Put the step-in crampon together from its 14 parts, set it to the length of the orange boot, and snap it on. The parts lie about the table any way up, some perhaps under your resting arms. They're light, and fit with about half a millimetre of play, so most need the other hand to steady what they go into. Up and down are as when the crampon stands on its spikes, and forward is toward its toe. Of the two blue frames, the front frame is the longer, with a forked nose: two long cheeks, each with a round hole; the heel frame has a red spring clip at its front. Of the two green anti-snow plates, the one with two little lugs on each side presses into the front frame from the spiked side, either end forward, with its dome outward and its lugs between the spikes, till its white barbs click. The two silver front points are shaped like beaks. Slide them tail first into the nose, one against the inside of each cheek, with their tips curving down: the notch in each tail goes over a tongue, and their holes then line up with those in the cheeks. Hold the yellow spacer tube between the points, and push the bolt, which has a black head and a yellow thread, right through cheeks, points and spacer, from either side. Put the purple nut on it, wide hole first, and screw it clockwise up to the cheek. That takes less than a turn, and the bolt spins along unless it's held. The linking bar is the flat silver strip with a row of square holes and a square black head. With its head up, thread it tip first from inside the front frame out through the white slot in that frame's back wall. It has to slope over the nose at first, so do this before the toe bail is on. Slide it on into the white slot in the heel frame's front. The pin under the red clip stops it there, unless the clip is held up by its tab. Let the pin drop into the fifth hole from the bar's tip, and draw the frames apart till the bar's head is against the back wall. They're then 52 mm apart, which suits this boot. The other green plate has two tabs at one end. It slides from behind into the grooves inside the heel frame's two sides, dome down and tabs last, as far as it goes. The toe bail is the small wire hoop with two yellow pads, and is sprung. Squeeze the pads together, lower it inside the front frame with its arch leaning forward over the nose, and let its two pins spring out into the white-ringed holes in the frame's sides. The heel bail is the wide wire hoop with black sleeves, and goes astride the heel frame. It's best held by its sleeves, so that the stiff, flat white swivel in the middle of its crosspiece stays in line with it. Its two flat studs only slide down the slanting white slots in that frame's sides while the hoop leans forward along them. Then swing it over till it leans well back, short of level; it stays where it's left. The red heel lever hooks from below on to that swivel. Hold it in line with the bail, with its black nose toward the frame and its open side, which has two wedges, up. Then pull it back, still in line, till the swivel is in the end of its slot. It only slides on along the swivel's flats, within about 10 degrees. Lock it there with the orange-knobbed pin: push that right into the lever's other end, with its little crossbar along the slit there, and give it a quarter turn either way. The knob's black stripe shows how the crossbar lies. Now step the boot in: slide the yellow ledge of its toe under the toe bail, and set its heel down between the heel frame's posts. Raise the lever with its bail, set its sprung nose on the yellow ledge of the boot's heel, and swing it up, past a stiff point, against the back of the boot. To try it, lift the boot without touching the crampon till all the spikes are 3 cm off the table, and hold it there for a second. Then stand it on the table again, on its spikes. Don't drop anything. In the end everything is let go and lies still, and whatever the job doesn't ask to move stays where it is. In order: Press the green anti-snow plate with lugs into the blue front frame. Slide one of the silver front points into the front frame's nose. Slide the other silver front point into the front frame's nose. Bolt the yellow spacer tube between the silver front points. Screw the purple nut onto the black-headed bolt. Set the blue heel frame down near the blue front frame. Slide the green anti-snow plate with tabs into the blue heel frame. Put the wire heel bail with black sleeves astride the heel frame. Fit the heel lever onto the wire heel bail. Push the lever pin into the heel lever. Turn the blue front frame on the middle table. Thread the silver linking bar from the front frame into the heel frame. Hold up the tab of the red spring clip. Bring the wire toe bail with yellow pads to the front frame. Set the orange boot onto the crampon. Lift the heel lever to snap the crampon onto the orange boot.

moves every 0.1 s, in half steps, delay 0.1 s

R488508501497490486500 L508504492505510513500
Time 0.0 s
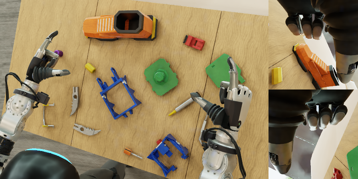C568 R475670257434519573429516432086e471669168 L379672272591531528467508594089e342643198

R476514503494482475500 L515510484510518524500
R468522503492474465495 L521514477514526536500
R466524504491472463495 L525516474515528538500
R466522504491472463493 L525516474515528540500
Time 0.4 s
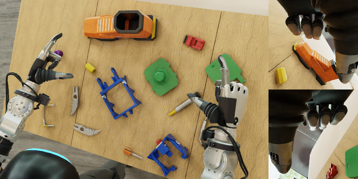C568 R471672257430531565439523424084e473668168 L381674270588541522476500597089e341642199

R466522504491472461495 L525516474515528540500
R466522504491472461493 L523516474517528539500
R466522504493472461500 L523518474515528540500
R468524503493472463494 L523518474515528540500
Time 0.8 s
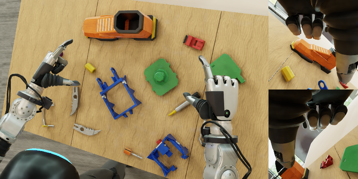C568 R464676258429550550460530413074e478665171 L385676265580559512494488599089e340640200

R468524503491472463500 L523516476515526540500
R468524503491474463493 L523516476517526539500
R468524503491474461495 L521516477517526539500
R470524503491474461493 L521516477517528539500
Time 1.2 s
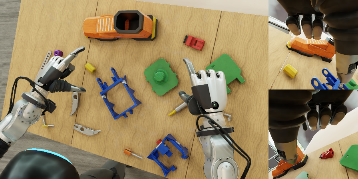C568 R458680258435567536483533407065e481663175 L389679261567574506514480597089e339638202

R470522503491472461495 L521516477517528539500
R470524503491474461493 L521518477515528540500
R468524503491474461495 L521518475515528540500
R470524503491474461493 L519516477517526539500
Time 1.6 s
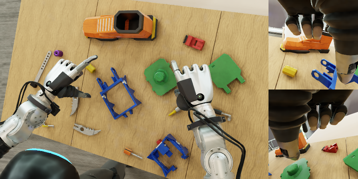C568 R451683259447582522507530405056e483662181 L393681257550586503534477591089e338637205

R470524503491474461500 L519516475517526539500
R472526502491474461493 L519516477517528539500
R470526503491474461495 L519516477517528539500
R470526503491474461495 L519516475517528539500
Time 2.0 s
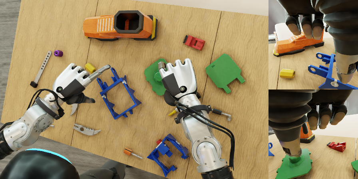C568 R445687259464593510529521407046e483662187 L397684253531595505553479582089e339637208

R470526503491474461500 L521516475517526539500
R472526502491474461500 L521514475517526537500
R474524504492476465500 L519514477516524535500
R484518504494484473500 L513510485512518526500
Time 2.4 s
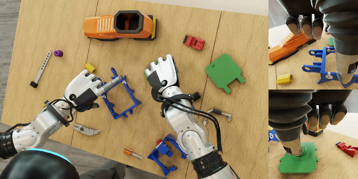C568 R439691259484599501548508413043e481663195 L401686248511599509570486570089e342638211

R490512502496490481500 L513506487511516522500
R495506503499492486500 L511506487511516520500
R494502508499492488500 L515504486512516518500
R496502509499494488500 L512504489510514516500
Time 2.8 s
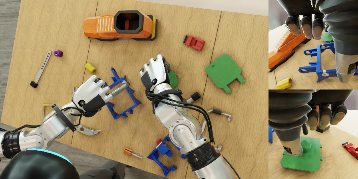C568 R436694258496600497556500417043e479663199 L403688246498599514578493562089e344640214

R498500509501498494500 L512504491510514516500
R502498508 L512504491510514516500
R504494509 L510504490509512514500
R504492509 L505502495506506509500
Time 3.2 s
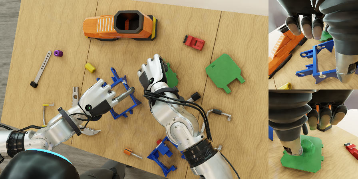C568 R435695258500600496558497419043e478663200 L405689244490598518583498556089e346642215

R502492508 L503500497505504503500
R502492510 L504498501
R502492510 L504498501
R502492510 L504498501
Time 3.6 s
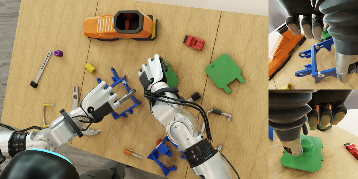C568 R435695258500600496558497419043e478663200 L405689243488597519584499555089e346642216

R502492510 L504496501
R502492510 L504496501
R504494507 L504496501
R503496505 L504496501
R503496503 L504496501
R503496503 L504496501
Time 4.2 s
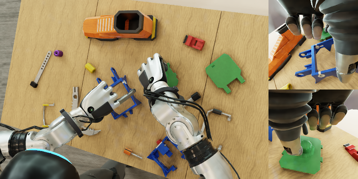C568 R435695259500600496558497419043e478663200 L405689244488597520584499554089e346642216

R503496503
R503496503
R503496503
R503496503
hold
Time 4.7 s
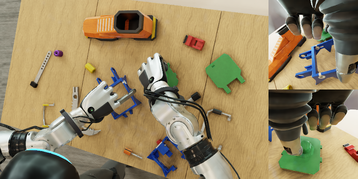C568 R435695259500600497558497418043e478663200 L406689244488597521584499554089e346642216

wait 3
R500504502 L498506502
R499508504 L497510507500496500500
R497512507502500500500 L496514509
R495514505 L494516510
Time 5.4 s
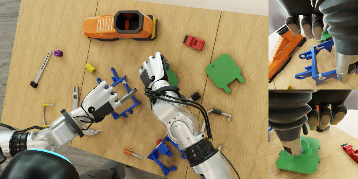C568 R436695260500600497557498418043e478663201 L406690244489597521584498554089e347643216

R495516503502500498500 L494518508500496500500
R495516503 L495518505
R494516501 L495518503
R498518498 L492520502
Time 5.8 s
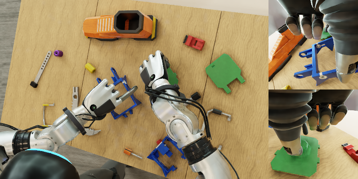C568 R436697261501600498556498417043e477664201 L406692246489597522583497555089e347644215

R496516499 L494520499
R495520497 L495516497
R495522495 L495512497
R494518493 L495508497
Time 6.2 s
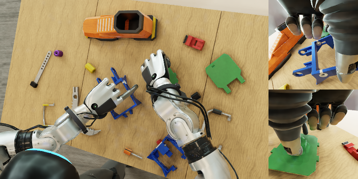C568 R436699262501600499556499417043e477664201 L406694246489597523583496556089e348644215

R494514493 L495506497
R494510493 L497506497
R494508493 L495506497
R494508493 L495506497
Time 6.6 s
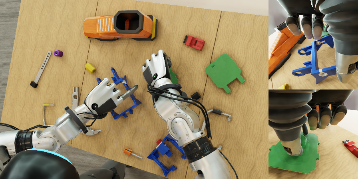C568 R436700262501600499556499417043e476664201 L406694246489597522583497556089e348644215

R494506493 L495504497
R494506493 L495506497
R494508493 L495506497
R494508493 L495506497
R494508493 L495506497
R494508493 L495506497
R492506494 L495504497
R494506493 L495504497
R496506493
R497506495
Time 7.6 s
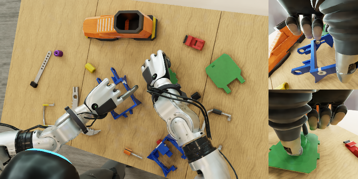C568 R436700262501600499556499417043e476664201 L405695246488597521583497556089e348644215

R497506495
R497506495
R497506495
R497506495
R497506495
R497506495
R499506494
R499506494
R500500500500500500500
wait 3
R497500497
R495500495498498498500
R494500493
R495500495
R497500497
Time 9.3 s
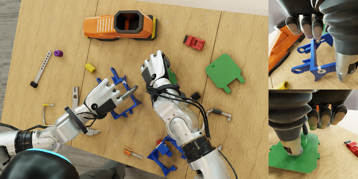C568 R435700262501600499556499417043e476665201 L405695246488597521583498556089e348644215

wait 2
R497500497
R494500493496500501500
R495500495
R497500497
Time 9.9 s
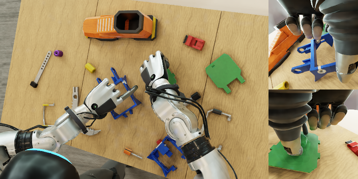C568 R435700261501600498556498417043e476665201 L405695246488597521583498556089e348644215

hold
hold
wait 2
R498500498500498500460 L500500500500500500460
R498500498500498500460 L500500500500500500460
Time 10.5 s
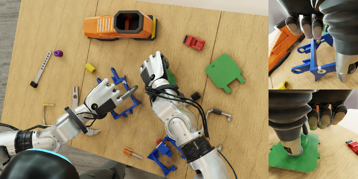C568 R434700261501600498557498418033e476665201 L405695246488597521583498556083e348644215

R502502500500500498478 L500500500500500500460
R502502502500502500478 L500500500500500500460
R502502502500502500478 L500500500500500500460
hold
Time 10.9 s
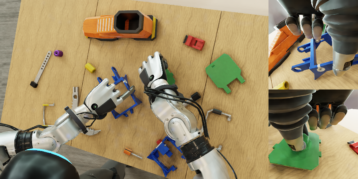C568 R434700261501600497557497418024e476665201 L405695246488597521583498556076e347644215

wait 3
L500478500501500496490
L500456502500500490490
R502480500498502502490 L503452503502502473490
R500460498495504507490 L509460504503504458490
R497456497488508521490 L508468506503504452490
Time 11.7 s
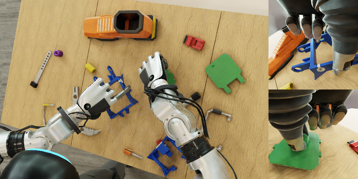C568 R434699260501600495557496418024e476665201 L404690246496598521583491556076e344641214

R495458503489514533490 L510468510503504450490
R497466505486518538490 L507470511503502450490
R498472502482520539490 L504472509503502450490
R498472502482520539490 L504474509503502452490
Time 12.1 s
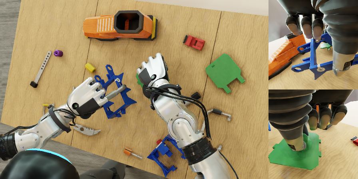C568 R433695258484598485552496414024e476665200 L404686246524594522578467554076e341638210

R497472503483520541490 L505474511503504452490
R495472503483520541490 L502474510503504452490
R497472503483520541490 L502474508501502451490
R497472503482520539490 L502476508501502451490
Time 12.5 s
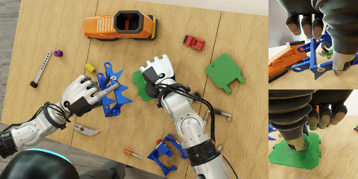C568 R432693257460588475542494410024e476666199 L404682248550583523567446551076e340637209

R498472502482520539490 L500476508501502451490
R497472503482520539490 L500476508501502451490
R498472502484520539490 L500474508501502451490
R497474503484520539490 L500474508501502451490
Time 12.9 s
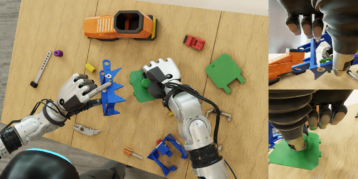C568 R431690256439573470534490406024e475667196 L405679249572565523549428549076e342640210

R498474502482520539490 L499476506501502452490
R497474503483518541490 L498484502499502461490
R498474502482520539490 L497488503499502467490
R498474500482520539490 L496492501498500482490
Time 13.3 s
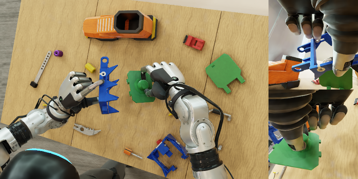C568 R430688255421553469526484405024e474669194 L405675250587544523530417547076e346644212

R498472500482520539490 L498496500498500490490
R496470501484518539490
R496472501484518539490
R496472501484520539490
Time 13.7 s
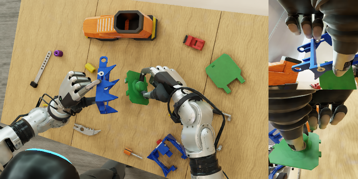C568 R429686254409530473520476405024e472671190 L405675250589540522526416547076e347645213

R496472501484520539490
R496472499484518539490
R498474498484518537490
R496474499482518537490 Le502506489
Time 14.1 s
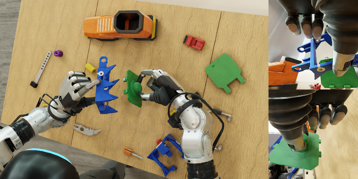C568 R428683253402506481516468407024e469674186 L405675250589539522525416548076e347645213

R495474497482518537490 Le502508489
R495474497482518539490
R495476495484518537490
R495478497486514530490
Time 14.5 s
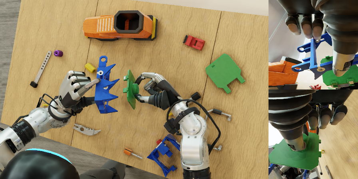C568 R427681252402482494513459410024e465675182 L405674251590538523524416548076e348646211

R496480499491510523490
R498484500495506513490
R496488501500502508490
R498490500
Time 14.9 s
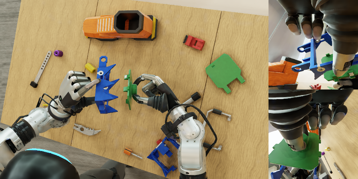C568 R427679252405470502513454412024e462676180 L405674250589539523524416548076e348646211

R496492499
R498492500
R498492500
R496492501
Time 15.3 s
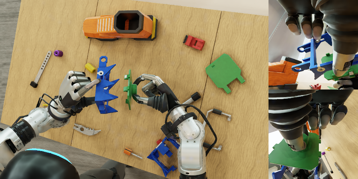C568 R427679252405469502513455412024e462676180 L405675250589539523525416548076e348646211

R496492501
R496492501
R496492499
R496492499
R496492501
R496492501
R496492501
R496492501
R496492499
R496492499
R496492501
R496492501
R496492499
R496492499
R496492501
R498494500
R498494500
R498494500
R492494500
R485494499504500499490
R479494499
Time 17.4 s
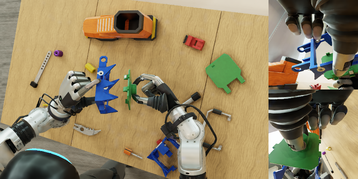C568 R427679252405469502513455412024e462676180 L405675250589539522525416548076e348646211

R479494497
R479496497503498497490
R478496495
R478498495
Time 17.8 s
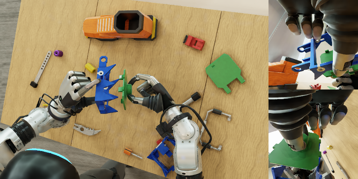C568 R424678252405469501513456411024e461677180 L405675250589539522525416548076e348646211

R479496497503498497490
R479496497
R485498497
R489496498
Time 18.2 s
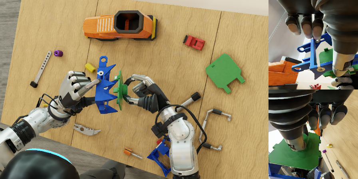C568 R421677251405470501513457410024e460677180 L405675250589539522525416548076e348646211

R493498497
R493498497
R495498497
R495498497
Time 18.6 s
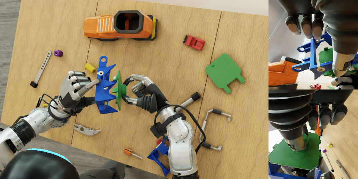C568 R421677251404470500513457410024e460677180 L405675250589539522525416548076e348646211

R495498497
R496498499
R496500499
R496500499
R496500499
R496500499
R496500499
R496500499
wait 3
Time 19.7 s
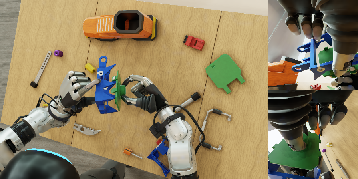C568 R420677251404471500513457410024e460677180 L405675250589539522525416548076e348646211

hold
R496498499502500502490
R492496500
R488496501
R484498500
R487496499
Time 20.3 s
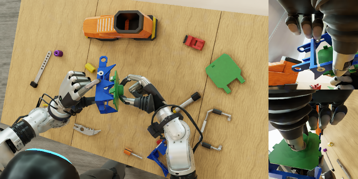C568 R419677251405470500513458410024e459677180 L405675250589539522525416548076e348646211

R487496499
R487494499
R490496500
R487494499
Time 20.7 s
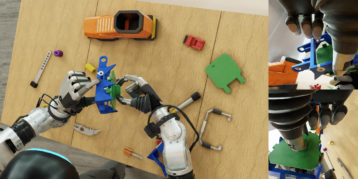C568 R417677251404470500513458410024e458678180 L405675250589539522525416548076e348646211

R485494499
R489496498
R494498499
hold
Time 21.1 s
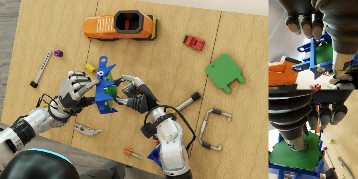C568 R415676251404470500513458410024e457678180 L405675250589539522525416548076e348646211

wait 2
R496498501 L500502500
R494496499 L502502500
R494496499 L504502499
R494496499 L506502499
R491496498 L506502499
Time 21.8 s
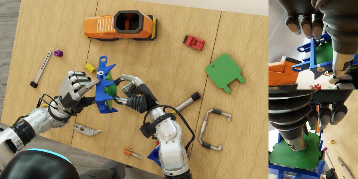C568 R415676251404471501512458410024e457678180 L405675251589539523524416548076e348646211

R489494498 L508502498
R487494497 L508504498
R487492497 L510504498
R489494498 L508504498
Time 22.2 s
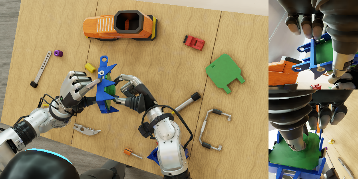C568 R414676251404471501512458410024e457678180 L405675251589538523524416548076e348647211

R487494497 L510504498
R489494496 L510504498
R489494496 L512504497
R488492494 L511502495
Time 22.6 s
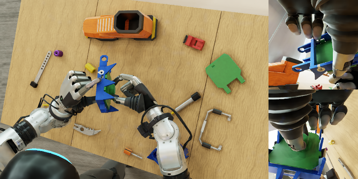C568 R414676252404472502511458410024e456678180 L405675251589538524523415548076e348647211

R488494494 L511502495
R488492494501496504490 L511502495
R488494494501496504490 L511504495
R488494494501496504490 L511504495
R488494494501496504490 L511504495
R488492494501494504490 L511504495
R486492493501494504490 L513504495
R484492493501494504490 L513504495
R484492493501494504490 L515504494
R482492494501494506490 L515504494
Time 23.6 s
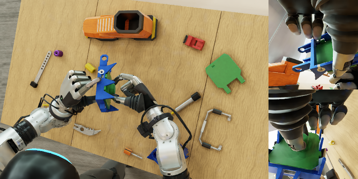C568 R414676252404472503510458410024e456678180 L405675251589538525523415548076e348647211

R482490492501494506490 L517504494
R482490492501494506490 L517504492
R482490492501494506490 L517502492
R482490492501494506490 L517502492498506500490
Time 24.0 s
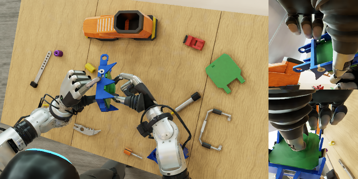C568 R414676252404473503509458410024e456678180 L405675252589538526523415547076e348647211

R484490491501492506490 L516502490498506500490
R483490489501492506490 L516502490498506500490
R483490489501492506490 L516502490498506500490
R483490489501492506490 L516502490498506498490
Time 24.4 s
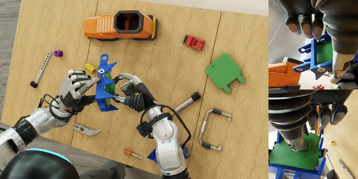C568 R414676252404473504509458410024e456678180 L405675252588538526523415547076e348647211

R483490489501492506490 L516502490498508498490
R488490491501492506490 L514502491498508500490
R490492490501492506490 L512500489496506501490
R494492491501492506490 L508500490498506500490
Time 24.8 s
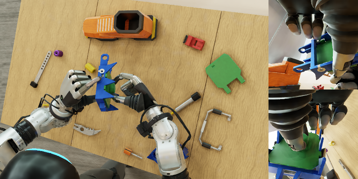C568 R414676252404473503509458410024e456678180 L405675252589538526523415547076e348647211

R498494490501494506490 L506498490498506500490
R500496492501494504490 L504500491496506501490
R503496493501494504490 L501498494498506500490
R503498493501496504490 L501500494
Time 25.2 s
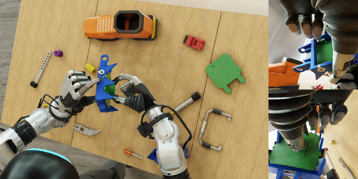C568 R414676252404471502511458410024e456678180 L405675251589539525523415547076e348647211

R501498496 L501502496
R499498496
R499498496
R499498496
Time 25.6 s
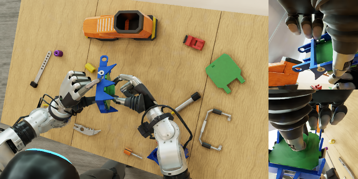C568 R414676251404471501512458410024e456678180 L405675251589538524524415548076e348646211

R499498496
R499498496
hold
hold
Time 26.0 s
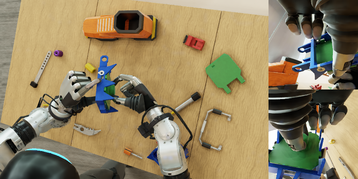C568 R414676251404471501512458410024e456678180 L405675251589538523524415548076e348646211

hold
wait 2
R502500500 L498500500
L496500501
R504500499 L494500501
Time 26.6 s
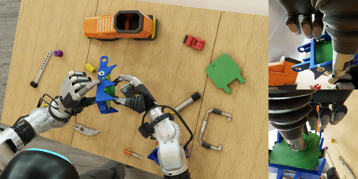C568 R414676251405470500513458410024e457678180 L405675250589539522524416548076e348646211

R506500501 L494498501
R506500501 L494500501
R505502503 L493500504
R505502503 L493502504
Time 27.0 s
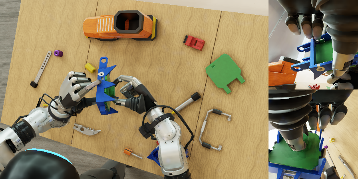C568 R414675251405469499514459410024e457678180 L405674250590538521525416547076e348646211

R505502503 L493502504
R505502503 L493500504
R505502503 L493500504
R505502503 L493500506
R505502505 L493502506
R505502505 L493502506
R505502503 L493502506
R505502503 L493502506
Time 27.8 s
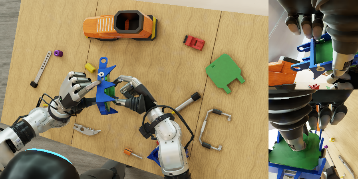C568 R414675251405469499515459410024e457678180 L405674250590538521525416547076e348646211

R505502503 L493500506
R503502505 L497500503
R499502506 L498498502
R499502506500502498514
R501502506500502498514
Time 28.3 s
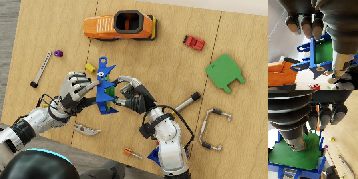C568 R414675250405469499515459410024e457678180 L405674250589539522525416547076e348646211

R501504506500502498512
R499504504 L500496500
R501504504 L500494502
R501504504 L500494502
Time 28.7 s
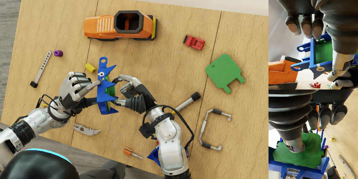C568 R414675251405469499515459410031e457678180 L405675250589540522526416548076e347646211

R501504504 L500494502
R499504504 L500494502
R499504504 L500496502
R501504504 L500496502
R501506504 L500496502
R501504506
R501504504 L500496502
R499506504
R501506504
R501506504
R501506504
R499506504
R499504504
R501504504
R501506504
R501504504
R499504504
R499504504
R501504504
R501504504
R501504504
R499504504
R499504504
R501504504
R500504502
R500504502
R523510503 L501506496505508513490
R546516504 L502514489508514527490
R560492513496496493500 L503518487512520534490
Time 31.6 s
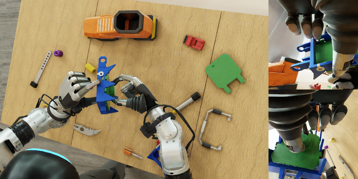C568 R416676251405469498515459410031e458677181 L405675250588542522528416546076e347645211

R560464521493492487500 L507520484512520534490
R552450523491490486500 L505520485511518530490
R546448520489490488500 L505520485512518534490
R546448520487490489500 L505520485513522538490
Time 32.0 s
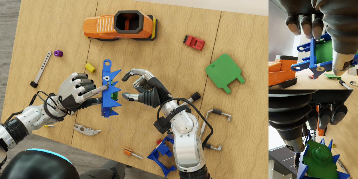C568 R425670254403476493517457412031e466675187 L405677248581556516547420538076e345642213

R539458518490492490500 L505522485516524542490
R530472514490496494500 L504524483516524542490
R519490510493500497500 L502524483516522543490
R514498509495504497500 L502524483516522543490
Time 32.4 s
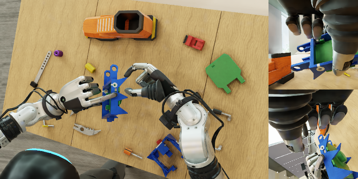C568 R430663256403480487521452415032e472670194 L406680246568572510569431524076e343638215

R512500508 L503522485516524542490
R510500508 L503524485516524542490
R510498508 L499524486516524542490
R510498510502506500500 L499524486516522543490
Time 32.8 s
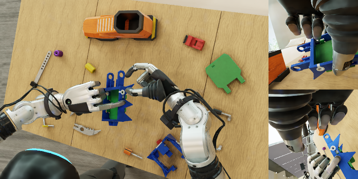C568 R430663256403480487521450416032e472670195 L407683243551586509585448508076e342634218

R510498510502506500500 L499524486516522543490
R510498510502506500500 L499522486516524542490
R510500510500506498500 L499524486516524542490
R512500509500506498500 L497524486516522543490
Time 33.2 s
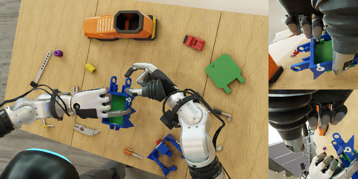C568 R430662256403480487521451416032e472670195 L408685241531595510595470492076e343632221

R510500508 L495526489515520538490
R510500506 L496524493513516532490
R508500506 L497524495510512526490
R508500506 L498516498508508517490
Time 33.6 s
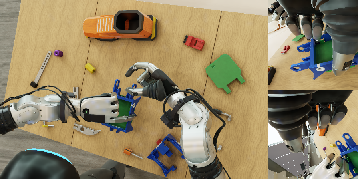C568 R430662256403480487521451416032e472670195 L408689238512598514597491480076e345632225

R508500506 L496514501506504509490
R508500506 L495516505505502505490
R508500506 L495518507
R508500506 L496518509
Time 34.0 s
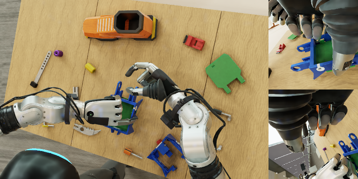C568 R430662256403480488521451416032e472670195 L408691237508598515597496476076e346633225

R508500506 L496510509
R508500506 L498506509
R507500505 L498502509
R505500503 L496502509
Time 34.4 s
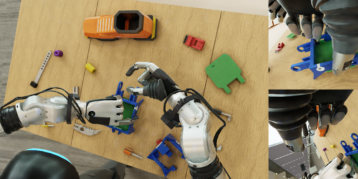C568 R431662256403481488520451415032e473670195 L408693237508599515597496476076e347634225

L498502509
L498502509
L496502509
L496502509
L498502509
L496502509
L496502509
L496502509
L496502509
L498502509
L497502507
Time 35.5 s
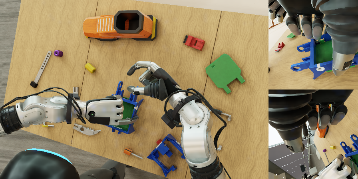C568 R431662257402481489519450415032e473670195 L408693238508598516597496476076e347634225

L497502505
L499500504
L499500504
L499500504
L499500504
L499500504
L499500504
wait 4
L498506502
L499512504502498500490
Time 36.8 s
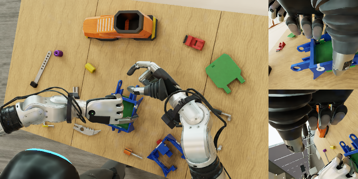C568 R431662257402481489519451415032e473670195 L407693238507598517597497476075e347634225

L501514504
L502514502502498498490
L502510498
L499508496
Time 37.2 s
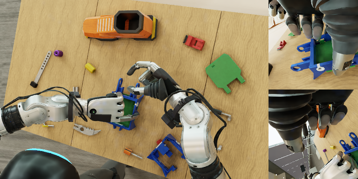C568 R431662257402481489519451415032e473670195 L407695240507598519597497477075e347635225

L500500500
hold
L500498498
hold
hold
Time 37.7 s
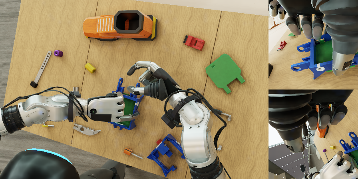C568 R431662257402481489519451415032e473670195 L408695240507598520597497477075e348635225

L500500498500500498514
L500500498500500498513
L500500498500500500512
hold
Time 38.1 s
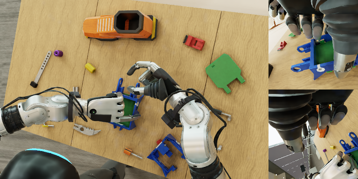C568 R431662257402481489519451415032e473670195 L408694240508598519597497477082e347635225

hold
hold
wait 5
L497474497498498498500
L494448493
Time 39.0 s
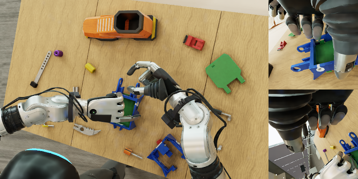C568 R431662257402481489519451415032e473670195 L407694240507598520597498477083e347634225

L484450485488482494500
L481464480483470488500
L473480482478462486495
L473484490480460486495
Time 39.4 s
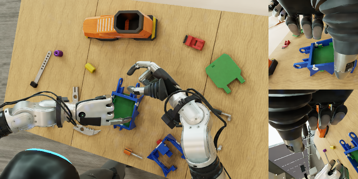C568 R431662257402481489519451415032e473670195 L403688237507599514599495489083e342629221

L473488490480460484492
L473490488480460484494
L471492490480460486492
L471496488480460486494
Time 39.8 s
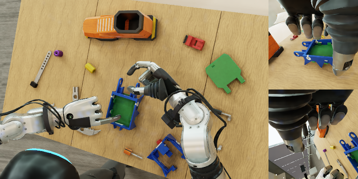C568 R431662257402481489519451415032e473670195 L397687234511599504598488513073e337626215

L469498489480460486491
L467502489480460486494
L467502489481460488492
L464506488479458488495
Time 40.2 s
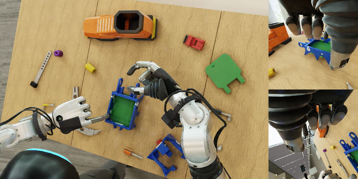C568 R431662257402481489519451415032e473670195 L391687231519598495591484538061e335623209

L462508488479458488492
L462510488479458488494
L460514487479458488492
L460516485477458489494
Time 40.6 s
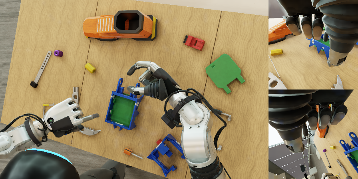C568 R431662257402481489519451415032e473670195 L385688228527596490578484560050e333621204

L460518485477458489492
L461518482477460489494
L459520481477458489493
L459522481477460489495
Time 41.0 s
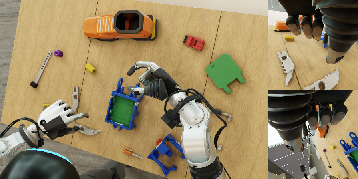C568 R431662257402481489519451415032e473670195 L379690227536592486561488578039e333621201

L472516484482472494500
L476516485485476495500
L477516481485476495500
L473518482484476493500
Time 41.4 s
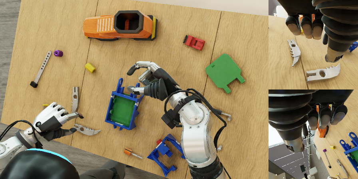C568 R431662257402481489519451415032e473670195 L375692226543589485547492588035e332621198

L477516481487480495500
L479518480487482497500
L481518480487484497500
L481518480487484497500
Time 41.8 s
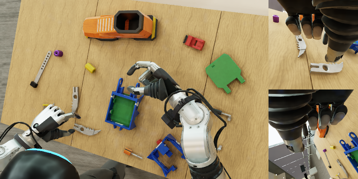C568 R431662257402481489519451415032e473670195 L372694225547587486537495593035e333623197

L483518479487484497500
L488514482489490498500
L490510484492494500500
L492508483494496501500
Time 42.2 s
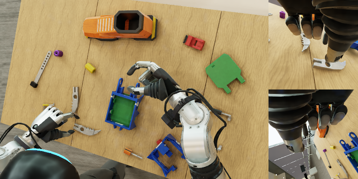C568 R431662257402481489519451415032e473670195 L370695224550585486531498595035e333624196

L493508485494496501500
L494508485494498501500
L494506485494498501500
L494506485494498501500
L494506483494498501500
L494508483494498501500
L494508483494498501500
L493508485494498501500
L493508485494498501500
L494506485494498501500
L494506485494498501500
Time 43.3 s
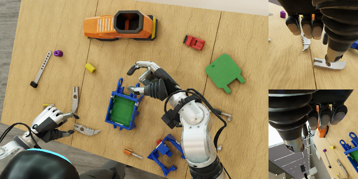C568 R431662257402481489519451415032e473670195 L370695224550585485531498595035e333624196

L494506485494498501500
L493508485494498501500
L493508485494498501500
L493508485494498501500
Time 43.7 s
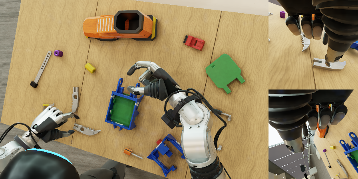C568 R431662257402481489519451415032e473670195 L370695224550585485531498595035e333624196

L494506483494496501500
L494506485494496501500
L497504488
L498504490
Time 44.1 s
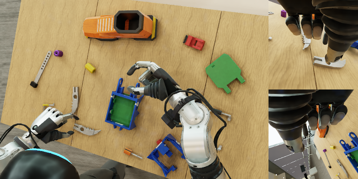C568 R431662257402481489519451415032e473670195 L370696223550585485530499595035e333624196

L498504490
L496504491
L495504489
L495504489
L496504491
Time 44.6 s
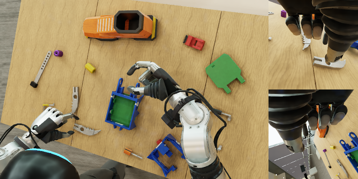C568 R431662257402481489519451415032e473670195 L370696224550585485530499595035e333624196

L496504491
L496504491
L496504491
L496506491
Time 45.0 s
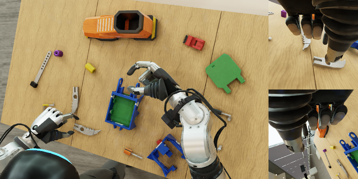C568 R431662257402481489519451415032e473670195 L370696223550585485530499595035e333624196

L496504491
L498504492
L501502494
L499502496
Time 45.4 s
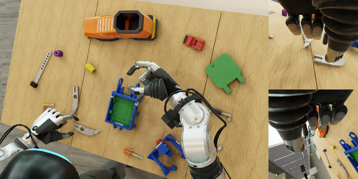C568 R431662257402481489519451415032e473670195 L370696223550585484530500595035e333624196

hold
hold
hold
hold
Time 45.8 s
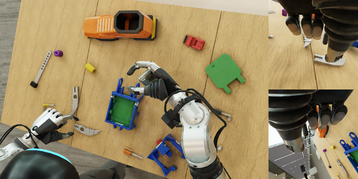C568 R431662257402481489519451415032e473670195 L369696223550585484530500595035e333624196

L501506496
L501512494
L501514494
L501514494502502502500
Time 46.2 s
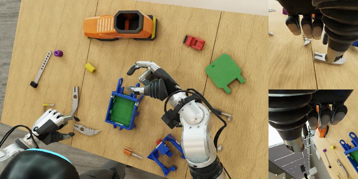C568 R431662257402481489519451415032e473670195 L370697222551585484528501596035e333625195

L503516493
L503516495
L501516496
L501516496
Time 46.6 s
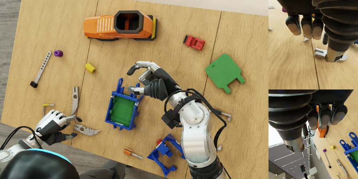C568 R431662257402481489519451415032e473670195 L370700222551585485528500596035e334627195

L503514495
L503508495
L502504498
hold
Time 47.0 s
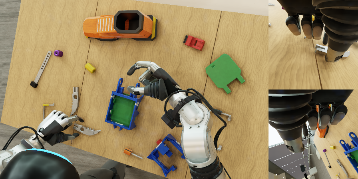C568 R431662257402481489519451415032e473670195 L370702221550585485528500596035e334629194

hold
hold
hold
L502500498500502500467
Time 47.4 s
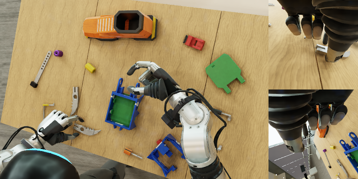C568 R431662257402481489519451415032e473670195 L370702221550585485529500596035e334629195

L502500498500502500467
L500500498500502500487
L500500498500502500486
L500500500500500500486
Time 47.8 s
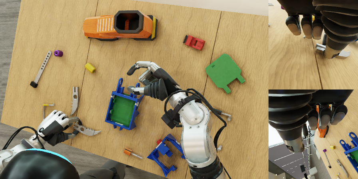C568 R431662257402481489519451415032e473670195 L370702221550585485530500596017e334629195

hold
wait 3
R498504498512498491500 L502480502502494500490
R493508497525496482500 L507458505503490497490
R490510494533494474500 L519456512508476492490
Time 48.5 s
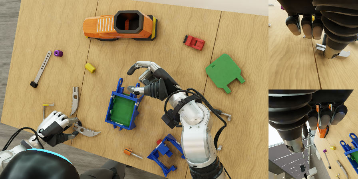C568 R431663257402484489518453414032e473670194 L370700220550585485529500596017e334628194

R488510492536492471500 L528468524511464487490
R488510492538494471500 L534480525511456483490
R488510492538494471500 L531482526509454484490
R488510492538494471500 L532482523504454483490
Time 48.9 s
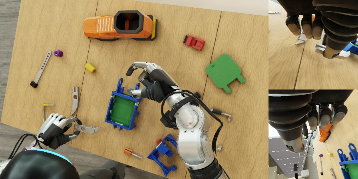C568 R430664256401502483515469406032e474669192 L376696222558582500509494599017e335628189

R490510494538494471500 L532482523502454481490
R488510494538492471500 L532480523497456480490
R488510494538492471500 L532480523496456481490
R488510492538494471500 L534480523491458478490
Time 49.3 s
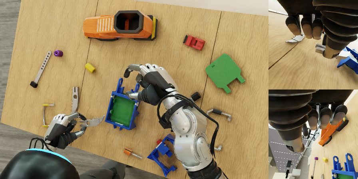C568 R428665255404523482515488402032e475669190 L382693226564575517481494598017e338633183

R488510492538494471500 L536480521488460476490
R488510492538494471496 L536480521484464475490
R488510492538492471500 L538480522482466473490
R490510492539492473500 L540478522479470470490
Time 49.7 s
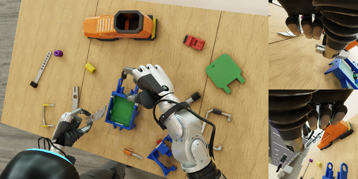C568 R426667254410542486518507402032e476669189 L388690230568568527458506591017e342638179

R488508492539494473500 L540478522476472468490
R488510492538494471500 L540478522472478469490
R490512492536494471500 L542478521470480468490
R488510491538492471500 L541476519468486466490
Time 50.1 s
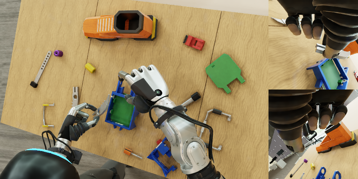C568 R424668253419558494525525406032e477668188 L395687234575559530447527580017e348644179

R488510491538492471500 L541476519467490464490
R488510491538494471500 L539478520465496465490
R488510491536494471500 L539478518465500465490
R488510491536494471495 L539478518465506465490
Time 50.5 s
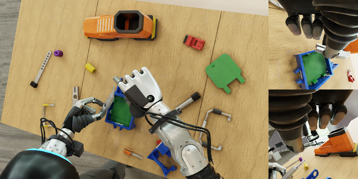C568 R422670251430571506534540415032e477668187 L401684238584549524450552569017e353651183

R488510491538492471495 L539478516465510465490
R487512489538492471500 L531482511471510470490
R487512489536492471500 L526486506476510475490
R487512489536492471500 L517490502486506485490
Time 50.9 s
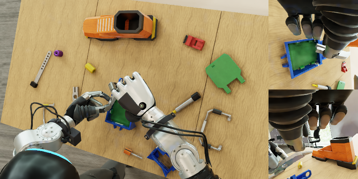C568 R420672250443579520544551426027e478667186 L406681242592537512463571560017e358656191

R488510491536492471500 L513492501494504491490e488496519
R488512491538492471500 L508492498499502494490e482492510
R487512489539492473500 L510490500501502494490
R487512489536494471500 L516490498500502492490
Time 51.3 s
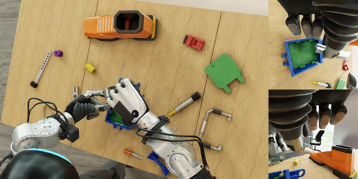C568 R419673249455582536557557441027e478667185 L406681242593535509466575557017e357655194

R487510489536494471500 L510492500
R488510491537494473500 L510492500
R488510491537492473500 L510490500e488494509
R488508491530494479500 L511490502e486492509
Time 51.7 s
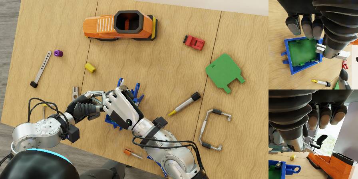C568 R417676247467579552569558456027e477668183 L407681242593535508467576556017e356655194

R490506490525494482500 L512490499501502494490
R492504494514498491500 L515490501501502494490
R495500495507498496500 L510490500
R495500495 L508492500
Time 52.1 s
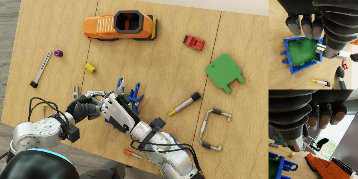C568 R416677246473575561576555465027e477668182 L407681242593534508467576556017e355654195

R495500495 L508492500
R497500495 L508492500
R497500495 L508492500
R497500497 L508490500
R497500497 L508490500
R497500497 L508490500
R497500497 L508490500
R497500497 L508490500
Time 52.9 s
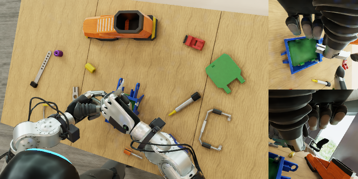C568 R416677246473574562576556466027e477668182 L407681242594534508467576556017e355654195

R497500497 L506492501
L507492503
L507494503
L506494501
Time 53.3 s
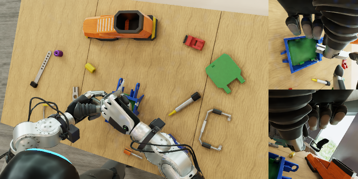C568 R415677246473574561576556466027e476668182 L407680242594534508468576556017e355654195

L504494501
L504494501
L504494501
L504494501
L506494501
L504494501
L504494501
L504494501
L504494501
L504494501
R497502505500502502500 L504494501
R496504509501504504500 L504496501
R497508513
R499512515500504502500
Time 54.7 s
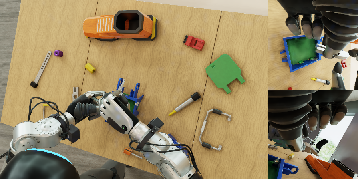C568 R414677246472573562574558465027e475669182 L408680242594533508468576557017e355654195

R497512515
R497510513500504502500
R497512513
R497512513
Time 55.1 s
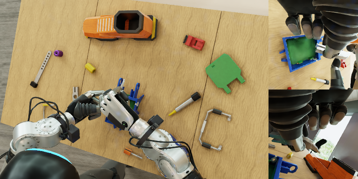C568 R414678248472573563572559464027e474671183 L408680242594533508469576557017e355654195

R499512513
R500508508
R501504504
hold
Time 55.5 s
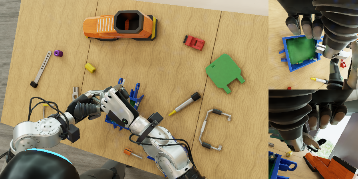C568 R413680250472573563572559464027e472671184 L408680242594533508469576557017e355654195

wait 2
R503498503502498498500
R505494505501500496500
R505496503
R504498501
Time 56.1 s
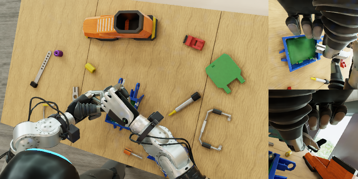C568 R414680250473573563573558464027e473671184 L408680242594533508469576557017e355654195

R504498501
R502498502
R502498502
hold
R502496502
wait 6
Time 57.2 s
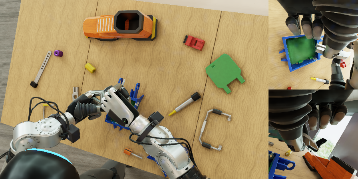C568 R414679250474573563573558464027e473671184 L408680242594533508469576557017e355654195

hold
R500500500500500500474
R500500500500500500474
hold
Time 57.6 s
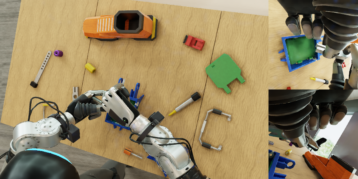C568 R414680250475573563574557463007e473671184 L408680243594533508469576557017e355654195

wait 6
L500500498500500500519
L500500500500500500519
L500500500500500500514
R505508503
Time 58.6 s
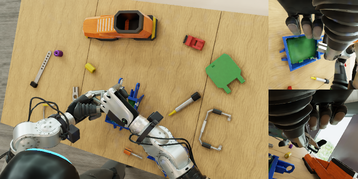C568 R413678250472572564573559466007e473671184 L408680242594533507469576557028e355654195

R505508503
R502506502
R502506502
R502506502
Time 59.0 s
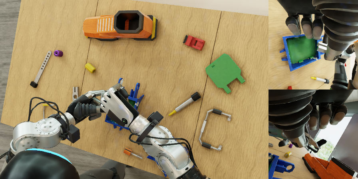C568 R414679250473572564573559465007e473671184 L408680242594533507469576557029e355654195

R502506502
R502506502
R502506502
R502504500
hold
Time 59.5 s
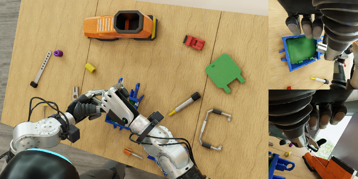C568 R414679250473573563573558464007e473671185 L408680242594533508469576557029e354654195

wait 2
R497494513486502493496 L475492498
R494486528474504485496 L452484497502504502500
R485484534465502483496 L460486497513516503500
R482496531461502482496 L487490499522526505500
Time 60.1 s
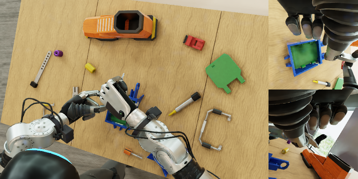C568 R414677255480579558575551458007e472671190 L403679242594534506469575558029e351652195

R487510532460500476496 L500500502528532508500
R489516533459498474496 L505504497529534510500
R489522533463496472496 L503506497529536510507
R489526533464494469496 L503508497529534510507
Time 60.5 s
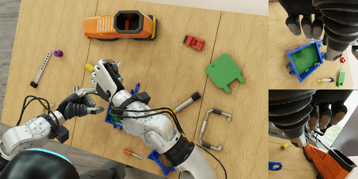C568 R412677262492591541580530449007e468668205 L403678241592538494478564574030e344646196

R492530535470494466496 L500508500529534512508
R492532535472492465496 L502508500531534511506
R494538534475494463496 L500508500531536511507
R494540534479494462496 L502506502531536511505
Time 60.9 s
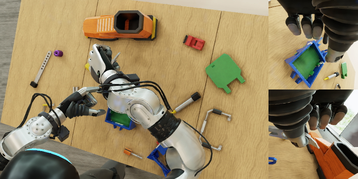C568 R410681269510596526586505449007e462662217 L403680241588545482492550586038e341641199

R496538528484496467496 L502506502531536511507
R501532522489498472496 L502506500530534514505
R506518515494500485496 L500508500530534514507
R504504509499500494496 L500508500530536514506
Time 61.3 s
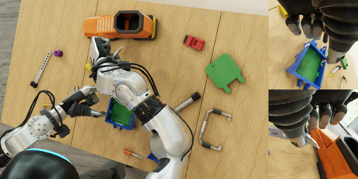C568 R409688272527595517586484451007e456657224 L404681240580553473508535593044e339639202

R502494508 L498508502531536511507
R499490506 L498508500531536511505
R499490506 L498506500531536511507
R499488506 L500506500532536513505
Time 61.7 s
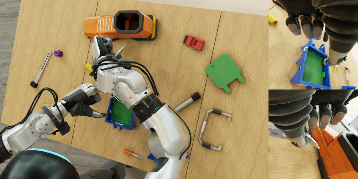C568 R409689273528595516586482451007e455656224 L405682240570563467527519594051e339637205

R499490506 L500506502532536513507
R499490506 L498508502530534514506
R499488506 L496510501530534514507
R499490506 L498510500530536514505
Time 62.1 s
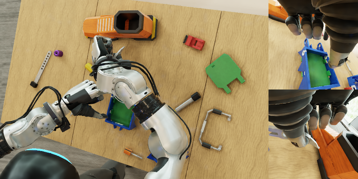C568 R409689273528595516586482451007e455656224 L405683240559573465545505589058e339635209

R499488506 L498508502532536513506
R499488506 L498506502532536513505
R499490506 L497508503532534513507
R499488506 L497508503532534513505
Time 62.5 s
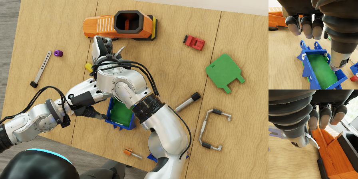C568 R409689273528595516586482451007e455656224 L406684239547582467564494577064e340634212

R499488506 L497508505532534513506
R499490506 L497508505532536513505
R499490506 L497508505532536513507
R499488506 L497508505532534513505
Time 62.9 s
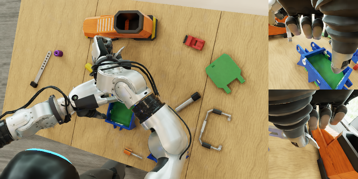C568 R409689273528595516586482451007e455656224 L407685239536590473579487560071e341634216

R499488506 L497506505532534513506
R499490506 L497506505532534513505
R499490506 L495506507532534513507
R499490506 L497508507531534511505
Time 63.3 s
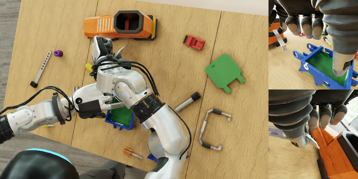C568 R409689273528595516586482451007e455656224 L407686238525595483590483539077e342633219

R499488506 L495508507531534511507
R499488506 L497508507532534513505
R499490506 L497506507534534513500
R499492506 L498506509534534513500
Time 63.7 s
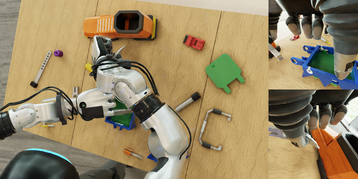C568 R409689273528595516586482452007e455656224 L408688238517598495597484516082e343632222

R499492504 L499504506533536511500
R499492504 L500504508531536511500
R499492504 L499504506531534511500
R499492504 L499504506529532512500
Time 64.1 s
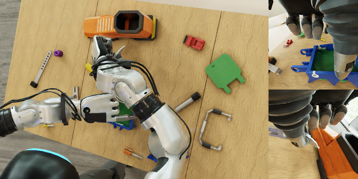C568 R409689273528595516586482451007e455656224 L408689238511599509599489493082e345632224

R499492504 L499502506525526509500
R499492504 L500502508522520505500
R499492504 L500500508513512503500
R499494504 L500498510509506502500
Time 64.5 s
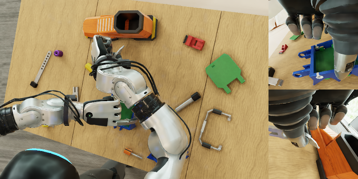C568 R409688273528594516586483451007e455656224 L408690238509598519597496477082e346631226

R498496502 L500496510
L500496510
L501496512
L501496512
L501496512
L500496510
L500496510
L500496510
L500496510
L500496510
L500496510
L500496510
L500496508
L500498508
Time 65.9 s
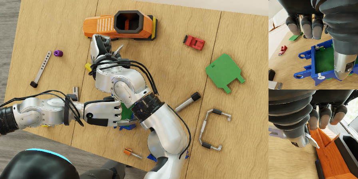C568 R409688273528594517586483451007e455656224 L408690238509597521597497474083e346631226

L499498506
L499498504
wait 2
L499506504502498500500
L499510506
L499512506
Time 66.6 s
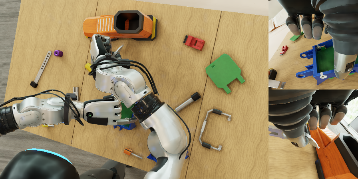C568 R409688273528594517586483451007e455656224 L408690239509597522597497475083e346631226

L498516502502500500500
L500518500
L500516500
L498516498
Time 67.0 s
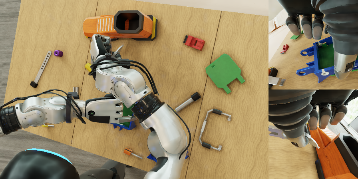C568 R409688273528594517586483451007e455656224 L408692240509597524597497475083e347633226

L498518498
L500516498
L500512498
L499506496
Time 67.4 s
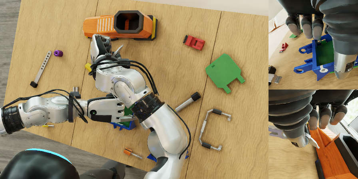C568 R409688273528594517586483451007e455656224 L408694240509597524597497475083e347634226

L499502496
hold
L501502496
L501502496
L499502496
L499502496
L499502496
L499502496
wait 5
L500500500500498500460
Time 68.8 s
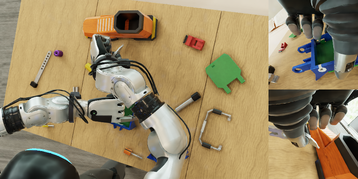C568 R409688273528594517586483451007e455656224 L408695240509597524597497475083e347634226

L500500500500498500460
L502500500500500500460
L502500500500500500460
L502500500500500500460
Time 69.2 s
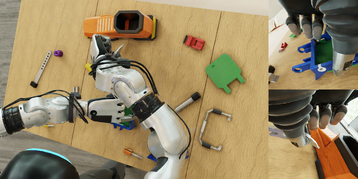C568 R409688273528594517586483451007e455655225 L408695240509597524597497476076e347634226

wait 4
R505508495495486503496
R508516492489472507496
R513524487480466511496
R512530481473468515496
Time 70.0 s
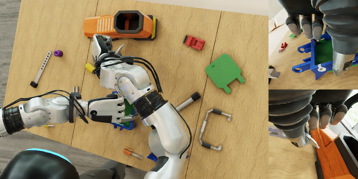C568 R410688273524596517590484460007e456653226 L408695240509597524597497476076e347634226

R515534478468476520496
R515534478467484524496
R514538482473492518496
R513538487482498510496
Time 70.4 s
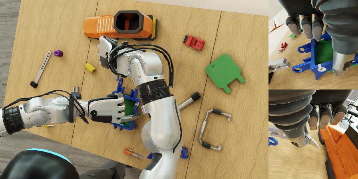C568 R411692271509599504597492475007e454647229 L408695240509597524597497476076e348635226

R512534491489500505496
R513528495492500502496
R513524495494500499496
R517528494495502495496
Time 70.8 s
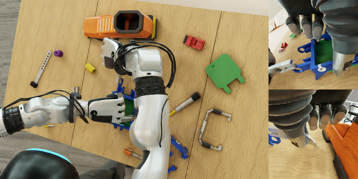C568 R411695270502600498597498477007e448643231 L408695240509597524597497476076e348635226

R515532493496502493496
R513536493498500490496
R513534493498500490496
R513532493496500491496
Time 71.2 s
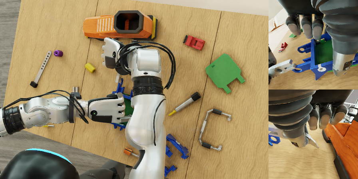C568 R411695270499600498597500477007e446642231 L408695240509597524597497476076e348635226

R515528493496502491496
R515526493495502489496
R515526493496500491496
R515524493496500491496
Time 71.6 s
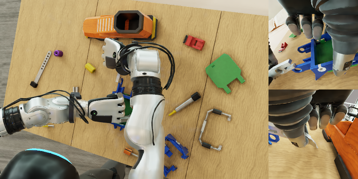C568 R410696270500600499597500476007e445643231 L408695240509597524597497476076e348635226

R515522493496500491496
R515522493494500491496
R515522493494500491496
R515522493494500491496
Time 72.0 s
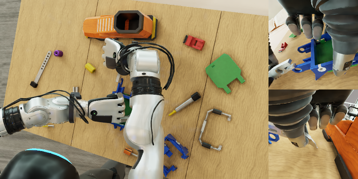C568 R410697270500600499597500476007e445643231 L408695240509597524597497476076e348635226

R515522493496500491496
R515520493496500491496
R515520493496500491496
R515520493494500493496
R515520493494500493496
R515520493494500493496
R515520493494500491496
R515520493494500491496
R515518493496500493496
R513518493496500493496
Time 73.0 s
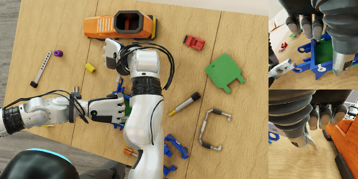C568 R411697270501600499597499476007e445643231 L408695240509597524597497476076e348635226

R513516493496500493496
R513516493496500493496
R511516493496500493496
R513516493496500493496
R513516493496500493496
R513516493496500493496
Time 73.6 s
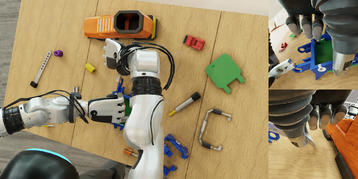C568 R411697270501600499597499476007e445643231 L408695240509597524597497476076e348635226

R513516493496500493496
R513516493496500493496
R513516493496500493496
R513516493496500493496
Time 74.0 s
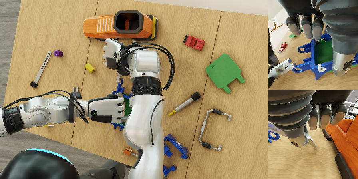C568 R411697270501600499597499476007e445643231 L408695240509597524597497476076e348635226

R511516493496500493496
R511514493496500493496
R511516493497500495496
R511516493497500495496
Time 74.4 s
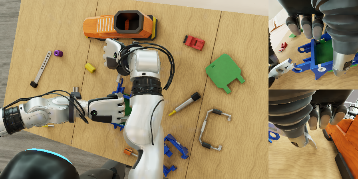C568 R411697270501600499597499476007e445643231 L408695240509597524597497476076e348635226

R513514493496500493496
R513516493496500493496
R513516493496500493496
R511514493496500493496
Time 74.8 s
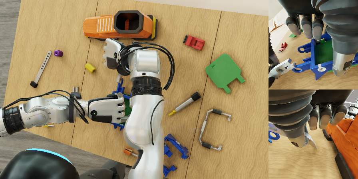C568 R411697270501600499597499476007e445643231 L408695240509597524597497476076e348635226

R511516493496500493496
R511514493496500493496
R513514493496500493496
R513516493496500493496
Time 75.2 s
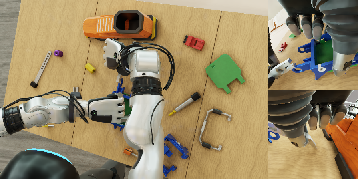C568 R411697270501600499597499476007e445643231 L408695240509597524597497476076e348635226

R513516493496500493496
R511514493496500493496
R511514493496500493496
R511516493496500493496
R513516493496500493496
R513516493496500493496
R513516493496500493496
R513516493496500493496
R511514493496500493496
R513508493500500490496
R512502499499498488496
R511500495504502489496
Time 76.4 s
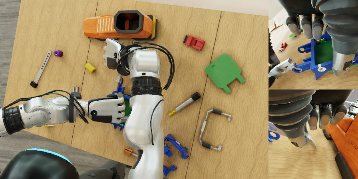C568 R411697269502600498597497477006e446643231 L408695240509597524597497476076e348635226

R509496496509502488496
R509492496515504484496e588562472
R506488492519504483496e589568467
R491462504527502492496
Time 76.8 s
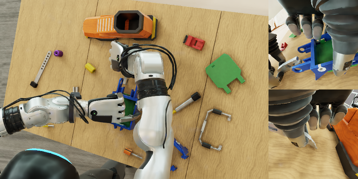C568 R416701268515599500596486476006e451647229 L408695240509597524597497476076e348635226

R486460509522500491496
R495476505516502490496
R497482503511502495496
R495486503506502501496
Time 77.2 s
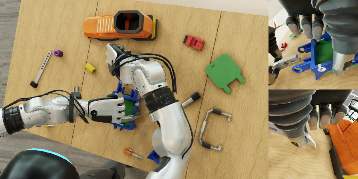C568 R415697268523597512595481475006e458652226 L408695240509597524597497476076e348635226

R495492503
R497494503
R496494501
R496494501
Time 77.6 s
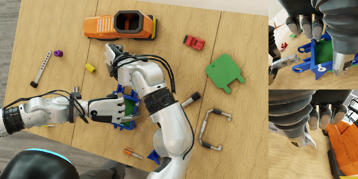C568 R415696268524596513595480474006e458653225 L408695240509597524597497476076e348635226

R497492503
R497492503
R497492503
R497492503
R497494503
R497494503
R497494503
R497494503
R497494503
R497494503
R497494503
R497494503
R498496502
hold
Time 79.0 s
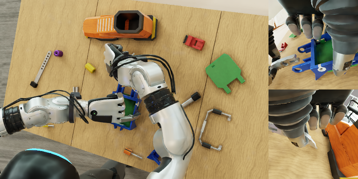C568 R415696268522597513595482474006e458653225 L408695240509597524597497476076e348635226

hold
R498504500
R498510498
R498516498
R499518496
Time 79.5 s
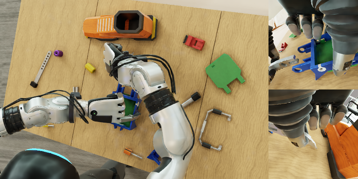C568 R414696269521597513595483473006e458653225 L408695240509597524597497476076e348635226

R499520496
R499522494498500500496
R499524494
R501518494
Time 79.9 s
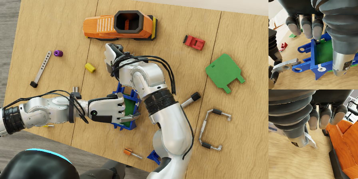C568 R414698269520597513595484473006e458654225 L408695240509597524597497476076e348635226

R501514496
R501510496
R501508496
R501508496
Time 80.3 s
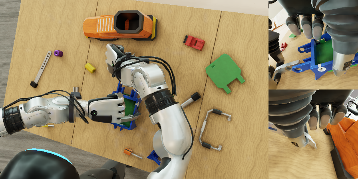C568 R414699269520597513595484472006e458654225 L408695240509597524597497476076e348635226

R501506496
R501508496
R501508496
R501506496
R501506496
R501506496
R501506496
R501506496
R501506496
R501506496
R502504498
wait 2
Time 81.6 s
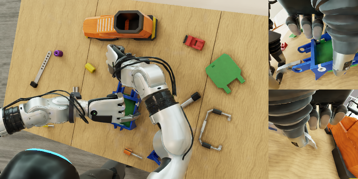C568 R414700268521597513595483473006e458654224 L408695240509597524597497476076e348635226

hold
hold
hold
hold
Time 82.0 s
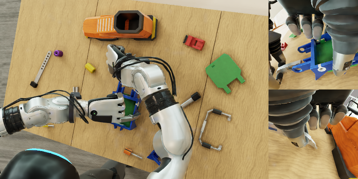C568 R414700268521597513595483473006e458654224 L408695240509597524597497476076e348635226

hold
hold
hold
hold
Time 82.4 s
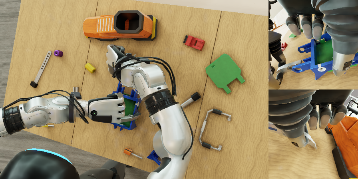C568 R414700268521597513595483473006e458654224 L408695240509597524597497476076e348635226

hold
hold
hold
hold
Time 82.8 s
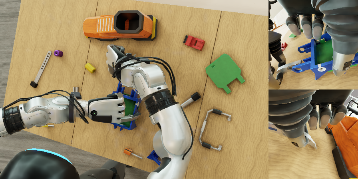C568 R414700268521597513595483473006e458654224 L408695240509597524597497476076e348635226

R496498501
R494498499
R494498501
R496498501
R496498501
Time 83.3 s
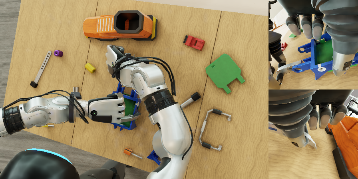C568 R413700268521597513595483473006e457654225 L408695240509597524597497476076e348635226

R496498501
R498498500
R496498501
R496498501
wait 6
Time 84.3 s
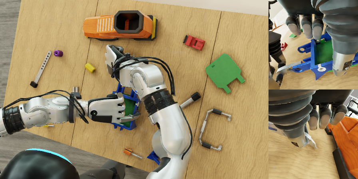C568 R413700268521597513595483473006e457655225 L408695240509597524597497476076e348635226

hold
R500496502501500504496
R498496502501500506496
R498496502501500506496
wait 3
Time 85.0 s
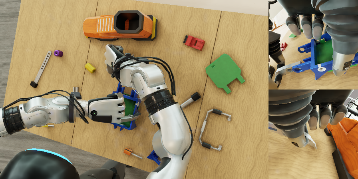C568 R413700268519597513595485473006e457655225 L408695240509597524597497476076e348635226

R502498498
R499498494500502502496
R497498488
R495498487
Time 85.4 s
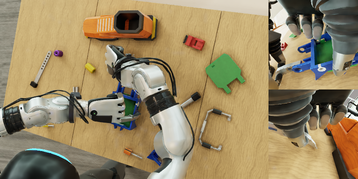C568 R413700268519597513595485473006e458655224 L408695240509597524597497476076e348635226

R495496487
R493498485
R494500485
R494500485
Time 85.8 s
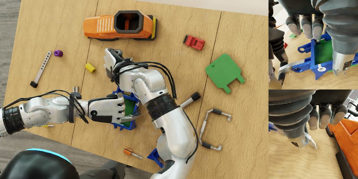C568 R412699266518597514595486472006e459657222 L408695240509597524597497476076e348635226

R496500482
R496500482
R497500488
R499500494
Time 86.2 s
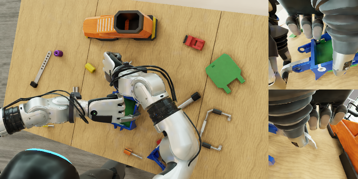C568 R411699263518597514595486472006e460658221 L408695240509597524597497476076e348635226

hold
hold
hold
hold
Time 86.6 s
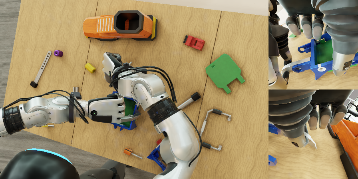C568 R411699263518597514595486472006e460659221 L408695240509597524597497476076e348635226

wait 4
R500500498500498500514
R500500498500498500513
R500502498500500500508
R498500500
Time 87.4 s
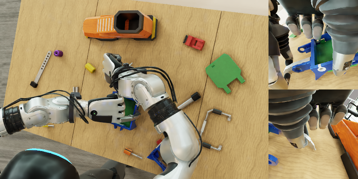C568 R411699263518597513595486473012e460659221 L408695240509597524597497476076e348635226

hold
hold
hold
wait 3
L498500500500500500514
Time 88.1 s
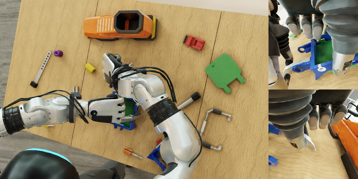C568 R411699263518597513595486472013e460659221 L408695240509597524597497476076e348635226

L498500500500500500513
L498500500500500500512
hold
hold
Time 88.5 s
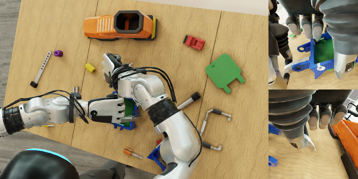C568 R411699263518597513595486472013e460659221 L408695240508597524597498476083e347635226

hold
hold
hold
hold
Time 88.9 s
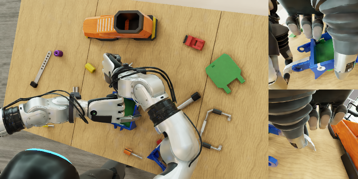C568 R411699263518597513595486472013e460659221 L408695240509597523597497476083e347634226

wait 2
R498478498
R495456495
R500440500502496500500 L500478498
R510440508504494499500 L497454495
R514458509 L474450502494494499492
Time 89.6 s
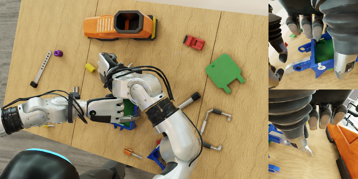C568 R411693263519597514595485472013e461658221 L407693240508597525597498475083e346633225

R509472504 L453460509487490499492
R507482503 L447474512487488499500
R505488503 L444484515487488497485
R502494502 L439494520485486497484
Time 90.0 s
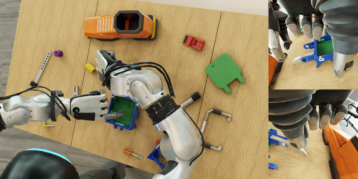C568 R413688264519597515595485474013e462655223 L398687241506598520598498480073e342625224

R502496502 L437500523486486501494
R502496502 L436506523486484501486
R502496502 L429510522486484501485
R502496502 L431512522488484501493
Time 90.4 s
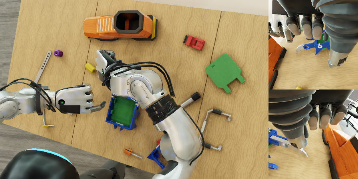C568 R413688264519597515595485474013e462655223 L387688245504599513599497488051e340620223

R502496502 L431518520486486503487
L437522519486486503487
L439524518488488503495
L452520513492492502500
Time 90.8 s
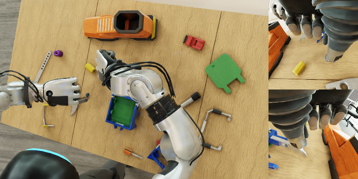C568 R413688264519597515595485474013e462655223 L377690248503600506600497496033e340621223

L459518509493492504500
L467516508495494503500
L471516507495494503500
L473514506497496503500
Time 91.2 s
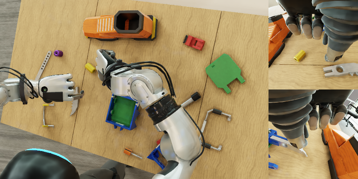C568 R413688264519597515595485474013e462655223 L371693250503600502600497499033e342623224

L477512507497496503500
L482508504
L482508504
L482510504497496503500
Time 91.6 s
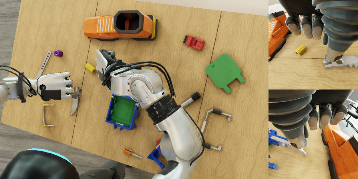C568 R413688264519597515595485474013e462655223 L369695250503600501600497501033e342625225

L481512504497496505500
L486508503
L490504500
L494502501
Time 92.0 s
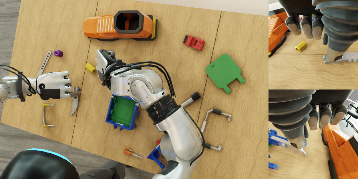C568 R413688264519597515595485474013e462655223 L367696251502600499600498502033e343626225

L494502501
L494502501
L494502501
L494502501
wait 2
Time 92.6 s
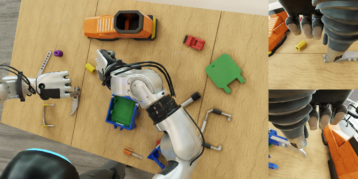C568 R413688264519597515595485474013e462655223 L367696251501600499600499502033e343626225

hold
hold
hold
hold
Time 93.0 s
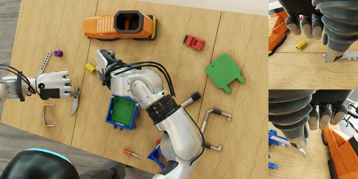C568 R413688264519597515595485474013e462655223 L366696251501600499600499503033e343626225

hold
L500506500
L500512500
L500512502
L497512503
L497514503
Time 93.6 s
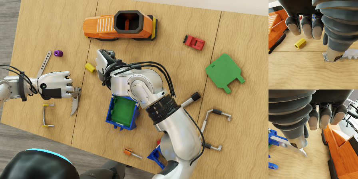C568 R413688264519597515595485474013e462655223 L367698251501600499600499503033e344627226

L498512500
L498512502
L498514500
L498512500
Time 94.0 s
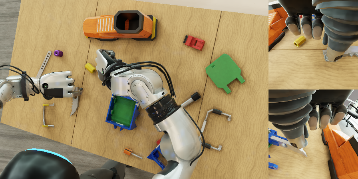C568 R413688264519597515595485474013e462655223 L367700251501600499600499503033e345629226

L496506501
L496500501
hold
hold
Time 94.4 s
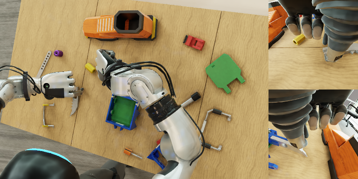C568 R413688264519597515595485474013e462655223 L366701251501600499600499503033e346630226

L498500500500500500468
L498500500500500500468
L498500500500500500489
L500500500500500500489
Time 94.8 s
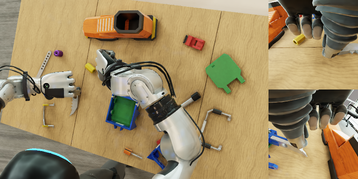C568 R413688264519597515595485474013e462655223 L366701251501600499600499503014e346630226

L500500500500500500489
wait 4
L500500500500500500514
L500500500500500500514
L500500500500500500511
hold
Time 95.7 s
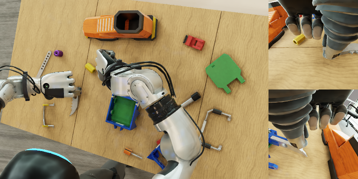C568 R413688264519597515595485474013e462655223 L366701251501600499600499503021e346630226

hold
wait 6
L500502500500502500500
L498504498
L497506497500504498500
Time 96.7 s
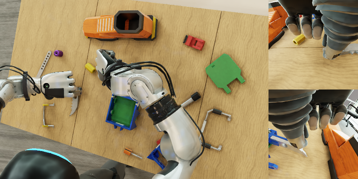C568 R413688264519597515595485474013e462655223 L366701251501600499600499502021e346630226

L497508495
L497506497
L496504499
L498502498
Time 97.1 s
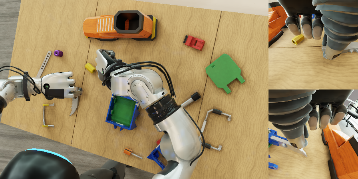C568 R413688264519597515595485474013e462655223 L366702251503600499600497501021e346631227

hold
hold
L500500500500500500500
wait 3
L500500500500500500477
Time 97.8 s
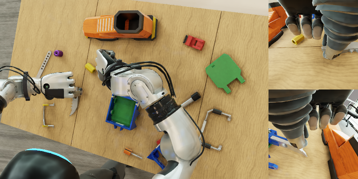C568 R413688264519597515595485474013e462655223 L366702251503600499600497501021e346631227

L500500500500500500477
L500500500500500500487
L500500500500500500487
L500500500500500500487
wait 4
R501494496489508507500
R502486491478518513500
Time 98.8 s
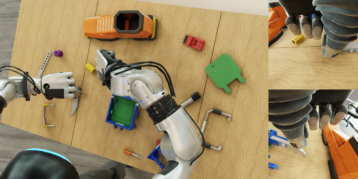C568 R413687264519597514595485474013e462655223 L366702251503600499600497501016e346631227

R502480489470526521500
R501484487467528524500
R501486487465530525500
R501486487465530525500
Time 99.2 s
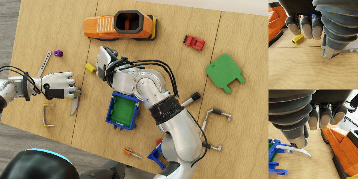C568 R413684262510599497592490462013e462656222 L366702251503600499600497501016e346631227

R501486487467530524500
R501484485467528524500
R499486486467528524500
R499486486467528524500
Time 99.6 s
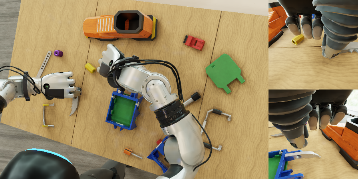C568 R414682260494597477585493448013e463658220 L366702251503600499600497501016e346631227

R501488485466528522500
R501488485466526522500
R501488485466528522500
R501490485467528524500
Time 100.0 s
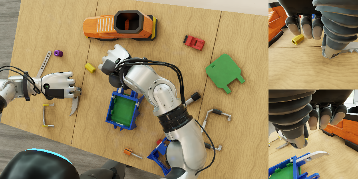C568 R413680259476589461576492436014e464661217 L366702251503600499600497501016e346631227

R501490485468528524500
R501490487468528522500
R501490485468526522500
R501492485466526522500
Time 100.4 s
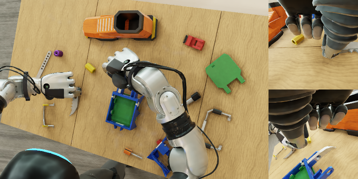C568 R414678257457576451566489425014e464665213 L366702251503600499600497501016e346631227

R500492484466528522500
R500492484466528522500
R498494484466528522505
R498494484466526522505
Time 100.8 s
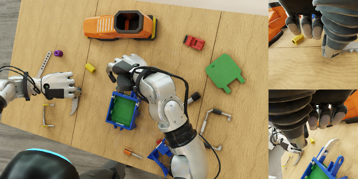C568 R414676255439559447554481418014e464668209 L366702251503600499600497501016e346631227

R498496484468526522500
R498494482468526522500
R498496482466526522500
R498496482466526522500
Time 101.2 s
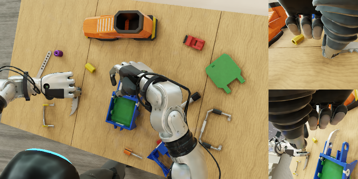C568 R415675253424540448543471414016e463671204 L366702251503600499600497501016e346631227

R498498482466526522500
R496498482468526522500
R496498482468526520500
R496500482466526520500
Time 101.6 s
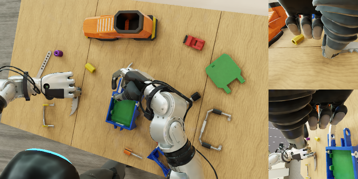C568 R415674251412519457533460415016e461674200 L366702251503600499600497501016e346631227

R497500480466526520500
R496502481466526522500
R496502481466526520500
R495504479466526520500
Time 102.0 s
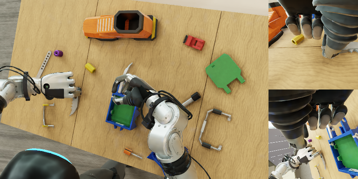C568 R415673249404500471525448418016e457676195 L366702251503600499600497501016e346631226

R495504479466524520500 L508474500502502502490
R495506479466524520500 L516450500505504503490
R496506481469522517500 L545438498511506504490
R494506481473520515500 L571442498515510503490
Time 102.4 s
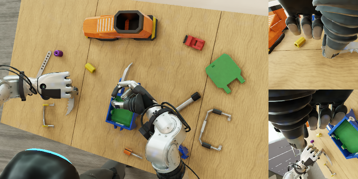C568 R416672247402482488520436426016e452678191 L366697251499600501600501499016e344626226

R494508483474516512500 L584446499519512504490
R492508483474514512500 L586446501522514505490
R492510481475514514500 L584446499522514507490
R491508479475516514500 L582446500522514507490
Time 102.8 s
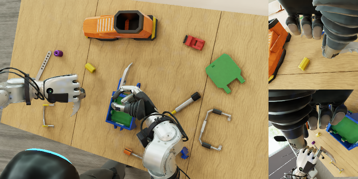C568 R416672245404473503518428433016e447679189 L378689250493599513599508491016e341618224

R492508481476516514500 L580444500522512507490
R492508481476514512500 L580444498522512507490
R492508481476512512500 L580444498520514508490
R493510485477510505500 L578444499520514508490
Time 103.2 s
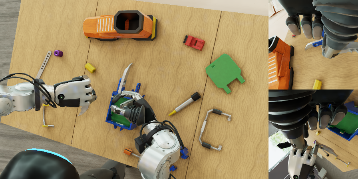C568 R416672243409463518519423439016e440678186 L390680250488596527597517484016e342615226

R491516486480508501500 L577446495520514508490
R489512486486504501500 L570452492518514506490
R486508485490500502500 L552466492511510504490
R487504489492496502500 L540470495509508504490
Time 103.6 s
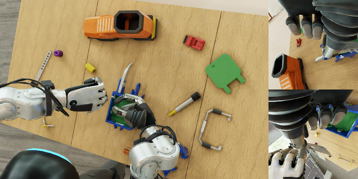C568 R417674243412463528517418445016e433677186 L402672251485591539595525479016e346616231

R487502489496494501500 L538472495509506504490
R485500489496494501500 L540472495509508502490
R485500489496494501500 L534478494507506503490
R485500489496494501500 L525482494504506501490
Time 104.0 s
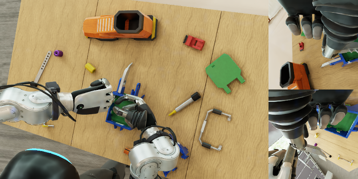C568 R417674243412463529516418446016e432677185 L408668251484588546593529477016e349617234

R485500489496494501500 L523484493502504502490
R488500492496494501500 L515488494
R491498496 L517488494502504500490
R495498497 L518488496
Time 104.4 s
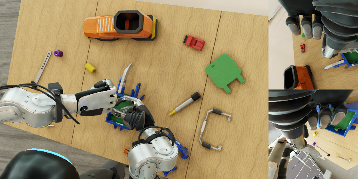C568 R416674242411463528518417446016e432677185 L411666250483586548592532476016e352617236

L521486495504506499490
L519488496
L514490497
L509494496
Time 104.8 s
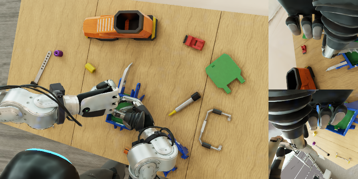C568 R415674241411463527518417447016e432676185 L413664250483585550591533475016e354617237

L507494496
L507494496
L507494496
L507494496
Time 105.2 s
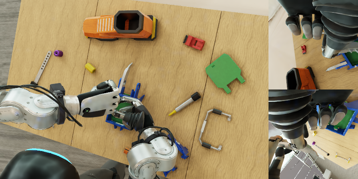C568 R415674241411463527519417447016e432676185 L413664250482585550591533475016e354617237

L507494496
L508494498
L508494498
L508494498
L506494501
L506496501
L506494501
L506494501
L506494499
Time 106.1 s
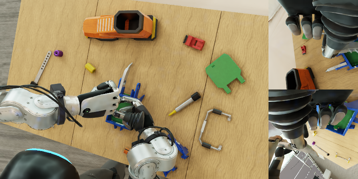C568 R415674241411463527519417447017e432676185 L413664250483585549591533475016e354617238

L506494499
L506494499
L506496501
L506496501
L506496501
L504496501
L504496501
L504496501
L504494501
L504496501
R494500501500500500500 L504496501
R488500501 L504496501
R488500501500498500500 L504496501
R488500501 L504496501
R488502503 L504496501
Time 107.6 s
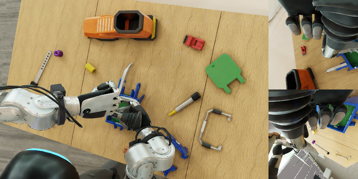C568 R413674241412461527520417447017e430676184 L413664250483585550591533474015e354617238

R488500503502498498500 L502496502
R488500503e504502501
R486498503e504502501
R486494503
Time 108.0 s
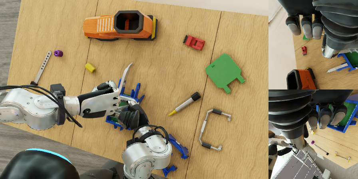C568 R412675242411463527519417448017e429675185 L414664250484585550591532474015e354617238

R486492503
R487490505
R489492505
R495496503
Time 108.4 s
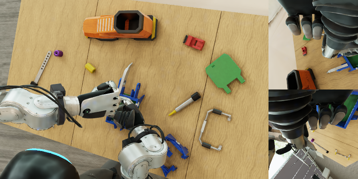C568 R409674242411462526520417447017e428675185 L414664250484585550591532474015e354617238

hold
hold
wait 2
R503494503
R505490505504498499500
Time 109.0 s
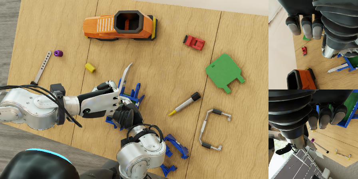C568 R409673242411462526520417447017e428675185 L414664250484585550591532474015e354617238

R505494505
hold
hold
hold
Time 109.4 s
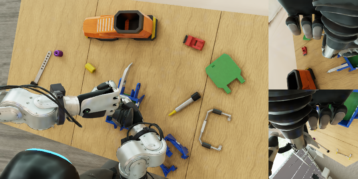C568 R409672243411462524520418446017e428675186 L414664250484585550591532474015e354617238

R502502502
R502504502498502498500
R502504500
hold
hold
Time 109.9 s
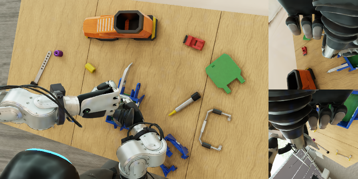C568 R409672243411463525519418447017e428675186 L414664250484585550591532474015e354617238

hold
R500500500500500502481
R500500500500500502481
R502502500500500500495
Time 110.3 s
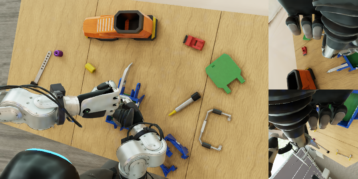C568 R409672243411462525520418446007e428675186 L414664250484585550591532474015e354617238

R502502500498500498495
R502502500498500498495
hold
hold
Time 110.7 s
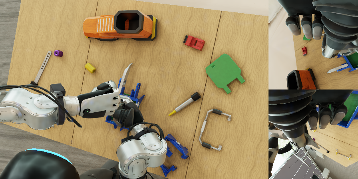C568 R409672243411462525520418447007e428675186 L414664250484585550591532474015e354617238

hold
hold
L500502500502500502520
L500502500502500502520
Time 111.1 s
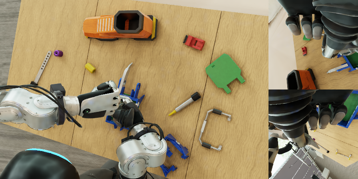C568 R409672243411462525520418447007e428675187 L414664250484585550591532474016e354617238

L502502498500500500514
L503500497
L503500497
L503502497
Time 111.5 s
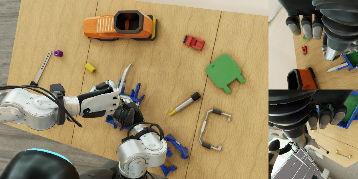C568 R409673243411463525519417447007e428675187 L414664250483585550591533475028e354617238

hold
hold
hold
L503500497
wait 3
L504486491
L506472482
L507468478
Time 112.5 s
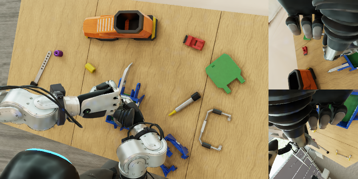C568 R410673243411463525519417447007e428675187 L414662249483585551591533475028e354617238

L508470482
L504482489
L501490496
L500496500
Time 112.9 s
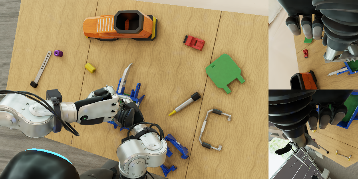C568 R410673243411463525519417447007e428675187 L415658247484585550591533474028e355615238

hold
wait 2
R503502505513492493496
R508506508524482486496
R511506512531474483496
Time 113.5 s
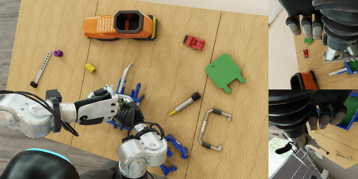C568 R410673243409465522518419444007e428675187 L415658247484585550591533474028e355615238

R513510513530470479496
R513510513530470479496e552516521
R513512513530470479496e556514520
R511508512531470483496
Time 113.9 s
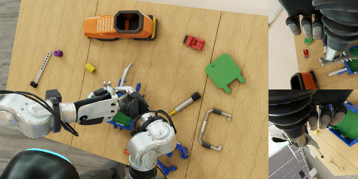C568 R412674246403476500518428433007e434676190 L415658247484585550591532474028e355615238

R509504514531470485496
R514506515531472483496
R516508517532474480496e556502522
R516506517532474480496e560500521
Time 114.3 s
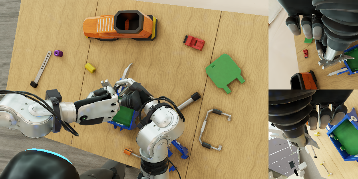C568 R413675248403489479524439425007e441677194 L415658247484585550591532475028e355615238

R514504515532472480496
R508498517531470485496
R514504517532472480496
R517504519532474480496
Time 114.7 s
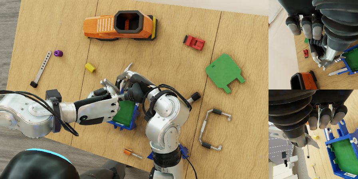C568 R415676251408507462530450419007e450676198 L415658247484585550591532475028e355615238

R517504519532474480496e545484527
R517502519533474482496e546480529
R517500519533472482496
R513498522533474484496
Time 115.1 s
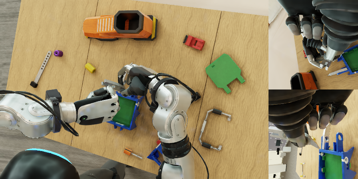C568 R417678253418527449539461417007e456674203 L415658247484585550591532475028e355615238

R517498521533474482496
R519500522535476482496
R521498522535474482496
R520498524535474482496
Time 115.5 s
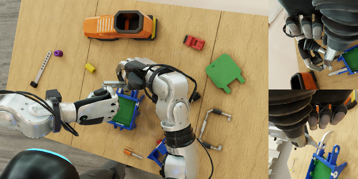C568 R418678255433546442551471419007e459670208 L415658247484585550591532475028e355615238

R520496524535476482496e525468529
R520496524535476482496e525468527
R519496522533476482496
R516494523533476484496
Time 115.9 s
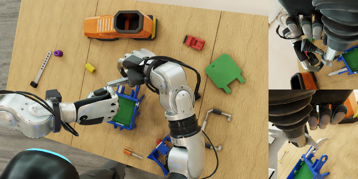C568 R420680258451565442561479424007e463666213 L415658247484585550591532475028e355615238

R520494524535476484496
R523494528537476481496
R523492528537476481496
R520492526535476484496
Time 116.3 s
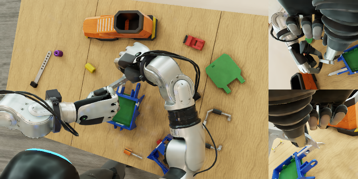C568 R421681260470580449573485433007e463661217 L415658247484585550591532475028e355615238

R520492524535476484496
R520492526535476484496
R518490527535476484496
R518490527535476484496
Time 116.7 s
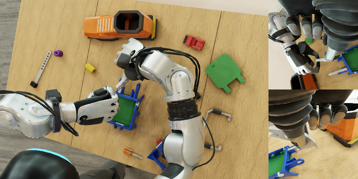C568 R424682262488592462582487444007e463657221 L415658247484585550591532475028e355615238

R518490525536476486496
R516488525536476486496
R516488525536476486496
R516488525535476484496
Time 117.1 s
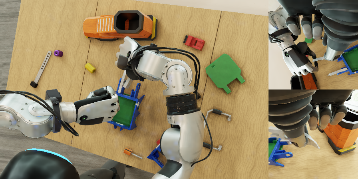C568 R426683265505598479589486457007e463653224 L415658247484585550591532475028e355615238

R516488525536476486496
R514486524530482489496
R511484520527486492496
R508480519518494498496
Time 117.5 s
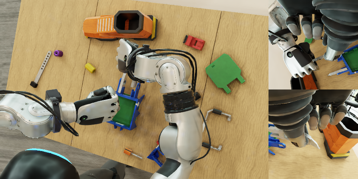C568 R428685266517598497594483470007e463650225 L415658247484585550591532475028e355615238

R506478517511500502496
R506478515507504505496
R506478515506506507496
R504476516506504507496 L494526493494498493511
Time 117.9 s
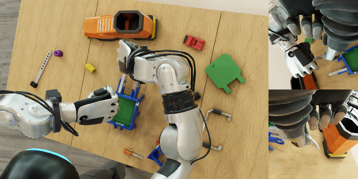C568 R428685266521598502594481473007e464650225 L415658247484585550591532475028e355615238

R503478514506504507496 L489554486487498487511
R503478514506506507496 L484572485483498481524
R503476514506506509496 L486576485483498479520
R503478514504506509496 L490554490490500484511
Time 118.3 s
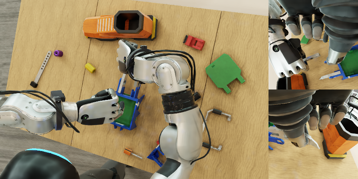C568 R428685266521598503594480473007e464650225 L413667244490591541594522474050e351620235

R501478514504506509496 L491554488490500484520
R501478514504506507496 L491556486488502484519
R503476514506506507496 L488556484487500487510
R505476513506506507496 L493548485489502488513
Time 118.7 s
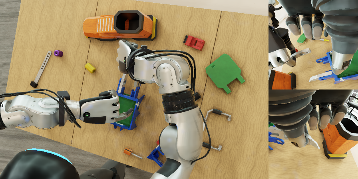C568 R428685266521598502594480473007e464650225 L411677243498594533596511475072e347625230

R501476514506506509496 L494540485490502490512
R501478514504506509496 L494538485490500492507
R501478514504506509496e511488502 L493532485492500494500
R503478514504506507496 L494526485492502494500
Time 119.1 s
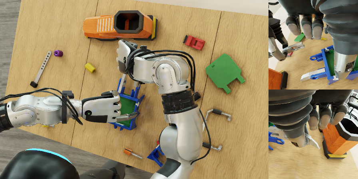C568 R428685266521598502594481473007e464650225 L409684242504596528597503475083e346628228

R503476514504506507496 L497520486495502495500
R499474515506506509496 L497520486493502495500
R500474516506506509496 L496520484493502495500
R500474516506506509496 L496522484493502495500
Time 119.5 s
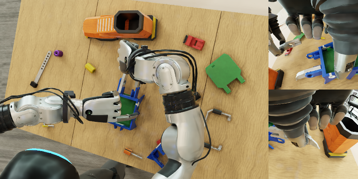C568 R429685266521598502594480473007e465649225 L409687241507597525597499476083e346630227

R501476514504506509496 L498518484495502497500
R503476514506506509496 L499512486
R503476514506506509496 L499508486
R499474515506506509496 L499506486
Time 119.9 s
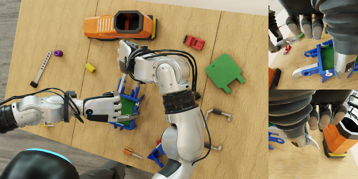C568 R429685266521598502594480473007e465649225 L408689241508597524597497476083e346631227

R501476514504506509496 L499506488
R501476514504506509496 L501504487
R501476514504506509496 L501504487
R502476516506506509496 L501504485
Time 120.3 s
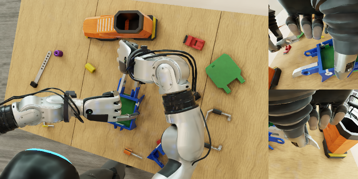C568 R429685266521598502594480473007e465649225 L408689241508597524597498476083e346631227

R502476516506506509496 L501504485
R504476516506506509496 L501504485
R504476516506506507496 L501504485
R501476514506506507496 L501504485
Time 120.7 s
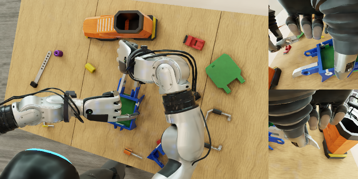C568 R428685266521598502594481473007e465649225 L408689241508597524597498476083e346631227

R503476514506506507496 L501504485
R503476514506506509496 L501504485
R501476514504506509496 L502502489
R501476514504506509496 L503502493
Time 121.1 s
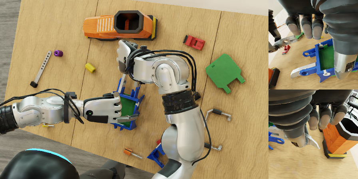C568 R428685266521598503594480473007e465649225 L408689240508597523597497476083e346631226

R501476514504506509496 L501500496
R501474514506506509496
R501476514506506509496
R501474514506506509496
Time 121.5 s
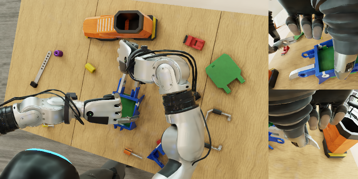C568 R429685266521598502594480473007e465649225 L408689239509597523597497475083e346631226

R501476514504506509496
R501476514504506509496
R501476514504506509496
R501476514504506509496
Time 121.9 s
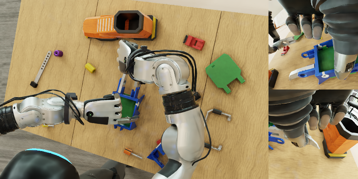C568 R428685266521598502594480473007e465649225 L408689239509597523597497475083e346631226

R504476516504506509496
R504476516506506509496
R504476516506506509496
R502474516506506507496
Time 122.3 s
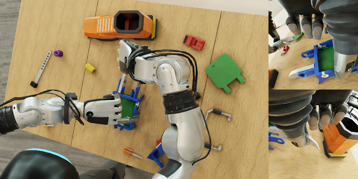C568 R428685266521598502594481473007e465649225 L408689239509597523597497475083e346631226

R501476514506506507496
R504476516506506507496
R502474516506506509496
R501476514504506509496
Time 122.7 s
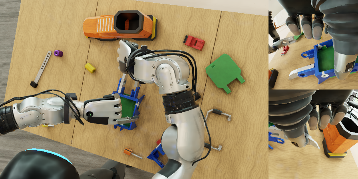C568 R429685266521598502594480473007e465649225 L408689239509597523597497475083e346631226

R501476514504506509496
R501476514506506509496
R501476514506506509496
R501474514506504509496
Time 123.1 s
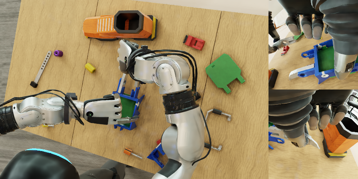C568 R429685266521598502594480473007e465649225 L408689239509597523597497475083e346631226

R501476514504506509496
R501476514504506509496
R502476516506506509496
R504476516506506509496
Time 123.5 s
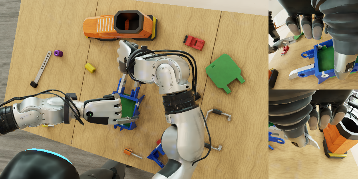C568 R429685266521598502594480473007e465649225 L408689239509597523597497475083e346631226

R504476516506506509496
R504476516506506507496
R502476516506506507496
R504476516506506507496
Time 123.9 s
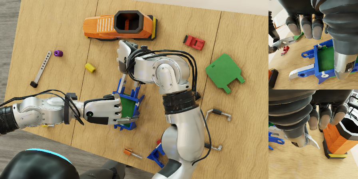C568 R428685266520598502594481473007e465649225 L408689239509597523597497475083e346631226

R504476516506506507496
R504476516506506507496
R504476516506506507496
R504476516506506507496
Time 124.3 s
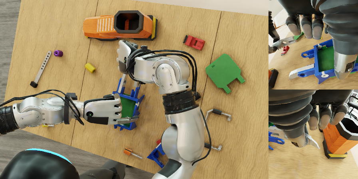C568 R428685266521598502594481473007e465649225 L408689239509597523597497475083e346631226

R506476515506506507496
R503480512504506507496
R502486508501504506496
R501488506
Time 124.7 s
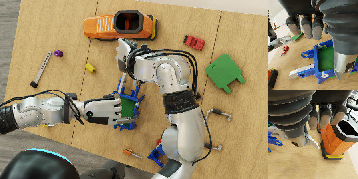C568 R428684267519598503594483472007e465649225 L408689239509597523597497475083e346631226

R501490506
R499490504
R499490506
R499490506
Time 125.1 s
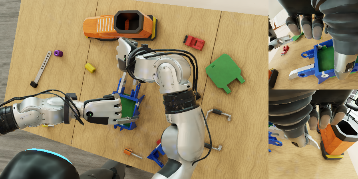C568 R429684268519598503594483471007e465649225 L408689239509597523597497475083e346631226

R501490506
R501490504
R501490504
R499490504 L500506502
R499490504 L500512502
R499490504 L500514502
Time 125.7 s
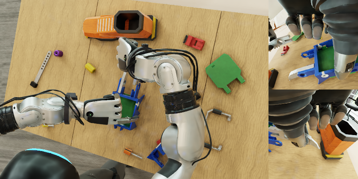C568 R429684268519598503594483471007e465649225 L408690239509597523597497475083e346631226

R499490504 L502516502500502498500
R499490504 L502516502
R499490504 L500516502
R499490504 L501514504
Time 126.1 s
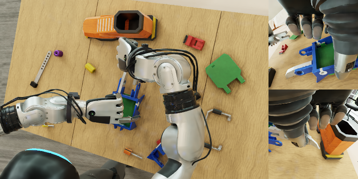C568 R429683268519598503594483471007e465649225 L408693239509597522597497475083e347633226

R499492504 L503516503
R501494504 L502514502
L502508502
hold
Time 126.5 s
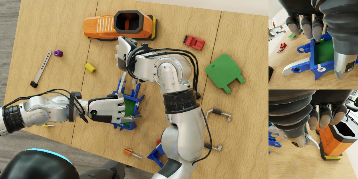C568 R428683268518598503594484470007e465648225 L408695240509597522597497474083e348634226

hold
hold
hold
hold
hold
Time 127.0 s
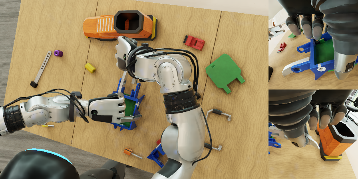C568 R428682268517598503594485470007e465648225 L408695240509597522597496474083e348634226

hold
L500500500500500500460
L500500500500500500460
L500500500500500500460
L500500500500500500460
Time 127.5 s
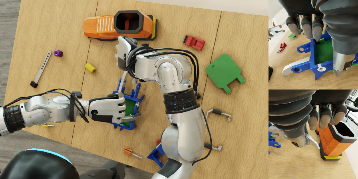C568 R429682268517598503594485470007e465648225 L408695240510597522597496474077e348634226

L500500500500500500460
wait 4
R487518497497498507496
R476532493495498513496
R475540491493498516496
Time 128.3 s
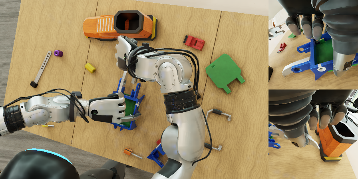C568 R428683268515599503595487470007e465649225 L408695240510597522597496474077e348634226

R475536491495498513496
R482532494496498509496
R484528493495498507496
R486526493495498505496
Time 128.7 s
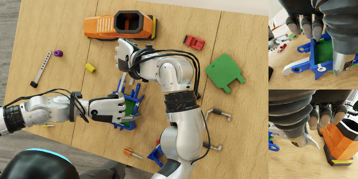C568 R424688268506600501596494471007e464650225 L408695240510597522597496474077e348634226

R488524492495500505496
R492520494
R494520493
R494520493
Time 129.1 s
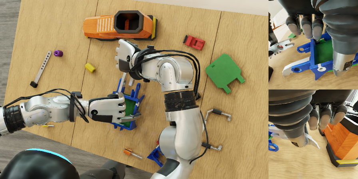C568 R423691267503600500596497471007e463651225 L408695240510597522597496474077e348634226

R494522493498498500496
R494516493
R497512495
R497508495
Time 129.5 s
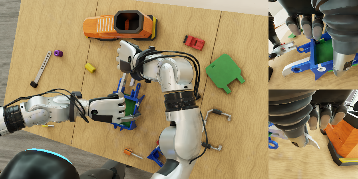C568 R423692267503600500596497471007e463652225 L408695240510597522597496474077e348634226

R497508495
R497506495
R497506495
R497506495
R497506495
R497506495
R497506495
R497504497
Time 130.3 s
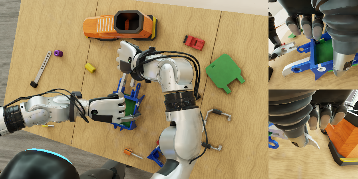C568 R423693267503600499596497472007e463652224 L408695240510597522597496474077e348634226

hold
hold
hold
R498506498500498500496
R498512498500496498496
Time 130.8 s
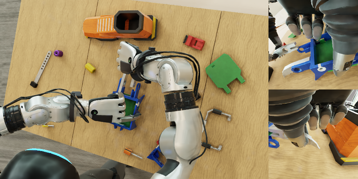C568 R422693266503600499596497472007e462652224 L408695240510597522597496474077e348634226

R500514498
R502516500499498496496
R502514500499498496496
R502514500
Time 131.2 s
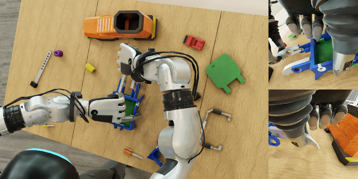C568 R422696265504600498596496474007e462652225 L408695240510597522597496474077e348634226

R502512502501496496496
R500512502501496496496
R502512502499496494496
R502508502
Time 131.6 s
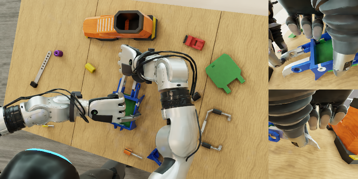C568 R422698265505600498597494476007e460651225 L408695240510597522597496474077e348634226

R504504501
R504500501
hold
hold
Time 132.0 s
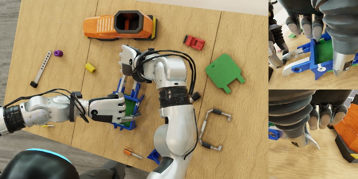C568 R422699265507600497597493477007e460651226 L408695240510597522597496474077e348634226

hold
hold
hold
R504498501
R504498501502500498496
R502500502
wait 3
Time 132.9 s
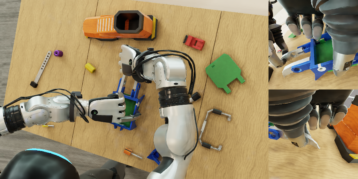C568 R422699265508600498597492477007e460651226 L408695240510597522597496474077e348634226

R502500502
R504500501
hold
hold
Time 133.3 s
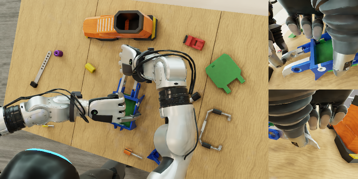C568 R422699265507600498597492477007e460651226 L408695240510597522597496474077e348634226

hold
hold
R499500496500502498496
R499500494497504497496
R497500488
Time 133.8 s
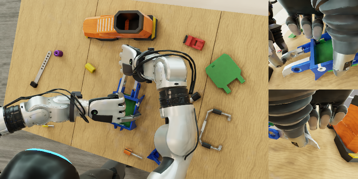C568 R422699265508600498597491477007e460651226 L408695240510597522597496474077e348634226

R494500485
R494498483
R494498485
R494498485
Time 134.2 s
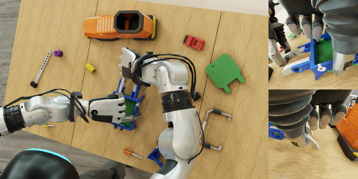C568 R422699263510599497596490476007e461654224 L408695240510597522597496474077e348634226

R492500483
R492500481
R491502478
R492502481
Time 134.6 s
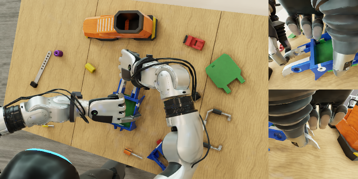C568 R422698262510599498596490473007e463656222 L408695239510597522596496473077e348634226

R493502485 L499500504
R491504486497496503496 L499500506
R491504486497496503496 L499500506
R491504488497496503496 L499500506
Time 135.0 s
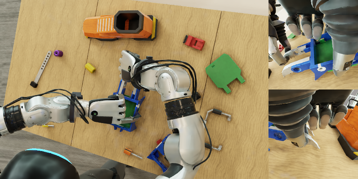C568 R422698261511599499596489473007e463657221 L408695239510597522596496473077e348634226

R491504488497496503496 L499498506
R493504489 L499500506
R496504493
R496504493
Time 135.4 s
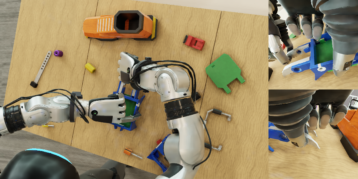C568 R422698260510599498596490475007e463657221 L409695240510597522596496474077e348634226

R497504495
R497504495
R499504494
R499504494
R497504495
R497504495
R499504494
R499504494
R497504495
R497504495
R499504494
R499504494
R497504495
R497504495
R499504494
R499504494
R500502498
R501500504500502500496
R503500503
hold
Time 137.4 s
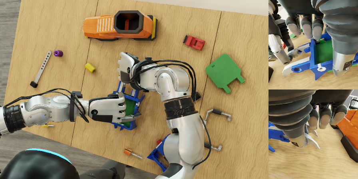C568 R421698260509600498596490475007e463657221 L409695240510597523596496474077e348634226

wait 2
R500502502498500498496
R500504502
R504504499497504497496
R501504496498506498496
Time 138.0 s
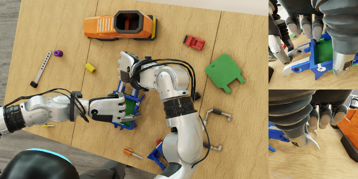C568 R421698261510599497596489475007e463657221 L409695240510597523597496474077e348634226

R501500496502504498496
R499498496506502499496
R497498495508496498496
R495500495506492499496
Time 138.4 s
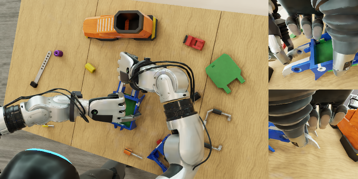C568 R421698260512599499596488474007e463658220 L409695240510597522597496474077e348634226

R493502495500488500496
R492506494494488501496
R498508492488492503496
R500510490486496503496
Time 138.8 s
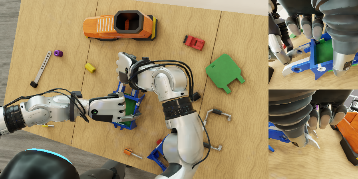C568 R421698261512599500597489477007e463657221 L409695240510597523597496474077e348634226

R502508489488502503496
R502508489490506502496
R500506492492504502496
R498504492
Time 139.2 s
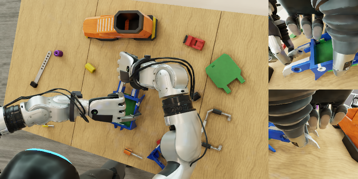C568 R421699260510599495597489476007e462656222 L408695240510597523597496474077e348634226

R500504492
R501504494
R499504494
R499504494
R501504494
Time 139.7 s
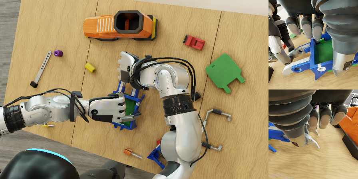C568 R421699260509599494596489476007e462656222 L408695240510597523597496474077e348634226

R501504494
R501504494
R499504494
R499504494
R499504494
R501504494
R501504494
R501504494
R499504494
R499504494
R499504494
R501504494
R501504494
R501504494
R499504494
R499504494
R499504494
R501504494
R501504494
R499504494
R499504494
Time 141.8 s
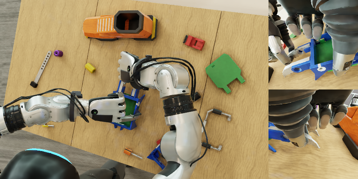C568 R421699260509599493596489475006e462656222 L408695240510597523597496474077e348634226

R501504494
R501504494
R501504494
R499504494
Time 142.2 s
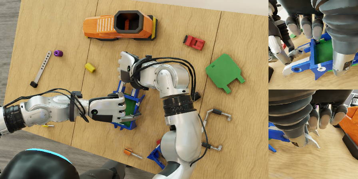C568 R421699260509599493596489475006e462656222 L408695240510597523597496474077e348634226

R499504494
R499504494
R501504494
R501504494
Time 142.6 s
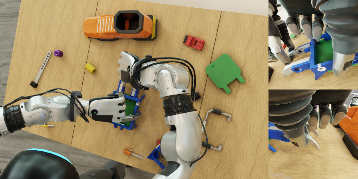C568 R421699260509599493596489475006e462656222 L408695240510597523597496474077e348634226

R501504494
R498502492
R498502490
R497502488
R495500489
R493502489
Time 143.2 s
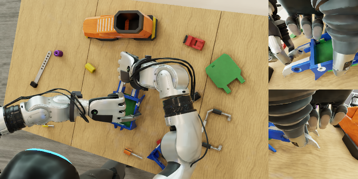C568 R421699260510599494596488475006e462656222 L409695240510597523597496474077e348634226

R493502489
R496502491
R496502491
R496502491
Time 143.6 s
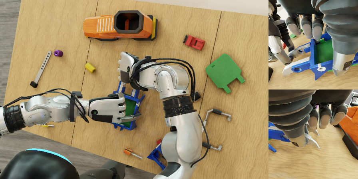C568 R421699260511599494596488475006e462656222 L409695240510597522596496474077e348634226

R496502491
R493502489
R494502491
R500500500500500500496
R500500500
hold
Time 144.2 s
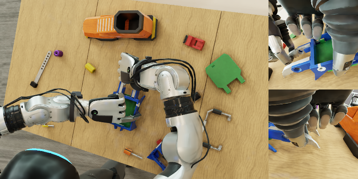C568 R421699259510599493596488475006e462657222 L409695240510597522596496474077e348634226

hold
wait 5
R500500500500500500514
R500500500500500500513
R500500500500500500508
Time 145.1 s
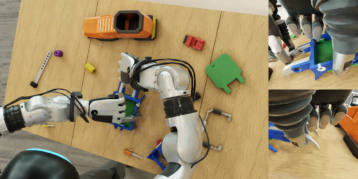C568 R422699259511599493596488475009e462657221 L409695240510597522596496474077e348634226

hold
hold
hold
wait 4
L500498500500500500514
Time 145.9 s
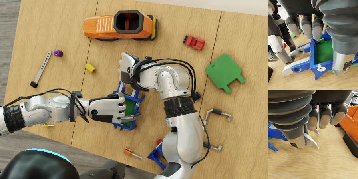C568 R422699259511599493596488475013e462657221 L409695240510597522596496474077e348634226

L500498500500500500512
L500498500500500500511
L503498495
L503498495
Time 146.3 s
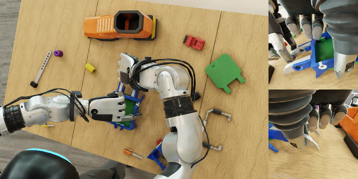C568 R421699259510599493596489476013e462657221 L408695241509597523597497475083e348634226

L503498495
L503498495
L503498495
L503498495
L503498495
L503498495
L503498495
L503498497
L503498497
L503498497
L503498497
L503498497
L503498497
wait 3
L498474498500498498500
L493448497498496498500
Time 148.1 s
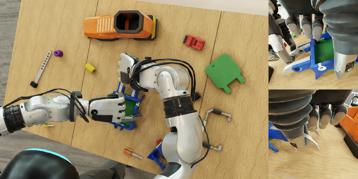C568 R421699259510599493596488476013e462657221 L408695240509597523597497474083e348634226

L482448510491480496500
L474464520486468493500
L466484532483458489490
L464488541483456489490
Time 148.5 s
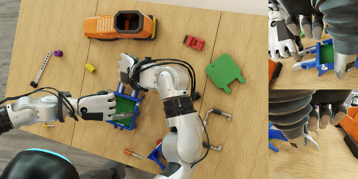C568 R421699259510599493596488476013e462657221 L404688241509598519599494486082e344629225

L463494543483454489487
L459496546484454491493
L457500545484454491489
L457502545484454491492
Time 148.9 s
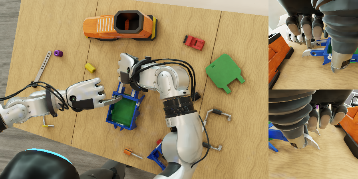C568 R421699259510599493596488476013e462657221 L399687247511599510598488513066e341627222

L457506545484454491489
L455508545484454491493
L453512546484454491489
L455514543484454491492
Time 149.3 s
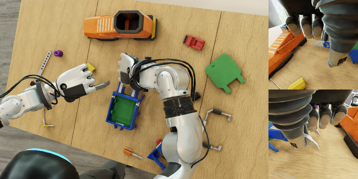C568 R421699259510599493596488476013e462657221 L392688254514599503591485539050e340627221

L456518541483454489489
L456520541484454491493
L454524541484454491495
L452526542484454491500
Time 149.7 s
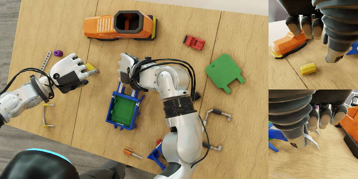C568 R421699259510599493596488476013e462657221 L386691260520598498576485563037e341629220

L455526535484462493500
L464524529488468494500
L476514520494482499500
L484506512498490500500
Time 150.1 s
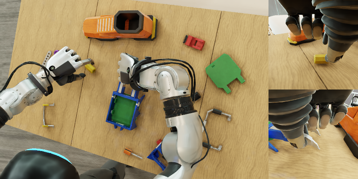C568 R421699259510599493596488476013e462657221 L381695265526596495561488578036e342632220

L487500507
L491500504
R502478500500502502500 L491500504
R504456499498504502500 L491502504
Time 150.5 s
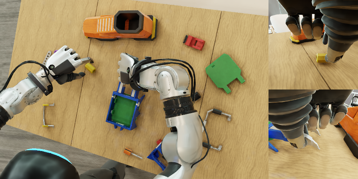C568 R421699259511599493596488476013e463657221 L381696265526596495560488579036e342633220

R527460492498518509500 L491502504
R554480486497532513500 L493500504
R574494481499542515508 L493500504
R572494483501544514508 L493500504
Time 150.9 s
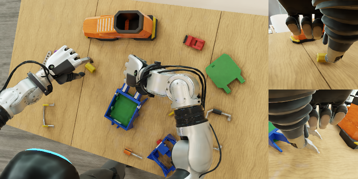C568 R428696256507599488593489464015e468660215 L380696265526596495559488580036e342633220

R571492486502544516509 L493500504
R573492489502544516506 L493500504
R549490497503530512500 L493500504
R547490498503528512506 L493500504
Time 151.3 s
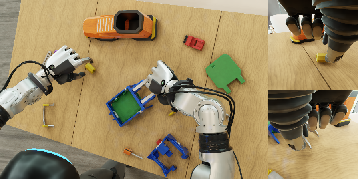C568 R441698252498599485582493443023e477663203 L380696265526596495559488580035e342633220

R548494493503528512506 L493500504
R554498492500528508500 L493500504
R543492498504526507500 L492500502
R536492498504522507500 L494500501
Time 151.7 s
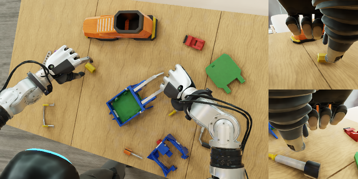C568 R449698250491598485573496431027e480662196 L380696266526596495559488580035e342633220

R536496496502520508500 L496500501
R533494499503518505500
R529496500501516506500
R525496500500512502500
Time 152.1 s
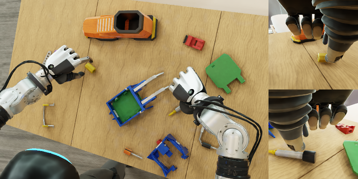C568 R453699248486598486565498424027e482662192 L380696266526596495559488580035e342633220

R521494501503510503500
R522498497500510502500
R524500497500512502500
R522498499500512502500
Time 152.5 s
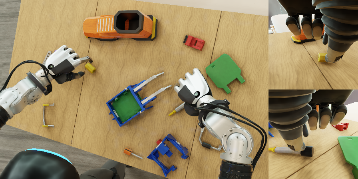C568 R456699248484598487562499422027e483661190 L380696266526597495559488580035e342633220

R516496500500508502500
R511494504
R509496502
R509496502
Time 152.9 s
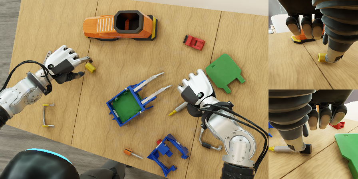C568 R457699248483598487559499420027e483661189 L380696266526597495559488580035e342633220

R509496502
R509496502
R509498502
R509498502
R509498502
R509496502
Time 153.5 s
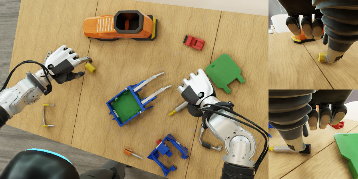C568 R458699248483598487559499419027e483661189 L380696266525597495559489580035e342633220

R509496502
R506496501
R506496501
R506496501
R504498501
R504498501
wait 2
R502506500 L500506500
R504510499 L502512500
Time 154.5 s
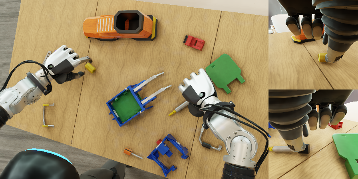C568 R458698248483598487559500419027e483661189 L380696266525597495559489580035e342633220

R504516499 L504514499
R503518497 L507516496498502498500
R501520496 L507518494
R499518496 L505518495
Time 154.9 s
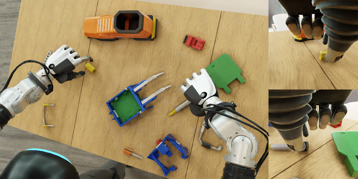C568 R459700248482598488558501419027e483661189 L380698266526596495557489581035e343634220

R497520495 L505518495
R497522495 L505520495
R499520494 L507518494
R499514496 L505512495
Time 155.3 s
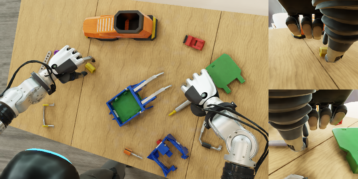C568 R459703248482598488558501419027e482662189 L380700266527596495557489581035e345636221

R499508496 L505506495
R497506497 L505504495
R498504498 L505504495
R498504498 L505504495
R498504498 L505504495
R498504498 L505504495
L507504494
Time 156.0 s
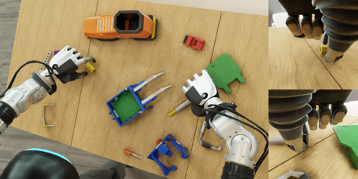C568 R459704248483598488558500419027e482662189 L380701266526596495557489581035e345637221

L505502497
L504500499
L504502499
L504502499
hold
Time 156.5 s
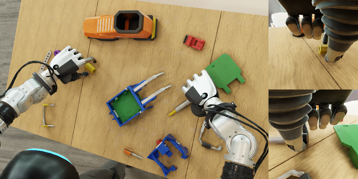C568 R458704248483598488558500419027e482663189 L380701266526596494558489581035e345637221

hold
L502500498
hold
L502498498
hold
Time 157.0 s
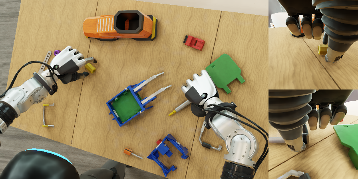C568 R458704248483598488558500419027e482663190 L380701266526596495558489581035e345637221

hold
hold
hold
hold
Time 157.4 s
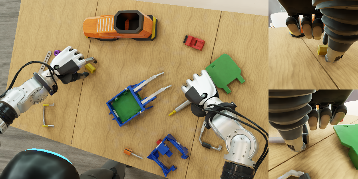C568 R458704248483598488558500419027e482663190 L381701266526596494558489580035e345637221

hold
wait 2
R500500498500500498471 L500500500500502500467
R500500498500500498471 L500500500500502500467
R502498500500500500486 L500500500500500500486
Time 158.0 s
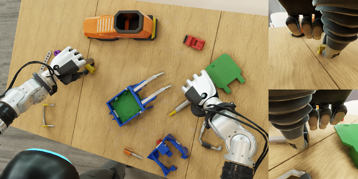C568 R458704248483598487558500419017e482663190 L380701265526596494559489580017e345637221

R502498500500500500486 L502500500500500500486
R502498500500502500486 L502500502500500500486
hold
hold
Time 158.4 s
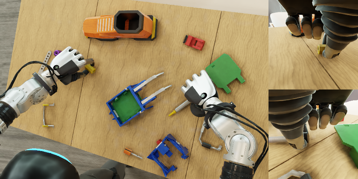C568 R458704248483598487558500419017e482663189 L380701265526596494559489580017e345637221

hold
hold
hold
hold
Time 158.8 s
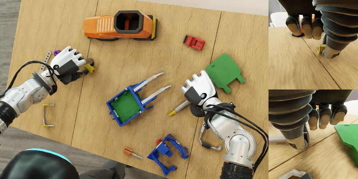C568 R458704247483598487558499419017e482663189 L380701266526596494559489580017e345637221

hold
hold
R500474502498502500490
R498450502496504499490
R490440509490516500490 L504478499
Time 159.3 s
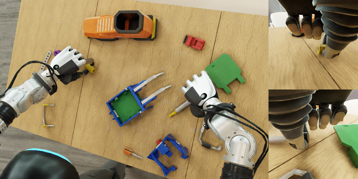C568 R458702247484598486558497418017e482662189 L380701266526596494559489580017e345636221

R483442514482528500490 L507454496
R479454517480532501490 L533442490497504503490
R481462517479530499490 L559444489495506505490
R487472513483526498490 L564456485495508505490
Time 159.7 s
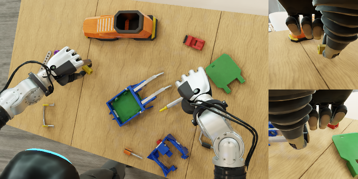C568 R456694249483596478545488412017e482662189 L383695264523597491561493579017e342632220

R486480511481524498490 L566462483494508508490
R484482510481526498490 L570464482494508510490
R486484511483524498490 L566466483494508510490
R488488511483524496490 L567474478492508512490
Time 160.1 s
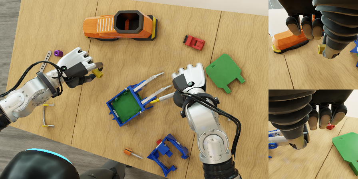C568 R454690251479593470531477408017e480664193 L394689261517598486566499575017e343631223

R489490513481524496490 L570478474491510512490
R489490513483522496490 L566480475492510512490
R490494510482524494490 L564486475492510512490
R490496510482524494490 L568488474493512514490
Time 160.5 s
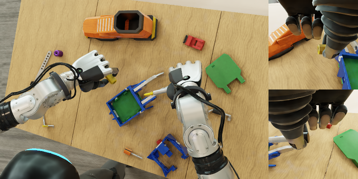C568 R452688253475589463518467408017e477665198 L407685257509597479570508571017e348633228

R489496513484524493490 L564490477494512512490
R491498512484522493490 L559494478494510512490
R492502512485522495490e497486530 L555500479494508512490
R492504512487520495490e502482526 L551500482496508511490
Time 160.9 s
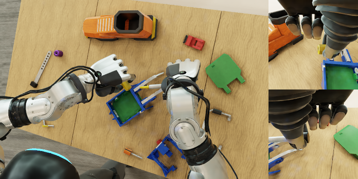C568 R450687255472586457505457410017e474665203 L418683253501597474574517565017e357635233

R494506508488516494490 L538502487498506509490
R489504507493510497490 L525498492499504504490
R490500510498508498490 L530500487500508498490
R491498514500508498490 L534504486500510498490
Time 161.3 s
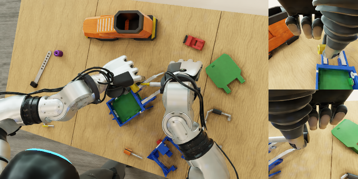C568 R450688255470583452497449414017e475663206 L422684252494596472572524565017e363637236

R491498516500510498490e500486518 L536506486500510498490
R488496517502508500490e502484518 L537504481499512496490
R484496518502506502490 L536500477497512495490
R486494520507504503490 L532504476497512495490
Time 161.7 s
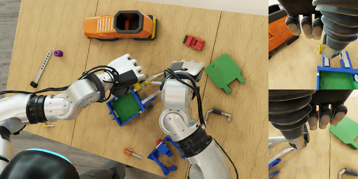C568 R451689254470581449491445417017e475661208 L423687253491596473571525566017e366637237

R486490520509502502490 L532504476498514492490
R486486520511500502490 L531506474498514490490
R488486521513500501490e504488509 L531502472498514492490
R490484521513500501490e504488509 L529498473496514493490
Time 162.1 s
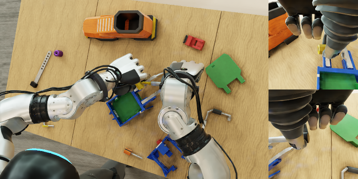C568 R449690254468579448491443418017e475661208 L425688253492596473571525565017e367638236

R496488519512502499490 L520496479497510495490
R494488520512502499490 L518496479497510495490
R494486520512500499490 L520494479497510495490
R496486519512500499490 L520494479497510495490
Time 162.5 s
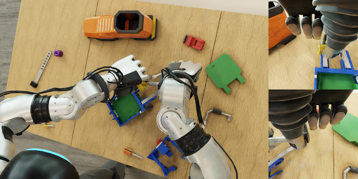C568 R449690254468579448491443418017e476660208 L425689253492596473572524565017e367639236

R497486521512500499490 L520494479497510495490
R497486521512500499490 L520494479497510495490
R497486521512500499490 L520494479497510495490
R497486521512500499490 L520494479497510495490
R497486521512502499490 L520494479497510495490
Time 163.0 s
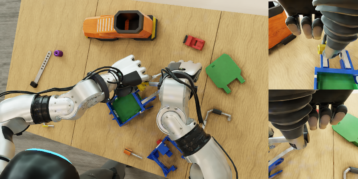C568 R449690254468580448491443418017e476660208 L425689253492596473572524565017e367639236

R497486521510502500490 L520494479497510495490
R497486521510502500490 L520494479497510495490
R496488519510502500490 L520494479497510495490
R496486519512500499490 L520494479497510495490
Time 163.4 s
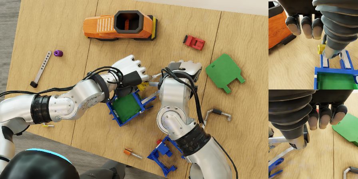C568 R449690254468579448492443418017e476660208 L425689253492596473572524565017e367639236

R496486519512500499490 L520494479497510495490
R496486519512500499490 L520494479497510495490
R494486520512500499490 L520494479497510495490
R496486519512500499490 L520494479497510495490
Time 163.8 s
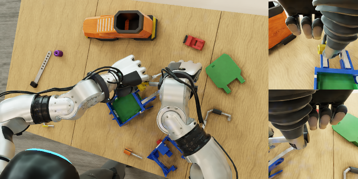C568 R449690254468579448492443418017e476660208 L425689253492596473572524565017e367639236

R494488520512500499490 L520494479497510495490
R494488520512500499490 L520494479497510495490
R494488520510502500490 L520494479497510495490
R496488519510502500490 L520494479497510495490
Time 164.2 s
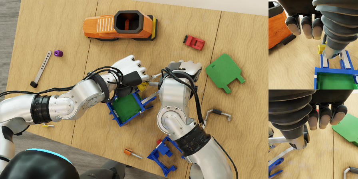C568 R449690254468579448492443418017e476660208 L425689253492596473572524565017e367639236

R496488519512502499490 L520494479497510495490
R497488521512502499490 L520494479497510495490
R497488521512500499490 L520494481497510495490
R496488519512500499490 L520494479497510495490
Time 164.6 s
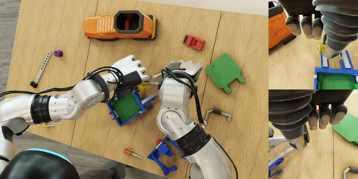C568 R449690254468579448491443418017e476660208 L425689253492596473572524565017e367639236

R496488519510500500490 L520494479497510495490
R496488519510502500490 L520494479497510495490
R496488519510502500490 L520494479497510495490
R496488519510502500490 L520494479497510495490
R496488519510502500490 L520494479497510495490
R496488519510502500490 L520494479497510495490
R496486519510502500490 L520494479497510495490
R496488519510502500490 L520494479497510495490
R496488519510502500490 L520494479497510495490
R509488514508500500490 L515496484497506497490
R521490510506500501490 L510498490500504498490
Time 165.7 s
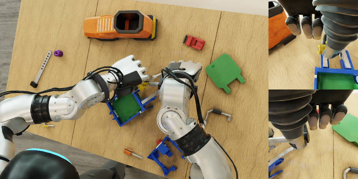C568 R449690254468579448492443418017e476660208 L425689253492596473572524564017e367639236

R530492503504500499490 L505498495500502498490
R535494502502502500490 L498500500500500500490
R538494504
R536492504e523476493
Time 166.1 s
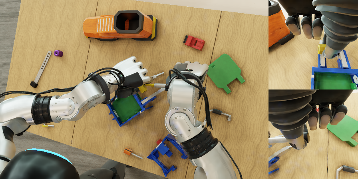C568 R453690253467579448492442419017e479658206 L426689252492596473573525564017e367639236

R522492507e518478498
R518494506 L507496496
R512498506 L510496491498504498490
R516496507 L510496491
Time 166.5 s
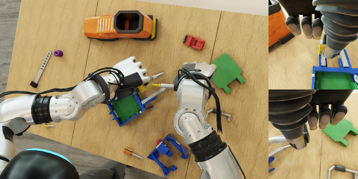C568 R457689253466578447493442419017e482656205 L426689252491596472573525564017e367639236

R510494508 L514496489497506497490
R506496509 L516496488497506497490
R506496509 L514496489499504496490
R506496509e507488503 L512494491499504496490
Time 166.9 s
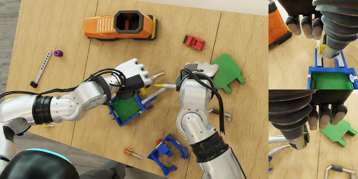C568 R458689253467578447493442419017e482655205 L427689250491595471575525562017e368639236

R506496509e507486503 L514494489499504496490
R504498507 L514496489497506497490
R500498508 L512496489
R502494510 L510496491
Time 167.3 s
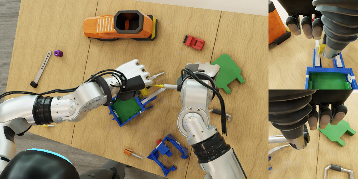C568 R459689253467578447493442419017e483654205 L427689250492595471575526561017e368639236

R503494512 L511494493
R503494512505500497490 L511494493
R503494512505500497490 L511494493
R503494512505502497490 L511494493
R503494512 L511494493
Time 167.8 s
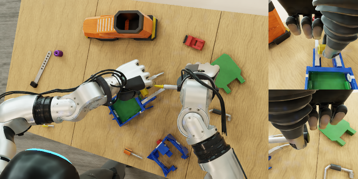C568 R459689252467578446493441419017e483654205 L427689250491595470575526561017e368639236

R503494512 L511494493
R501494512506500499490 L511494493
R501494512506500499490 L509496494
R501494512506500499490 L509496494
R503494512505502497490 L509496494
R503494512505502497490 L509496494
R501494512506502499490 L509496496
R501494512508500498490 L507496496
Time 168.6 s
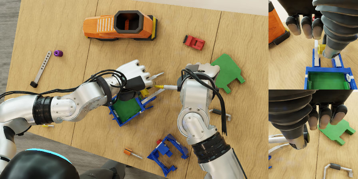C568 R459689252467577446493441420017e483653205 L427689249492595470575526561017e368639236

R501494514508500498490 L505498497
R501494514508500498490 L505498497
R501496514506502499490 L505498497
R501496514508502498490 L505498497
R512496509506502499490 L506494499
R520496506504500499490 L504492499502502498490
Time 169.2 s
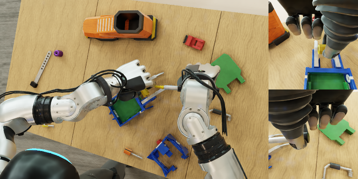C568 R459689252467577446493441420017e483653204 L428689249492595470576525560017e368639236

R520496506 L504494499
R520496508 L498498502
R522498507504504499490 L493500506
R524498505502504500490 L491502506
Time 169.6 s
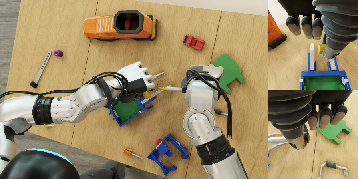C568 R462689251467577445493440420017e484653203 L429687248493595471578523558017e369639236

R519498502 L488504511501492504490
R519496504 L487504513501492504490
R522496505 L487504513501492504490
R518496508 L487504513501494504490
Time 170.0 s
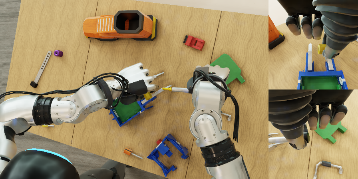C568 R464689251466576445493439421017e485652202 L430687247493595470579523557017e369639236

R512496508 L487506513501492504490
R508496508 L487506513501492504490
R508496508 L487506515501492504490
R508496508 L487504513501492504490
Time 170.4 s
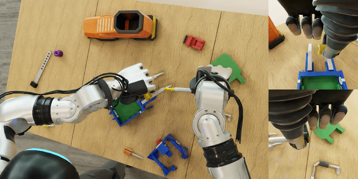C568 R465689251466576445493439421017e486652202 L430687247494595470579523557017e369639236

R506496509 L487504513501492504490
R506496509 L487504513501492504490
R506496509 L487504513501494504490
R506496509 L487506513501494504490
R506496509 L487504513501492504490
R506496509 L485504516503492503490
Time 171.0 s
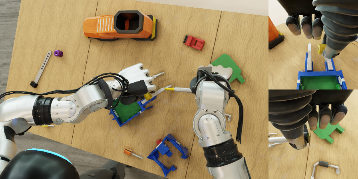C568 R466689251466576445493439421017e486652202 L430687247494595470579523557017e369639236

R506496509 L487504515503492503490
R504496507 L487504513501492504490
R503496505 L485506514501492506490
R503496503 L487506513501492506490
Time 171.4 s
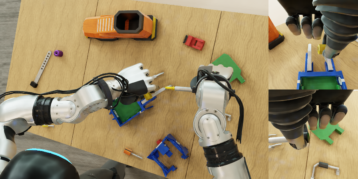C568 R466689251466576445493440420017e486652202 L430687247494595470579523557017e369639236

R503498503 L487506513501492504490
L487506513501494504490
L485506514501494504490
L485506514501492506490
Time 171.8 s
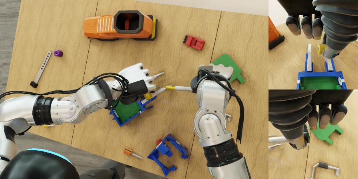C568 R466689251466577446493440420017e486652202 L430687247494595470579523557017e369639237

L485506514501492506490
L485506514501492506490
L487506513501494504490
L487506513501494504490
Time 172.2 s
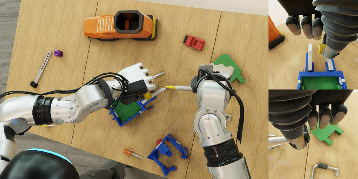C568 R466689252466577446492440420017e486652202 L430687247494595470579523557017e369639237

L487506513501492504490
L487506513501492504490
L487504513501492504490
L485508514503492503490
L485510514503492505490
L485514516503492505490
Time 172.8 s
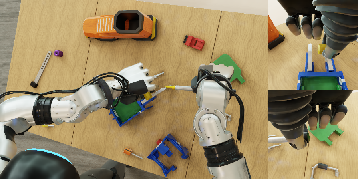C568 R466689252466577446492441420017e486652202 L430687247494595470579523557017e369639237

L485516514503492505490
L485512516505492505490
L483510514503492505490
L483508514503494505490
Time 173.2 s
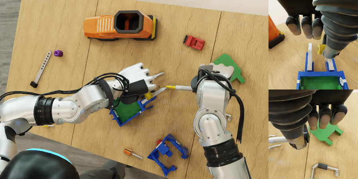C568 R466689252466577446492441420017e486652202 L430688248494595471578523558017e369639236

L485508514503494505490
L485508514503494505490
L485508514503494505490
L485508514503494505490
L485508514503494505490
L485508514503494505490
L485508514503494505490
L485508514503492505490
L485506514503492503490
L486506511503494503490
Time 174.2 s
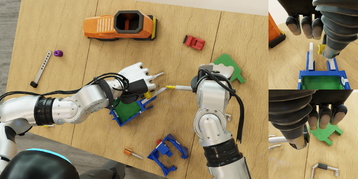C568 R466689252466577446492441420017e486652202 L429688248494595471578523559017e369639236

L488504509
L490504510
L490504510
L490504510
L490504510
L490504510
L490504510
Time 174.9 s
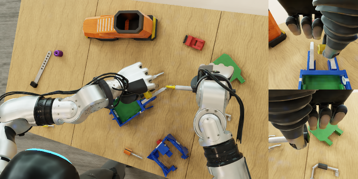C568 R466689252466577446492441420017e486652202 L429689248494596471577523559017e369640236

L492504508
L493502504
L494502501
L496502501
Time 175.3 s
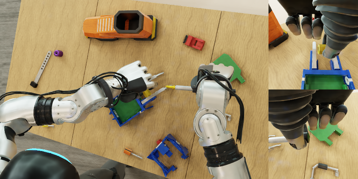C568 R466689252466577446492441420017e486652202 L428689249493596472576523560017e368639236

hold
hold
L496500501
L496500501
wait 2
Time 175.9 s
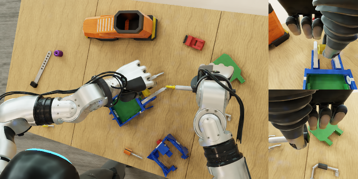C568 R466689252466577446492441420017e486652202 L428689249493596472576523561017e368639236

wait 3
L500506500
L500510500498502498490
L500516500
L502518498
L501518496
L499522494
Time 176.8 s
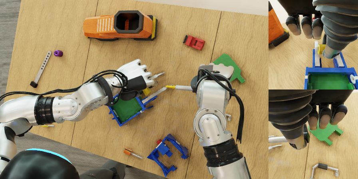C568 R466689252466577446492441420017e486652202 L428691250494596473577522560017e368640236

L500500500500500500490
L500500500500500500490
hold
hold
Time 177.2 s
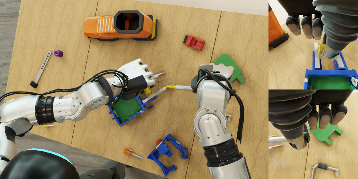C568 R466689252466577446492441420017e486652202 L429691251495596474577520560017e368640236

hold
hold
hold
L500500498
L498496498
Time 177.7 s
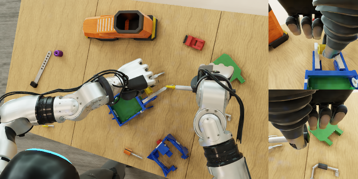C568 R466689252466577446492441420017e486652202 L429691251495596474577520560017e368640236

L498496498
hold
hold
hold
L500498498497500503490
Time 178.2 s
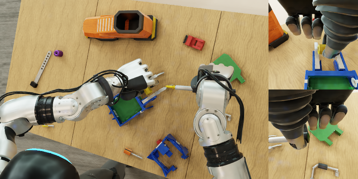C568 R466689252466577446492441420017e486652202 L429690251495596474577520560017e368640236

L500500498495500505490
L499500496493500506490
L499502496495498505490
L499502494495498505490
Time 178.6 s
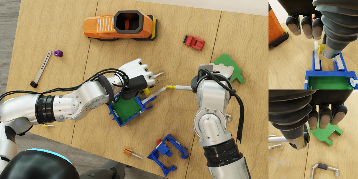C568 R466689252466577446492441420017e486652202 L428690250493596472577524560017e369639236

L499500494495498507490
L499500496495500505490
hold
hold
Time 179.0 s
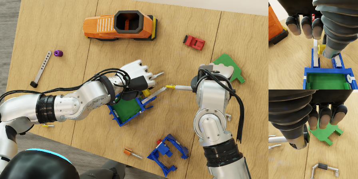C568 R466689252466577446492441420017e486652202 L428690249489594469575528559017e370639237

hold
L502498502
L502498502
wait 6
L502502502
L504506501503500497490
L502512502
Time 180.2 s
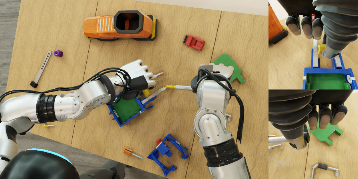C568 R466689252466577446492441420017e486652202 L428690250490594469575528559017e370639237

L498514500
L494518499
L496520499
L496520499
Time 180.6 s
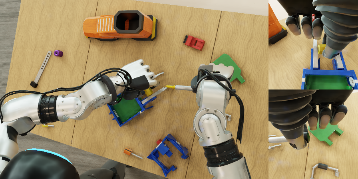C568 R466689252466577446492441420017e486652202 L429692250492595469576526560017e370640236

L496520499
L493514497
L495510497
L495506497
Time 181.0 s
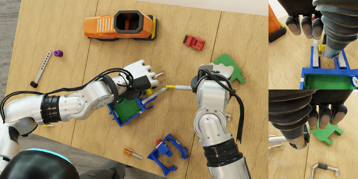C568 R466689252466577446492441420017e486652202 L429694250492595469575526560017e371641236

L496506499
L496506499
L496506499
L496504499
L496504499
L496504499
L496504499
L496504499
L496504499
L496504499
hold
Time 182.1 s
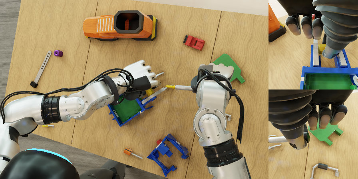C568 R466689252466577446492441420017e486652202 L429695250491595470576526560017e371641236

hold
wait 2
L495500503502494500490
L489498507503490497490
L488496509505486495490
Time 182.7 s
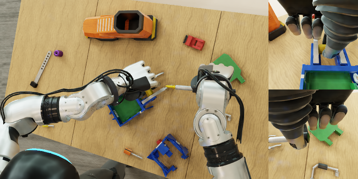C568 R466689252466577446492441420017e486652202 L428695249491595470575526561017e370641235

L489496513505484495490
L491494516503482495490
L493496516502484498490
L491496516502482498490
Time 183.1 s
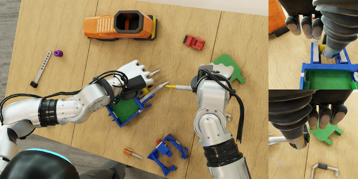C568 R466689252466577446492441420017e486652202 L426695251495595471570524567017e368642234

L491496514502480500490
L492496512502482498490
L493496514500482500490
L491496514500482498490
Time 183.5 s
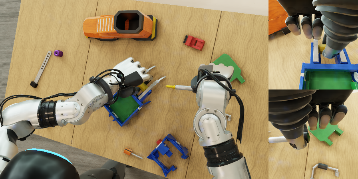C568 R466689252466577446492441420017e486652202 L424695252498596471563524574017e368643233

L492496512500484500490
L490496510500482498490
L488498511500482500490
L490498509500484498490
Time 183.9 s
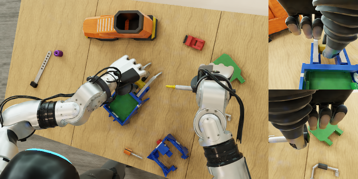C568 R466689252466577446492441420017e486652202 L422695254501596471556524580017e367643233

L490498509500482498490
L490496509500482498490
L494496508500486500490
L497498505500492500490
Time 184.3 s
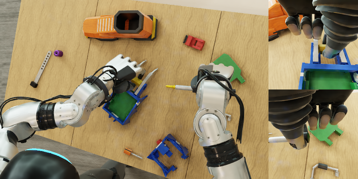C568 R466689252466577446492441420017e486652202 L420695256504596471548524584017e367644232

hold
hold
hold
hold
hold
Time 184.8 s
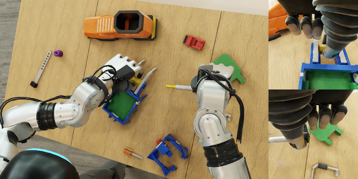C568 R466689252466577446492441420017e486652202 L420695256504596471546524586017e367644232

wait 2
L497498503502496500490
L491496506502494500490
L488494511502492500490
L486494511502492502490
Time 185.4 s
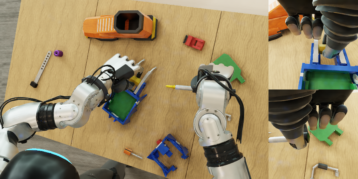C568 R466689252466577446492441420017e486652202 L420695256505596471544523587017e366644232

L484496510502488502490
L483498508500484500490
L482500510500482500490
L487500507500486500490
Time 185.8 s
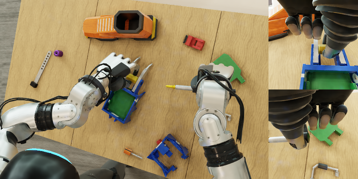C568 R466689252466577446492441420017e486652202 L417694258507596472538523590017e366644231

L487500505500486500490
L486500503500484500490
L483500506500482502490
L483500506502482502490
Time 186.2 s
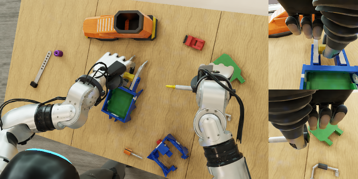C568 R466689252466577446492441420017e486652202 L415694259510596473529523593017e365645231

L481500504502482502490
L482500504502482500490
L482498504500482500490
L482498504500482500490
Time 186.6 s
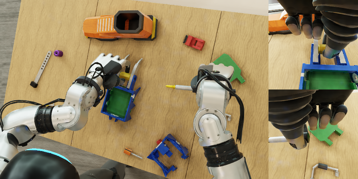C568 R466689252466577446492441420017e486652202 L413694259512596474519523595017e365646230

L482500504500480500490
L482500502500480500490
L482500502502480502490
L482500502502484502490
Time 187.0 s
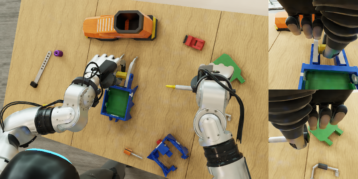C568 R466689252466577446492441420017e486652202 L410694260515596475508524597017e365647229

L490500502502492502490
L494500501
hold
hold
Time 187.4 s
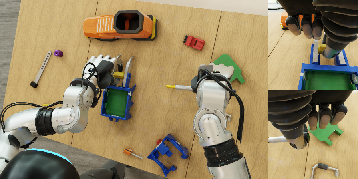C568 R466689252466577446492441420017e485652202 L409694260516596477503523597017e365647228

hold
R472510504502502502490
R445524511507502503490 L498500502500504500490
R427534515509504502490
R431536512506506501490 L498500502498506500490
R441532510506506499490
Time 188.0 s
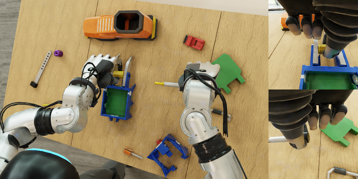C568 R457692254463578450493444418017e482655204 L408694261516596477504522597017e365647228

R458526505506504499490
R466522504 L500502500498502498490
R470518503504502499490
R470518503
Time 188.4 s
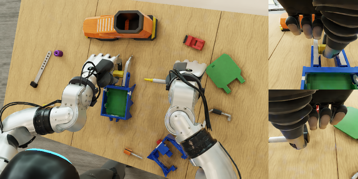C568 R449696256461580453491446416017e478659206 L408694261515596477506523597017e364646228

R476516501
R480514501502500498490
R486512501 L500502500498502500490
R488510501502502500490
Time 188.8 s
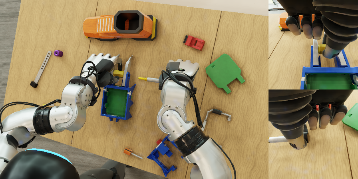C568 R445697257461580455490448415017e476661207 L408694261515596476506523597017e364646228

R485512499
R484512500
R485510499
R493508497
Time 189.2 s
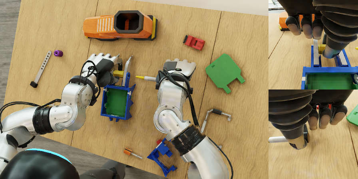C568 R442698257460580456490448415017e474662208 L408694261515596476507524597017e364646229

R497506497
R498504498
R498504498
R497504497
R497504497
R497504497
R497504497
R497504497
R497504497
R497502497
hold
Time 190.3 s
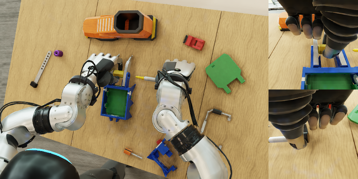C568 R442699257460581456489448415017e474662208 L408694261515596476507524597017e364646229

hold
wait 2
L499502496500496502490
L500506492498494502490
L500506492
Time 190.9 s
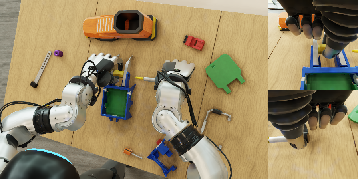C568 R442699257461581456489448415017e474662208 L408694261515596475506524597017e364646229

L501504496
hold
hold
R495500503
R489500505500498502490
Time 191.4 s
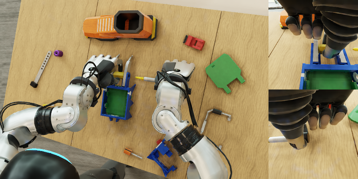C568 R442699257461581456490448415017e474662208 L408695260515596475504525597017e365647229

R487502505
R490500509500498500490
R488498509500496500490
R492498508
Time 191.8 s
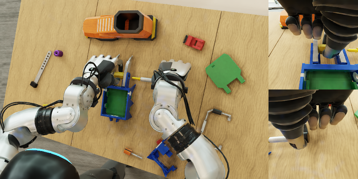C568 R439700257460580455491448415017e472663209 L408695260515596475504524597017e365647229

R495498505
R499498504
R501498506
R501498504
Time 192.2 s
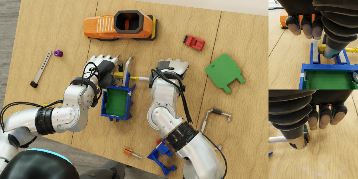C568 R438700257461580454492447415017e471663210 L408695260515596475504524597017e365647229

R501496504
R501496504
R501496504
R501496504
R501496504
R501496504
R501496504
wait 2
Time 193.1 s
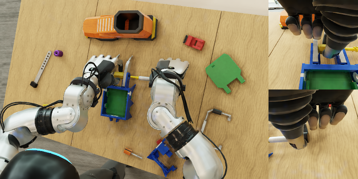C568 R438700258461580454492448415017e471663210 L408695260515596475504524597017e365647229

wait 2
R498500502502498500490
R497500503
R492500502
R488500503
R488500503
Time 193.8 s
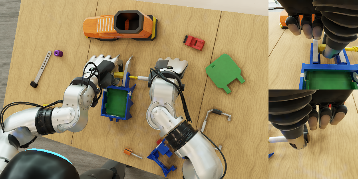C568 R437699258462580454493448415017e471663210 L408695260515596475504524597017e365647228

R486500503
R488500503
R488502503
R488502503
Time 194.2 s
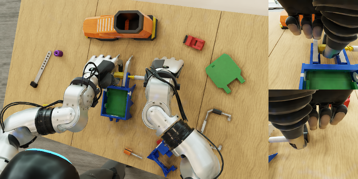C568 R435699258462581455493449414017e470663211 L408695260515596475504524597017e365647228

R488502501
R492500502
R498500500
hold
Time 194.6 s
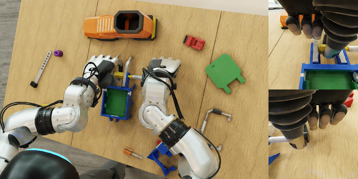C568 R434699259462580455493448415017e469663212 L408695260515596475504524597017e365647228

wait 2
R496500501500500498490
R494500499
R492500502
R488502501
R486500503
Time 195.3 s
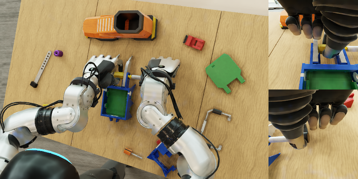C568 R433699259463581455492448415017e468663213 L408695260515596475504524597017e365647228

R486500503
R492500502
R496500501
hold
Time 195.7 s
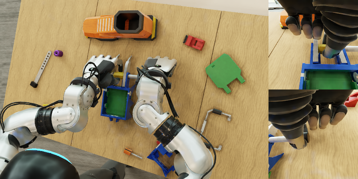C568 R431699259463581454492448415017e466663214 L408695260515596475504524597017e365647228

hold
R496500501499500496490
R494498501501498496490
R492500500
R488500501
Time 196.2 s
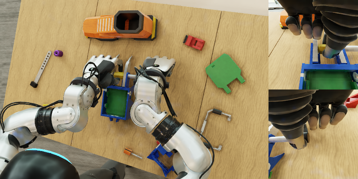C568 R430699259464581454492449415017e466663214 L408695260515596475504524597017e365647228

R484500502
R482500502
R482500500 L504500499
R480500501 L505500497
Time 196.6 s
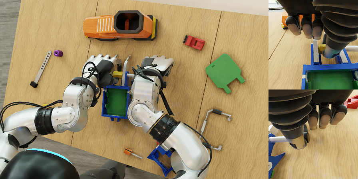C568 R429699260465582455490449415017e465663215 L408695260514596476503524597017e365647228

R482500500 L507498496
R500500500500500500490 L509498496
R500500500 L511498495
L511498495
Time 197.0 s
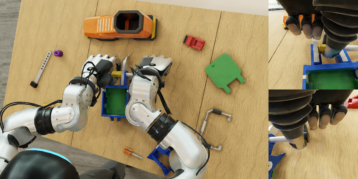C568 R429699260465582455490449415017e464663216 L407695261514596476502524597017e365647228

L509498496
L509498496
R496500501498496502490 L509498496
R497502503497494503490 L509498496
R497502505497490505490 L509498496
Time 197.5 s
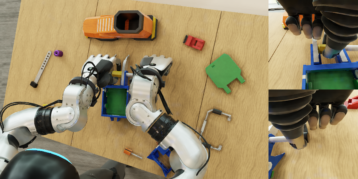C568 R429699260465582455490449415017e464663216 L407695261514596476502524597017e365647228

R497502505497490505490 L509498496
R499502504497490505490 L507498496
R499502504497490505490 L506498499
R497500505497490505490 L506498499
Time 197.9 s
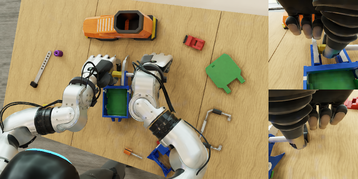C568 R429699261466580451496447416017e464662216 L407695260514596476502524597017e365647228

R497500505497490507490 L506500499
R497500503497492505490 L506500499
R496500501499496504490 L506500499
hold
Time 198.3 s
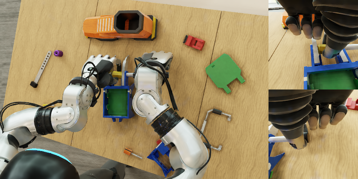C568 R429699262467579448500445416017e464661217 L407695260514596476503524597017e365647228

R496500499
R496500499
R496500499
R496500499
R496500499
R496500499
R496498499497500503490
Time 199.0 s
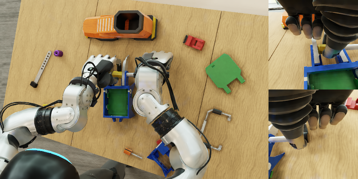C568 R429700262467579448501445416017e464661217 L407695260514596476503524597017e365647228

R496498499493500504490
R493500497491502504490
R493498497491502504490
R493498497489502505490
R491498498489502505490
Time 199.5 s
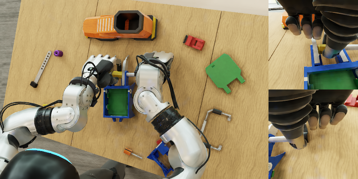C568 R429700261465576445500441419017e464661217 L407695260514596476503524597017e365647228

R492496500490502502490
R492494500492500502490
R492494500495498497490
R490492500499498494490
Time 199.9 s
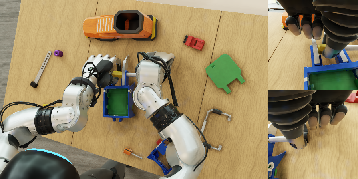C568 R429700261463572441499437423017e463660219 L407695260514596476503524597017e365647229

R490492500503496493490
R488494501507494496490
R488494503512492497490
R488494503512492499490
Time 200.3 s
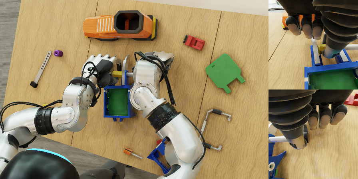C568 R429699261466574442497438422017e463659219 L407695260514596476503524597017e365647229

R488496501512492499490
R488496501512492499490
R488496501512492499490
R488496501513492501490
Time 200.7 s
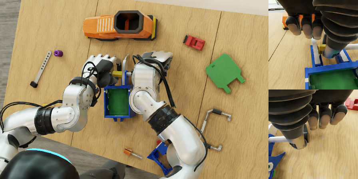C568 R429699262469578446498443418017e463660218 L407695260514596476503524597017e365647229

R488496501513492501490
R486498501513492503490
R485498499511492504490
R485498499511492504490
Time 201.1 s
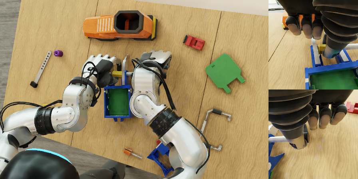C568 R429699262470582451499448414017e464661217 L407695261514596476503524597017e365647229

R485498499511492504490
R485498499511492504490
R485498499510492506490
R485500499508492508490
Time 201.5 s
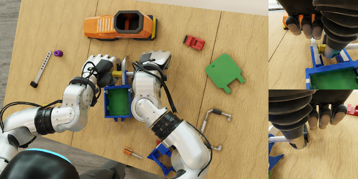C568 R429699263470584455501453412017e465662215 L407695261514596476502524597017e365647229

R485500497505494511490
R485500497501496512490 L503500497
R485500495496496509490 L504500499
R485498495492498508490 L503500497
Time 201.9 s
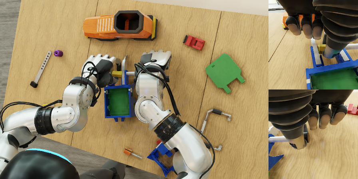C568 R429700263468584457503456410017e466663214 L407695261514596476502524597017e365647229

R485498495489498507490 L503500497
R485498495489498507490 L503500497
R485498495489498507490 L503500497
R485498495489498507490 L503500497
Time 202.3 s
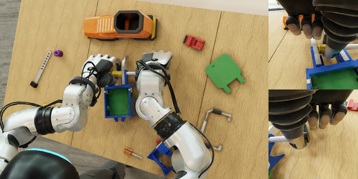C568 R429700262465581453502451413017e465662215 L407695261514596476502524597017e365647229

R483496496491498504490 L505500497
R481494496492498502490 L505500497
R477494497496498499490 L505500497
R473492498499496494490 L505500497
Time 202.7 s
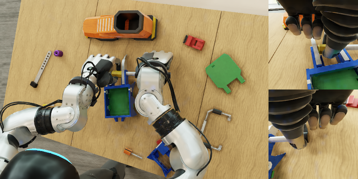C568 R428700262464578449501446416017e464662216 L407695261514596477502523597017e365647229

R475492498501494496490 L507500496
R479494497500494500490 L511500493
R481496496500492502490 L513500493499504496490
R481496496501492504490 L513500493499504496490
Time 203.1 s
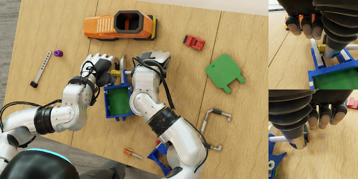C568 R428700262466579450499446416017e463661217 L406695261513596477501523597017e365646229

R481496496500492502490 L513498493499504496490
R481496496501494504490 L513500493497504497490
R481496496501494504490 L513500493497504497490
R481496496501494504490 L513500493497506497490
R487496497500494502490 L513500493497504497490
R494498499500496500490 L513498493497504497490
R498500500 L513498493497504497490
R500500502500498500490 L513500493497504497490
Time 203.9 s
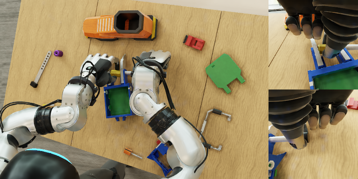C568 R428700263466579449499446416017e463661217 L406695261513596477501523597017e365646229

L513500493
L511498495
L511500493
L511500493
L511498493
L511500493
L511500493
L511500493
R500500500 L509500496
R502498500 L507500496498502498490
R504498499 L505502497
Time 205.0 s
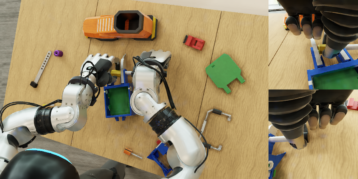C568 R428700263467579449499446416017e463661217 L406695261513596477502523597017e365646229

L502502498498498500490
R502498500
R504498499 L499502496
R504496499 L499502496
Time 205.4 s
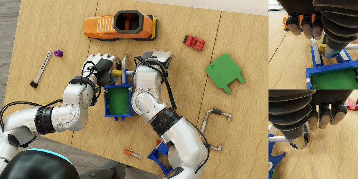C568 R429700263467579449499446416017e464661217 L407695261514596477502523597017e365646229

R506496499 L499502496
R502496498 L497502497
R500498498 L495504497
L495504495
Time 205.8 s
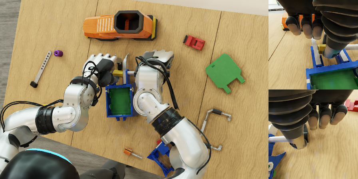C568 R430699262467579449499446416017e465661217 L408694261514596477502523597017e366647229

L495504497
L495504497
L495504497
L493504497
L493504497
L495504497
L495504497
L495504497
L495504497
L495504497
L495504497
L495504497
L495504497
L495504497
L497504497
L497502497
L497502497
R502498500 L497502497
R506498501 L498502498
R510500500
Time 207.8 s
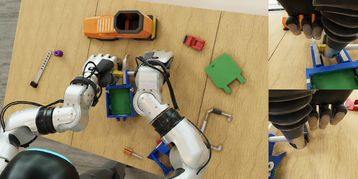C568 R430699262467579449500446416017e465661217 L408694261514596477502523597017e366647229

R512500499
R516498500 L496502499
R519498502 L496502501
R521498501 L494502501
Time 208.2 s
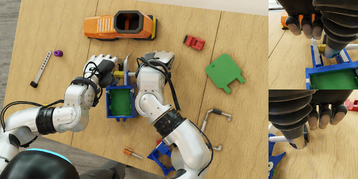C568 R430699262467579449501446416017e466661216 L409695260514596476503524597017e366647229

R523498501 L490502502
R519498504 L488502503
R513498505 L489502505
R513498505 L487502505
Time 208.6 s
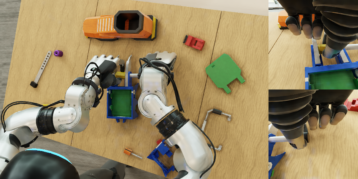C568 R432699261467579448502446416017e467661216 L410695260515596475505524597017e366647229

R513498505 L487502505
R513498505 L487502505
R512498506 L487502505
R512498506 L487502505
R512498506 L486502503
R510498506 L486502503
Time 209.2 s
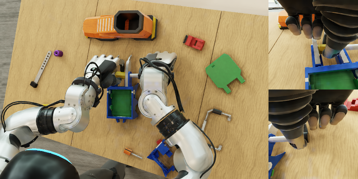C568 R432699261467579448502445416017e467661216 L410695260515596475504524597017e366647229

R510498506 L488502503
R510498506 L488502503
R510498506 L488502503
R510498506 L488502503
R510498506 L488502503
R510498506 L488502503
R512498506 L490502502
R511498504 L490502502
R509498504 L496502501
R509498504 L496502501
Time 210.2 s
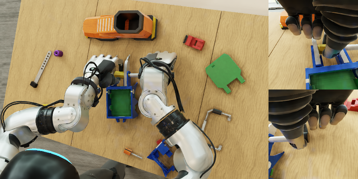C568 R432699261467579448502446416017e467661216 L409695260514596476503524597017e366647229

R507498505
R507498505
R505500505500498500490 L500502500500498498490
R501500504502494502490 L503502497499496496490
R499502504503492503490 L507502496498494492490
R495500503503490505490 L509500496498492490490
R497502503501490506490 L509500496500492490490
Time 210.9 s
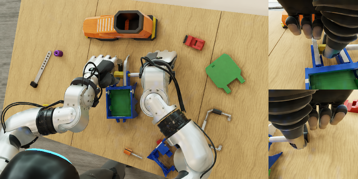C568 R432699262468579448504447416017e467661216 L408695260517596476500524597017e366647228

R499502504503490505490 L510500498500492490490
R501502504501490506490 L508500498500494490490
R501500504501490506490 L508500498500494490490
R500500500501494504490 L508498498501496494490
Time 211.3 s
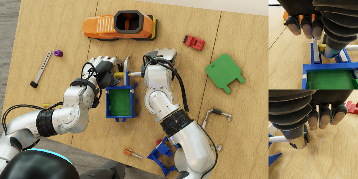C568 R432700263468580448510449415017e467661215 L409695260522595477496524597017e366649226

L508498498
L508498498
R499498496 L508498498
R498498498 L508498498
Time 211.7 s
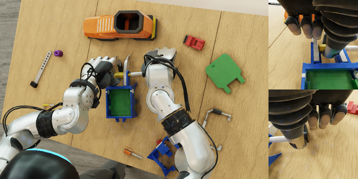C568 R432700263468580448512449415017e468661215 L409695260524594478495524597017e366649226

R498498498 L508500498
L508500498
L508500498
R500500498 L508496498
R500502500 L507494496
R500504500 L507492496
R500504500 L507492496
R502504502 L510494498
R502504502 L510494500
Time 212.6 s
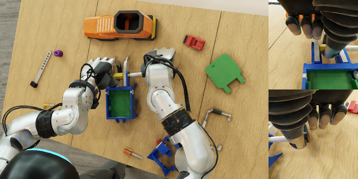C568 R431700263468579448514449415017e468661215 L408695259524594477494525597017e365649226

R504504501 L513494501
R504504501 L513494501
R505504503 L513494501
R505504503 L513494501
R504504501 L513494501
R506504501 L510494500
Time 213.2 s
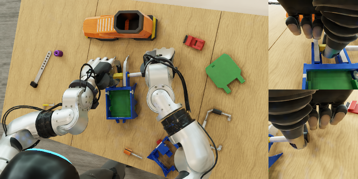C568 R431700263468579447514449415017e467661216 L408695259524594477493525597017e365649226

R506504501 L508496500
R504504501 L506496501
R504504501 L506496501
R504504501 L506496501
R504504501 L506496501
R504504501 L506496501
R506504501 L506496501
R506504501 L506496501
R504504501 L504498501
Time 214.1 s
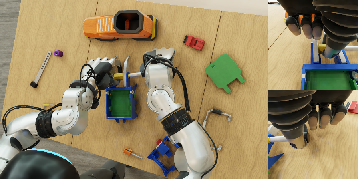C568 R431700263468579448514449415017e467661216 L409695259524594477494525597017e365649226

R504504501
R504504501
R504504501
R506504501
R504504501
R504504501
R504504501
R504504501
R504504499481502498490
R504504499464502496490
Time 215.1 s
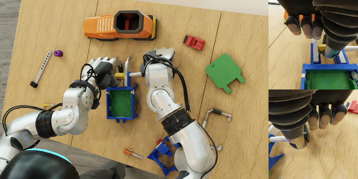C568 R431700263468578447514448416017e467660216 L409694259524594477495524597017e366649226

R503504497469502497490 L498502500
R503506495485502497490 L500502500
R501504496514500499490
R502502498533500499490
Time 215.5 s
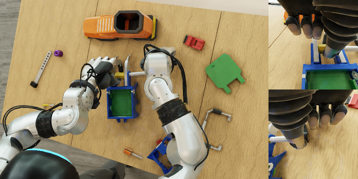C568 R431700263468571437513438423017e465658219 L409694260524594478495524597017e366649226

R496500501547498499490
R494500501549498501490
R492500502533498501490
R492500500516498500490
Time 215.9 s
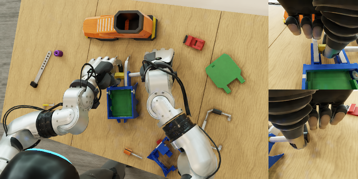C568 R431700263468584456513458410017e469662213 L409695260524594477495525597017e366649226

R496502499485500497490 L502500502
R495504497467500497490
R497506495469500499490
R500500500500500500490 L500500500
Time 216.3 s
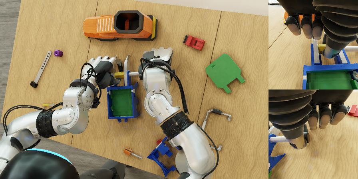C568 R430699263469581451513452413017e468661215 L409694260524595478494524597017e366649226

R500500500500500500490 L500500500
hold
L496500501
L496500501
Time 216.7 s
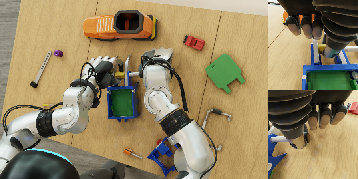C568 R430699263468580449513450414017e467661216 L410694260525594477495524597017e366649226

L496500501
L496500501
R500498500485502495490 L496502501
R502496500469504491490 L496502501
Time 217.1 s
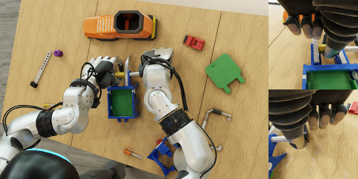C568 R430699263469579448513449415017e467660216 L410694260525594477495525597017e366649226

R502496498471504488490 L496502501
R501498496479506490490 L496504499
R499500496501504494490 L496504499
R497500497516502496490 L498504498
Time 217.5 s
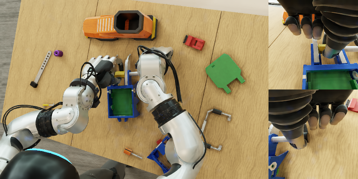C568 R430699263471573438508437423017e464658220 L410694260525594478495524597017e366649226

R492500500537498500490 L498502498
R492500500545500500490
R494498499543500500490
R494498499537500502490
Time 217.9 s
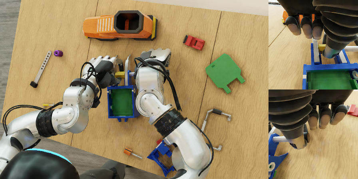C568 R429699263471584453507453412017e466661216 L409695260525594477495525597017e366649226

R494500499518500500490
R493500497502500500490 L500502500e505508493
R496500499481500498490 Le506508490
R494500499467500499490
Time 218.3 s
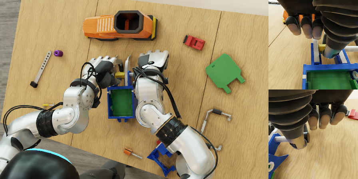C568 R428699263471587461507461408017e467663213 L409695260525594477495525597017e366649226

R494502499473500500490
R497502497488500501490
hold
hold
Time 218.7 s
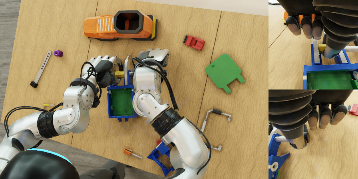C568 R428699263471582451506450414017e465661217 L409695260524594478494524597017e366650225

hold
hold
R496500499
hold
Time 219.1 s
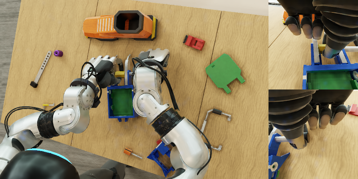C568 R428699263471582451506450414017e465661217 L409695260524594478495524597017e366650225

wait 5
L500498500
hold
L500496502
L500496502
L500496502
L500496502
L500496502
L502496502
L502496502
L502496502
L502496502
L502496502
L502496502
L503496503
L503496503
L502496502
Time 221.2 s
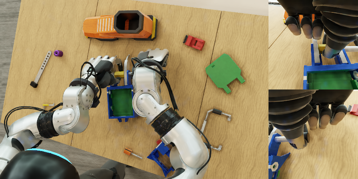C568 R428699263471582451507450414017e465661217 L409695260524594477494525597017e366650225

L502496502
L502496502
L504496501
L504496501
L503498503
R504502501
R504502501
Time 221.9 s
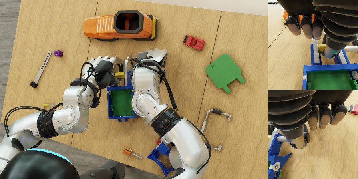C568 R427699263471582450508450414017e465661217 L409694260524594477495525597017e366650225

R504500501 L499498504
R504500501 L499498504
R504500501 L498498502
R504500501 L498498502
R506502501 L498498502
R504502501 L499498504
R502500502483500498490 L499498504
R504500501467500497490 L497498503
R504502501469500499490 L497498503
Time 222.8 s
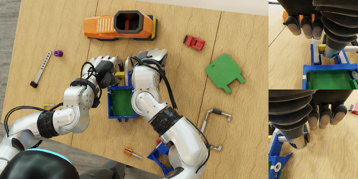C568 R427698263472579446508446416017e464660218 L410694260525594477495525597017e366650225

R504504501478500501490
R500502500500500500490 L498500502
R498502500516500500490
R494500499535500502490
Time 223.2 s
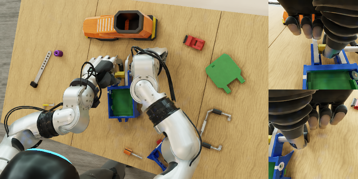C568 R427699263471574439508439422017e462658221 L410694260524594477495525597017e366650225

R496500499543502500490
R494498499543500500490
R500500500500500500490 L500500500
R500500500500500500490
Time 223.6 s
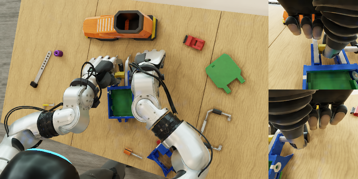C568 R426699263471585456509457410017e465662215 L410694260524594477495525597017e366650225

hold
R500500498506500501490
hold
hold
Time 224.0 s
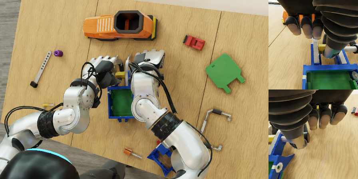C568 R425699263470585456509456410017e465662215 L410694260525594477495525597017e366650225

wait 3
R500500502500500498490
R498500500
R496500501
R494500499
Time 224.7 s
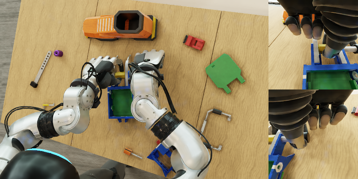C568 R425699263471585456509456410017e465662215 L410694260525594477495525597017e366650225

R490500500
R490500500
R490500500
R490500500
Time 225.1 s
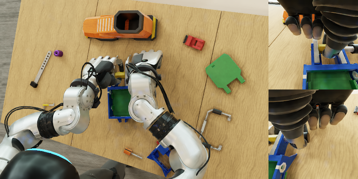C568 R424699262470585456509456410017e464662216 L410694260525594477495525597017e366650225

R490500500
R490500500 L500500502
R490500500
R488500501 L502500500
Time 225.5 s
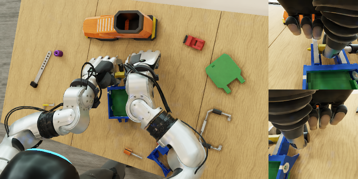C568 R422699262470585456508456410017e463663216 L409694260524594477495525597017e366650225

R490500500 Le505506493
R492500500 Le505506493
L504498501
L504498501
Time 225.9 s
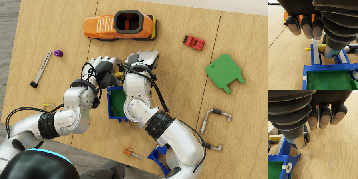C568 R421699262470585456508456411017e462663217 L409694260524594478495524597017e366651224

L504500501
L504500501
L504498501
L504498499
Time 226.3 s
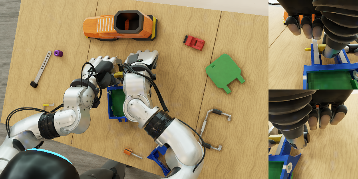C568 R421699263471585456508456410017e462662217 L409694260524594477495525597017e367651224

L504498499
L504498499
L504498499
L504498501
L504500501
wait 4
L502498500
R502500500500498500490
R500500500
R498500498 L502498500
R494500499
R491502498
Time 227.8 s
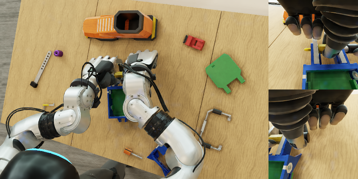C568 R421699263471585456509456410017e462662217 L410694260524594477495525597017e367651224

R487502499 L504498499
R487500499 L504498499
R485500499 L504498499
R487502499 L506498499
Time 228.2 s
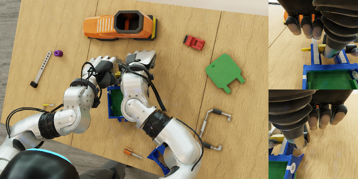C568 R420699263471585456509456410017e461662217 L409694260524594477494525597017e367651224

R487502499 L506498499
R489502498 L506498499
R494502499 L506498499
R496502499 L506498499e505506493
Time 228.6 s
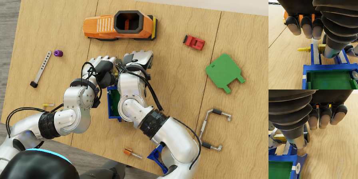C568 R418699262471585456509456411017e460663218 L409694260524594477494525597017e367651224

R500500500 L500500500500500500490
L500500500
hold
hold
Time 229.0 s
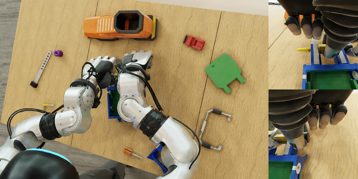C568 R418699262471585455509456411017e459663218 L409694260524595478493525597017e367651224

hold
hold
L500502500
R502498500 L500504500
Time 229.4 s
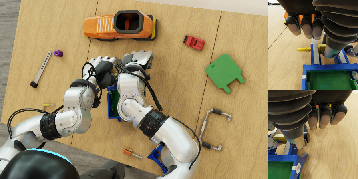C568 R418699262471585455509456411017e459662218 L409694260524595478493524597017e367651224

L500504500498500500514
L498504500498500500514
L498502498498500500511
L490504500
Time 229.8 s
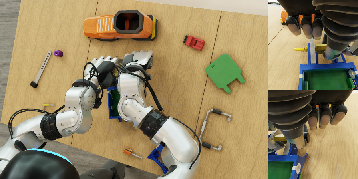C568 R418699262471585456509456411017e460662218 L411694260525594477496525597023e368652223

L488504501
L488504503
L488504503
L488504503
L488504503
L488504501
L490504500
L492504500
L492504500
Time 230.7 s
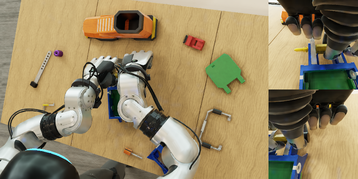C568 R418698262472585455509456411017e460662218 L411694260524594477496525597023e367652223

L492504500
L492504500
L492504500
L494502501
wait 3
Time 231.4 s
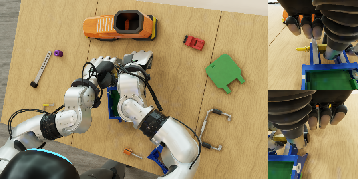C568 R418698262472585455509456411017e460662218 L410695260524594477494525597023e367651224

hold
L494472499
L488444501
L468442505506510507500
L454456506511518514500
L443482511518526523500
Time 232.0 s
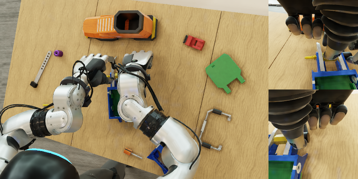C568 R418698262472585455509456411017e460662218 L405687261521595478495524597023e363647227

L446500514520530526500
L447510518521532528500
L448510522523532528500
L444512523523532530505
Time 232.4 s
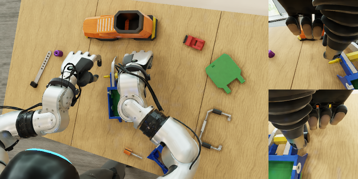C568 R418698262471585455509456411017e460662218 L395688263503599486509514599024e354642226

L442512524523532530505
L440512524523532530500
L440512524523532530500
L440512524524532532500
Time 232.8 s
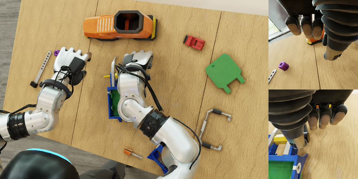C568 R418698262471585455509456411017e460662218 L384690266484599500525504597026e348638223

L440512524524532532500
L438512525524532532505
L436514523524532532505
L434514523524532532500
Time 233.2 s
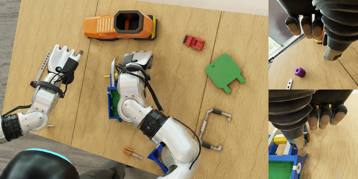C568 R418698262471585455509456411017e460662218 L373693270469593517542497591028e345635221

L437514521521530530500
L454508515516520523500
L460506511513518520500
L461506511512516518500
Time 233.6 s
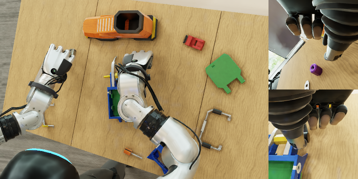C568 R418698262471585455509456411017e460662218 L365695273460586533556494583029e343635220

L461508509510514518500
L465506508508512517500
L474506504505510513500
L476508503505508511500
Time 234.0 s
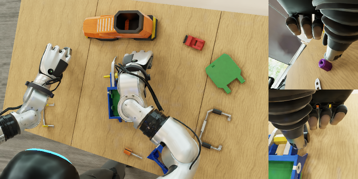C568 R418698262471585455509456411017e460662218 L360696275457580542563494577029e343635219

L476506503507506511500
L476508501505506511500
L474506502505508511500
L478504501504506509500
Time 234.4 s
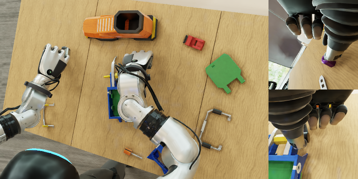C568 R418698262471585455509456411017e460662218 L357697276455576546567494574029e343636219

L483504498502504508500
L489504496
L491504498
L491502498
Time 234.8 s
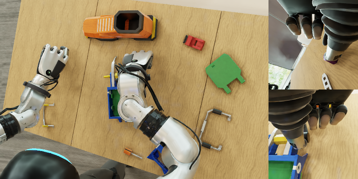C568 R418698262471585455509456411017e460662218 L356697276454575548568495573029e343636219

L491502498
L491500498
L491500498
L491500498
L489502498
L489500498
L490500500
L492500500
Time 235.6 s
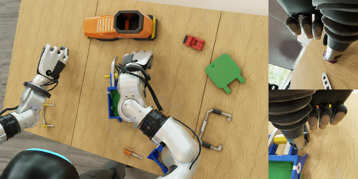C568 R418698262471585455509456411017e460662218 L356697276454575548569495573029e343636219

L491502498
L491500498
L494500499
L494500499
L494500499
L494500499
L494500499
L494500499
L494500499
L494500499
L494500499
L496500499
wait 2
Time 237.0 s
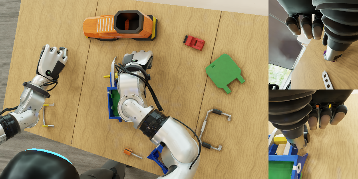C568 R418698262471585455509456411017e460662218 L355697276453574548569496573029e343636219

hold
L495504503
L491508506502498500500
L493510506
L497512505
L497512507
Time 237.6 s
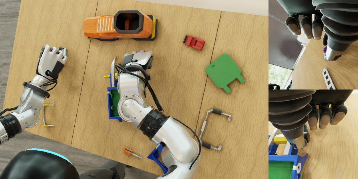C568 R418698262471585455509456411017e460662218 L354699276453573549569496572029e344637218

L497510507
L497512507
L499512506
L499512504
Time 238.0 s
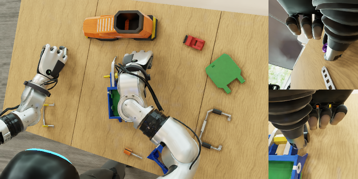C568 R418698262471585455509456411017e460662218 L353701277453573549569496572029e345638219

L499506504
hold
L504502501
L504500501
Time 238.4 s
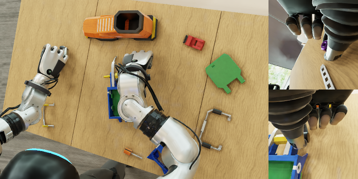C568 R418698262471585455509456411017e460662218 L352702277452573549569496572029e346639219

L504500501
hold
hold
hold
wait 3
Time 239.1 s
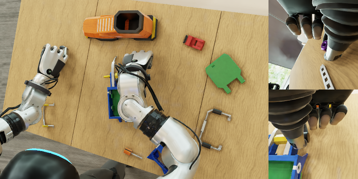C568 R418698262471585455509456411017e460662218 L352702277453573549568496573029e346639219

hold
L504498499501502504500
L506496499
L506496499
L504498499
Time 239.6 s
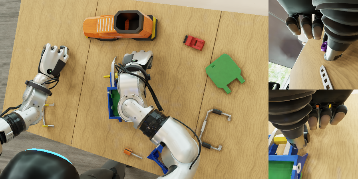C568 R418698262471585455509456411017e460662218 L353701277452573548568495574029e346639219

hold
hold
hold
L496498501501504506500
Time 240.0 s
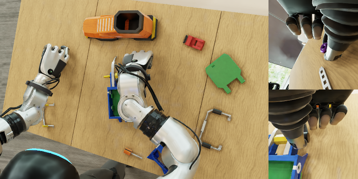C568 R418698262471585455509456411017e460662218 L354701277452573548568496573029e346639219

L496496499502504508500
L496498499501502506500
L496498501
hold
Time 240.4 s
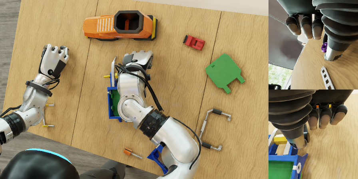C568 R418698262471585455509456411017e460662218 L353701277451572550569497572029e346639219

hold
L500500498500502500469
L500500498500502500469
L500500500500502500485
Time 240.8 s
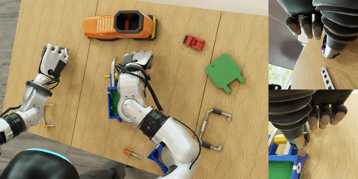C568 R418698262471585455509456411017e460662218 L353701277451572550569497572018e346639219

L498500498500500502485
L498502498500500502485
hold
hold
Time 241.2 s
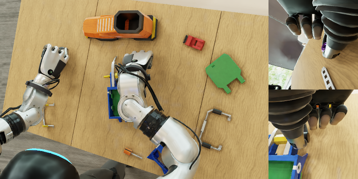C568 R418698262471585455509456411017e460662218 L353701277451571550569497572018e346639219

hold
hold
R500500500506500501490 L503482497497498497490
R500502498513500501490 L505462497492494494490
R498502498519500502490 L515466493484484485490
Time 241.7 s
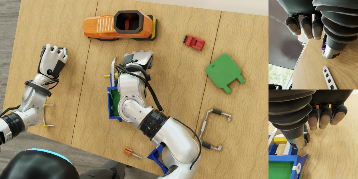C568 R418698262471586457509458410017e460663217 L353699277450571550569498572018e345638219

R498500498521500501490 L524484488477476479490
R498500498521500501490 L527500484471470474490
R500500498521500501490 L526500488471470474490
R500502498519500502490 L526500488471468474490
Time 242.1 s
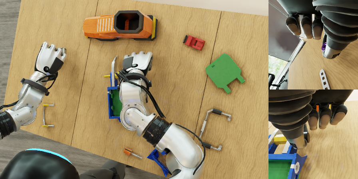C568 R418698263470590468509469405017e462665214 L356696275453582533559501581018e342632220

R497502497519500502490 L526498488471468474490
R497502497518500500490 L524496488471470474490
R497502497520500499490 L526496488471470474490
R497502497514498499490 L526494490471470474490
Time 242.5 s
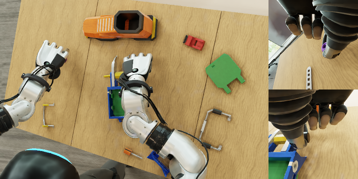C568 R418698263469593478509480402017e463667211 L360696273461591510544509589018e343631222

R497502497506498501490 L528494489473470473490
R499502496 L528494489473470473490
R499502496 L528494489473470473490
R497502495 L532494488471470474490
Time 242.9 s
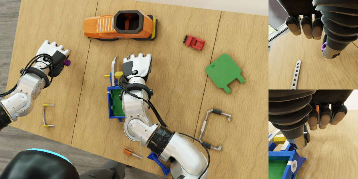C568 R418698263470594482510484402017e463668210 L363696270473596488529519594018e343630223

R497502495 L532494488471470474490
R497502495 L530494489473470471490
R497504495 L530494489473470471490
R497504497 L533492490473470471490
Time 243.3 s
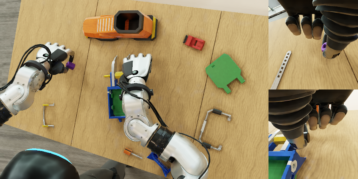C568 R418698263470594482510485402017e463668210 L367696268490594469516533593018e345631225

R497504497 L535492492473470473490
R497504495 L533492490473468473490
R497504495 L531492491473468473490
R497504495 L531492491473468471490
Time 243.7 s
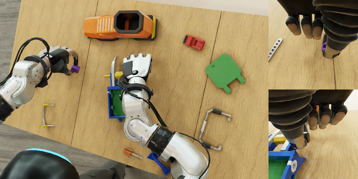C568 R418698263470594482510485402017e463668210 L371695266510588453504547588018e346632226

R497504495 L533492492475470471490
R497504497 L533490492475470471490
R497502497 L533490492475470471490
R497502497 L533490492473470471490
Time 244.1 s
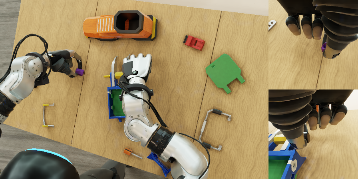C568 R418698263470594482510485402017e463668210 L375695264531576443496561579018e348634227

L533490492473470471490
L533488492473470471490
L533488490475468473490
L535488492475468471490
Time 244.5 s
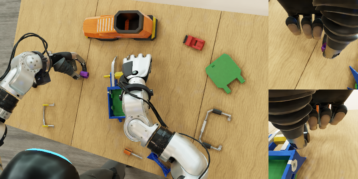C568 R418698263469594482510485402017e463668210 L379695262551561440491574567018e350636227

L535490492475470471490
L533492492478474474490
L532492497483480479490
L531492501488486482490
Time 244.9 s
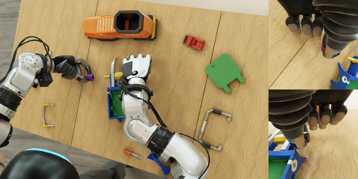C568 R418698262469593482510484402017e463668210 L382695260568545442491584554018e352639227

L525492502491490488490
L523494503496494491490
L526494504498496492490
L528496506500498492490
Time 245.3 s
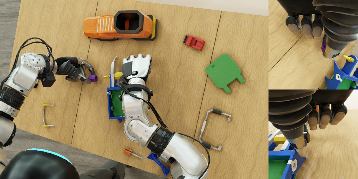C568 R418698262469593482510484402017e463668210 L385696260573539444491587549018e354640228

L524496507503500493490
L518494506503500495490
L513492505
L512490506
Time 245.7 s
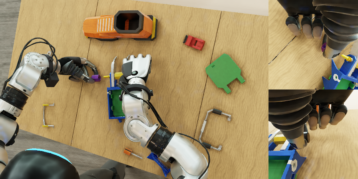C568 R418698262469593482510484402017e463668210 L387697260574539444491587549018e355641228

L512490506501502494490
L512490506501500494490
L511492504
L511492502
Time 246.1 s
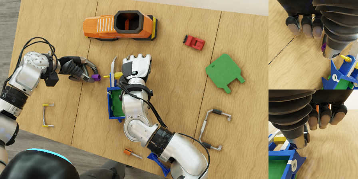C568 R418698262469593482510484402017e463668210 L387696260574538444491587548018e355640228

L511492504503502495490
L511492504503502495490
L511492504
L511492504
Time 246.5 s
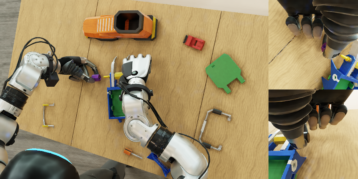C568 R418698262469593482510484402017e463668210 L387696260574539444491587549018e355640228

L509492502
L509492502
L509492504
L509492504
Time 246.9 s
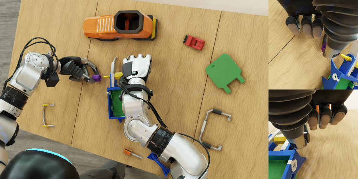C568 R418698262469593482510484402017e463668210 L387696260573539444492587549018e355641228

L509492504
L509492504
L509492504
L509492504
L509492504
L509492504
L509492504
L507494503
L505496503
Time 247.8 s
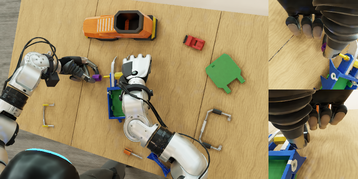C568 R418698262469593482510484402017e463668210 L388696260574538444493587549018e355641228

L503496503
L503498503
hold
hold
hold
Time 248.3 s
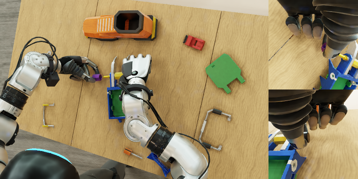C568 R418698262469593482510484402017e463668210 L388696260574538444493587549018e355640228

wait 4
L506498499498500498490
L512496497496500499490
L514498497
L507500496
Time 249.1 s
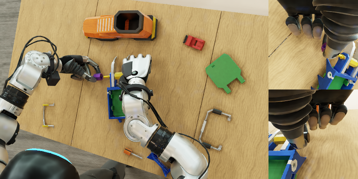C568 R418698262469593482510484402017e463668210 L389695261574537444494587549018e355640229

L503502495
hold
hold
hold
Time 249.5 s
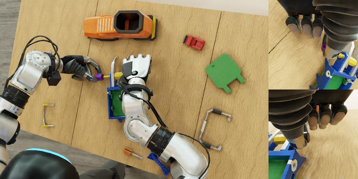C568 R418698262469593482510484402017e463668210 L390695260574536444494587548018e356641229

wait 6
L500500502
L502498502500502500490
L502500502
L502498502
hold
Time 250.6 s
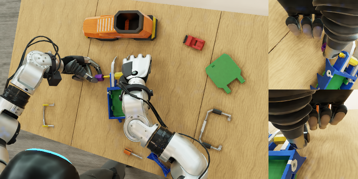C568 R418698262469593482510484402017e463668209 L390695260574536443494588548018e356641229

hold
hold
hold
hold
hold
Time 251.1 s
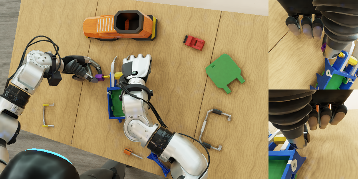C568 R418698262469593482510484402017e463668209 L391695260574536443494588548018e356641229

hold
L502500502
L507502503
L509502502
L510504500
L510502500
L510502500502500500490
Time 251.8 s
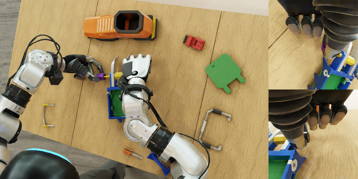C568 R418698262469593482510484402017e463668209 L392695261574536443494588548018e357641230

L508502500
L504502499
hold
hold
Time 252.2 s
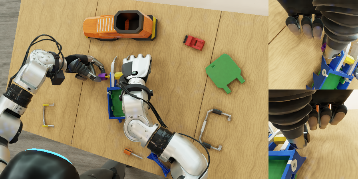C568 R418698262469593482510484402017e463668209 L393695261574536443495587549018e357641230

hold
L504500501
L506500501
L508500500
L509500502
L511500502
L511500504
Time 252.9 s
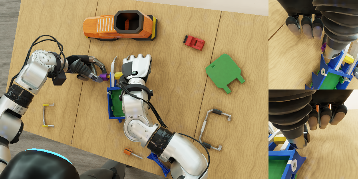C568 R418698262469593482510484402017e463668209 L394695260574536443495587548018e358641230

L511500502
L511500502500498500490
L510500500
L500500500
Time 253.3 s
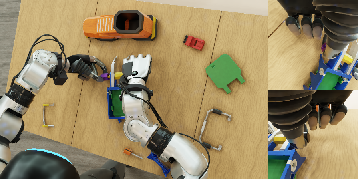C568 R418698262469593482510484402017e463668209 L395695261574536444494588548018e358641230

hold
hold
hold
hold
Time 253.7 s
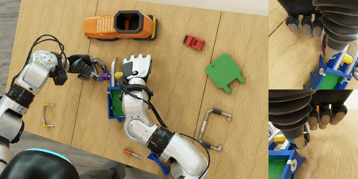C568 R418698262469593482510484402017e463668209 L395695261574536444494587548018e358641230

hold
L500498500
hold
hold
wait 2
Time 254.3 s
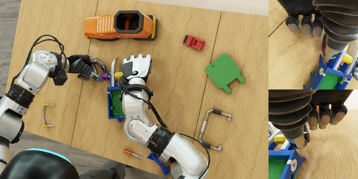C568 R418698262469593482510484402017e463668209 L395695261575536444494587548018e358641230

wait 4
L502498502
hold
L504498501
L506498501
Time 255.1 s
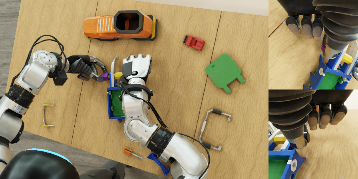C568 R418698262469593482510484402017e463668209 L395695261574536444494587548018e358641230

L506498501
L506498501
L504498501
L504498501
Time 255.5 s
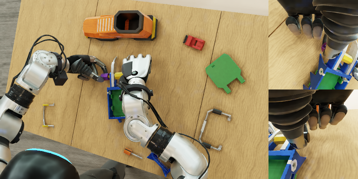C568 R418698262469593482510484402017e463668209 L395695261574537444493587548018e358641230

L504500501
L504500501
L504498501
L504498501
L504498501
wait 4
L504500501
L506500499
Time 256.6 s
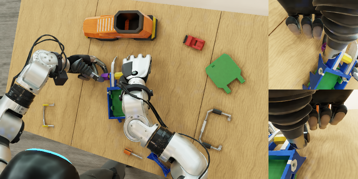C568 R418698262469593482510484402017e463668209 L395695261575536444494587548018e358641230

L506500499
L506500501
L506500499
L506500499
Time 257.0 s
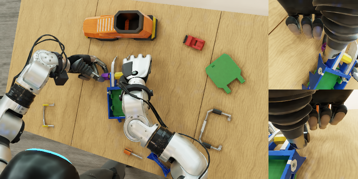C568 R418698262469593482510484402017e463668210 L396695261575537444493587548018e358642230

L506500499
L506500499
L506500499
L506500499
L506500499
L506500499
L500500500500500500490
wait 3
R498500500494500499490 L502500500516500500490
R496500501487500499490 L502502500531500503490
R496500499481500498490 L504500499544500502490
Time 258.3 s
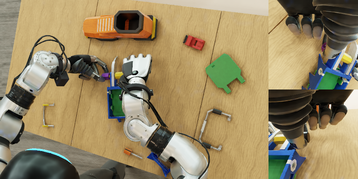C568 R418698262470593480510483402017e463668210 L396695261574540446493584553018e357642228

R498500498480500501490 L504500499544500502490
R498498498480500501490 L504500499546502502490
R496500499480500501490 L504500499546502504490
R496500499478500501490 L504500499546502504490
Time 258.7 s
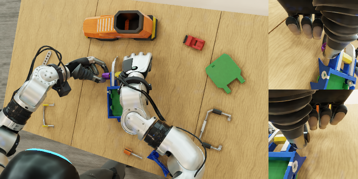C568 R418698263471591470509472404017e462666213 L396695260574554460491567574018e352645220

R496498499478500501490 L503500497546502504490
R496498499478500501490 L503500497546502502490
R496498499480500501490 L503500497546502504490
R496498499480500501490 L503500497546504504490
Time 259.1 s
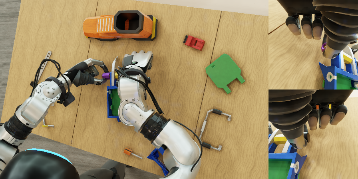C568 R418699263472587459509460409017e460663217 L396696260573564476490545589018e349647212

R496498499480500501490 L503502497546504504490
R496498501478500501490 L503502497546504504490
R496496499478498501490 L503502495546504504490
R496496499478498501490 L503502495548504505490
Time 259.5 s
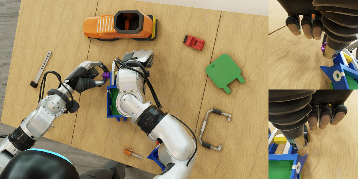C568 R418699263472582450508450414017e458661220 L396696260572569494489519598018e349649205

R496496499478500501490 L503500495548504505490
R496496499478500501490 L503502495548504505490
R496496499478500503490 L501502496546504506490
R496496499478500503490 L501502496546504504490
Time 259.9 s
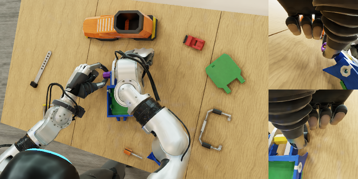C568 R418699263473576440508440420017e455658223 L397697259570570514490491599018e350651200

R493496497478498501490 L501502494546502504490
R493496495478498501490 L500502492548502505490
R495496495478498501490 L502502491546502506490
R497498495484498502490 L502504491530504505490
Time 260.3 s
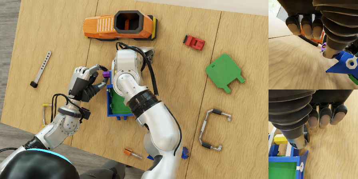C568 R418699263473569433507432427017e452655225 L397697260569564533490463593018e353653199

R497498495490500502490 L502504491513504503490
R497496495494500501490 L500502492
R495496495 L500504492
R495496495 L500504492
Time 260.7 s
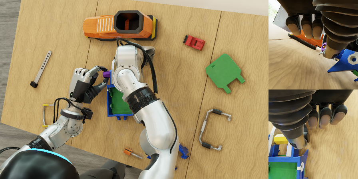C568 R418699263473566430508429430017e450654226 L397697260569562538491455589018e355654200

R495498495 L500504492
R497498495 L500504492
R495498495 L500504492
R495498495 L501504494
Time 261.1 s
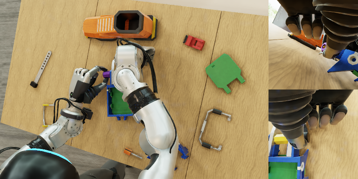C568 R418699263473566429508428431017e450653226 L397697260569562539491455589018e355654200

R495498495 L501504494
R495498495 L501504494
R495498495 L501504494
R495498497 L501504494
R495498497 L501504494
R497498497 L501504494
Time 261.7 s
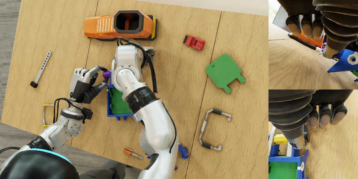C568 R418699263473565429507428431017e450653226 L397697260569561539491454589018e355654200

R497498497 L501504494
R496498499 L501504494
R496498499 L501504494
R496498499 L501504496
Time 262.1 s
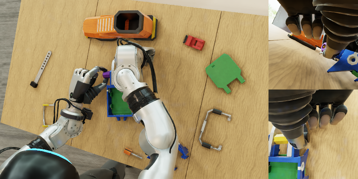C568 R418699263473565429507428431017e450653226 L397697259569561539491454588018e354654200

R498498498 L501502496
L501504496
L501504496
L502504498
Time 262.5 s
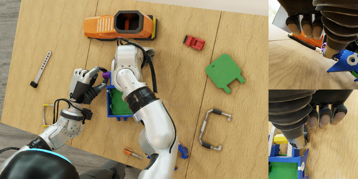C568 R418699263473564429507427432017e450653226 L397697259569562539491454588018e354654200

L502504498
L502504498
L501504496
R498498500 L499502496
R500500500 L499502496
R500500502 L499502496
L499502496
L499502496
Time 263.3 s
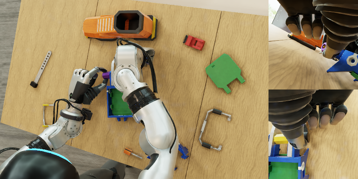C568 R417699262473564428508427432017e450653226 L397697259569562539492454588018e354654199

hold
hold
hold
hold
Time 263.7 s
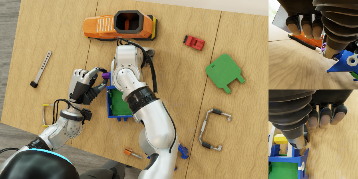C568 R417699262473564428508427432017e450653226 L397697259569562539492454588018e354654199

R500498502
R503498503
R503498503
R503498503 L500500498
R503498503
R503498503
R503498503
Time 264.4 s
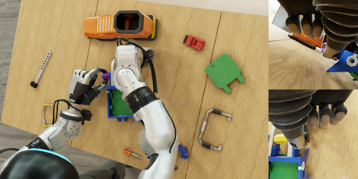C568 R417699262473564428509427432017e450653226 L397697258569562538492454589018e354654199

R503498503
R503498503
R503498503
R503498503
R503498503
R503498503
R503498503
R503498503
R503498503
R503498503
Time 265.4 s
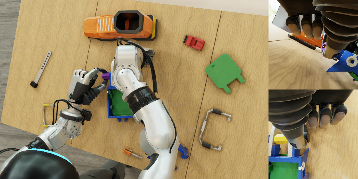C568 R417699262473564428509427432017e450653226 L397697258569562538492454589018e354654199

R503498505
R503498503
R503498503
R503498503
R503498503
R503498503
R503498503
R503498503
R501498504
R501498504
R501498504
R501498504
R501498504
R503498503
R503498503
R501498504
R503498503
R501498504 L498500502500500500516
R501498504 L498500500500500500516
R501498504 L498500500500500500513
R503500503 L500496502
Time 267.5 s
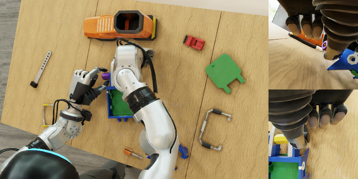C568 R417699262473564428509427432017e450653226 L396698258568563537493455589026e354654199

R503500503 L501494504
R503498503 L501494504
R503498503 L501494504
R503500503 L503492503
R503500503 L503492503
R503498503 L503492503
R503498503 L503494503
R503500503 L503494503
R503498503 L502494502
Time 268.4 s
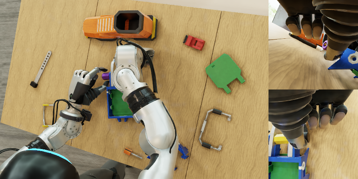C568 R417699262473563428509427432017e450653226 L396698258568563537493456589027e354654199

R503498503 L502492502
R503498503 L503492503
R503498503 L503492503
R503498503 L503492503
R503500503 L503492503
L503492503
L503492503
L503492503
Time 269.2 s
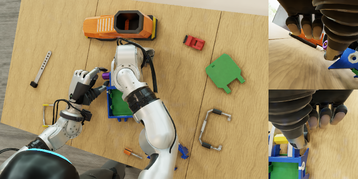C568 R417699262473564428508427432017e450653226 L396698258568563537493456589027e354654199

L503492503
L503492503
L502494502
hold
hold
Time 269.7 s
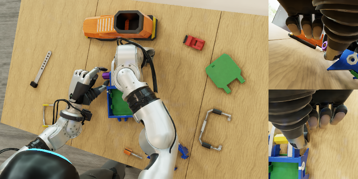C568 R418699262473564428508427432017e450653226 L397697258569562538492455589027e354654199

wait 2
L491490498498498500500
L487484497
L485484499496498499500
L491490504487498499500
L493496504479498499500
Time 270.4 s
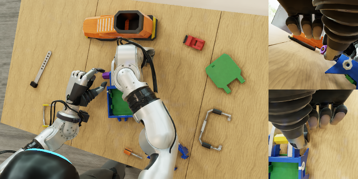C568 R418699263473564428508427432017e450653226 L396695257569563536493456590027e352652197

R500500500508500500490 L493498506473496500500
R500500500518500500490 L493498506473496498500
R498500498525500500490 L495498507471496498500
R498500498527500500490 L493498506471498498500
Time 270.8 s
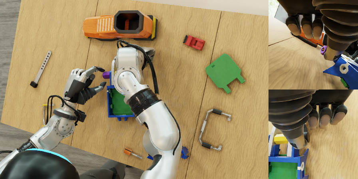C568 R418699263472568432508431428017e452655225 L396694258569567527492470595027e350651197

R498500498527500502490 L493498506471498498500
R500500498529498502490 L493498506473498498500
R500500498529500502490 L495498507473496498500
R500500498527500500490 L495496507473496498500
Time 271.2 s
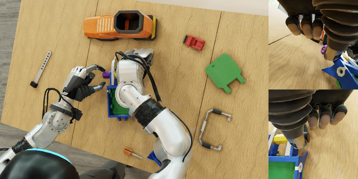C568 R418699263472578444509444418017e457659222 L395694258570570515492487599027e348650198

R498500498527500500490 L495498507471496498500
R500500498527500500490 L494498508471498498500
R500502498529500502490 L495498507473498498500
R500500498529500502490 L493496506473498498500
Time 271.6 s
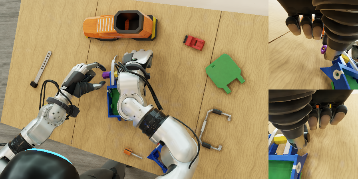C568 R418698263471586457509458410017e459663218 L395694259570571503492504600027e348649201

R500500498527500502490 L495498505473498498500
R500500498527500500490 L494498508471498500500
R500502498527500500490 L495498507471496498500
R500502498529500500490 L494496508471496498500
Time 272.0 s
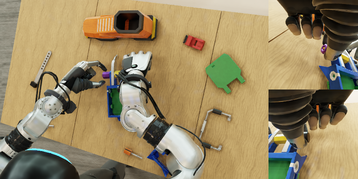C568 R418698263470591471510473404017e462666213 L396694259571570491492521598027e347648205

R500502498529500502490 L493498506473496498500
R502500498527500500490 L492498508473498500500
R502500498518500500490 L492500508471496500500
R501502496510500500490 L492498508471496498500
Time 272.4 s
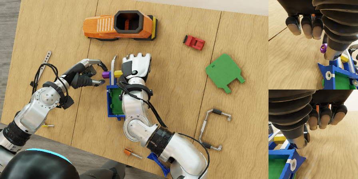C568 R417698263469594486510488401017e463668209 L396693260571567479493536593027e348647210

R499502496 L491498506471496498500
R499502496 L491498506473496498500
R501502496 L492498508473496498500
R501502496 L494498508471496498500
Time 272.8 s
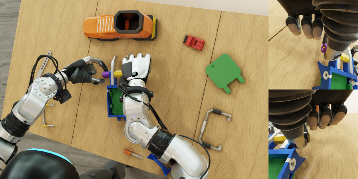C568 R417698263469594488510491401017e463669208 L396693261571562468493552585027e349646215

R499502496 L492498510471496498500
R499502496 L493500506471496498500
R499502496 L493500504471496498500
R501502496 L493500506471496500500
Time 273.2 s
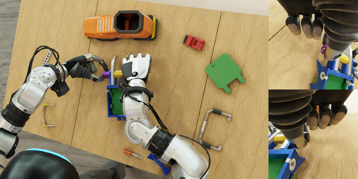C568 R418698263469594488510491401017e463669208 L396693262572556459493565576027e352644220

R501502496 L493500506471498500500
R499502496 L493500506471498498500
R499502496 L496502501475496498500
R499502496 L502502500479496499500
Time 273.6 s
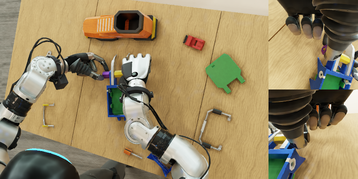C568 R418698263469594489510491401017e463669208 L395694263572548450493576564027e355643226

R499502496 L504500499487496499500
R499502496 L503498503494498499500
R499502496 L501496504
R499502496 L501494506
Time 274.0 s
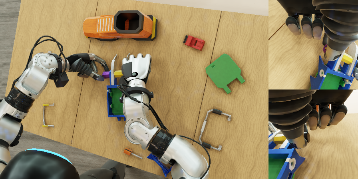C568 R418698263469595489509492401017e463669208 L395695262572545447492581558027e356642227

R499502496 L504492507
L504492507
L502492508
L501494506
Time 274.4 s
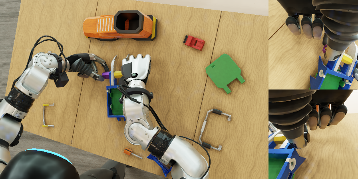C568 R417698263469595489510492401017e463669208 L395695262572545447492581558027e356642228

L501494506
L502494508
L502494508
L502494508
L501494506
L504492507
L504492507
L502494508
L502494508
L502494508
L502492508
L504492507
L501494506
L501494506
L501494506
L501494506
L501494506
L507496503
L510500500
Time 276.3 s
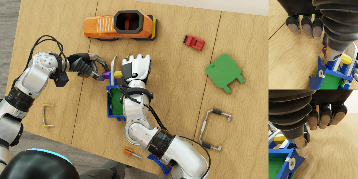C568 R417698263469595489510492401017e463669208 L395695262572545447492581558027e357642228

L512500497
L508500498
hold
hold
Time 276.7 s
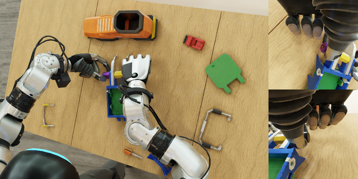C568 R417698263469595489510492401017e463669208 L397695262572545447492581559027e357643228

hold
L500500500499500496500
L498502498
hold
hold
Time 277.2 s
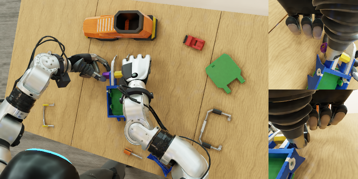C568 R417698263469595489510492401017e463669208 L397695262573544447493581558027e357643227

hold
hold
L500500500500500500471
L500500500500500500471
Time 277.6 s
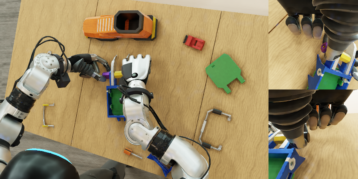C568 R417698263469595489510492401017e463669208 L397695262573544447494581558023e357643227

L500500500500500500485
L500500500500500500485
L500500500500500500485
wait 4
R500500500494500499490 L500500500513500501490
R498500500489500498490 L502500500523500501490
R498500500485500499490 L502498502531500501490
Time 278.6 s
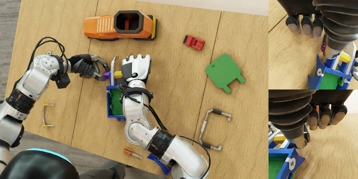C568 R417698263470594488510490401017e463669208 L397695261573545449494579561018e356643226

R498500500484500500490 L502498502533502503490
R498500500484500502490 L502498500533502503490
R498500500484500500490 L502500502534502505490
R498500500484500500490 L504500501533502503490
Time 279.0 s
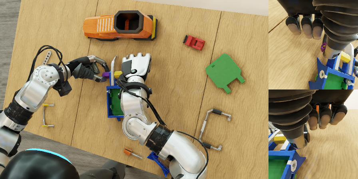C568 R417698263470593479510482402017e462667211 L397695261573554459493566575018e352645220

R498500500482500500490 L504500501533502503490
R498500500484500502490 L502500500535502502490
R498498500482500502490 L502500500535502502490
R498498500484500500490 L502500500534502505490
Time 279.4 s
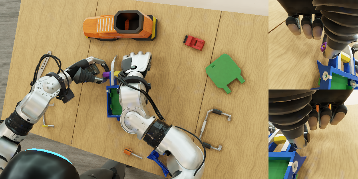C568 R417698263471591471510473404017e461666214 L397695261573562471492550586018e350647214

R498498500482500500490 L502500500534502505490
R498498500484500500490 L502500500534502505490
R498498500484500502490 L503500497536502504490
R498498500484500502490 L503502497536504504490
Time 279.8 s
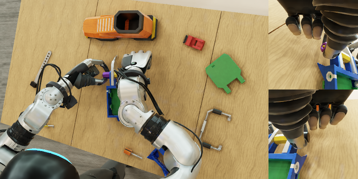C568 R417698263471588462509464407017e460664216 L397695260572567483491532594018e349649208

R498498500484500502490 L503500497536504504490
R498498500482500500490 L504502499534504505490
R498498500482500500490 L504502499534502505490
R498498500482500500490 L503502497534502505490
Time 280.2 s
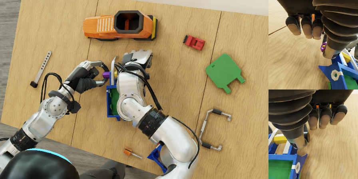C568 R417699263472584455509455411017e459662218 L397696260571570497491513599018e349650203

R498496500484500502490 L502500498536502504490
R498496500484500502490 L503500497535504502490
R498496500482500500490 L502500498536502504490
R498496500482500500490 L502500498536502504490
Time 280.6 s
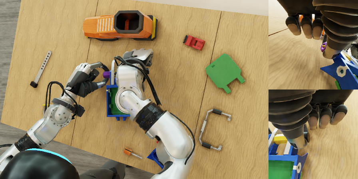C568 R417699263472580447508447415017e457660221 L397696260571570511491493599018e350651200

R498496500482500500490 L502500498536502504490
R500500500500500500490 L500500500500500500490
R500500500500500500490 L500500500500500500490
R496498499
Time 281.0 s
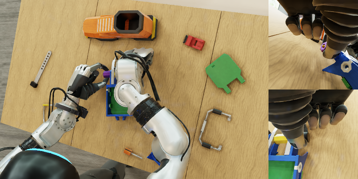C568 R417699263472577442508442419017e455659222 L397697260570569519491482598018e352652199

R498498500
hold
hold
hold
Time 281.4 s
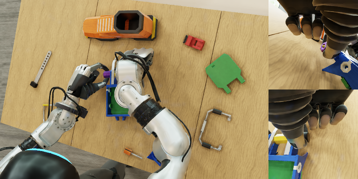C568 R418699263472577443508443418017e456659222 L397697260571568519491482598018e351652199

R498496500 L500498500
R498494500 L500496498
R498496500 L500496498502500502514
R498496500 L500496498
R500496502 L500496500502500502496
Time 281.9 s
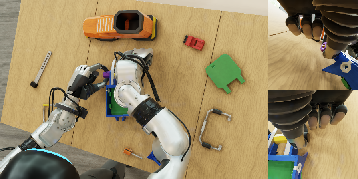C568 R417699263473577442508442419017e456659222 L397697260570568520490482598021e351652199

R498494502 L503498497500502500490
R498494502 L503498497500502500495
R498494502
R498494502
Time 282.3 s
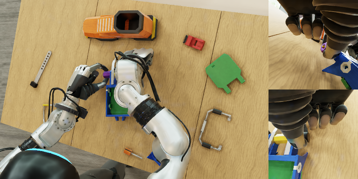C568 R417699263472577442508442419017e456659222 L397696260570568520490482598018e351652198

R498494502
R498494502500500500514 L502498500502502500517
R498494502 L502498500502502500517
R498496502502500502496 L502498498500502500509
R497494507504500501490
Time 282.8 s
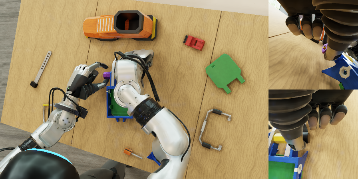C568 R417699262473576440508440420022e456659222 L397696260570568521489481598028e351652198

R498494509504500501495 L502502498
R500496508 L501504496
R499496506 L501504496
R499494506 L501504496
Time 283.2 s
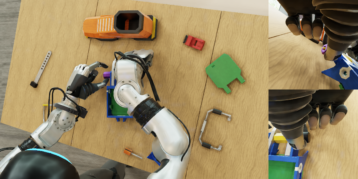C568 R417699262473576440509440420017e456659222 L397696260570568521490481598028e351652199

R499494506504502501515 L501504496
R500494508504502501515 L501504496
R500496508504502501509 L501502496
R500496508
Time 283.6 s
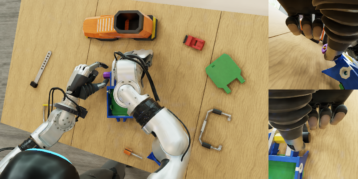C568 R417699262473576441509440420026e456659222 L397696260570568520490481598028e351652199

R500496508
R500496508
R500496508
R499496506
R499496506
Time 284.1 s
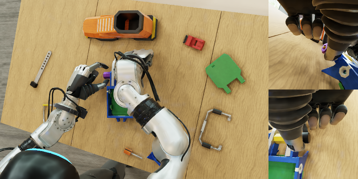C568 R417699262473576441508441420027e456659222 L397696260570568520490481598028e351652198

R499496506
R499496506
R499496506
R499496506
R499496506
R499496504
R499496504
R499496504
R499496504
R499496504
R499496504
R499496504
R498496502
R498496502
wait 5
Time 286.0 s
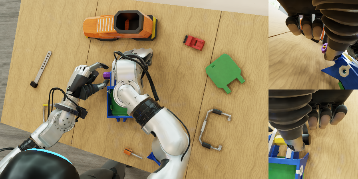C568 R417699263472577442508442419027e456658223 L397696260570568520490481598029e351652198

hold
R507478515 L487486497
R515458529 L472472492
R516448517513492495500 L471452498504494499500
R513454495524486488500 L479440509507488494500
R508460482535480484500 L492448512506486492500
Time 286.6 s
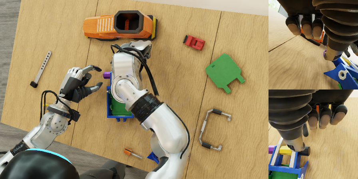C568 R419691267474580446509446416027e457655224 L393692258569569521490481598029e348649196

R505470476537480483500 L497460513505488495500
R505476476538478485500 L500478508503492497500
R505478476536478486500 L499490506502494498500
R507480476536478486506 L497496505
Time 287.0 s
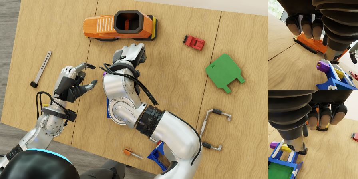C568 R421685264488592463516465408027e463655222 L393686259569567526485478596029e347648194

R507484476535478484506 L497498503
R507486476536476486506 L499496504
R507486478536474486505 L499496504
R507484476536472486506 L498496502
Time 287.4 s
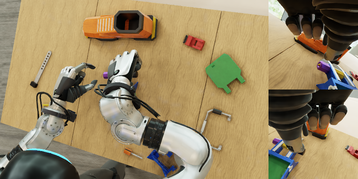C568 R422681260500599483527484405033e468656219 L393686259569567526484479596029e347649193

R507486476536472486505 L498496502
R507488476534470486506 L499496504
R505488476532468487505 L499498504
R505488476530466487506 L499498504
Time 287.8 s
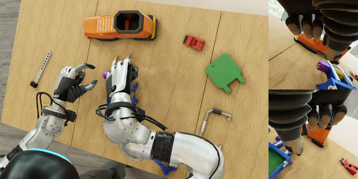C568 R423678257510599505542501409038e474655215 L393686259569567526484479596029e347649193

R504490474530466487505 L499498504
R506492472528464487506 L499498504
R504492472526464488505 L499496504
R503496470524462488506 L498496502
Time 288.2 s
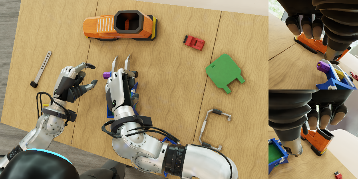C568 R425675253514596526560512421043e481653209 L393686259569567527484478596029e347649193

R503496470522460489505
R505500470520460487507
R503500469518458488505
R501502467516458488507
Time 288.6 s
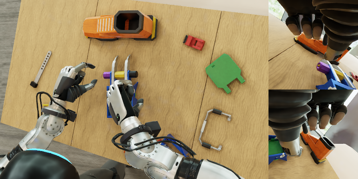C568 R426673249513589543577518439049e487647202 L393686259569567527484478596029e347649193

R505502468515458486505
R505504468511456487506
R507506468509456486505
R506510466505456487507
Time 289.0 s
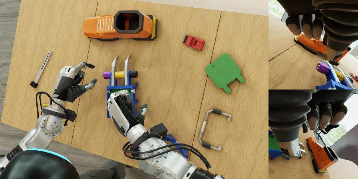C568 R427672244507583555591517462056e491641195 L393685259569567527483478596029e347649193

R509510467505456485505
R511512469503456485507
R511514469498458484505
R513516468494458485507
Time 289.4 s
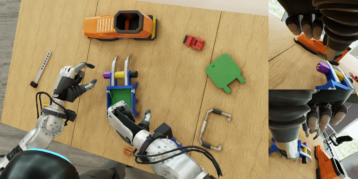C568 R428672239498580560599511489062e493636191 L393685259569567527483478596029e347649193

R515518468493458485505
R518520469490460484507
R518522469488462482506
R517522467484462483507
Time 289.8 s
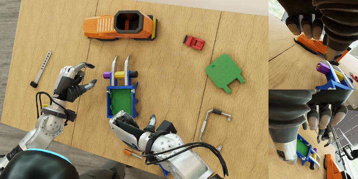C568 R430674233489581557599502516069e493635192 L393685259569567527483478596029e347649193

R517524467481462482505
R517526467479464482507
R517526467477466481506
R519530467473470482507
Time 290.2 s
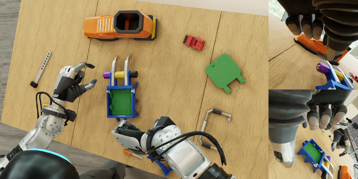C568 R432677228485587548591494540076e492636197 L393685259569567527483478596029e347649193

R519530467471470482505e486522538
R519534465467472481505e482524539
R520532469469474480500
R520534469466478479500
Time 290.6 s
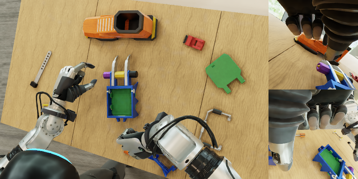C568 R434681222486594531580492560082e489639204 L393685259569567527483478596029e347649193

R519540465464480479500
R515530474472488486500
R514528478476494487500
R510526481479496490500
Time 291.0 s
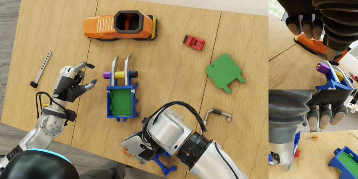C568 R436686218493598516571493570082e486640210 L393685259569567527483478596029e347649193

R508526480479494490500e490496519
R510524479480496492500e491490516
R508522480482498494500
R503522479481500496500
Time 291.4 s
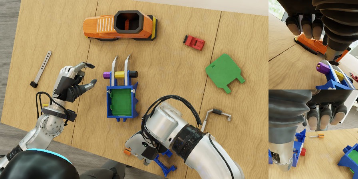C568 R437690216498600508567495574082e484640213 L393685259569567527483478596029e347649193

R503520485485500495500
R503520487487500495500
R503516487489500496500
R502510489491502498500e499492504
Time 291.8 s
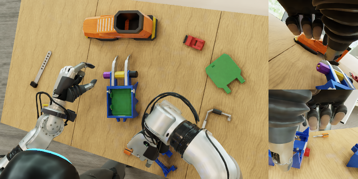C568 R438692214501600503565497576082e482640215 L393685259569567527483478596029e347649193

R502506491492504500500e500490502
R500502490492504502500
R497504488492504502500
R498500492494504501500
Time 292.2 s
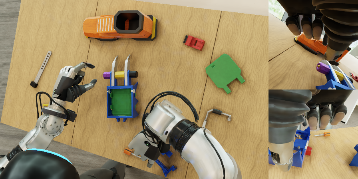C568 R438693214502600502565497576082e482639215 L393685259569567527483478596029e347649193

R498500492494504501500
R498500492494504501500
R501502494494504501500
R501502494494504501500
R501502494494504501500
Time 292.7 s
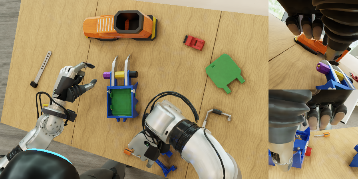C568 R438693214501600501565498576082e482639215 L393685259569567527483478596029e347649193

R501502494494504499500
R501502494494504499500
R501500494
R498500492
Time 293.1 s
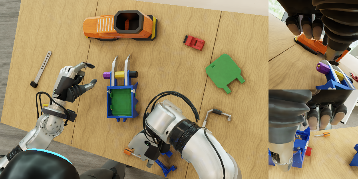C568 R438693214502600501565498576082e482639215 L393685259569567527483478596029e347649193

R498500492
R499500494
R499502494
R499502494
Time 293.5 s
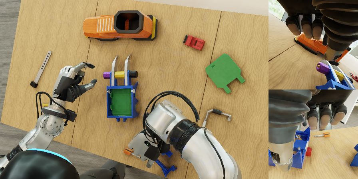C568 R438693214502600500566499575083e482639215 L393685259569567527483478596029e347649193

R501502494
R499502494
R499502494
R499502494
R501502494
R499502494
R499502494
R498506492
R498512492
R498516492
R499518494496504501500
R499518494
R499516494e497494505
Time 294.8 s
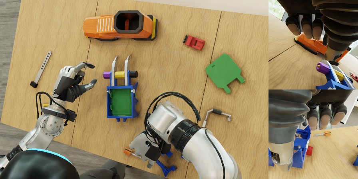C568 R438695213501600500566499575083e482640215 L393685259569567527483478596029e347649193

R499518494e497492507
R500518492
R500520492
R499512494
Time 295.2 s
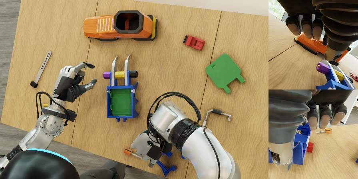C568 R438698213501600500566499575083e481640216 L393685259569567527483478596029e347649193

R499508496
R499502494
R501502494
R501502494
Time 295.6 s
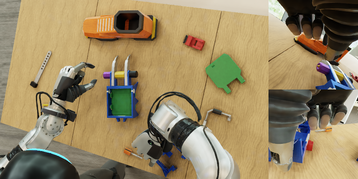C568 R438699213501600500566499575083e481640216 L393685259569567527483478596029e347649193

R499502494
R499502494
R501502494
R501502494
R501502494
R499502494
R499502494
R499502494
R501502494
R501502494
R499502494
R499502494
R499502494
R501502494
R501502494
R499502494
R499502494
R499502494
R501502494
R501502494
R499502494
R499502494
R499502494
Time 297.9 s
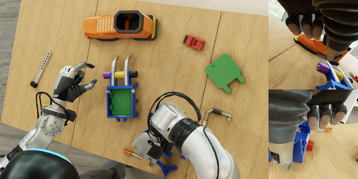C568 R438699213501600500566499575083e481640216 L393685259569567527483478596029e347649193

R501502494
R501502494
R499502494
R499502494
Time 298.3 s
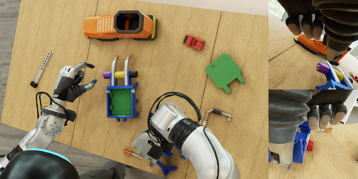C568 R438699213501600499566500575083e481640216 L393685259569567527483478596029e347649193

R499502496
R499502496
R499502496
R499500496
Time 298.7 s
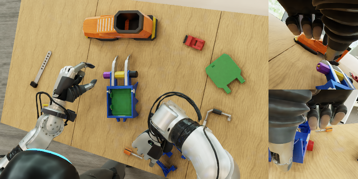C568 R438699213501600499566500575083e481640216 L393685259569567527483478596029e347649193

R499500496
R499500496498500500460
R499500496498500500460
R501502496498500500460
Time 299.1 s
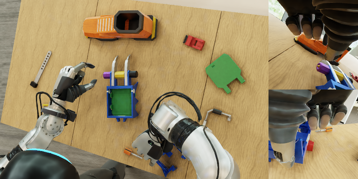C568 R438699213501600499566500575075e481640216 L393685259569567527483478596029e347649193

R501502496498502500460
R499502496498500500460
R499500496
R499500496
R499502496
R499502496
R499502496
R501502496
R501500496
R499502496
R499502496
R499500496
R501500496
R501502496
R499502496
R499500496
R499500496
R499502496
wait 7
R500488498
R500474498
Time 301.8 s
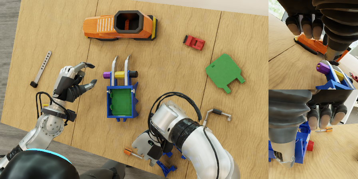C568 R438699213501600499566500575076e481640216 L393685259569567527483478596029e347649193

R499468496
R498470498
R498480500
R498488502
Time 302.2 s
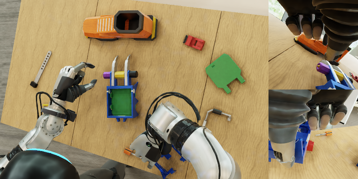C568 R438695212501600498566501575076e482639216 L393685259569567527483478596029e347649193

R499492504
R499492504
R499492504
R499494504
R499494504
R499494504
R499494504
R499494504
R499494504
R498494502
R498494502
R498496502
R498496502
R498496502
R498496502
R498496502
R498496502
hold
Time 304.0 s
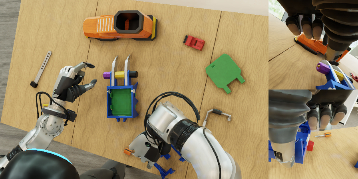C568 R438694212501600498566501575076e482638216 L393685259569567527483478596029e347649193

hold
hold
Re504528489
Re501556477
R503500505e496566474
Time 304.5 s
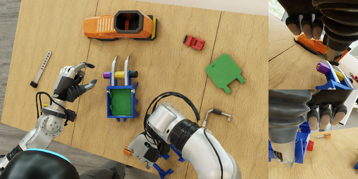C568 R437694211500600496566503575076e482640215 L393685259569567527483478596029e347649193

R504496518508502498490
R504494518508502498490
R502498508
hold
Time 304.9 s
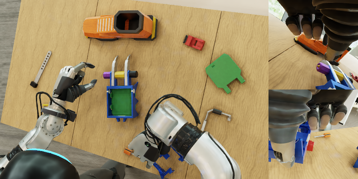C568 R437694212501600498567501574076e482647212 L393685259569567527483478596029e347649193

hold
hold
hold
L498486509502500502500
L498472517503500503500
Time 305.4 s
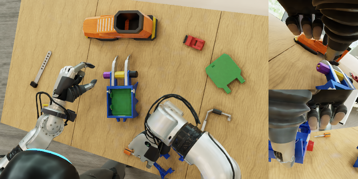C568 R437694212501600498567501574076e482647212 L393685260569567527483478596029e347649193

L499464521503500505500
L499464521505500505500
L500472516505500505500
L499478513505500505500
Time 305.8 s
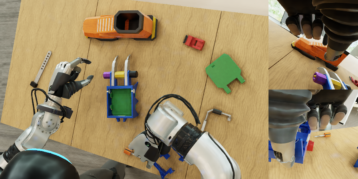C568 R437694212501600498567501574076e482647212 L393680262568568528484476596029e346648195

L498486509
L497492507
L499494504
L499496504
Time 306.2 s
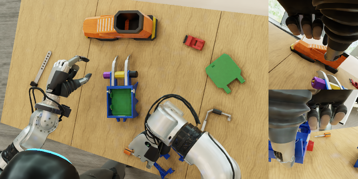C568 R437694212501600498567501574076e482647212 L393679263567568529484475596029e346648195

L499496504
L499496504
L499496504
L499496504
L499496504
L498496502
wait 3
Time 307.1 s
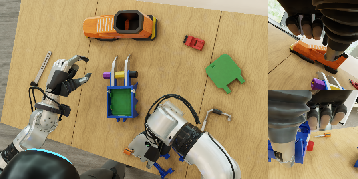C568 R437694212501600498567501574076e481647213 L393678263567568530484474595030e346648195

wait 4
R481478506490500510490
R464458512480500519490
R449446512471502525490
R449444501465502526490
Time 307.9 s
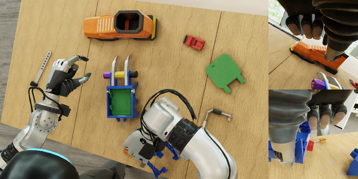C568 R433690214493599492565511575076e479647215 L393678263567568530484474595030e346648195

R447442494461504527490e478480530
R448440496464504529490e480478527
R449438491462506529490
R450438489460506530490
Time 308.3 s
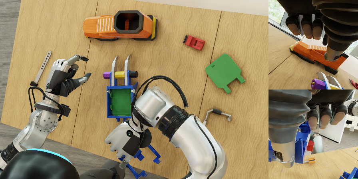C568 R424680213478593472563536569076e475645220 L393678263567568530484474595030e346648195

R452432495462508529490
R454430496462508531490
R457428500462510531490e484494512
R457426502462510529490e486492511
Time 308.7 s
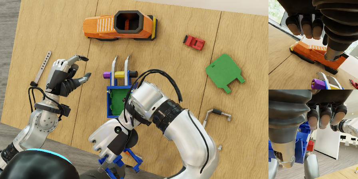C568 R416669212461580453556560556076e471646223 L393678263567568530484474595030e346648195

R460428503461510527490
R462428505461510527490
R467428510461512527490
R468428512461512527490
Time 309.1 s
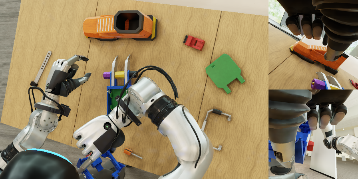C568 R409657212447560440548579538076e469646224 L393678264567568530484474595030e346648195

R471428515461514527490
R473428516461514527490
R476426520459512528490
R473400527452514542490e487496507
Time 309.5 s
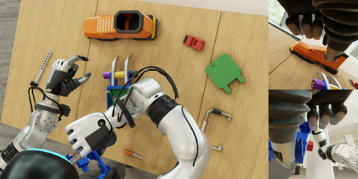C568 R405652213441548435546586521076e467647224 L393678264567568530484474595030e346648195

R472378537445520554490
R475366543442522560490
R494420512453502535490
R494426512454500533490
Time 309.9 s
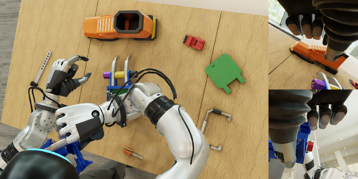C568 R400639221423517438528596492076e466648225 L393678264567568530484474595030e346648195

R497432515456500533490
R496446519459504526490
R497460530460510522490
R498466537459514520490
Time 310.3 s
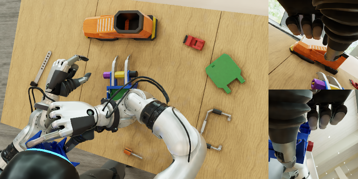C568 R400628224422487439510594467076e465650224 L393678264567568530484474595030e346648195

R500472537459514518490
R502476536459514518490
R504484534459512518490
R506490536459514518490
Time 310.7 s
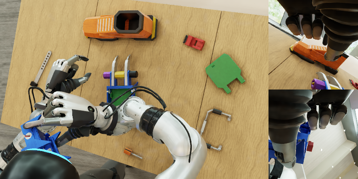C568 R400624230420464453496583444076e465653223 L393678264567568530484474595030e346648195

R506496534458512516490
R507500531460512515490
R507506529460512515490
R508512527460510515490
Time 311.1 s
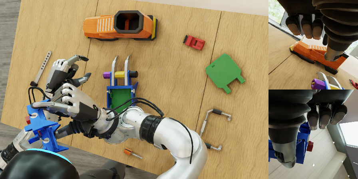C568 R402624237421446471483565426076e464657221 L393678264567568530484474595030e346648195

R510518524460510515490
R511522522460510515490e493540469
R510528516460510515490e493544461
R511528514462510515490
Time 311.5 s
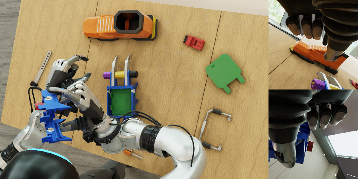C568 R404630242425434494471541413075e463662216 L393678264567568530484474595030e346648195

R512530509466510514490
R514538507464510514490
R513544501462508515490e487540445 L510496491488508494500
R511548495462508515490e487542435 L522490481476514487500
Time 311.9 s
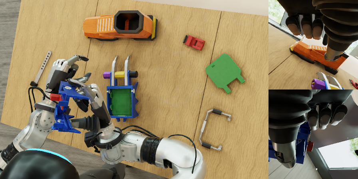C568 R407638245431429517462515409075e462668210 L393678263567569529485475596030e346647196

R512552491464508514490 L531484474469518480500
R509550488466508514490 L535482472468520479500
R510560479464508514490 L535482472468520479496
R508566473462506515490e483524426 L535480472468520479500
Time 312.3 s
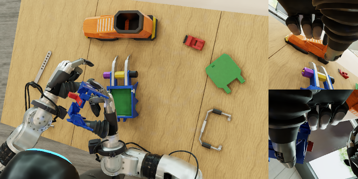C568 R410649245439432540454488412075e459674199 L397676259575566510494492599030e344646197

R506570464466504514490e483522416 L533480472469520480500
R506564462470506513490 L531480474471518482500
R501540467484504510490 L524484480476514485500
R496536464486500509490 L526484480474514483500
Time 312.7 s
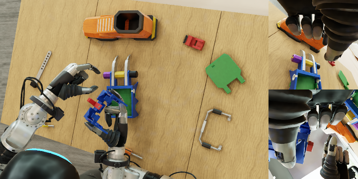C568 R412663240447440560451464421075e457678186 L402673255581558490506509599029e343645200

R495538460486498509490e484502440 L527484475471518482500
R491530461489496507490e484500438 L533480472467520481494
R491514471497498505490 L533482472466520479494
R490494484505496503490 L533482472464520479495
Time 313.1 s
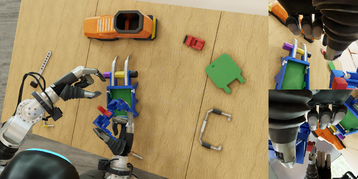C568 R414672235452445568449454427075e455678178 L406670251584547472518524595024e344645203

R486492485505494503490 L529484473467518481500
R484490485505492503490e493498477 L520488481476512485500
R484490485503492503490e492498475 L517490486479510488500
R487488487503492503490 L518488488481510488500
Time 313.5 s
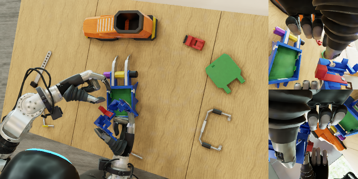C568 R414672235452445569449454427075e454678176 L410668248583535457530536588021e345645206

R485486489505492503490 L520486487481510488500
R485488487505492503490 L517490486481510488500
R485490487503492503490 L512492491486506491500
R484490485503492503490 L512494491488506491500
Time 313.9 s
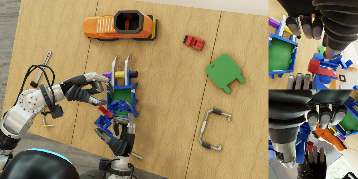C568 R414672235452445568449454427075e454678174 L412666246582527450537542583021e346645208

R484490485503492503490 L514492489488506491500
R484490485503492503490 L517490486485508489500
R485490487503492503490e493498485 L514490489488506492500
R484490485503492503490e493498485 L509494494490504494500
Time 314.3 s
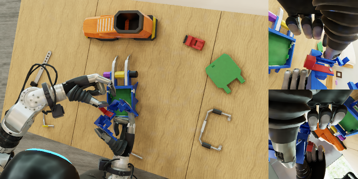C568 R414672235452444568450454427075e454678174 L414665245581521446541545579021e347646209

R488490491505496503490 L505496497495502495500
R488490492504496501490 L505496497
R490492492504496501490 L505494497
R490492492502494502490 L505496497
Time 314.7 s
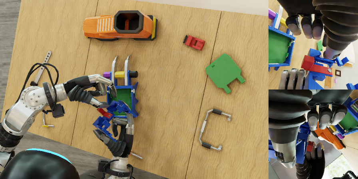C568 R413672234452444568450454427075e453677173 L414665245581520445542547578021e347646210

R490492492502494502490 L505496497
R490492492502494502490 L505496497
R490494492 L506496499
R490494492 L506496499
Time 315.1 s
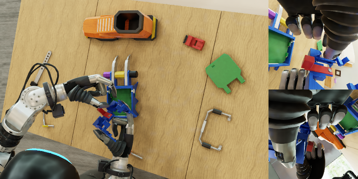C568 R413671234452444567450454426075e453677173 L414665245581519445542546578021e347646210

R492494494 L504496499
R492494494 L504496499
R492494494 L504496499
R492496494 L504496499
R492496494 L503496497
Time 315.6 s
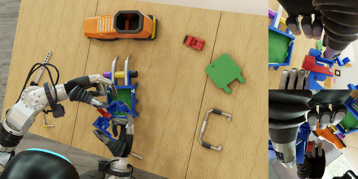C568 R413671234452444567451454426075e453677173 L414665245581519445542547578021e347646210

R492496494 L504496499
R495496495 L504496499
R495496495 L502496500
R495496495 L502498498
R495498495 L502498500
R495498495
R495498495
R495498495 L502498500
R497498497 L502496500
R497498497
R497498497
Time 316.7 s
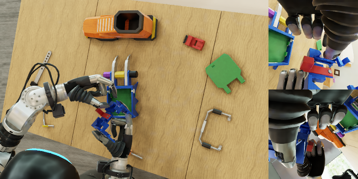C568 R413671234451443566451454425075e453677173 L415665245581518444543547577021e347646210

R497498497
R497498497
R497500497 L508500498500502502500
R497500497 L512500497501504504500
R497498497 L515502494501506504500
R497500497 L513506495501506504500
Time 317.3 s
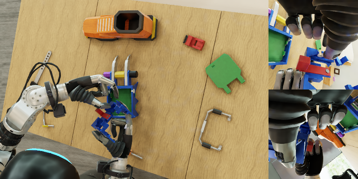C568 R413671234451443566452454425075e453677173 L416664244580518443544547576021e348646211

R497500497 L515506494503504503500
L513508495503504503500
L511508493
L510508491
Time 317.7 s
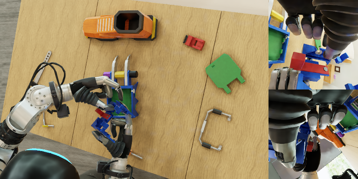C568 R412671234451443566452454425075e453677173 L419665243578519440546547575021e349647212

L510508491
L507506496
L502504500
L500504500
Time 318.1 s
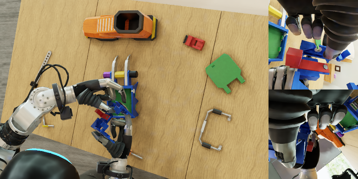C568 R412671233451443566452455425075e453677173 L420665242578519440546547575020e350647212

hold
hold
hold
hold
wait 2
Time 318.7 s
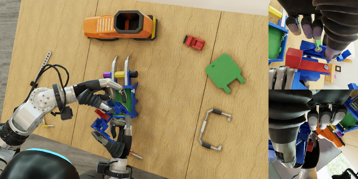C568 R412671233451443566452455425075e453677173 L420665242578520440546547575020e350647213

hold
hold
hold
L500500500500500500481
L500500500500500500481
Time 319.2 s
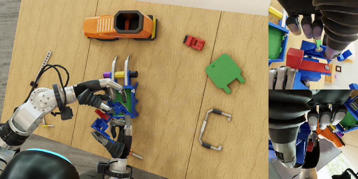C568 R412671233451443566452454425075e453677172 L420666242577520440546547575012e350647212

hold
hold
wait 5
R500498500500500500514
R500498500500500500513
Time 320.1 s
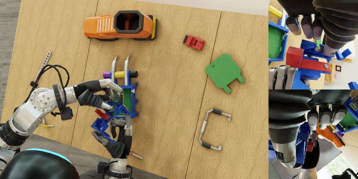C568 R412671233451443566452454425075e453677172 L420666241577520440546547575004e350647212

R500498500500500500512
hold
hold
hold
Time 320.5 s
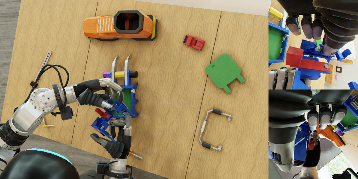C568 R412670233451443565452455425082e453677172 L420666242578520441545547576004e350647212

hold
R500504502
hold
hold
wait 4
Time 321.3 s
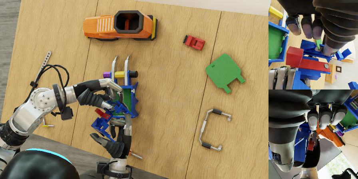C568 R412671233451443566452454425082e453677172 L420666242578520441546547576004e350647212

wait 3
R514514480
R526530463
R547536465496498491500
R560536474492496481500
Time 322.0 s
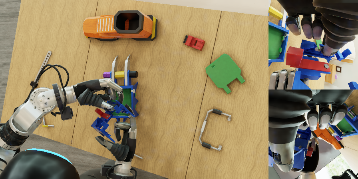C568 R415674230451444567451454425082e456676171 L420666242578520441546547576004e350647212

R566528499483496471496
R566518520478498468500
R565514532475498465493
R565516532475498463493
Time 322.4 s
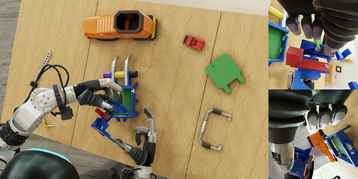C568 R426679230439461569446456428080e468671170 L420666242578520441546547576004e350648213

R565516534477498462491 L510510510510494510499
R567518534477498460494 L521522518521490520499
R569518533477498460491 L528534522527486527499
R569518533477496462493 L527540520527486529499
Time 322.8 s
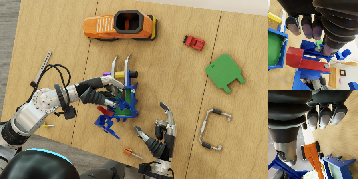C568 R437683235431488572438460433068e480663174 L423667244578530445540543581004e351648214

R570516535477496462490 L526540523528486531499
R570516535477496462493 L526540523528486531499
R568516536478498460491 L526542523528486531499
R570516535478498460494 L526542523528484531499
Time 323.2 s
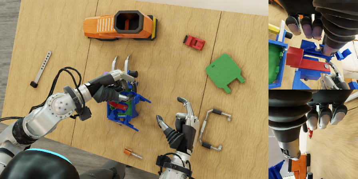C568 R449687240429515569431466436054e488653179 L428673248576551458527534590004e357650219

R570516537478496460490 L522542526528484533499
R574516536478496460493 L523542528528484533499
R574516536478496458491 L521542528530486532499
R578516535478498456494 L521542528530486532499
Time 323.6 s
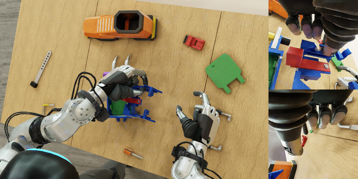C568 R459691245433540562427473438041e491646182 L434679252569568474514522596004e367652222

R580514537478498456490 L521540528532486532499
R583514538480498455493 L521538530532484534499
R585512538480498455494 L516540525527488529499
R582510537482498457500 L507542523521490522499
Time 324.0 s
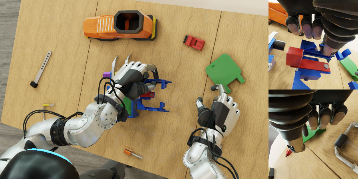C568 R470696250443564551424481438029e492644185 L439685256557582492503508600004e377653223

R564502528488500468500 L505530513515496513499
R559498525491502471500 L504518509510498508499
R553492527494502475500 L505510503507502503499
R554490529497502476500 L506506501506502501499
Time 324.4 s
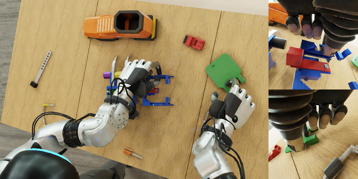C568 R477699253453578542423487438027e491645187 L439691258551586499498502600004e382654222

R548490522497502480500 L508504500506504501499
R543490519498502482500 L504504501
R534490515499504486500 L504502499
R534490515499504488500 L506498499
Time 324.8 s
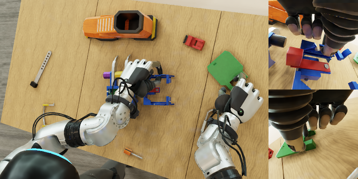C568 R482700255460583538423492437027e491646189 L439692259551586500499501600004e382654221

R533484519501504487500 L506496499
R537482520501502487500 L506496499
R537484518501502487500 L506496499
R533484517504504489500 L506496499
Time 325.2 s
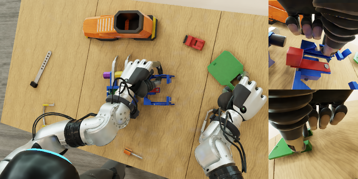C568 R484702255463586534423493436027e491647190 L439693259551586499499501600004e382654221

R528482516506506490500 L506496499
R522480515507506494500 L504498499
R524480513507506494500
R522480514507504494500
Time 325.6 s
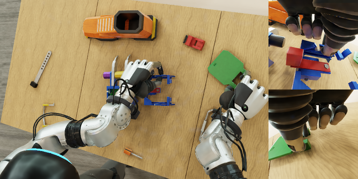C568 R485702256465587534423494436027e490647191 L439692258550586500500500600004e382655221

R522478514507504494500
R522480514505504497500
R522478514505506497500
R522478514507506496500
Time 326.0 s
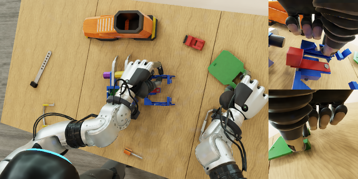C568 R485702256465588533424494436027e490647191 L439692258550587501500499600004e382655221

R522478514507506496500
R522478514507506496500
R519480512507506496500
R521480512507506496500
R522480514507504496500
R520480514505504497500
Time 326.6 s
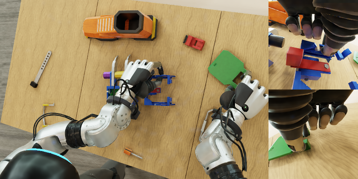C568 R485702256466588534423494436027e490647191 L440692258550586501500499600004e382655221

R520478514505504497500
R522478514507506496500
R520478514507506496500
R520478514507506496500
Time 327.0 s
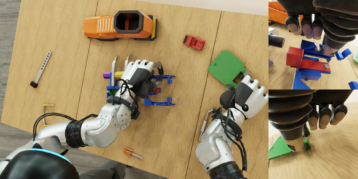C568 R485702256465588533424494436027e490647191 L440692258550586501500499600004e382655221

R519478512507506496500
R520478514507504496500
R520478514507504496500
R520478514507504496500
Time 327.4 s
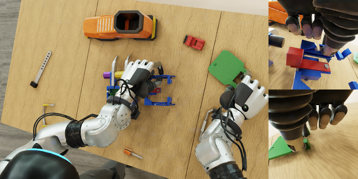C568 R485702256466588533423494436027e490647191 L440692258550586501500499600004e382655221

R522478514507504496500
R520478514507506496500
R522478514507506496500
R522478514507506496500
R520478514507504496500
R520478514507504496500
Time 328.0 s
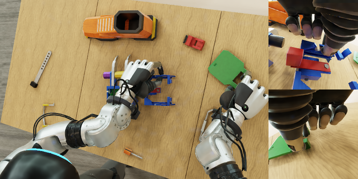C568 R485702256466588533423494436027e490647191 L440692258550586501500499600004e382655221

R520478514507504496500
R520478514507504496500
R522478514507506496500
R518480514508504498500
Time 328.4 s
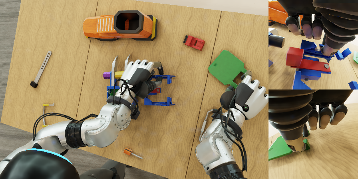C568 R486702256466588533423495436027e490647191 L440692258550586501500499600004e382655221

R513484511506504499500
R510488508
R510488508
R510488506
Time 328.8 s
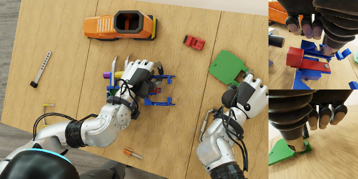C568 R487701257466588535423495437027e490647191 L440692258550586501500499600004e382655221

R508490506
R510490506
R508490506
R508490506
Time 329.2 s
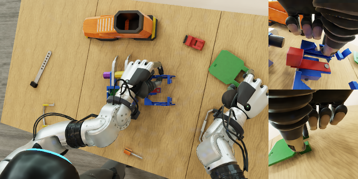C568 R487701257467588535423496437027e491647191 L440692258550586501500499600004e382655221

R508490506
R508490506
R508490506
R508490506
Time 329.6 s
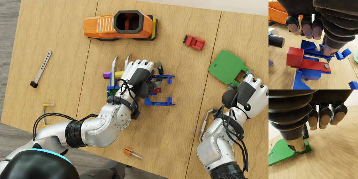C568 R487701257467588535423496437027e491647191 L440692258550586501500499600004e382655221

R507492505
R505494503
R504496501
R502498502
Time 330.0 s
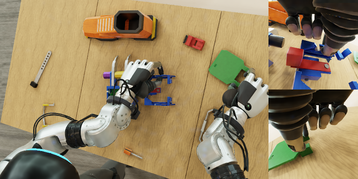C568 R487700257467587536422497437027e491647191 L440692258550586501500499600004e382655221

hold
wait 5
R504498507502492500500 L500506500
R509498514502484500500 L502512500500502498499
R510498518502476498500 L502512500
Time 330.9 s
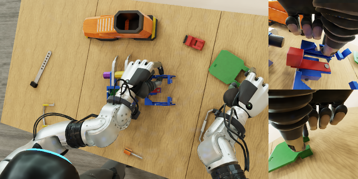C568 R488699258466587536423497436027e491647191 L440693258550586501500499600004e383655221

R512502516501474496500 L500508500
R512504516501474496500
R514504515502474498500
R510502510500482498500
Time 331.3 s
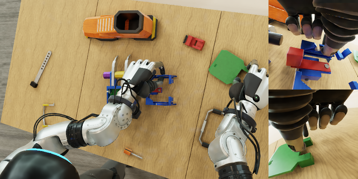C568 R490699262462587533433499426027e491646191 L440694258551586500501499600004e382655221

R506502507500484498500
R504504507500484498500
R506504509502484500500
R504508507500486500500
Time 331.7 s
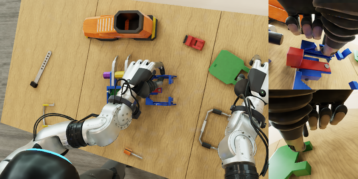C568 R491699264460587530440500420027e491646192 L440694258551586500501499600004e382655221

R499514504500490500500
R497512503
R498508498
R501506496
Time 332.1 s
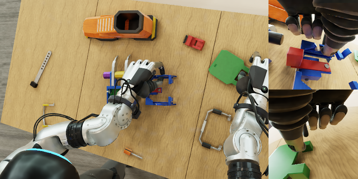C568 R491700265459586529444501417027e490647193 L440694258551586500501499600004e382655221

R499504496
R499504496
R499504496
R499504496
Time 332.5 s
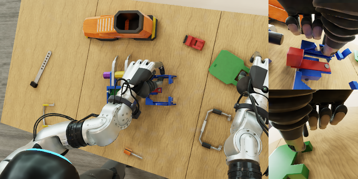C568 R491700265459586529444501417027e490647193 L440694258551586500501499600004e382655221

R499504496
R499504496
R499504496
R500504498
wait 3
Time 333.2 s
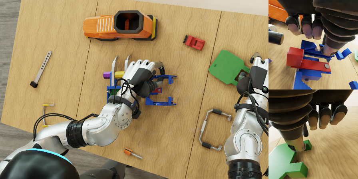C568 R491701265459587528444500417027e490648193 L440694258551586500501499600004e382655221

hold
R498506498
R495512497500502498500
R498512498
R498514498
R498516500
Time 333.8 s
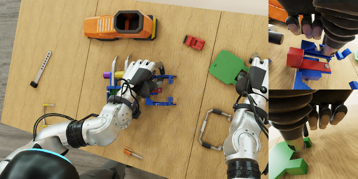C568 R491702265459587528444501417027e490648193 L440694258551586500501499600004e382655221

R500516498
R502510498
R502506498
R500504498
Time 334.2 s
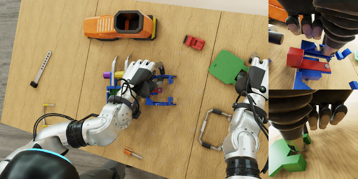C568 R490704265459587528444501417027e489649194 L440694258551586500501499600004e382655221

R500504498
R500504498
R500504498
R500504498
R500504498
R500504498
R500504498
R499504496
R499502496498498500500
R501500496
R501500496
R501500496
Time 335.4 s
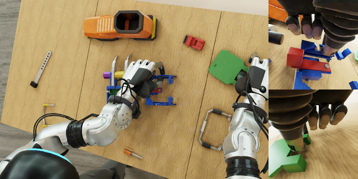C568 R490704265459587529444501417027e489649194 L440694258551586500501499600004e382655221

R501500496
R501500496
hold
hold
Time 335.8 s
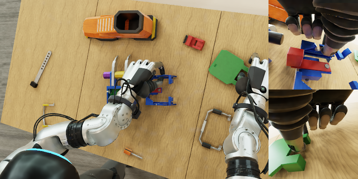C568 R491704265459587528444501417027e489649194 L440694258551586500501499600004e382655221

R502500498498500500474
R500500500498500500474
R500500500500500500493
R500500500500500500493
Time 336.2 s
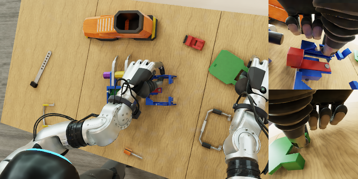C568 R490704265459587527445500417009e489649193 L440694258551586500501499600004e382655221

R500498502500500500493
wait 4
L500502500
L500506498
L500504498
hold
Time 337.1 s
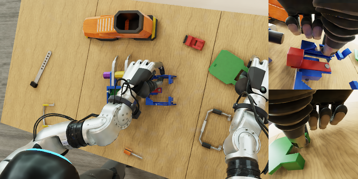C568 R490704265459587527445499417009e489649193 L440694258551586500501499600004e382655221

hold
hold
R496480499500494500493
R489460496500490500493
R469466491500474502493
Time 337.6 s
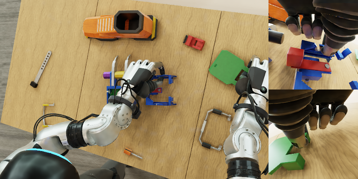C568 R491702264459588526446499416009e490648193 L440694258551586500501499600004e382655221

R452482488501462504493
R442494487503452503493
R442502480500452502493
R446504478500452500493
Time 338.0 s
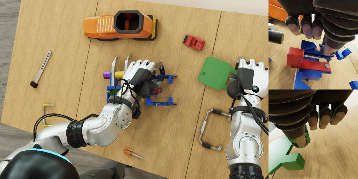C568 R483699262453587517465499406009e491645192 L440694258551586500501499600004e382655220

R450502477498454500493
R463502484498468500493
R469500489500476502493
R470500493500480502493
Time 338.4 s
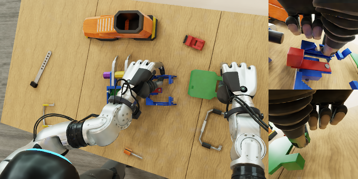C568 R475700259451587504488498401009e491645192 L440694258551586500501499600004e382655220

R472500492500480502493
R474500494500482502493
R481500496501486504493
R481502498501492504493
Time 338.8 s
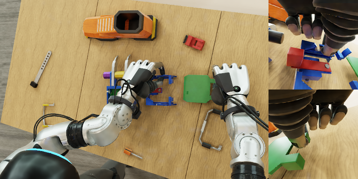C568 R471700257451587499499498400009e491646192 L440694258551586500501499600004e382655220

R482502500
R480502501
R482502500
R488502501
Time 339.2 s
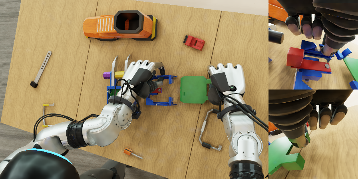C568 R468701257451587497501498400009e490647193 L440694258551586500501499600004e382655220

R492502500
R494500499
R496500499
R496500499
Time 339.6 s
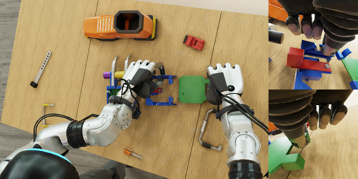C568 R468701257451587497501498400009e490647193 L440694258551586500501499600004e382655220

R496500499
R496500499
R496500499
R496500499
R496500499
R496500499
R496500501
R496498501
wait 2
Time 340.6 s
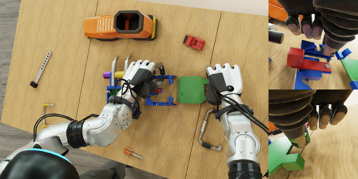C568 R467701257450587497502498400009e490647193 L440694258551586500501499600004e382655220

hold
R494500499
R489500498500498500493
R485502499
R490502500
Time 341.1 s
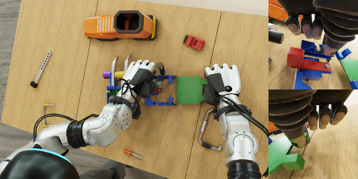C568 R466701257450586497502498400009e490647193 L440694258551586500501499600004e382655220

R494502499
R496502499
hold
hold
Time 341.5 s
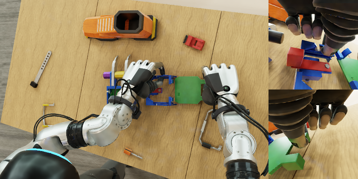C568 R465701257450586497502498400009e490647193 L440694258551586500501499600004e382655220

hold
R500502498500500498493
R498502498497500497493
hold
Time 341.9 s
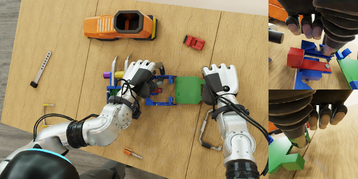C568 R465701257450587497502498400009e490647193 L440694258551586500501499600004e382655220

hold
hold
hold
hold
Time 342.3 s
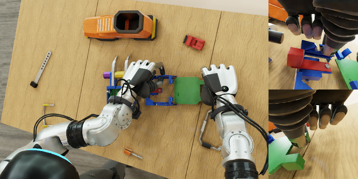C568 R465702257451587496502497400009e490647193 L440694258551586500501499600004e382655220

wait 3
R496500499
R492500500502498502493
R485500499
R484502500
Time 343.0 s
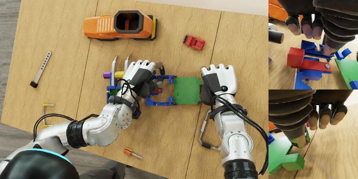C568 R464701257451587496503497400009e490647193 L440694258551586500501499600004e382655220

R484502500
R483504498
R483504498
R485504497
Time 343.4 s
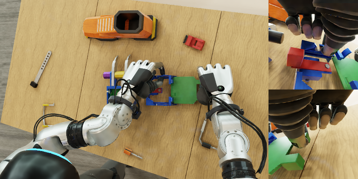C568 R462701257451587497503498400009e490647193 L440694258551586500501499600004e382655220

R489504498
R493502497
R494502499
R496502499
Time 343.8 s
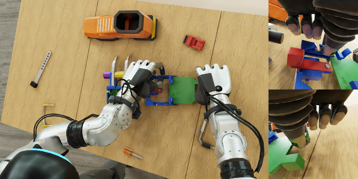C568 R461701257451587497503498400009e490648193 L440694258551586500501499600004e382655220

R496502499
R496502499
R496502499
R496502499
R496502499
R496502499
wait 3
R494500499498500500493
R490500500496498499493
R485500499
R481500498
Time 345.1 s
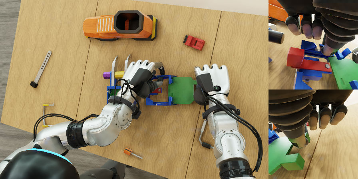C568 R460702257451587496503497400009e490648193 L440694258551586501501499600004e382655220

R487500499
R484500500
R479500499
R481500498
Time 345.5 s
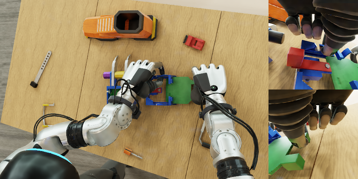C568 R458702257451587496503497400009e490648193 L440694258551586501500499600004e382655220

R481500498
R479500499
R479502499
R481502498
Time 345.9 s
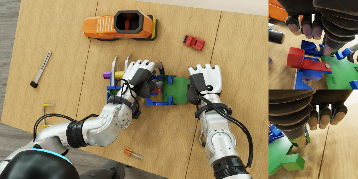C568 R456702257451587495503496400009e489649194 L440694258551586501501499600004e382655220

R485500499
R489500498
R487500499
R485500499
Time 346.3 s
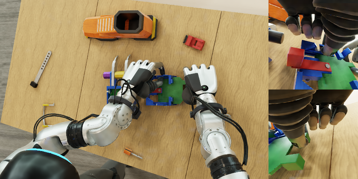C568 R453702257451587495504496400009e489650194 L440694258551586500501499600004e382655220

R485500499
R487500499
R485500499
R488500501
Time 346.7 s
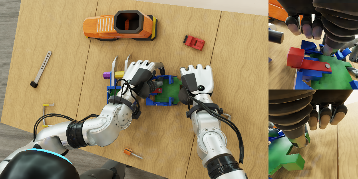C568 R451702257451587495504496400009e489650195 L440694258551586500501499600004e382655220

R487500499
R484500500
R485500499
R481500498
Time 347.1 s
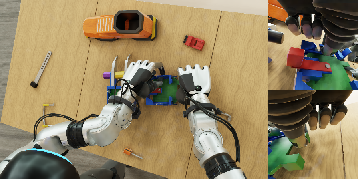C568 R450702257452587495503496400009e488651195 L440694258551586501500499600004e382655220

R477500497
R500500500500500500493
R500500500
hold
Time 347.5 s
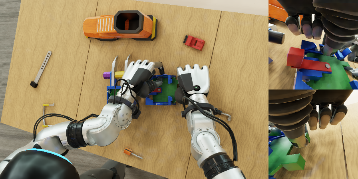C568 R450702257452588496502496400009e488651195 L439694258551586501500499600004e382655220

hold
hold
R502502500
R503502497
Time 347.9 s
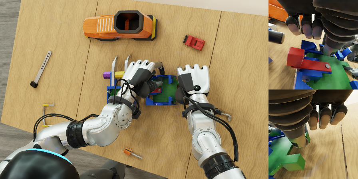C568 R450702257452588496502496400009e488651195 L440694258551586501500499600004e382655220

R503502497
R503502497
hold
hold
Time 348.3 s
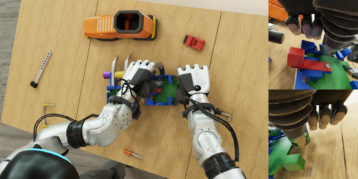C568 R450702257452587496503497400009e488651195 L440694258551586501501499600004e382655220

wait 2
R502502498500504500493
R500502498498508502493
R500500498498508498493
R498498498499506494493
R496498501498500492493
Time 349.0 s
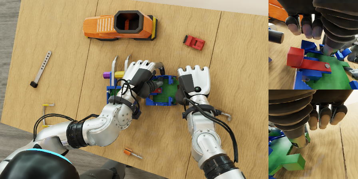C568 R450702257452588497500497400009e488651195 L440694258551586500501499600004e382655220

R492498502500494492493
R491498504499488496493
R489500505500484500493
R489502505501488506493
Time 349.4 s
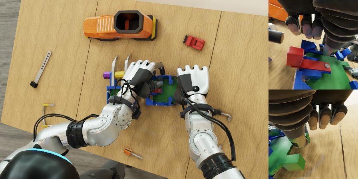C568 R450702257455589495502496400009e488651195 L440694258551586500501499600004e382655220

R488502503501492512493
R490502500501500512493
R489504496499506513493
R485500497499506504493
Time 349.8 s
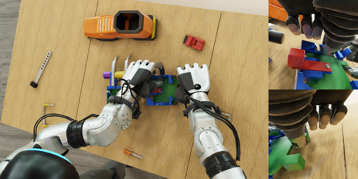C568 R449702257451587495505497400009e488651195 L440694258551586501500499600004e382655220

R500500500500500500493
R500500500500500500493
hold
hold
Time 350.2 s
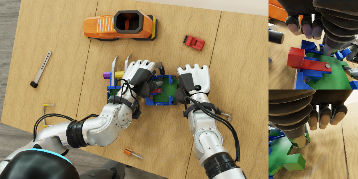C568 R449702257450587496503497400009e488651195 L440694258551586501500499600004e382655220

hold
R502502500
R506502499
R504502499
R504502499
R504502499
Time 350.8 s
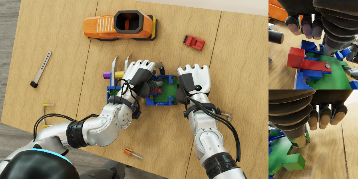C568 R449702257450587496503497400009e488651195 L440694258551586501501499600004e382655220

R504502499
R504502499
R504502499
R504502499
R504502499
R504502499
R504502499
R504502499
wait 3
R502498502499502496493
R502496502
R500496502
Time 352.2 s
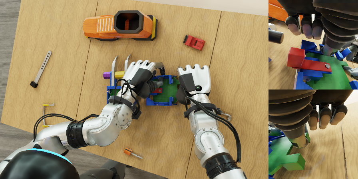C568 R450702257450587496503497400009e488651195 L440694258551586500501499600004e382655220

R500496502
R498496502
R498496502
R498496502
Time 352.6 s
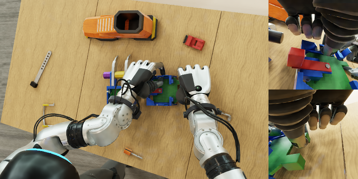C568 R450702257451587496503497400009e488651195 L440694258551586500501499600004e382655220

R498496502
R498496502
R498496502
hold
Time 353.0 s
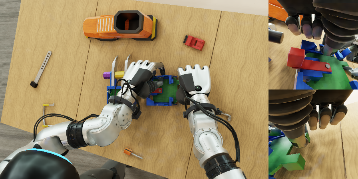C568 R450702257451587496503496400009e488651195 L440694258551586500501499600004e382655220

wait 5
R498498502503504503493
R498498500503508505493
R498496500504506501493
R496494501503504495493
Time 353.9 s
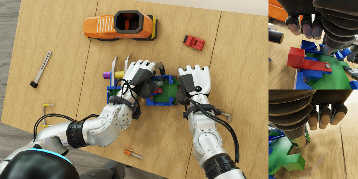C568 R450702257451587497501497400009e488651195 L440694258551586500501499600004e382655220

R495494503502498491493
R493494506502492491493
R491496506503488497493
R489498507503486503493
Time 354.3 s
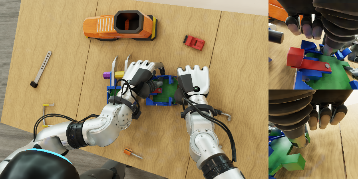C568 R450701257454589496501496400009e488651195 L440694258551586501501499600004e382655220

R487500505502488510493
R486502503501492514493
R488502501501500514493
R489502496501506512493
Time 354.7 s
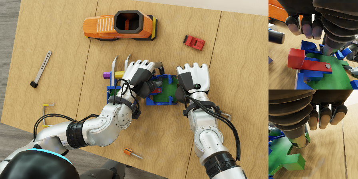C568 R449702258452587495506497400009e488651196 L439694258551586501500499600004e382655220

R485498497501506504493
R481496498501504496493
R481496498
R481496498
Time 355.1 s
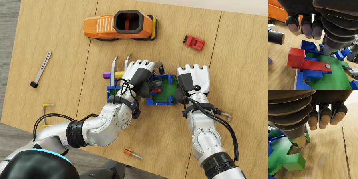C568 R449702257451587497501497400009e488651195 L439694259551586501500499600004e382655221

R483498498 L503500497
R484498500501494504493 L503500497
R484498500501494504493 L503500497
R484498500501494504493 L503500497
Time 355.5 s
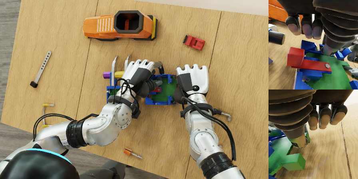C568 R449702258452588497501497400009e488651195 L439694259551586501500499600004e382655221

R483498498501496504493 L503500497
R483498498501496504493 L503500497
R484498500503496503493 L503500497
R484498500503496503493 L503500497
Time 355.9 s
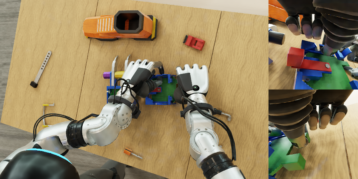C568 R449702258452588497501497400009e488651195 L439694259551586501500499600004e382655221

R484498500503496503493 L503500497
R483498498501496504493
R483498498501494504493 L503500497
R483498498501494504493
R481498498501494504493 L506500499
R477498497501496504493 L506498499
R473498498501496504493 L508498498
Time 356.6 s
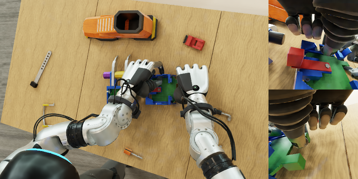C568 R449702258453588497501497400009e488651195 L439694259551586501500498600004e382655221

R470498497501494506493 L508498498
R470498497503494505493 L508498498
R472498496503492505493 L507498496
R472498496501492506493 L507498496
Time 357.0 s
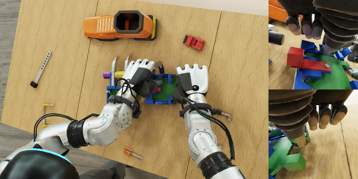C568 R449702258453588497499497400009e488651196 L439694259550586502500498600004e383655221

R472498494501492506493 L507498496
R472498494501492506493 L507498496
R472498496501492506493 L507498496
R472498496501492506493 L507498496
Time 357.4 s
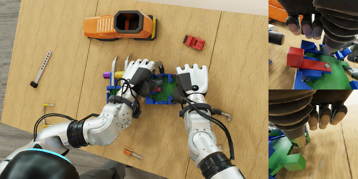C568 R449702258454589498499497400009e488651196 L439694259550586502500498600004e383655221

R472498496501492506493 L507498496
R472498496501492506493 L507498496
R478498495501494506493 L507498496
R483498496501494504493 L506498499
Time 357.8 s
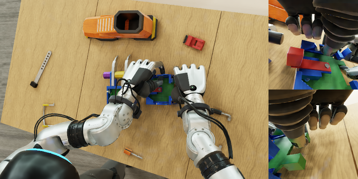C568 R447702258453588497500497400009e488652196 L440694259550586501500499600004e383655221

R483498496501494504493 L506498499
R489498498501496504493 L502498500
R494498499500498502493 L500498500
R494498499
R500498500500500500493 L498500502502500500499
R504498501500502500493 L497500503504498501499
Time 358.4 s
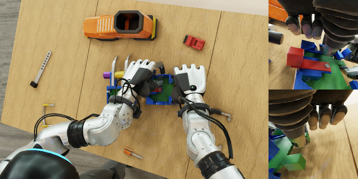C568 R448702258453588497500497400009e488652196 L440694259551586501500499600004e383655221

R504500501 L497500503
R502498502500500500514 L497500503
L497502503
L495502503
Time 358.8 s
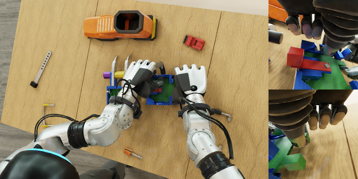C568 R448702258453588497500496400013e488652196 L440694259551586502500498600004e383655220

R498500500500500500492 L495502503
R496500501500500502491 L495500503
R496500501500500502495 L495500503
R494498499 L495502503
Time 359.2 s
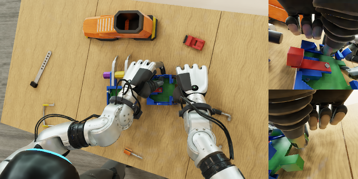C568 R449702258453588497499496400011e488651196 L440694259551586502500498600004e383655220

R494498499 L495500503
R494498501 L495500503
R494498501502498502513 L495502503
R494498499502498502513 L495502503
R494498501502498502507 L495500503
R496500499 L495500503
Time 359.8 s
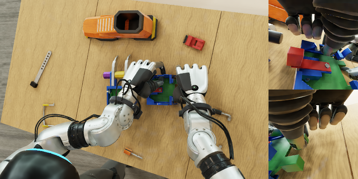C568 R449702258453588497499496400018e488651196 L440694259551586502500498600004e383655220

R496500499 L495500503
R496500499 L495500503
R496500499 L495500503
R496500499 L495502503
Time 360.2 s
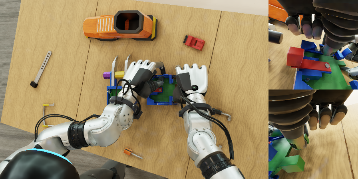C568 R449701258453588497499497400018e488651196 L440694258551586502500498600004e383655220

L495502503
L495500503
R496500499 L495500503
L495502503
L497500505
L497500505
L495500505
L497500505
L495500505
L497500505
L497500505
L495500505
L495500505
L497500505
L497500505
L495502505
L495500505
L497500505
L495500505500500502517
L497500505500500502517
L497500503500500502510
L497496507
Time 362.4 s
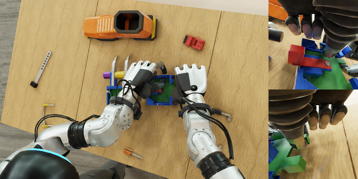C568 R448701258453588497500497400018e488652196 L440695258550586500501500600013e383655220

L497496507
L500496508
L500494508
L500494508
L500494508
L500494508
L500494508
L500494508
L500494508
L500494508
L499496506
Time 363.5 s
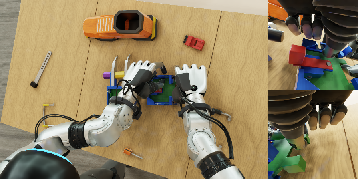C568 R448701258453588497500497400018e488652196 L440695258550587501500499600014e383655220

L501498504
hold
hold
hold
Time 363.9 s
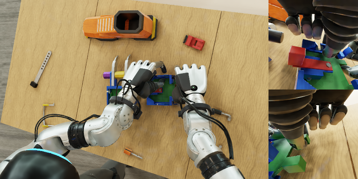C568 R448701258453588497500497400018e488651196 L440695258550587501500499600014e383655220

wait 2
R512480499 L488478501
R523458501 L476458501
R528456496494498491500 L455452490503500497500
R523466493490496482500 L439460477
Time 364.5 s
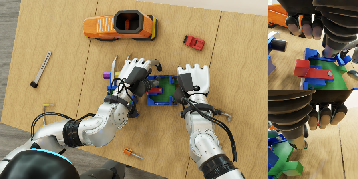C568 R451698258454589497500497400018e489649195 L437691259550586502500498600014e380654221

R518482490489496480500 L446470478503502497500
R520494487490496476500 L447474475505504495500
R519504485489496472500 L440484471505506495500
R517506486489498472500 L438488473507506494500
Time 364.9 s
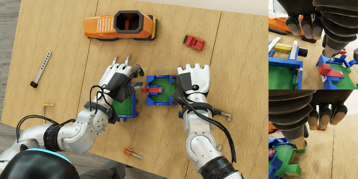C568 R453694256464593491503491400018e490646195 L426687255551586503500496600014e368654219

R519506485489500472500 L443482474508506492496
R519506483489500470500 L438482473508504490500
R519506483491500471500 L444482478506504492500
R522506481492500467500 L455480482508504492500
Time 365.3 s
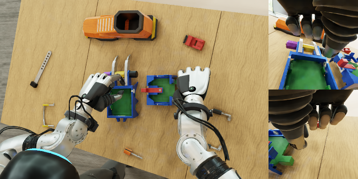C568 R456695253480597485502485401018e490646196 L413686250553585504503494600013e354651212

R526508478493502463500 L458482485506504492500
R531508474495506458500 L462486488505502495500
R532508470498510457500 L474486494505502495500
R538508467503514458505 L488492494
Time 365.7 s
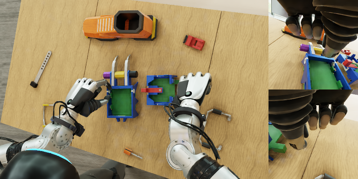C568 R460697249501598480498480402018e489647197 L406684247556583506505490599013e346646206

R539506466508518461505 L493498495
R530504477508514473500 L497500497
R524506478508514482500 L495502497
R521508477509514488500 L495502497
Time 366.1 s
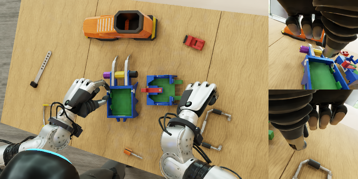C568 R465698245519597483486486402021e488649198 L405683247557582506505489599013e345645205

R521506477510514490500 L495502497
R520504479508512492500 L495502497
R515504484506508492500 L495502497
R513506485507508494500 L495502497
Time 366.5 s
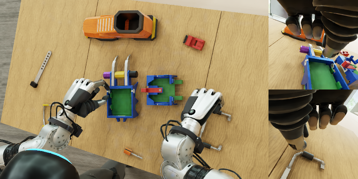C568 R468698242523597487478492403021e488651197 L405683247557582506505489599013e345645205

R513506485507508496500 L495502497
R515506484506510499500e500516473
R513504487506508499500e500516471
R514496499508506498500
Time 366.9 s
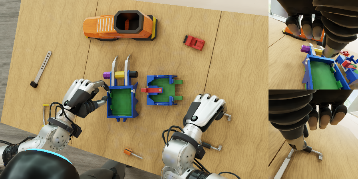C568 R470700238522597488473494404021e487652195 L404683247557582506505489599013e344645204

R510490508507504496500
R506498501
R503502497
R502502498
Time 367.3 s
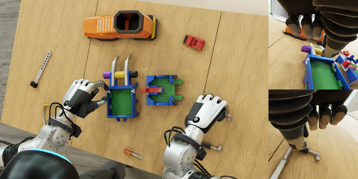C568 R471699239523597491471498404021e487653193 L404683247557582506505490599013e344645204

R501504496
R501502496
R503504495
R503504495
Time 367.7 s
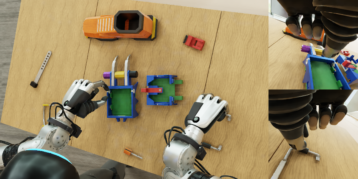C568 R471699239523597491471498404021e487653193 L404683247557582506505490599013e344645204

R501504496
R503504493
R503504495
R503502495
R503504495
R503504495
R503504495
R503504495
R503504495
R503504495
R503504495
R503504495
R503504495
R503502495
R503502495
R501502496
R501502496
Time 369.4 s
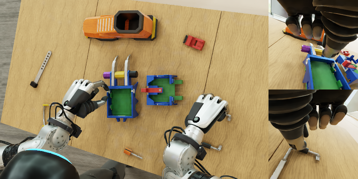C568 R471699239523597491471498404021e487653193 L404683247557582506505490599013e344645204

R502502498
hold
hold
R503508497
R505514497500500500500
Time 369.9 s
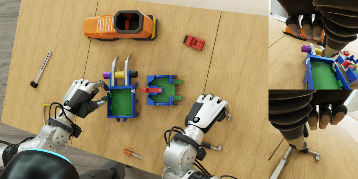C568 R471699239523597491471498404021e487654193 L404683247557582506505490599013e344645204

R507516494
R507516496
R508516498
R506514499e497512480
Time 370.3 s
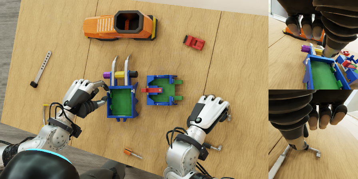C568 R472701239523597491471498404021e487654192 L404683247557582506505490599013e344645204

R503516497e496514481
R503510505
R504506509506500499500
R502508502
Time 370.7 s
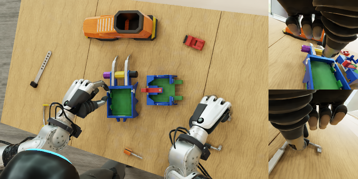C568 R473704238523597491471498404021e487656190 L404683247557582506505490599013e344645204

R502506498
hold
R499502496
R499502496
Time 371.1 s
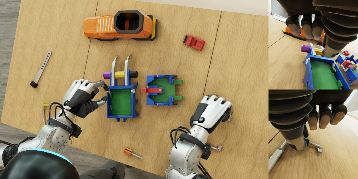C568 R473704239523597492471499404022e486656190 L404683247557582506505490599013e344645204

R499502496
R499502496
R499502496
hold
hold
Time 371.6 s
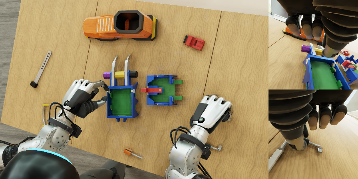C568 R473704239523597492471499404022e486656190 L404683247557582506505490599013e344645204

hold
hold
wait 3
R500506498500500500495
R500508498500500500495
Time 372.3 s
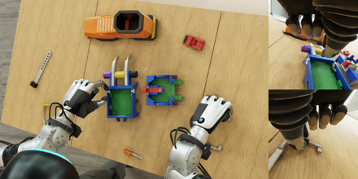C568 R473704239523597492471499404022e486656189 L404683247557582506505490599013e344645204

R500508498
R500506498
R499506496
R500500500500500500500
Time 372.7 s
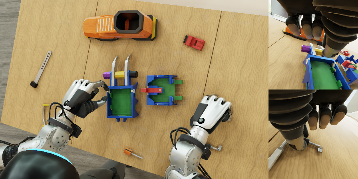C568 R473705239524597494471501404020e486657189 L404683247557582506505490599013e344645204

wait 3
R500500500500500500481
R500500500500500500481
R500498502502500500493
R500498502502500500493
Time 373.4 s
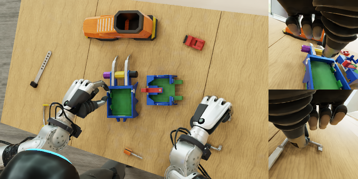C568 R473705238523597493471500404010e486656189 L404683247557582506505490599013e344645204

R500498502502500500493
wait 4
R495474505501498504493
R489450507500498508493
R465438518501494522493
R445444527504488536493
R433452532504486544493
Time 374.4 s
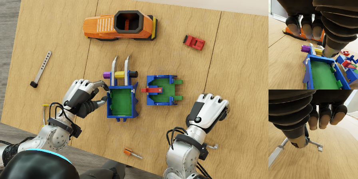C568 R470697241516599495473500404010e488653190 L404683247557582506505490599013e344645204

R432454536504488546493
R431456538504488546493
R431458538504486546493
R431462538506486546493e489520505
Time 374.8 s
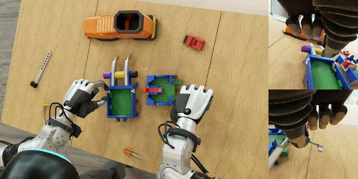C568 R458690246490599497480495402010e488653192 L404683247557582506505490599013e344645204

R431462540508486545493e485526507
R436464543508488545493
R440464544508488545493
R438470541506488546493
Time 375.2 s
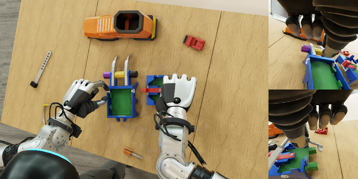C568 R446685252464593498489494401010e485657193 L404683247557582506505490599013e344645204

R437474539506488546493
R461482525505492530493
R465482525506492527493
R465484525506492525493
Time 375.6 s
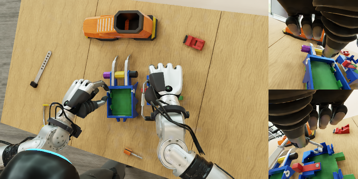C568 R436682258444583498496495400010e481662195 L404683247557582506505490599013e344645204

R459486526505492530493
R475488518504494519493
R483490516504494518493
R483496516504494516493
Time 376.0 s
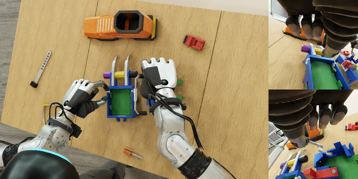C568 R431682261434575496501496400010e478664197 L404683247557582506505490599013e344645204

R481500515504494518493
R482500512504496516493
R488496511503496514493
R495496507504498509493
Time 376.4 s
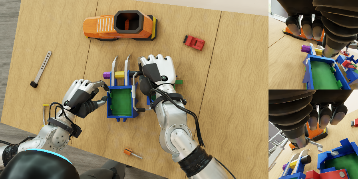C568 R428684263428570496503497400010e477666197 L404683247557582506505490599013e344645204

R503498505503498505493
R505500503
R505498505
R501492504
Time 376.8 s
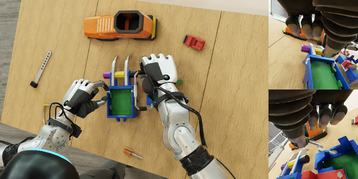C568 R429686263428569495504497400010e477666196 L404683247557582506505490599013e344645204

R499488504
R498488502
R498488502
R498488502
R499486504
R499486504
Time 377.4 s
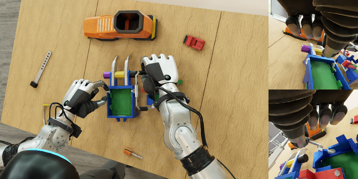C568 R429686263428569495504497400010e477666196 L404683247557582506505490599013e344645204

R498488502
R498490502
R498490502
R498490502
R498490502
R498490502
R498490502
R498490502
R498490502
R498492502
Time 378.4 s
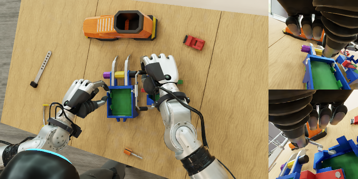C568 R429686263427568496504498400009e477666196 L404683247557582506505490599013e344645204

R498492502
R498496502
hold
hold
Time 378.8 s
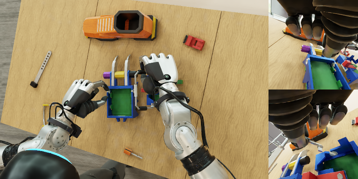C568 R429685263427568496504498400009e477666196 L404683247557582506505490599013e344645204

hold
R502502502502502500493
R506508501504504499493
R510512500503506497493
R510510500
R509506502
R504504501
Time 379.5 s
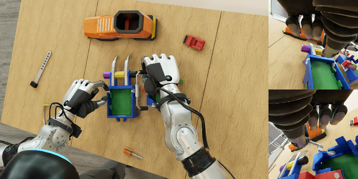C568 R430686263427568498502500400009e477666195 L404683247557582506505490599013e344645204

R504504499
R504504499
R504504499
R504504499
R502504500
R502504500
R502504500
R502504500
R502504500
R502504500
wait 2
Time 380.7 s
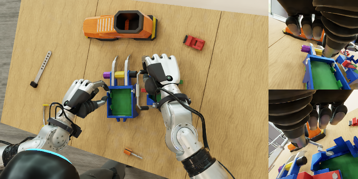C568 R430686263427568499501500400009e477666195 L404683247557582506505490599012e344645204

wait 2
R502502500
R502504500
R504506499
R504506499
R506506499
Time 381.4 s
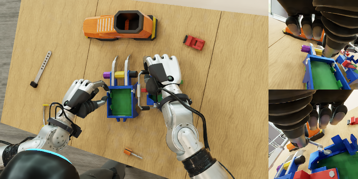C568 R431687263427569499501500400009e477666195 L404683247557582506505490599012e344645204

R506506501
R504506499
hold
hold
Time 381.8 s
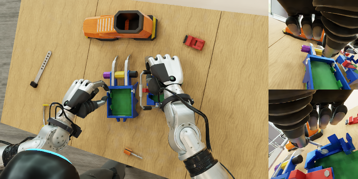C568 R431688263427569499501500400009e477666194 L404683247557582506505490599012e344645204

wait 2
R502500500502498500493
R502502500
R504506499
R504508499
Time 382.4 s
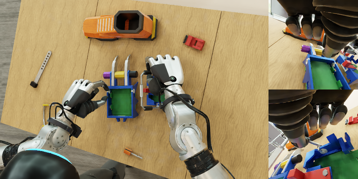C568 R432689263428569499502501400009e477666194 L404683247557582506505490599012e344645204

R504508499
R506508501
R504506501
R502504500
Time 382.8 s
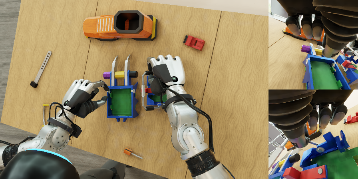C568 R432690263427569499502501400009e477666194 L404683247557582506505490599012e344645204

R504504501
R504504501
R504504499
R504504501
R504504501
R504504499
R504504499
R504504501
R502504500
R502504500
R504504499
R502504500
R502504500
R502504500
R502504500
R502504500
R502504500
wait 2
R506500501499500513493
R508498500500500527493
R512498499500500537493
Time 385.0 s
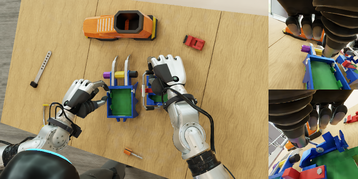C568 R433690263425566499502501400009e477666193 L404683247557582506505490599012e344645204

R512496499499500539493
R512498499499500539493
R513498501499500539493
R515500501499500539493
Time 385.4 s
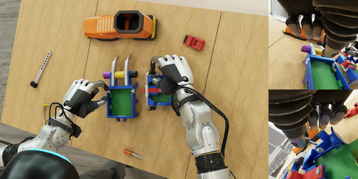C568 R434689263412548499502502400009e476668192 L404683247557582506505490599012e344645204

R514500499499500539493
R514502499499500539493
R514502499497500540493
R514504499497500540493
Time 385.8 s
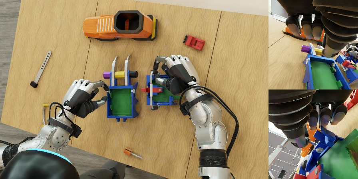C568 R436689263403526499501503400009e473670193 L404683247557582506505490599012e344645204

R514504499499500539493
R512504497500500525493
R507504496499500513493
R503502497
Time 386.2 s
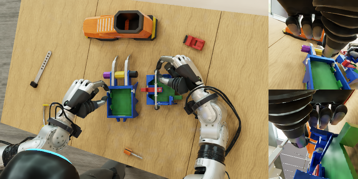C568 R438689264400507500501503400009e469672196 L404683247557582506505490599012e344645204

hold
hold
hold
hold
R500500500500500500493
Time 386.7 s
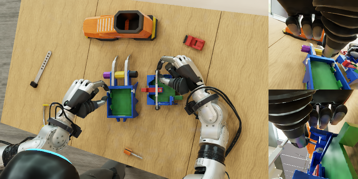C568 R438689264400506500500502400009e469672196 L404683247557582506505490599012e344645204

R500498500502500500515
R500498500502500500515
R500498500502500500510
R496494499
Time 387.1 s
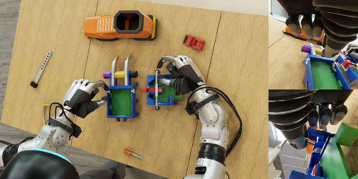C568 R439690264400506500500501400017e469672196 L404683247557582506505490599012e344645204

R496494501
R496494501
R496492501
R494488501
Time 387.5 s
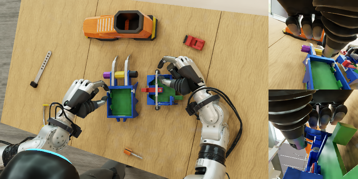C568 R439691263400507500500500400018e469672196 L404683247557582506505490599012e344645204

R494488501
R494488501
R494488501
R494488501
R494488501
R496490501
R496490501
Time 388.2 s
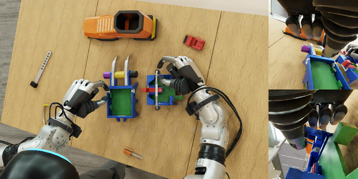C568 R439690263400506500500500400018e469672196 L404683247557582506505490599012e344645204

R496492501
R496490501
R496492501
R496490501
R496490501
R494490501
R494490501
R494490501
R494490501
R496490501
R496490501
R497490503
R497492503
R497492503
R497492503
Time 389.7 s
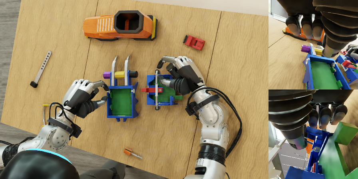C568 R439690263400507500500500400018e469672196 L404683247557582506505490599012e344645204

R496490501
R496490501
R523482501 L518500496499514494500
R549478501502500500500 L535498492497528488500
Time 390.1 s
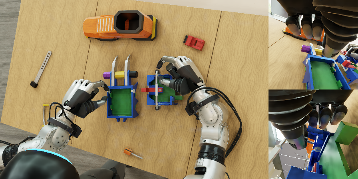C568 R439690263400507500500501400018e469671196 L404683247557582506505489599012e344645205

R563476508500504490500 L549498489494538485500
R561476517497508480500 L552498486494540483500
R542488521495510470505 L550498486492540481500
R524498525495512462505 L550500486492540481500
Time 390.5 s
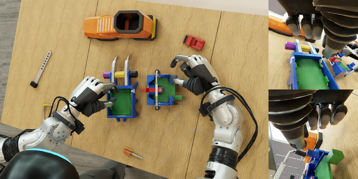C568 R449688264401516502498497400019e474668195 L412683246563577492526490596012e344643209

R514508525495512458506 L550500486492540483500
R513514522492512457500 L550500484494540483500
R514512524493514459506 L549500483492542481495
R514508525495514458500 L550500484490542482495
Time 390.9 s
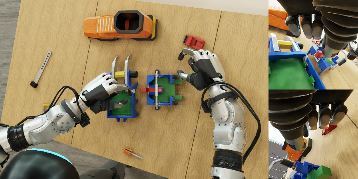C568 R453691268408540507490493401024e479665194 L420682244566570474547488587010e347643215

R515506527494512456506 L550498486490540482494
R516506527496512456500 L548498485490540482500
R518506527496512456506 L540498489491534486500
R518508527494512456500 L533498490493530487500
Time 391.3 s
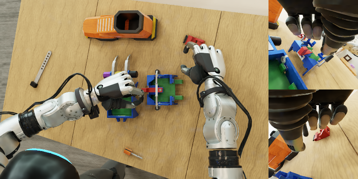C568 R455694271422561510481492402029e480663196 L429682242563562454567486573000e353645221

R521506528494514454506 L519496496494516491500
R518506527494514454500 L508496500497506495500
R516508525496512454506 L503494503
R516506525496512458505 L505492505
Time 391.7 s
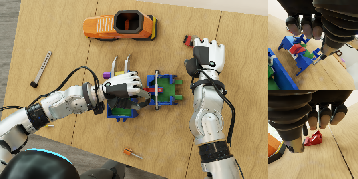C568 R458696275441580511472492404035e479662200 L431683241560559447573485566000e357646224

R514504517497508470500 L505492505
R512500516498506474500 L505492505
R512498518499506476500 L505492505
R511498520500506473500 L505492505
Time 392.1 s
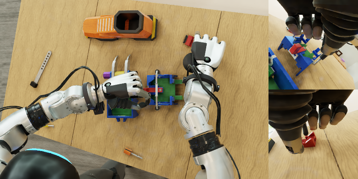C568 R459699277457590510466494406037e477662204 L431683241560559447573485566000e357646224

R512498516499506478500 L505492505
R512498518499506478500 L503492505
R513496520499506476500 L503494503
R511496514502504481500 L501496504
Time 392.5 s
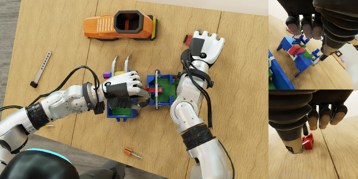C568 R461700279469595508463496407037e475661207 L431683241561559446573485567000e358646224

R509492510504502489500 L501498504
R504488509505500495500 L501498504
R502488510
R500488510
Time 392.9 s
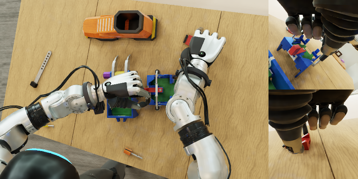C568 R462701280475596508461497408037e474661209 L431683241561558446573485567000e358646224

R500486510
R500486510 L500496502
R500486510
R500486510
R500486510
R500488510
R500490508
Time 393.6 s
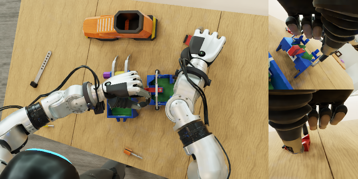C568 R462700280476597508461498408037e474661209 L432682241561558446573485567000e358646224

R499494504
R501496504
R501496504
R501496504
R501496504
R501496504
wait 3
R502504502
R504510501500500502500
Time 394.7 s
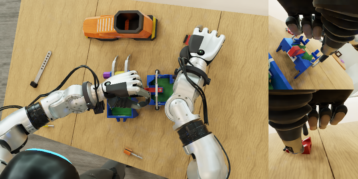C568 R462699281476597509461499408037e474661209 L432682241561558447573485567000e358646224

R502512502
R502518500
R498522498
R499520496
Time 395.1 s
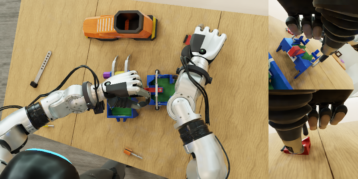C568 R462701282476596510461500408037e473662209 L432682241561558447573485567000e358646224

R497520497
R497520497
R497518497
R499512496
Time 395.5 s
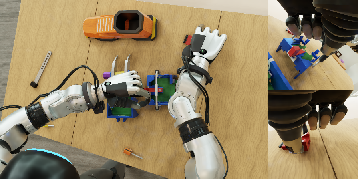C568 R462703282476596510461500408037e472662210 L432682241561558447573485567000e358646224

R499508496
R499506496
R497506497
R497506495
R499506494
R499506496
R499504496
R499504496
R499504496
R499504496
R499504496
R499504496
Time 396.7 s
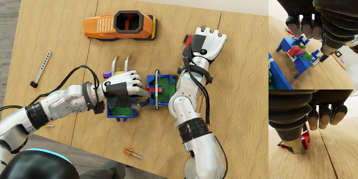C568 R462704282475596510461500408037e472662209 L432682241561558447573485567000e358646224

R499504496
R500504498
R500504498
R500504498
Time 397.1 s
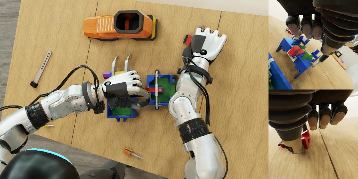C568 R462704282475596510461500408037e472662209 L432682241561558447573485567000e358646224

R500504498
R500504498
R500504498
R500504498
R500500500
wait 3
R500500500500500500461
R500500500500500500461
R500498500502500500478
R500500500502500500478
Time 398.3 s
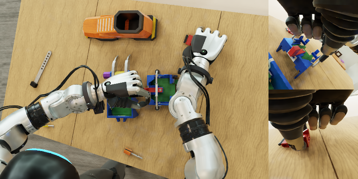C568 R462704282475596510461499408024e472662209 L432682241561558447573485567000e358646224

R500498500502500500478
R500498502
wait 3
R504478491502496498490
R508456482501494494490
R515454458499484488490
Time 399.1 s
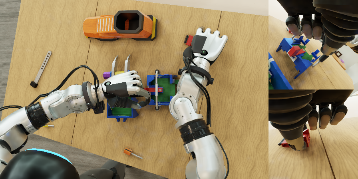C568 R463702281476597509462499408024e474662208 L432682241561558447573485567000e358646224

R519466440498476482490
R521480440498474482490
R517478441498472484490
R517480439498472484490
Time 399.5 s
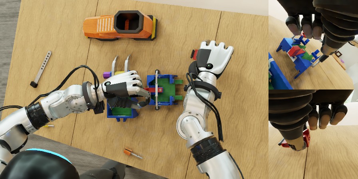C568 R468698271485599504473500404024e483657200 L432682241561558447573485567000e358646224

R519478440500474484490
R512478452501478487490
R510480463502480489490
R510482471502484491490
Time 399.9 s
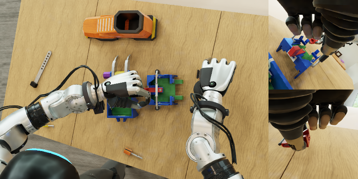C568 R471696260494600500488499401024e489650192 L432682241561558447573485567000e358646224

R509486475503488493490
R508488482503492495490
R509490486501494496490
R506492492
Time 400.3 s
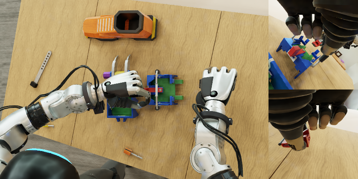C568 R473694255498600500495499400024e491645188 L432682241561558447573485567000e358646224

R506492490502496498490
R508494488502494498490
R509492488501494496490
R508492490501494496490
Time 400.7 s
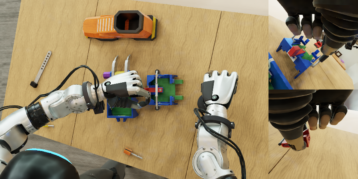C568 R474693253500600499498499400024e492642187 L432682241561558447573485567000e358646224

R505494493
R503496497
hold
R504498501
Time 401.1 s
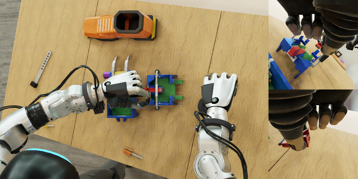C568 R474693251501600499500499400024e493640186 L432682241561558447573485567000e358646224

R504498501
R504498501
R504498501
R504498501
R504498501
R504498501
R504498501
R504498501
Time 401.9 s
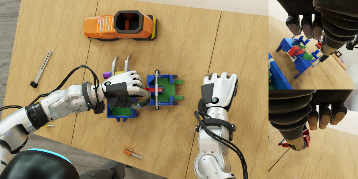C568 R474693252501600500500500400024e493640186 L432682241561558447573485567000e358646224

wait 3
L506502501
L512502499
L518502500498500500500
L518502498
L512502497
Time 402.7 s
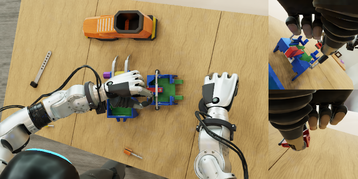C568 R475693252501600500500500400024e493640186 L434682241562558447572485567000e359647225

L512504497499502504500
L514504499500502508500
L520502497500502510500
L518502496500500510500
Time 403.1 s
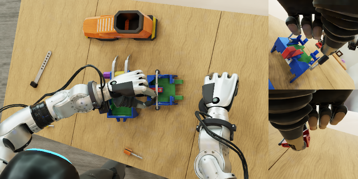C568 R475693252501600500500500400024e493640186 L436682242560559446573487567000e360647225

L519504496498500511500
L519506496499500513500
L519506496499502515500
L516506496501502514500
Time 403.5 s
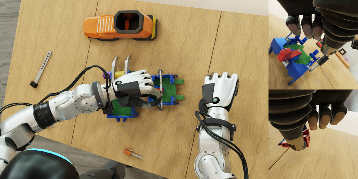C568 R475693252501600500500500400024e493640186 L439683242556563446573492568000e362647227

L516506496501502514500
L518508496501502514500
L518508496501502514500
L516508496501502512500
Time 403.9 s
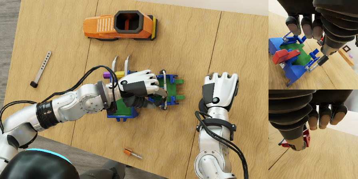C568 R475693252501600500500500400024e493640186 L441683242551567446574498568000e365647228

L516510496501502512500
L516510496501502514500
L514512499502502516500
L512514499503500514500
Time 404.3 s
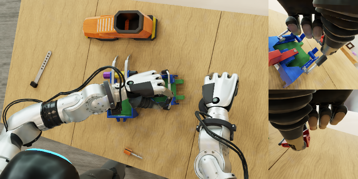C568 R475693252501600500500500400024e493640186 L444684241546570445574504567000e368647230

L512514499503500514500
L510516500503502514500
L510516500502502516500
L511514502501502514500
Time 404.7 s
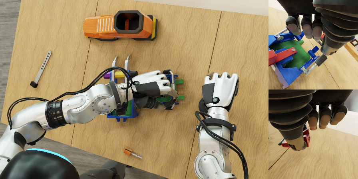C568 R475693252501600500500500400024e493640186 L446686241541573445573510568000e372647231

L511516502502500516500
L509516502504500516500
L509516502504500516500
L506514501505502511500
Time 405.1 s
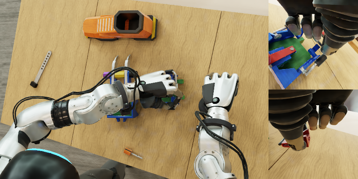C568 R475693252501600500500500400024e493640186 L448688241535576445572516568000e376646232

L504510501504502507500
L500504502
hold
hold
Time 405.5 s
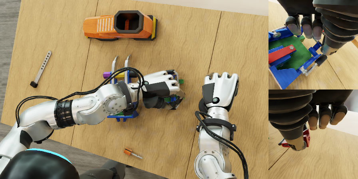C568 R475693252501600500500500400024e493640186 L449689241533577445571518568000e377646232

hold
L488480501506502499500
L477458499505500495500
R474496502503498497490 L456454496510498481514
R454492504505494495490 L450460495512498471508
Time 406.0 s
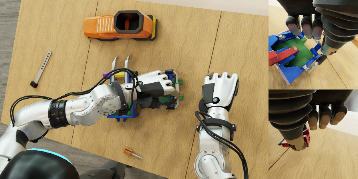C568 R474693252501600500500500400024e492641186 L445687241533578447571517568001e373646232

R450488505507494494490 L458470497514500470500
R462494503505494493490 L472468496514502472500
R469500501503496495490 L477474497513502475500
R471502500 L475480500510500479500
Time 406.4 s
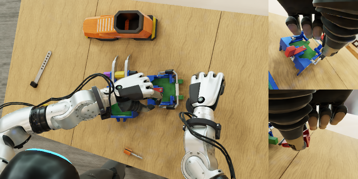C568 R467691253504600502502502400024e491645187 L436683240545575452572503570007e361645228

R475502500 L482480500508500482500
R477500499502496498490 L485484499507500484500
R481500498 L488488501506500488500
R483502498 L488490501506500488500
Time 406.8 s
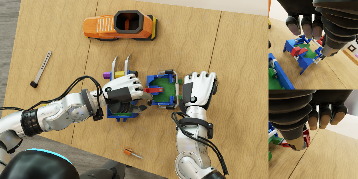C568 R464692253505600503503503400024e490648189 L432682240551573455571493570007e355644224

R482504500 L486492501506500490500
R480506501 L484492502506500488500
R482506500 L486492501504498491500
R489504498 L490494502503498493500
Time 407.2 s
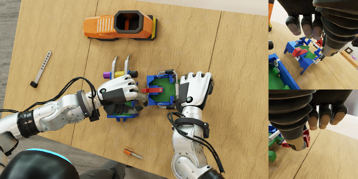C568 R462692253506600503504503400024e490650190 L429681239555571456571488570007e353644223

R494502499 L497496503
R494500499 L500496502
R494500499
R494500499
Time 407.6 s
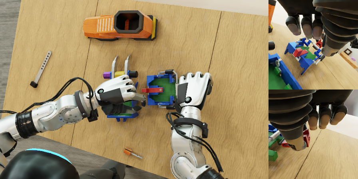C568 R461693253506600503504503400024e489650190 L429680239557570457570486570007e352643222

R494500499
R494500499
R494500499
R494500499
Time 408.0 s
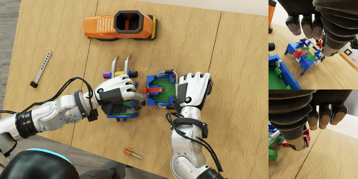C568 R461693252506600503504503400024e489651190 L429680240557570457570485570007e352643222

R494500499
R494500499
R494500499
hold
hold
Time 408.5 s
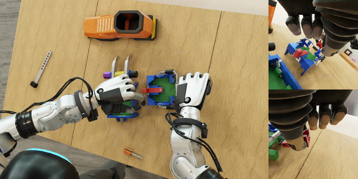C568 R461693252506600503504503400024e489651190 L429680240557570457570485570007e352643222

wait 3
R494500501
R488500501502502502490
R487502499
R487502499
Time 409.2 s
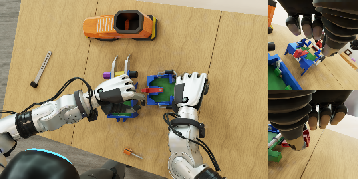C568 R459693253505600504504504400024e489652190 L429680240557570457570485570007e352643222

R487504497
R487504497
R487502499
R485502499
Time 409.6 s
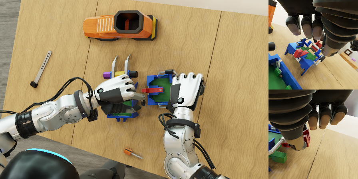C568 R456693252505600505504504400024e487654191 L429680240557570457570485570007e352643222

R487500499
R493500497
hold
hold
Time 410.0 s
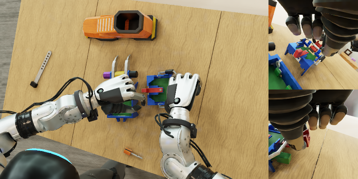C568 R455693252505600505504504400024e486655192 L429680240557570457570485570007e352643222

hold
hold
R498496498
R496490499
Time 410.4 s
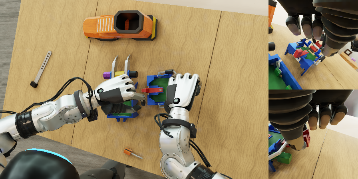C568 R455693252505600504504504400024e486656192 L429680240557570457570485570007e352643222

R496486499500500502490
R496486499
R498492498
R500494502
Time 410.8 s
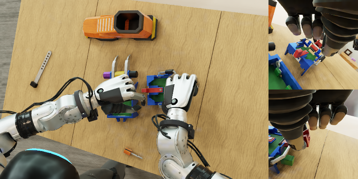C568 R453691252504600504504504400024e486655193 L429680240557570457570485570007e352643222

R502498502
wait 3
R504496501
R509496502
R513494501
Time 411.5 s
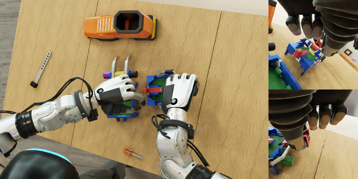C568 R454691252505600505504504400024e487655193 L429680240557570457570485570007e352643222

R513496501
R512496499
R512496499
R508498500
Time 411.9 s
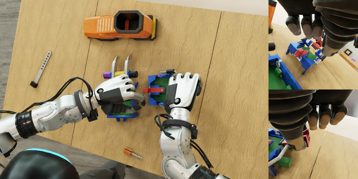C568 R456690252505600505504505400024e488653192 L429680240557570457570485570007e352643222

hold
hold
hold
L504510519497502503500
L507522537492502508500
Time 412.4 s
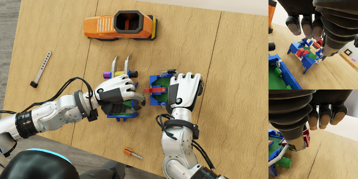C568 R456689252504600505504505400024e488652191 L429680240557570457570485570007e353643223

L510530551488502509500
L508530552486500509500
L506526546487500507500
L502520536489500507500
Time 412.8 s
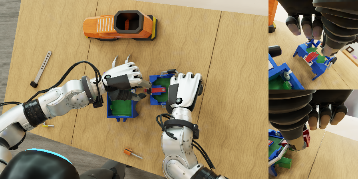C568 R456690252504600505504504400024e488652191 L431685248552571453572492569007e358644227

L502516528493500504494
L501512524495500503494
L503508522495500503500
L503506520495500503500
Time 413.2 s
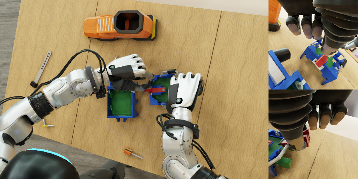C568 R457690252504600505504504400024e488652191 L431688253550571450573497569000e363644230

L504504516
L506504515
L506504515496498501500
L506502515
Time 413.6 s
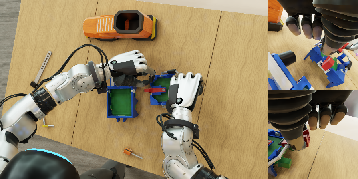C568 R457690252504600505504504400024e488652191 L432689255549571449573500569000e366644231

L502500510
L503496505
L503494505
L505494503
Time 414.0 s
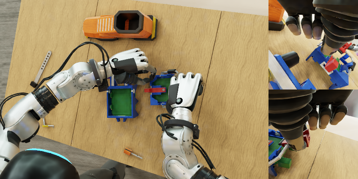C568 R457690252504600505504504400024e488652191 L431690256548571448572501569000e367644232

L505494503
L505494503
L505494503
L505494503
L505494503
L505494505
L505494503
L505494503
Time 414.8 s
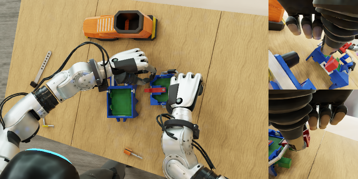C568 R457690252504600505504504400024e488652191 L431690256548571448572501569000e368644232

L505494503
L503494505
L503494505
L503494505
L505494503
L505494503
L503494503
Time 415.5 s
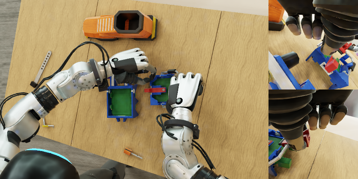C568 R457690252504600505504504400024e488652191 L432690256548571448572501569000e368644232

L503494503
L503496503
L503496503
L503496503
L503494503
L503494503
L505498503
L507502505
L505508503
L503510503
L500512502
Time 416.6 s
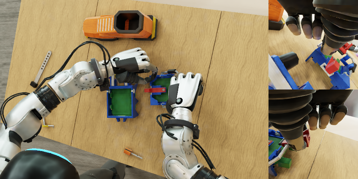C568 R457690252504600505504504400024e488652191 L432691257549570448572501570000e369645232

L500514500
L500510500
L498508498
L500500500500500500500
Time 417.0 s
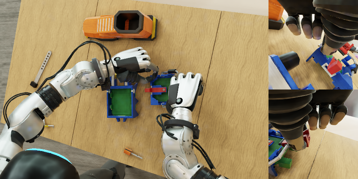C568 R457690252504600505504504400024e488652191 L433691257551569448572499570000e370645232

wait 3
L500504500
L500506500
L500506500
L500506500
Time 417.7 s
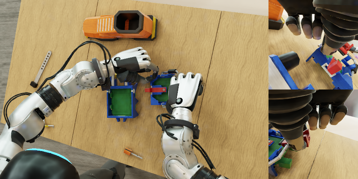C568 R457690252504600505504504400024e488652191 L433691257551569448572499570000e371645232

L498506500
L498506500
L498506500
L498506500
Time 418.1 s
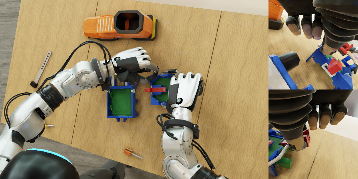C568 R457690252504600505504504400024e488652191 L433691257552568448572498570000e371645232

L498506500
L498506500
R500498500501500496490 L498506500
R498498500501500494490 L498504498
R496498501502498491490 L498504498
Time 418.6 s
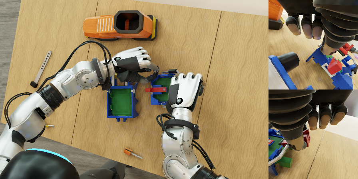C568 R457690252506600504503504400024e488653192 L433691257552568448572498570000e371645232

R494498501503498493490 L498504498
R496498501502498491490 L498504498
R496496501502498491490 L498504498
R496496501502498491490 L498504498
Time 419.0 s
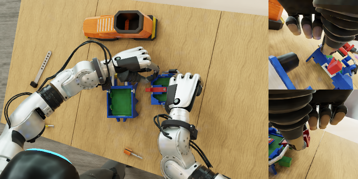C568 R457690252510599505504504400024e487654192 L433691258552569449572498570000e371645232

R496496501502498491490 L498504498
R497496503503498493490 L498504498
R500496502 L498504498
R504496501 L498504498
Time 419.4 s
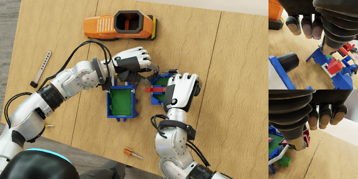C568 R457689252514599505505504400024e487654193 L433691258551569449572498570000e371645232

R507494503 L498504498
R507492503 L498504498
R509492502 L496504499
R507492503 L496504499
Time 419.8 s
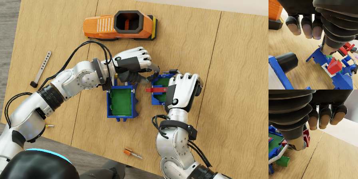C568 R458689252515599505505504400024e488653193 L434691257552568448572498570000e371645232

R502494502 L496504499
R498496502 L496504499
R497496503 L496504499
R497496503 L496504499
R498496502 L496504499
R497496503 L496504499
R497496503 L496504499
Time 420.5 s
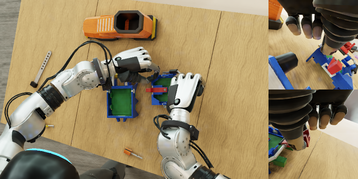C568 R459689252515599505505504400024e488652192 L434691257551569448572498570000e371645232

R497496503 L496504499
R497496503 L496504499
R497496503 L496504499
R497496503 L496504501
L496504499
L496504499
L496504499
R498500498501502504490 L494504501
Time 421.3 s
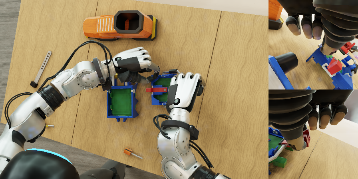C568 R458688252515599505505505400024e488652192 L434691257551569448572498569000e371645232

R497502497502506508490 L491504504
R498502498500506508490 L489504507
R500504498499504506490 L489502507
R497506497499506506490 L488502509
R497508495499510506490 L488502511
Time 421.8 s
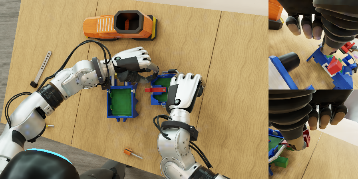C568 R458688252512599506502505400024e488653192 L433691257551568448573498568000e372645232

R494508493500512508490 L487502513
R494510491499512506490 L487502513
R493512489497512507490 L487502515
R493512489495512507490 L487502515
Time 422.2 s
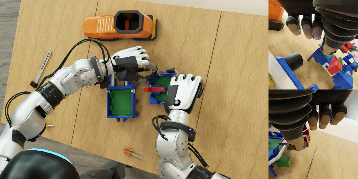C568 R457688252507599507495507400024e486655193 L432691258550568447574498568000e372645233

R493514487495512507490 L487502515
R493516487495512507490 L487502515
R491516488497512507490 L489502513
R493516487497512507490 L492502510
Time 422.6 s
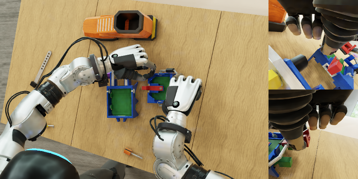C568 R456689252503600507488507401024e485658193 L431691259550569447574498567000e373645233

R495516487495508505490 L494502510
R500514490494504501490 L494502510
R502512491 L494502508
R500510492 L494502508
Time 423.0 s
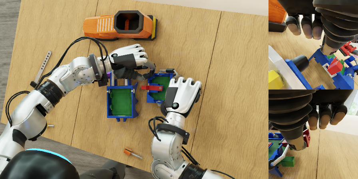C568 R455690251500600507483507402024e483660194 L431691259550569447574498567000e373645233

R500510492 L494502510
R501510494 L492502508
R501508494 L492502508
R501508494 L492502508
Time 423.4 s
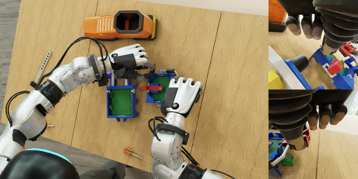C568 R455690251500600507483507402024e483660194 L431691259550569447574498567000e373645233

R501508494 L492502508
R501508494 L492502510
R501508494 L492502510
R501508494 L492502508
R501508494 L492502508
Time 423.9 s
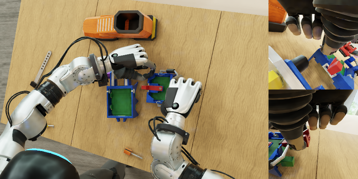C568 R455690251500600507483507402024e483660194 L431691259550569447574498567000e373645233

R501508494 L492502508
R501506496 L492502508
R502506498 L492502508
R502504498 L492502508
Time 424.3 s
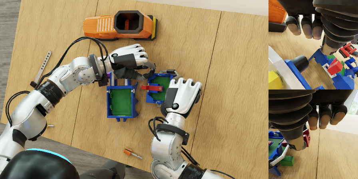C568 R455690250500600506483506402024e483660194 L431691259550569447574498568000e373645233

R502504498 L492504508
R502504498 L492502508
R502504498 L492502508
R502504498 L492502508
R502504498 L492502508
R502504498 L492502508
L492502508
L492502508
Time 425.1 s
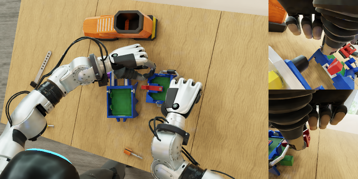C568 R455691250501600505483506402024e483660194 L431691259550569447574498568000e373645233

L492502508
L492502508
L490502510
L490500510
L490498510
L491498512
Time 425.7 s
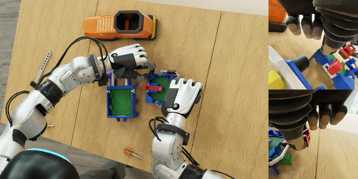C568 R455691250501600505484505401024e483660193 L431691259550569447574498567000e373644233

L489498515
L491498514
L491498514
L493498514
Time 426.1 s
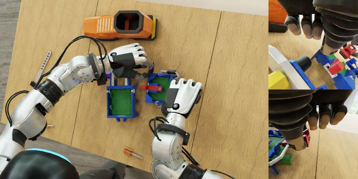C568 R455691250501600505483505402024e483660193 L430691260549569447574499567000e373644233

L495498513
L494498512
L494498512
L494498512
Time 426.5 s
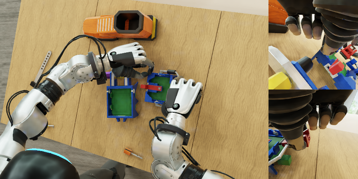C568 R455691250501600505483505402024e483660193 L430691260549569447574499567000e374644234

L494498512
L496498509
L496498509
L494498512
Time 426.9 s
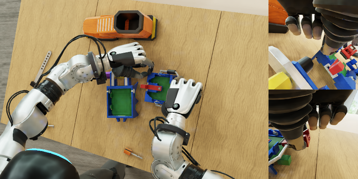C568 R455691250501600505483505402024e483660193 L430691260549569447574499567000e374644234

L494498510
L494498510
R500498500502498500490 L494496510
R502498500 L494496510
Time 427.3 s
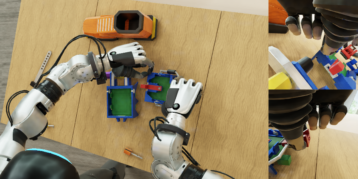C568 R455691250501600505483505402024e483660193 L430691260549569447574499567000e374644234

R502498502502494500490 L494496510
R502498502500494500490 L494496510
R502498502500494500490 L494494510
R502498502502494502490 L494494510
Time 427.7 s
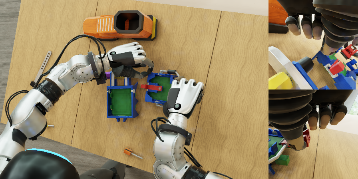C568 R456691250501600505485505401024e484659192 L429691261549569447573499568000e373644234

R502498500502494502490 L495494507
R502498500502494502490 L507486503501500494500
L511484502501502494500
L511484502501500494500
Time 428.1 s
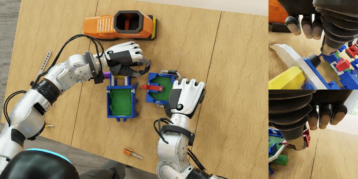C568 R457691250501600506488506401024e486657191 L427693262548570448572502570000e372644234

R497498503 L511484504502500491500
R496498501 L513482503502500491500
L511484504502500491500
L513482503502502491500
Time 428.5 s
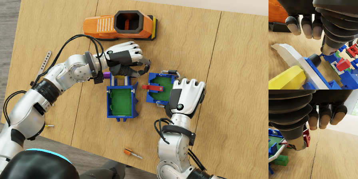C568 R457691250501600506488506401024e486657191 L427693262548570448572502570000e372644233

L511484504503500493500
L511484502503500493500
L513484501502502491500
L513486501500502492500
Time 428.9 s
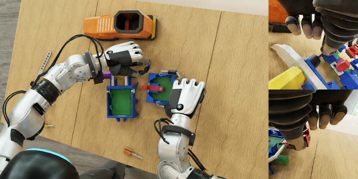C568 R457691250501600506488506401024e486657191 L427692262549570448572502570000e372644233

L511486504501500494500
L513484501503502493500
L515482501502502491500
L511486502503500493500
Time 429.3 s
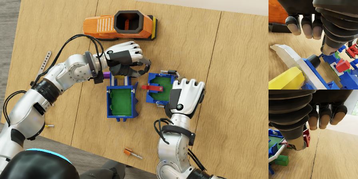C568 R457691250501600506489506401024e486657191 L427692262548570448572502570000e372644234

L511486502503500493500
L513484501503502493500
L511486502501502494500
L511486502501502494500
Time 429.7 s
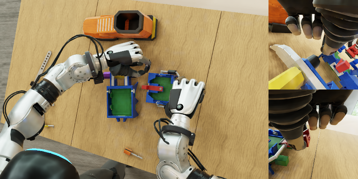C568 R457691250501600506489507401024e486657191 L427692262549570448571502570000e372644233

L513486501500502492500
L515484501502502491500
L515484501502502491500
L513482503503500493500
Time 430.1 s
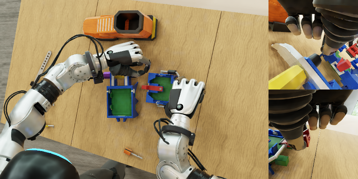C568 R457691250501600507489507401024e486657191 L427693262548570448572502570000e372644234

L513484503503500493500
L513484501503500493500
L511486502502500491500
L511486502502502491500
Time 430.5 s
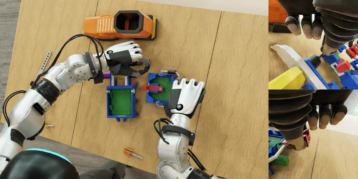C568 R457691250501600507489507401024e486657191 L427692262549570448571502570000e372644234

L511486502501502494500
L513484501501502494500
L515484501503502493500
L511484504502500491500
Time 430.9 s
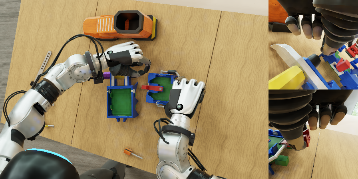C568 R456691250501600507489507401024e486657191 L427693262548570448572502570000e372644234

L511484504503500493500
L511484502503502493500
L511486502503502493500
L511488502501500494500
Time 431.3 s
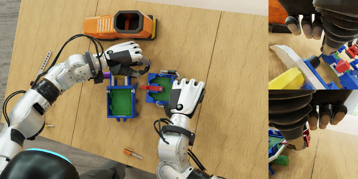C568 R456691250501600507489507401024e486657191 L427692262549570448572502570000e372644234

L511486502501502494500
L515484501502502491500
L513484501502502491500
L515484501502502491500
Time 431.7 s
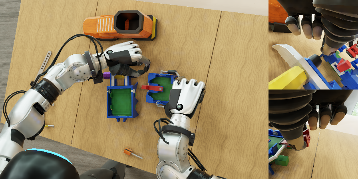C568 R456691250501600507489507401024e486657191 L427693262548570448572502570000e372644234

L515484501503502493500
L515484501503502493500
R500500500500500500514 L513484501503502493500
R500500500500500500506 L511486502501500494500
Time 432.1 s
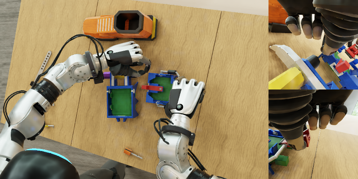C568 R456691250501600507489507401024e486657191 L427692262549570448572502570000e372644234

R500500500498500500505 L509486502501500494500
L509486502503500493500
L509486504503500493500
L511486504503500493500
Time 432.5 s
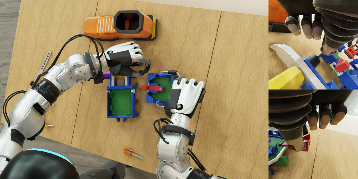C568 R456691250501600506489507401026e486657191 L427692262549570448572502570000e372644233

R500500500500500500511 L511486502501502494500
R500500500500500500511 L511486502503502493500
R500500502500500500507 L511486502503502493500
L515484501502502491500
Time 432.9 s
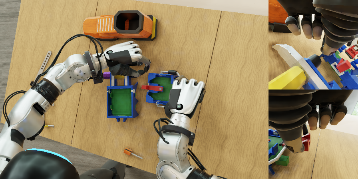C568 R456691250501600506489506401034e486657191 L427693262549570448571502570000e372644233

L513484501502502491500
L513486501503502493500
L513484501503502493500
L515484501503502493500
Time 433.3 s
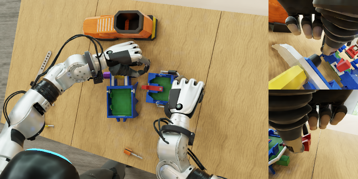C568 R456691250500600506489506401034e486657191 L427693262549570448571502570000e372644233

L513484501503502493500
L511486502503500493500
L511486502503502493500
L511486502503502493500
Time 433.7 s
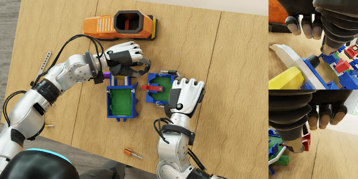C568 R456691250500600506489506401034e486657191 L427692262549570448572502570000e372644233

L509488504501502494500
L513486501503502493500
L513486501503502493500
L513484501503502493500
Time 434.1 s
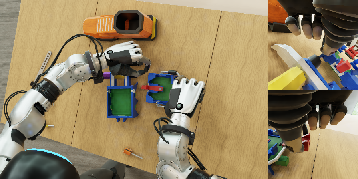C568 R456691250501600506489506401034e486657191 L427692262549570448572502570000e372644234

L511486502501500494500
L511486502501500494500
L511486502503502493500
L511486502503502493500
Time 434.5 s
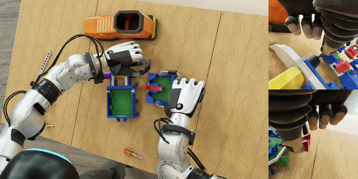C568 R456691250500600506489506401035e486657191 L427692262549570448572502570000e372644233

L509486502503502493500
L513484501503502493500
L513486501503502493500
L513486501503502493500
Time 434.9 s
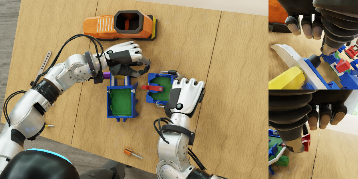C568 R456691250500600506489506401035e486657191 L427692262549570448572502570000e372644234

L511486502503502493500
L513484501503502493500
L513484501503502493500
L513486501503502493500
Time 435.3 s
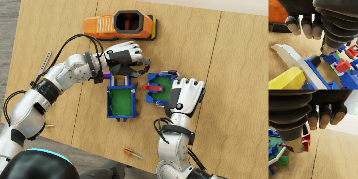C568 R456691250500600506489506401035e486657191 L427692262549570448572502570000e372644234

L511486502503502493500
L509486502503500493500
L513486501503502493500
L513486501503502493500
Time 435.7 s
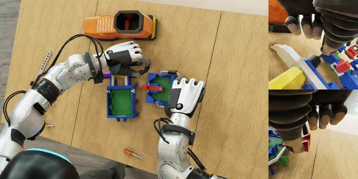C568 R456691250500600506489506401035e486657191 L427692262549570448571502570000e372644233

L511488502501502494500
L512486499503502493500
L513486501503502493500
L513484501503502493500
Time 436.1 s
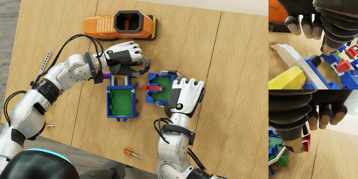C568 R456691250500600506489506401035e486657191 L427693262549570448571502570000e372644234

L511486502503502493500
L511484502503502493500
L511486502503502493500
R500472498 L509466502501502496500
R499446496 L509448502
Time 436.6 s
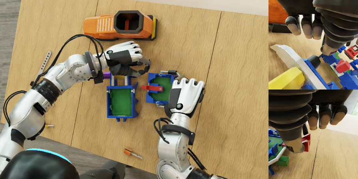C568 R456690250500600506489506401035e486656191 L427692262549570448571502570000e371644234

R493446489500486500500 L514420509494496499514
R485468481498474500500 L522406517486492503509
R483488481496474501500 L521418518486492503506
R475498481497468503500 L522420524481490506515
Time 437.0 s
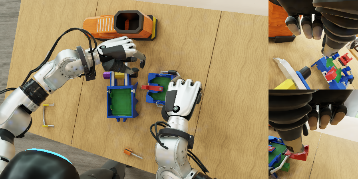C568 R456683249501600506497506400035e489651191 L426683264546571446569510572007e365640235

R473506480497462503500 L521416530476488510515
R479508482497470503500 L516432527483490506509
R474508483497468505500 L514444525481490508517
R473508482498462502500 L513448530478488511516
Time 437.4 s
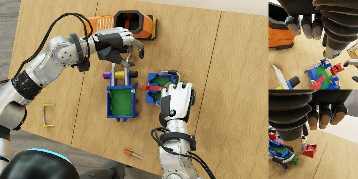C568 R452683246499600505516505401035e491645187 L428672268543567440563525574023e367634239

R476510475496456501500 L514452536478486511510
R474512475494454501500 L513470528479486509500
R471512474495454503500 L512482516488494503500
R471512474495452503500 L510484508
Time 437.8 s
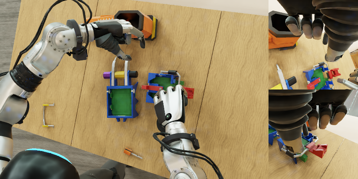C568 R448684242497600503540504408035e493639185 L429667273542563435554540574034e372630242

R474512475494452501500 L509486502
R474512475494452501500 L513484501503502493500
R474512475496454501500 L513484501503502493500
R476512475496454501500 L513484501503502493500
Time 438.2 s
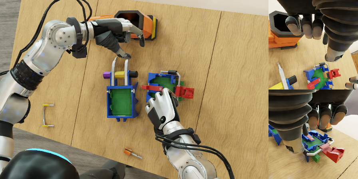C568 R443686238496600500564503423035e493638186 L429667273542562434553542574034e373629242

R476510475496454501500 L513484501503502495500
R478512474496454501500 L513484501505502495500
R478512474496454499500 L513484501505504493500
R478512474494454499500 L513484501505504493500
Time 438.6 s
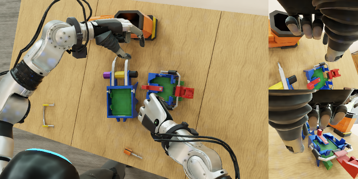C568 R438687234495600499583504445035e492642188 L429667273542562434553542574034e373629242

R477512472494454499496 L511486504505502495500
R479516470492454500500 L511486502503502495500
R480516468492454500500 L511486502503502495500
R478516468492454500500 L511484502505504493500
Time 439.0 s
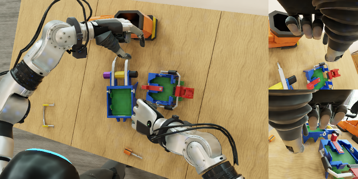C568 R433689230495600497595504470035e490647193 L429667273542562434553542574034e373629242

R478514468491454498500 L511484502505504493500
R479512470492454500500 L511484502505502495500
R479512470492454500500 L511486504503502495500
R478514468492454500500 L511486504503502495500
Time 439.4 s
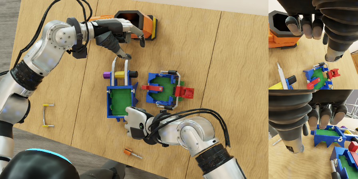C568 R429691226497600494600503498035e486651201 L429667273542562434553542574034e373629242

R476512468492454502500 L511486504503502495500
R478510468494454499500 L513484501505504493500
R479510470494454499500 L513484501505504493500
R477508470494454501500 L513484501505504493500
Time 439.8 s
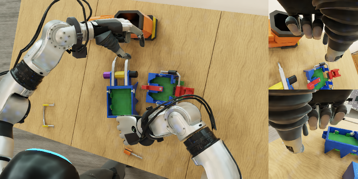C568 R425692221499600492597503526035e481654208 L429668273542562434553542574034e373629242

R477510470492454502500 L513484501505502495500
R477508472492456500500 L513484501505502495500
R479508472494456499500e458494542 L511486502503502495500
R479508472494454499500e458490540 L507488505
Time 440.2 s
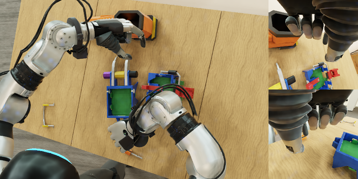C568 R421694217501600490586504551035e473656215 L430667273542562434554541574034e373629242

R479512470494454499500 L507488505
R476512468494454499500 L509486502503502495500
R480510474496454499500 L511486502503502495500
R482508477496456499500e454476533 L511486502503502495500
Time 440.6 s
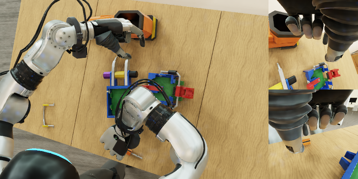C568 R416695212503599489568506573035e464655221 L429667273542562434553542574034e373629242

R491508486497470497500e471470527 L509486502503502495500
R492508483495476497500 L509486502503502495500
R489508478494478499500 L511486502503502495500
R486504483496476501500 L511486502503502495500
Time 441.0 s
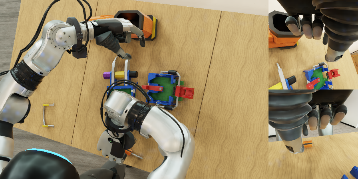C568 R415697210506599489553506585035e458652226 L429667273542562434553542574034e373629242

R489504488496480501500e473474516 L511486502503502495500
R489504488496480501500e471470517 L509486502503502495500
R488504484496480501500 L509486502503502495500
R490502482494484501500 L509490502
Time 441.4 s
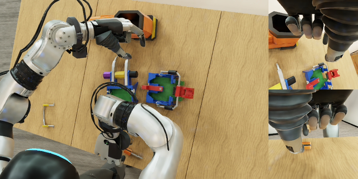C568 R413697208507599490541506591035e453649228 L430667273542562434553541574034e373629243

R494500491496492499500 L508490500
L506492501
L506492501
L505492503
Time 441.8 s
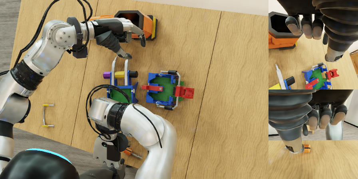C568 R412698207508599489536508593035e450648229 L430667273542562434554541574034e373629243

L505492503
L505492503
L504492501
L506492501
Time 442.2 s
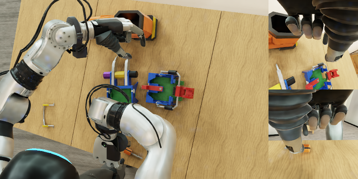C568 R412698207508599488536508593034e450648229 L430667273542562434554541574034e373629243

L506492501
L505492503
L505492503
L505492503
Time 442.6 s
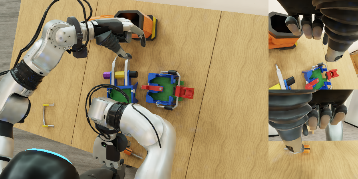C568 R412697207508599488536509593034e450648229 L430667273542562434554541574034e373629243

L506492501
L506492501
L504494501
L504494501
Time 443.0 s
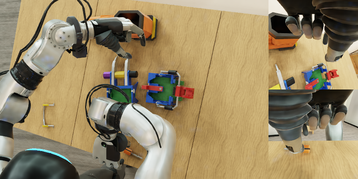C568 R412697207508599488536509593034e450648229 L430666274543562435554540574034e373629243

L504494501
L504494501
L504494499
L504496499
L504498499
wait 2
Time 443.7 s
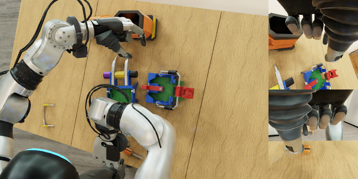C568 R412697207508599488536509593034e450648229 L431666274543562434555540574034e373629243

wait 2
L502494502502498498500e498500500
L507488505503496495500e496498501
L514476509506492488500e494494501
L518466516507488484500e490490502
L522454517510484479500e486488501
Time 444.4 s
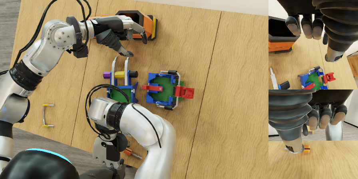C568 R412697207508599488536509593034e450648229 L432663275548562438554536576034e373629243

L526446517509482477500e484486502
L528438516511478475500e482482502
L525434513509476475500e482480500
L522434507507474476500e478480501
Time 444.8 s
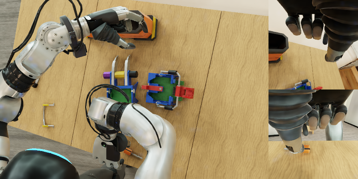C568 R412697207508599488536509593034e450648229 L437654278563558448548523585034e370626243

L519436502505474478500e477478499
L513440495504472481500e477476499
L506448488503472487500e477474497
L497462478503474493500e474474496
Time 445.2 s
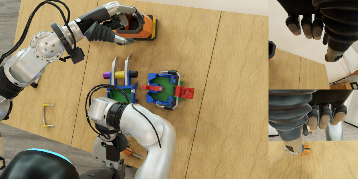C568 R412697207508599488536509593034e450648229 L439643278577551463536513592034e366622243

L489474472502476500500e476474495
L482486465501478506500e476474493
L475498461503480512500e478474493
L467508456504482518500e478474493
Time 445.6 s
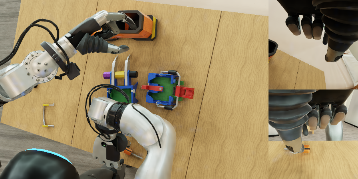C568 R412697207508599488536509593034e450648229 L438638274582552475522511597034e362617242

L459516454505486523500e479474490
L454522451508488527500e479476490
L448524454511490530500e481478490
L447526455512494532500e483480489
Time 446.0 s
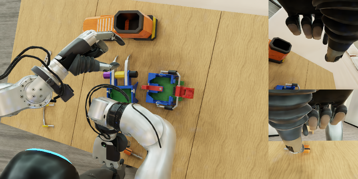C568 R412697207508599488536509593034e450648229 L431640265576563485513508599034e358613241

L445524459512496532500e485482489
L449522465513498528500e486484491
L453516472514498525500e488486491
L460514478511500522500e490488492
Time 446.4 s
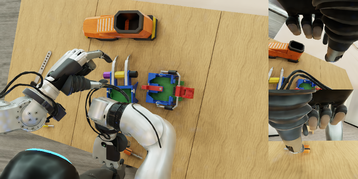C568 R412697207508599488536509593034e450648229 L423643258564576491511502599034e356609239

L468514485508500517500e492492494
L476510493505498511500e493496495
L485508499501498506500e495500497
L490508502
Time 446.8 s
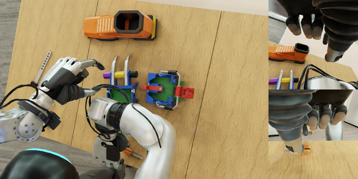C568 R412697207508599488536509593034e450648229 L419644254558581494513498599034e355608238

L493504506
L494504508
L494502508
L494502508
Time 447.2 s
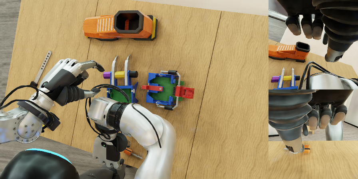C568 R412697207508599488536509593034e450648229 L419644254557582493513499599034e355608238

L494502508
L494502510
L494502510
L494502510
L494502510
L494502510
L494502510
L494502510
L494502510
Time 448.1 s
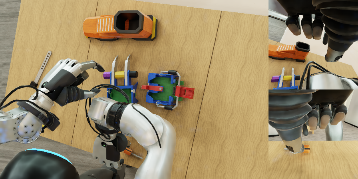C568 R412697207508599488536509593034e450648229 L419644254557582493513500599034e355608238

L496502509
L497500507
hold
hold
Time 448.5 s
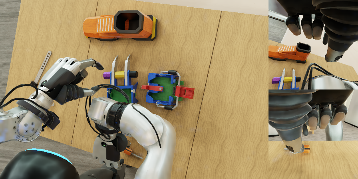C568 R412697207508599488536509593034e451648229 L418644255557582494512499599034e355608238

hold
R524492488511510502500
R546484479519520504500
R563468463524526507500
R560462459529524510500e617480457
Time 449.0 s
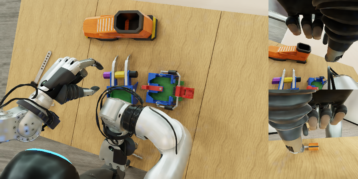C568 R418697206508600495545501589034e460649226 L418644255557582494512499599034e355608238

R536468467519514510500e576472472
R535474463516514509500
R539480462516516507500
R544480467515516505500
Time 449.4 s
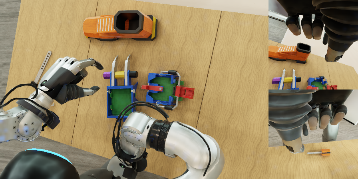C568 R426693201504600509556490582034e475646219 L418644255557582494512499599035e355608238

R531482472513510505500
R526484478513510505500
R526488480511512504500
R522492481509508504500
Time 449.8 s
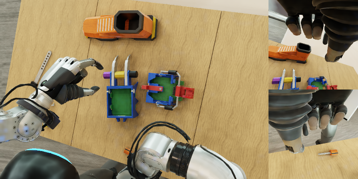C568 R433689198503598518564484575034e486642209 L418644255557582494512499599035e355608238

R517494484507506503500
R513496487504504501500
R511496487504504501500
R513496487504504501500
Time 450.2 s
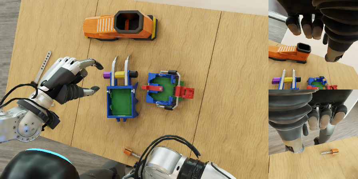C568 R436688196503597523567481572034e490639202 L418644255557582494512499599035e355608238

R513496485504504501500
R511496485502504502500
R508500488
R504502491
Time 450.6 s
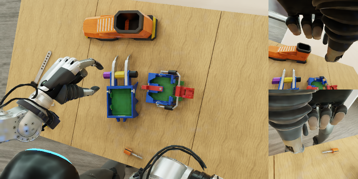C568 R438687195503596527570479569034e492637197 L418644255557582494512499599035e355608238

R500502492
R500502490
R500502490
R500502490
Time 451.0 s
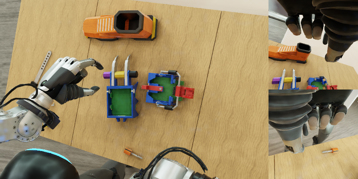C568 R438687195503596527570479569034e492637196 L418644255557582494512499599035e355608238

R502502489
R502502489
R500502492
R501502494
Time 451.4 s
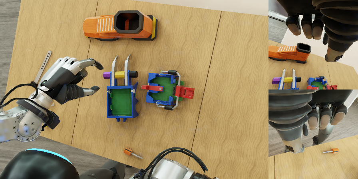C568 R438687195503596527570479569034e492637196 L418644255557582494512499599035e355608238

R501502494
R501502494
R501502494
R501502494
R501502494
R501502494
R501502494
R501502494
R501502496
R501502496
R501502496
R501502496
R501502496
R501500496
hold
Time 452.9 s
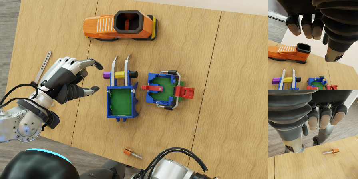C568 R438687194503597526570480569034e492637196 L418644255557582494512499599035e355608238

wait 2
L514520497
L529540493
L543560490
L543566492
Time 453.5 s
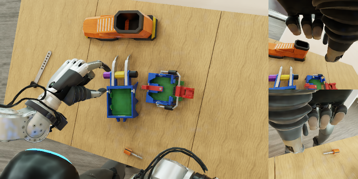C568 R438687194503597526570480569034e492637196 L422648254558581493513499599035e358612240

L538562495
L538562495
L542562495
L543560492
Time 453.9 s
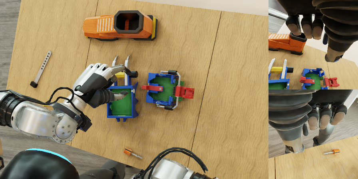C568 R438687194503597525570480569034e492637196 L430660252557582493512500599035e367622243

L542560495
L544562494
L543558492
L543556492
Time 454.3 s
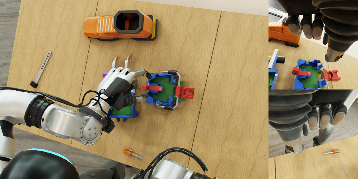C568 R438687194503597525570480569034e492637196 L438671251557582494511499599035e376631242

L539550493
L537546491
L529536493
L525528492
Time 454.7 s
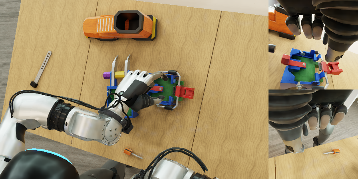C568 R438687194503597525570480569034e492637196 L444680250557582495511499599035e382636240

L521522493
L519518492
L517514492
L516512490
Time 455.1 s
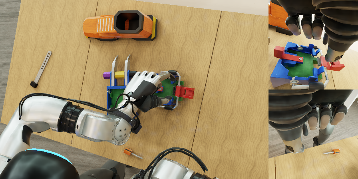C568 R438687194503597525570480569034e492637196 L447684249556582496510498599035e386638238

L516512490
L516512490
L514512491
L512506491
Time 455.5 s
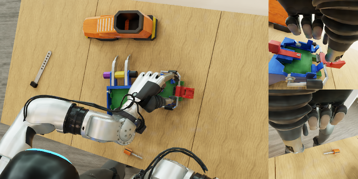C568 R438687194503597525570480569034e492637196 L449687249556583496510498599035e388639237

L508502492
L506498490
L508498490
L508498490
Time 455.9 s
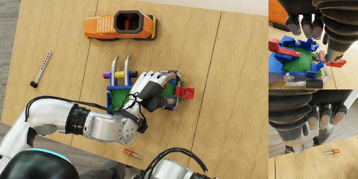C568 R438687194503597525570480569034e492637196 L449687249556583496510498599035e388640237

L508496490
L506496490
L506496490
L508496490
L506498490
L506498490
L506496490
L506496490
L506498490
L506498490
L506498490
L506498490
L506496492
L506498490
L506496492
L506496492
L506496492
L506496492
L506496492
L506496492
L505498495
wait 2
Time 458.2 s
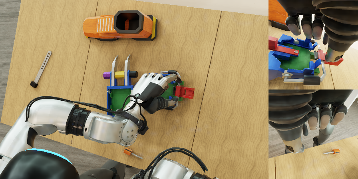C568 R438687194503597525570480569034e492637196 L450687248557582495511498599035e389640237

hold
hold
hold
hold
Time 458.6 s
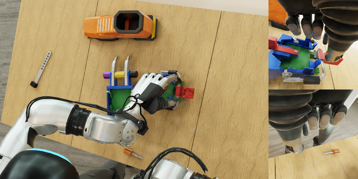C568 R438687194503597525570480569034e492637196 L450687248557582495512498599035e389640237

hold
hold
hold
hold
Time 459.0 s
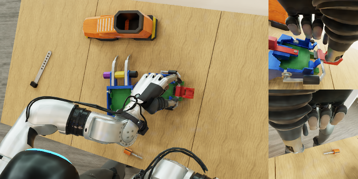C568 R438687194503597525570480569034e492637196 L450687248557582495512498599035e389640237

hold
hold
hold
hold
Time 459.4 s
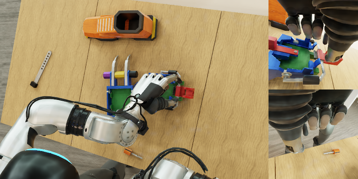C568 R438687194503597525570480569034e492637196 L450687248557582495512498599035e388639237

L482482510498504498500
L466466520495508497500
R481508508493492497500 L447458529491514496500
R465516516488486494500 L448460522486520493500
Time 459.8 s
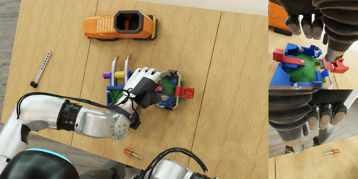C568 R438687194503597526569480569034e491638198 L445684252556582493514498599035e383636239

R460516515485486495500 L455468520488518492500
R461518519481488490500 L453478519490520492500
R452522525479484490500 L448484524490522492500
R452520525482484492500 L446488531492518494500
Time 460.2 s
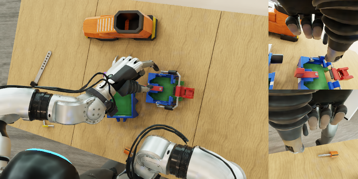C568 R430690197503598518560484578034e483643212 L435679257558580482524505597035e371628243

R453522529481486490500 L458498522492518494500
R451518528481484490500 L466506520492514494500
R453518529484484491500 L468506522495510495500
R464516529488488492500 L477504518497506497500
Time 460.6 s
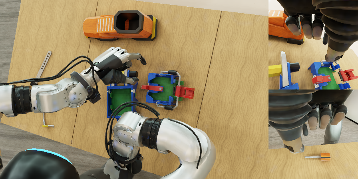C568 R421694200506600506549492587034e468647224 L427679261558576472534509594035e363623241

R469514526491490496500 L485502514
R470510521491492498500 L486504511
R476506520493494497500e459482518 L486504511
R477504518496496499500e465476518 L486502511500498500500
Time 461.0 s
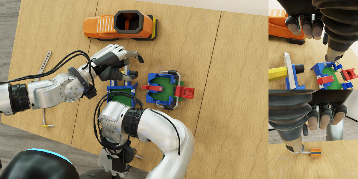C568 R416696203510599499542496591034e458649227 L425680262558575469537510593035e361623241

R483504514498496498500 L488502509
R482504510496496501500 L490500509
R481502515498496500500 L492500508
R479502517498496500500 L494500508
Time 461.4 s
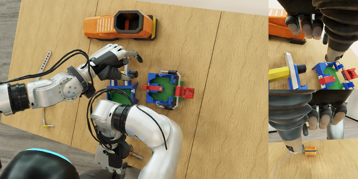C568 R414697205512599496539499592034e453646229 L425680263558575469537510592035e361623240

R485500514 L494500508
R491498512 L494500508
R494496510e493484506 L494500508
R494496508e495484505 L494500508
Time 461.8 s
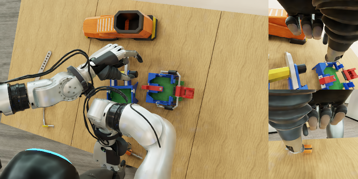C568 R412698206513599495538500593034e450646230 L425680263558575469537510592035e361623240

R493494504 L495500507
R492494502 L497498505
R493494504 L498498502
R493494504
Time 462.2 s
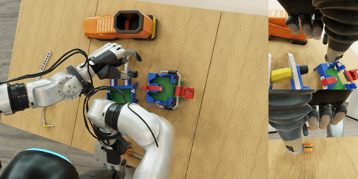C568 R413698206513599495538500593034e450645230 L424680263558575469536510593035e361623240

R491494506
R491494506
R493494506
R493494506
R493494506
R493494506
R493494506
R493494506
R493494506
R493494506
R493494504
R492496502
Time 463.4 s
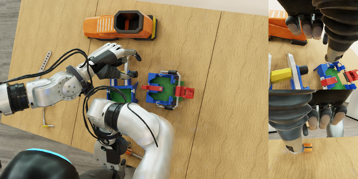C568 R412698206513599496538499593034e450645230 L424680263559575470536509593035e360623240

R494496501
R496498501
R496498501
R496498501
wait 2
R497504503
R497510503501502504500
R497514503503504505500
R500518500503504503500
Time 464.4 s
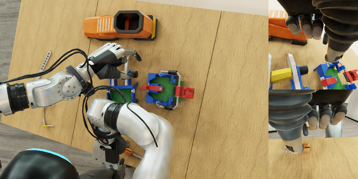C568 R411699207511599496539500592034e450645230 L424680263559575470536509593035e360623240

R502518500
R502518500502500502500
R504520501
R504520499
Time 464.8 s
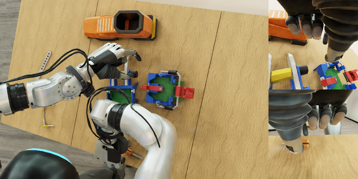C568 R411701207509600497540499592034e451646230 L424680263559575470536509593035e360623240

R504518499
R504512499
R502506500
R502504500
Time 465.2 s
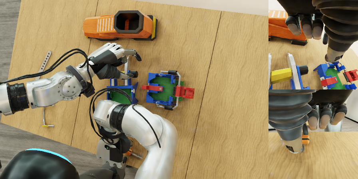C568 R411703207508600497540499592034e451647229 L424680263559575470536509593035e360623240

R502504498
R502504498
R502504498
R502504498
R502504498
R502504498
R502502498
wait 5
R504502499
R506502501
R506500501
R504500501
hold
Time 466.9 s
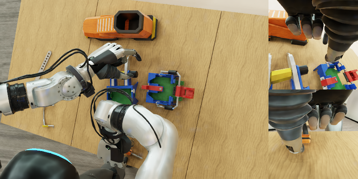C568 R412704207509600497540499592034e451648229 L424680263559575470536509593035e360623240

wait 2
R503498503500502502500
R503498503
R501498504
R499498504
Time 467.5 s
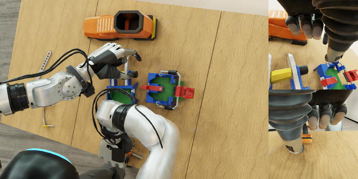C568 R413704207508600497540500591034e452648229 L424680263559575470536509593035e360623240

R499498504
R498498502
R498498502
R498498502
R499498504
R499498504
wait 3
R498502502500502500489
R500506500500502500489
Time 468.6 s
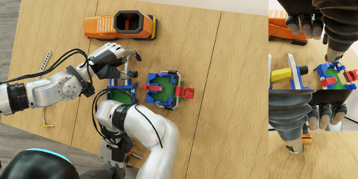C568 R413703207508600497540499592031e452647229 L424680263559575470536509593035e360623240

R500506500500500500495
R500504498
R502504498
hold
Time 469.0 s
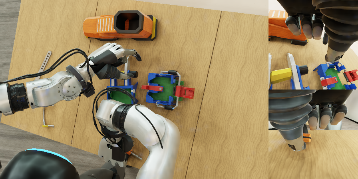C568 R412704207508600497541499591023e452647229 L424680263559575470536509593035e360623240

hold
hold
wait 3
R500500498500500500478
R500500498500500500478
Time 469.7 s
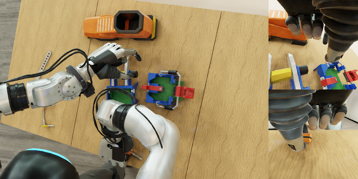C568 R413704207508600497540499591019e452648229 L424680263559575470536509593035e360623240

R500500500500500500489
R500500500500500500489
R500500500500500500489
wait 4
R505480503500504502490
R507460505501508504490
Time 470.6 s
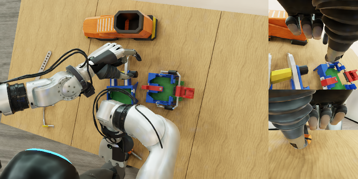C568 R413704207508600497541499591014e453647229 L424680264559575470536509593035e360623240

R519460510502522510490
R528474516503532514490
R534486521504540518490
R529488520504538519490
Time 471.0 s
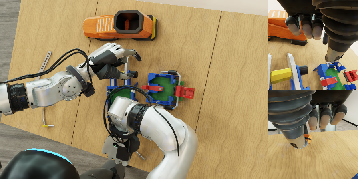C568 R418700210504600498554500584014e463646227 L424680264559575470536509593035e360623240

R527488518505538521490
R530490522507538521490
R532490523507538521490
R533490525507538521490
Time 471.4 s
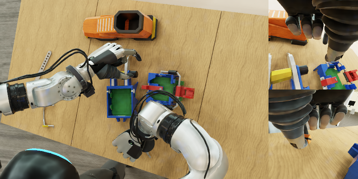C568 R424699213494600500573505568014e477645218 L424680264559575470536509593035e360623240

R531490526508538519490
R531492526508538519490
R530492524508538519490
R533492525508540519490
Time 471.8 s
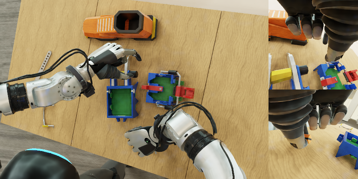C568 R430698217485599506587511548014e486643208 L424680264559575470536509593035e360623240

R535490527508540519490
R535490527508540519490
R535490529508540519490
R537492528506542519490
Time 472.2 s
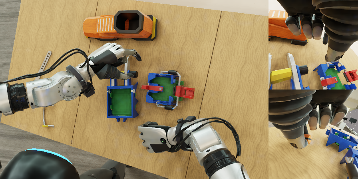C568 R436698221477596514595519526014e490641199 L424680264559575470536509593035e360623240

R538490530506542519490
R540492530506542519490
R539492528506544517490
R541494526506544517490
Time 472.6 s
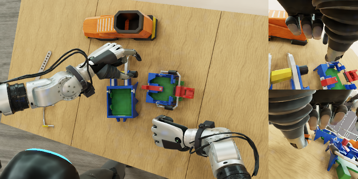C568 R442697225472593523596528503014e492640192 L424680264559575470536509593035e360623240

R541494526506544517490
R543494527506544517490
R545494527506544517490 L522492489503494503500
R547496524504544516490 L544486476506488509500
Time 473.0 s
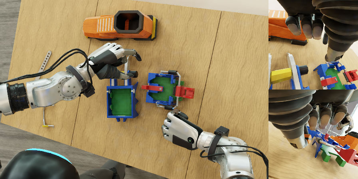C568 R448696230469589534590539481014e493639189 L424680263559575470536509593035e362624241

R544496521503542514490 L565490462509482512500
R541496519503538514490 L568502458509480514500
R534498515502532510490 L555508463509480512500
R534500515502530510490 L551518470509480512500
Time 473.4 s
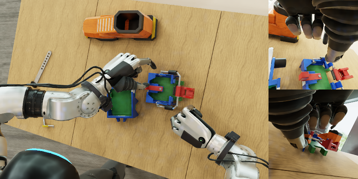C568 R454695234470585543580547462014e493639187 L436679257557580479527506596035e371627243

R534498515503532512490 L553524471511480514500
R534500513502530510490 L550526476511482512500
R536498514502534510490 L539528483511484512500
R540498515503538512490 L534530488509484510500
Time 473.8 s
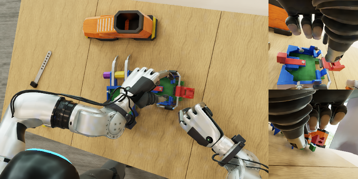C568 R459694238472582550568553450014e493640187 L446683250553584489517502599035e385635240

R545498518504542516490 L528528487506490507500
R544498521504542516490 L517522494505492505500
R548500520502544516490 L506512499
R547500518501542514490 L505506495
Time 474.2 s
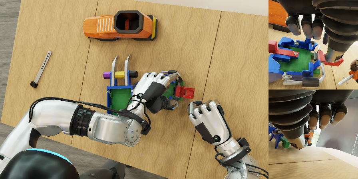C568 R465693242477578558549560438014e492641187 L451687249550586496510500600036e392639236

R533500511502530510490
R529498510502524508490 L503500495
R527496508501522506490 L503502495
R525496509501522506490 L503502495
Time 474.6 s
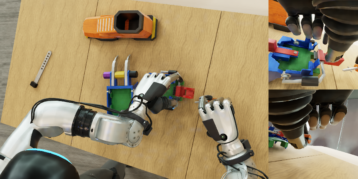C568 R471693245482576562533564431014e492643187 L451688249550587496509499600036e393639236

R522498507501518506490 L503502495
R515500503501512504490 L501500496
R515500503500512502490
R517500504500514502490
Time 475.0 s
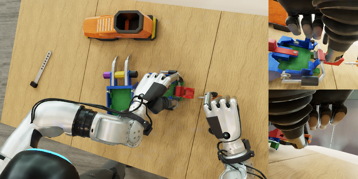C568 R473693247486575564523566428014e492643188 L451688249550587496509499600036e393639236

R520498506501516504490
R515498503501512504490
R510498500500506502490
R505500497
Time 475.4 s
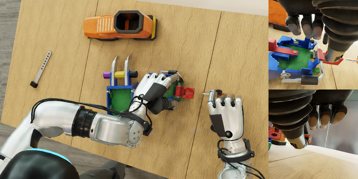C568 R476693248489574566516567427014e492644188 L451688248550587496509499600036e393639236

R505500497
R505500495
R505500495
R505500495
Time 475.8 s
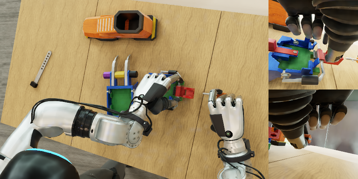C568 R476693248489574566515567427014e492644188 L451688248550587496510498599036e393639236

R505500497
R505500497
R503500497
R503500497
R503500497
R503500497
R503500497
R503500497
R503500497
R503500497
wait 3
L504506499
L508510498498500502500
L508514500
L507514503
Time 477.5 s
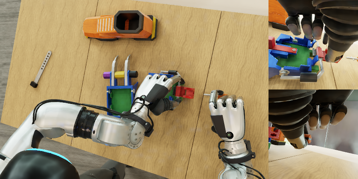C568 R476693248489575566515567427014e492644188 L452689248549587496510499599036e394640235

L505508503
L504504501
L502500502
hold
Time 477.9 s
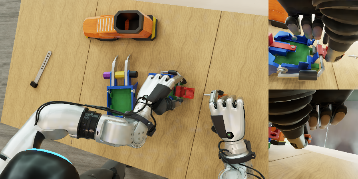C568 R476693248489575566515567427014e492644188 L452690248549587496510499600036e395640234

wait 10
L500500500499498496500
L500502500498498492500
L502504500499498488500
L502502500499498486500
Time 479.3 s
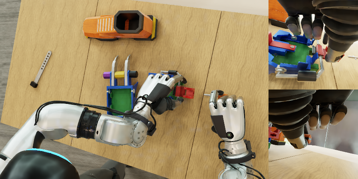C568 R476693248489575566515567427014e492644188 L452690248551586496509499600036e394640234

L503504497497500486500
L505506497497500488500
L509510494499500494500
L509514496
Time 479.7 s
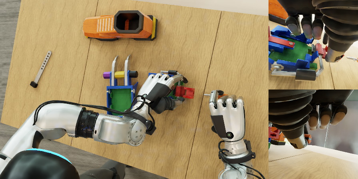C568 R476693248489575566515567427014e492644188 L453691248557582496508499600036e392642234

L503510497
L502506498
hold
L500502498
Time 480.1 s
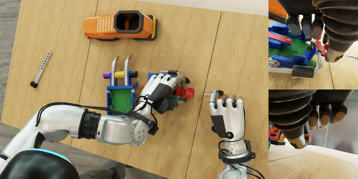C568 R476693248489575566515567427014e492644188 L454692248557582496508499600036e393642233

L499502496
L499502496
L499502496
L499502496
L499502496
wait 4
L500500500500500500463
L502500500500500500463
L500500500500500500479
L500500500500500500479
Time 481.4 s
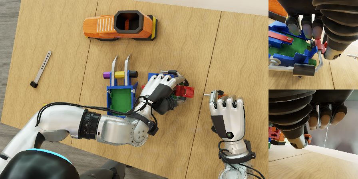C568 R476693248489574566515567427014e492644188 L454693248557582496508500600024e393642233

L500500500500500500479
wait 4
R494500501502498500490
R488500503504498499490
R486500503
R484502504504496501490
R481502504506494501490
R482502504504496501490
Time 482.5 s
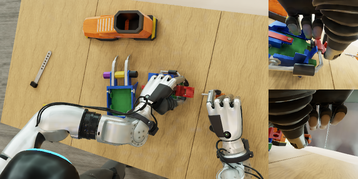C568 R474693248488573568517568429014e491645188 L454693248557582496508500600024e393642233

R486502503504496501490
R484502502506496501490
R484502502504496501490
R492500502
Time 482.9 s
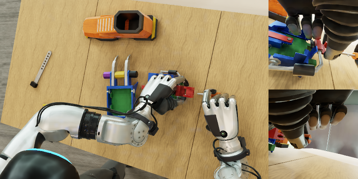C568 R472693249487571569518571432014e491646189 L454693248557582496508500600024e393642233

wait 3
R497500503
R495498503
R497498503
R497498503
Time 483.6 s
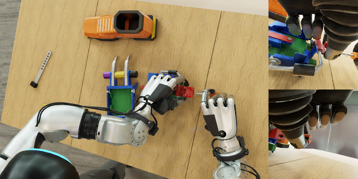C568 R471693249486571570518571432014e491647189 L454693248557582496508500600024e393642233

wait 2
R497500503500502502490
R493500504
R489500505
R486502503
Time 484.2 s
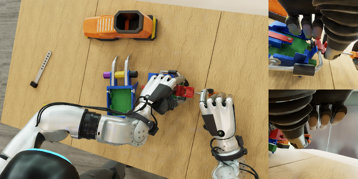C568 R470693249486570570518571432014e491647189 L454693248557582496508500600024e393642233

R486502503
R484502502
R490502500
R494502499
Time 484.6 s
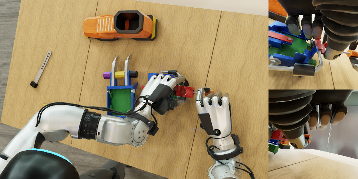C568 R468693249487570570518571432014e490648190 L454693248557582496508500600024e393642233

hold
hold
hold
hold
hold
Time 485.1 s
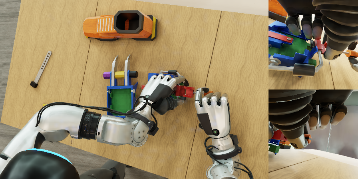C568 R468693249486570570518571432014e490648190 L454693248557582496508500600024e393642233

hold
R498500500500502502490
R498502500500504502490
R494502499
R492500500
R490500500
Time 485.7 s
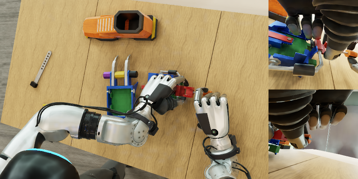C568 R467693249487570570516572432014e490649190 L454693248557582496508499600024e393642233

R488500503
R486500501
R488500501
R490500500
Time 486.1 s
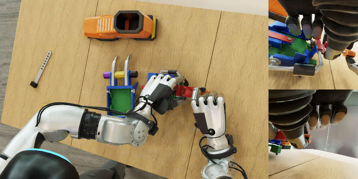C568 R466693250488570570515571432014e490649190 L454693248557582496508499600024e393642233

R492500502
R494500501
R494500499
R494500499
R494500501
R494500501
R494500499
R494500499
R494500501
R494500499
R494500501
R494500501
R494500499
R494500499
R494500501
R494500499
R494500499
R494500499
R494500499
R494500501
R494500499
R494500499
R496500501
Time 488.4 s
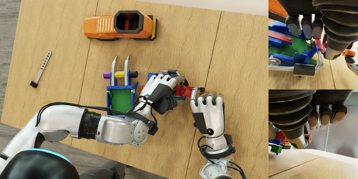C568 R465693250488570571515571432014e490650190 L454693248557582496508499600024e393642233

R494500501
R498500500
R504500499500500502490
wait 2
R504500501
R504500501
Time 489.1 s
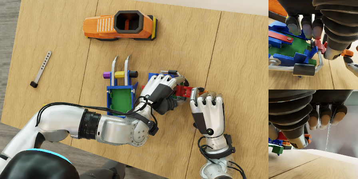C568 R465693250487570570515572432014e490650190 L454692248558582496508500600024e393642233

R504500501
R504500501
R504500501
R504500501
R504500501
R504500501
hold
R498500500
R494500499
R490500500
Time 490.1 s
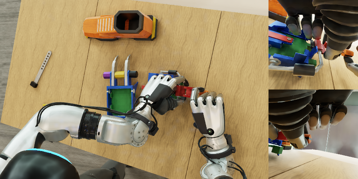C568 R465693250487570571515572432013e490650190 L454693248557582496508500600024e393642233

R485500499
R482500500
R480500501
R476500501
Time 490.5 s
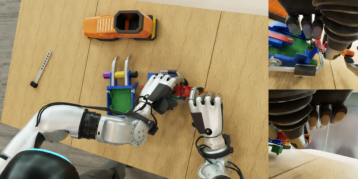C568 R464693250489570571515572432013e489650191 L453693248557582496508499600024e393642233

R473500500
R477500499
R479500497499496504490 L503498497
R479500497499494504490 L503498497
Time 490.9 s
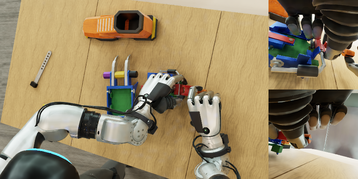C568 R464693250492570571515571431013e489651191 L453693249556582497507499600024e393642233

R479500497499494506490 L503498497
R479500497499494506490 L503498497
R479500497499494506490 L503498497
R479500497499494506490 L503498497
R479500497499494506490 L503500497
R483500498495494507490 L503500497
R485500497489494507490 L503500497
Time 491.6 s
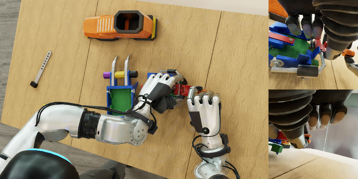C568 R464693250492570571515571431013e489651191 L453693249557582497507499600024e393642233

R485500497485494507490
R489500496483496506490
R491500498484498504490
R491500498484498504490
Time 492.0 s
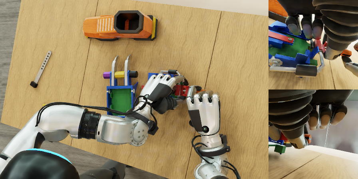C568 R463693250489575565513566426013e490649191 L454693248558582496507499600024e393642233

R489500498489498505490
R489500498493496504490
R491500498
R491500498
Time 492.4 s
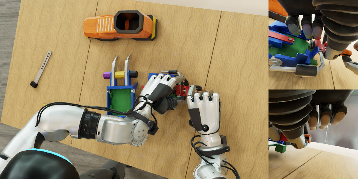C568 R463693250489578561513562423013e491647190 L454693248558582496508500600024e393642233

R491500498
R492500500
R492500500
R492498500
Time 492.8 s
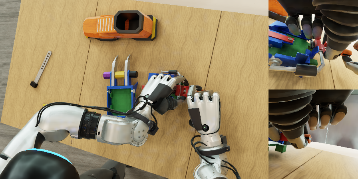C568 R463693250489579561513562422013e491647190 L454693248557582496508500600024e393642233

R492498500
R492498500
R492498500
R492498500
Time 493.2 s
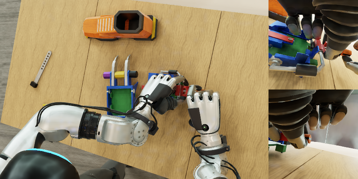C568 R463693250489579560513561422013e491647190 L454693248557582496508500600024e393642233

R492500500
R494498499
R494498499
R494498499
R494500499
R494500499
R494500499
R493500497
R493500497
R494500499
R494500499
R494500499
R494500499
R494500499504498501490
R494500499508498500490
R494500499512498499490
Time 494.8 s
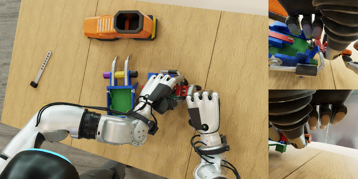C568 R463694250489579561513562422013e490647190 L453693248557582496508499600024e393642233

R491502498513498501490
R492500500511498502490
R490500500 L504496499
R490500500 L504496501
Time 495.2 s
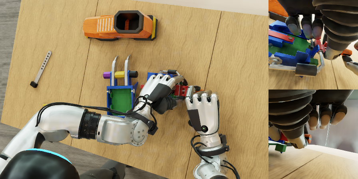C568 R462694250489575565514566426013e490649191 L453693248556583497508499600024e393643233

R487498499 L504496501
R489498498 L506496499
R489498498 L506496499
R489498498 L506496499
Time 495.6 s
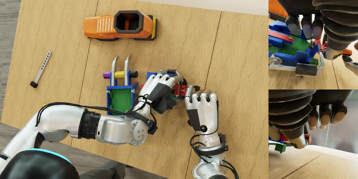C568 R462694250489575565514566427013e489650191 L453693248556583497507499600024e393643233

R489498498 L506496499
R491498498 L506496499
R489498498 L506496499
R489498498 L506496499
R491498498 L506496499
R491500498501500506490 L506496499
R491500498500500508490 L506496499
R489502498501500512490 L506496499
R490502500501500512490 L506494499
R496502501502500508490 L504496501
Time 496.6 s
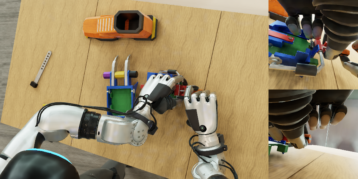C568 R461694250486575565512567426013e489650191 L453693248556583496508499600024e393643233

R502500502 L504496499
R500500500 L504496499
L504496499
L504496499
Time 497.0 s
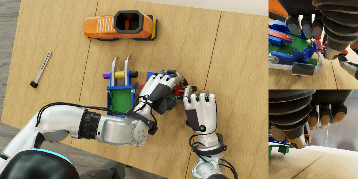C568 R460694250484574565511567427013e489650191 L453693248556583496508499600024e393643233

L504496499
L504496499
L506496499
L504496499
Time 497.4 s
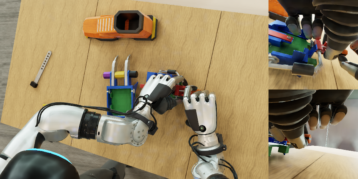C568 R460694250485574566511567427013e489650191 L453693248556583496508499600024e393643233

L504498501
L504496501
L502498502
L502496502
hold
L502498500
L502498500
L502498500
L502498502
L502498502
L502498500
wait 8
R500500502484500502490
R502498502470502503490
R502500500460502503490
R502502498458502504490
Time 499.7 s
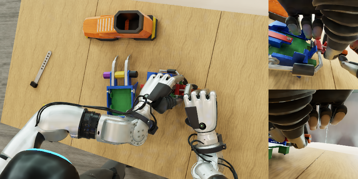C568 R461694251484580558509560420013e490648191 L453693249558582497507499600024e393642233

R500502500456502504490
R500502500456502504490
R502502500456502504490
R502500502456504506490
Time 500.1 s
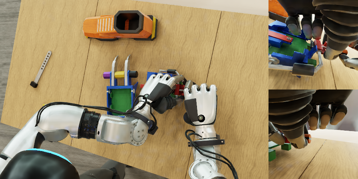C568 R461694251483592536507538408013e492642190 L453693249557582497507499600024e393642233

R502500502456504504490
R504502501456504504490
R505500503456504504490
R507500503456504504490
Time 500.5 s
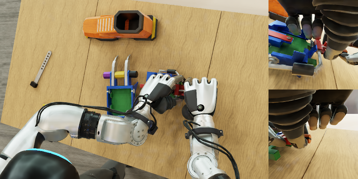C568 R460695251480597511506512401013e493639190 L453693248557582496507499600024e393642233

R507500503472504502490
R507498503488504501490
R507498505
R507498505
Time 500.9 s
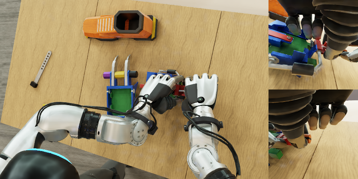C568 R460695251479598496505497400013e492638192 L453693248557582496508499600024e393642233

R507498505
R507498505
R507498505
R507498505
R505496505486502501490
R505494505472502502490
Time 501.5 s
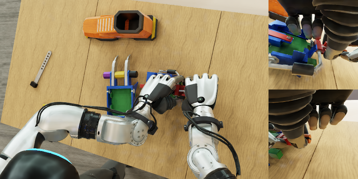C568 R460695251479598495505496400013e492638192 L453693248557582496508499600024e393642233

R505494505462502505490
R505492503460504505490
R505494505460504505490
R505494505460504505490
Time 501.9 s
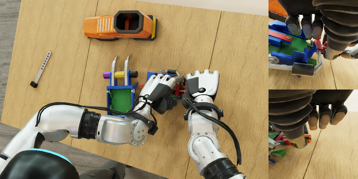C568 R461695251478594473505474404013e492638196 L453693248557582496508499600024e393642233

R504494507460504505490
R504494507460506505490
R504494507460506505490
R506494507461506507490
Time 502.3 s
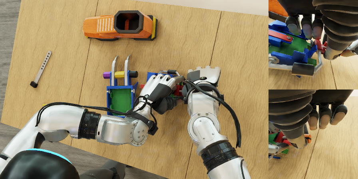C568 R460695250476583450505450414013e489639203 L453693248557582496508499600024e393642233

R506494507461506507490
R506494509460506505490
R506494509476506503490
R508492508490506502490
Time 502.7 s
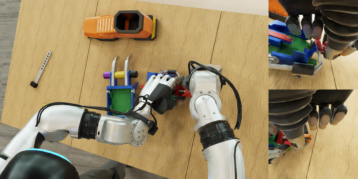C568 R460696250473568432505430429013e486640210 L453693248557582496508499600024e393642233

R506492507
R504494507
R504494509
R504494509504504501490
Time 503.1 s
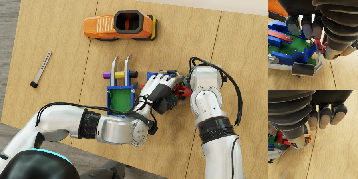C568 R461696250472565429505428431013e485640212 L453693248557582496508500600024e393642233

R504492509504504501490
R504494509504504499490
R504494509504504499490
R504494509504504499490
R504490509504504501490
R504488507
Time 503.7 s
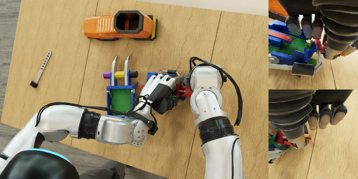C568 R461696250472565430505428431013e485640212 L453693248557582496508500600024e393642233

R504488507 L500500502500500500514
R504490509 L500500502500500500509
R502490510 L500500500500500500507
R503490512 L494506499
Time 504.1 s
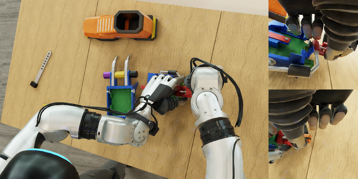C568 R461695250472565430505428431013e485640211 L455692248559581496508499600027e393642233

R503490512 L490508500
R503490512 L492510500
R503490512 L490510500499500504511
R503490512 L490510500499500504511
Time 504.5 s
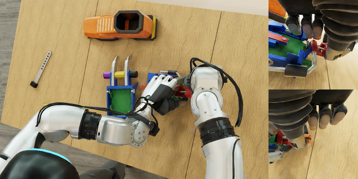C568 R461695250472565430505428431013e485640211 L455691248559580496508499600029e394642233

R502492510 L490510502499500504506
R502492510 L488512501499500506500
R502492510 L488512501499500506500
R502492510 L488512501499500506500
R502492510 L488512501499500506500
R502492510 L488512501499500506500
R502492508 L488512501499500506500
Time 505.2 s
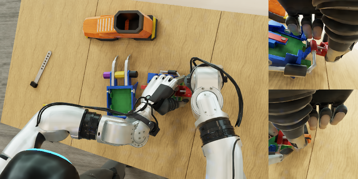C568 R461695250472566430505428431013e485640211 L455691248560580496508499600035e393642233

R500492508 L488512501499500506500
R500492508 L490510500
R502494508 L492508500
R501494506 L494504501
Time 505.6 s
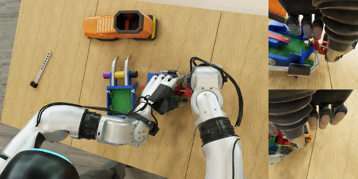C568 R461695250472566430505428430013e485640212 L454692248558581496509499600035e393642233

R501494506 L496504501
R501494506 L496504501
R501494506 L498504498
R501494506 L498504498
R501494506
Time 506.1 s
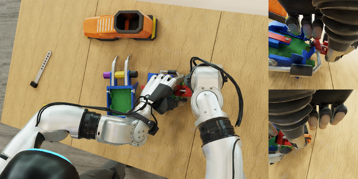C568 R461695250472566430505428430013e485640212 L454692248558581496508499600035e393642233

R501496506
R501496506
R501496506
R501496506
R501496506
R501496504
R501496504
R501496504
R501496504
R501496504
R501496504
R501498504
R500498502
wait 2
L484476502
L468452503
L455448500503514505500
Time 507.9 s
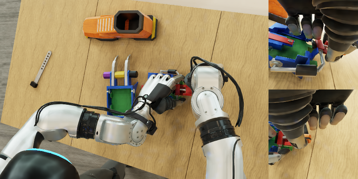C568 R461694251471566431505429430013e485639211 L452691249557582497508498600035e391641234

L457458489506530509500
L456474486511540512509
L457484483511544514509
R500500498500504500490 L460488487513544513511
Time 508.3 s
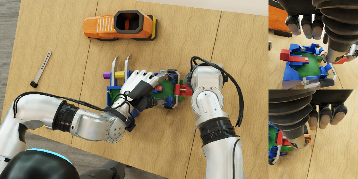C568 R461694251471567431505429430013e485639211 L443684249552585492524494597040e382635240

R499500494500508500490 L460490489515544513508
R498500492500510500490 L460494489515544513511
R496502491498508500490 L459496491515544513509
R496502491498508500490 L457498491513544513511
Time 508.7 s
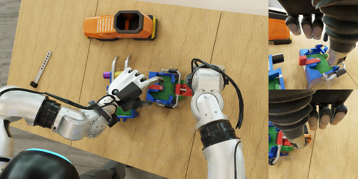C568 R461694251468567433501429429013e486639210 L435683248541590488549490587052e376627244

R497502488498508500490 L457500491513544513508
R497504486498510500490 L457502491513544513510
R497504486498510500490 L455504492515544513508
R495504487498510500490 L454506494515544513510
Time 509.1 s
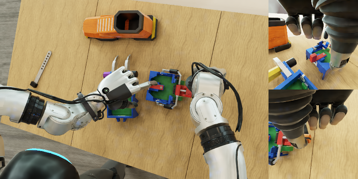C568 R461694249464567435497430429013e487639209 L428683247531594486570488570064e372619245

R495504489498508500490 L454508494515544513508
R496504491 L454510494516544515510
R496504493 L452512497516542515508
R497504495 L451514499516542515510
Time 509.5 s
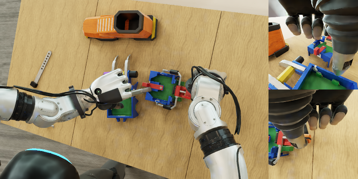C568 R461694248461567437493430429013e487639208 L420684246520597487587488548075e369614245

R499504494 L451516501516540515508
R499506494 L464512502510528510505
R499506494 L468510503510522510500
R497504497 L470508505510520508500
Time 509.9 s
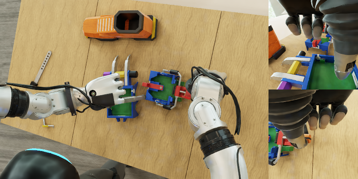C568 R461694248461567437493430429013e487639208 L413686245511599491596492526083e369611245

R497504497 L473508508510520508500
R497504495 L475508508508516506500
R497504495 L477508507508514506500
R497504497 L481508506507512505500
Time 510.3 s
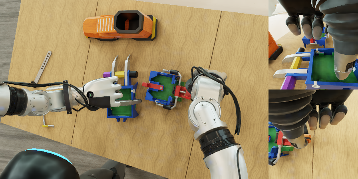C568 R461694248461567437493430429013e487639208 L410687244506600493599495514083e369610245

R497504497 L481510506507512505500
R497504497 L483510508507512505500
R497504495 L485506507505508503500e485504495
R497504495 L489504507e485504495
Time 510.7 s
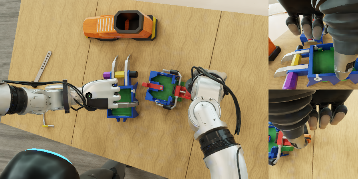C568 R461694248461567437493430429013e487639208 L407689244503600496600497506083e369611245

R499504496 L496498509
R499504496 L500496510
R499504496 L500498508
R499504496 L498498511
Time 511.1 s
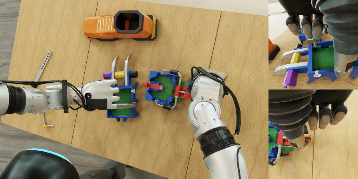C568 R461694248461567437493430429013e487639208 L406689244503600496600497504083e367611244

R499504496 L498498511
R499504496 L498498511
R497502497 L498498511
L498498511
L500498508
L499498506
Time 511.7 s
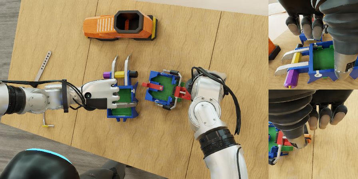C568 R461694248461567436494429430013e487639208 L406689244503600496600497504083e367611244

L499498504
L499500504
L499500504
hold
hold
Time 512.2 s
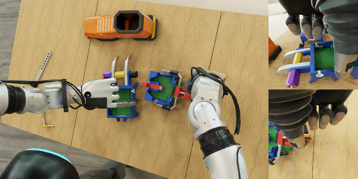C568 R461694248461566436494429430013e487639208 L406689245503600497600497504083e367611244

hold
L500506502
L500512502502498500500
L502514502
L502514502
L502516502
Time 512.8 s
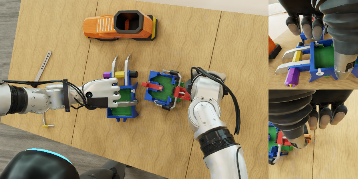C568 R461694248461566436494429430013e487639208 L406691245503600498600497505083e368613244

L500516500
L500516500
L500516502
L500516500
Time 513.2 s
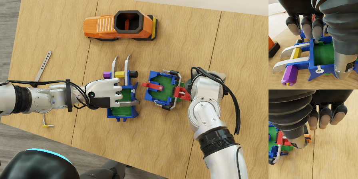C568 R461694248461566436494429430013e487639208 L407694245503600498600497505083e368615244

L498510502
L498504500
hold
hold
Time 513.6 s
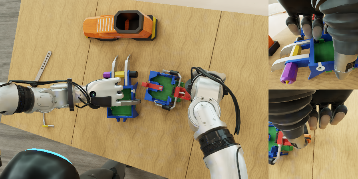C568 R461694248461566436494429430013e487639208 L406695245503600498600497505083e369616244

hold
L500502498500498500460
L500502498500498500460
L500500500500500500460
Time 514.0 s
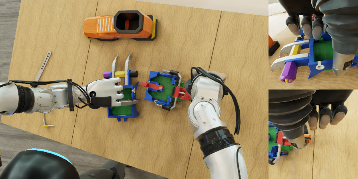C568 R461694248461566436494429430013e487639208 L406695245503600498600497505075e369617244

L500500498500500500460
L500500498500500500460
hold
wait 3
R500500500500500500514 L497492503500488502490
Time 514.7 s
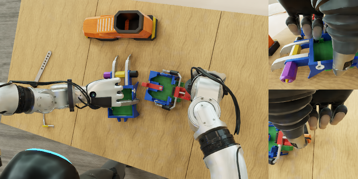C568 R461694248461566436494429430013e487639208 L407695245503600498600497505075e368616244

R500500500500500500509 L495482507501476504490
R500500500500500500514 L493482514500462502490
R500500500500500500510 L498486517502456500490
R500500500500500500506 L496492519502454498490
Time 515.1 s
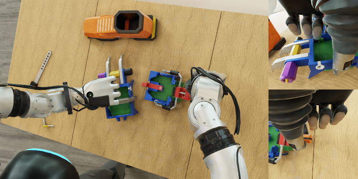C568 R461694248461566436494429430022e487639208 L405694246501600498598499520075e366615244

L496494519502452500490
L495494524502452500490
L497494523504452499490
L495494524503454497490
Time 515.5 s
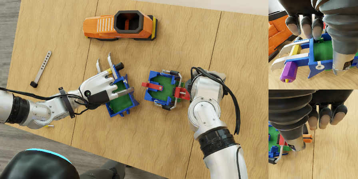C568 R461694248461566436494429430025e487639208 L404693247501600498588500547075e364617243

L495492524503454497490
L499492523503454497490
L500492525503454497490
L500492525503454497490
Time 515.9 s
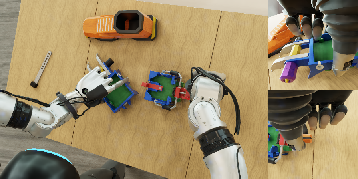C568 R461694248461566436494429430025e487639208 L402694250500600499571501570075e362621242

L498492527503454497490
L500490525503454497490
L498490525503454497490
L501490522503470497490
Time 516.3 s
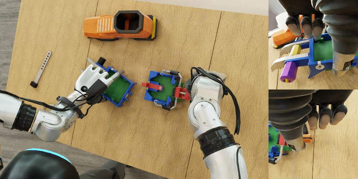C568 R461694248461566436494429430025e487639208 L401694252501600498549501587075e362626240

L501492522503474497490
L501494522505472497490
L501496520503470497490
L499496521504472499490
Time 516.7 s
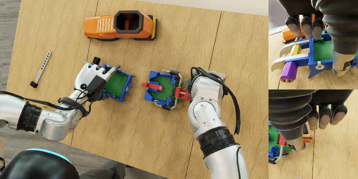C568 R461694248461566436494429430025e487639208 L401694254501600498533501594075e362630239

L499498523506474499490
L502498516503482497490
L501498512504490499490
L500496508
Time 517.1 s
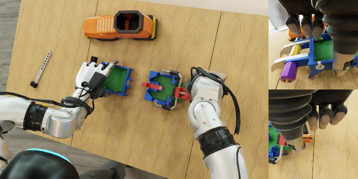C568 R461694248461566436494429430025e487639208 L401695257501600500520500598075e363634238

L501496506
L501496504
L501496504
L501498504
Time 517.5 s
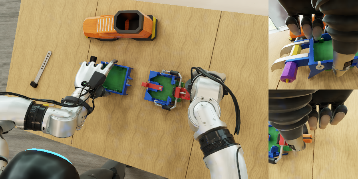C568 R461694248461566436494429430025e487639208 L400695257501600500520500598075e364634238

L503498503
L501498504
L501496504
L503496503
L503498503
L503496503
L503496503
L503496503
L503496503
L503496503
L503498503
L502498502
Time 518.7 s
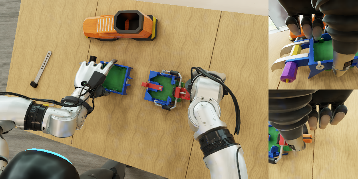C568 R461694248461566436494429430025e487639208 L400695257501600500519499598075e364634238

hold
L503498503
L503498503
L503498503
L503498503
L503498503
L503498503
L501498506
L500500508506502499490
L499504504
L497508503504500499490
L498506500
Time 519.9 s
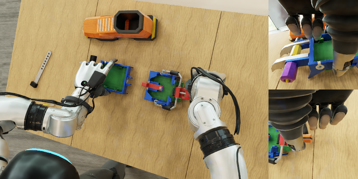C568 R461694248461566436494429430025e487639208 L400695258502600502519498598075e363634237

L500506498
L500500500
hold
hold
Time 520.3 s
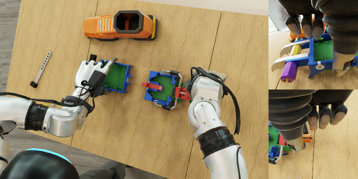C568 R461694248461566436494429430025e487639208 L400695258502600503519497598075e363635237

hold
hold
L500500498500500500514
L500500498502500500513
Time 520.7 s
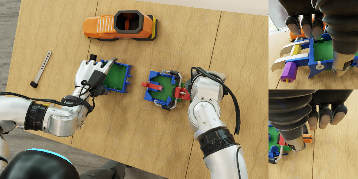C568 R461694248461566436494429430025e487639208 L400695258502600502519497598075e363635237

L500500500502500500512
hold
hold
hold
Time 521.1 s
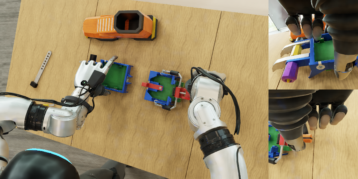C568 R461694248461566436494429430025e487639208 L400695258502600503519497598082e363634237

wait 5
R510482518 L500474498
R521462536 L500448498
R493456543511504502500 L476454495500488498500
R462462540519508502500 L457476491499478496500
R441470530523508503500 L447492494499474494500
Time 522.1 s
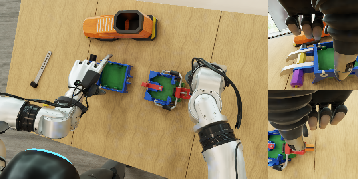C568 R461689253460568438493431428025e486638210 L398689258503600504515495599082e360632237

R431478530526510504496 L448494498503474493493e465494481
R425484530528510504500 L448498498503472493493
R423490530528512504500 L447506492498470492500
R420494529528510504500 L445508494500470492493
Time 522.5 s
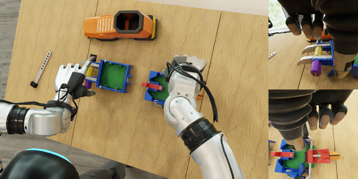C568 R448686258456575451491442419025e484639213 L388689257505600506499494600079e353633232

R422498528530510503500 L444504498503470493493
R427500529530512503500 L444504496503470493500
R455496520521510501500 L465502500501480494500e484484491
R456500522521510501494 L465502500501480494493e484482493
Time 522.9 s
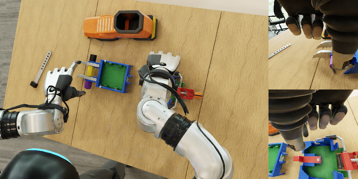C568 R434687262452580464489454412025e478644218 L379690257507599509481493598071e348633227

R447506527523510503494 L455508492499476494493
R427512529528508504500 L441514485497470495500
R432512536531512501500 L433508493500466492493
R437516537531514501500 L427508496502462491492
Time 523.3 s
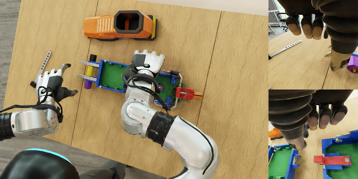C568 R422690265448582476486464408019e470650221 L371691256509599511467493594062e344630224

R459510528525510500500 L444506496502470491500
R479506523518508498500 L446506496502470491493
R486504520514506499500 L433508495500464492493
R486502511510502500500 L443506495499472494500
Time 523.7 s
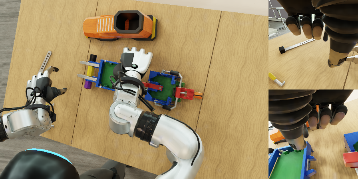C568 R415693269447584488481475405019e462656222 L361692256511598515450493586051e340628220

R494498508508500498500 L442506497500470492493
R497494507506500499500 L431508495500464492493
R499496504 L441508495501470494500
R499496504 L444506496502470491494
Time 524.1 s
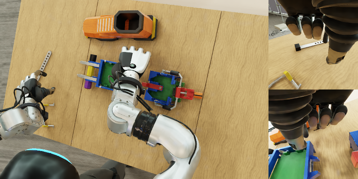C568 R414693269447584491480477405019e461657222 L350693255512598518434495575043e338626216

R498494502 L439506493500468492494
R498494502 L439506493501470494500
R498494502 L448506496501474496500
R497494503 L454504494499476496500
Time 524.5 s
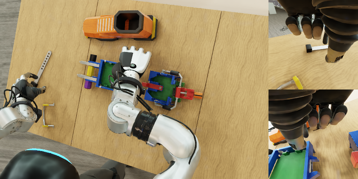C568 R414693270447584491479477405019e461657222 L342695255513597521423497564037e337625214

R497494503 L455504492499478496500
R497494503 L461504492499480496500
R497494503 L466502494500484498500
R497494503 L472502494498488498500
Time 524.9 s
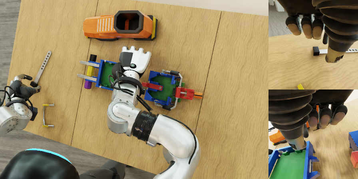C568 R414693270447584491479477405019e461657222 L336695255514596524417498556037e336625213

R497496503 L475504491498488498500
R498496500 L473502492498488498500
L473502492498488498500
L475504491498488498500
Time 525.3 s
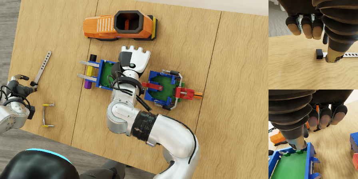C568 R414693270447584492480478405019e461657222 L334696255514596524414499551037e336625213

L480502492498490500500
L486502491498494500500
L490502490
L492502492
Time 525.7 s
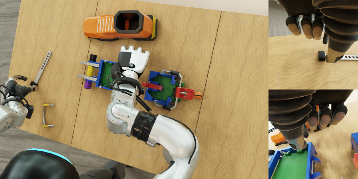C568 R413693270447584492480478404019e461657222 L332696255513596525413499549037e336625212

L492500492
L490500492
L490500492
L490500492
L490500492
L490500492
L490500492
L490500492
L490500492
L490500492
L492500494
L495500495
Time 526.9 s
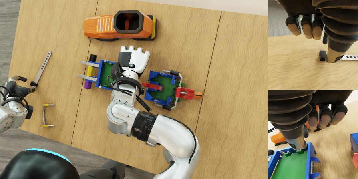C568 R414693270447584492480478404019e461657222 L331696255513596525412500548037e336625212

L495500497
hold
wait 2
R496506501 L496506501
R492510500 L496512501
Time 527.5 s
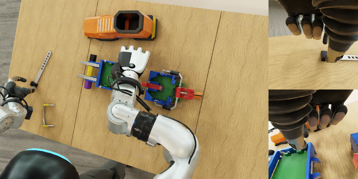C568 R414693270447584492480478404019e461657222 L331696254513596524412500548037e336625212

R490512500502498500500 L497514503
R489516496 L498516502
R489518496 L498516502
R489516496 L500514502
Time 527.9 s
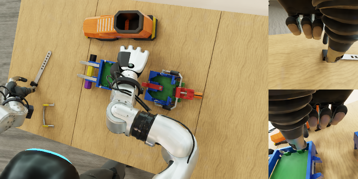C568 R412694270447585493480480404019e460658221 L330698255513596524411500546037e336626212

R489516496 L502514502
R489518496 L502516502
R491518496 L502516502
R493512495 L502510502
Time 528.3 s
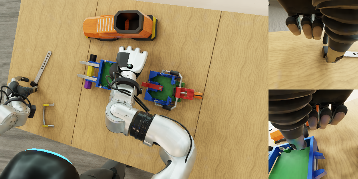C568 R411696270447585493480480404019e458659221 L330700255513596524411500546037e337628213

R495508495 L502504502
R495506495
R497506495
R497506497
R497506495
R497506495
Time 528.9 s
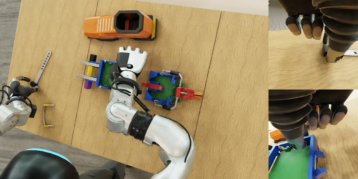C568 R411696270447585493480480404019e458659221 L330701255513596524412500547037e337629213

R497506495
R497506495
R497506495
R497506495
R497506495
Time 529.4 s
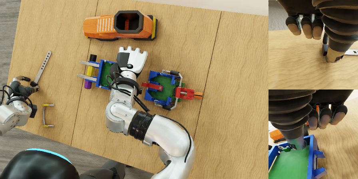C568 R411697270447585493480480404019e458660221 L330701255513596524412500547037e337629213

R497504497
hold
hold
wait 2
R500500500500500500482 L500500500502500502465
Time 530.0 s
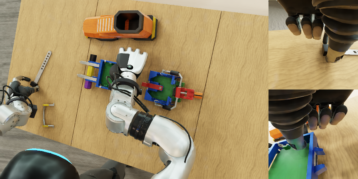C568 R410697270447585492481479404019e458660221 L330701255513596524412500548037e337629213

R500500500500500500482 L500500500502500502465
L500500500500500502484
L498500498500500500484
L498500498500500500484
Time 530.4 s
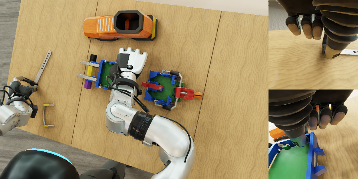C568 R410697270447585492481479404003e458660221 L331701255512596525412499548019e337629213

hold
hold
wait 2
L504478499498504500490
L509458502498508498490
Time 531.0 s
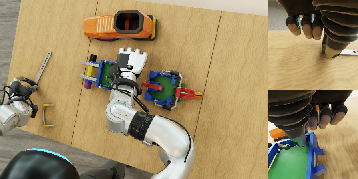C568 R410697270447585492481479404003e458660221 L330701255512596525412499548019e337629213

L528458506497522497490
L546470512498534492490
L556480514498542492490
L555480514499546496490
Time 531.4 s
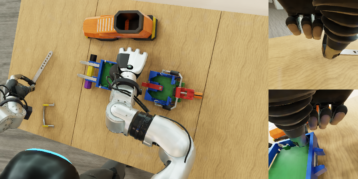C568 R410697270447585492481479404003e458660221 L334695256517596521420501560019e336622213

L556482512498546498490
L556480514498546498490
L559480515498546500490
L558480513497546503490
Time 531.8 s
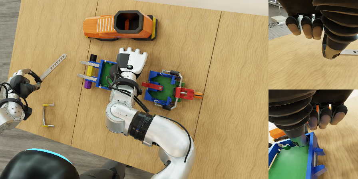C568 R410697270447585492481479404003e458660221 L343691258524596514439504579019e336618214

L558480513497546505490
L556478512497546507490
L558478511497546507490
L558478513498544509490
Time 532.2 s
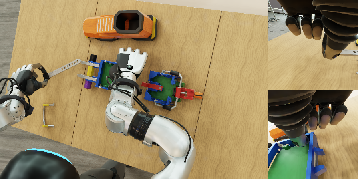C568 R410697270447585492481479404003e458660221 L353688260525597506462504593019e337615217

L560478513500544510490
L560478513501544512490
L560476513501544514490
L560476513504544516490
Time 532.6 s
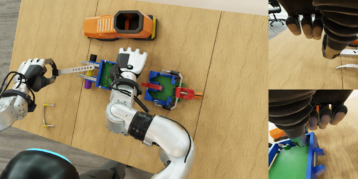C568 R410697270447585492481479404003e458660221 L364684262520598499488504599019e338614220

L560476513506540517490
L554478512506536515490
L547484508505528511490
L534498505504518507490
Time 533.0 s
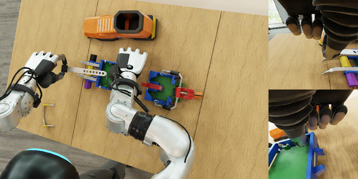C568 R410697270447585492481479404003e458660221 L373681264511599497511502599019e341614224

L531510501503510503490
L527512502502506502490
L519508504
L516506507504504501490
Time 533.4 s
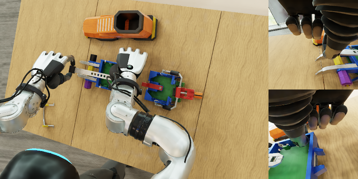C568 R410697270447585492481479404003e458660221 L378683263508600496517502598019e342617226

L514500507
L514500507
L513502505
L517506504
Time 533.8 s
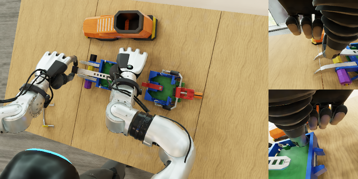C568 R410697270447585492481479404003e458660221 L379685263507600496518503598019e343619227

L516502507
L512496508
L508492508
L508492508
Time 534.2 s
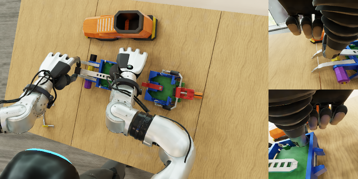C568 R410697270447585492481479404003e458660221 L380686263507600496518503598019e344621227

L508492508
L510492508
L510492508
L510492508
L510492508
L510492508
L510492508
L507494505
L507496503
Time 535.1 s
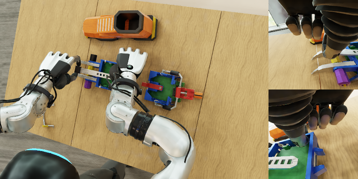C568 R410697270447585492481479404003e458660221 L380686264507600497518502598019e344621228

L505496503
L505496503
L503496503
L502496502
L502498502
hold
L500498502
L500496502
L500496502
L500498502
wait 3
L507500503
L511504502500498502490
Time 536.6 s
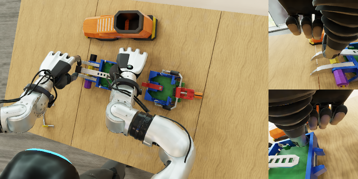C568 R410697270447585492481479404003e458660221 L381686264508600497519501598019e344621228

L508504500
L506508499
L505510497
L507508496
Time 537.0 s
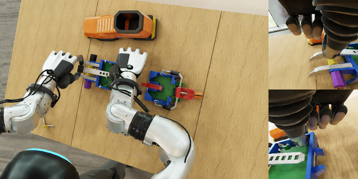C568 R410697270447585492481479404003e458660221 L383686264508600498518501598019e345623229

hold
hold
hold
hold
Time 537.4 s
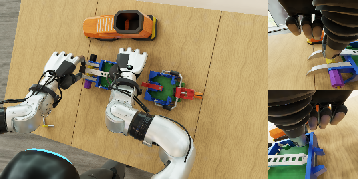C568 R410697270447585492481479404003e458660221 L383687264507600498518501598019e346623229

L500500500498502500490
hold
hold
hold
hold
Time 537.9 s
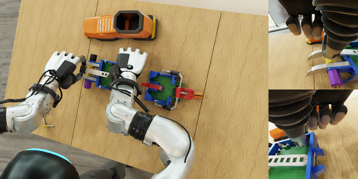C568 R410697270447585492481479404003e458660221 L384687264507600497519502598019e346623229

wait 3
L504502501
L508504500500502498490
L514504497
L517504494
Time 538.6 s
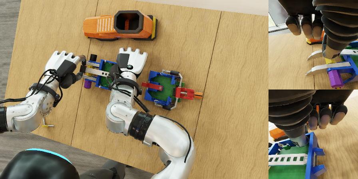C568 R410697270447585492481479404003e458660221 L384687264507600497519502598019e346624229

L519504494
L517504494
L513504495
L509502496
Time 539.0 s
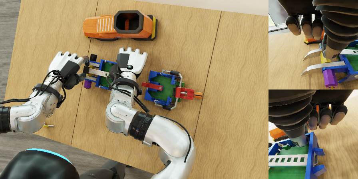C568 R410697270447585492481479404003e458660221 L386688263507600497519502598019e347625230

L508502498
L508500498
L508500498
L508500498
L507502496
L507502496
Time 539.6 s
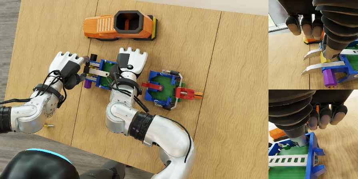C568 R410697270447585493481479404003e458660221 L386688263507600497519502598019e347625230

L506500499
L506500499
L500500500
L495500503
L495500503
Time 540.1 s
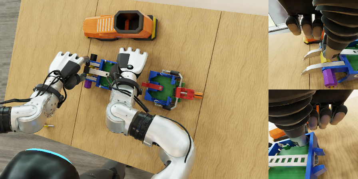C568 R410697270447585493481479404003e458660221 L386688263507600497519502598019e347625230

L496500501
hold
hold
L502498498500500502490
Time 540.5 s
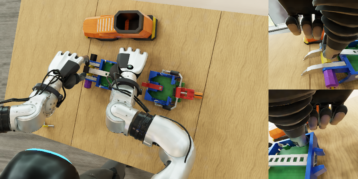C568 R410697270447585493481479404003e458660221 L386688264507600497520502598019e347625230

L505498497
L509500496
L513506495500500498490
L510504498
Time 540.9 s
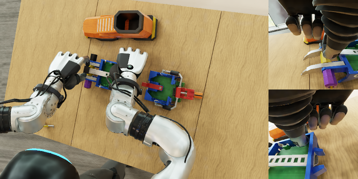C568 R410697270447585492481479404003e458660221 L386688263507600497520502598019e347625230

L506502499
L506502499
L506502499
L506502499
L506502499
L500500500500500500490
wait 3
L506500499
L512502497
L513502495
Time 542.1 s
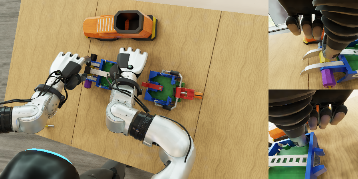C568 R411697270447585493481479404003e458660221 L387688263506600497519502598019e348626231

L500500500
L500500500500500500490
hold
hold
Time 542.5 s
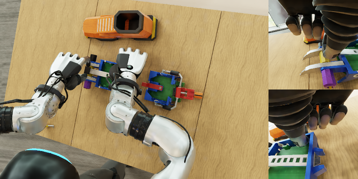C568 R410697269447585492481479404003e458660221 L387688263505600497519502598019e348626231

hold
hold
hold
hold
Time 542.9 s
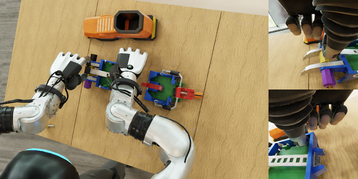C568 R410697270447585492481479404003e458660221 L387688263505600497519502598019e348626231

L500500500
L496498501
hold
L496498501
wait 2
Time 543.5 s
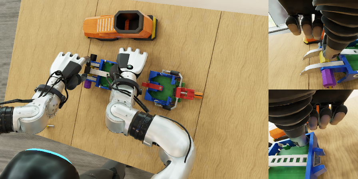C568 R410697270447585492481479404003e458660221 L387688263505600497519502598019e348626231

hold
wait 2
L504500499498498502490
L509502496
L514504497
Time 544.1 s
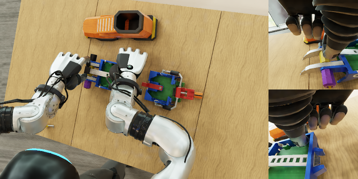C568 R410697270447585492481479404003e458660221 L387688263505600497518502598019e348626231

L518506496
L500500500
R496500499 L500500500500500500490
R496500499
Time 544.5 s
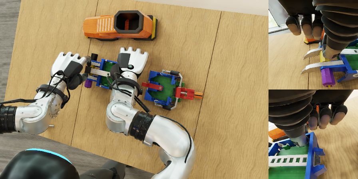C568 R411697270448585493480479404003e458660221 L387688263503600497517502599019e349627232

L506500501
L506500501
L506500501
L506498499
L505496497504502499490
L511498495
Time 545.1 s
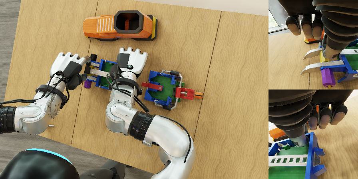C568 R410697270447585492481479404003e458660221 L387688263503600497517502599019e349627232

L513500495
L518502496
L518502496
L516502496
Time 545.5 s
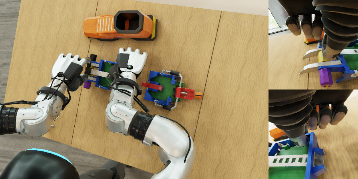C568 R410697270447585492481479404003e457660221 L388688262503600499516501599019e350628232

L510500498
L508500498
L508500498
L508500498
L508500498
L508500498
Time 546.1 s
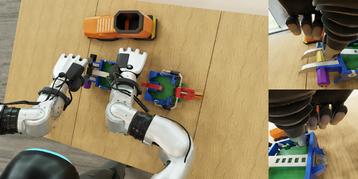C568 R410697270447585492481479404003e457660221 L389688262503600499516501599019e350628232

L506500499
L504498501
L504498501
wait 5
L502500500
L502502502
L506504499
L510504498
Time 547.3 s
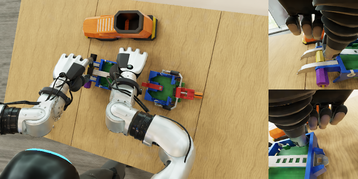C568 R410697270447585492481479404003e458660221 L389688262503600499517500598019e351629232

L512504497
L514504497
L513504495
L511504495
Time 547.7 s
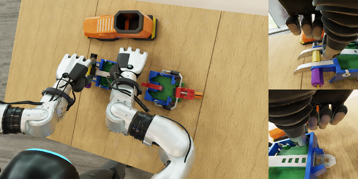C568 R410697270447585492481479404003e458660221 L391689262503600499518500598019e352630233

L511504495
L511504495
L507504496
L503504497
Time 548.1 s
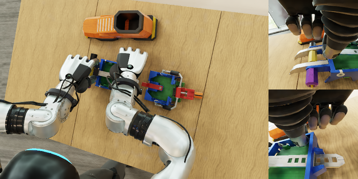C568 R410697270447585492481479404003e458660221 L393689261503600499518500598019e354631233

hold
hold
hold
hold
hold
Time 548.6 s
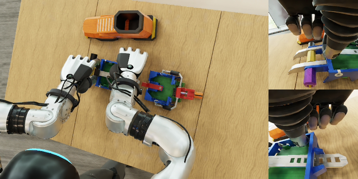C568 R410697270447585492481479404003e458660221 L394689261504600499518500598019e354632233

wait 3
L496502501
L502502500
L506504499
L507504496
L507504496
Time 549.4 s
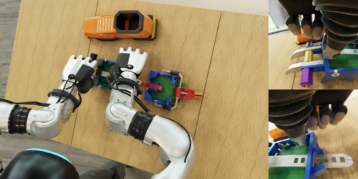C568 R410697270447585492481479404003e458660221 L395690261504600499518500598019e355632234

L508504498
L509504496
L509504496
L507504496
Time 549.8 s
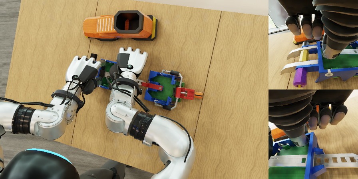C568 R410697270447585492481479404003e458660221 L398690260504600499518500598019e357634234

L504502499
hold
hold
L496500501
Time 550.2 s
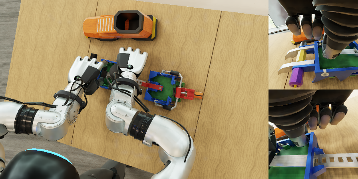C568 R410697270447585492481479404003e458660221 L399691260504600499518500598019e358635234

L496500501
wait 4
R500500500500500500514 L498506500501498496490
R500500500500500500509 L500510500500500490490
R500500500500500500511 L502512500498500484490
R500500500500500500509 L500500500500500500490
R500500500500500500506 L500500500500500500490
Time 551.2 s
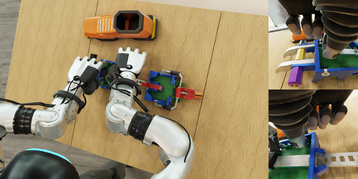C568 R410697270447585493481480404010e457660221 L398692260509600499518500598019e356635233

hold
L500502498
hold
hold
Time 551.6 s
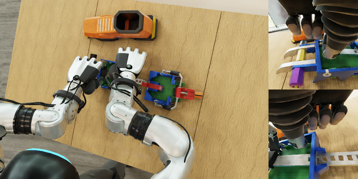C568 R410697270447584492481480404013e458660221 L398691260508600499518499598019e356635233

R513482501 L500504498499500496490
R525464502 L500504498498500492490
R515456493507494511500 L500504500498500490490
R502460481511490520500 L502506500497500488490
R512468462521492520506 L502506500497500488490
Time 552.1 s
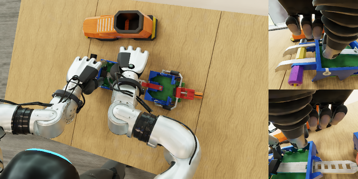C568 R413692269445583493484481403013e462658220 L398692260512599498518500598019e354635232

R530470452528496516506 L502506500497500488490
R549478456525502502507 L502504500498500490490
R551480470521506495505 L502504500498500492490
R546486479514508491500
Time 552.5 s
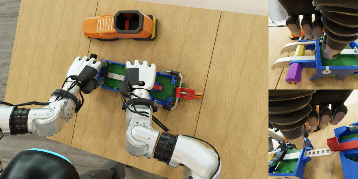C568 R418689261440580500487491401019e471662211 L398693260518598497518500598019e353634231

R541496482508508490500 L502502500499500496490
R536498488506508490500 L500502500499500494490
R530500489504508491500 L500504500499500494490
R526502490502506491500
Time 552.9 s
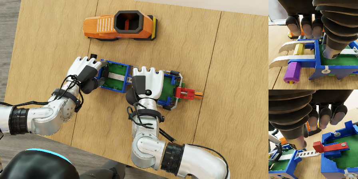C568 R424688257444583506483496401020e475661208 L398693260520598496518501598019e352634230

R523502493502506491500 L502502500499498496490
R523504493502506491500 L500502500499498496490
R517506492501504494500
R517506492501504494500
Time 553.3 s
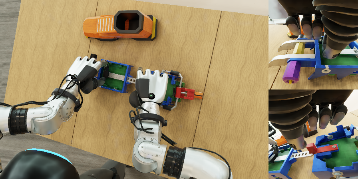C568 R427688256447584509481498402020e476661206 L398694260522597496518501598019e351635230

R519506492501504494500
R519506494501504494500
R514506497
R508504498
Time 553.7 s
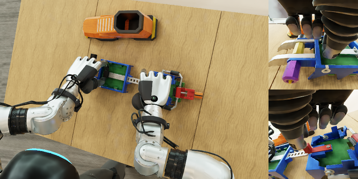C568 R429688255449586510479499402020e477661205 L398694260523597495517501598019e351635229

R505504497
R505504497
R506504499
R506504499
R506506499
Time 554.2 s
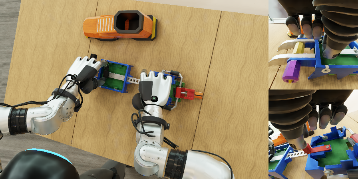C568 R429688255449586510479499402020e477661205 L398694260523597495517501599019e351635229

R506506499
R506506499
R506506499
R506506499
R506504499
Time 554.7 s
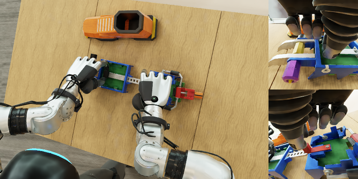C568 R429688255449586510479499402020e477661205 L398694260523597495517501599019e351635229

R504504499
R504504499
R504504499
R504504499
R504502499
R504502499
R504504499
R504502499
R504502499
R504502499
R504502499
R504502499
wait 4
R498506500
R494512501
R493514504
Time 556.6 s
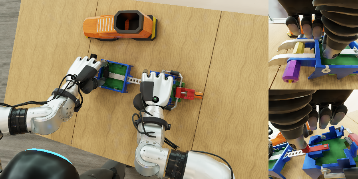C568 R430689255450586510479499402020e477661205 L398694260523597495517501599019e351635229

R491514504
R493514504
R493514504
R493514504
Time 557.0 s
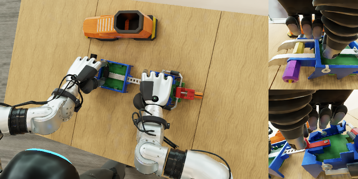C568 R429692255451586510478499402020e476662205 L398694260523597495517501599019e351635229

R490514502
R490514502
R492508502
R496506501
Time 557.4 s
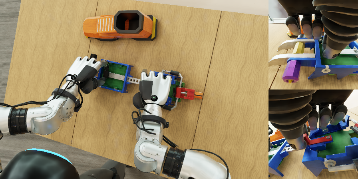C568 R427694256450586510479500402020e475663205 L398694260523597495517501599019e351635229

hold
hold
R500502500498500498478
R500502500498500498478
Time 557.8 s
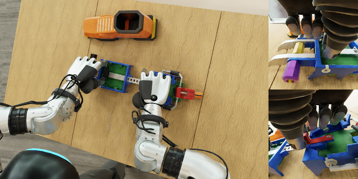C568 R427694256450586510479499402014e475663205 L398694260523597495517501599019e351635229

R500502500500500498494
R500500500500500500494
R500500500500500500494
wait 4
R501500504
R502500508
R502500508 L506500499
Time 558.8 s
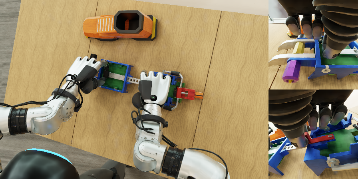C568 R427694256451586510479499402009e475663205 L398694260523597495517501599019e351635229

R501500506 L510498498
R500500500 L500500500
L500500500
hold
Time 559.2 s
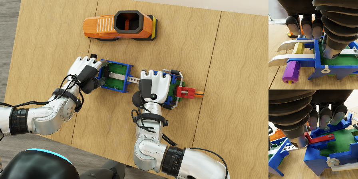C568 R427694256451586510479499402009e475663205 L398694260522597496517500599019e352635230

hold
hold
hold
R500498502
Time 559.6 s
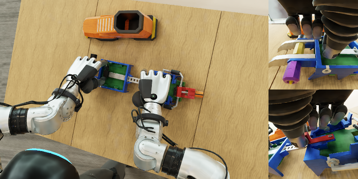C568 R427694256451586510479499402009e475663205 L398694261523597496517500599019e352635230

R501498506 L502498500
R499498504 L504498499
R499498504 L508498498
R499498504 L512498497
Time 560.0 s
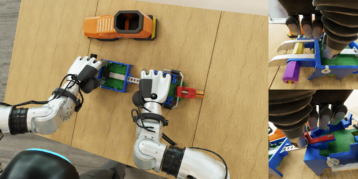C568 R427694257451587510479499402009e475663205 L398694261522597495517501599019e352635230

R497498505 L516500496
R497498503 L515500494
R497498503 L513500495
R497498503 L511500495
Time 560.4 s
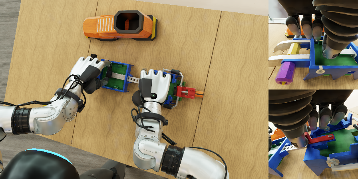C568 R427694257451587510478499402009e475663206 L400694260523597495517501599019e353636230

R497498503 L513500495
R497498503 L509500496
R497498503 L506498499
R496498501 L506498499
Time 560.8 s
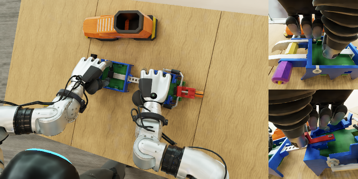C568 R427694257451587510478499402009e475663206 L402694260522597495516501599019e354636231

L506498499
L506498499
R496498501 L505498497
R496498501 L505498497
L506498499
hold
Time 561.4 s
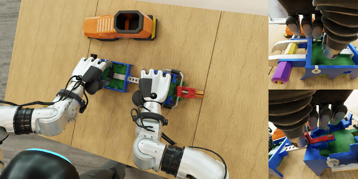C568 R427694257451587510478499402009e474663206 L402694260522597495517501599019e354636231

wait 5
R498498502500498500494 L502500500
R500498502502496500494 L502500500
R502496502504496507494
R502492500506498517494
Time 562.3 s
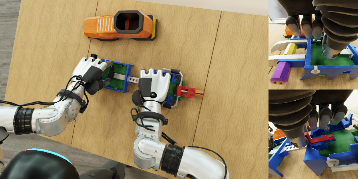C568 R427694257451587509480499402009e475663205 L402694260522597495517501599019e354637231

R502490502505500523494
R502490502505502523494
R504490501505500523494
R504490499505502523494
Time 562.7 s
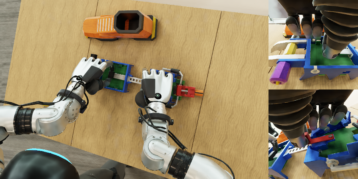C568 R428693257441580512481500402009e478663201 L402694260522597496517501599019e354637231

R506490499506500525494
R506490501503502524494
R506494501502502516494
R504496501502502508494
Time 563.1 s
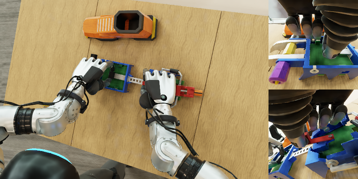C568 R428691257431571513481500402009e481662196 L402694260523597495517501598019e354637231

R504498501
R504500501
R506500501
R506500501
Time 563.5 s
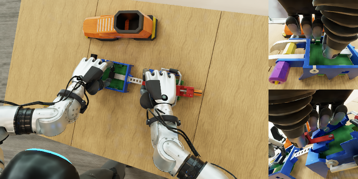C568 R428691257429569514481500402009e481662195 L402694260523597495517501598019e354637231

R506500501
R506500501
R506500501
R506500501
R506500501
R506500501
R504500501
hold
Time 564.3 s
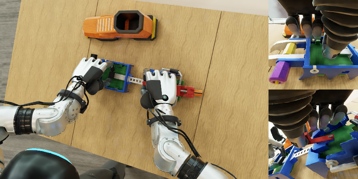C568 R428691257429569514481500402009e481662195 L402694260523597495517501599019e354637231

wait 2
R500500502 L502500500
R496500501 L504500499
R494500501 L508500498
R490500502 L510500498
R488500503 L511500495
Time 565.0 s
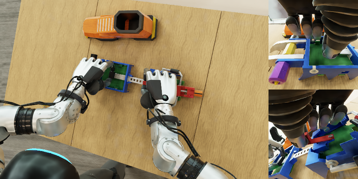C568 R428691257429569515480500402009e481662195 L403694260522597496517500599019e355637231

R488500503 L509500496
R490500502 L510500498
R490500502 L512500497
R488500503 L511502495
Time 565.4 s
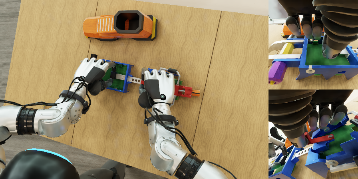C568 R427691257429569515480500402009e480663196 L404693259522597496517500599019e356638231

R488500503 L511502495
R492500502 L508500498
R494500499 L507502496
R492500500 L507502496
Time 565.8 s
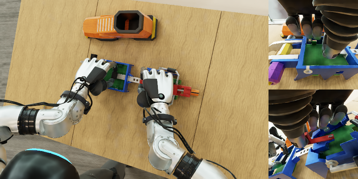C568 R426691258430569515479500402009e479664197 L405693259522597496516500599019e357638231

R492500500 L507502496
R494498499 L507502496
R493498497 L507502496
R493498497 L507502496
R491498498 L505502495
R500500500500500500494 L500500500500500500490
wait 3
R500500500498496500494
R500500500498494500494 L500502502500502500490
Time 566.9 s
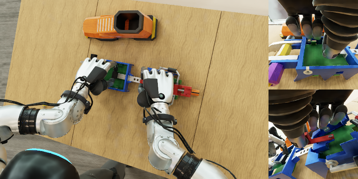C568 R426691258430570515479500402009e479664197 L405693259522598497517500599019e357638231

R496500501498494500494 L502502502
R493500504 L504502499
R491500504 L504500499
R488500503 L505500497
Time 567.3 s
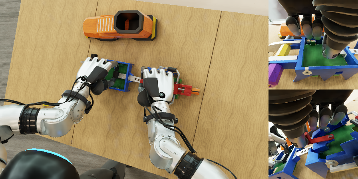C568 R426691258430570513481500402009e479663197 L406693260522597497518499598019e357638232

R490500500 L507502496
R490500500 L507500496
R492500502 L503500497
R494500501
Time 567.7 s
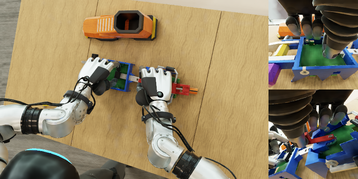C568 R425691258429570513481499402009e478664198 L407693259522597497518499598019e358639232

R496500501
hold
hold
hold
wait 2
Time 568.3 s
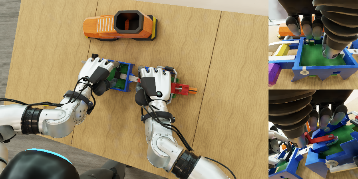C568 R425691259429570513481499402009e478664198 L407693259522598497517499598019e359639232

hold
L500502500
R498500498
R496500499 L502502500
R494500499 L506502499
R494500499 L506502499
R494500499 L507502496
R492500500 L509502496
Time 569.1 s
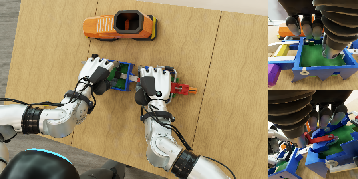C568 R425691259430570513481500402009e478664199 L407693260522598497517499599019e359639232

R490500500 L511502495
R489500498 L511504493
R489500496 L511504493
R489498496 L510504491
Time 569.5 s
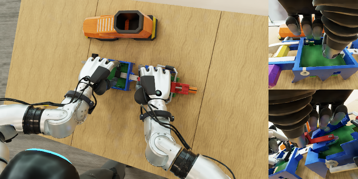C568 R425691259431571514480500402009e477664199 L407693260521598498516498599019e359639232

R500500500500500500494 L500500500500500500490
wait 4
R500498500500496500494 L502500500
R500498500500496502494
R500496498501496506494
R500496498501498506494
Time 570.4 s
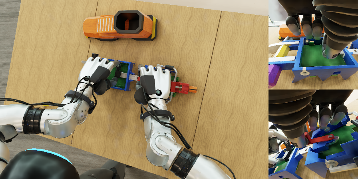C568 R425691259431571513482500402009e478664199 L407693260521598498516498599019e360639232

R500496498502500508494
hold
hold
hold
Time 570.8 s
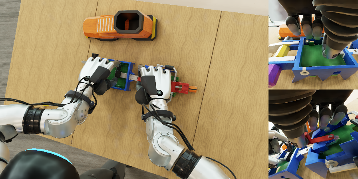C568 R425691259429569513482500402009e478664198 L407693260521598498516498599019e360639232

hold
R498498500498498502494 L502502502500502498490
R496498501497496503494 L504502501499502496490
L502502502
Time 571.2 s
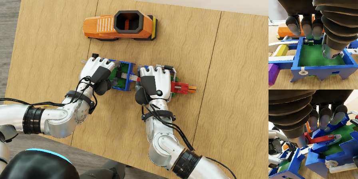C568 R424691259427568512483500401009e478664198 L408694259522598497517499598019e360639232

R503500503 L499500504
R503500503
R501500504 L500500502
R499500504
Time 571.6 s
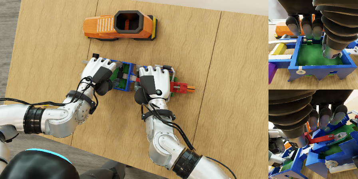C568 R423691259427567511484499401009e478664199 L409694259523597497518499598019e360640232

R499500504 L500500502
hold
R503500503 L497500503
R505500503 L497500503
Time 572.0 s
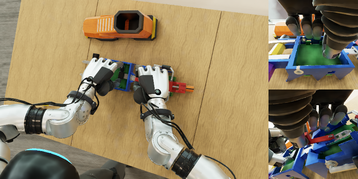C568 R423691259426567511484498401009e478664199 L410694259523597497518499598019e360640232

R505500503 L495500503
R505500503 L495500503
R505500503 L495500503
R505500503 L495500503
R505500503 L495500503
R505500503 L495500503
R505500503 L495500503
R502500502 L497500503
L495500503
L495500503
L495500503
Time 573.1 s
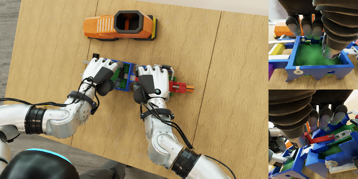C568 R423691259427567511484498401009e478664199 L410694259523597497518499598019e360640232

L495500503
L495500503
L495500503
L497500503
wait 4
R500500500500500498494
R502502500499500496494
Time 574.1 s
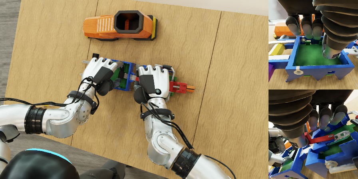C568 R423691260427568511483499401009e478664199 L410694259523597497518499598019e360640232

R502502500499500494494
R502502500498500492494
R502502500498498492494
R502502500498498492494
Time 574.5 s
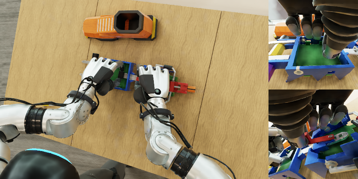C568 R424691260430570511483498401009e478664200 L410694259523597497518499598019e360640232

R502502500498500492494
R502502500498500492494
hold
hold
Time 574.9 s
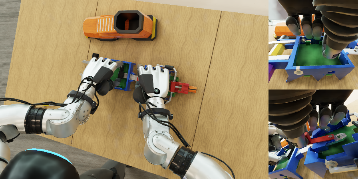C568 R424692259433574510483498401009e477663201 L410694259523597497518499598019e360640232

hold
hold
R498502500499500494494
R496504501497500486494
R496506499496500481494
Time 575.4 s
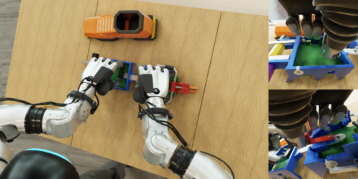C568 R424692260435576509483498401009e477663202 L409694259523597497518499598019e360640232

R496508499496500481494
R496508499496500481494
R496508499496500481494
R500508500497500486494
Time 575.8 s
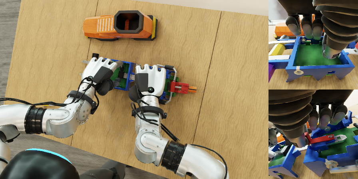C568 R423693260444583507483497401009e474663207 L410694259523597497518499598019e360640232

R502504500498500492494
hold
hold
hold
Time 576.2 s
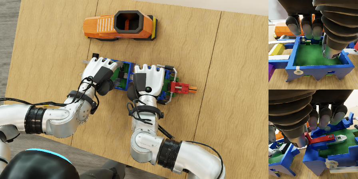C568 R423694260448585506483497401009e473663209 L410694259523597497518499598019e360640232

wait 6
L500500498500498500514
L500500498500498500510
L500500500500498500508
L504498499
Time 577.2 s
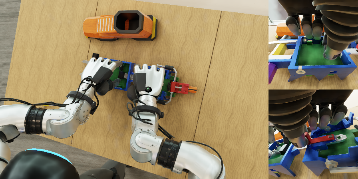C568 R423694260448585506483497401009e473663209 L409694260522598498517498599022e360640232

L505500497
L503500497
L503500497
L505500497
L503500497
L503500497
L503500497
L503500497
L503500497
L504500499
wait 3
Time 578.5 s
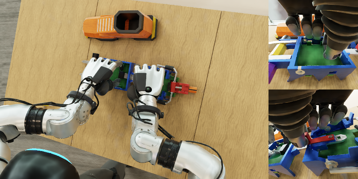C568 R423694260448585506483497401009e473663209 L409694260522597498517498599023e360640232

hold
L498490500
L496478499
L494468499
L494464499
L469470489500498498500
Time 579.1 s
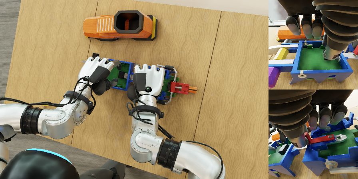C568 R423694260448585506483497401009e473663209 L408690260523597498517498599023e358638232

L443476476499496494500
L448484477501498494500
R502502500 L455490475500500490515
R504502499 L451500472499498488515
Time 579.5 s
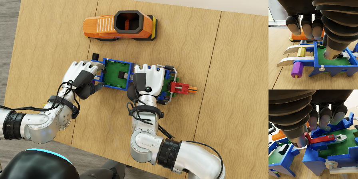C568 R423694260448585506483497401009e473663209 L399687257524597498514498599026e350634228

R506502499 L440504471500496490508
R508502498 L446504471503498487513
R509502496 L442504470504498489512
R509502496 L443504474504498489507
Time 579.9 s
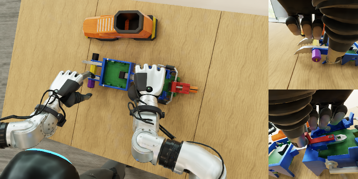C568 R424694260448585506483497401009e474662208 L387689251529596498510499599042e341628221

R509502496 L441504475504498489513
R507500496 L436506472502498489513
R507500496 L436506472502498491507
R507500496 L438508471502496489513
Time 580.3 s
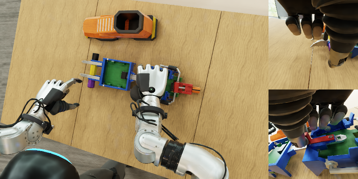C568 R425694259449586507483498401009e475662207 L376690246534594500508497600056e336621214

R505500497 L433510468500496490512
R507500496 L431512467498496492507
R505502497 L426512464498496492513
R505502497 L421514459498496492512
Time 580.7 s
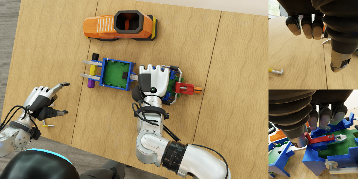C568 R426694259449586507483498401009e476661207 L365691242541591502505495600069e334617210

R503502497 L423514460497496495507
R503502497 L423514458497496495508
R502502498 L427514457495494495508
L429514459495496497505
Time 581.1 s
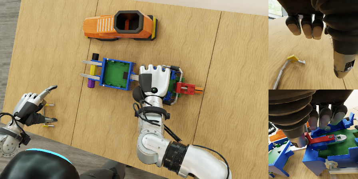C568 R427694259449585507484498401009e476661206 L354692238546589505502494600081e333618207

L442512464496496499500
R502502498 L449510467494496499500
R502502498 L454508468494496501500
L458508471494498501500
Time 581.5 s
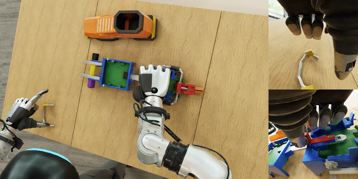C568 R427694259448585507483498401009e476661206 L347693235549587506500493600083e333621204

L463508472494498501500
L465508473493498504500
L472506476493498504500
L472506476493498504500
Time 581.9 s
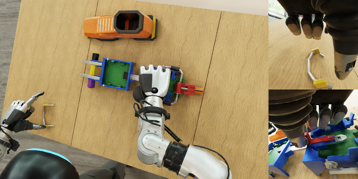C568 R427694259448585506483497401009e476661206 L343694233551586506499493600083e333624203

L472508476495498503500
L469508474495498503500
L474506477495498505500
L479504480493498506500
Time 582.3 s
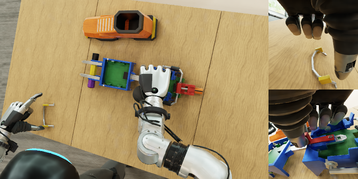C568 R427694259448585506483497401009e476661206 L341695232552585507499493600083e334625202

L481504482493498506500
L481504482493498506500
L481504482493498506500
L481504482493498506500
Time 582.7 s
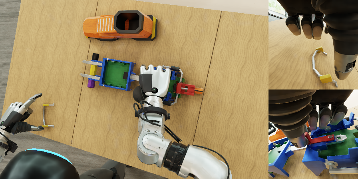C568 R427694259448585506483497401009e476661206 L341695232552585506499493600083e334626202

L481504482493498506500
L481504482495498505500
L482504484495498505500
L482504484495498505500
L484504483493498506500
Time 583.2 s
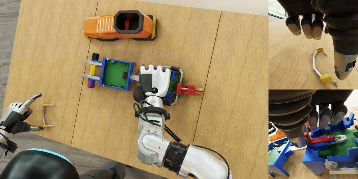C568 R427694259448585506483497401009e476661206 L341695232552585507499493600083e334626202

L484504483493498506500
L483504481493498506500
L479504482495498507500
L480504484495498507500
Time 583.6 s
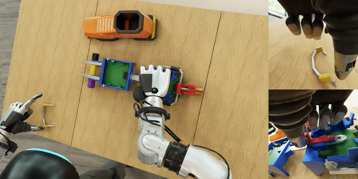C568 R427694259448585506483497401009e476661206 L341695232552585506499493600083e334626202

L479504482494498508500
L481504482493498506500
L483504481493498506500
L481504482493498506500
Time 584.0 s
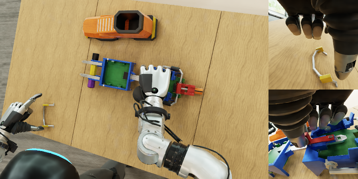C568 R427694259448585506483497401009e476661206 L341695232552585506499493600083e334626202

L481504482493498506500
L481504482494498508500
L482504484495498507500
L482504484495498505500
L479504482495498505500
L481504482493498506500
L483504481493498506500
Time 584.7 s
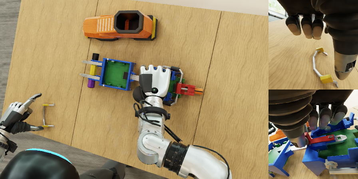C568 R427694259448585506483497401009e476661206 L341695232552585507499493600083e334626202

L484504483493498506500
L481504482494498508500
L481504482494498508500
L481504482495498505500
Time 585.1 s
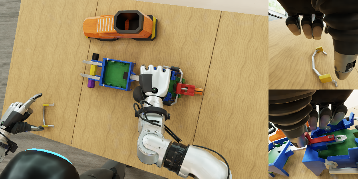C568 R427694259448585506483497401009e476661206 L341695232552585506499493600083e334626202

L479502482495498505500
L479502482493498506500
L484504483493498506500
L482504484494498508500
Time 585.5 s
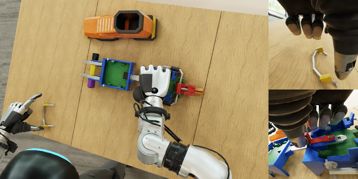C568 R427694259448585506483497401009e476661206 L341695232552585506499493600083e334626202

L481504482494498508500
L482502484495498505500
L479502482495498505500
L479504482495498505500
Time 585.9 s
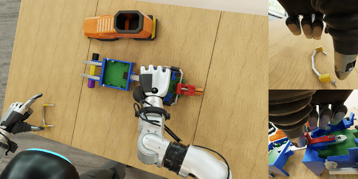C568 R427694259448585506483497401009e476661206 L341695232552585506499493600083e334626202

L483504481493498506500
L484504483493498506500
L484504483493498506500
L479504482494498508500
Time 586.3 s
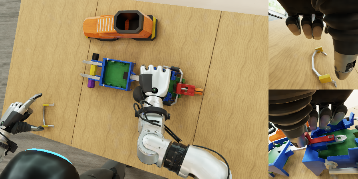C568 R427694259448585506483497401009e476661206 L341694232552585506499493600083e334626202

L479504482495498507500
L479504482495498507500
R500500500500496500494 L482506484495498505500
R500500502500494500494 L484510483493498504500
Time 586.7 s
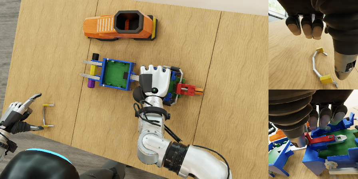C568 R427694259448585506483497401009e476661206 L341694232552585507499493600083e334626202

R498500502500492500494 L486514485493498504500
R499500506500492500494 L484514485493496504500
R499502504500494500494 L481514480491496506500
L476514477491496506500
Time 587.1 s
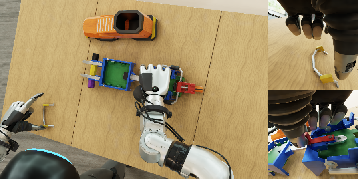C568 R427694259448585504487497401009e477660206 L341696232553585506499493600083e334627202

L477510479492496508500
L478506483493496506500
L480504484493496506500
L480504484495496505500
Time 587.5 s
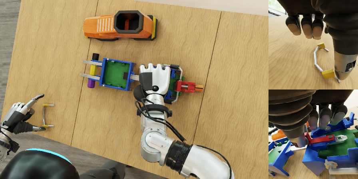C568 R427694259447585504488497401009e477660206 L341697231552585505499495600083e334628202

L482504484495496505500
L482502484495496505500
L482502484495496505500
L482502484495496505500
L478502486495496507500
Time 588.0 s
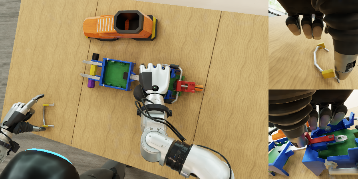C568 R427694260447585504488497401009e477660206 L341697231553585505498495600083e334628202

L480504484495496507500
L478502485495496507500
L478502485495498507500
L480502484493498506500
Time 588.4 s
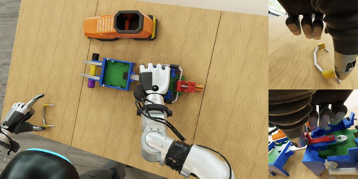C568 R427694260447585504488497401009e477660206 L341697231552585506498495600083e334628202

L480502484493498506500
L480502484493498506500
L480502486495496507500
L478502486495496507500
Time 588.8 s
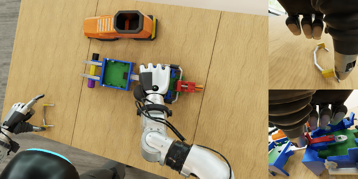C568 R427694260447585504488497401009e477660206 L341697231552585505499495600083e334628202

L480502486495496507500
L478502485495496505500
L478502485495496505500
L478502485495496505500
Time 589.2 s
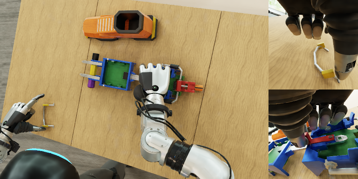C568 R427694260447585504488497401009e477660206 L341697231552585505498495600083e334628202

L482502486495496505500
L482502486495496505500
L482504486495498505500
L478504485495498507500
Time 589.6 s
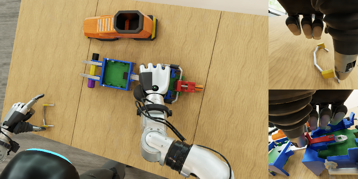C568 R427694260447585504488497401009e477660206 L341697231552585505498495600083e334628202

L480504484495498507500
L483504481495498505500
L483504481493498506500
L481504482493498506500
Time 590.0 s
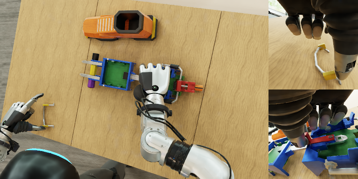C568 R427694260448585504488497401009e477660206 L341697232552585506498494600084e334628202

L481504482493498506500
L479502482495498505500
L481502482495498505500
L481504482495498505500
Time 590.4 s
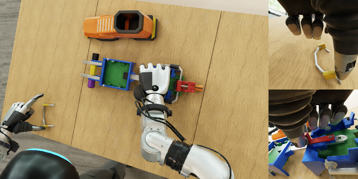C568 R427694260448585504488497401009e477660206 L340697231552585506498495600084e334628202

L483504481493498506500
L483504481493498506500
L484504483493498506500
L479504482494498508500
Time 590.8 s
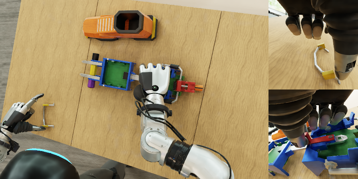C568 R427694260448585504488497401009e477660206 L341697231553585505498495600084e334628202

L479504482494498508500
L480502484495498507500
L480502484495498507500
L479502482495498507500
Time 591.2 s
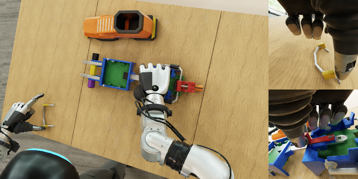C568 R427694260448585504488497401009e477660206 L341697231552585506498495600084e334628202

L479502482493498506500
L479502482493498506500
R500498500 L476504475492498508500
L471506472490496510500
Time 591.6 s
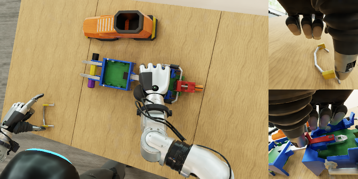C568 R427694260448585504488497401009e477660206 L341697231552585505498495600084e334628202

L471506474491496512500
L472508476492496510500
R498496500 L471510474492496510500
L474514475492496510500
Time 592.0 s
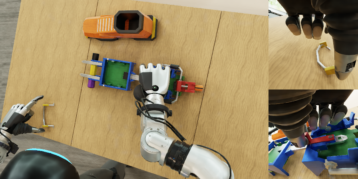C568 R427694260448585503488497401009e477660206 L339698230550586504498497600084e334628201

L481516478494496508500
L483518479494496508500
L483512481493498506500
L481506482493500506500
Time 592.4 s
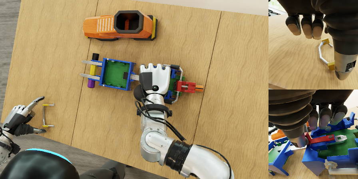C568 R427694259448585503488497401009e477660206 L339700229549587504497497600084e335630201

L481506480493498506500
L483504479493498506500
L483504479493498506500
L483504479493498506500
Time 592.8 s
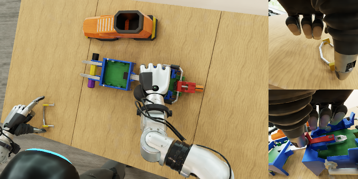C568 R427694259448585503488496401009e477660206 L339700229549587504497497600084e335630201

L481504480494498508500
L479504480494498508500
L481504480493498506500
L479502480493498506500
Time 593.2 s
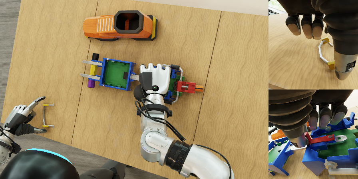C568 R427694259448585503488496401009e477660206 L339700229549587504497497600084e335630201

L481502482493498506500
L481504482493498506500
L481504482495498505500
L479502482495498507500
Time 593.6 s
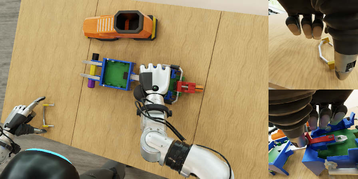C568 R427694259448585503488496401009e477660206 L339700229549587503497498600084e335630201

L481502482495498505500
L483502481493498506500
L481502482493498506500
L483504481493498506500
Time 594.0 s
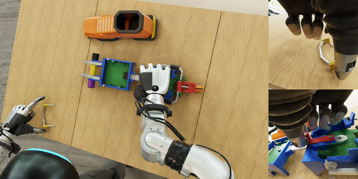C568 R427694259448585503488496401009e477660206 L339700229549587504497497600084e335630201

L479504482494498508500
L479504482494498508500
L479502482495498507500
L479502482495498507500
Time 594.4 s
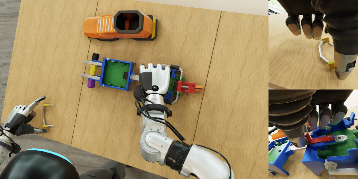C568 R427694259448585503488496401009e477660206 L340700229549587504497498600084e335630201

L479502482495498505500
L479502480493498506500
L481502480493498506500
L483504481493498506500
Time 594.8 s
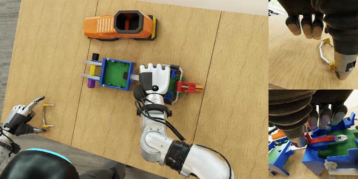C568 R427694259448585503488496401009e477660206 L339700229549587504497497600084e335630201

L481502482494498508500
L479502480494498508500
L479502482493498506500
L479504480493498506500
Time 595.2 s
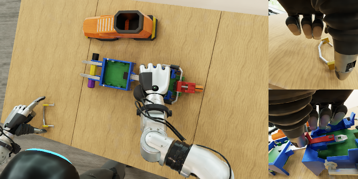C568 R427694259448585503488496401009e477660206 L339700229549587504497497600084e335630201

L479504482495498505500
L481504482495498505500
L481504482495498505500
L483502481493498506500
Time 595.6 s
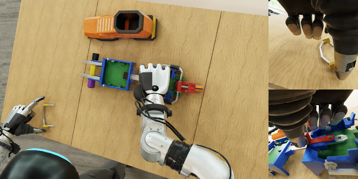C568 R427694259448585503488496401009e477660206 L339700229549587504497497600084e335630201

L483502481493498506500
L483506481493498506500
L479508482494498508500
L480510484494498508500
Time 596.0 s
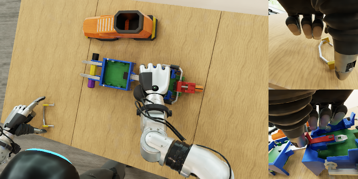C568 R427694259448585503488496401009e477660206 L339700229549587504497498600084e335630201

L482512484495500505500
L481510482495500505500
L481506480493500506500
L481502480494500508500
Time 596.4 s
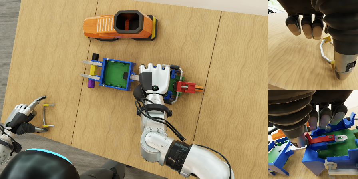C568 R427694259448585503488496401009e477660206 L339701230550587504497497600084e336632201

L481502482494498508500
L479502480494498508500
L479502480493498506500
L479502480493498506500
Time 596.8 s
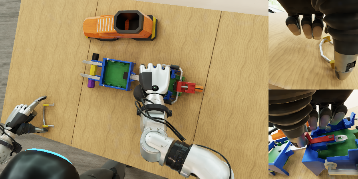C568 R427694259448585503488496401009e477660206 L339701229549587504497497600084e336632201

L479504480493498506500
L481504482495498505500
L481504482495498505500
L484502483495498505500
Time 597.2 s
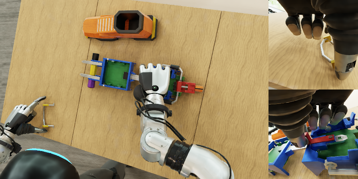C568 R427694259448585503488496401009e477660206 L339701229549587503497498600084e336632201

L484502483493498506500
L484502483493498506500
L479502482494498508500
L478502483495498507500
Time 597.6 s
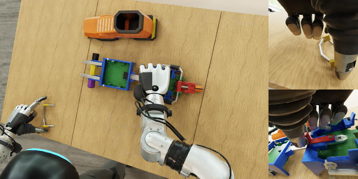C568 R427694259448585503488496401009e477660206 L340701229550587503498498600084e336632201

L478502483495498507500
L478502483495498507500
L481502482495498505500
L483502481493498506500
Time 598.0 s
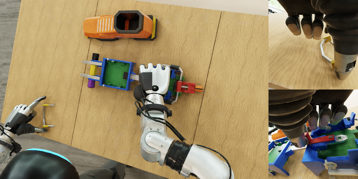C568 R427694259448585503488496401009e477660206 L339701229549587503497498600084e336632201

L483504481493498506500
L483504481493498506500
L479504482495498507500
L479502482495498507500
L479502482495498505500
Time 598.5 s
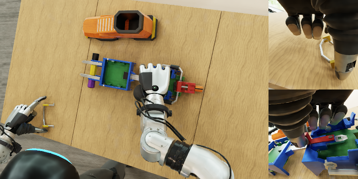C568 R427694259448585503488496401009e477660206 L339701229549587503497498600084e336632201

L481504482493498506500
L481504482493498506500
L483504481493498506500
L479502482495498507500
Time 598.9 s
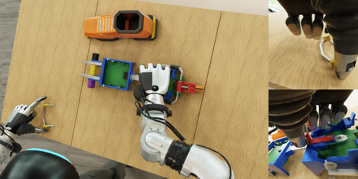C568 R427694259448585503488496401009e477660206 L339701229550587503497498600084e336632201

L479502482495498507500
L479502482495498507460
L481502482493498506460
L481502482493498506460
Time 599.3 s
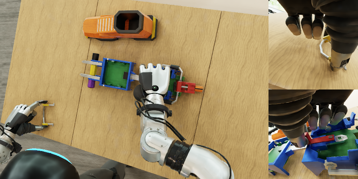C568 R427694259448585503488496401009e477660206 L339701230549587504497497600061e336632201

L481504480493500506460
L481504480493498506460
L479504480494498508460
L481504480494498508490
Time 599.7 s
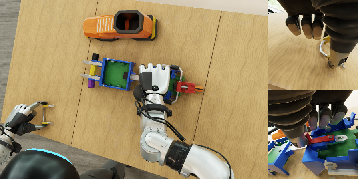C568 R427694259448585503488496401009e477660206 L339701230550587504497497600057e336632201

L481504480494498508490
L481504480493498506490
L481504480493500506490
L481504480493500506490
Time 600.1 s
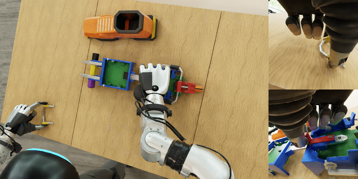C568 R427694259448585503488497401009e477660206 L339701230549587504497497600057e336632201

L481504480493498506490
L483504481493498506490
L483504481493498506490
L483504481493498506490
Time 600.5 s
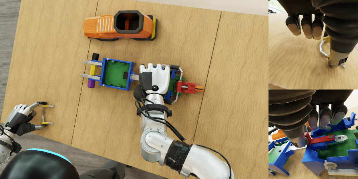C568 R427694259448585503488497401009e477660206 L339701230549587504497497600057e336632201

L481504480494498508490
L481504480494498508490
L481504480493498506490
L481504480493498506490
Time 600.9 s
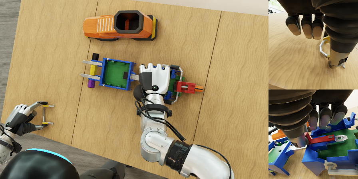C568 R427694259448585503488497401009e477660206 L339701230549587504497497600057e336632201

L479504480493498506490
L481504482493498506490
L481504482493498506490
L481504482494498508490
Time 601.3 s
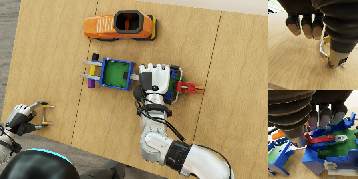C568 R427694259448585503488497401009e477660206 L339701229550587504497497600057e336632201

L481504482494498508490
L481504482493498506490
L481504480493498506490
L479504480493498506490
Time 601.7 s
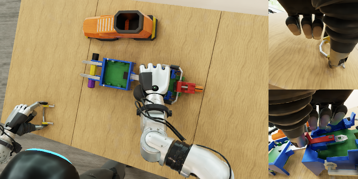C568 R427694259448585503488497401009e477660206 L339701230549587504497497600057e336632201

L481504482494498508490
L481504480494498508490
L481504482493498506490
L479504480493498506490
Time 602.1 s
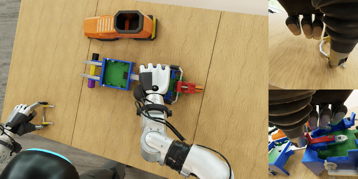C568 R427694259448585503488497401009e477660206 L339701230549587504498497600057e336632201

L479504480493498506490
L481504480494498508490
L481504482493498506490
L481504482493498506490
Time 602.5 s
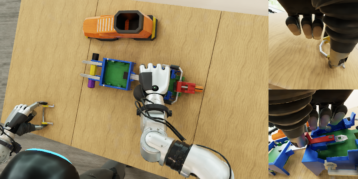C568 R427694259448585503488497401009e477660206 L339701229549587503498497600057e336632201

L481504480493498506490
L481504482495498507490
L481504482495498505490
L481504480493498506490
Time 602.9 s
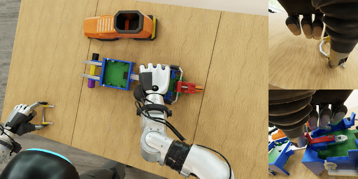C568 R427694259448585503488497401009e477660206 L339701230549587503498497600057e336632201

L481504480493498506490
L483504479494498508490
L481504480494498508490
L481504480493498506490
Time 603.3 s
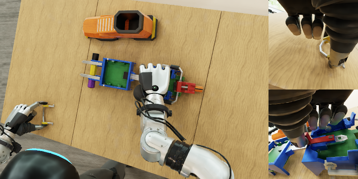C568 R427694259448585503488497401009e477660206 L339701230549587504497497600057e336632201

L481504480493498506490
L481504480493498506490
L481504482493498506490
L481504482494498508490
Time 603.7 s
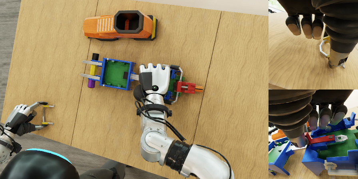C568 R427694259448585503488497401009e477660206 L339701229550587504497497600057e335631201

L481504482494498508490
L482480484494498508490
L482458484494498508490
L500454502495502515490
L523464521498506519490
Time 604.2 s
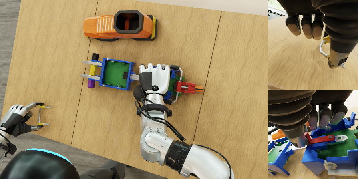C568 R427694259448585503488497401009e477660206 L339697229547588502499498600057e334625202

L536474531500510527490
L535482527498510529490
L532486523499512531490
L529488520497512531490
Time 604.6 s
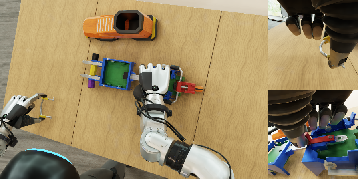C568 R427694259448585503488497401009e477660206 L347691236536593501508496600057e333614208

L527490518497512531490
L529490518499512531490
L526492517499514531490
L527490518499516533490
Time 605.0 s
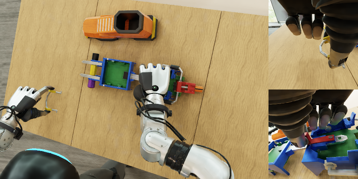C568 R427694259448585503488497401009e477660206 L355688242521598499518497598057e335610212

L529490520501516533490
L534488521502514534490
L538490522504512534490
L543490525503512532490
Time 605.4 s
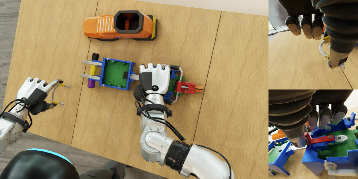C568 R427694259448585503488497401009e477660206 L363685247505600500528498596057e336611215

L542492523503508530490
L542492523505504530490
L544494521504498526490
L541494519505492523490
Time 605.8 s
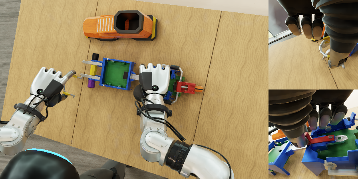C568 R427694259448585503488497401009e477660206 L375683253491600504535499594057e340619222

L539496516504486518490
L534500513503482514490
L519502510502482510490
L510502510502482508490
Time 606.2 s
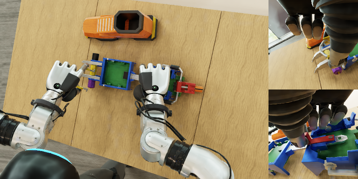C568 R427694259448585503488497401009e477660206 L386682257484599506530499595057e350628232

L510500510503482505490
L522494514507486505490e519556483
L523486519515490501490
L517486519513492501490
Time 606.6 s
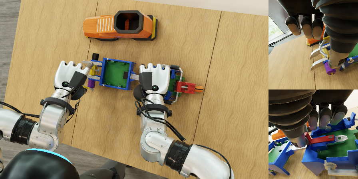C568 R427694259448585503488497401009e477660206 L389683257481598503520501598057e355636232

L510494510506494501490
L512496508504494501490
L512496506504494499490
L516496507506492499490
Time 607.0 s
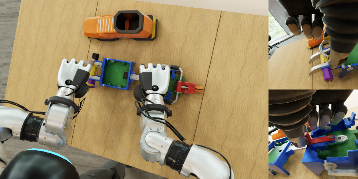C568 R427694259448585503488497401009e477660206 L392683259480598504516499599057e358638232

L510496506504494499490
L505498505
L499498504e495508489
Le495510489
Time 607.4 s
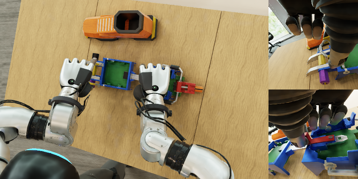C568 R427694259448585503488497401009e477660206 L394683259481598505513498599057e360640231

L503496503
L505494505
L502498502
hold
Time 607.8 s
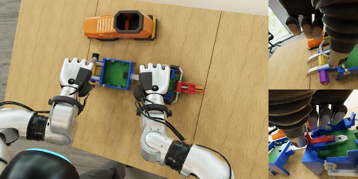C568 R427694259448585503488497401009e477660206 L394682259481598505513498599057e359641230

hold
hold
hold
L505500503507502503490
L509504504510504506490
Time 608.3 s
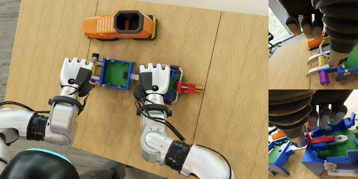C568 R427694259448585503488497401009e477660206 L394682260481598506513497599057e359642230

L512506506512504508490
L510506508512504508490e507528478
L508508506510504508490e502528473
L504510507508502506490
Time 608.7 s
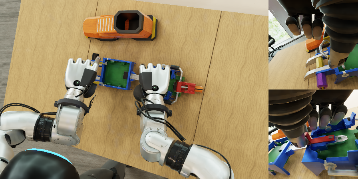C568 R427694259448585503488497401009e477660206 L396684260477597511515492599057e361645229

L504502509507502505490
L501502504
Le497508488
Le495508489
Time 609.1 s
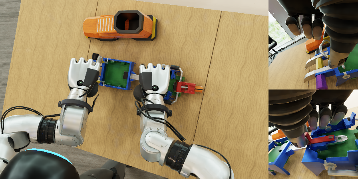C568 R427694259448585503488497401009e477660206 L396685261475596514516490598057e362647226

hold
L502496502
hold
hold
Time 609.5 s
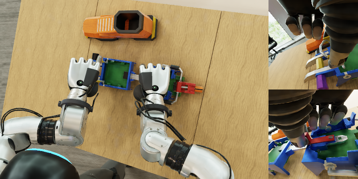C568 R427694259448585503488497401008e477660206 L396685261475596514516490598057e361648225

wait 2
L500506500
L500510500498498500490
L498518498
L495520497
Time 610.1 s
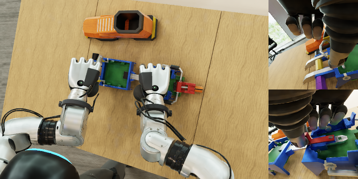C568 R427694259448585503488497401008e477660206 L397685261475596515516489598057e362648224

L496520499e500514482
L495522497e501514479
L498514498
L498506502
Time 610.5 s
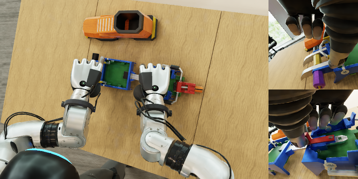C568 R427694259448585503488497401008e477660206 L396688261475596514516489598057e362650222

L500504500
L500504498
L500504498
L500504498
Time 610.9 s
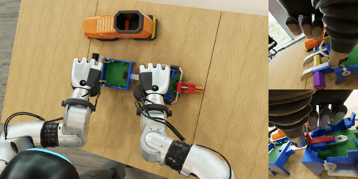C568 R427694259448585503488497401008e477660206 L396689261475596515516489598057e362650222

L500504498
L500504498
L500504498
hold
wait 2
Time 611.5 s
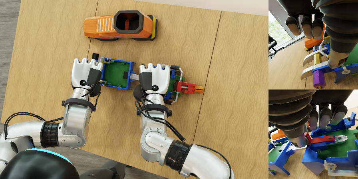C568 R427694259448585503488497401008e477660206 L396689261475596514515490598057e362650222

hold
hold
L500500500
L500500500500500502506
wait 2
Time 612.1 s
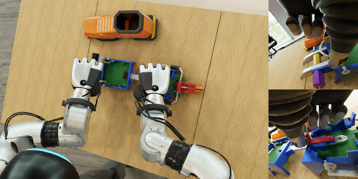C568 R427694259448585503488497401008e477660206 L396689261475596513515491598057e362650222

hold
hold
L500500500500502500509
hold
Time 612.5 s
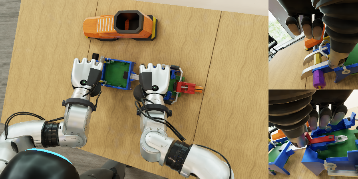C568 R427694259448585503488497401008e477660206 L396689261474596513515490598057e362650222

L498502498498500500514
L495504497
L496502499498498500496
L496502499498500500492
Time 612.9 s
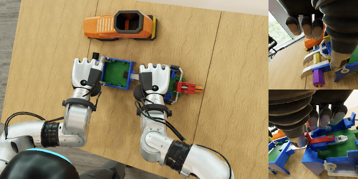C568 R427694259448585503488497401008e477660206 L396689261474596513516490598064e362650222

L496502499
L496502499e496504491
L496502499e495504489
L496500501
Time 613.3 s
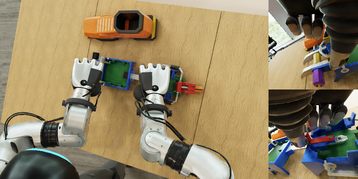C568 R427694259448585503488497401008e477660206 L396689261474596513516491598060e362650222

hold
hold
hold
hold
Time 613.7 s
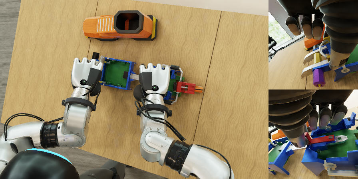C568 R427694259448585503488497401008e477660206 L396689261474596513516491598060e362651221

hold
hold
L498500500502500500500
L498500500504500499500
L498500500504500499506
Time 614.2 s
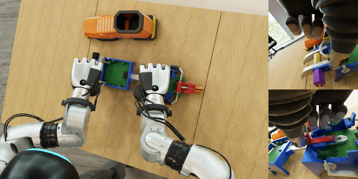C568 R427694259448585503488497401008e477660206 L395689261474596513516491598059e361651221

L500500500504498499506
hold
hold
hold
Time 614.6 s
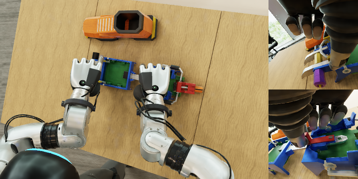C568 R427694260448585503488497401008e477660206 L395689261475596515515489598061e361651220

hold
hold
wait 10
L500500500500502500505
L498500500500500500505
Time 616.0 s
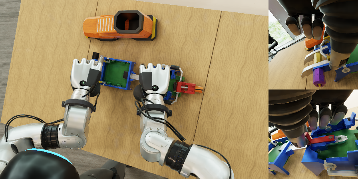C568 R427694260448585503488497401009e477660206 L395689261475596515515489598062e362651220

L498500500498500500505
hold
hold
hold
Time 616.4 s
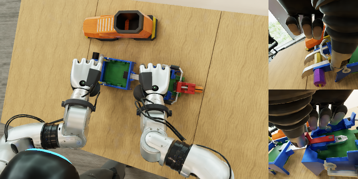C568 R427694260448585503488497401009e477660206 L395689261475596515515489598066e362651220

hold
hold
hold
hold
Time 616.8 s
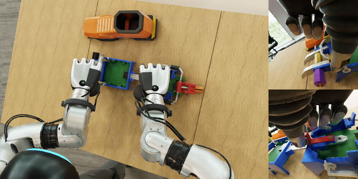C568 R427694260448585503488497401009e477660206 L395689261475596515515489598066e361651220

hold
hold
L500502500500500500506
L500500500500500500506
hold
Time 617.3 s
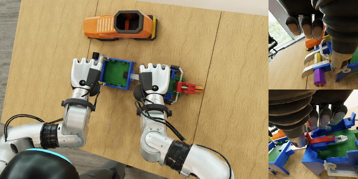C568 R427694260448585503488497401009e477660206 L395689261475596514515489598069e361651220

hold
hold
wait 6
L500500500502500500508
L500500500502500500508
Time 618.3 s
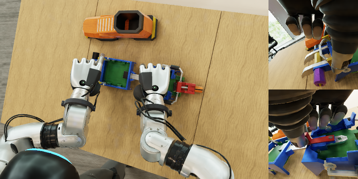C568 R427694260448585503488497401009e477660206 L395689261475596514515490598072e361651220

L500500500500502500505
hold
hold
hold
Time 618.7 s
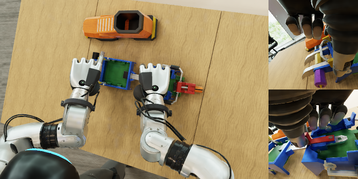C568 R427694260448585503488497401009e477660206 L395689261475596515515489598077e361651220

L500504498498500500506
L500504500500500500506
hold
hold
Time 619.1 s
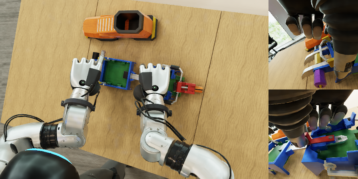C568 R427694260448585503488497401009e477660206 L395689262475596515516489598081e361651220

hold
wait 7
R500500500500500500515
R500500500500500500515
R500500500500500500509
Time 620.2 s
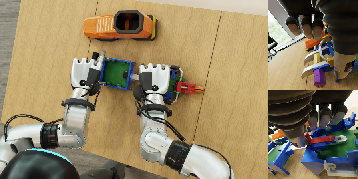C568 R427694260448585503488497401012e477660206 L395689261475596515516489598081e361651220

hold
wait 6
R506478499 L500478500
R510456500 L502458500
R533450492 L506434509503502497500
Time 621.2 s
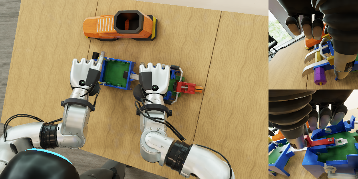C568 R427691260448585504488498401016e478659206 L395688261474596513515490598081e361650221

R554458484498502498500 L509426514503502493500
R542476484 L506446515503500493500
R539488483498502502507 L510466524501500487500
R553504482498504502507 L512478534500498482500
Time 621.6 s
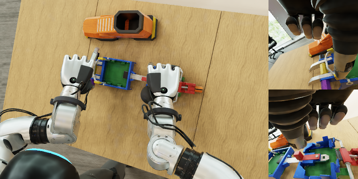C568 R435685258449586505486498401018e484653203 L396679263477596514516490598081e359647225

R556504485498504500505 L510484533498498482500
R551504488503502503506 L510488535497496480496
R558512487502504502506 L511486540497496478500
R557516487 L510486537498496482500
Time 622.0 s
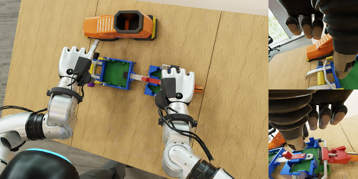C568 R446686255450586506484498401024e489648195 L398677268487599512514490599081e359645226

R551516490502504502506 L509488537497496480500
R558524487500504502506 L511488540497496478500
R557524487 L510490537497498480500
R549524491500504502500 L511490539497498480495
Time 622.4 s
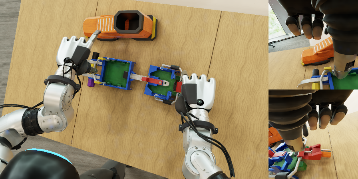C568 R456690253450587508482498402029e492643188 L399676273499600509511491599080e359645227

R549532489500506502500 L513490546497498476495
R548536485498506498500 L516492552496496472495
R536530488 L517492556495496470500
R523518493 L517494556495496470500
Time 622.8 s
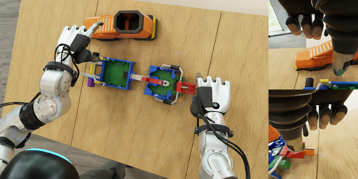C568 R462694252450586510480500402029e493640186 L402676280512599506508493599073e361645227

R517514492 L514494552496496472500
R511510493 L509494539497498480500
R511508493 L507494531500498482500
R511508493 L509494529500498484500
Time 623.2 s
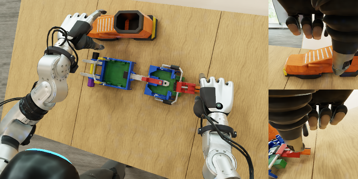C568 R464695252450586510480500402029e493640186 L403677287525597503505496600072e363646229

R511508493 L511494528500498484500
R511508493 L510494526501498487500
R511508493 L507492521502500489500
R511508493 L506496517500500492500
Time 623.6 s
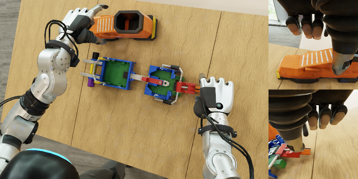C568 R464695252450586510480500402029e493640186 L404678290532595502503497600072e365646229

R511508493 L505498513501500494500
R507506494 L507502513503500493500
R503504495 L507496511
R502502498 L506492509
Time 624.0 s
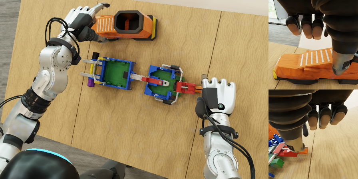C568 R465695251451586510480499402030e493640186 L404680292534594501503498600072e366646230

L504488507
L506486507
L506486507
L506488507
L506488507
L506486507
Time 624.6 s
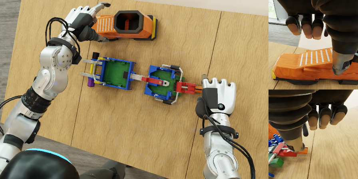C568 R465695251451586510480499402030e493640186 L404681292534594501503497600072e366646230

L506486507
L506486507
L506486507
L506486507
L506486507
L505488505
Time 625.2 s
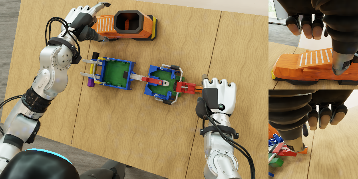C568 R465695251451587509479499402030e493640186 L405680292535594502503497600072e366646230

L503492503
L500494502
L500496502
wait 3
L500506502
L500516502
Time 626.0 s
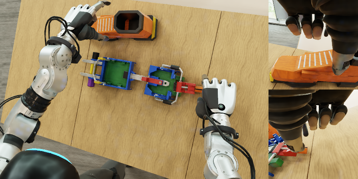C568 R465695251451587509479499402030e493640186 L405679293536593502503496600072e367646230

L502524502500502500494
L504528499500502498494
L504520499
L506516499
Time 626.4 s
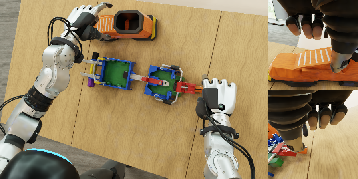C568 R465695251451587509479499402030e493640186 L405683293536593503504496600066e367647230

L504516499
L508518498
L506514499
L506514499
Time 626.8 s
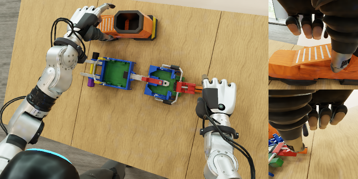C568 R465695251451587509479499402030e493640186 L406685293536593503504496600066e369647229

L507516496
L509516496
L505512497
L503508497
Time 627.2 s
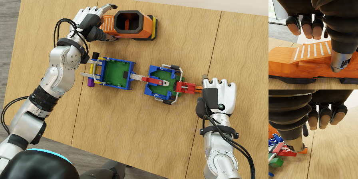C568 R465695251451587509479499402030e493640186 L406687293536593503503496600066e370648229

L503504497
L505504497
L505504497
L503504497
L503504497
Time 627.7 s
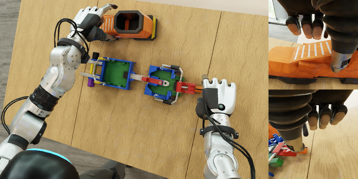C568 R465695251451587509479499402030e493640186 L406687293536593503503496600066e370648229

L505502497
L503502497
L503502497
L503504495
L503502497
L503502497
L503504495
L503504497
L503504495
L503504495
L503504495
L503504495
L503504495
L502504498
L502504498
L502504498
L502504498
L502502498
L503502497
L503502497
hold
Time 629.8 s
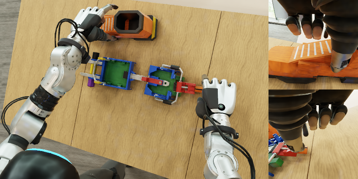C568 R465695251451587509479499402030e493640186 L407688293536593503504496600066e370648229

hold
hold
hold
hold
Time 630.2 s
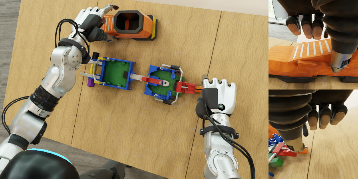C568 R465695251451587509479499402030e493640186 L407688293536593502504496600066e370648229

hold
hold
hold
hold
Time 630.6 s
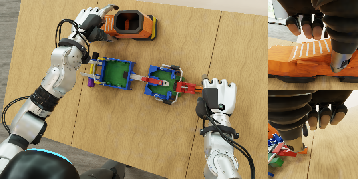C568 R465695251451587509479499402030e493640186 L407688293536593502504496600066e370648229

hold
hold
L500500500500500500460
L500500500500500500460
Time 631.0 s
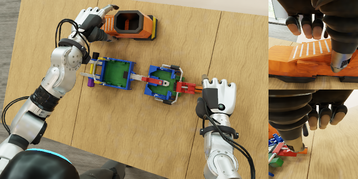C568 R465695251451587509479499402030e493640186 L407688293536593502504496600055e370648229

L498500500500500500460
L498500500500500500460
L498500500500500500460
hold
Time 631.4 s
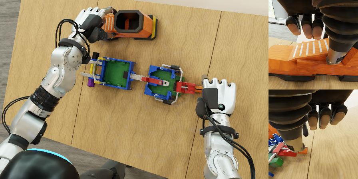C568 R465695251451587509479499402030e493640186 L407688293536593502504496600045e370648229

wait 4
L500484500
L500468500
L502454500
L506444501
L508444498
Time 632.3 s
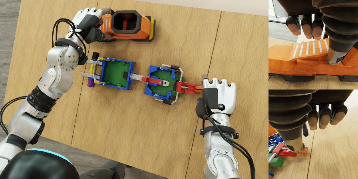C568 R465695251451587509479499402030e493640186 L407684291537593500504499600045e368647229

L508446498507500503490
L508452498507500503490
L506456501
L505466505
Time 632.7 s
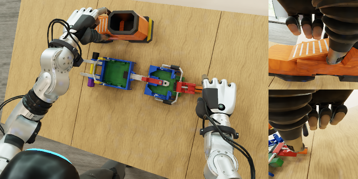C568 R465695251451587509479499402030e493640186 L408678290536593499504499600045e367646230

L504476507
L502482510
L502484510506500501490
L502484510
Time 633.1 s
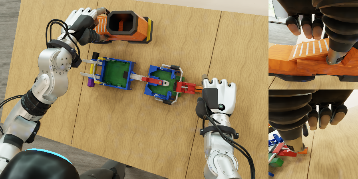C568 R465695251451587509479499402030e493640186 L408676289536593499504499600045e366646230

L502484510506500501490
L502484510506500501490
L502484510506500501490
L503484512506500501490
L503484512508500500490
L503484512508500500490
L502484510506500501490
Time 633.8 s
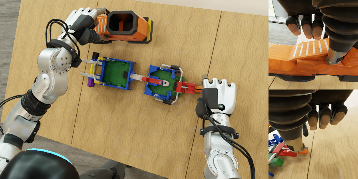C568 R465695251451587509479499402030e493640186 L408676289536593499504499600045e366646230

L502486510506500501490
L502486510506500501490
L502486510506500501490
L502486510506500501490
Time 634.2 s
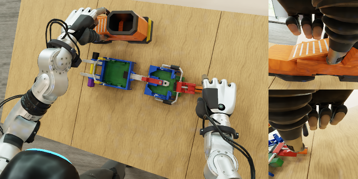C568 R465695251451587509479499402030e493640186 L408676289536593499504500600045e366646230

L500486510506500501490
L502486510506500501490
L502484510506500501490
L502486510506500501490
L502486510506500501490
L502484510508500500490
L502484510508500500490
L502484510508500500490
L500486510506500501490
L500488510506500501490
L500488510
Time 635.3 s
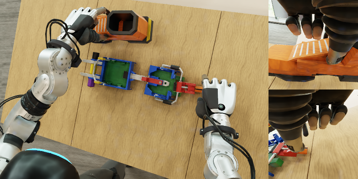C568 R465695251451587509479499402030e493640186 L408675289536593500504499600045e366646230

L500488510
L500490508
L500490508
L504474501
L508458492
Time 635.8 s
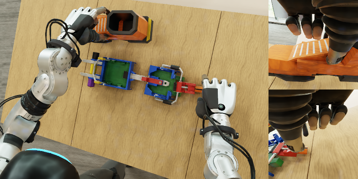C568 R465695251451587509479499402030e493640186 L408675289536593500505499600045e366646230

L516448480
L522448470506502499490
L526456461505504497490
L525462457505504495490
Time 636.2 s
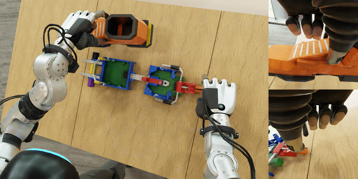C568 R465695251451587509479499402030e493640186 L411669285536593500505498600045e366645230

L524470453503504495490
L524474453505504495490
L526478451505504495490
L526480451505504493490e501496504
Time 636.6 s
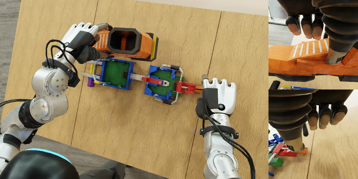C568 R465695251451587509479499402030e493640186 L415664276539592499509498600045e365646230

L529484448503504493490e503498505
L529488448503504493490
L529492448503504493490
L525490457505504495490
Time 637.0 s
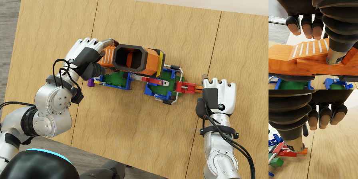C568 R465695251451587509479499402030e493640186 L420663266542591497512498599045e366646230

L519492467505504495490
L517498476505502495490e513520485
L514502480503500495490e513526476
L513502485
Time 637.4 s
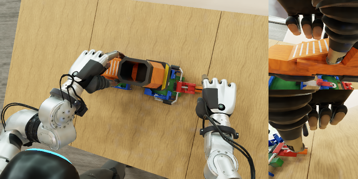C568 R465695251451587509479499402030e493640186 L423663260544590496515497599045e367647229

L506498492506500499490
L506500490
L505506493e508524472
L505508497e508526465
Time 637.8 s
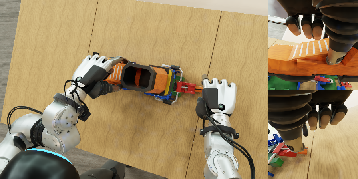C568 R465695251451587509479499402030e493640186 L424664257544590496515497599045e369650226

L502508502
L500500510508498500490
L501496506506498499490
L503496503
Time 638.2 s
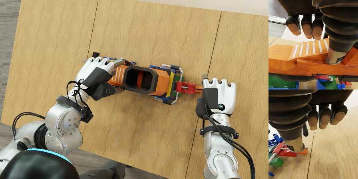C568 R465695251451587509479499402030e493640186 L425666257545589496516496599045e369653222

L500496502
L501496504
L501496504
L503496503
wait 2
L502496502
L502496502
L500496502
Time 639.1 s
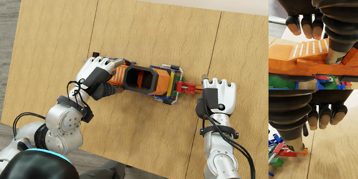C568 R465695251451587509479499402030e493640186 L425666257545589497516496599045e369653222

hold
hold
hold
hold
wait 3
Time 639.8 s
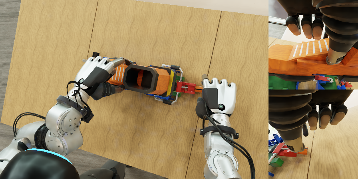C568 R465695251451587509479499402030e493640186 L425666257545589498515495599045e370653222

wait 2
L502508498498500500490
L501516496496500501490
L501524494
L501528494493502504490
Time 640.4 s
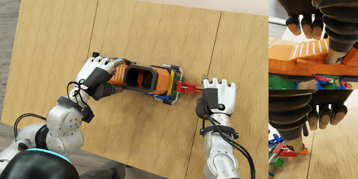C568 R465695251451587509479499402030e493640186 L425666257546589498514495599045e370654221

L501520496495502503490
L502518498
L502518498
L501520496
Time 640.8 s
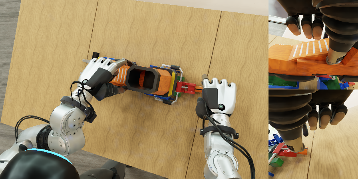C568 R465695251451587509479499402030e493640186 L425670257544590497514496599045e369654220

L502520498
L502520498
L503518497
L503512497
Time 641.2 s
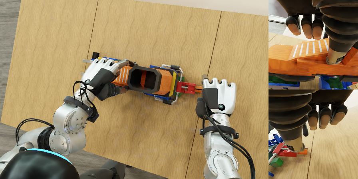C568 R465695251451587509479499402030e493640186 L424672257544590497514496599045e369655218

L503508495
L501506496
L501504496
L503504495
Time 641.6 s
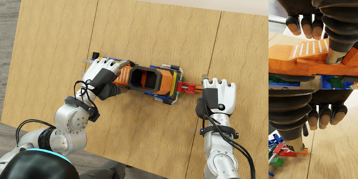C568 R465695251451587509479499402030e493640186 L424673257544590497514496599045e369656217

L503504495
L503504495
L503504495
L503504495
L503504495
L502502498
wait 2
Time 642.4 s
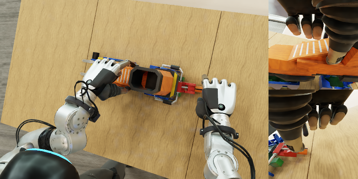C568 R465695251451587509479499402030e493640186 L425673256544590496515497599045e369656217

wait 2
L496504499500500502490
L492506500
L488506501502500502490
L488504501
L486500503
L486500503
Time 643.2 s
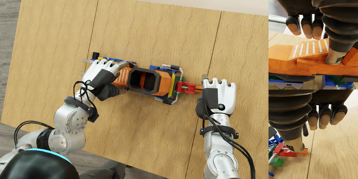C568 R465695251451587509479499402030e493640186 L423675256543590496515497599045e367656216

L484500504
L481500506
L488500503
L496500501
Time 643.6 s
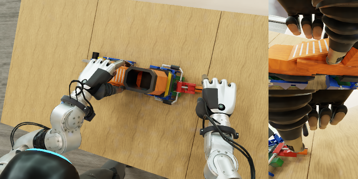C568 R465695251451587509479499402030e493640186 L420675257543590496515497599045e365655215

hold
hold
L496500501
L492500502500500502490
L490500500
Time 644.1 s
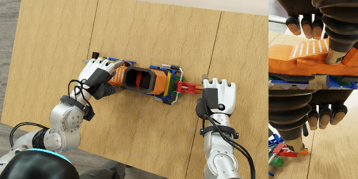C568 R465695251451587509479499402030e493640186 L420675257543590496515496599045e365655215

L488502501
L490500502
L495500503
L495500503
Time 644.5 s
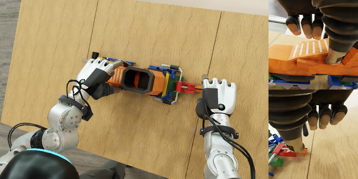C568 R465695251451587509479499402030e493640186 L419675257543590496516497599045e364655215

L496500501
L496500501
L496500501
L496500501
L496500501
L496500501
L496500501
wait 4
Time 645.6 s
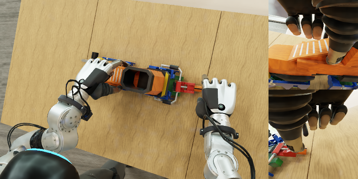C568 R465695251451587509479499402030e493640186 L419675257543590496515497599045e364655215

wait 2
L500502502502498502490
L502506502503498503490
L504508501501498506490
L504510501502500508490
L504510499502500508490
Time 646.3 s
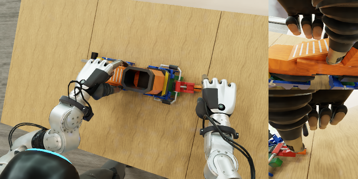C568 R465695251451587509479499402030e493640186 L419676257540591498515496599045e364655215

L506510499502500508490
L504506499
L502504500
hold
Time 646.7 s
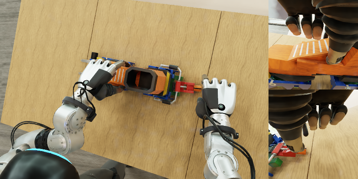C568 R465695251451587509479499402031e493640186 L419677257537593499515495599045e365655216

hold
hold
R493508504500498498500 L502502500
R487516507499494494500 L502504500
R484520510498492490500 L502504500
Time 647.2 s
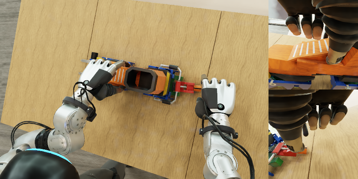C568 R464696251450586509480498402031e492641186 L419677257537593499515495599045e366655216

R488520509499490488500 L502506500
R491514506500494490500 L502506500
R495512505501496494500 L502506500498502500490
R495512505 L502506500
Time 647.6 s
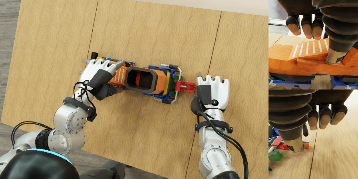C568 R462699252454589506484498401031e492645188 L420677257537593499515495599045e366655216

R491514504 L502508500
R493510504 L500508498
R495510503 L500508498
R495512503 L500508498
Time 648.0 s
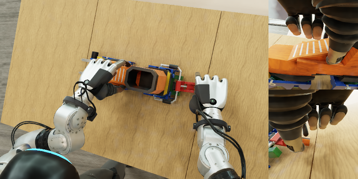C568 R460701253455589505484498401031e491647189 L420677257537593499515495599045e366655216

R495510503 L500508498
R498506502 L500508498
L500508498
L500508498
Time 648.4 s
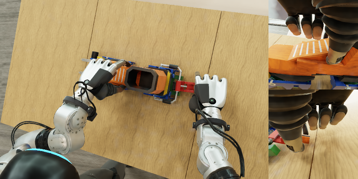C568 R460703253455589506484498401031e490648189 L420677257537593499515495599045e366655216

L500508498
L500508498
L500508498
L500508498
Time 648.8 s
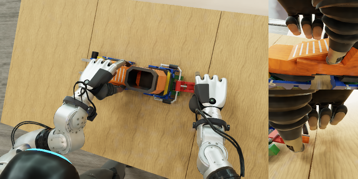C568 R460703253455589506484498401031e490648189 L420677257537593499515495599045e366655216

L500508498
R498500502500498498494 L499506496
R499502504500496498494 L499506496
R498504502 L499506496
R500506502 L499504496
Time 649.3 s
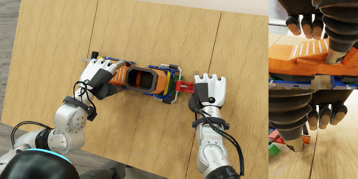C568 R460703253456590506486499401028e490648190 L420677257537593499515495599045e366655216

L499504496
L499504496
L497504497
L499504496
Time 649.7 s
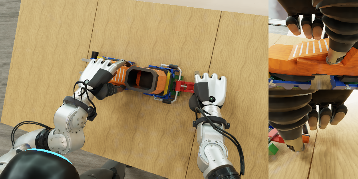C568 R460704254456590505486499401028e490649190 L420677257537593499515495599045e366655216

L499504496
L499504496
L499504496
L499504496
L499504496
L499504496
L499504496
L499504496
L500504498
L500504498
L500504498
L500504498
L500504498
L500504498
L500504498
R500500500500500500473 L500504498
R498500500500500500473 L500504498
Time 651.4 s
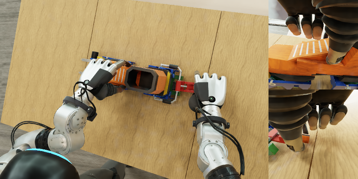C568 R460704254456590505486499401021e490649190 L420677257537593499515495599045e366655216

R500500500500500500489
R500500500500500500489
R500500500500500500489
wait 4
L498504498
hold
hold
hold
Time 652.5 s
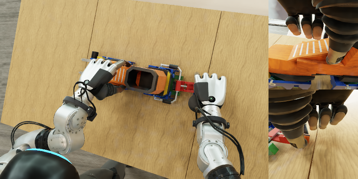C568 R460704254456590505486498401013e490649190 L420677257537593499516495599045e365655216

R500494498
R500488498500502502490
R499486496
R496486499502504510490
R494484501504504516490
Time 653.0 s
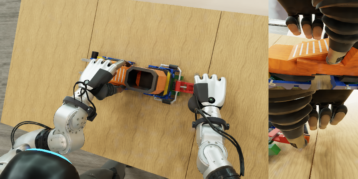C568 R460703253455589505486498401013e490648190 L420677257537593499516495599045e365655216

R490484500504504519490
R490486500504504519490
R488486501505504521490
R486486501505504521490
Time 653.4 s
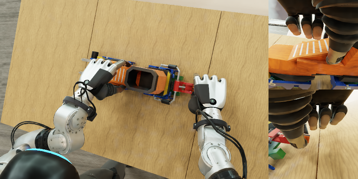C568 R459701253448585507483498401013e491647189 L420677257537593499516495599045e365655216

R486484501504502516490
R486482503504500507490
R488482503
R490484502500500498490
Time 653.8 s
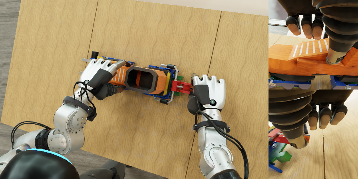C568 R458699253443582509482499402013e491646188 L420677257537593499516495599045e365655216

R490482502499500494490
R490484502
R490486502
R489488505505496503490
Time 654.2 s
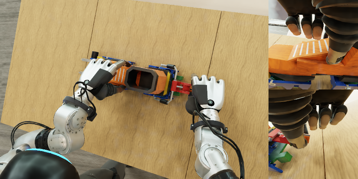C568 R458698253447584508480497402013e491646188 L420677257537593499516495599045e365655216

R489488505505496505490
R489488505505496505490
R489488505505496505490
R489488505505498503490
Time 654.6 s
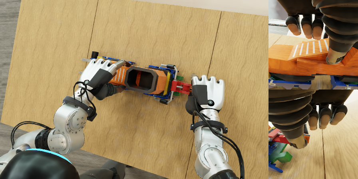C568 R458698253447584508481497402013e491646188 L420677257537593499516495599045e365655216

R489488505505498503490
R489488505505498503490
R489488505505496505490
R489488505505496505490
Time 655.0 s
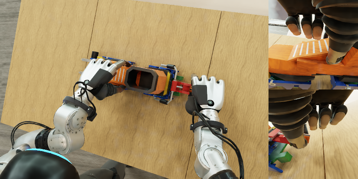C568 R458698253447584508480497402013e491646188 L420677257537593499516495599045e365655216

R489488505505496505490
R489490505505496505490
R489488505505496503490
R491494504505498505490
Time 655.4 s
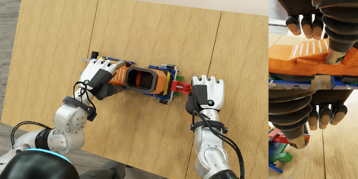C568 R458698253447584508481497402013e491646188 L420677257537593499516495599045e365655216

R493500504506498507490
R495506503506498509490
R496508501506498509490
R496508501504498509490
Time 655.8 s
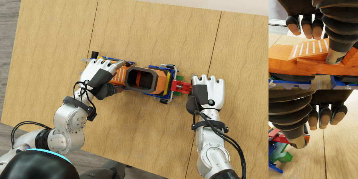C568 R457699253444582510481499402013e491646188 L420677257537593499516495599045e365655216

R496506499504498509490
R496506499503500512490
R494504499503500512490
R494504499501500512490
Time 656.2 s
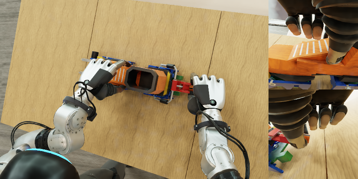C568 R457700253440579511482501402013e491647188 L420677257537593499516495599045e365655216

R493504497501500512490
R491502498501500514490
R491498498501500514490
R491494498500500510490
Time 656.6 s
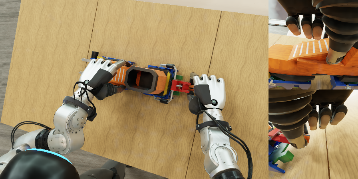C568 R456700254436576512483501402013e490648188 L420677257537593499516495599045e365655216

R491490498
R491488498500500500490
R494488499499500496490
R494486501499500494490
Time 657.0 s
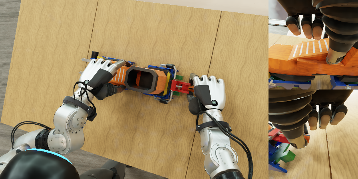C568 R456699253435575512482500402013e491648188 L420677257537593499516495599045e365655216

R494486501501498494490
R492486502
R492488502
R490490502
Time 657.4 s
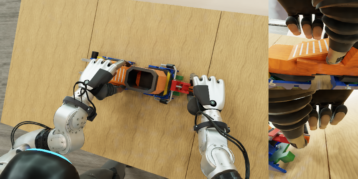C568 R457699253439578511481499402013e491647188 L420677257537593499516495599045e365655216

R490490502
R490490502
R490490502
R490490502
R490490502
R491490504
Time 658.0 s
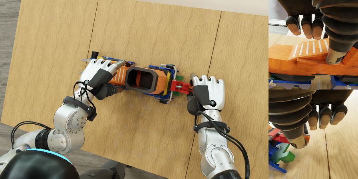C568 R456699253439578511482499402013e491647188 L420677257537593499516495599045e365655216

R497494503
hold
hold
R504504499
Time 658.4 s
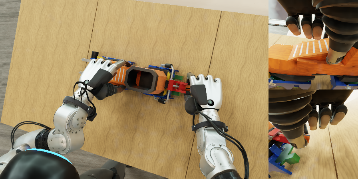C568 R455697253437577511483501401013e491647188 L420677257537593499516495599045e365655216

R504504499
R504504499
R504504499
R504504499
R504504499
R504504499
R504504499
R504504499
R504504499
R504504499
R504504499
R502504500
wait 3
R504498499496502491490
R506494499494500483490
R504490499493500477490
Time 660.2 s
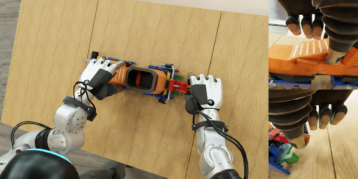C568 R455697253439579511482500402013e491646188 L420677257537593499516495599045e365655216

R504490499494500475490
R506490499494500473490
R505492497494498473490
R505490497494500473490
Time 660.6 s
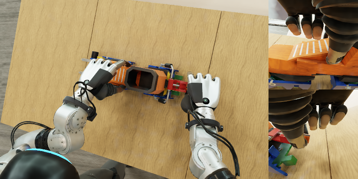C568 R456695254451587508482499402013e491645189 L420677257537593499516495599045e365655216

R505490497494500475490
R503490497494500475490
R503488497496500474490
R503488497496500472490
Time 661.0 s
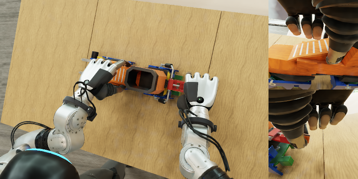C568 R457694253465594504482497402013e491646192 L420677257537593499516495599045e365655216

R503486497496498472490
R502486498496498474490
R502484498496498474490
R500482498499500476490
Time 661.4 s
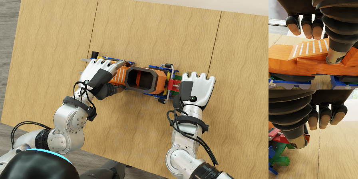C568 R458692253480598500481496402013e490647195 L420677257537593499516495599045e365655216

R498482498499498476490
R498484500500498482490
R496482501501498485490
R496480501502498489490
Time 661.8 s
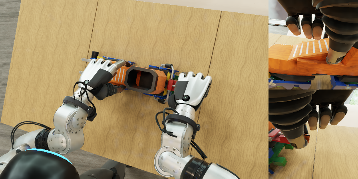C568 R458690253492600497480496402013e488647200 L420677257537593499516495599045e365655216

R500500500500500500490
R500500500500500500490
hold
R501494504
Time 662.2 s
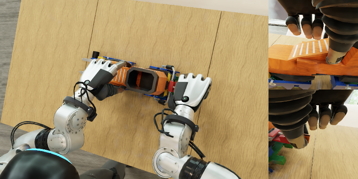C568 R459690252494600495480494402013e488647201 L420677257537593499517495598045e365655216

R498496502
R498496502
R497492503507500503490
R497486503512500506490
R495480503515500511490
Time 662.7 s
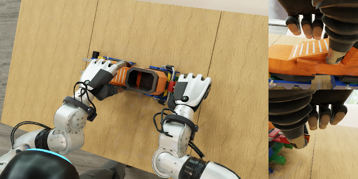C568 R459690251493600495479494402013e488646201 L420677257537593499517495598045e365655216

R495474505514500515490
R492468510514498517490 L496502501
R500500500500500500490 L493504504
R500500500500500500490 L493504504498494500490
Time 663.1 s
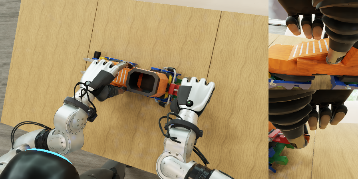C568 R459690250486599496477493403013e489647197 L421677256537593498519495598045e365655216

L491504506498494500490
L493504504498494500490
L493502504498494500490
L493502504498494500490
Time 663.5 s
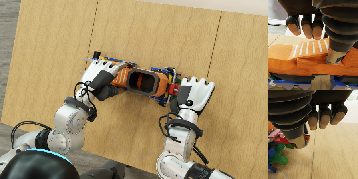C568 R459690250486599496477493403013e489647197 L421677256537593498519495598045e365655216

L493502504498494500490
R498496502502500500507 L493502504500494500490
R499498504 L493502506500494500490
R498498509 L493502504498494500490
R498498511 L493502504498494500490
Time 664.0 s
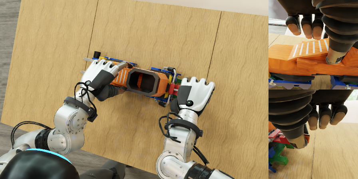C568 R459690250486599496477493403013e489647197 L421677256537593497519495598045e365655216

R500498510 L493502504498494500490
R499498506 L493502504
R499498506 L493502504
R499498506 L493502504
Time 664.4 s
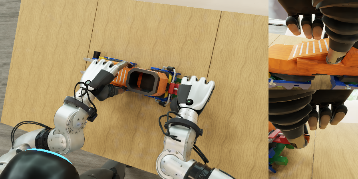C568 R459690250486599496477493403013e489647197 L421677256537593498518495598045e366655216

R499498506 L493502504
R499498506 L493502504
R499498506 L495502503
R501498504 L495502503
R501498504 L495502503
R501498504 L495502503
R501498504 L495502503
R501498504 L495502503
R501498504 L495502503
R501498504 L495502503
R501498504 L495502503
R501498504 L495502503
R501498504 L494502501
L494502501
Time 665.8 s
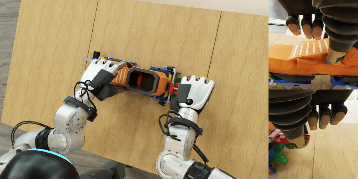C568 R459690251486599496477493403013e489647198 L420677256537593498517495598045e366655216

L495502503
L496502501
L496502501
L496502501
L496502501
L496502501
L496502501
L496502501
L496502501
L496502501
L496502501
L496502501
L496502501
L496502501
L496502501
L496502501
L496502501
L496502501
R500500500500500500514 L496502501
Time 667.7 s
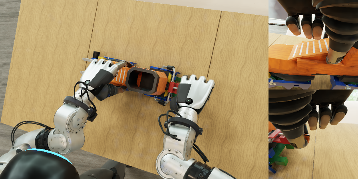C568 R459690251487599496478493403013e489647198 L420677257537593498517495598045e366655216

L496502501
R500502498498500500493 L496502501
R498506492494500501493 L496502501
R499506494496500501494 L496502501
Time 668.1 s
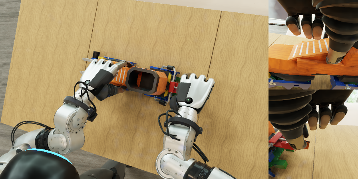C568 R459689252487599498477496403016e489647198 L420677257537593498517495598045e366655216

R499506494 L496502501
R499506494 L496502501
R499506494 L496502501
R499508494
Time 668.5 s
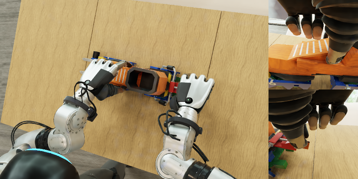C568 R459689252487599498477495403013e489647198 L420677257537593498517495598045e366655216

R499506494
R499506494 L496502501
R498508492 L496502501
R498508492 L496502501
R498508492 L496502501
R499508494 L496502501
R499508494 L496502501
R499506494
R501506494 L496502501
R501506494
R499506494 L496502501
R499504496
R499504496 L496502501
R499504496 L496502501
R499504496
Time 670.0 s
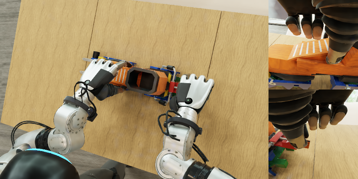C568 R459689251487599498477495403013e489647198 L420677257537593498517495598045e366655216

R499504496 L496502501
R501504496
R499504496 L496502501
R499504496
R499504496
R499504496
R499504496 L496502501
R499504496
R499504496
R500504498
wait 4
R507500496501500506500
R513498495505500511500
R516492498510500516500 L496502501
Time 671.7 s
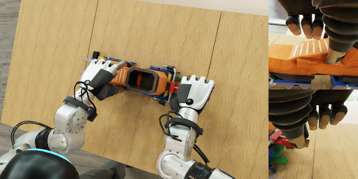C568 R460690250485599497477494403012e490646196 L420677257537593498517496599045e366655216

R510488506512498516500
R510490508513500520500
R510492508514500525500
R512496506513502530500
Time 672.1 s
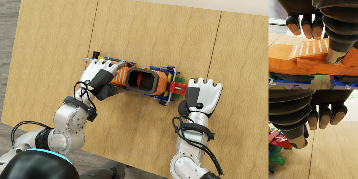C568 R462690249476597502478496403012e492643190 L420677257537593498517496599045e366655216

R506496507512500534500 L496502501
R504498507512502534500
R506500507512502534500
R507502505512502534500
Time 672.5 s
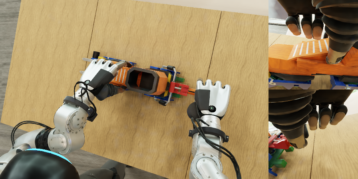C568 R464691250459591507478498402012e493638186 L420677257537593498517496599045e366655216

R509504504510502533500
R504508501508502533495
R501510504508502533495
R497512503508502533495
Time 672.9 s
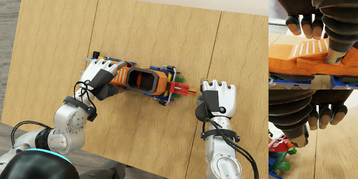C568 R464692250443581512479499402006e493638185 L420677257537593498517496599045e366655216

R498512502507502531500
R502506502505502521500
R503506503505504521500
R501508504506504525500
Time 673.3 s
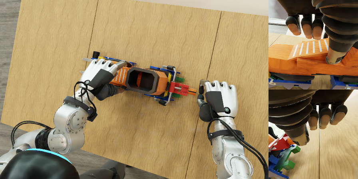C568 R463695250431571514479499402000e492641185 L420677257537593498517496599045e366655216

R501508504504504519500
R505504503504504519500
R505506503504504519500
R502506502504504518500
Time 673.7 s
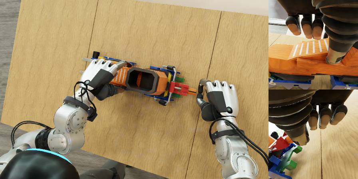C568 R462696250423561516479500402000e491645186 L420677257537593498517496599045e366655216

R506502501502504508500
R508498500
R506498501
R506498501
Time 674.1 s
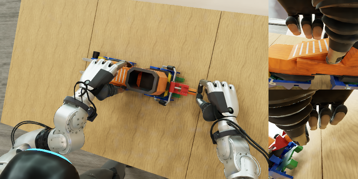C568 R461697250420558517479500402000e491647186 L420677257537593498517496599045e366655216

R506498501
R506498501
R508498500
R506498501
R504498501
hold
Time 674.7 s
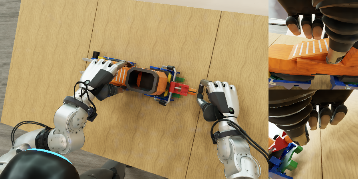C568 R462697250420557518478500402000e491647186 L420677257537593498517496599045e366655216

hold
hold
hold
hold
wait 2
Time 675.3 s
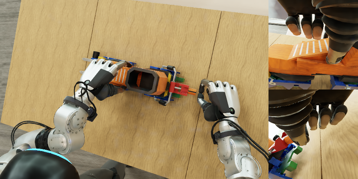C568 R462697251420557518477500403000e491647186 L420677257537593498517496599045e366655216

R494502501500500498500
R488506503499498496500
R488506503499498494500
R487506505498498492500
R485506506500498492500
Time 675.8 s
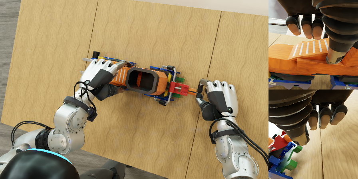C568 R461697251421559517478499403000e491647186 L420677257537593498517496599045e366655216

R487506505501500494500
R484502504
R483496506
R485494506
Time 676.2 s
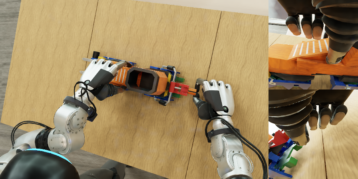C568 R459698251423561517477499403000e491647187 L420677257537593498517496599045e366655216

R489490505
R493486504
R497486503
R498484502502500502500
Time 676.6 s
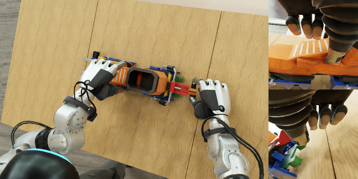C568 R457697251423561517478499402000e491647187 L420677257537593498517496599045e366655216

R499482504503500503500
R501482504
R501480504503498505500
R501476506503498505500
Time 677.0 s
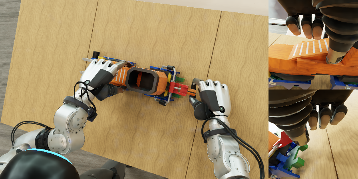C568 R458695251422560517478498402000e491645186 L420677257537593498516496599045e366655216

R499478506503500505500
R501478506
R497478505
R499480506
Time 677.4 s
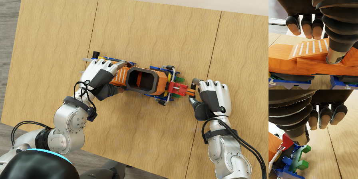C568 R458692251421558517478498402000e492644186 L420677257537593498516496599045e366655216

R497478507
R497476507
R497478507
R497478507
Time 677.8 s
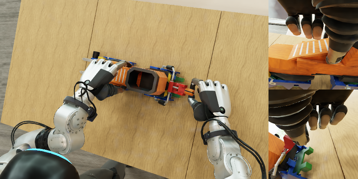C568 R458690251421559517478498403000e492642185 L420677257537593498516496599045e366655216

R497476507
R495476507
R497482507
R497488507
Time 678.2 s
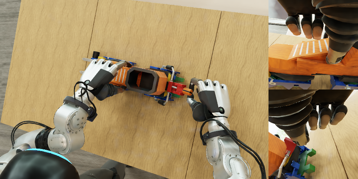C568 R458688251421559517478498403000e493640185 L420677257537593498516496599045e366655216

R497490507
R497490507
R497490507
R497490507
R497492505
R497494505
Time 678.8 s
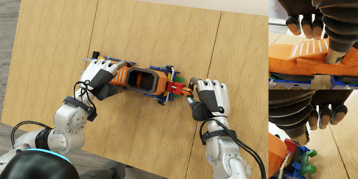C568 R458687251421558517478498403000e493640185 L420677257537593498516496599045e366655216

R498496502
R498496502
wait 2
R497492503502498502500
R495488503
R495486503
R495484503
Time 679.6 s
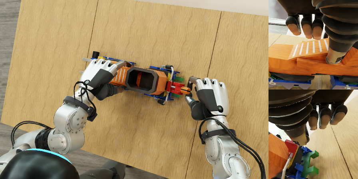C568 R457686252420558517479499402000e493639185 L420677257537593498516496599045e366655216

R495486503
R497488503
R496488501
R494486501
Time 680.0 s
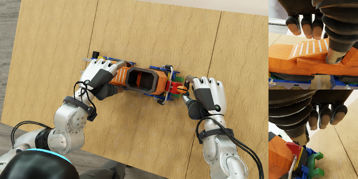C568 R456683252420557517479500402000e493638185 L420677257537593498516496599045e366655216

R494488501
R494488501
R494488501
R494488501
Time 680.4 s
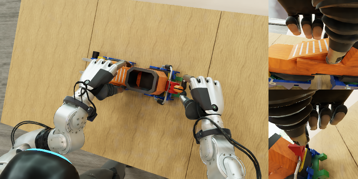C568 R455680253420557517479500402000e493637185 L420677257537593498516496599045e366655216

R492490502
R492490502
R492492502
R492492502
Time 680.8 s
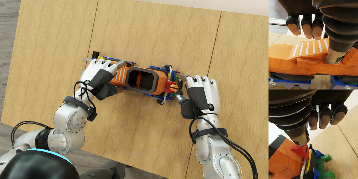C568 R453678253420557517479500402000e493636185 L420677257537593498516496599045e366655216

R492492502
R492494502
R492494502
R490494502
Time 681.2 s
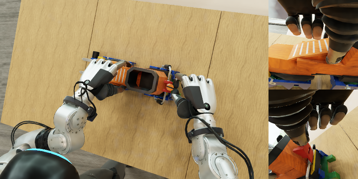C568 R452676254420557517479500402000e493636185 L420677257537593498516496599045e366655216

R490494502
R490496502
R488496503
R488496503
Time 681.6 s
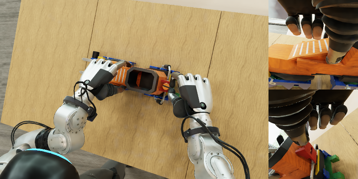C568 R450675254420557517479500402000e493636185 L420677257537593498516496599045e366655216

R492500502
R496500499
R496500499
R496500499
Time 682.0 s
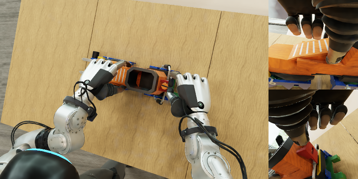C568 R449674254420558518478500402000e493636185 L420677257537593498516496599045e366655216

R496500499
R496500499
hold
R496500499
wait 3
R515498494500500502507
R535498490500500502507
R555496487500500500518
R563504490498502498517
R547504491498502498509
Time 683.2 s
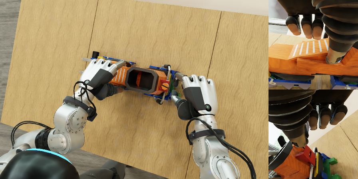C568 R454673253419557517479501402010e493633184 L420677257537593498516496599045e366655216

R541506493498504498518
R541506491495504497517
R543506492495504497510
R539506493497504497500
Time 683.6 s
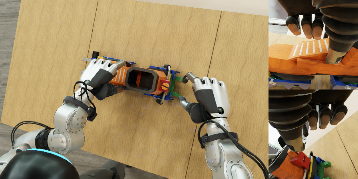C568 R459672252419556517480501402029e493630182 L420677257537593498516496599045e366655216

R536508494497504497513
R533508492497506497512
R532508495495506497507
R532508495495506497500
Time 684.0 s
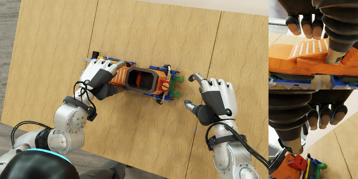C568 R463672251419556517480501402039e493629181 L420677257537593498516496599045e366655216

R534508494495504497500
R528506496497504497500
R522506497497504497500
R518508498497506497500
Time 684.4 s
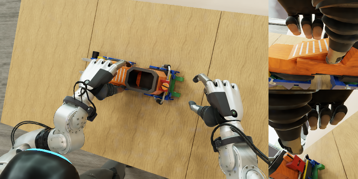C568 R465672250419556517480501402040e493628181 L420677257537593498516496599045e366655216

R516508498497506497500
R518508498497506497500
R518508498497506497500
R516508498497506497500
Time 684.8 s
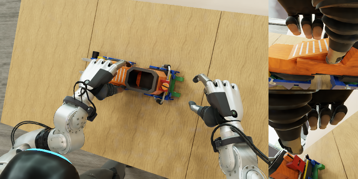C568 R465672250419556517480501402040e493628181 L420677257537593498516496599045e366655216

R518508498495506497500
R518508498495506495500
R518508498495506495500
R516508498497506495500
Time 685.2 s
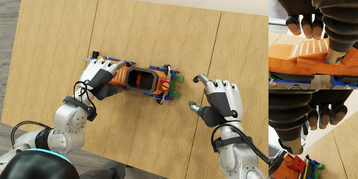C568 R465672250419556517480501402040e493628181 L420677257537593498516496599045e366655216

R514508499497504497500
R516508498497504497500
R516508498497504497500
R514508499497504497500
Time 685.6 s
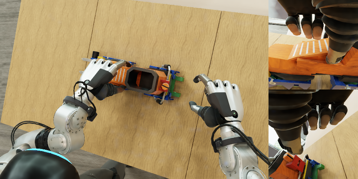C568 R465672250419556517480501402040e493628181 L420677257537593498516496599045e366655216

R514508499497504497500
R514508499497504497500
R514508499497504497500
R514508499497504497500
R514508499497504497500
R512508497497504497500
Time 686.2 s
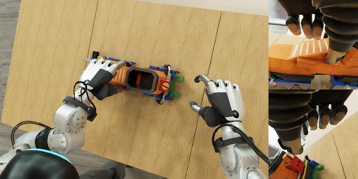C568 R466672250419556517480501402040e493628181 L420677257537593498516496599045e366655216

R508506498
R506504499
R506502501
R504502499
R504502499 L500492500
R504502499 L500482500
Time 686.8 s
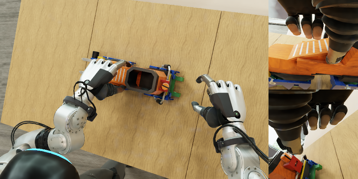C568 R467673250420557518479500402040e493628181 L420677257537593498516496599045e366655216

R504502499 L500470500
R504502499 L506458499506504499490
R504502499 L513448501510506498490
R504502499 L517438504515508494490
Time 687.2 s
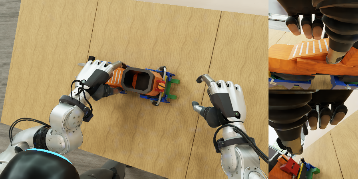C568 R467673250420557518479500402040e493628181 L417676255535593492513503599045e365654219

L519428512519506494490
L520424516521506493490
L520430514519506494490
L517436512517506494490e515496513
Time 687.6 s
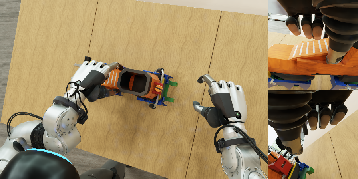C568 R467673250420557518478500402040e493628181 L418670255534594492514504599045e366652223

L515450513517504494490e513502503
L514458515519504494490
L511464520519504496490
L514466515517504494490
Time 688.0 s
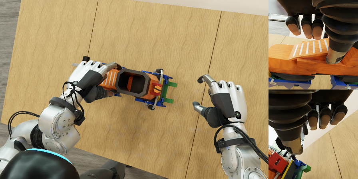C568 R467673250420557518478500402040e493628181 L418667254535593492514504599045e367652223

L514466515517504494490
L516468515517504494490
L516466515517504494490
L514466515517504494490
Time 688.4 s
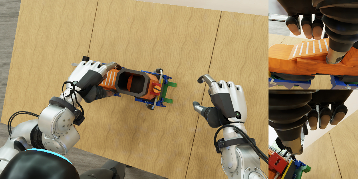C568 R467673250420557518478500402040e493628181 L418667254534593491514504599045e367652223

L514466515519504494490
L514466517519504494490
L514466517519504494490
L514468515517504494490
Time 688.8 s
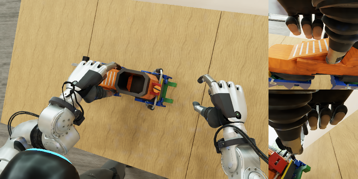C568 R467673250420557518478500402040e493628181 L418667254535593492514504599045e367652223

L516468515517504494490
L516468515517504494490
L514468515517504494490
L514468515517504494490
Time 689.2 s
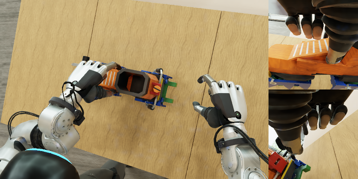C568 R467673250420557518478500402040e493628181 L418667254535593492514504599045e367652223

L514468515517504494490
L514468515517504494490
L514468515517504494490
L513472513516504496490
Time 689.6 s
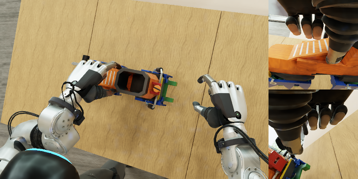C568 R467673250420557518478500402040e493628181 L419665255536593494515501599045e367652223

L508482508510502498490
L505490505
L502494502
L502494502
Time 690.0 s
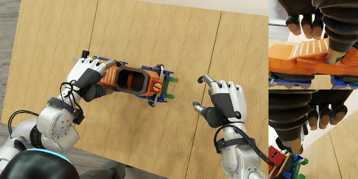C568 R467673250420557518478500402040e493628181 L420663256536593497516497599045e368651224

L503494503
L503494503
L502506502
L502518502
L502532500
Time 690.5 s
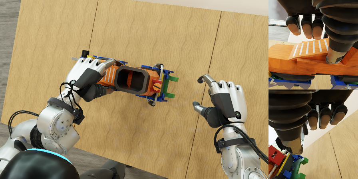C568 R467673250420557518478500402040e493628181 L419664256537593499515496599045e367652223

L503540497
L505540497
L505534497
L505524497
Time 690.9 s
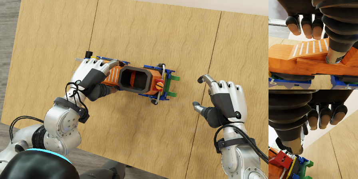C568 R467673250420557518478500402040e493628181 L419670256537593498514496599045e366654219

L506520499
L506516499
L506518499
L505514497
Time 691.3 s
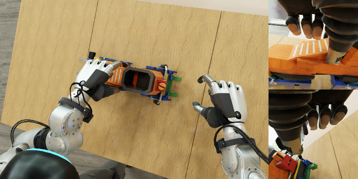C568 R467673250420557518478500402040e493628181 L419674256536593498515496599045e366655217

L506512499
L506512499
L505512497
L505510497
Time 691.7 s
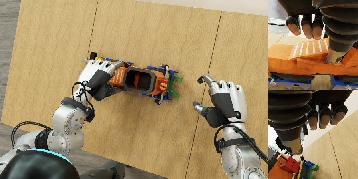C568 R467673250420557518478500402040e493628181 L419676256536593499515496599045e366655215

L505504497
L505502497
L505504495
L505504495
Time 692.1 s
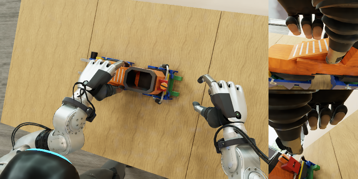C568 R467673250420557518478500402040e493628181 L419677257536593499515495599045e366655215

L505504495
L505504495
L505502495
L503504495
L503504495
L503502495
L503502495
L503502495
L503502495
L503502495
L503504495
L503504495
L503502495
L501502496
L501504496
L501502496
L503502495
L503502495
L503504495
L501502496
L501502496
L501502496498502500514
L501502496498502500508
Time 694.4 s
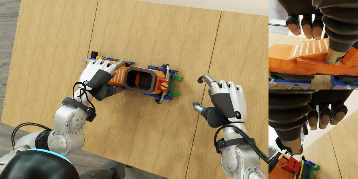C568 R467673250420557518478500402040e493628181 L419677257537593499515495599045e366656215

L503502495498502500507
L501506494
L496510493
L496512493494500501500
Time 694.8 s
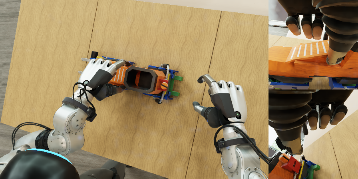C568 R467673250420557518478500402040e493628181 L420676257538593501516493598046e366656215

L496512493494500501512
L496512493494500501512
L494512491493500504507
L494512491493498504500
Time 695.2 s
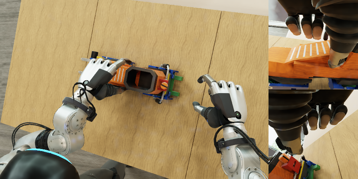C568 R467673250420557518478500402040e493628181 L420675257538592501516492598056e366656215

L494512491493498504500
L494512493
L494512493495500503510
L494512493495500503510
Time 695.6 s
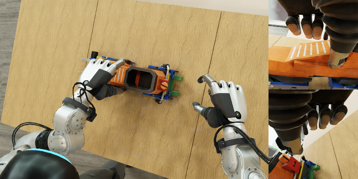C568 R467673250420557518478500402040e493628181 L420676257538592500515493599059e366656215

L494512493495500503506
L494512493
L494512493
L494510493
L495510495
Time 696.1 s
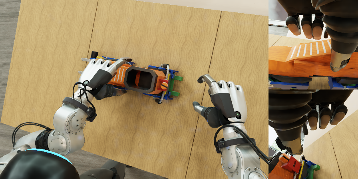C568 R467673250420557518478500402040e493628181 L420676257538593500516493599065e366656215

L495510495
L489498496
L481486496
L466466502498500502500
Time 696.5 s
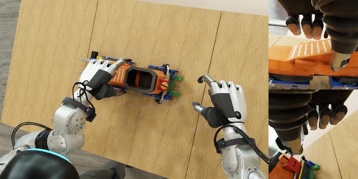C568 R467673250420557518478500402040e493628181 L419676257537593499516495599065e365655215

L457450508
L447448512502498500500
L443450513
L447466510
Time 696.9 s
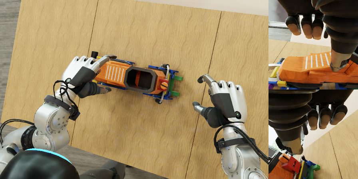C568 R467673250420557518478500402040e493628181 L412667259537593501516493598065e359651218

L456478506
L464488504
L470490505
L478496503
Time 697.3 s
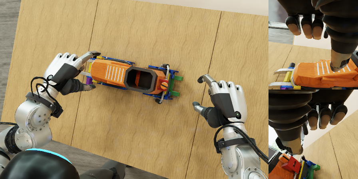C568 R467673250420557518478500402040e493628181 L405663260537593501516493598065e353648216

L480498503
L480500503
L478498503
L478498501
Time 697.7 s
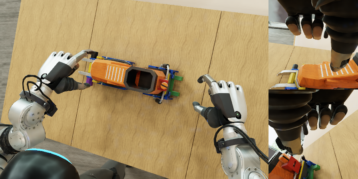C568 R467673250420557518478500402040e493628181 L402662261538593501516493598065e350647215

L478498501
L484500500
L490502500
L492506500
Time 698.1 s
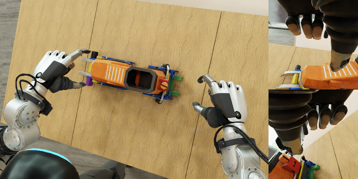C568 R467673250420557518478500402040e493628181 L400661261538592501516492598065e349646214

L491506498
L491506498
L491506498
L491506498
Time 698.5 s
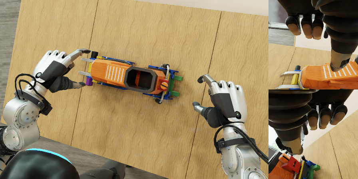C568 R467673250420557518478500402040e493628181 L400661261538592501516492598065e349646214

L491506498
L491506498
L491508498
L496506499
L496506499
L496504499
L496504499
L496504499
L496504499
L496504499
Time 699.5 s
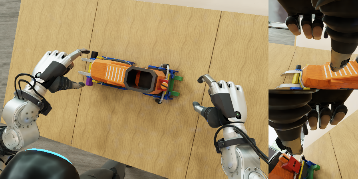C568 R467673250420557518478500402041e493628181 L399661261538593500516493598065e349646214

L496504501
L496504501
L496504499
L498502498
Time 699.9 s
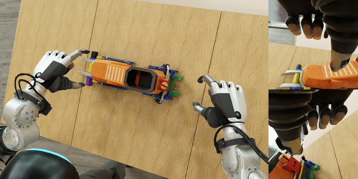C568 R467673250420557518478500402041e493628181 L399661261538593500516493599065e348646214

L498502498
hold
hold
hold
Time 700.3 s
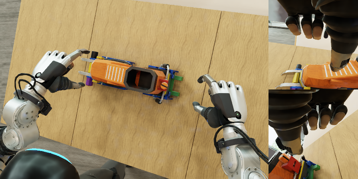C568 R467673250420557518478500402041e493628181 L399661261538593500516494599065e348646214

hold
hold
hold
hold
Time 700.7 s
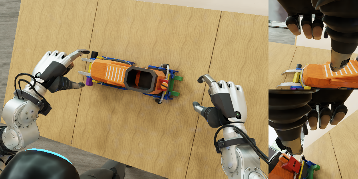C568 R467673250420557518478500402041e493628181 L399661261538593500515494599065e348646214

done
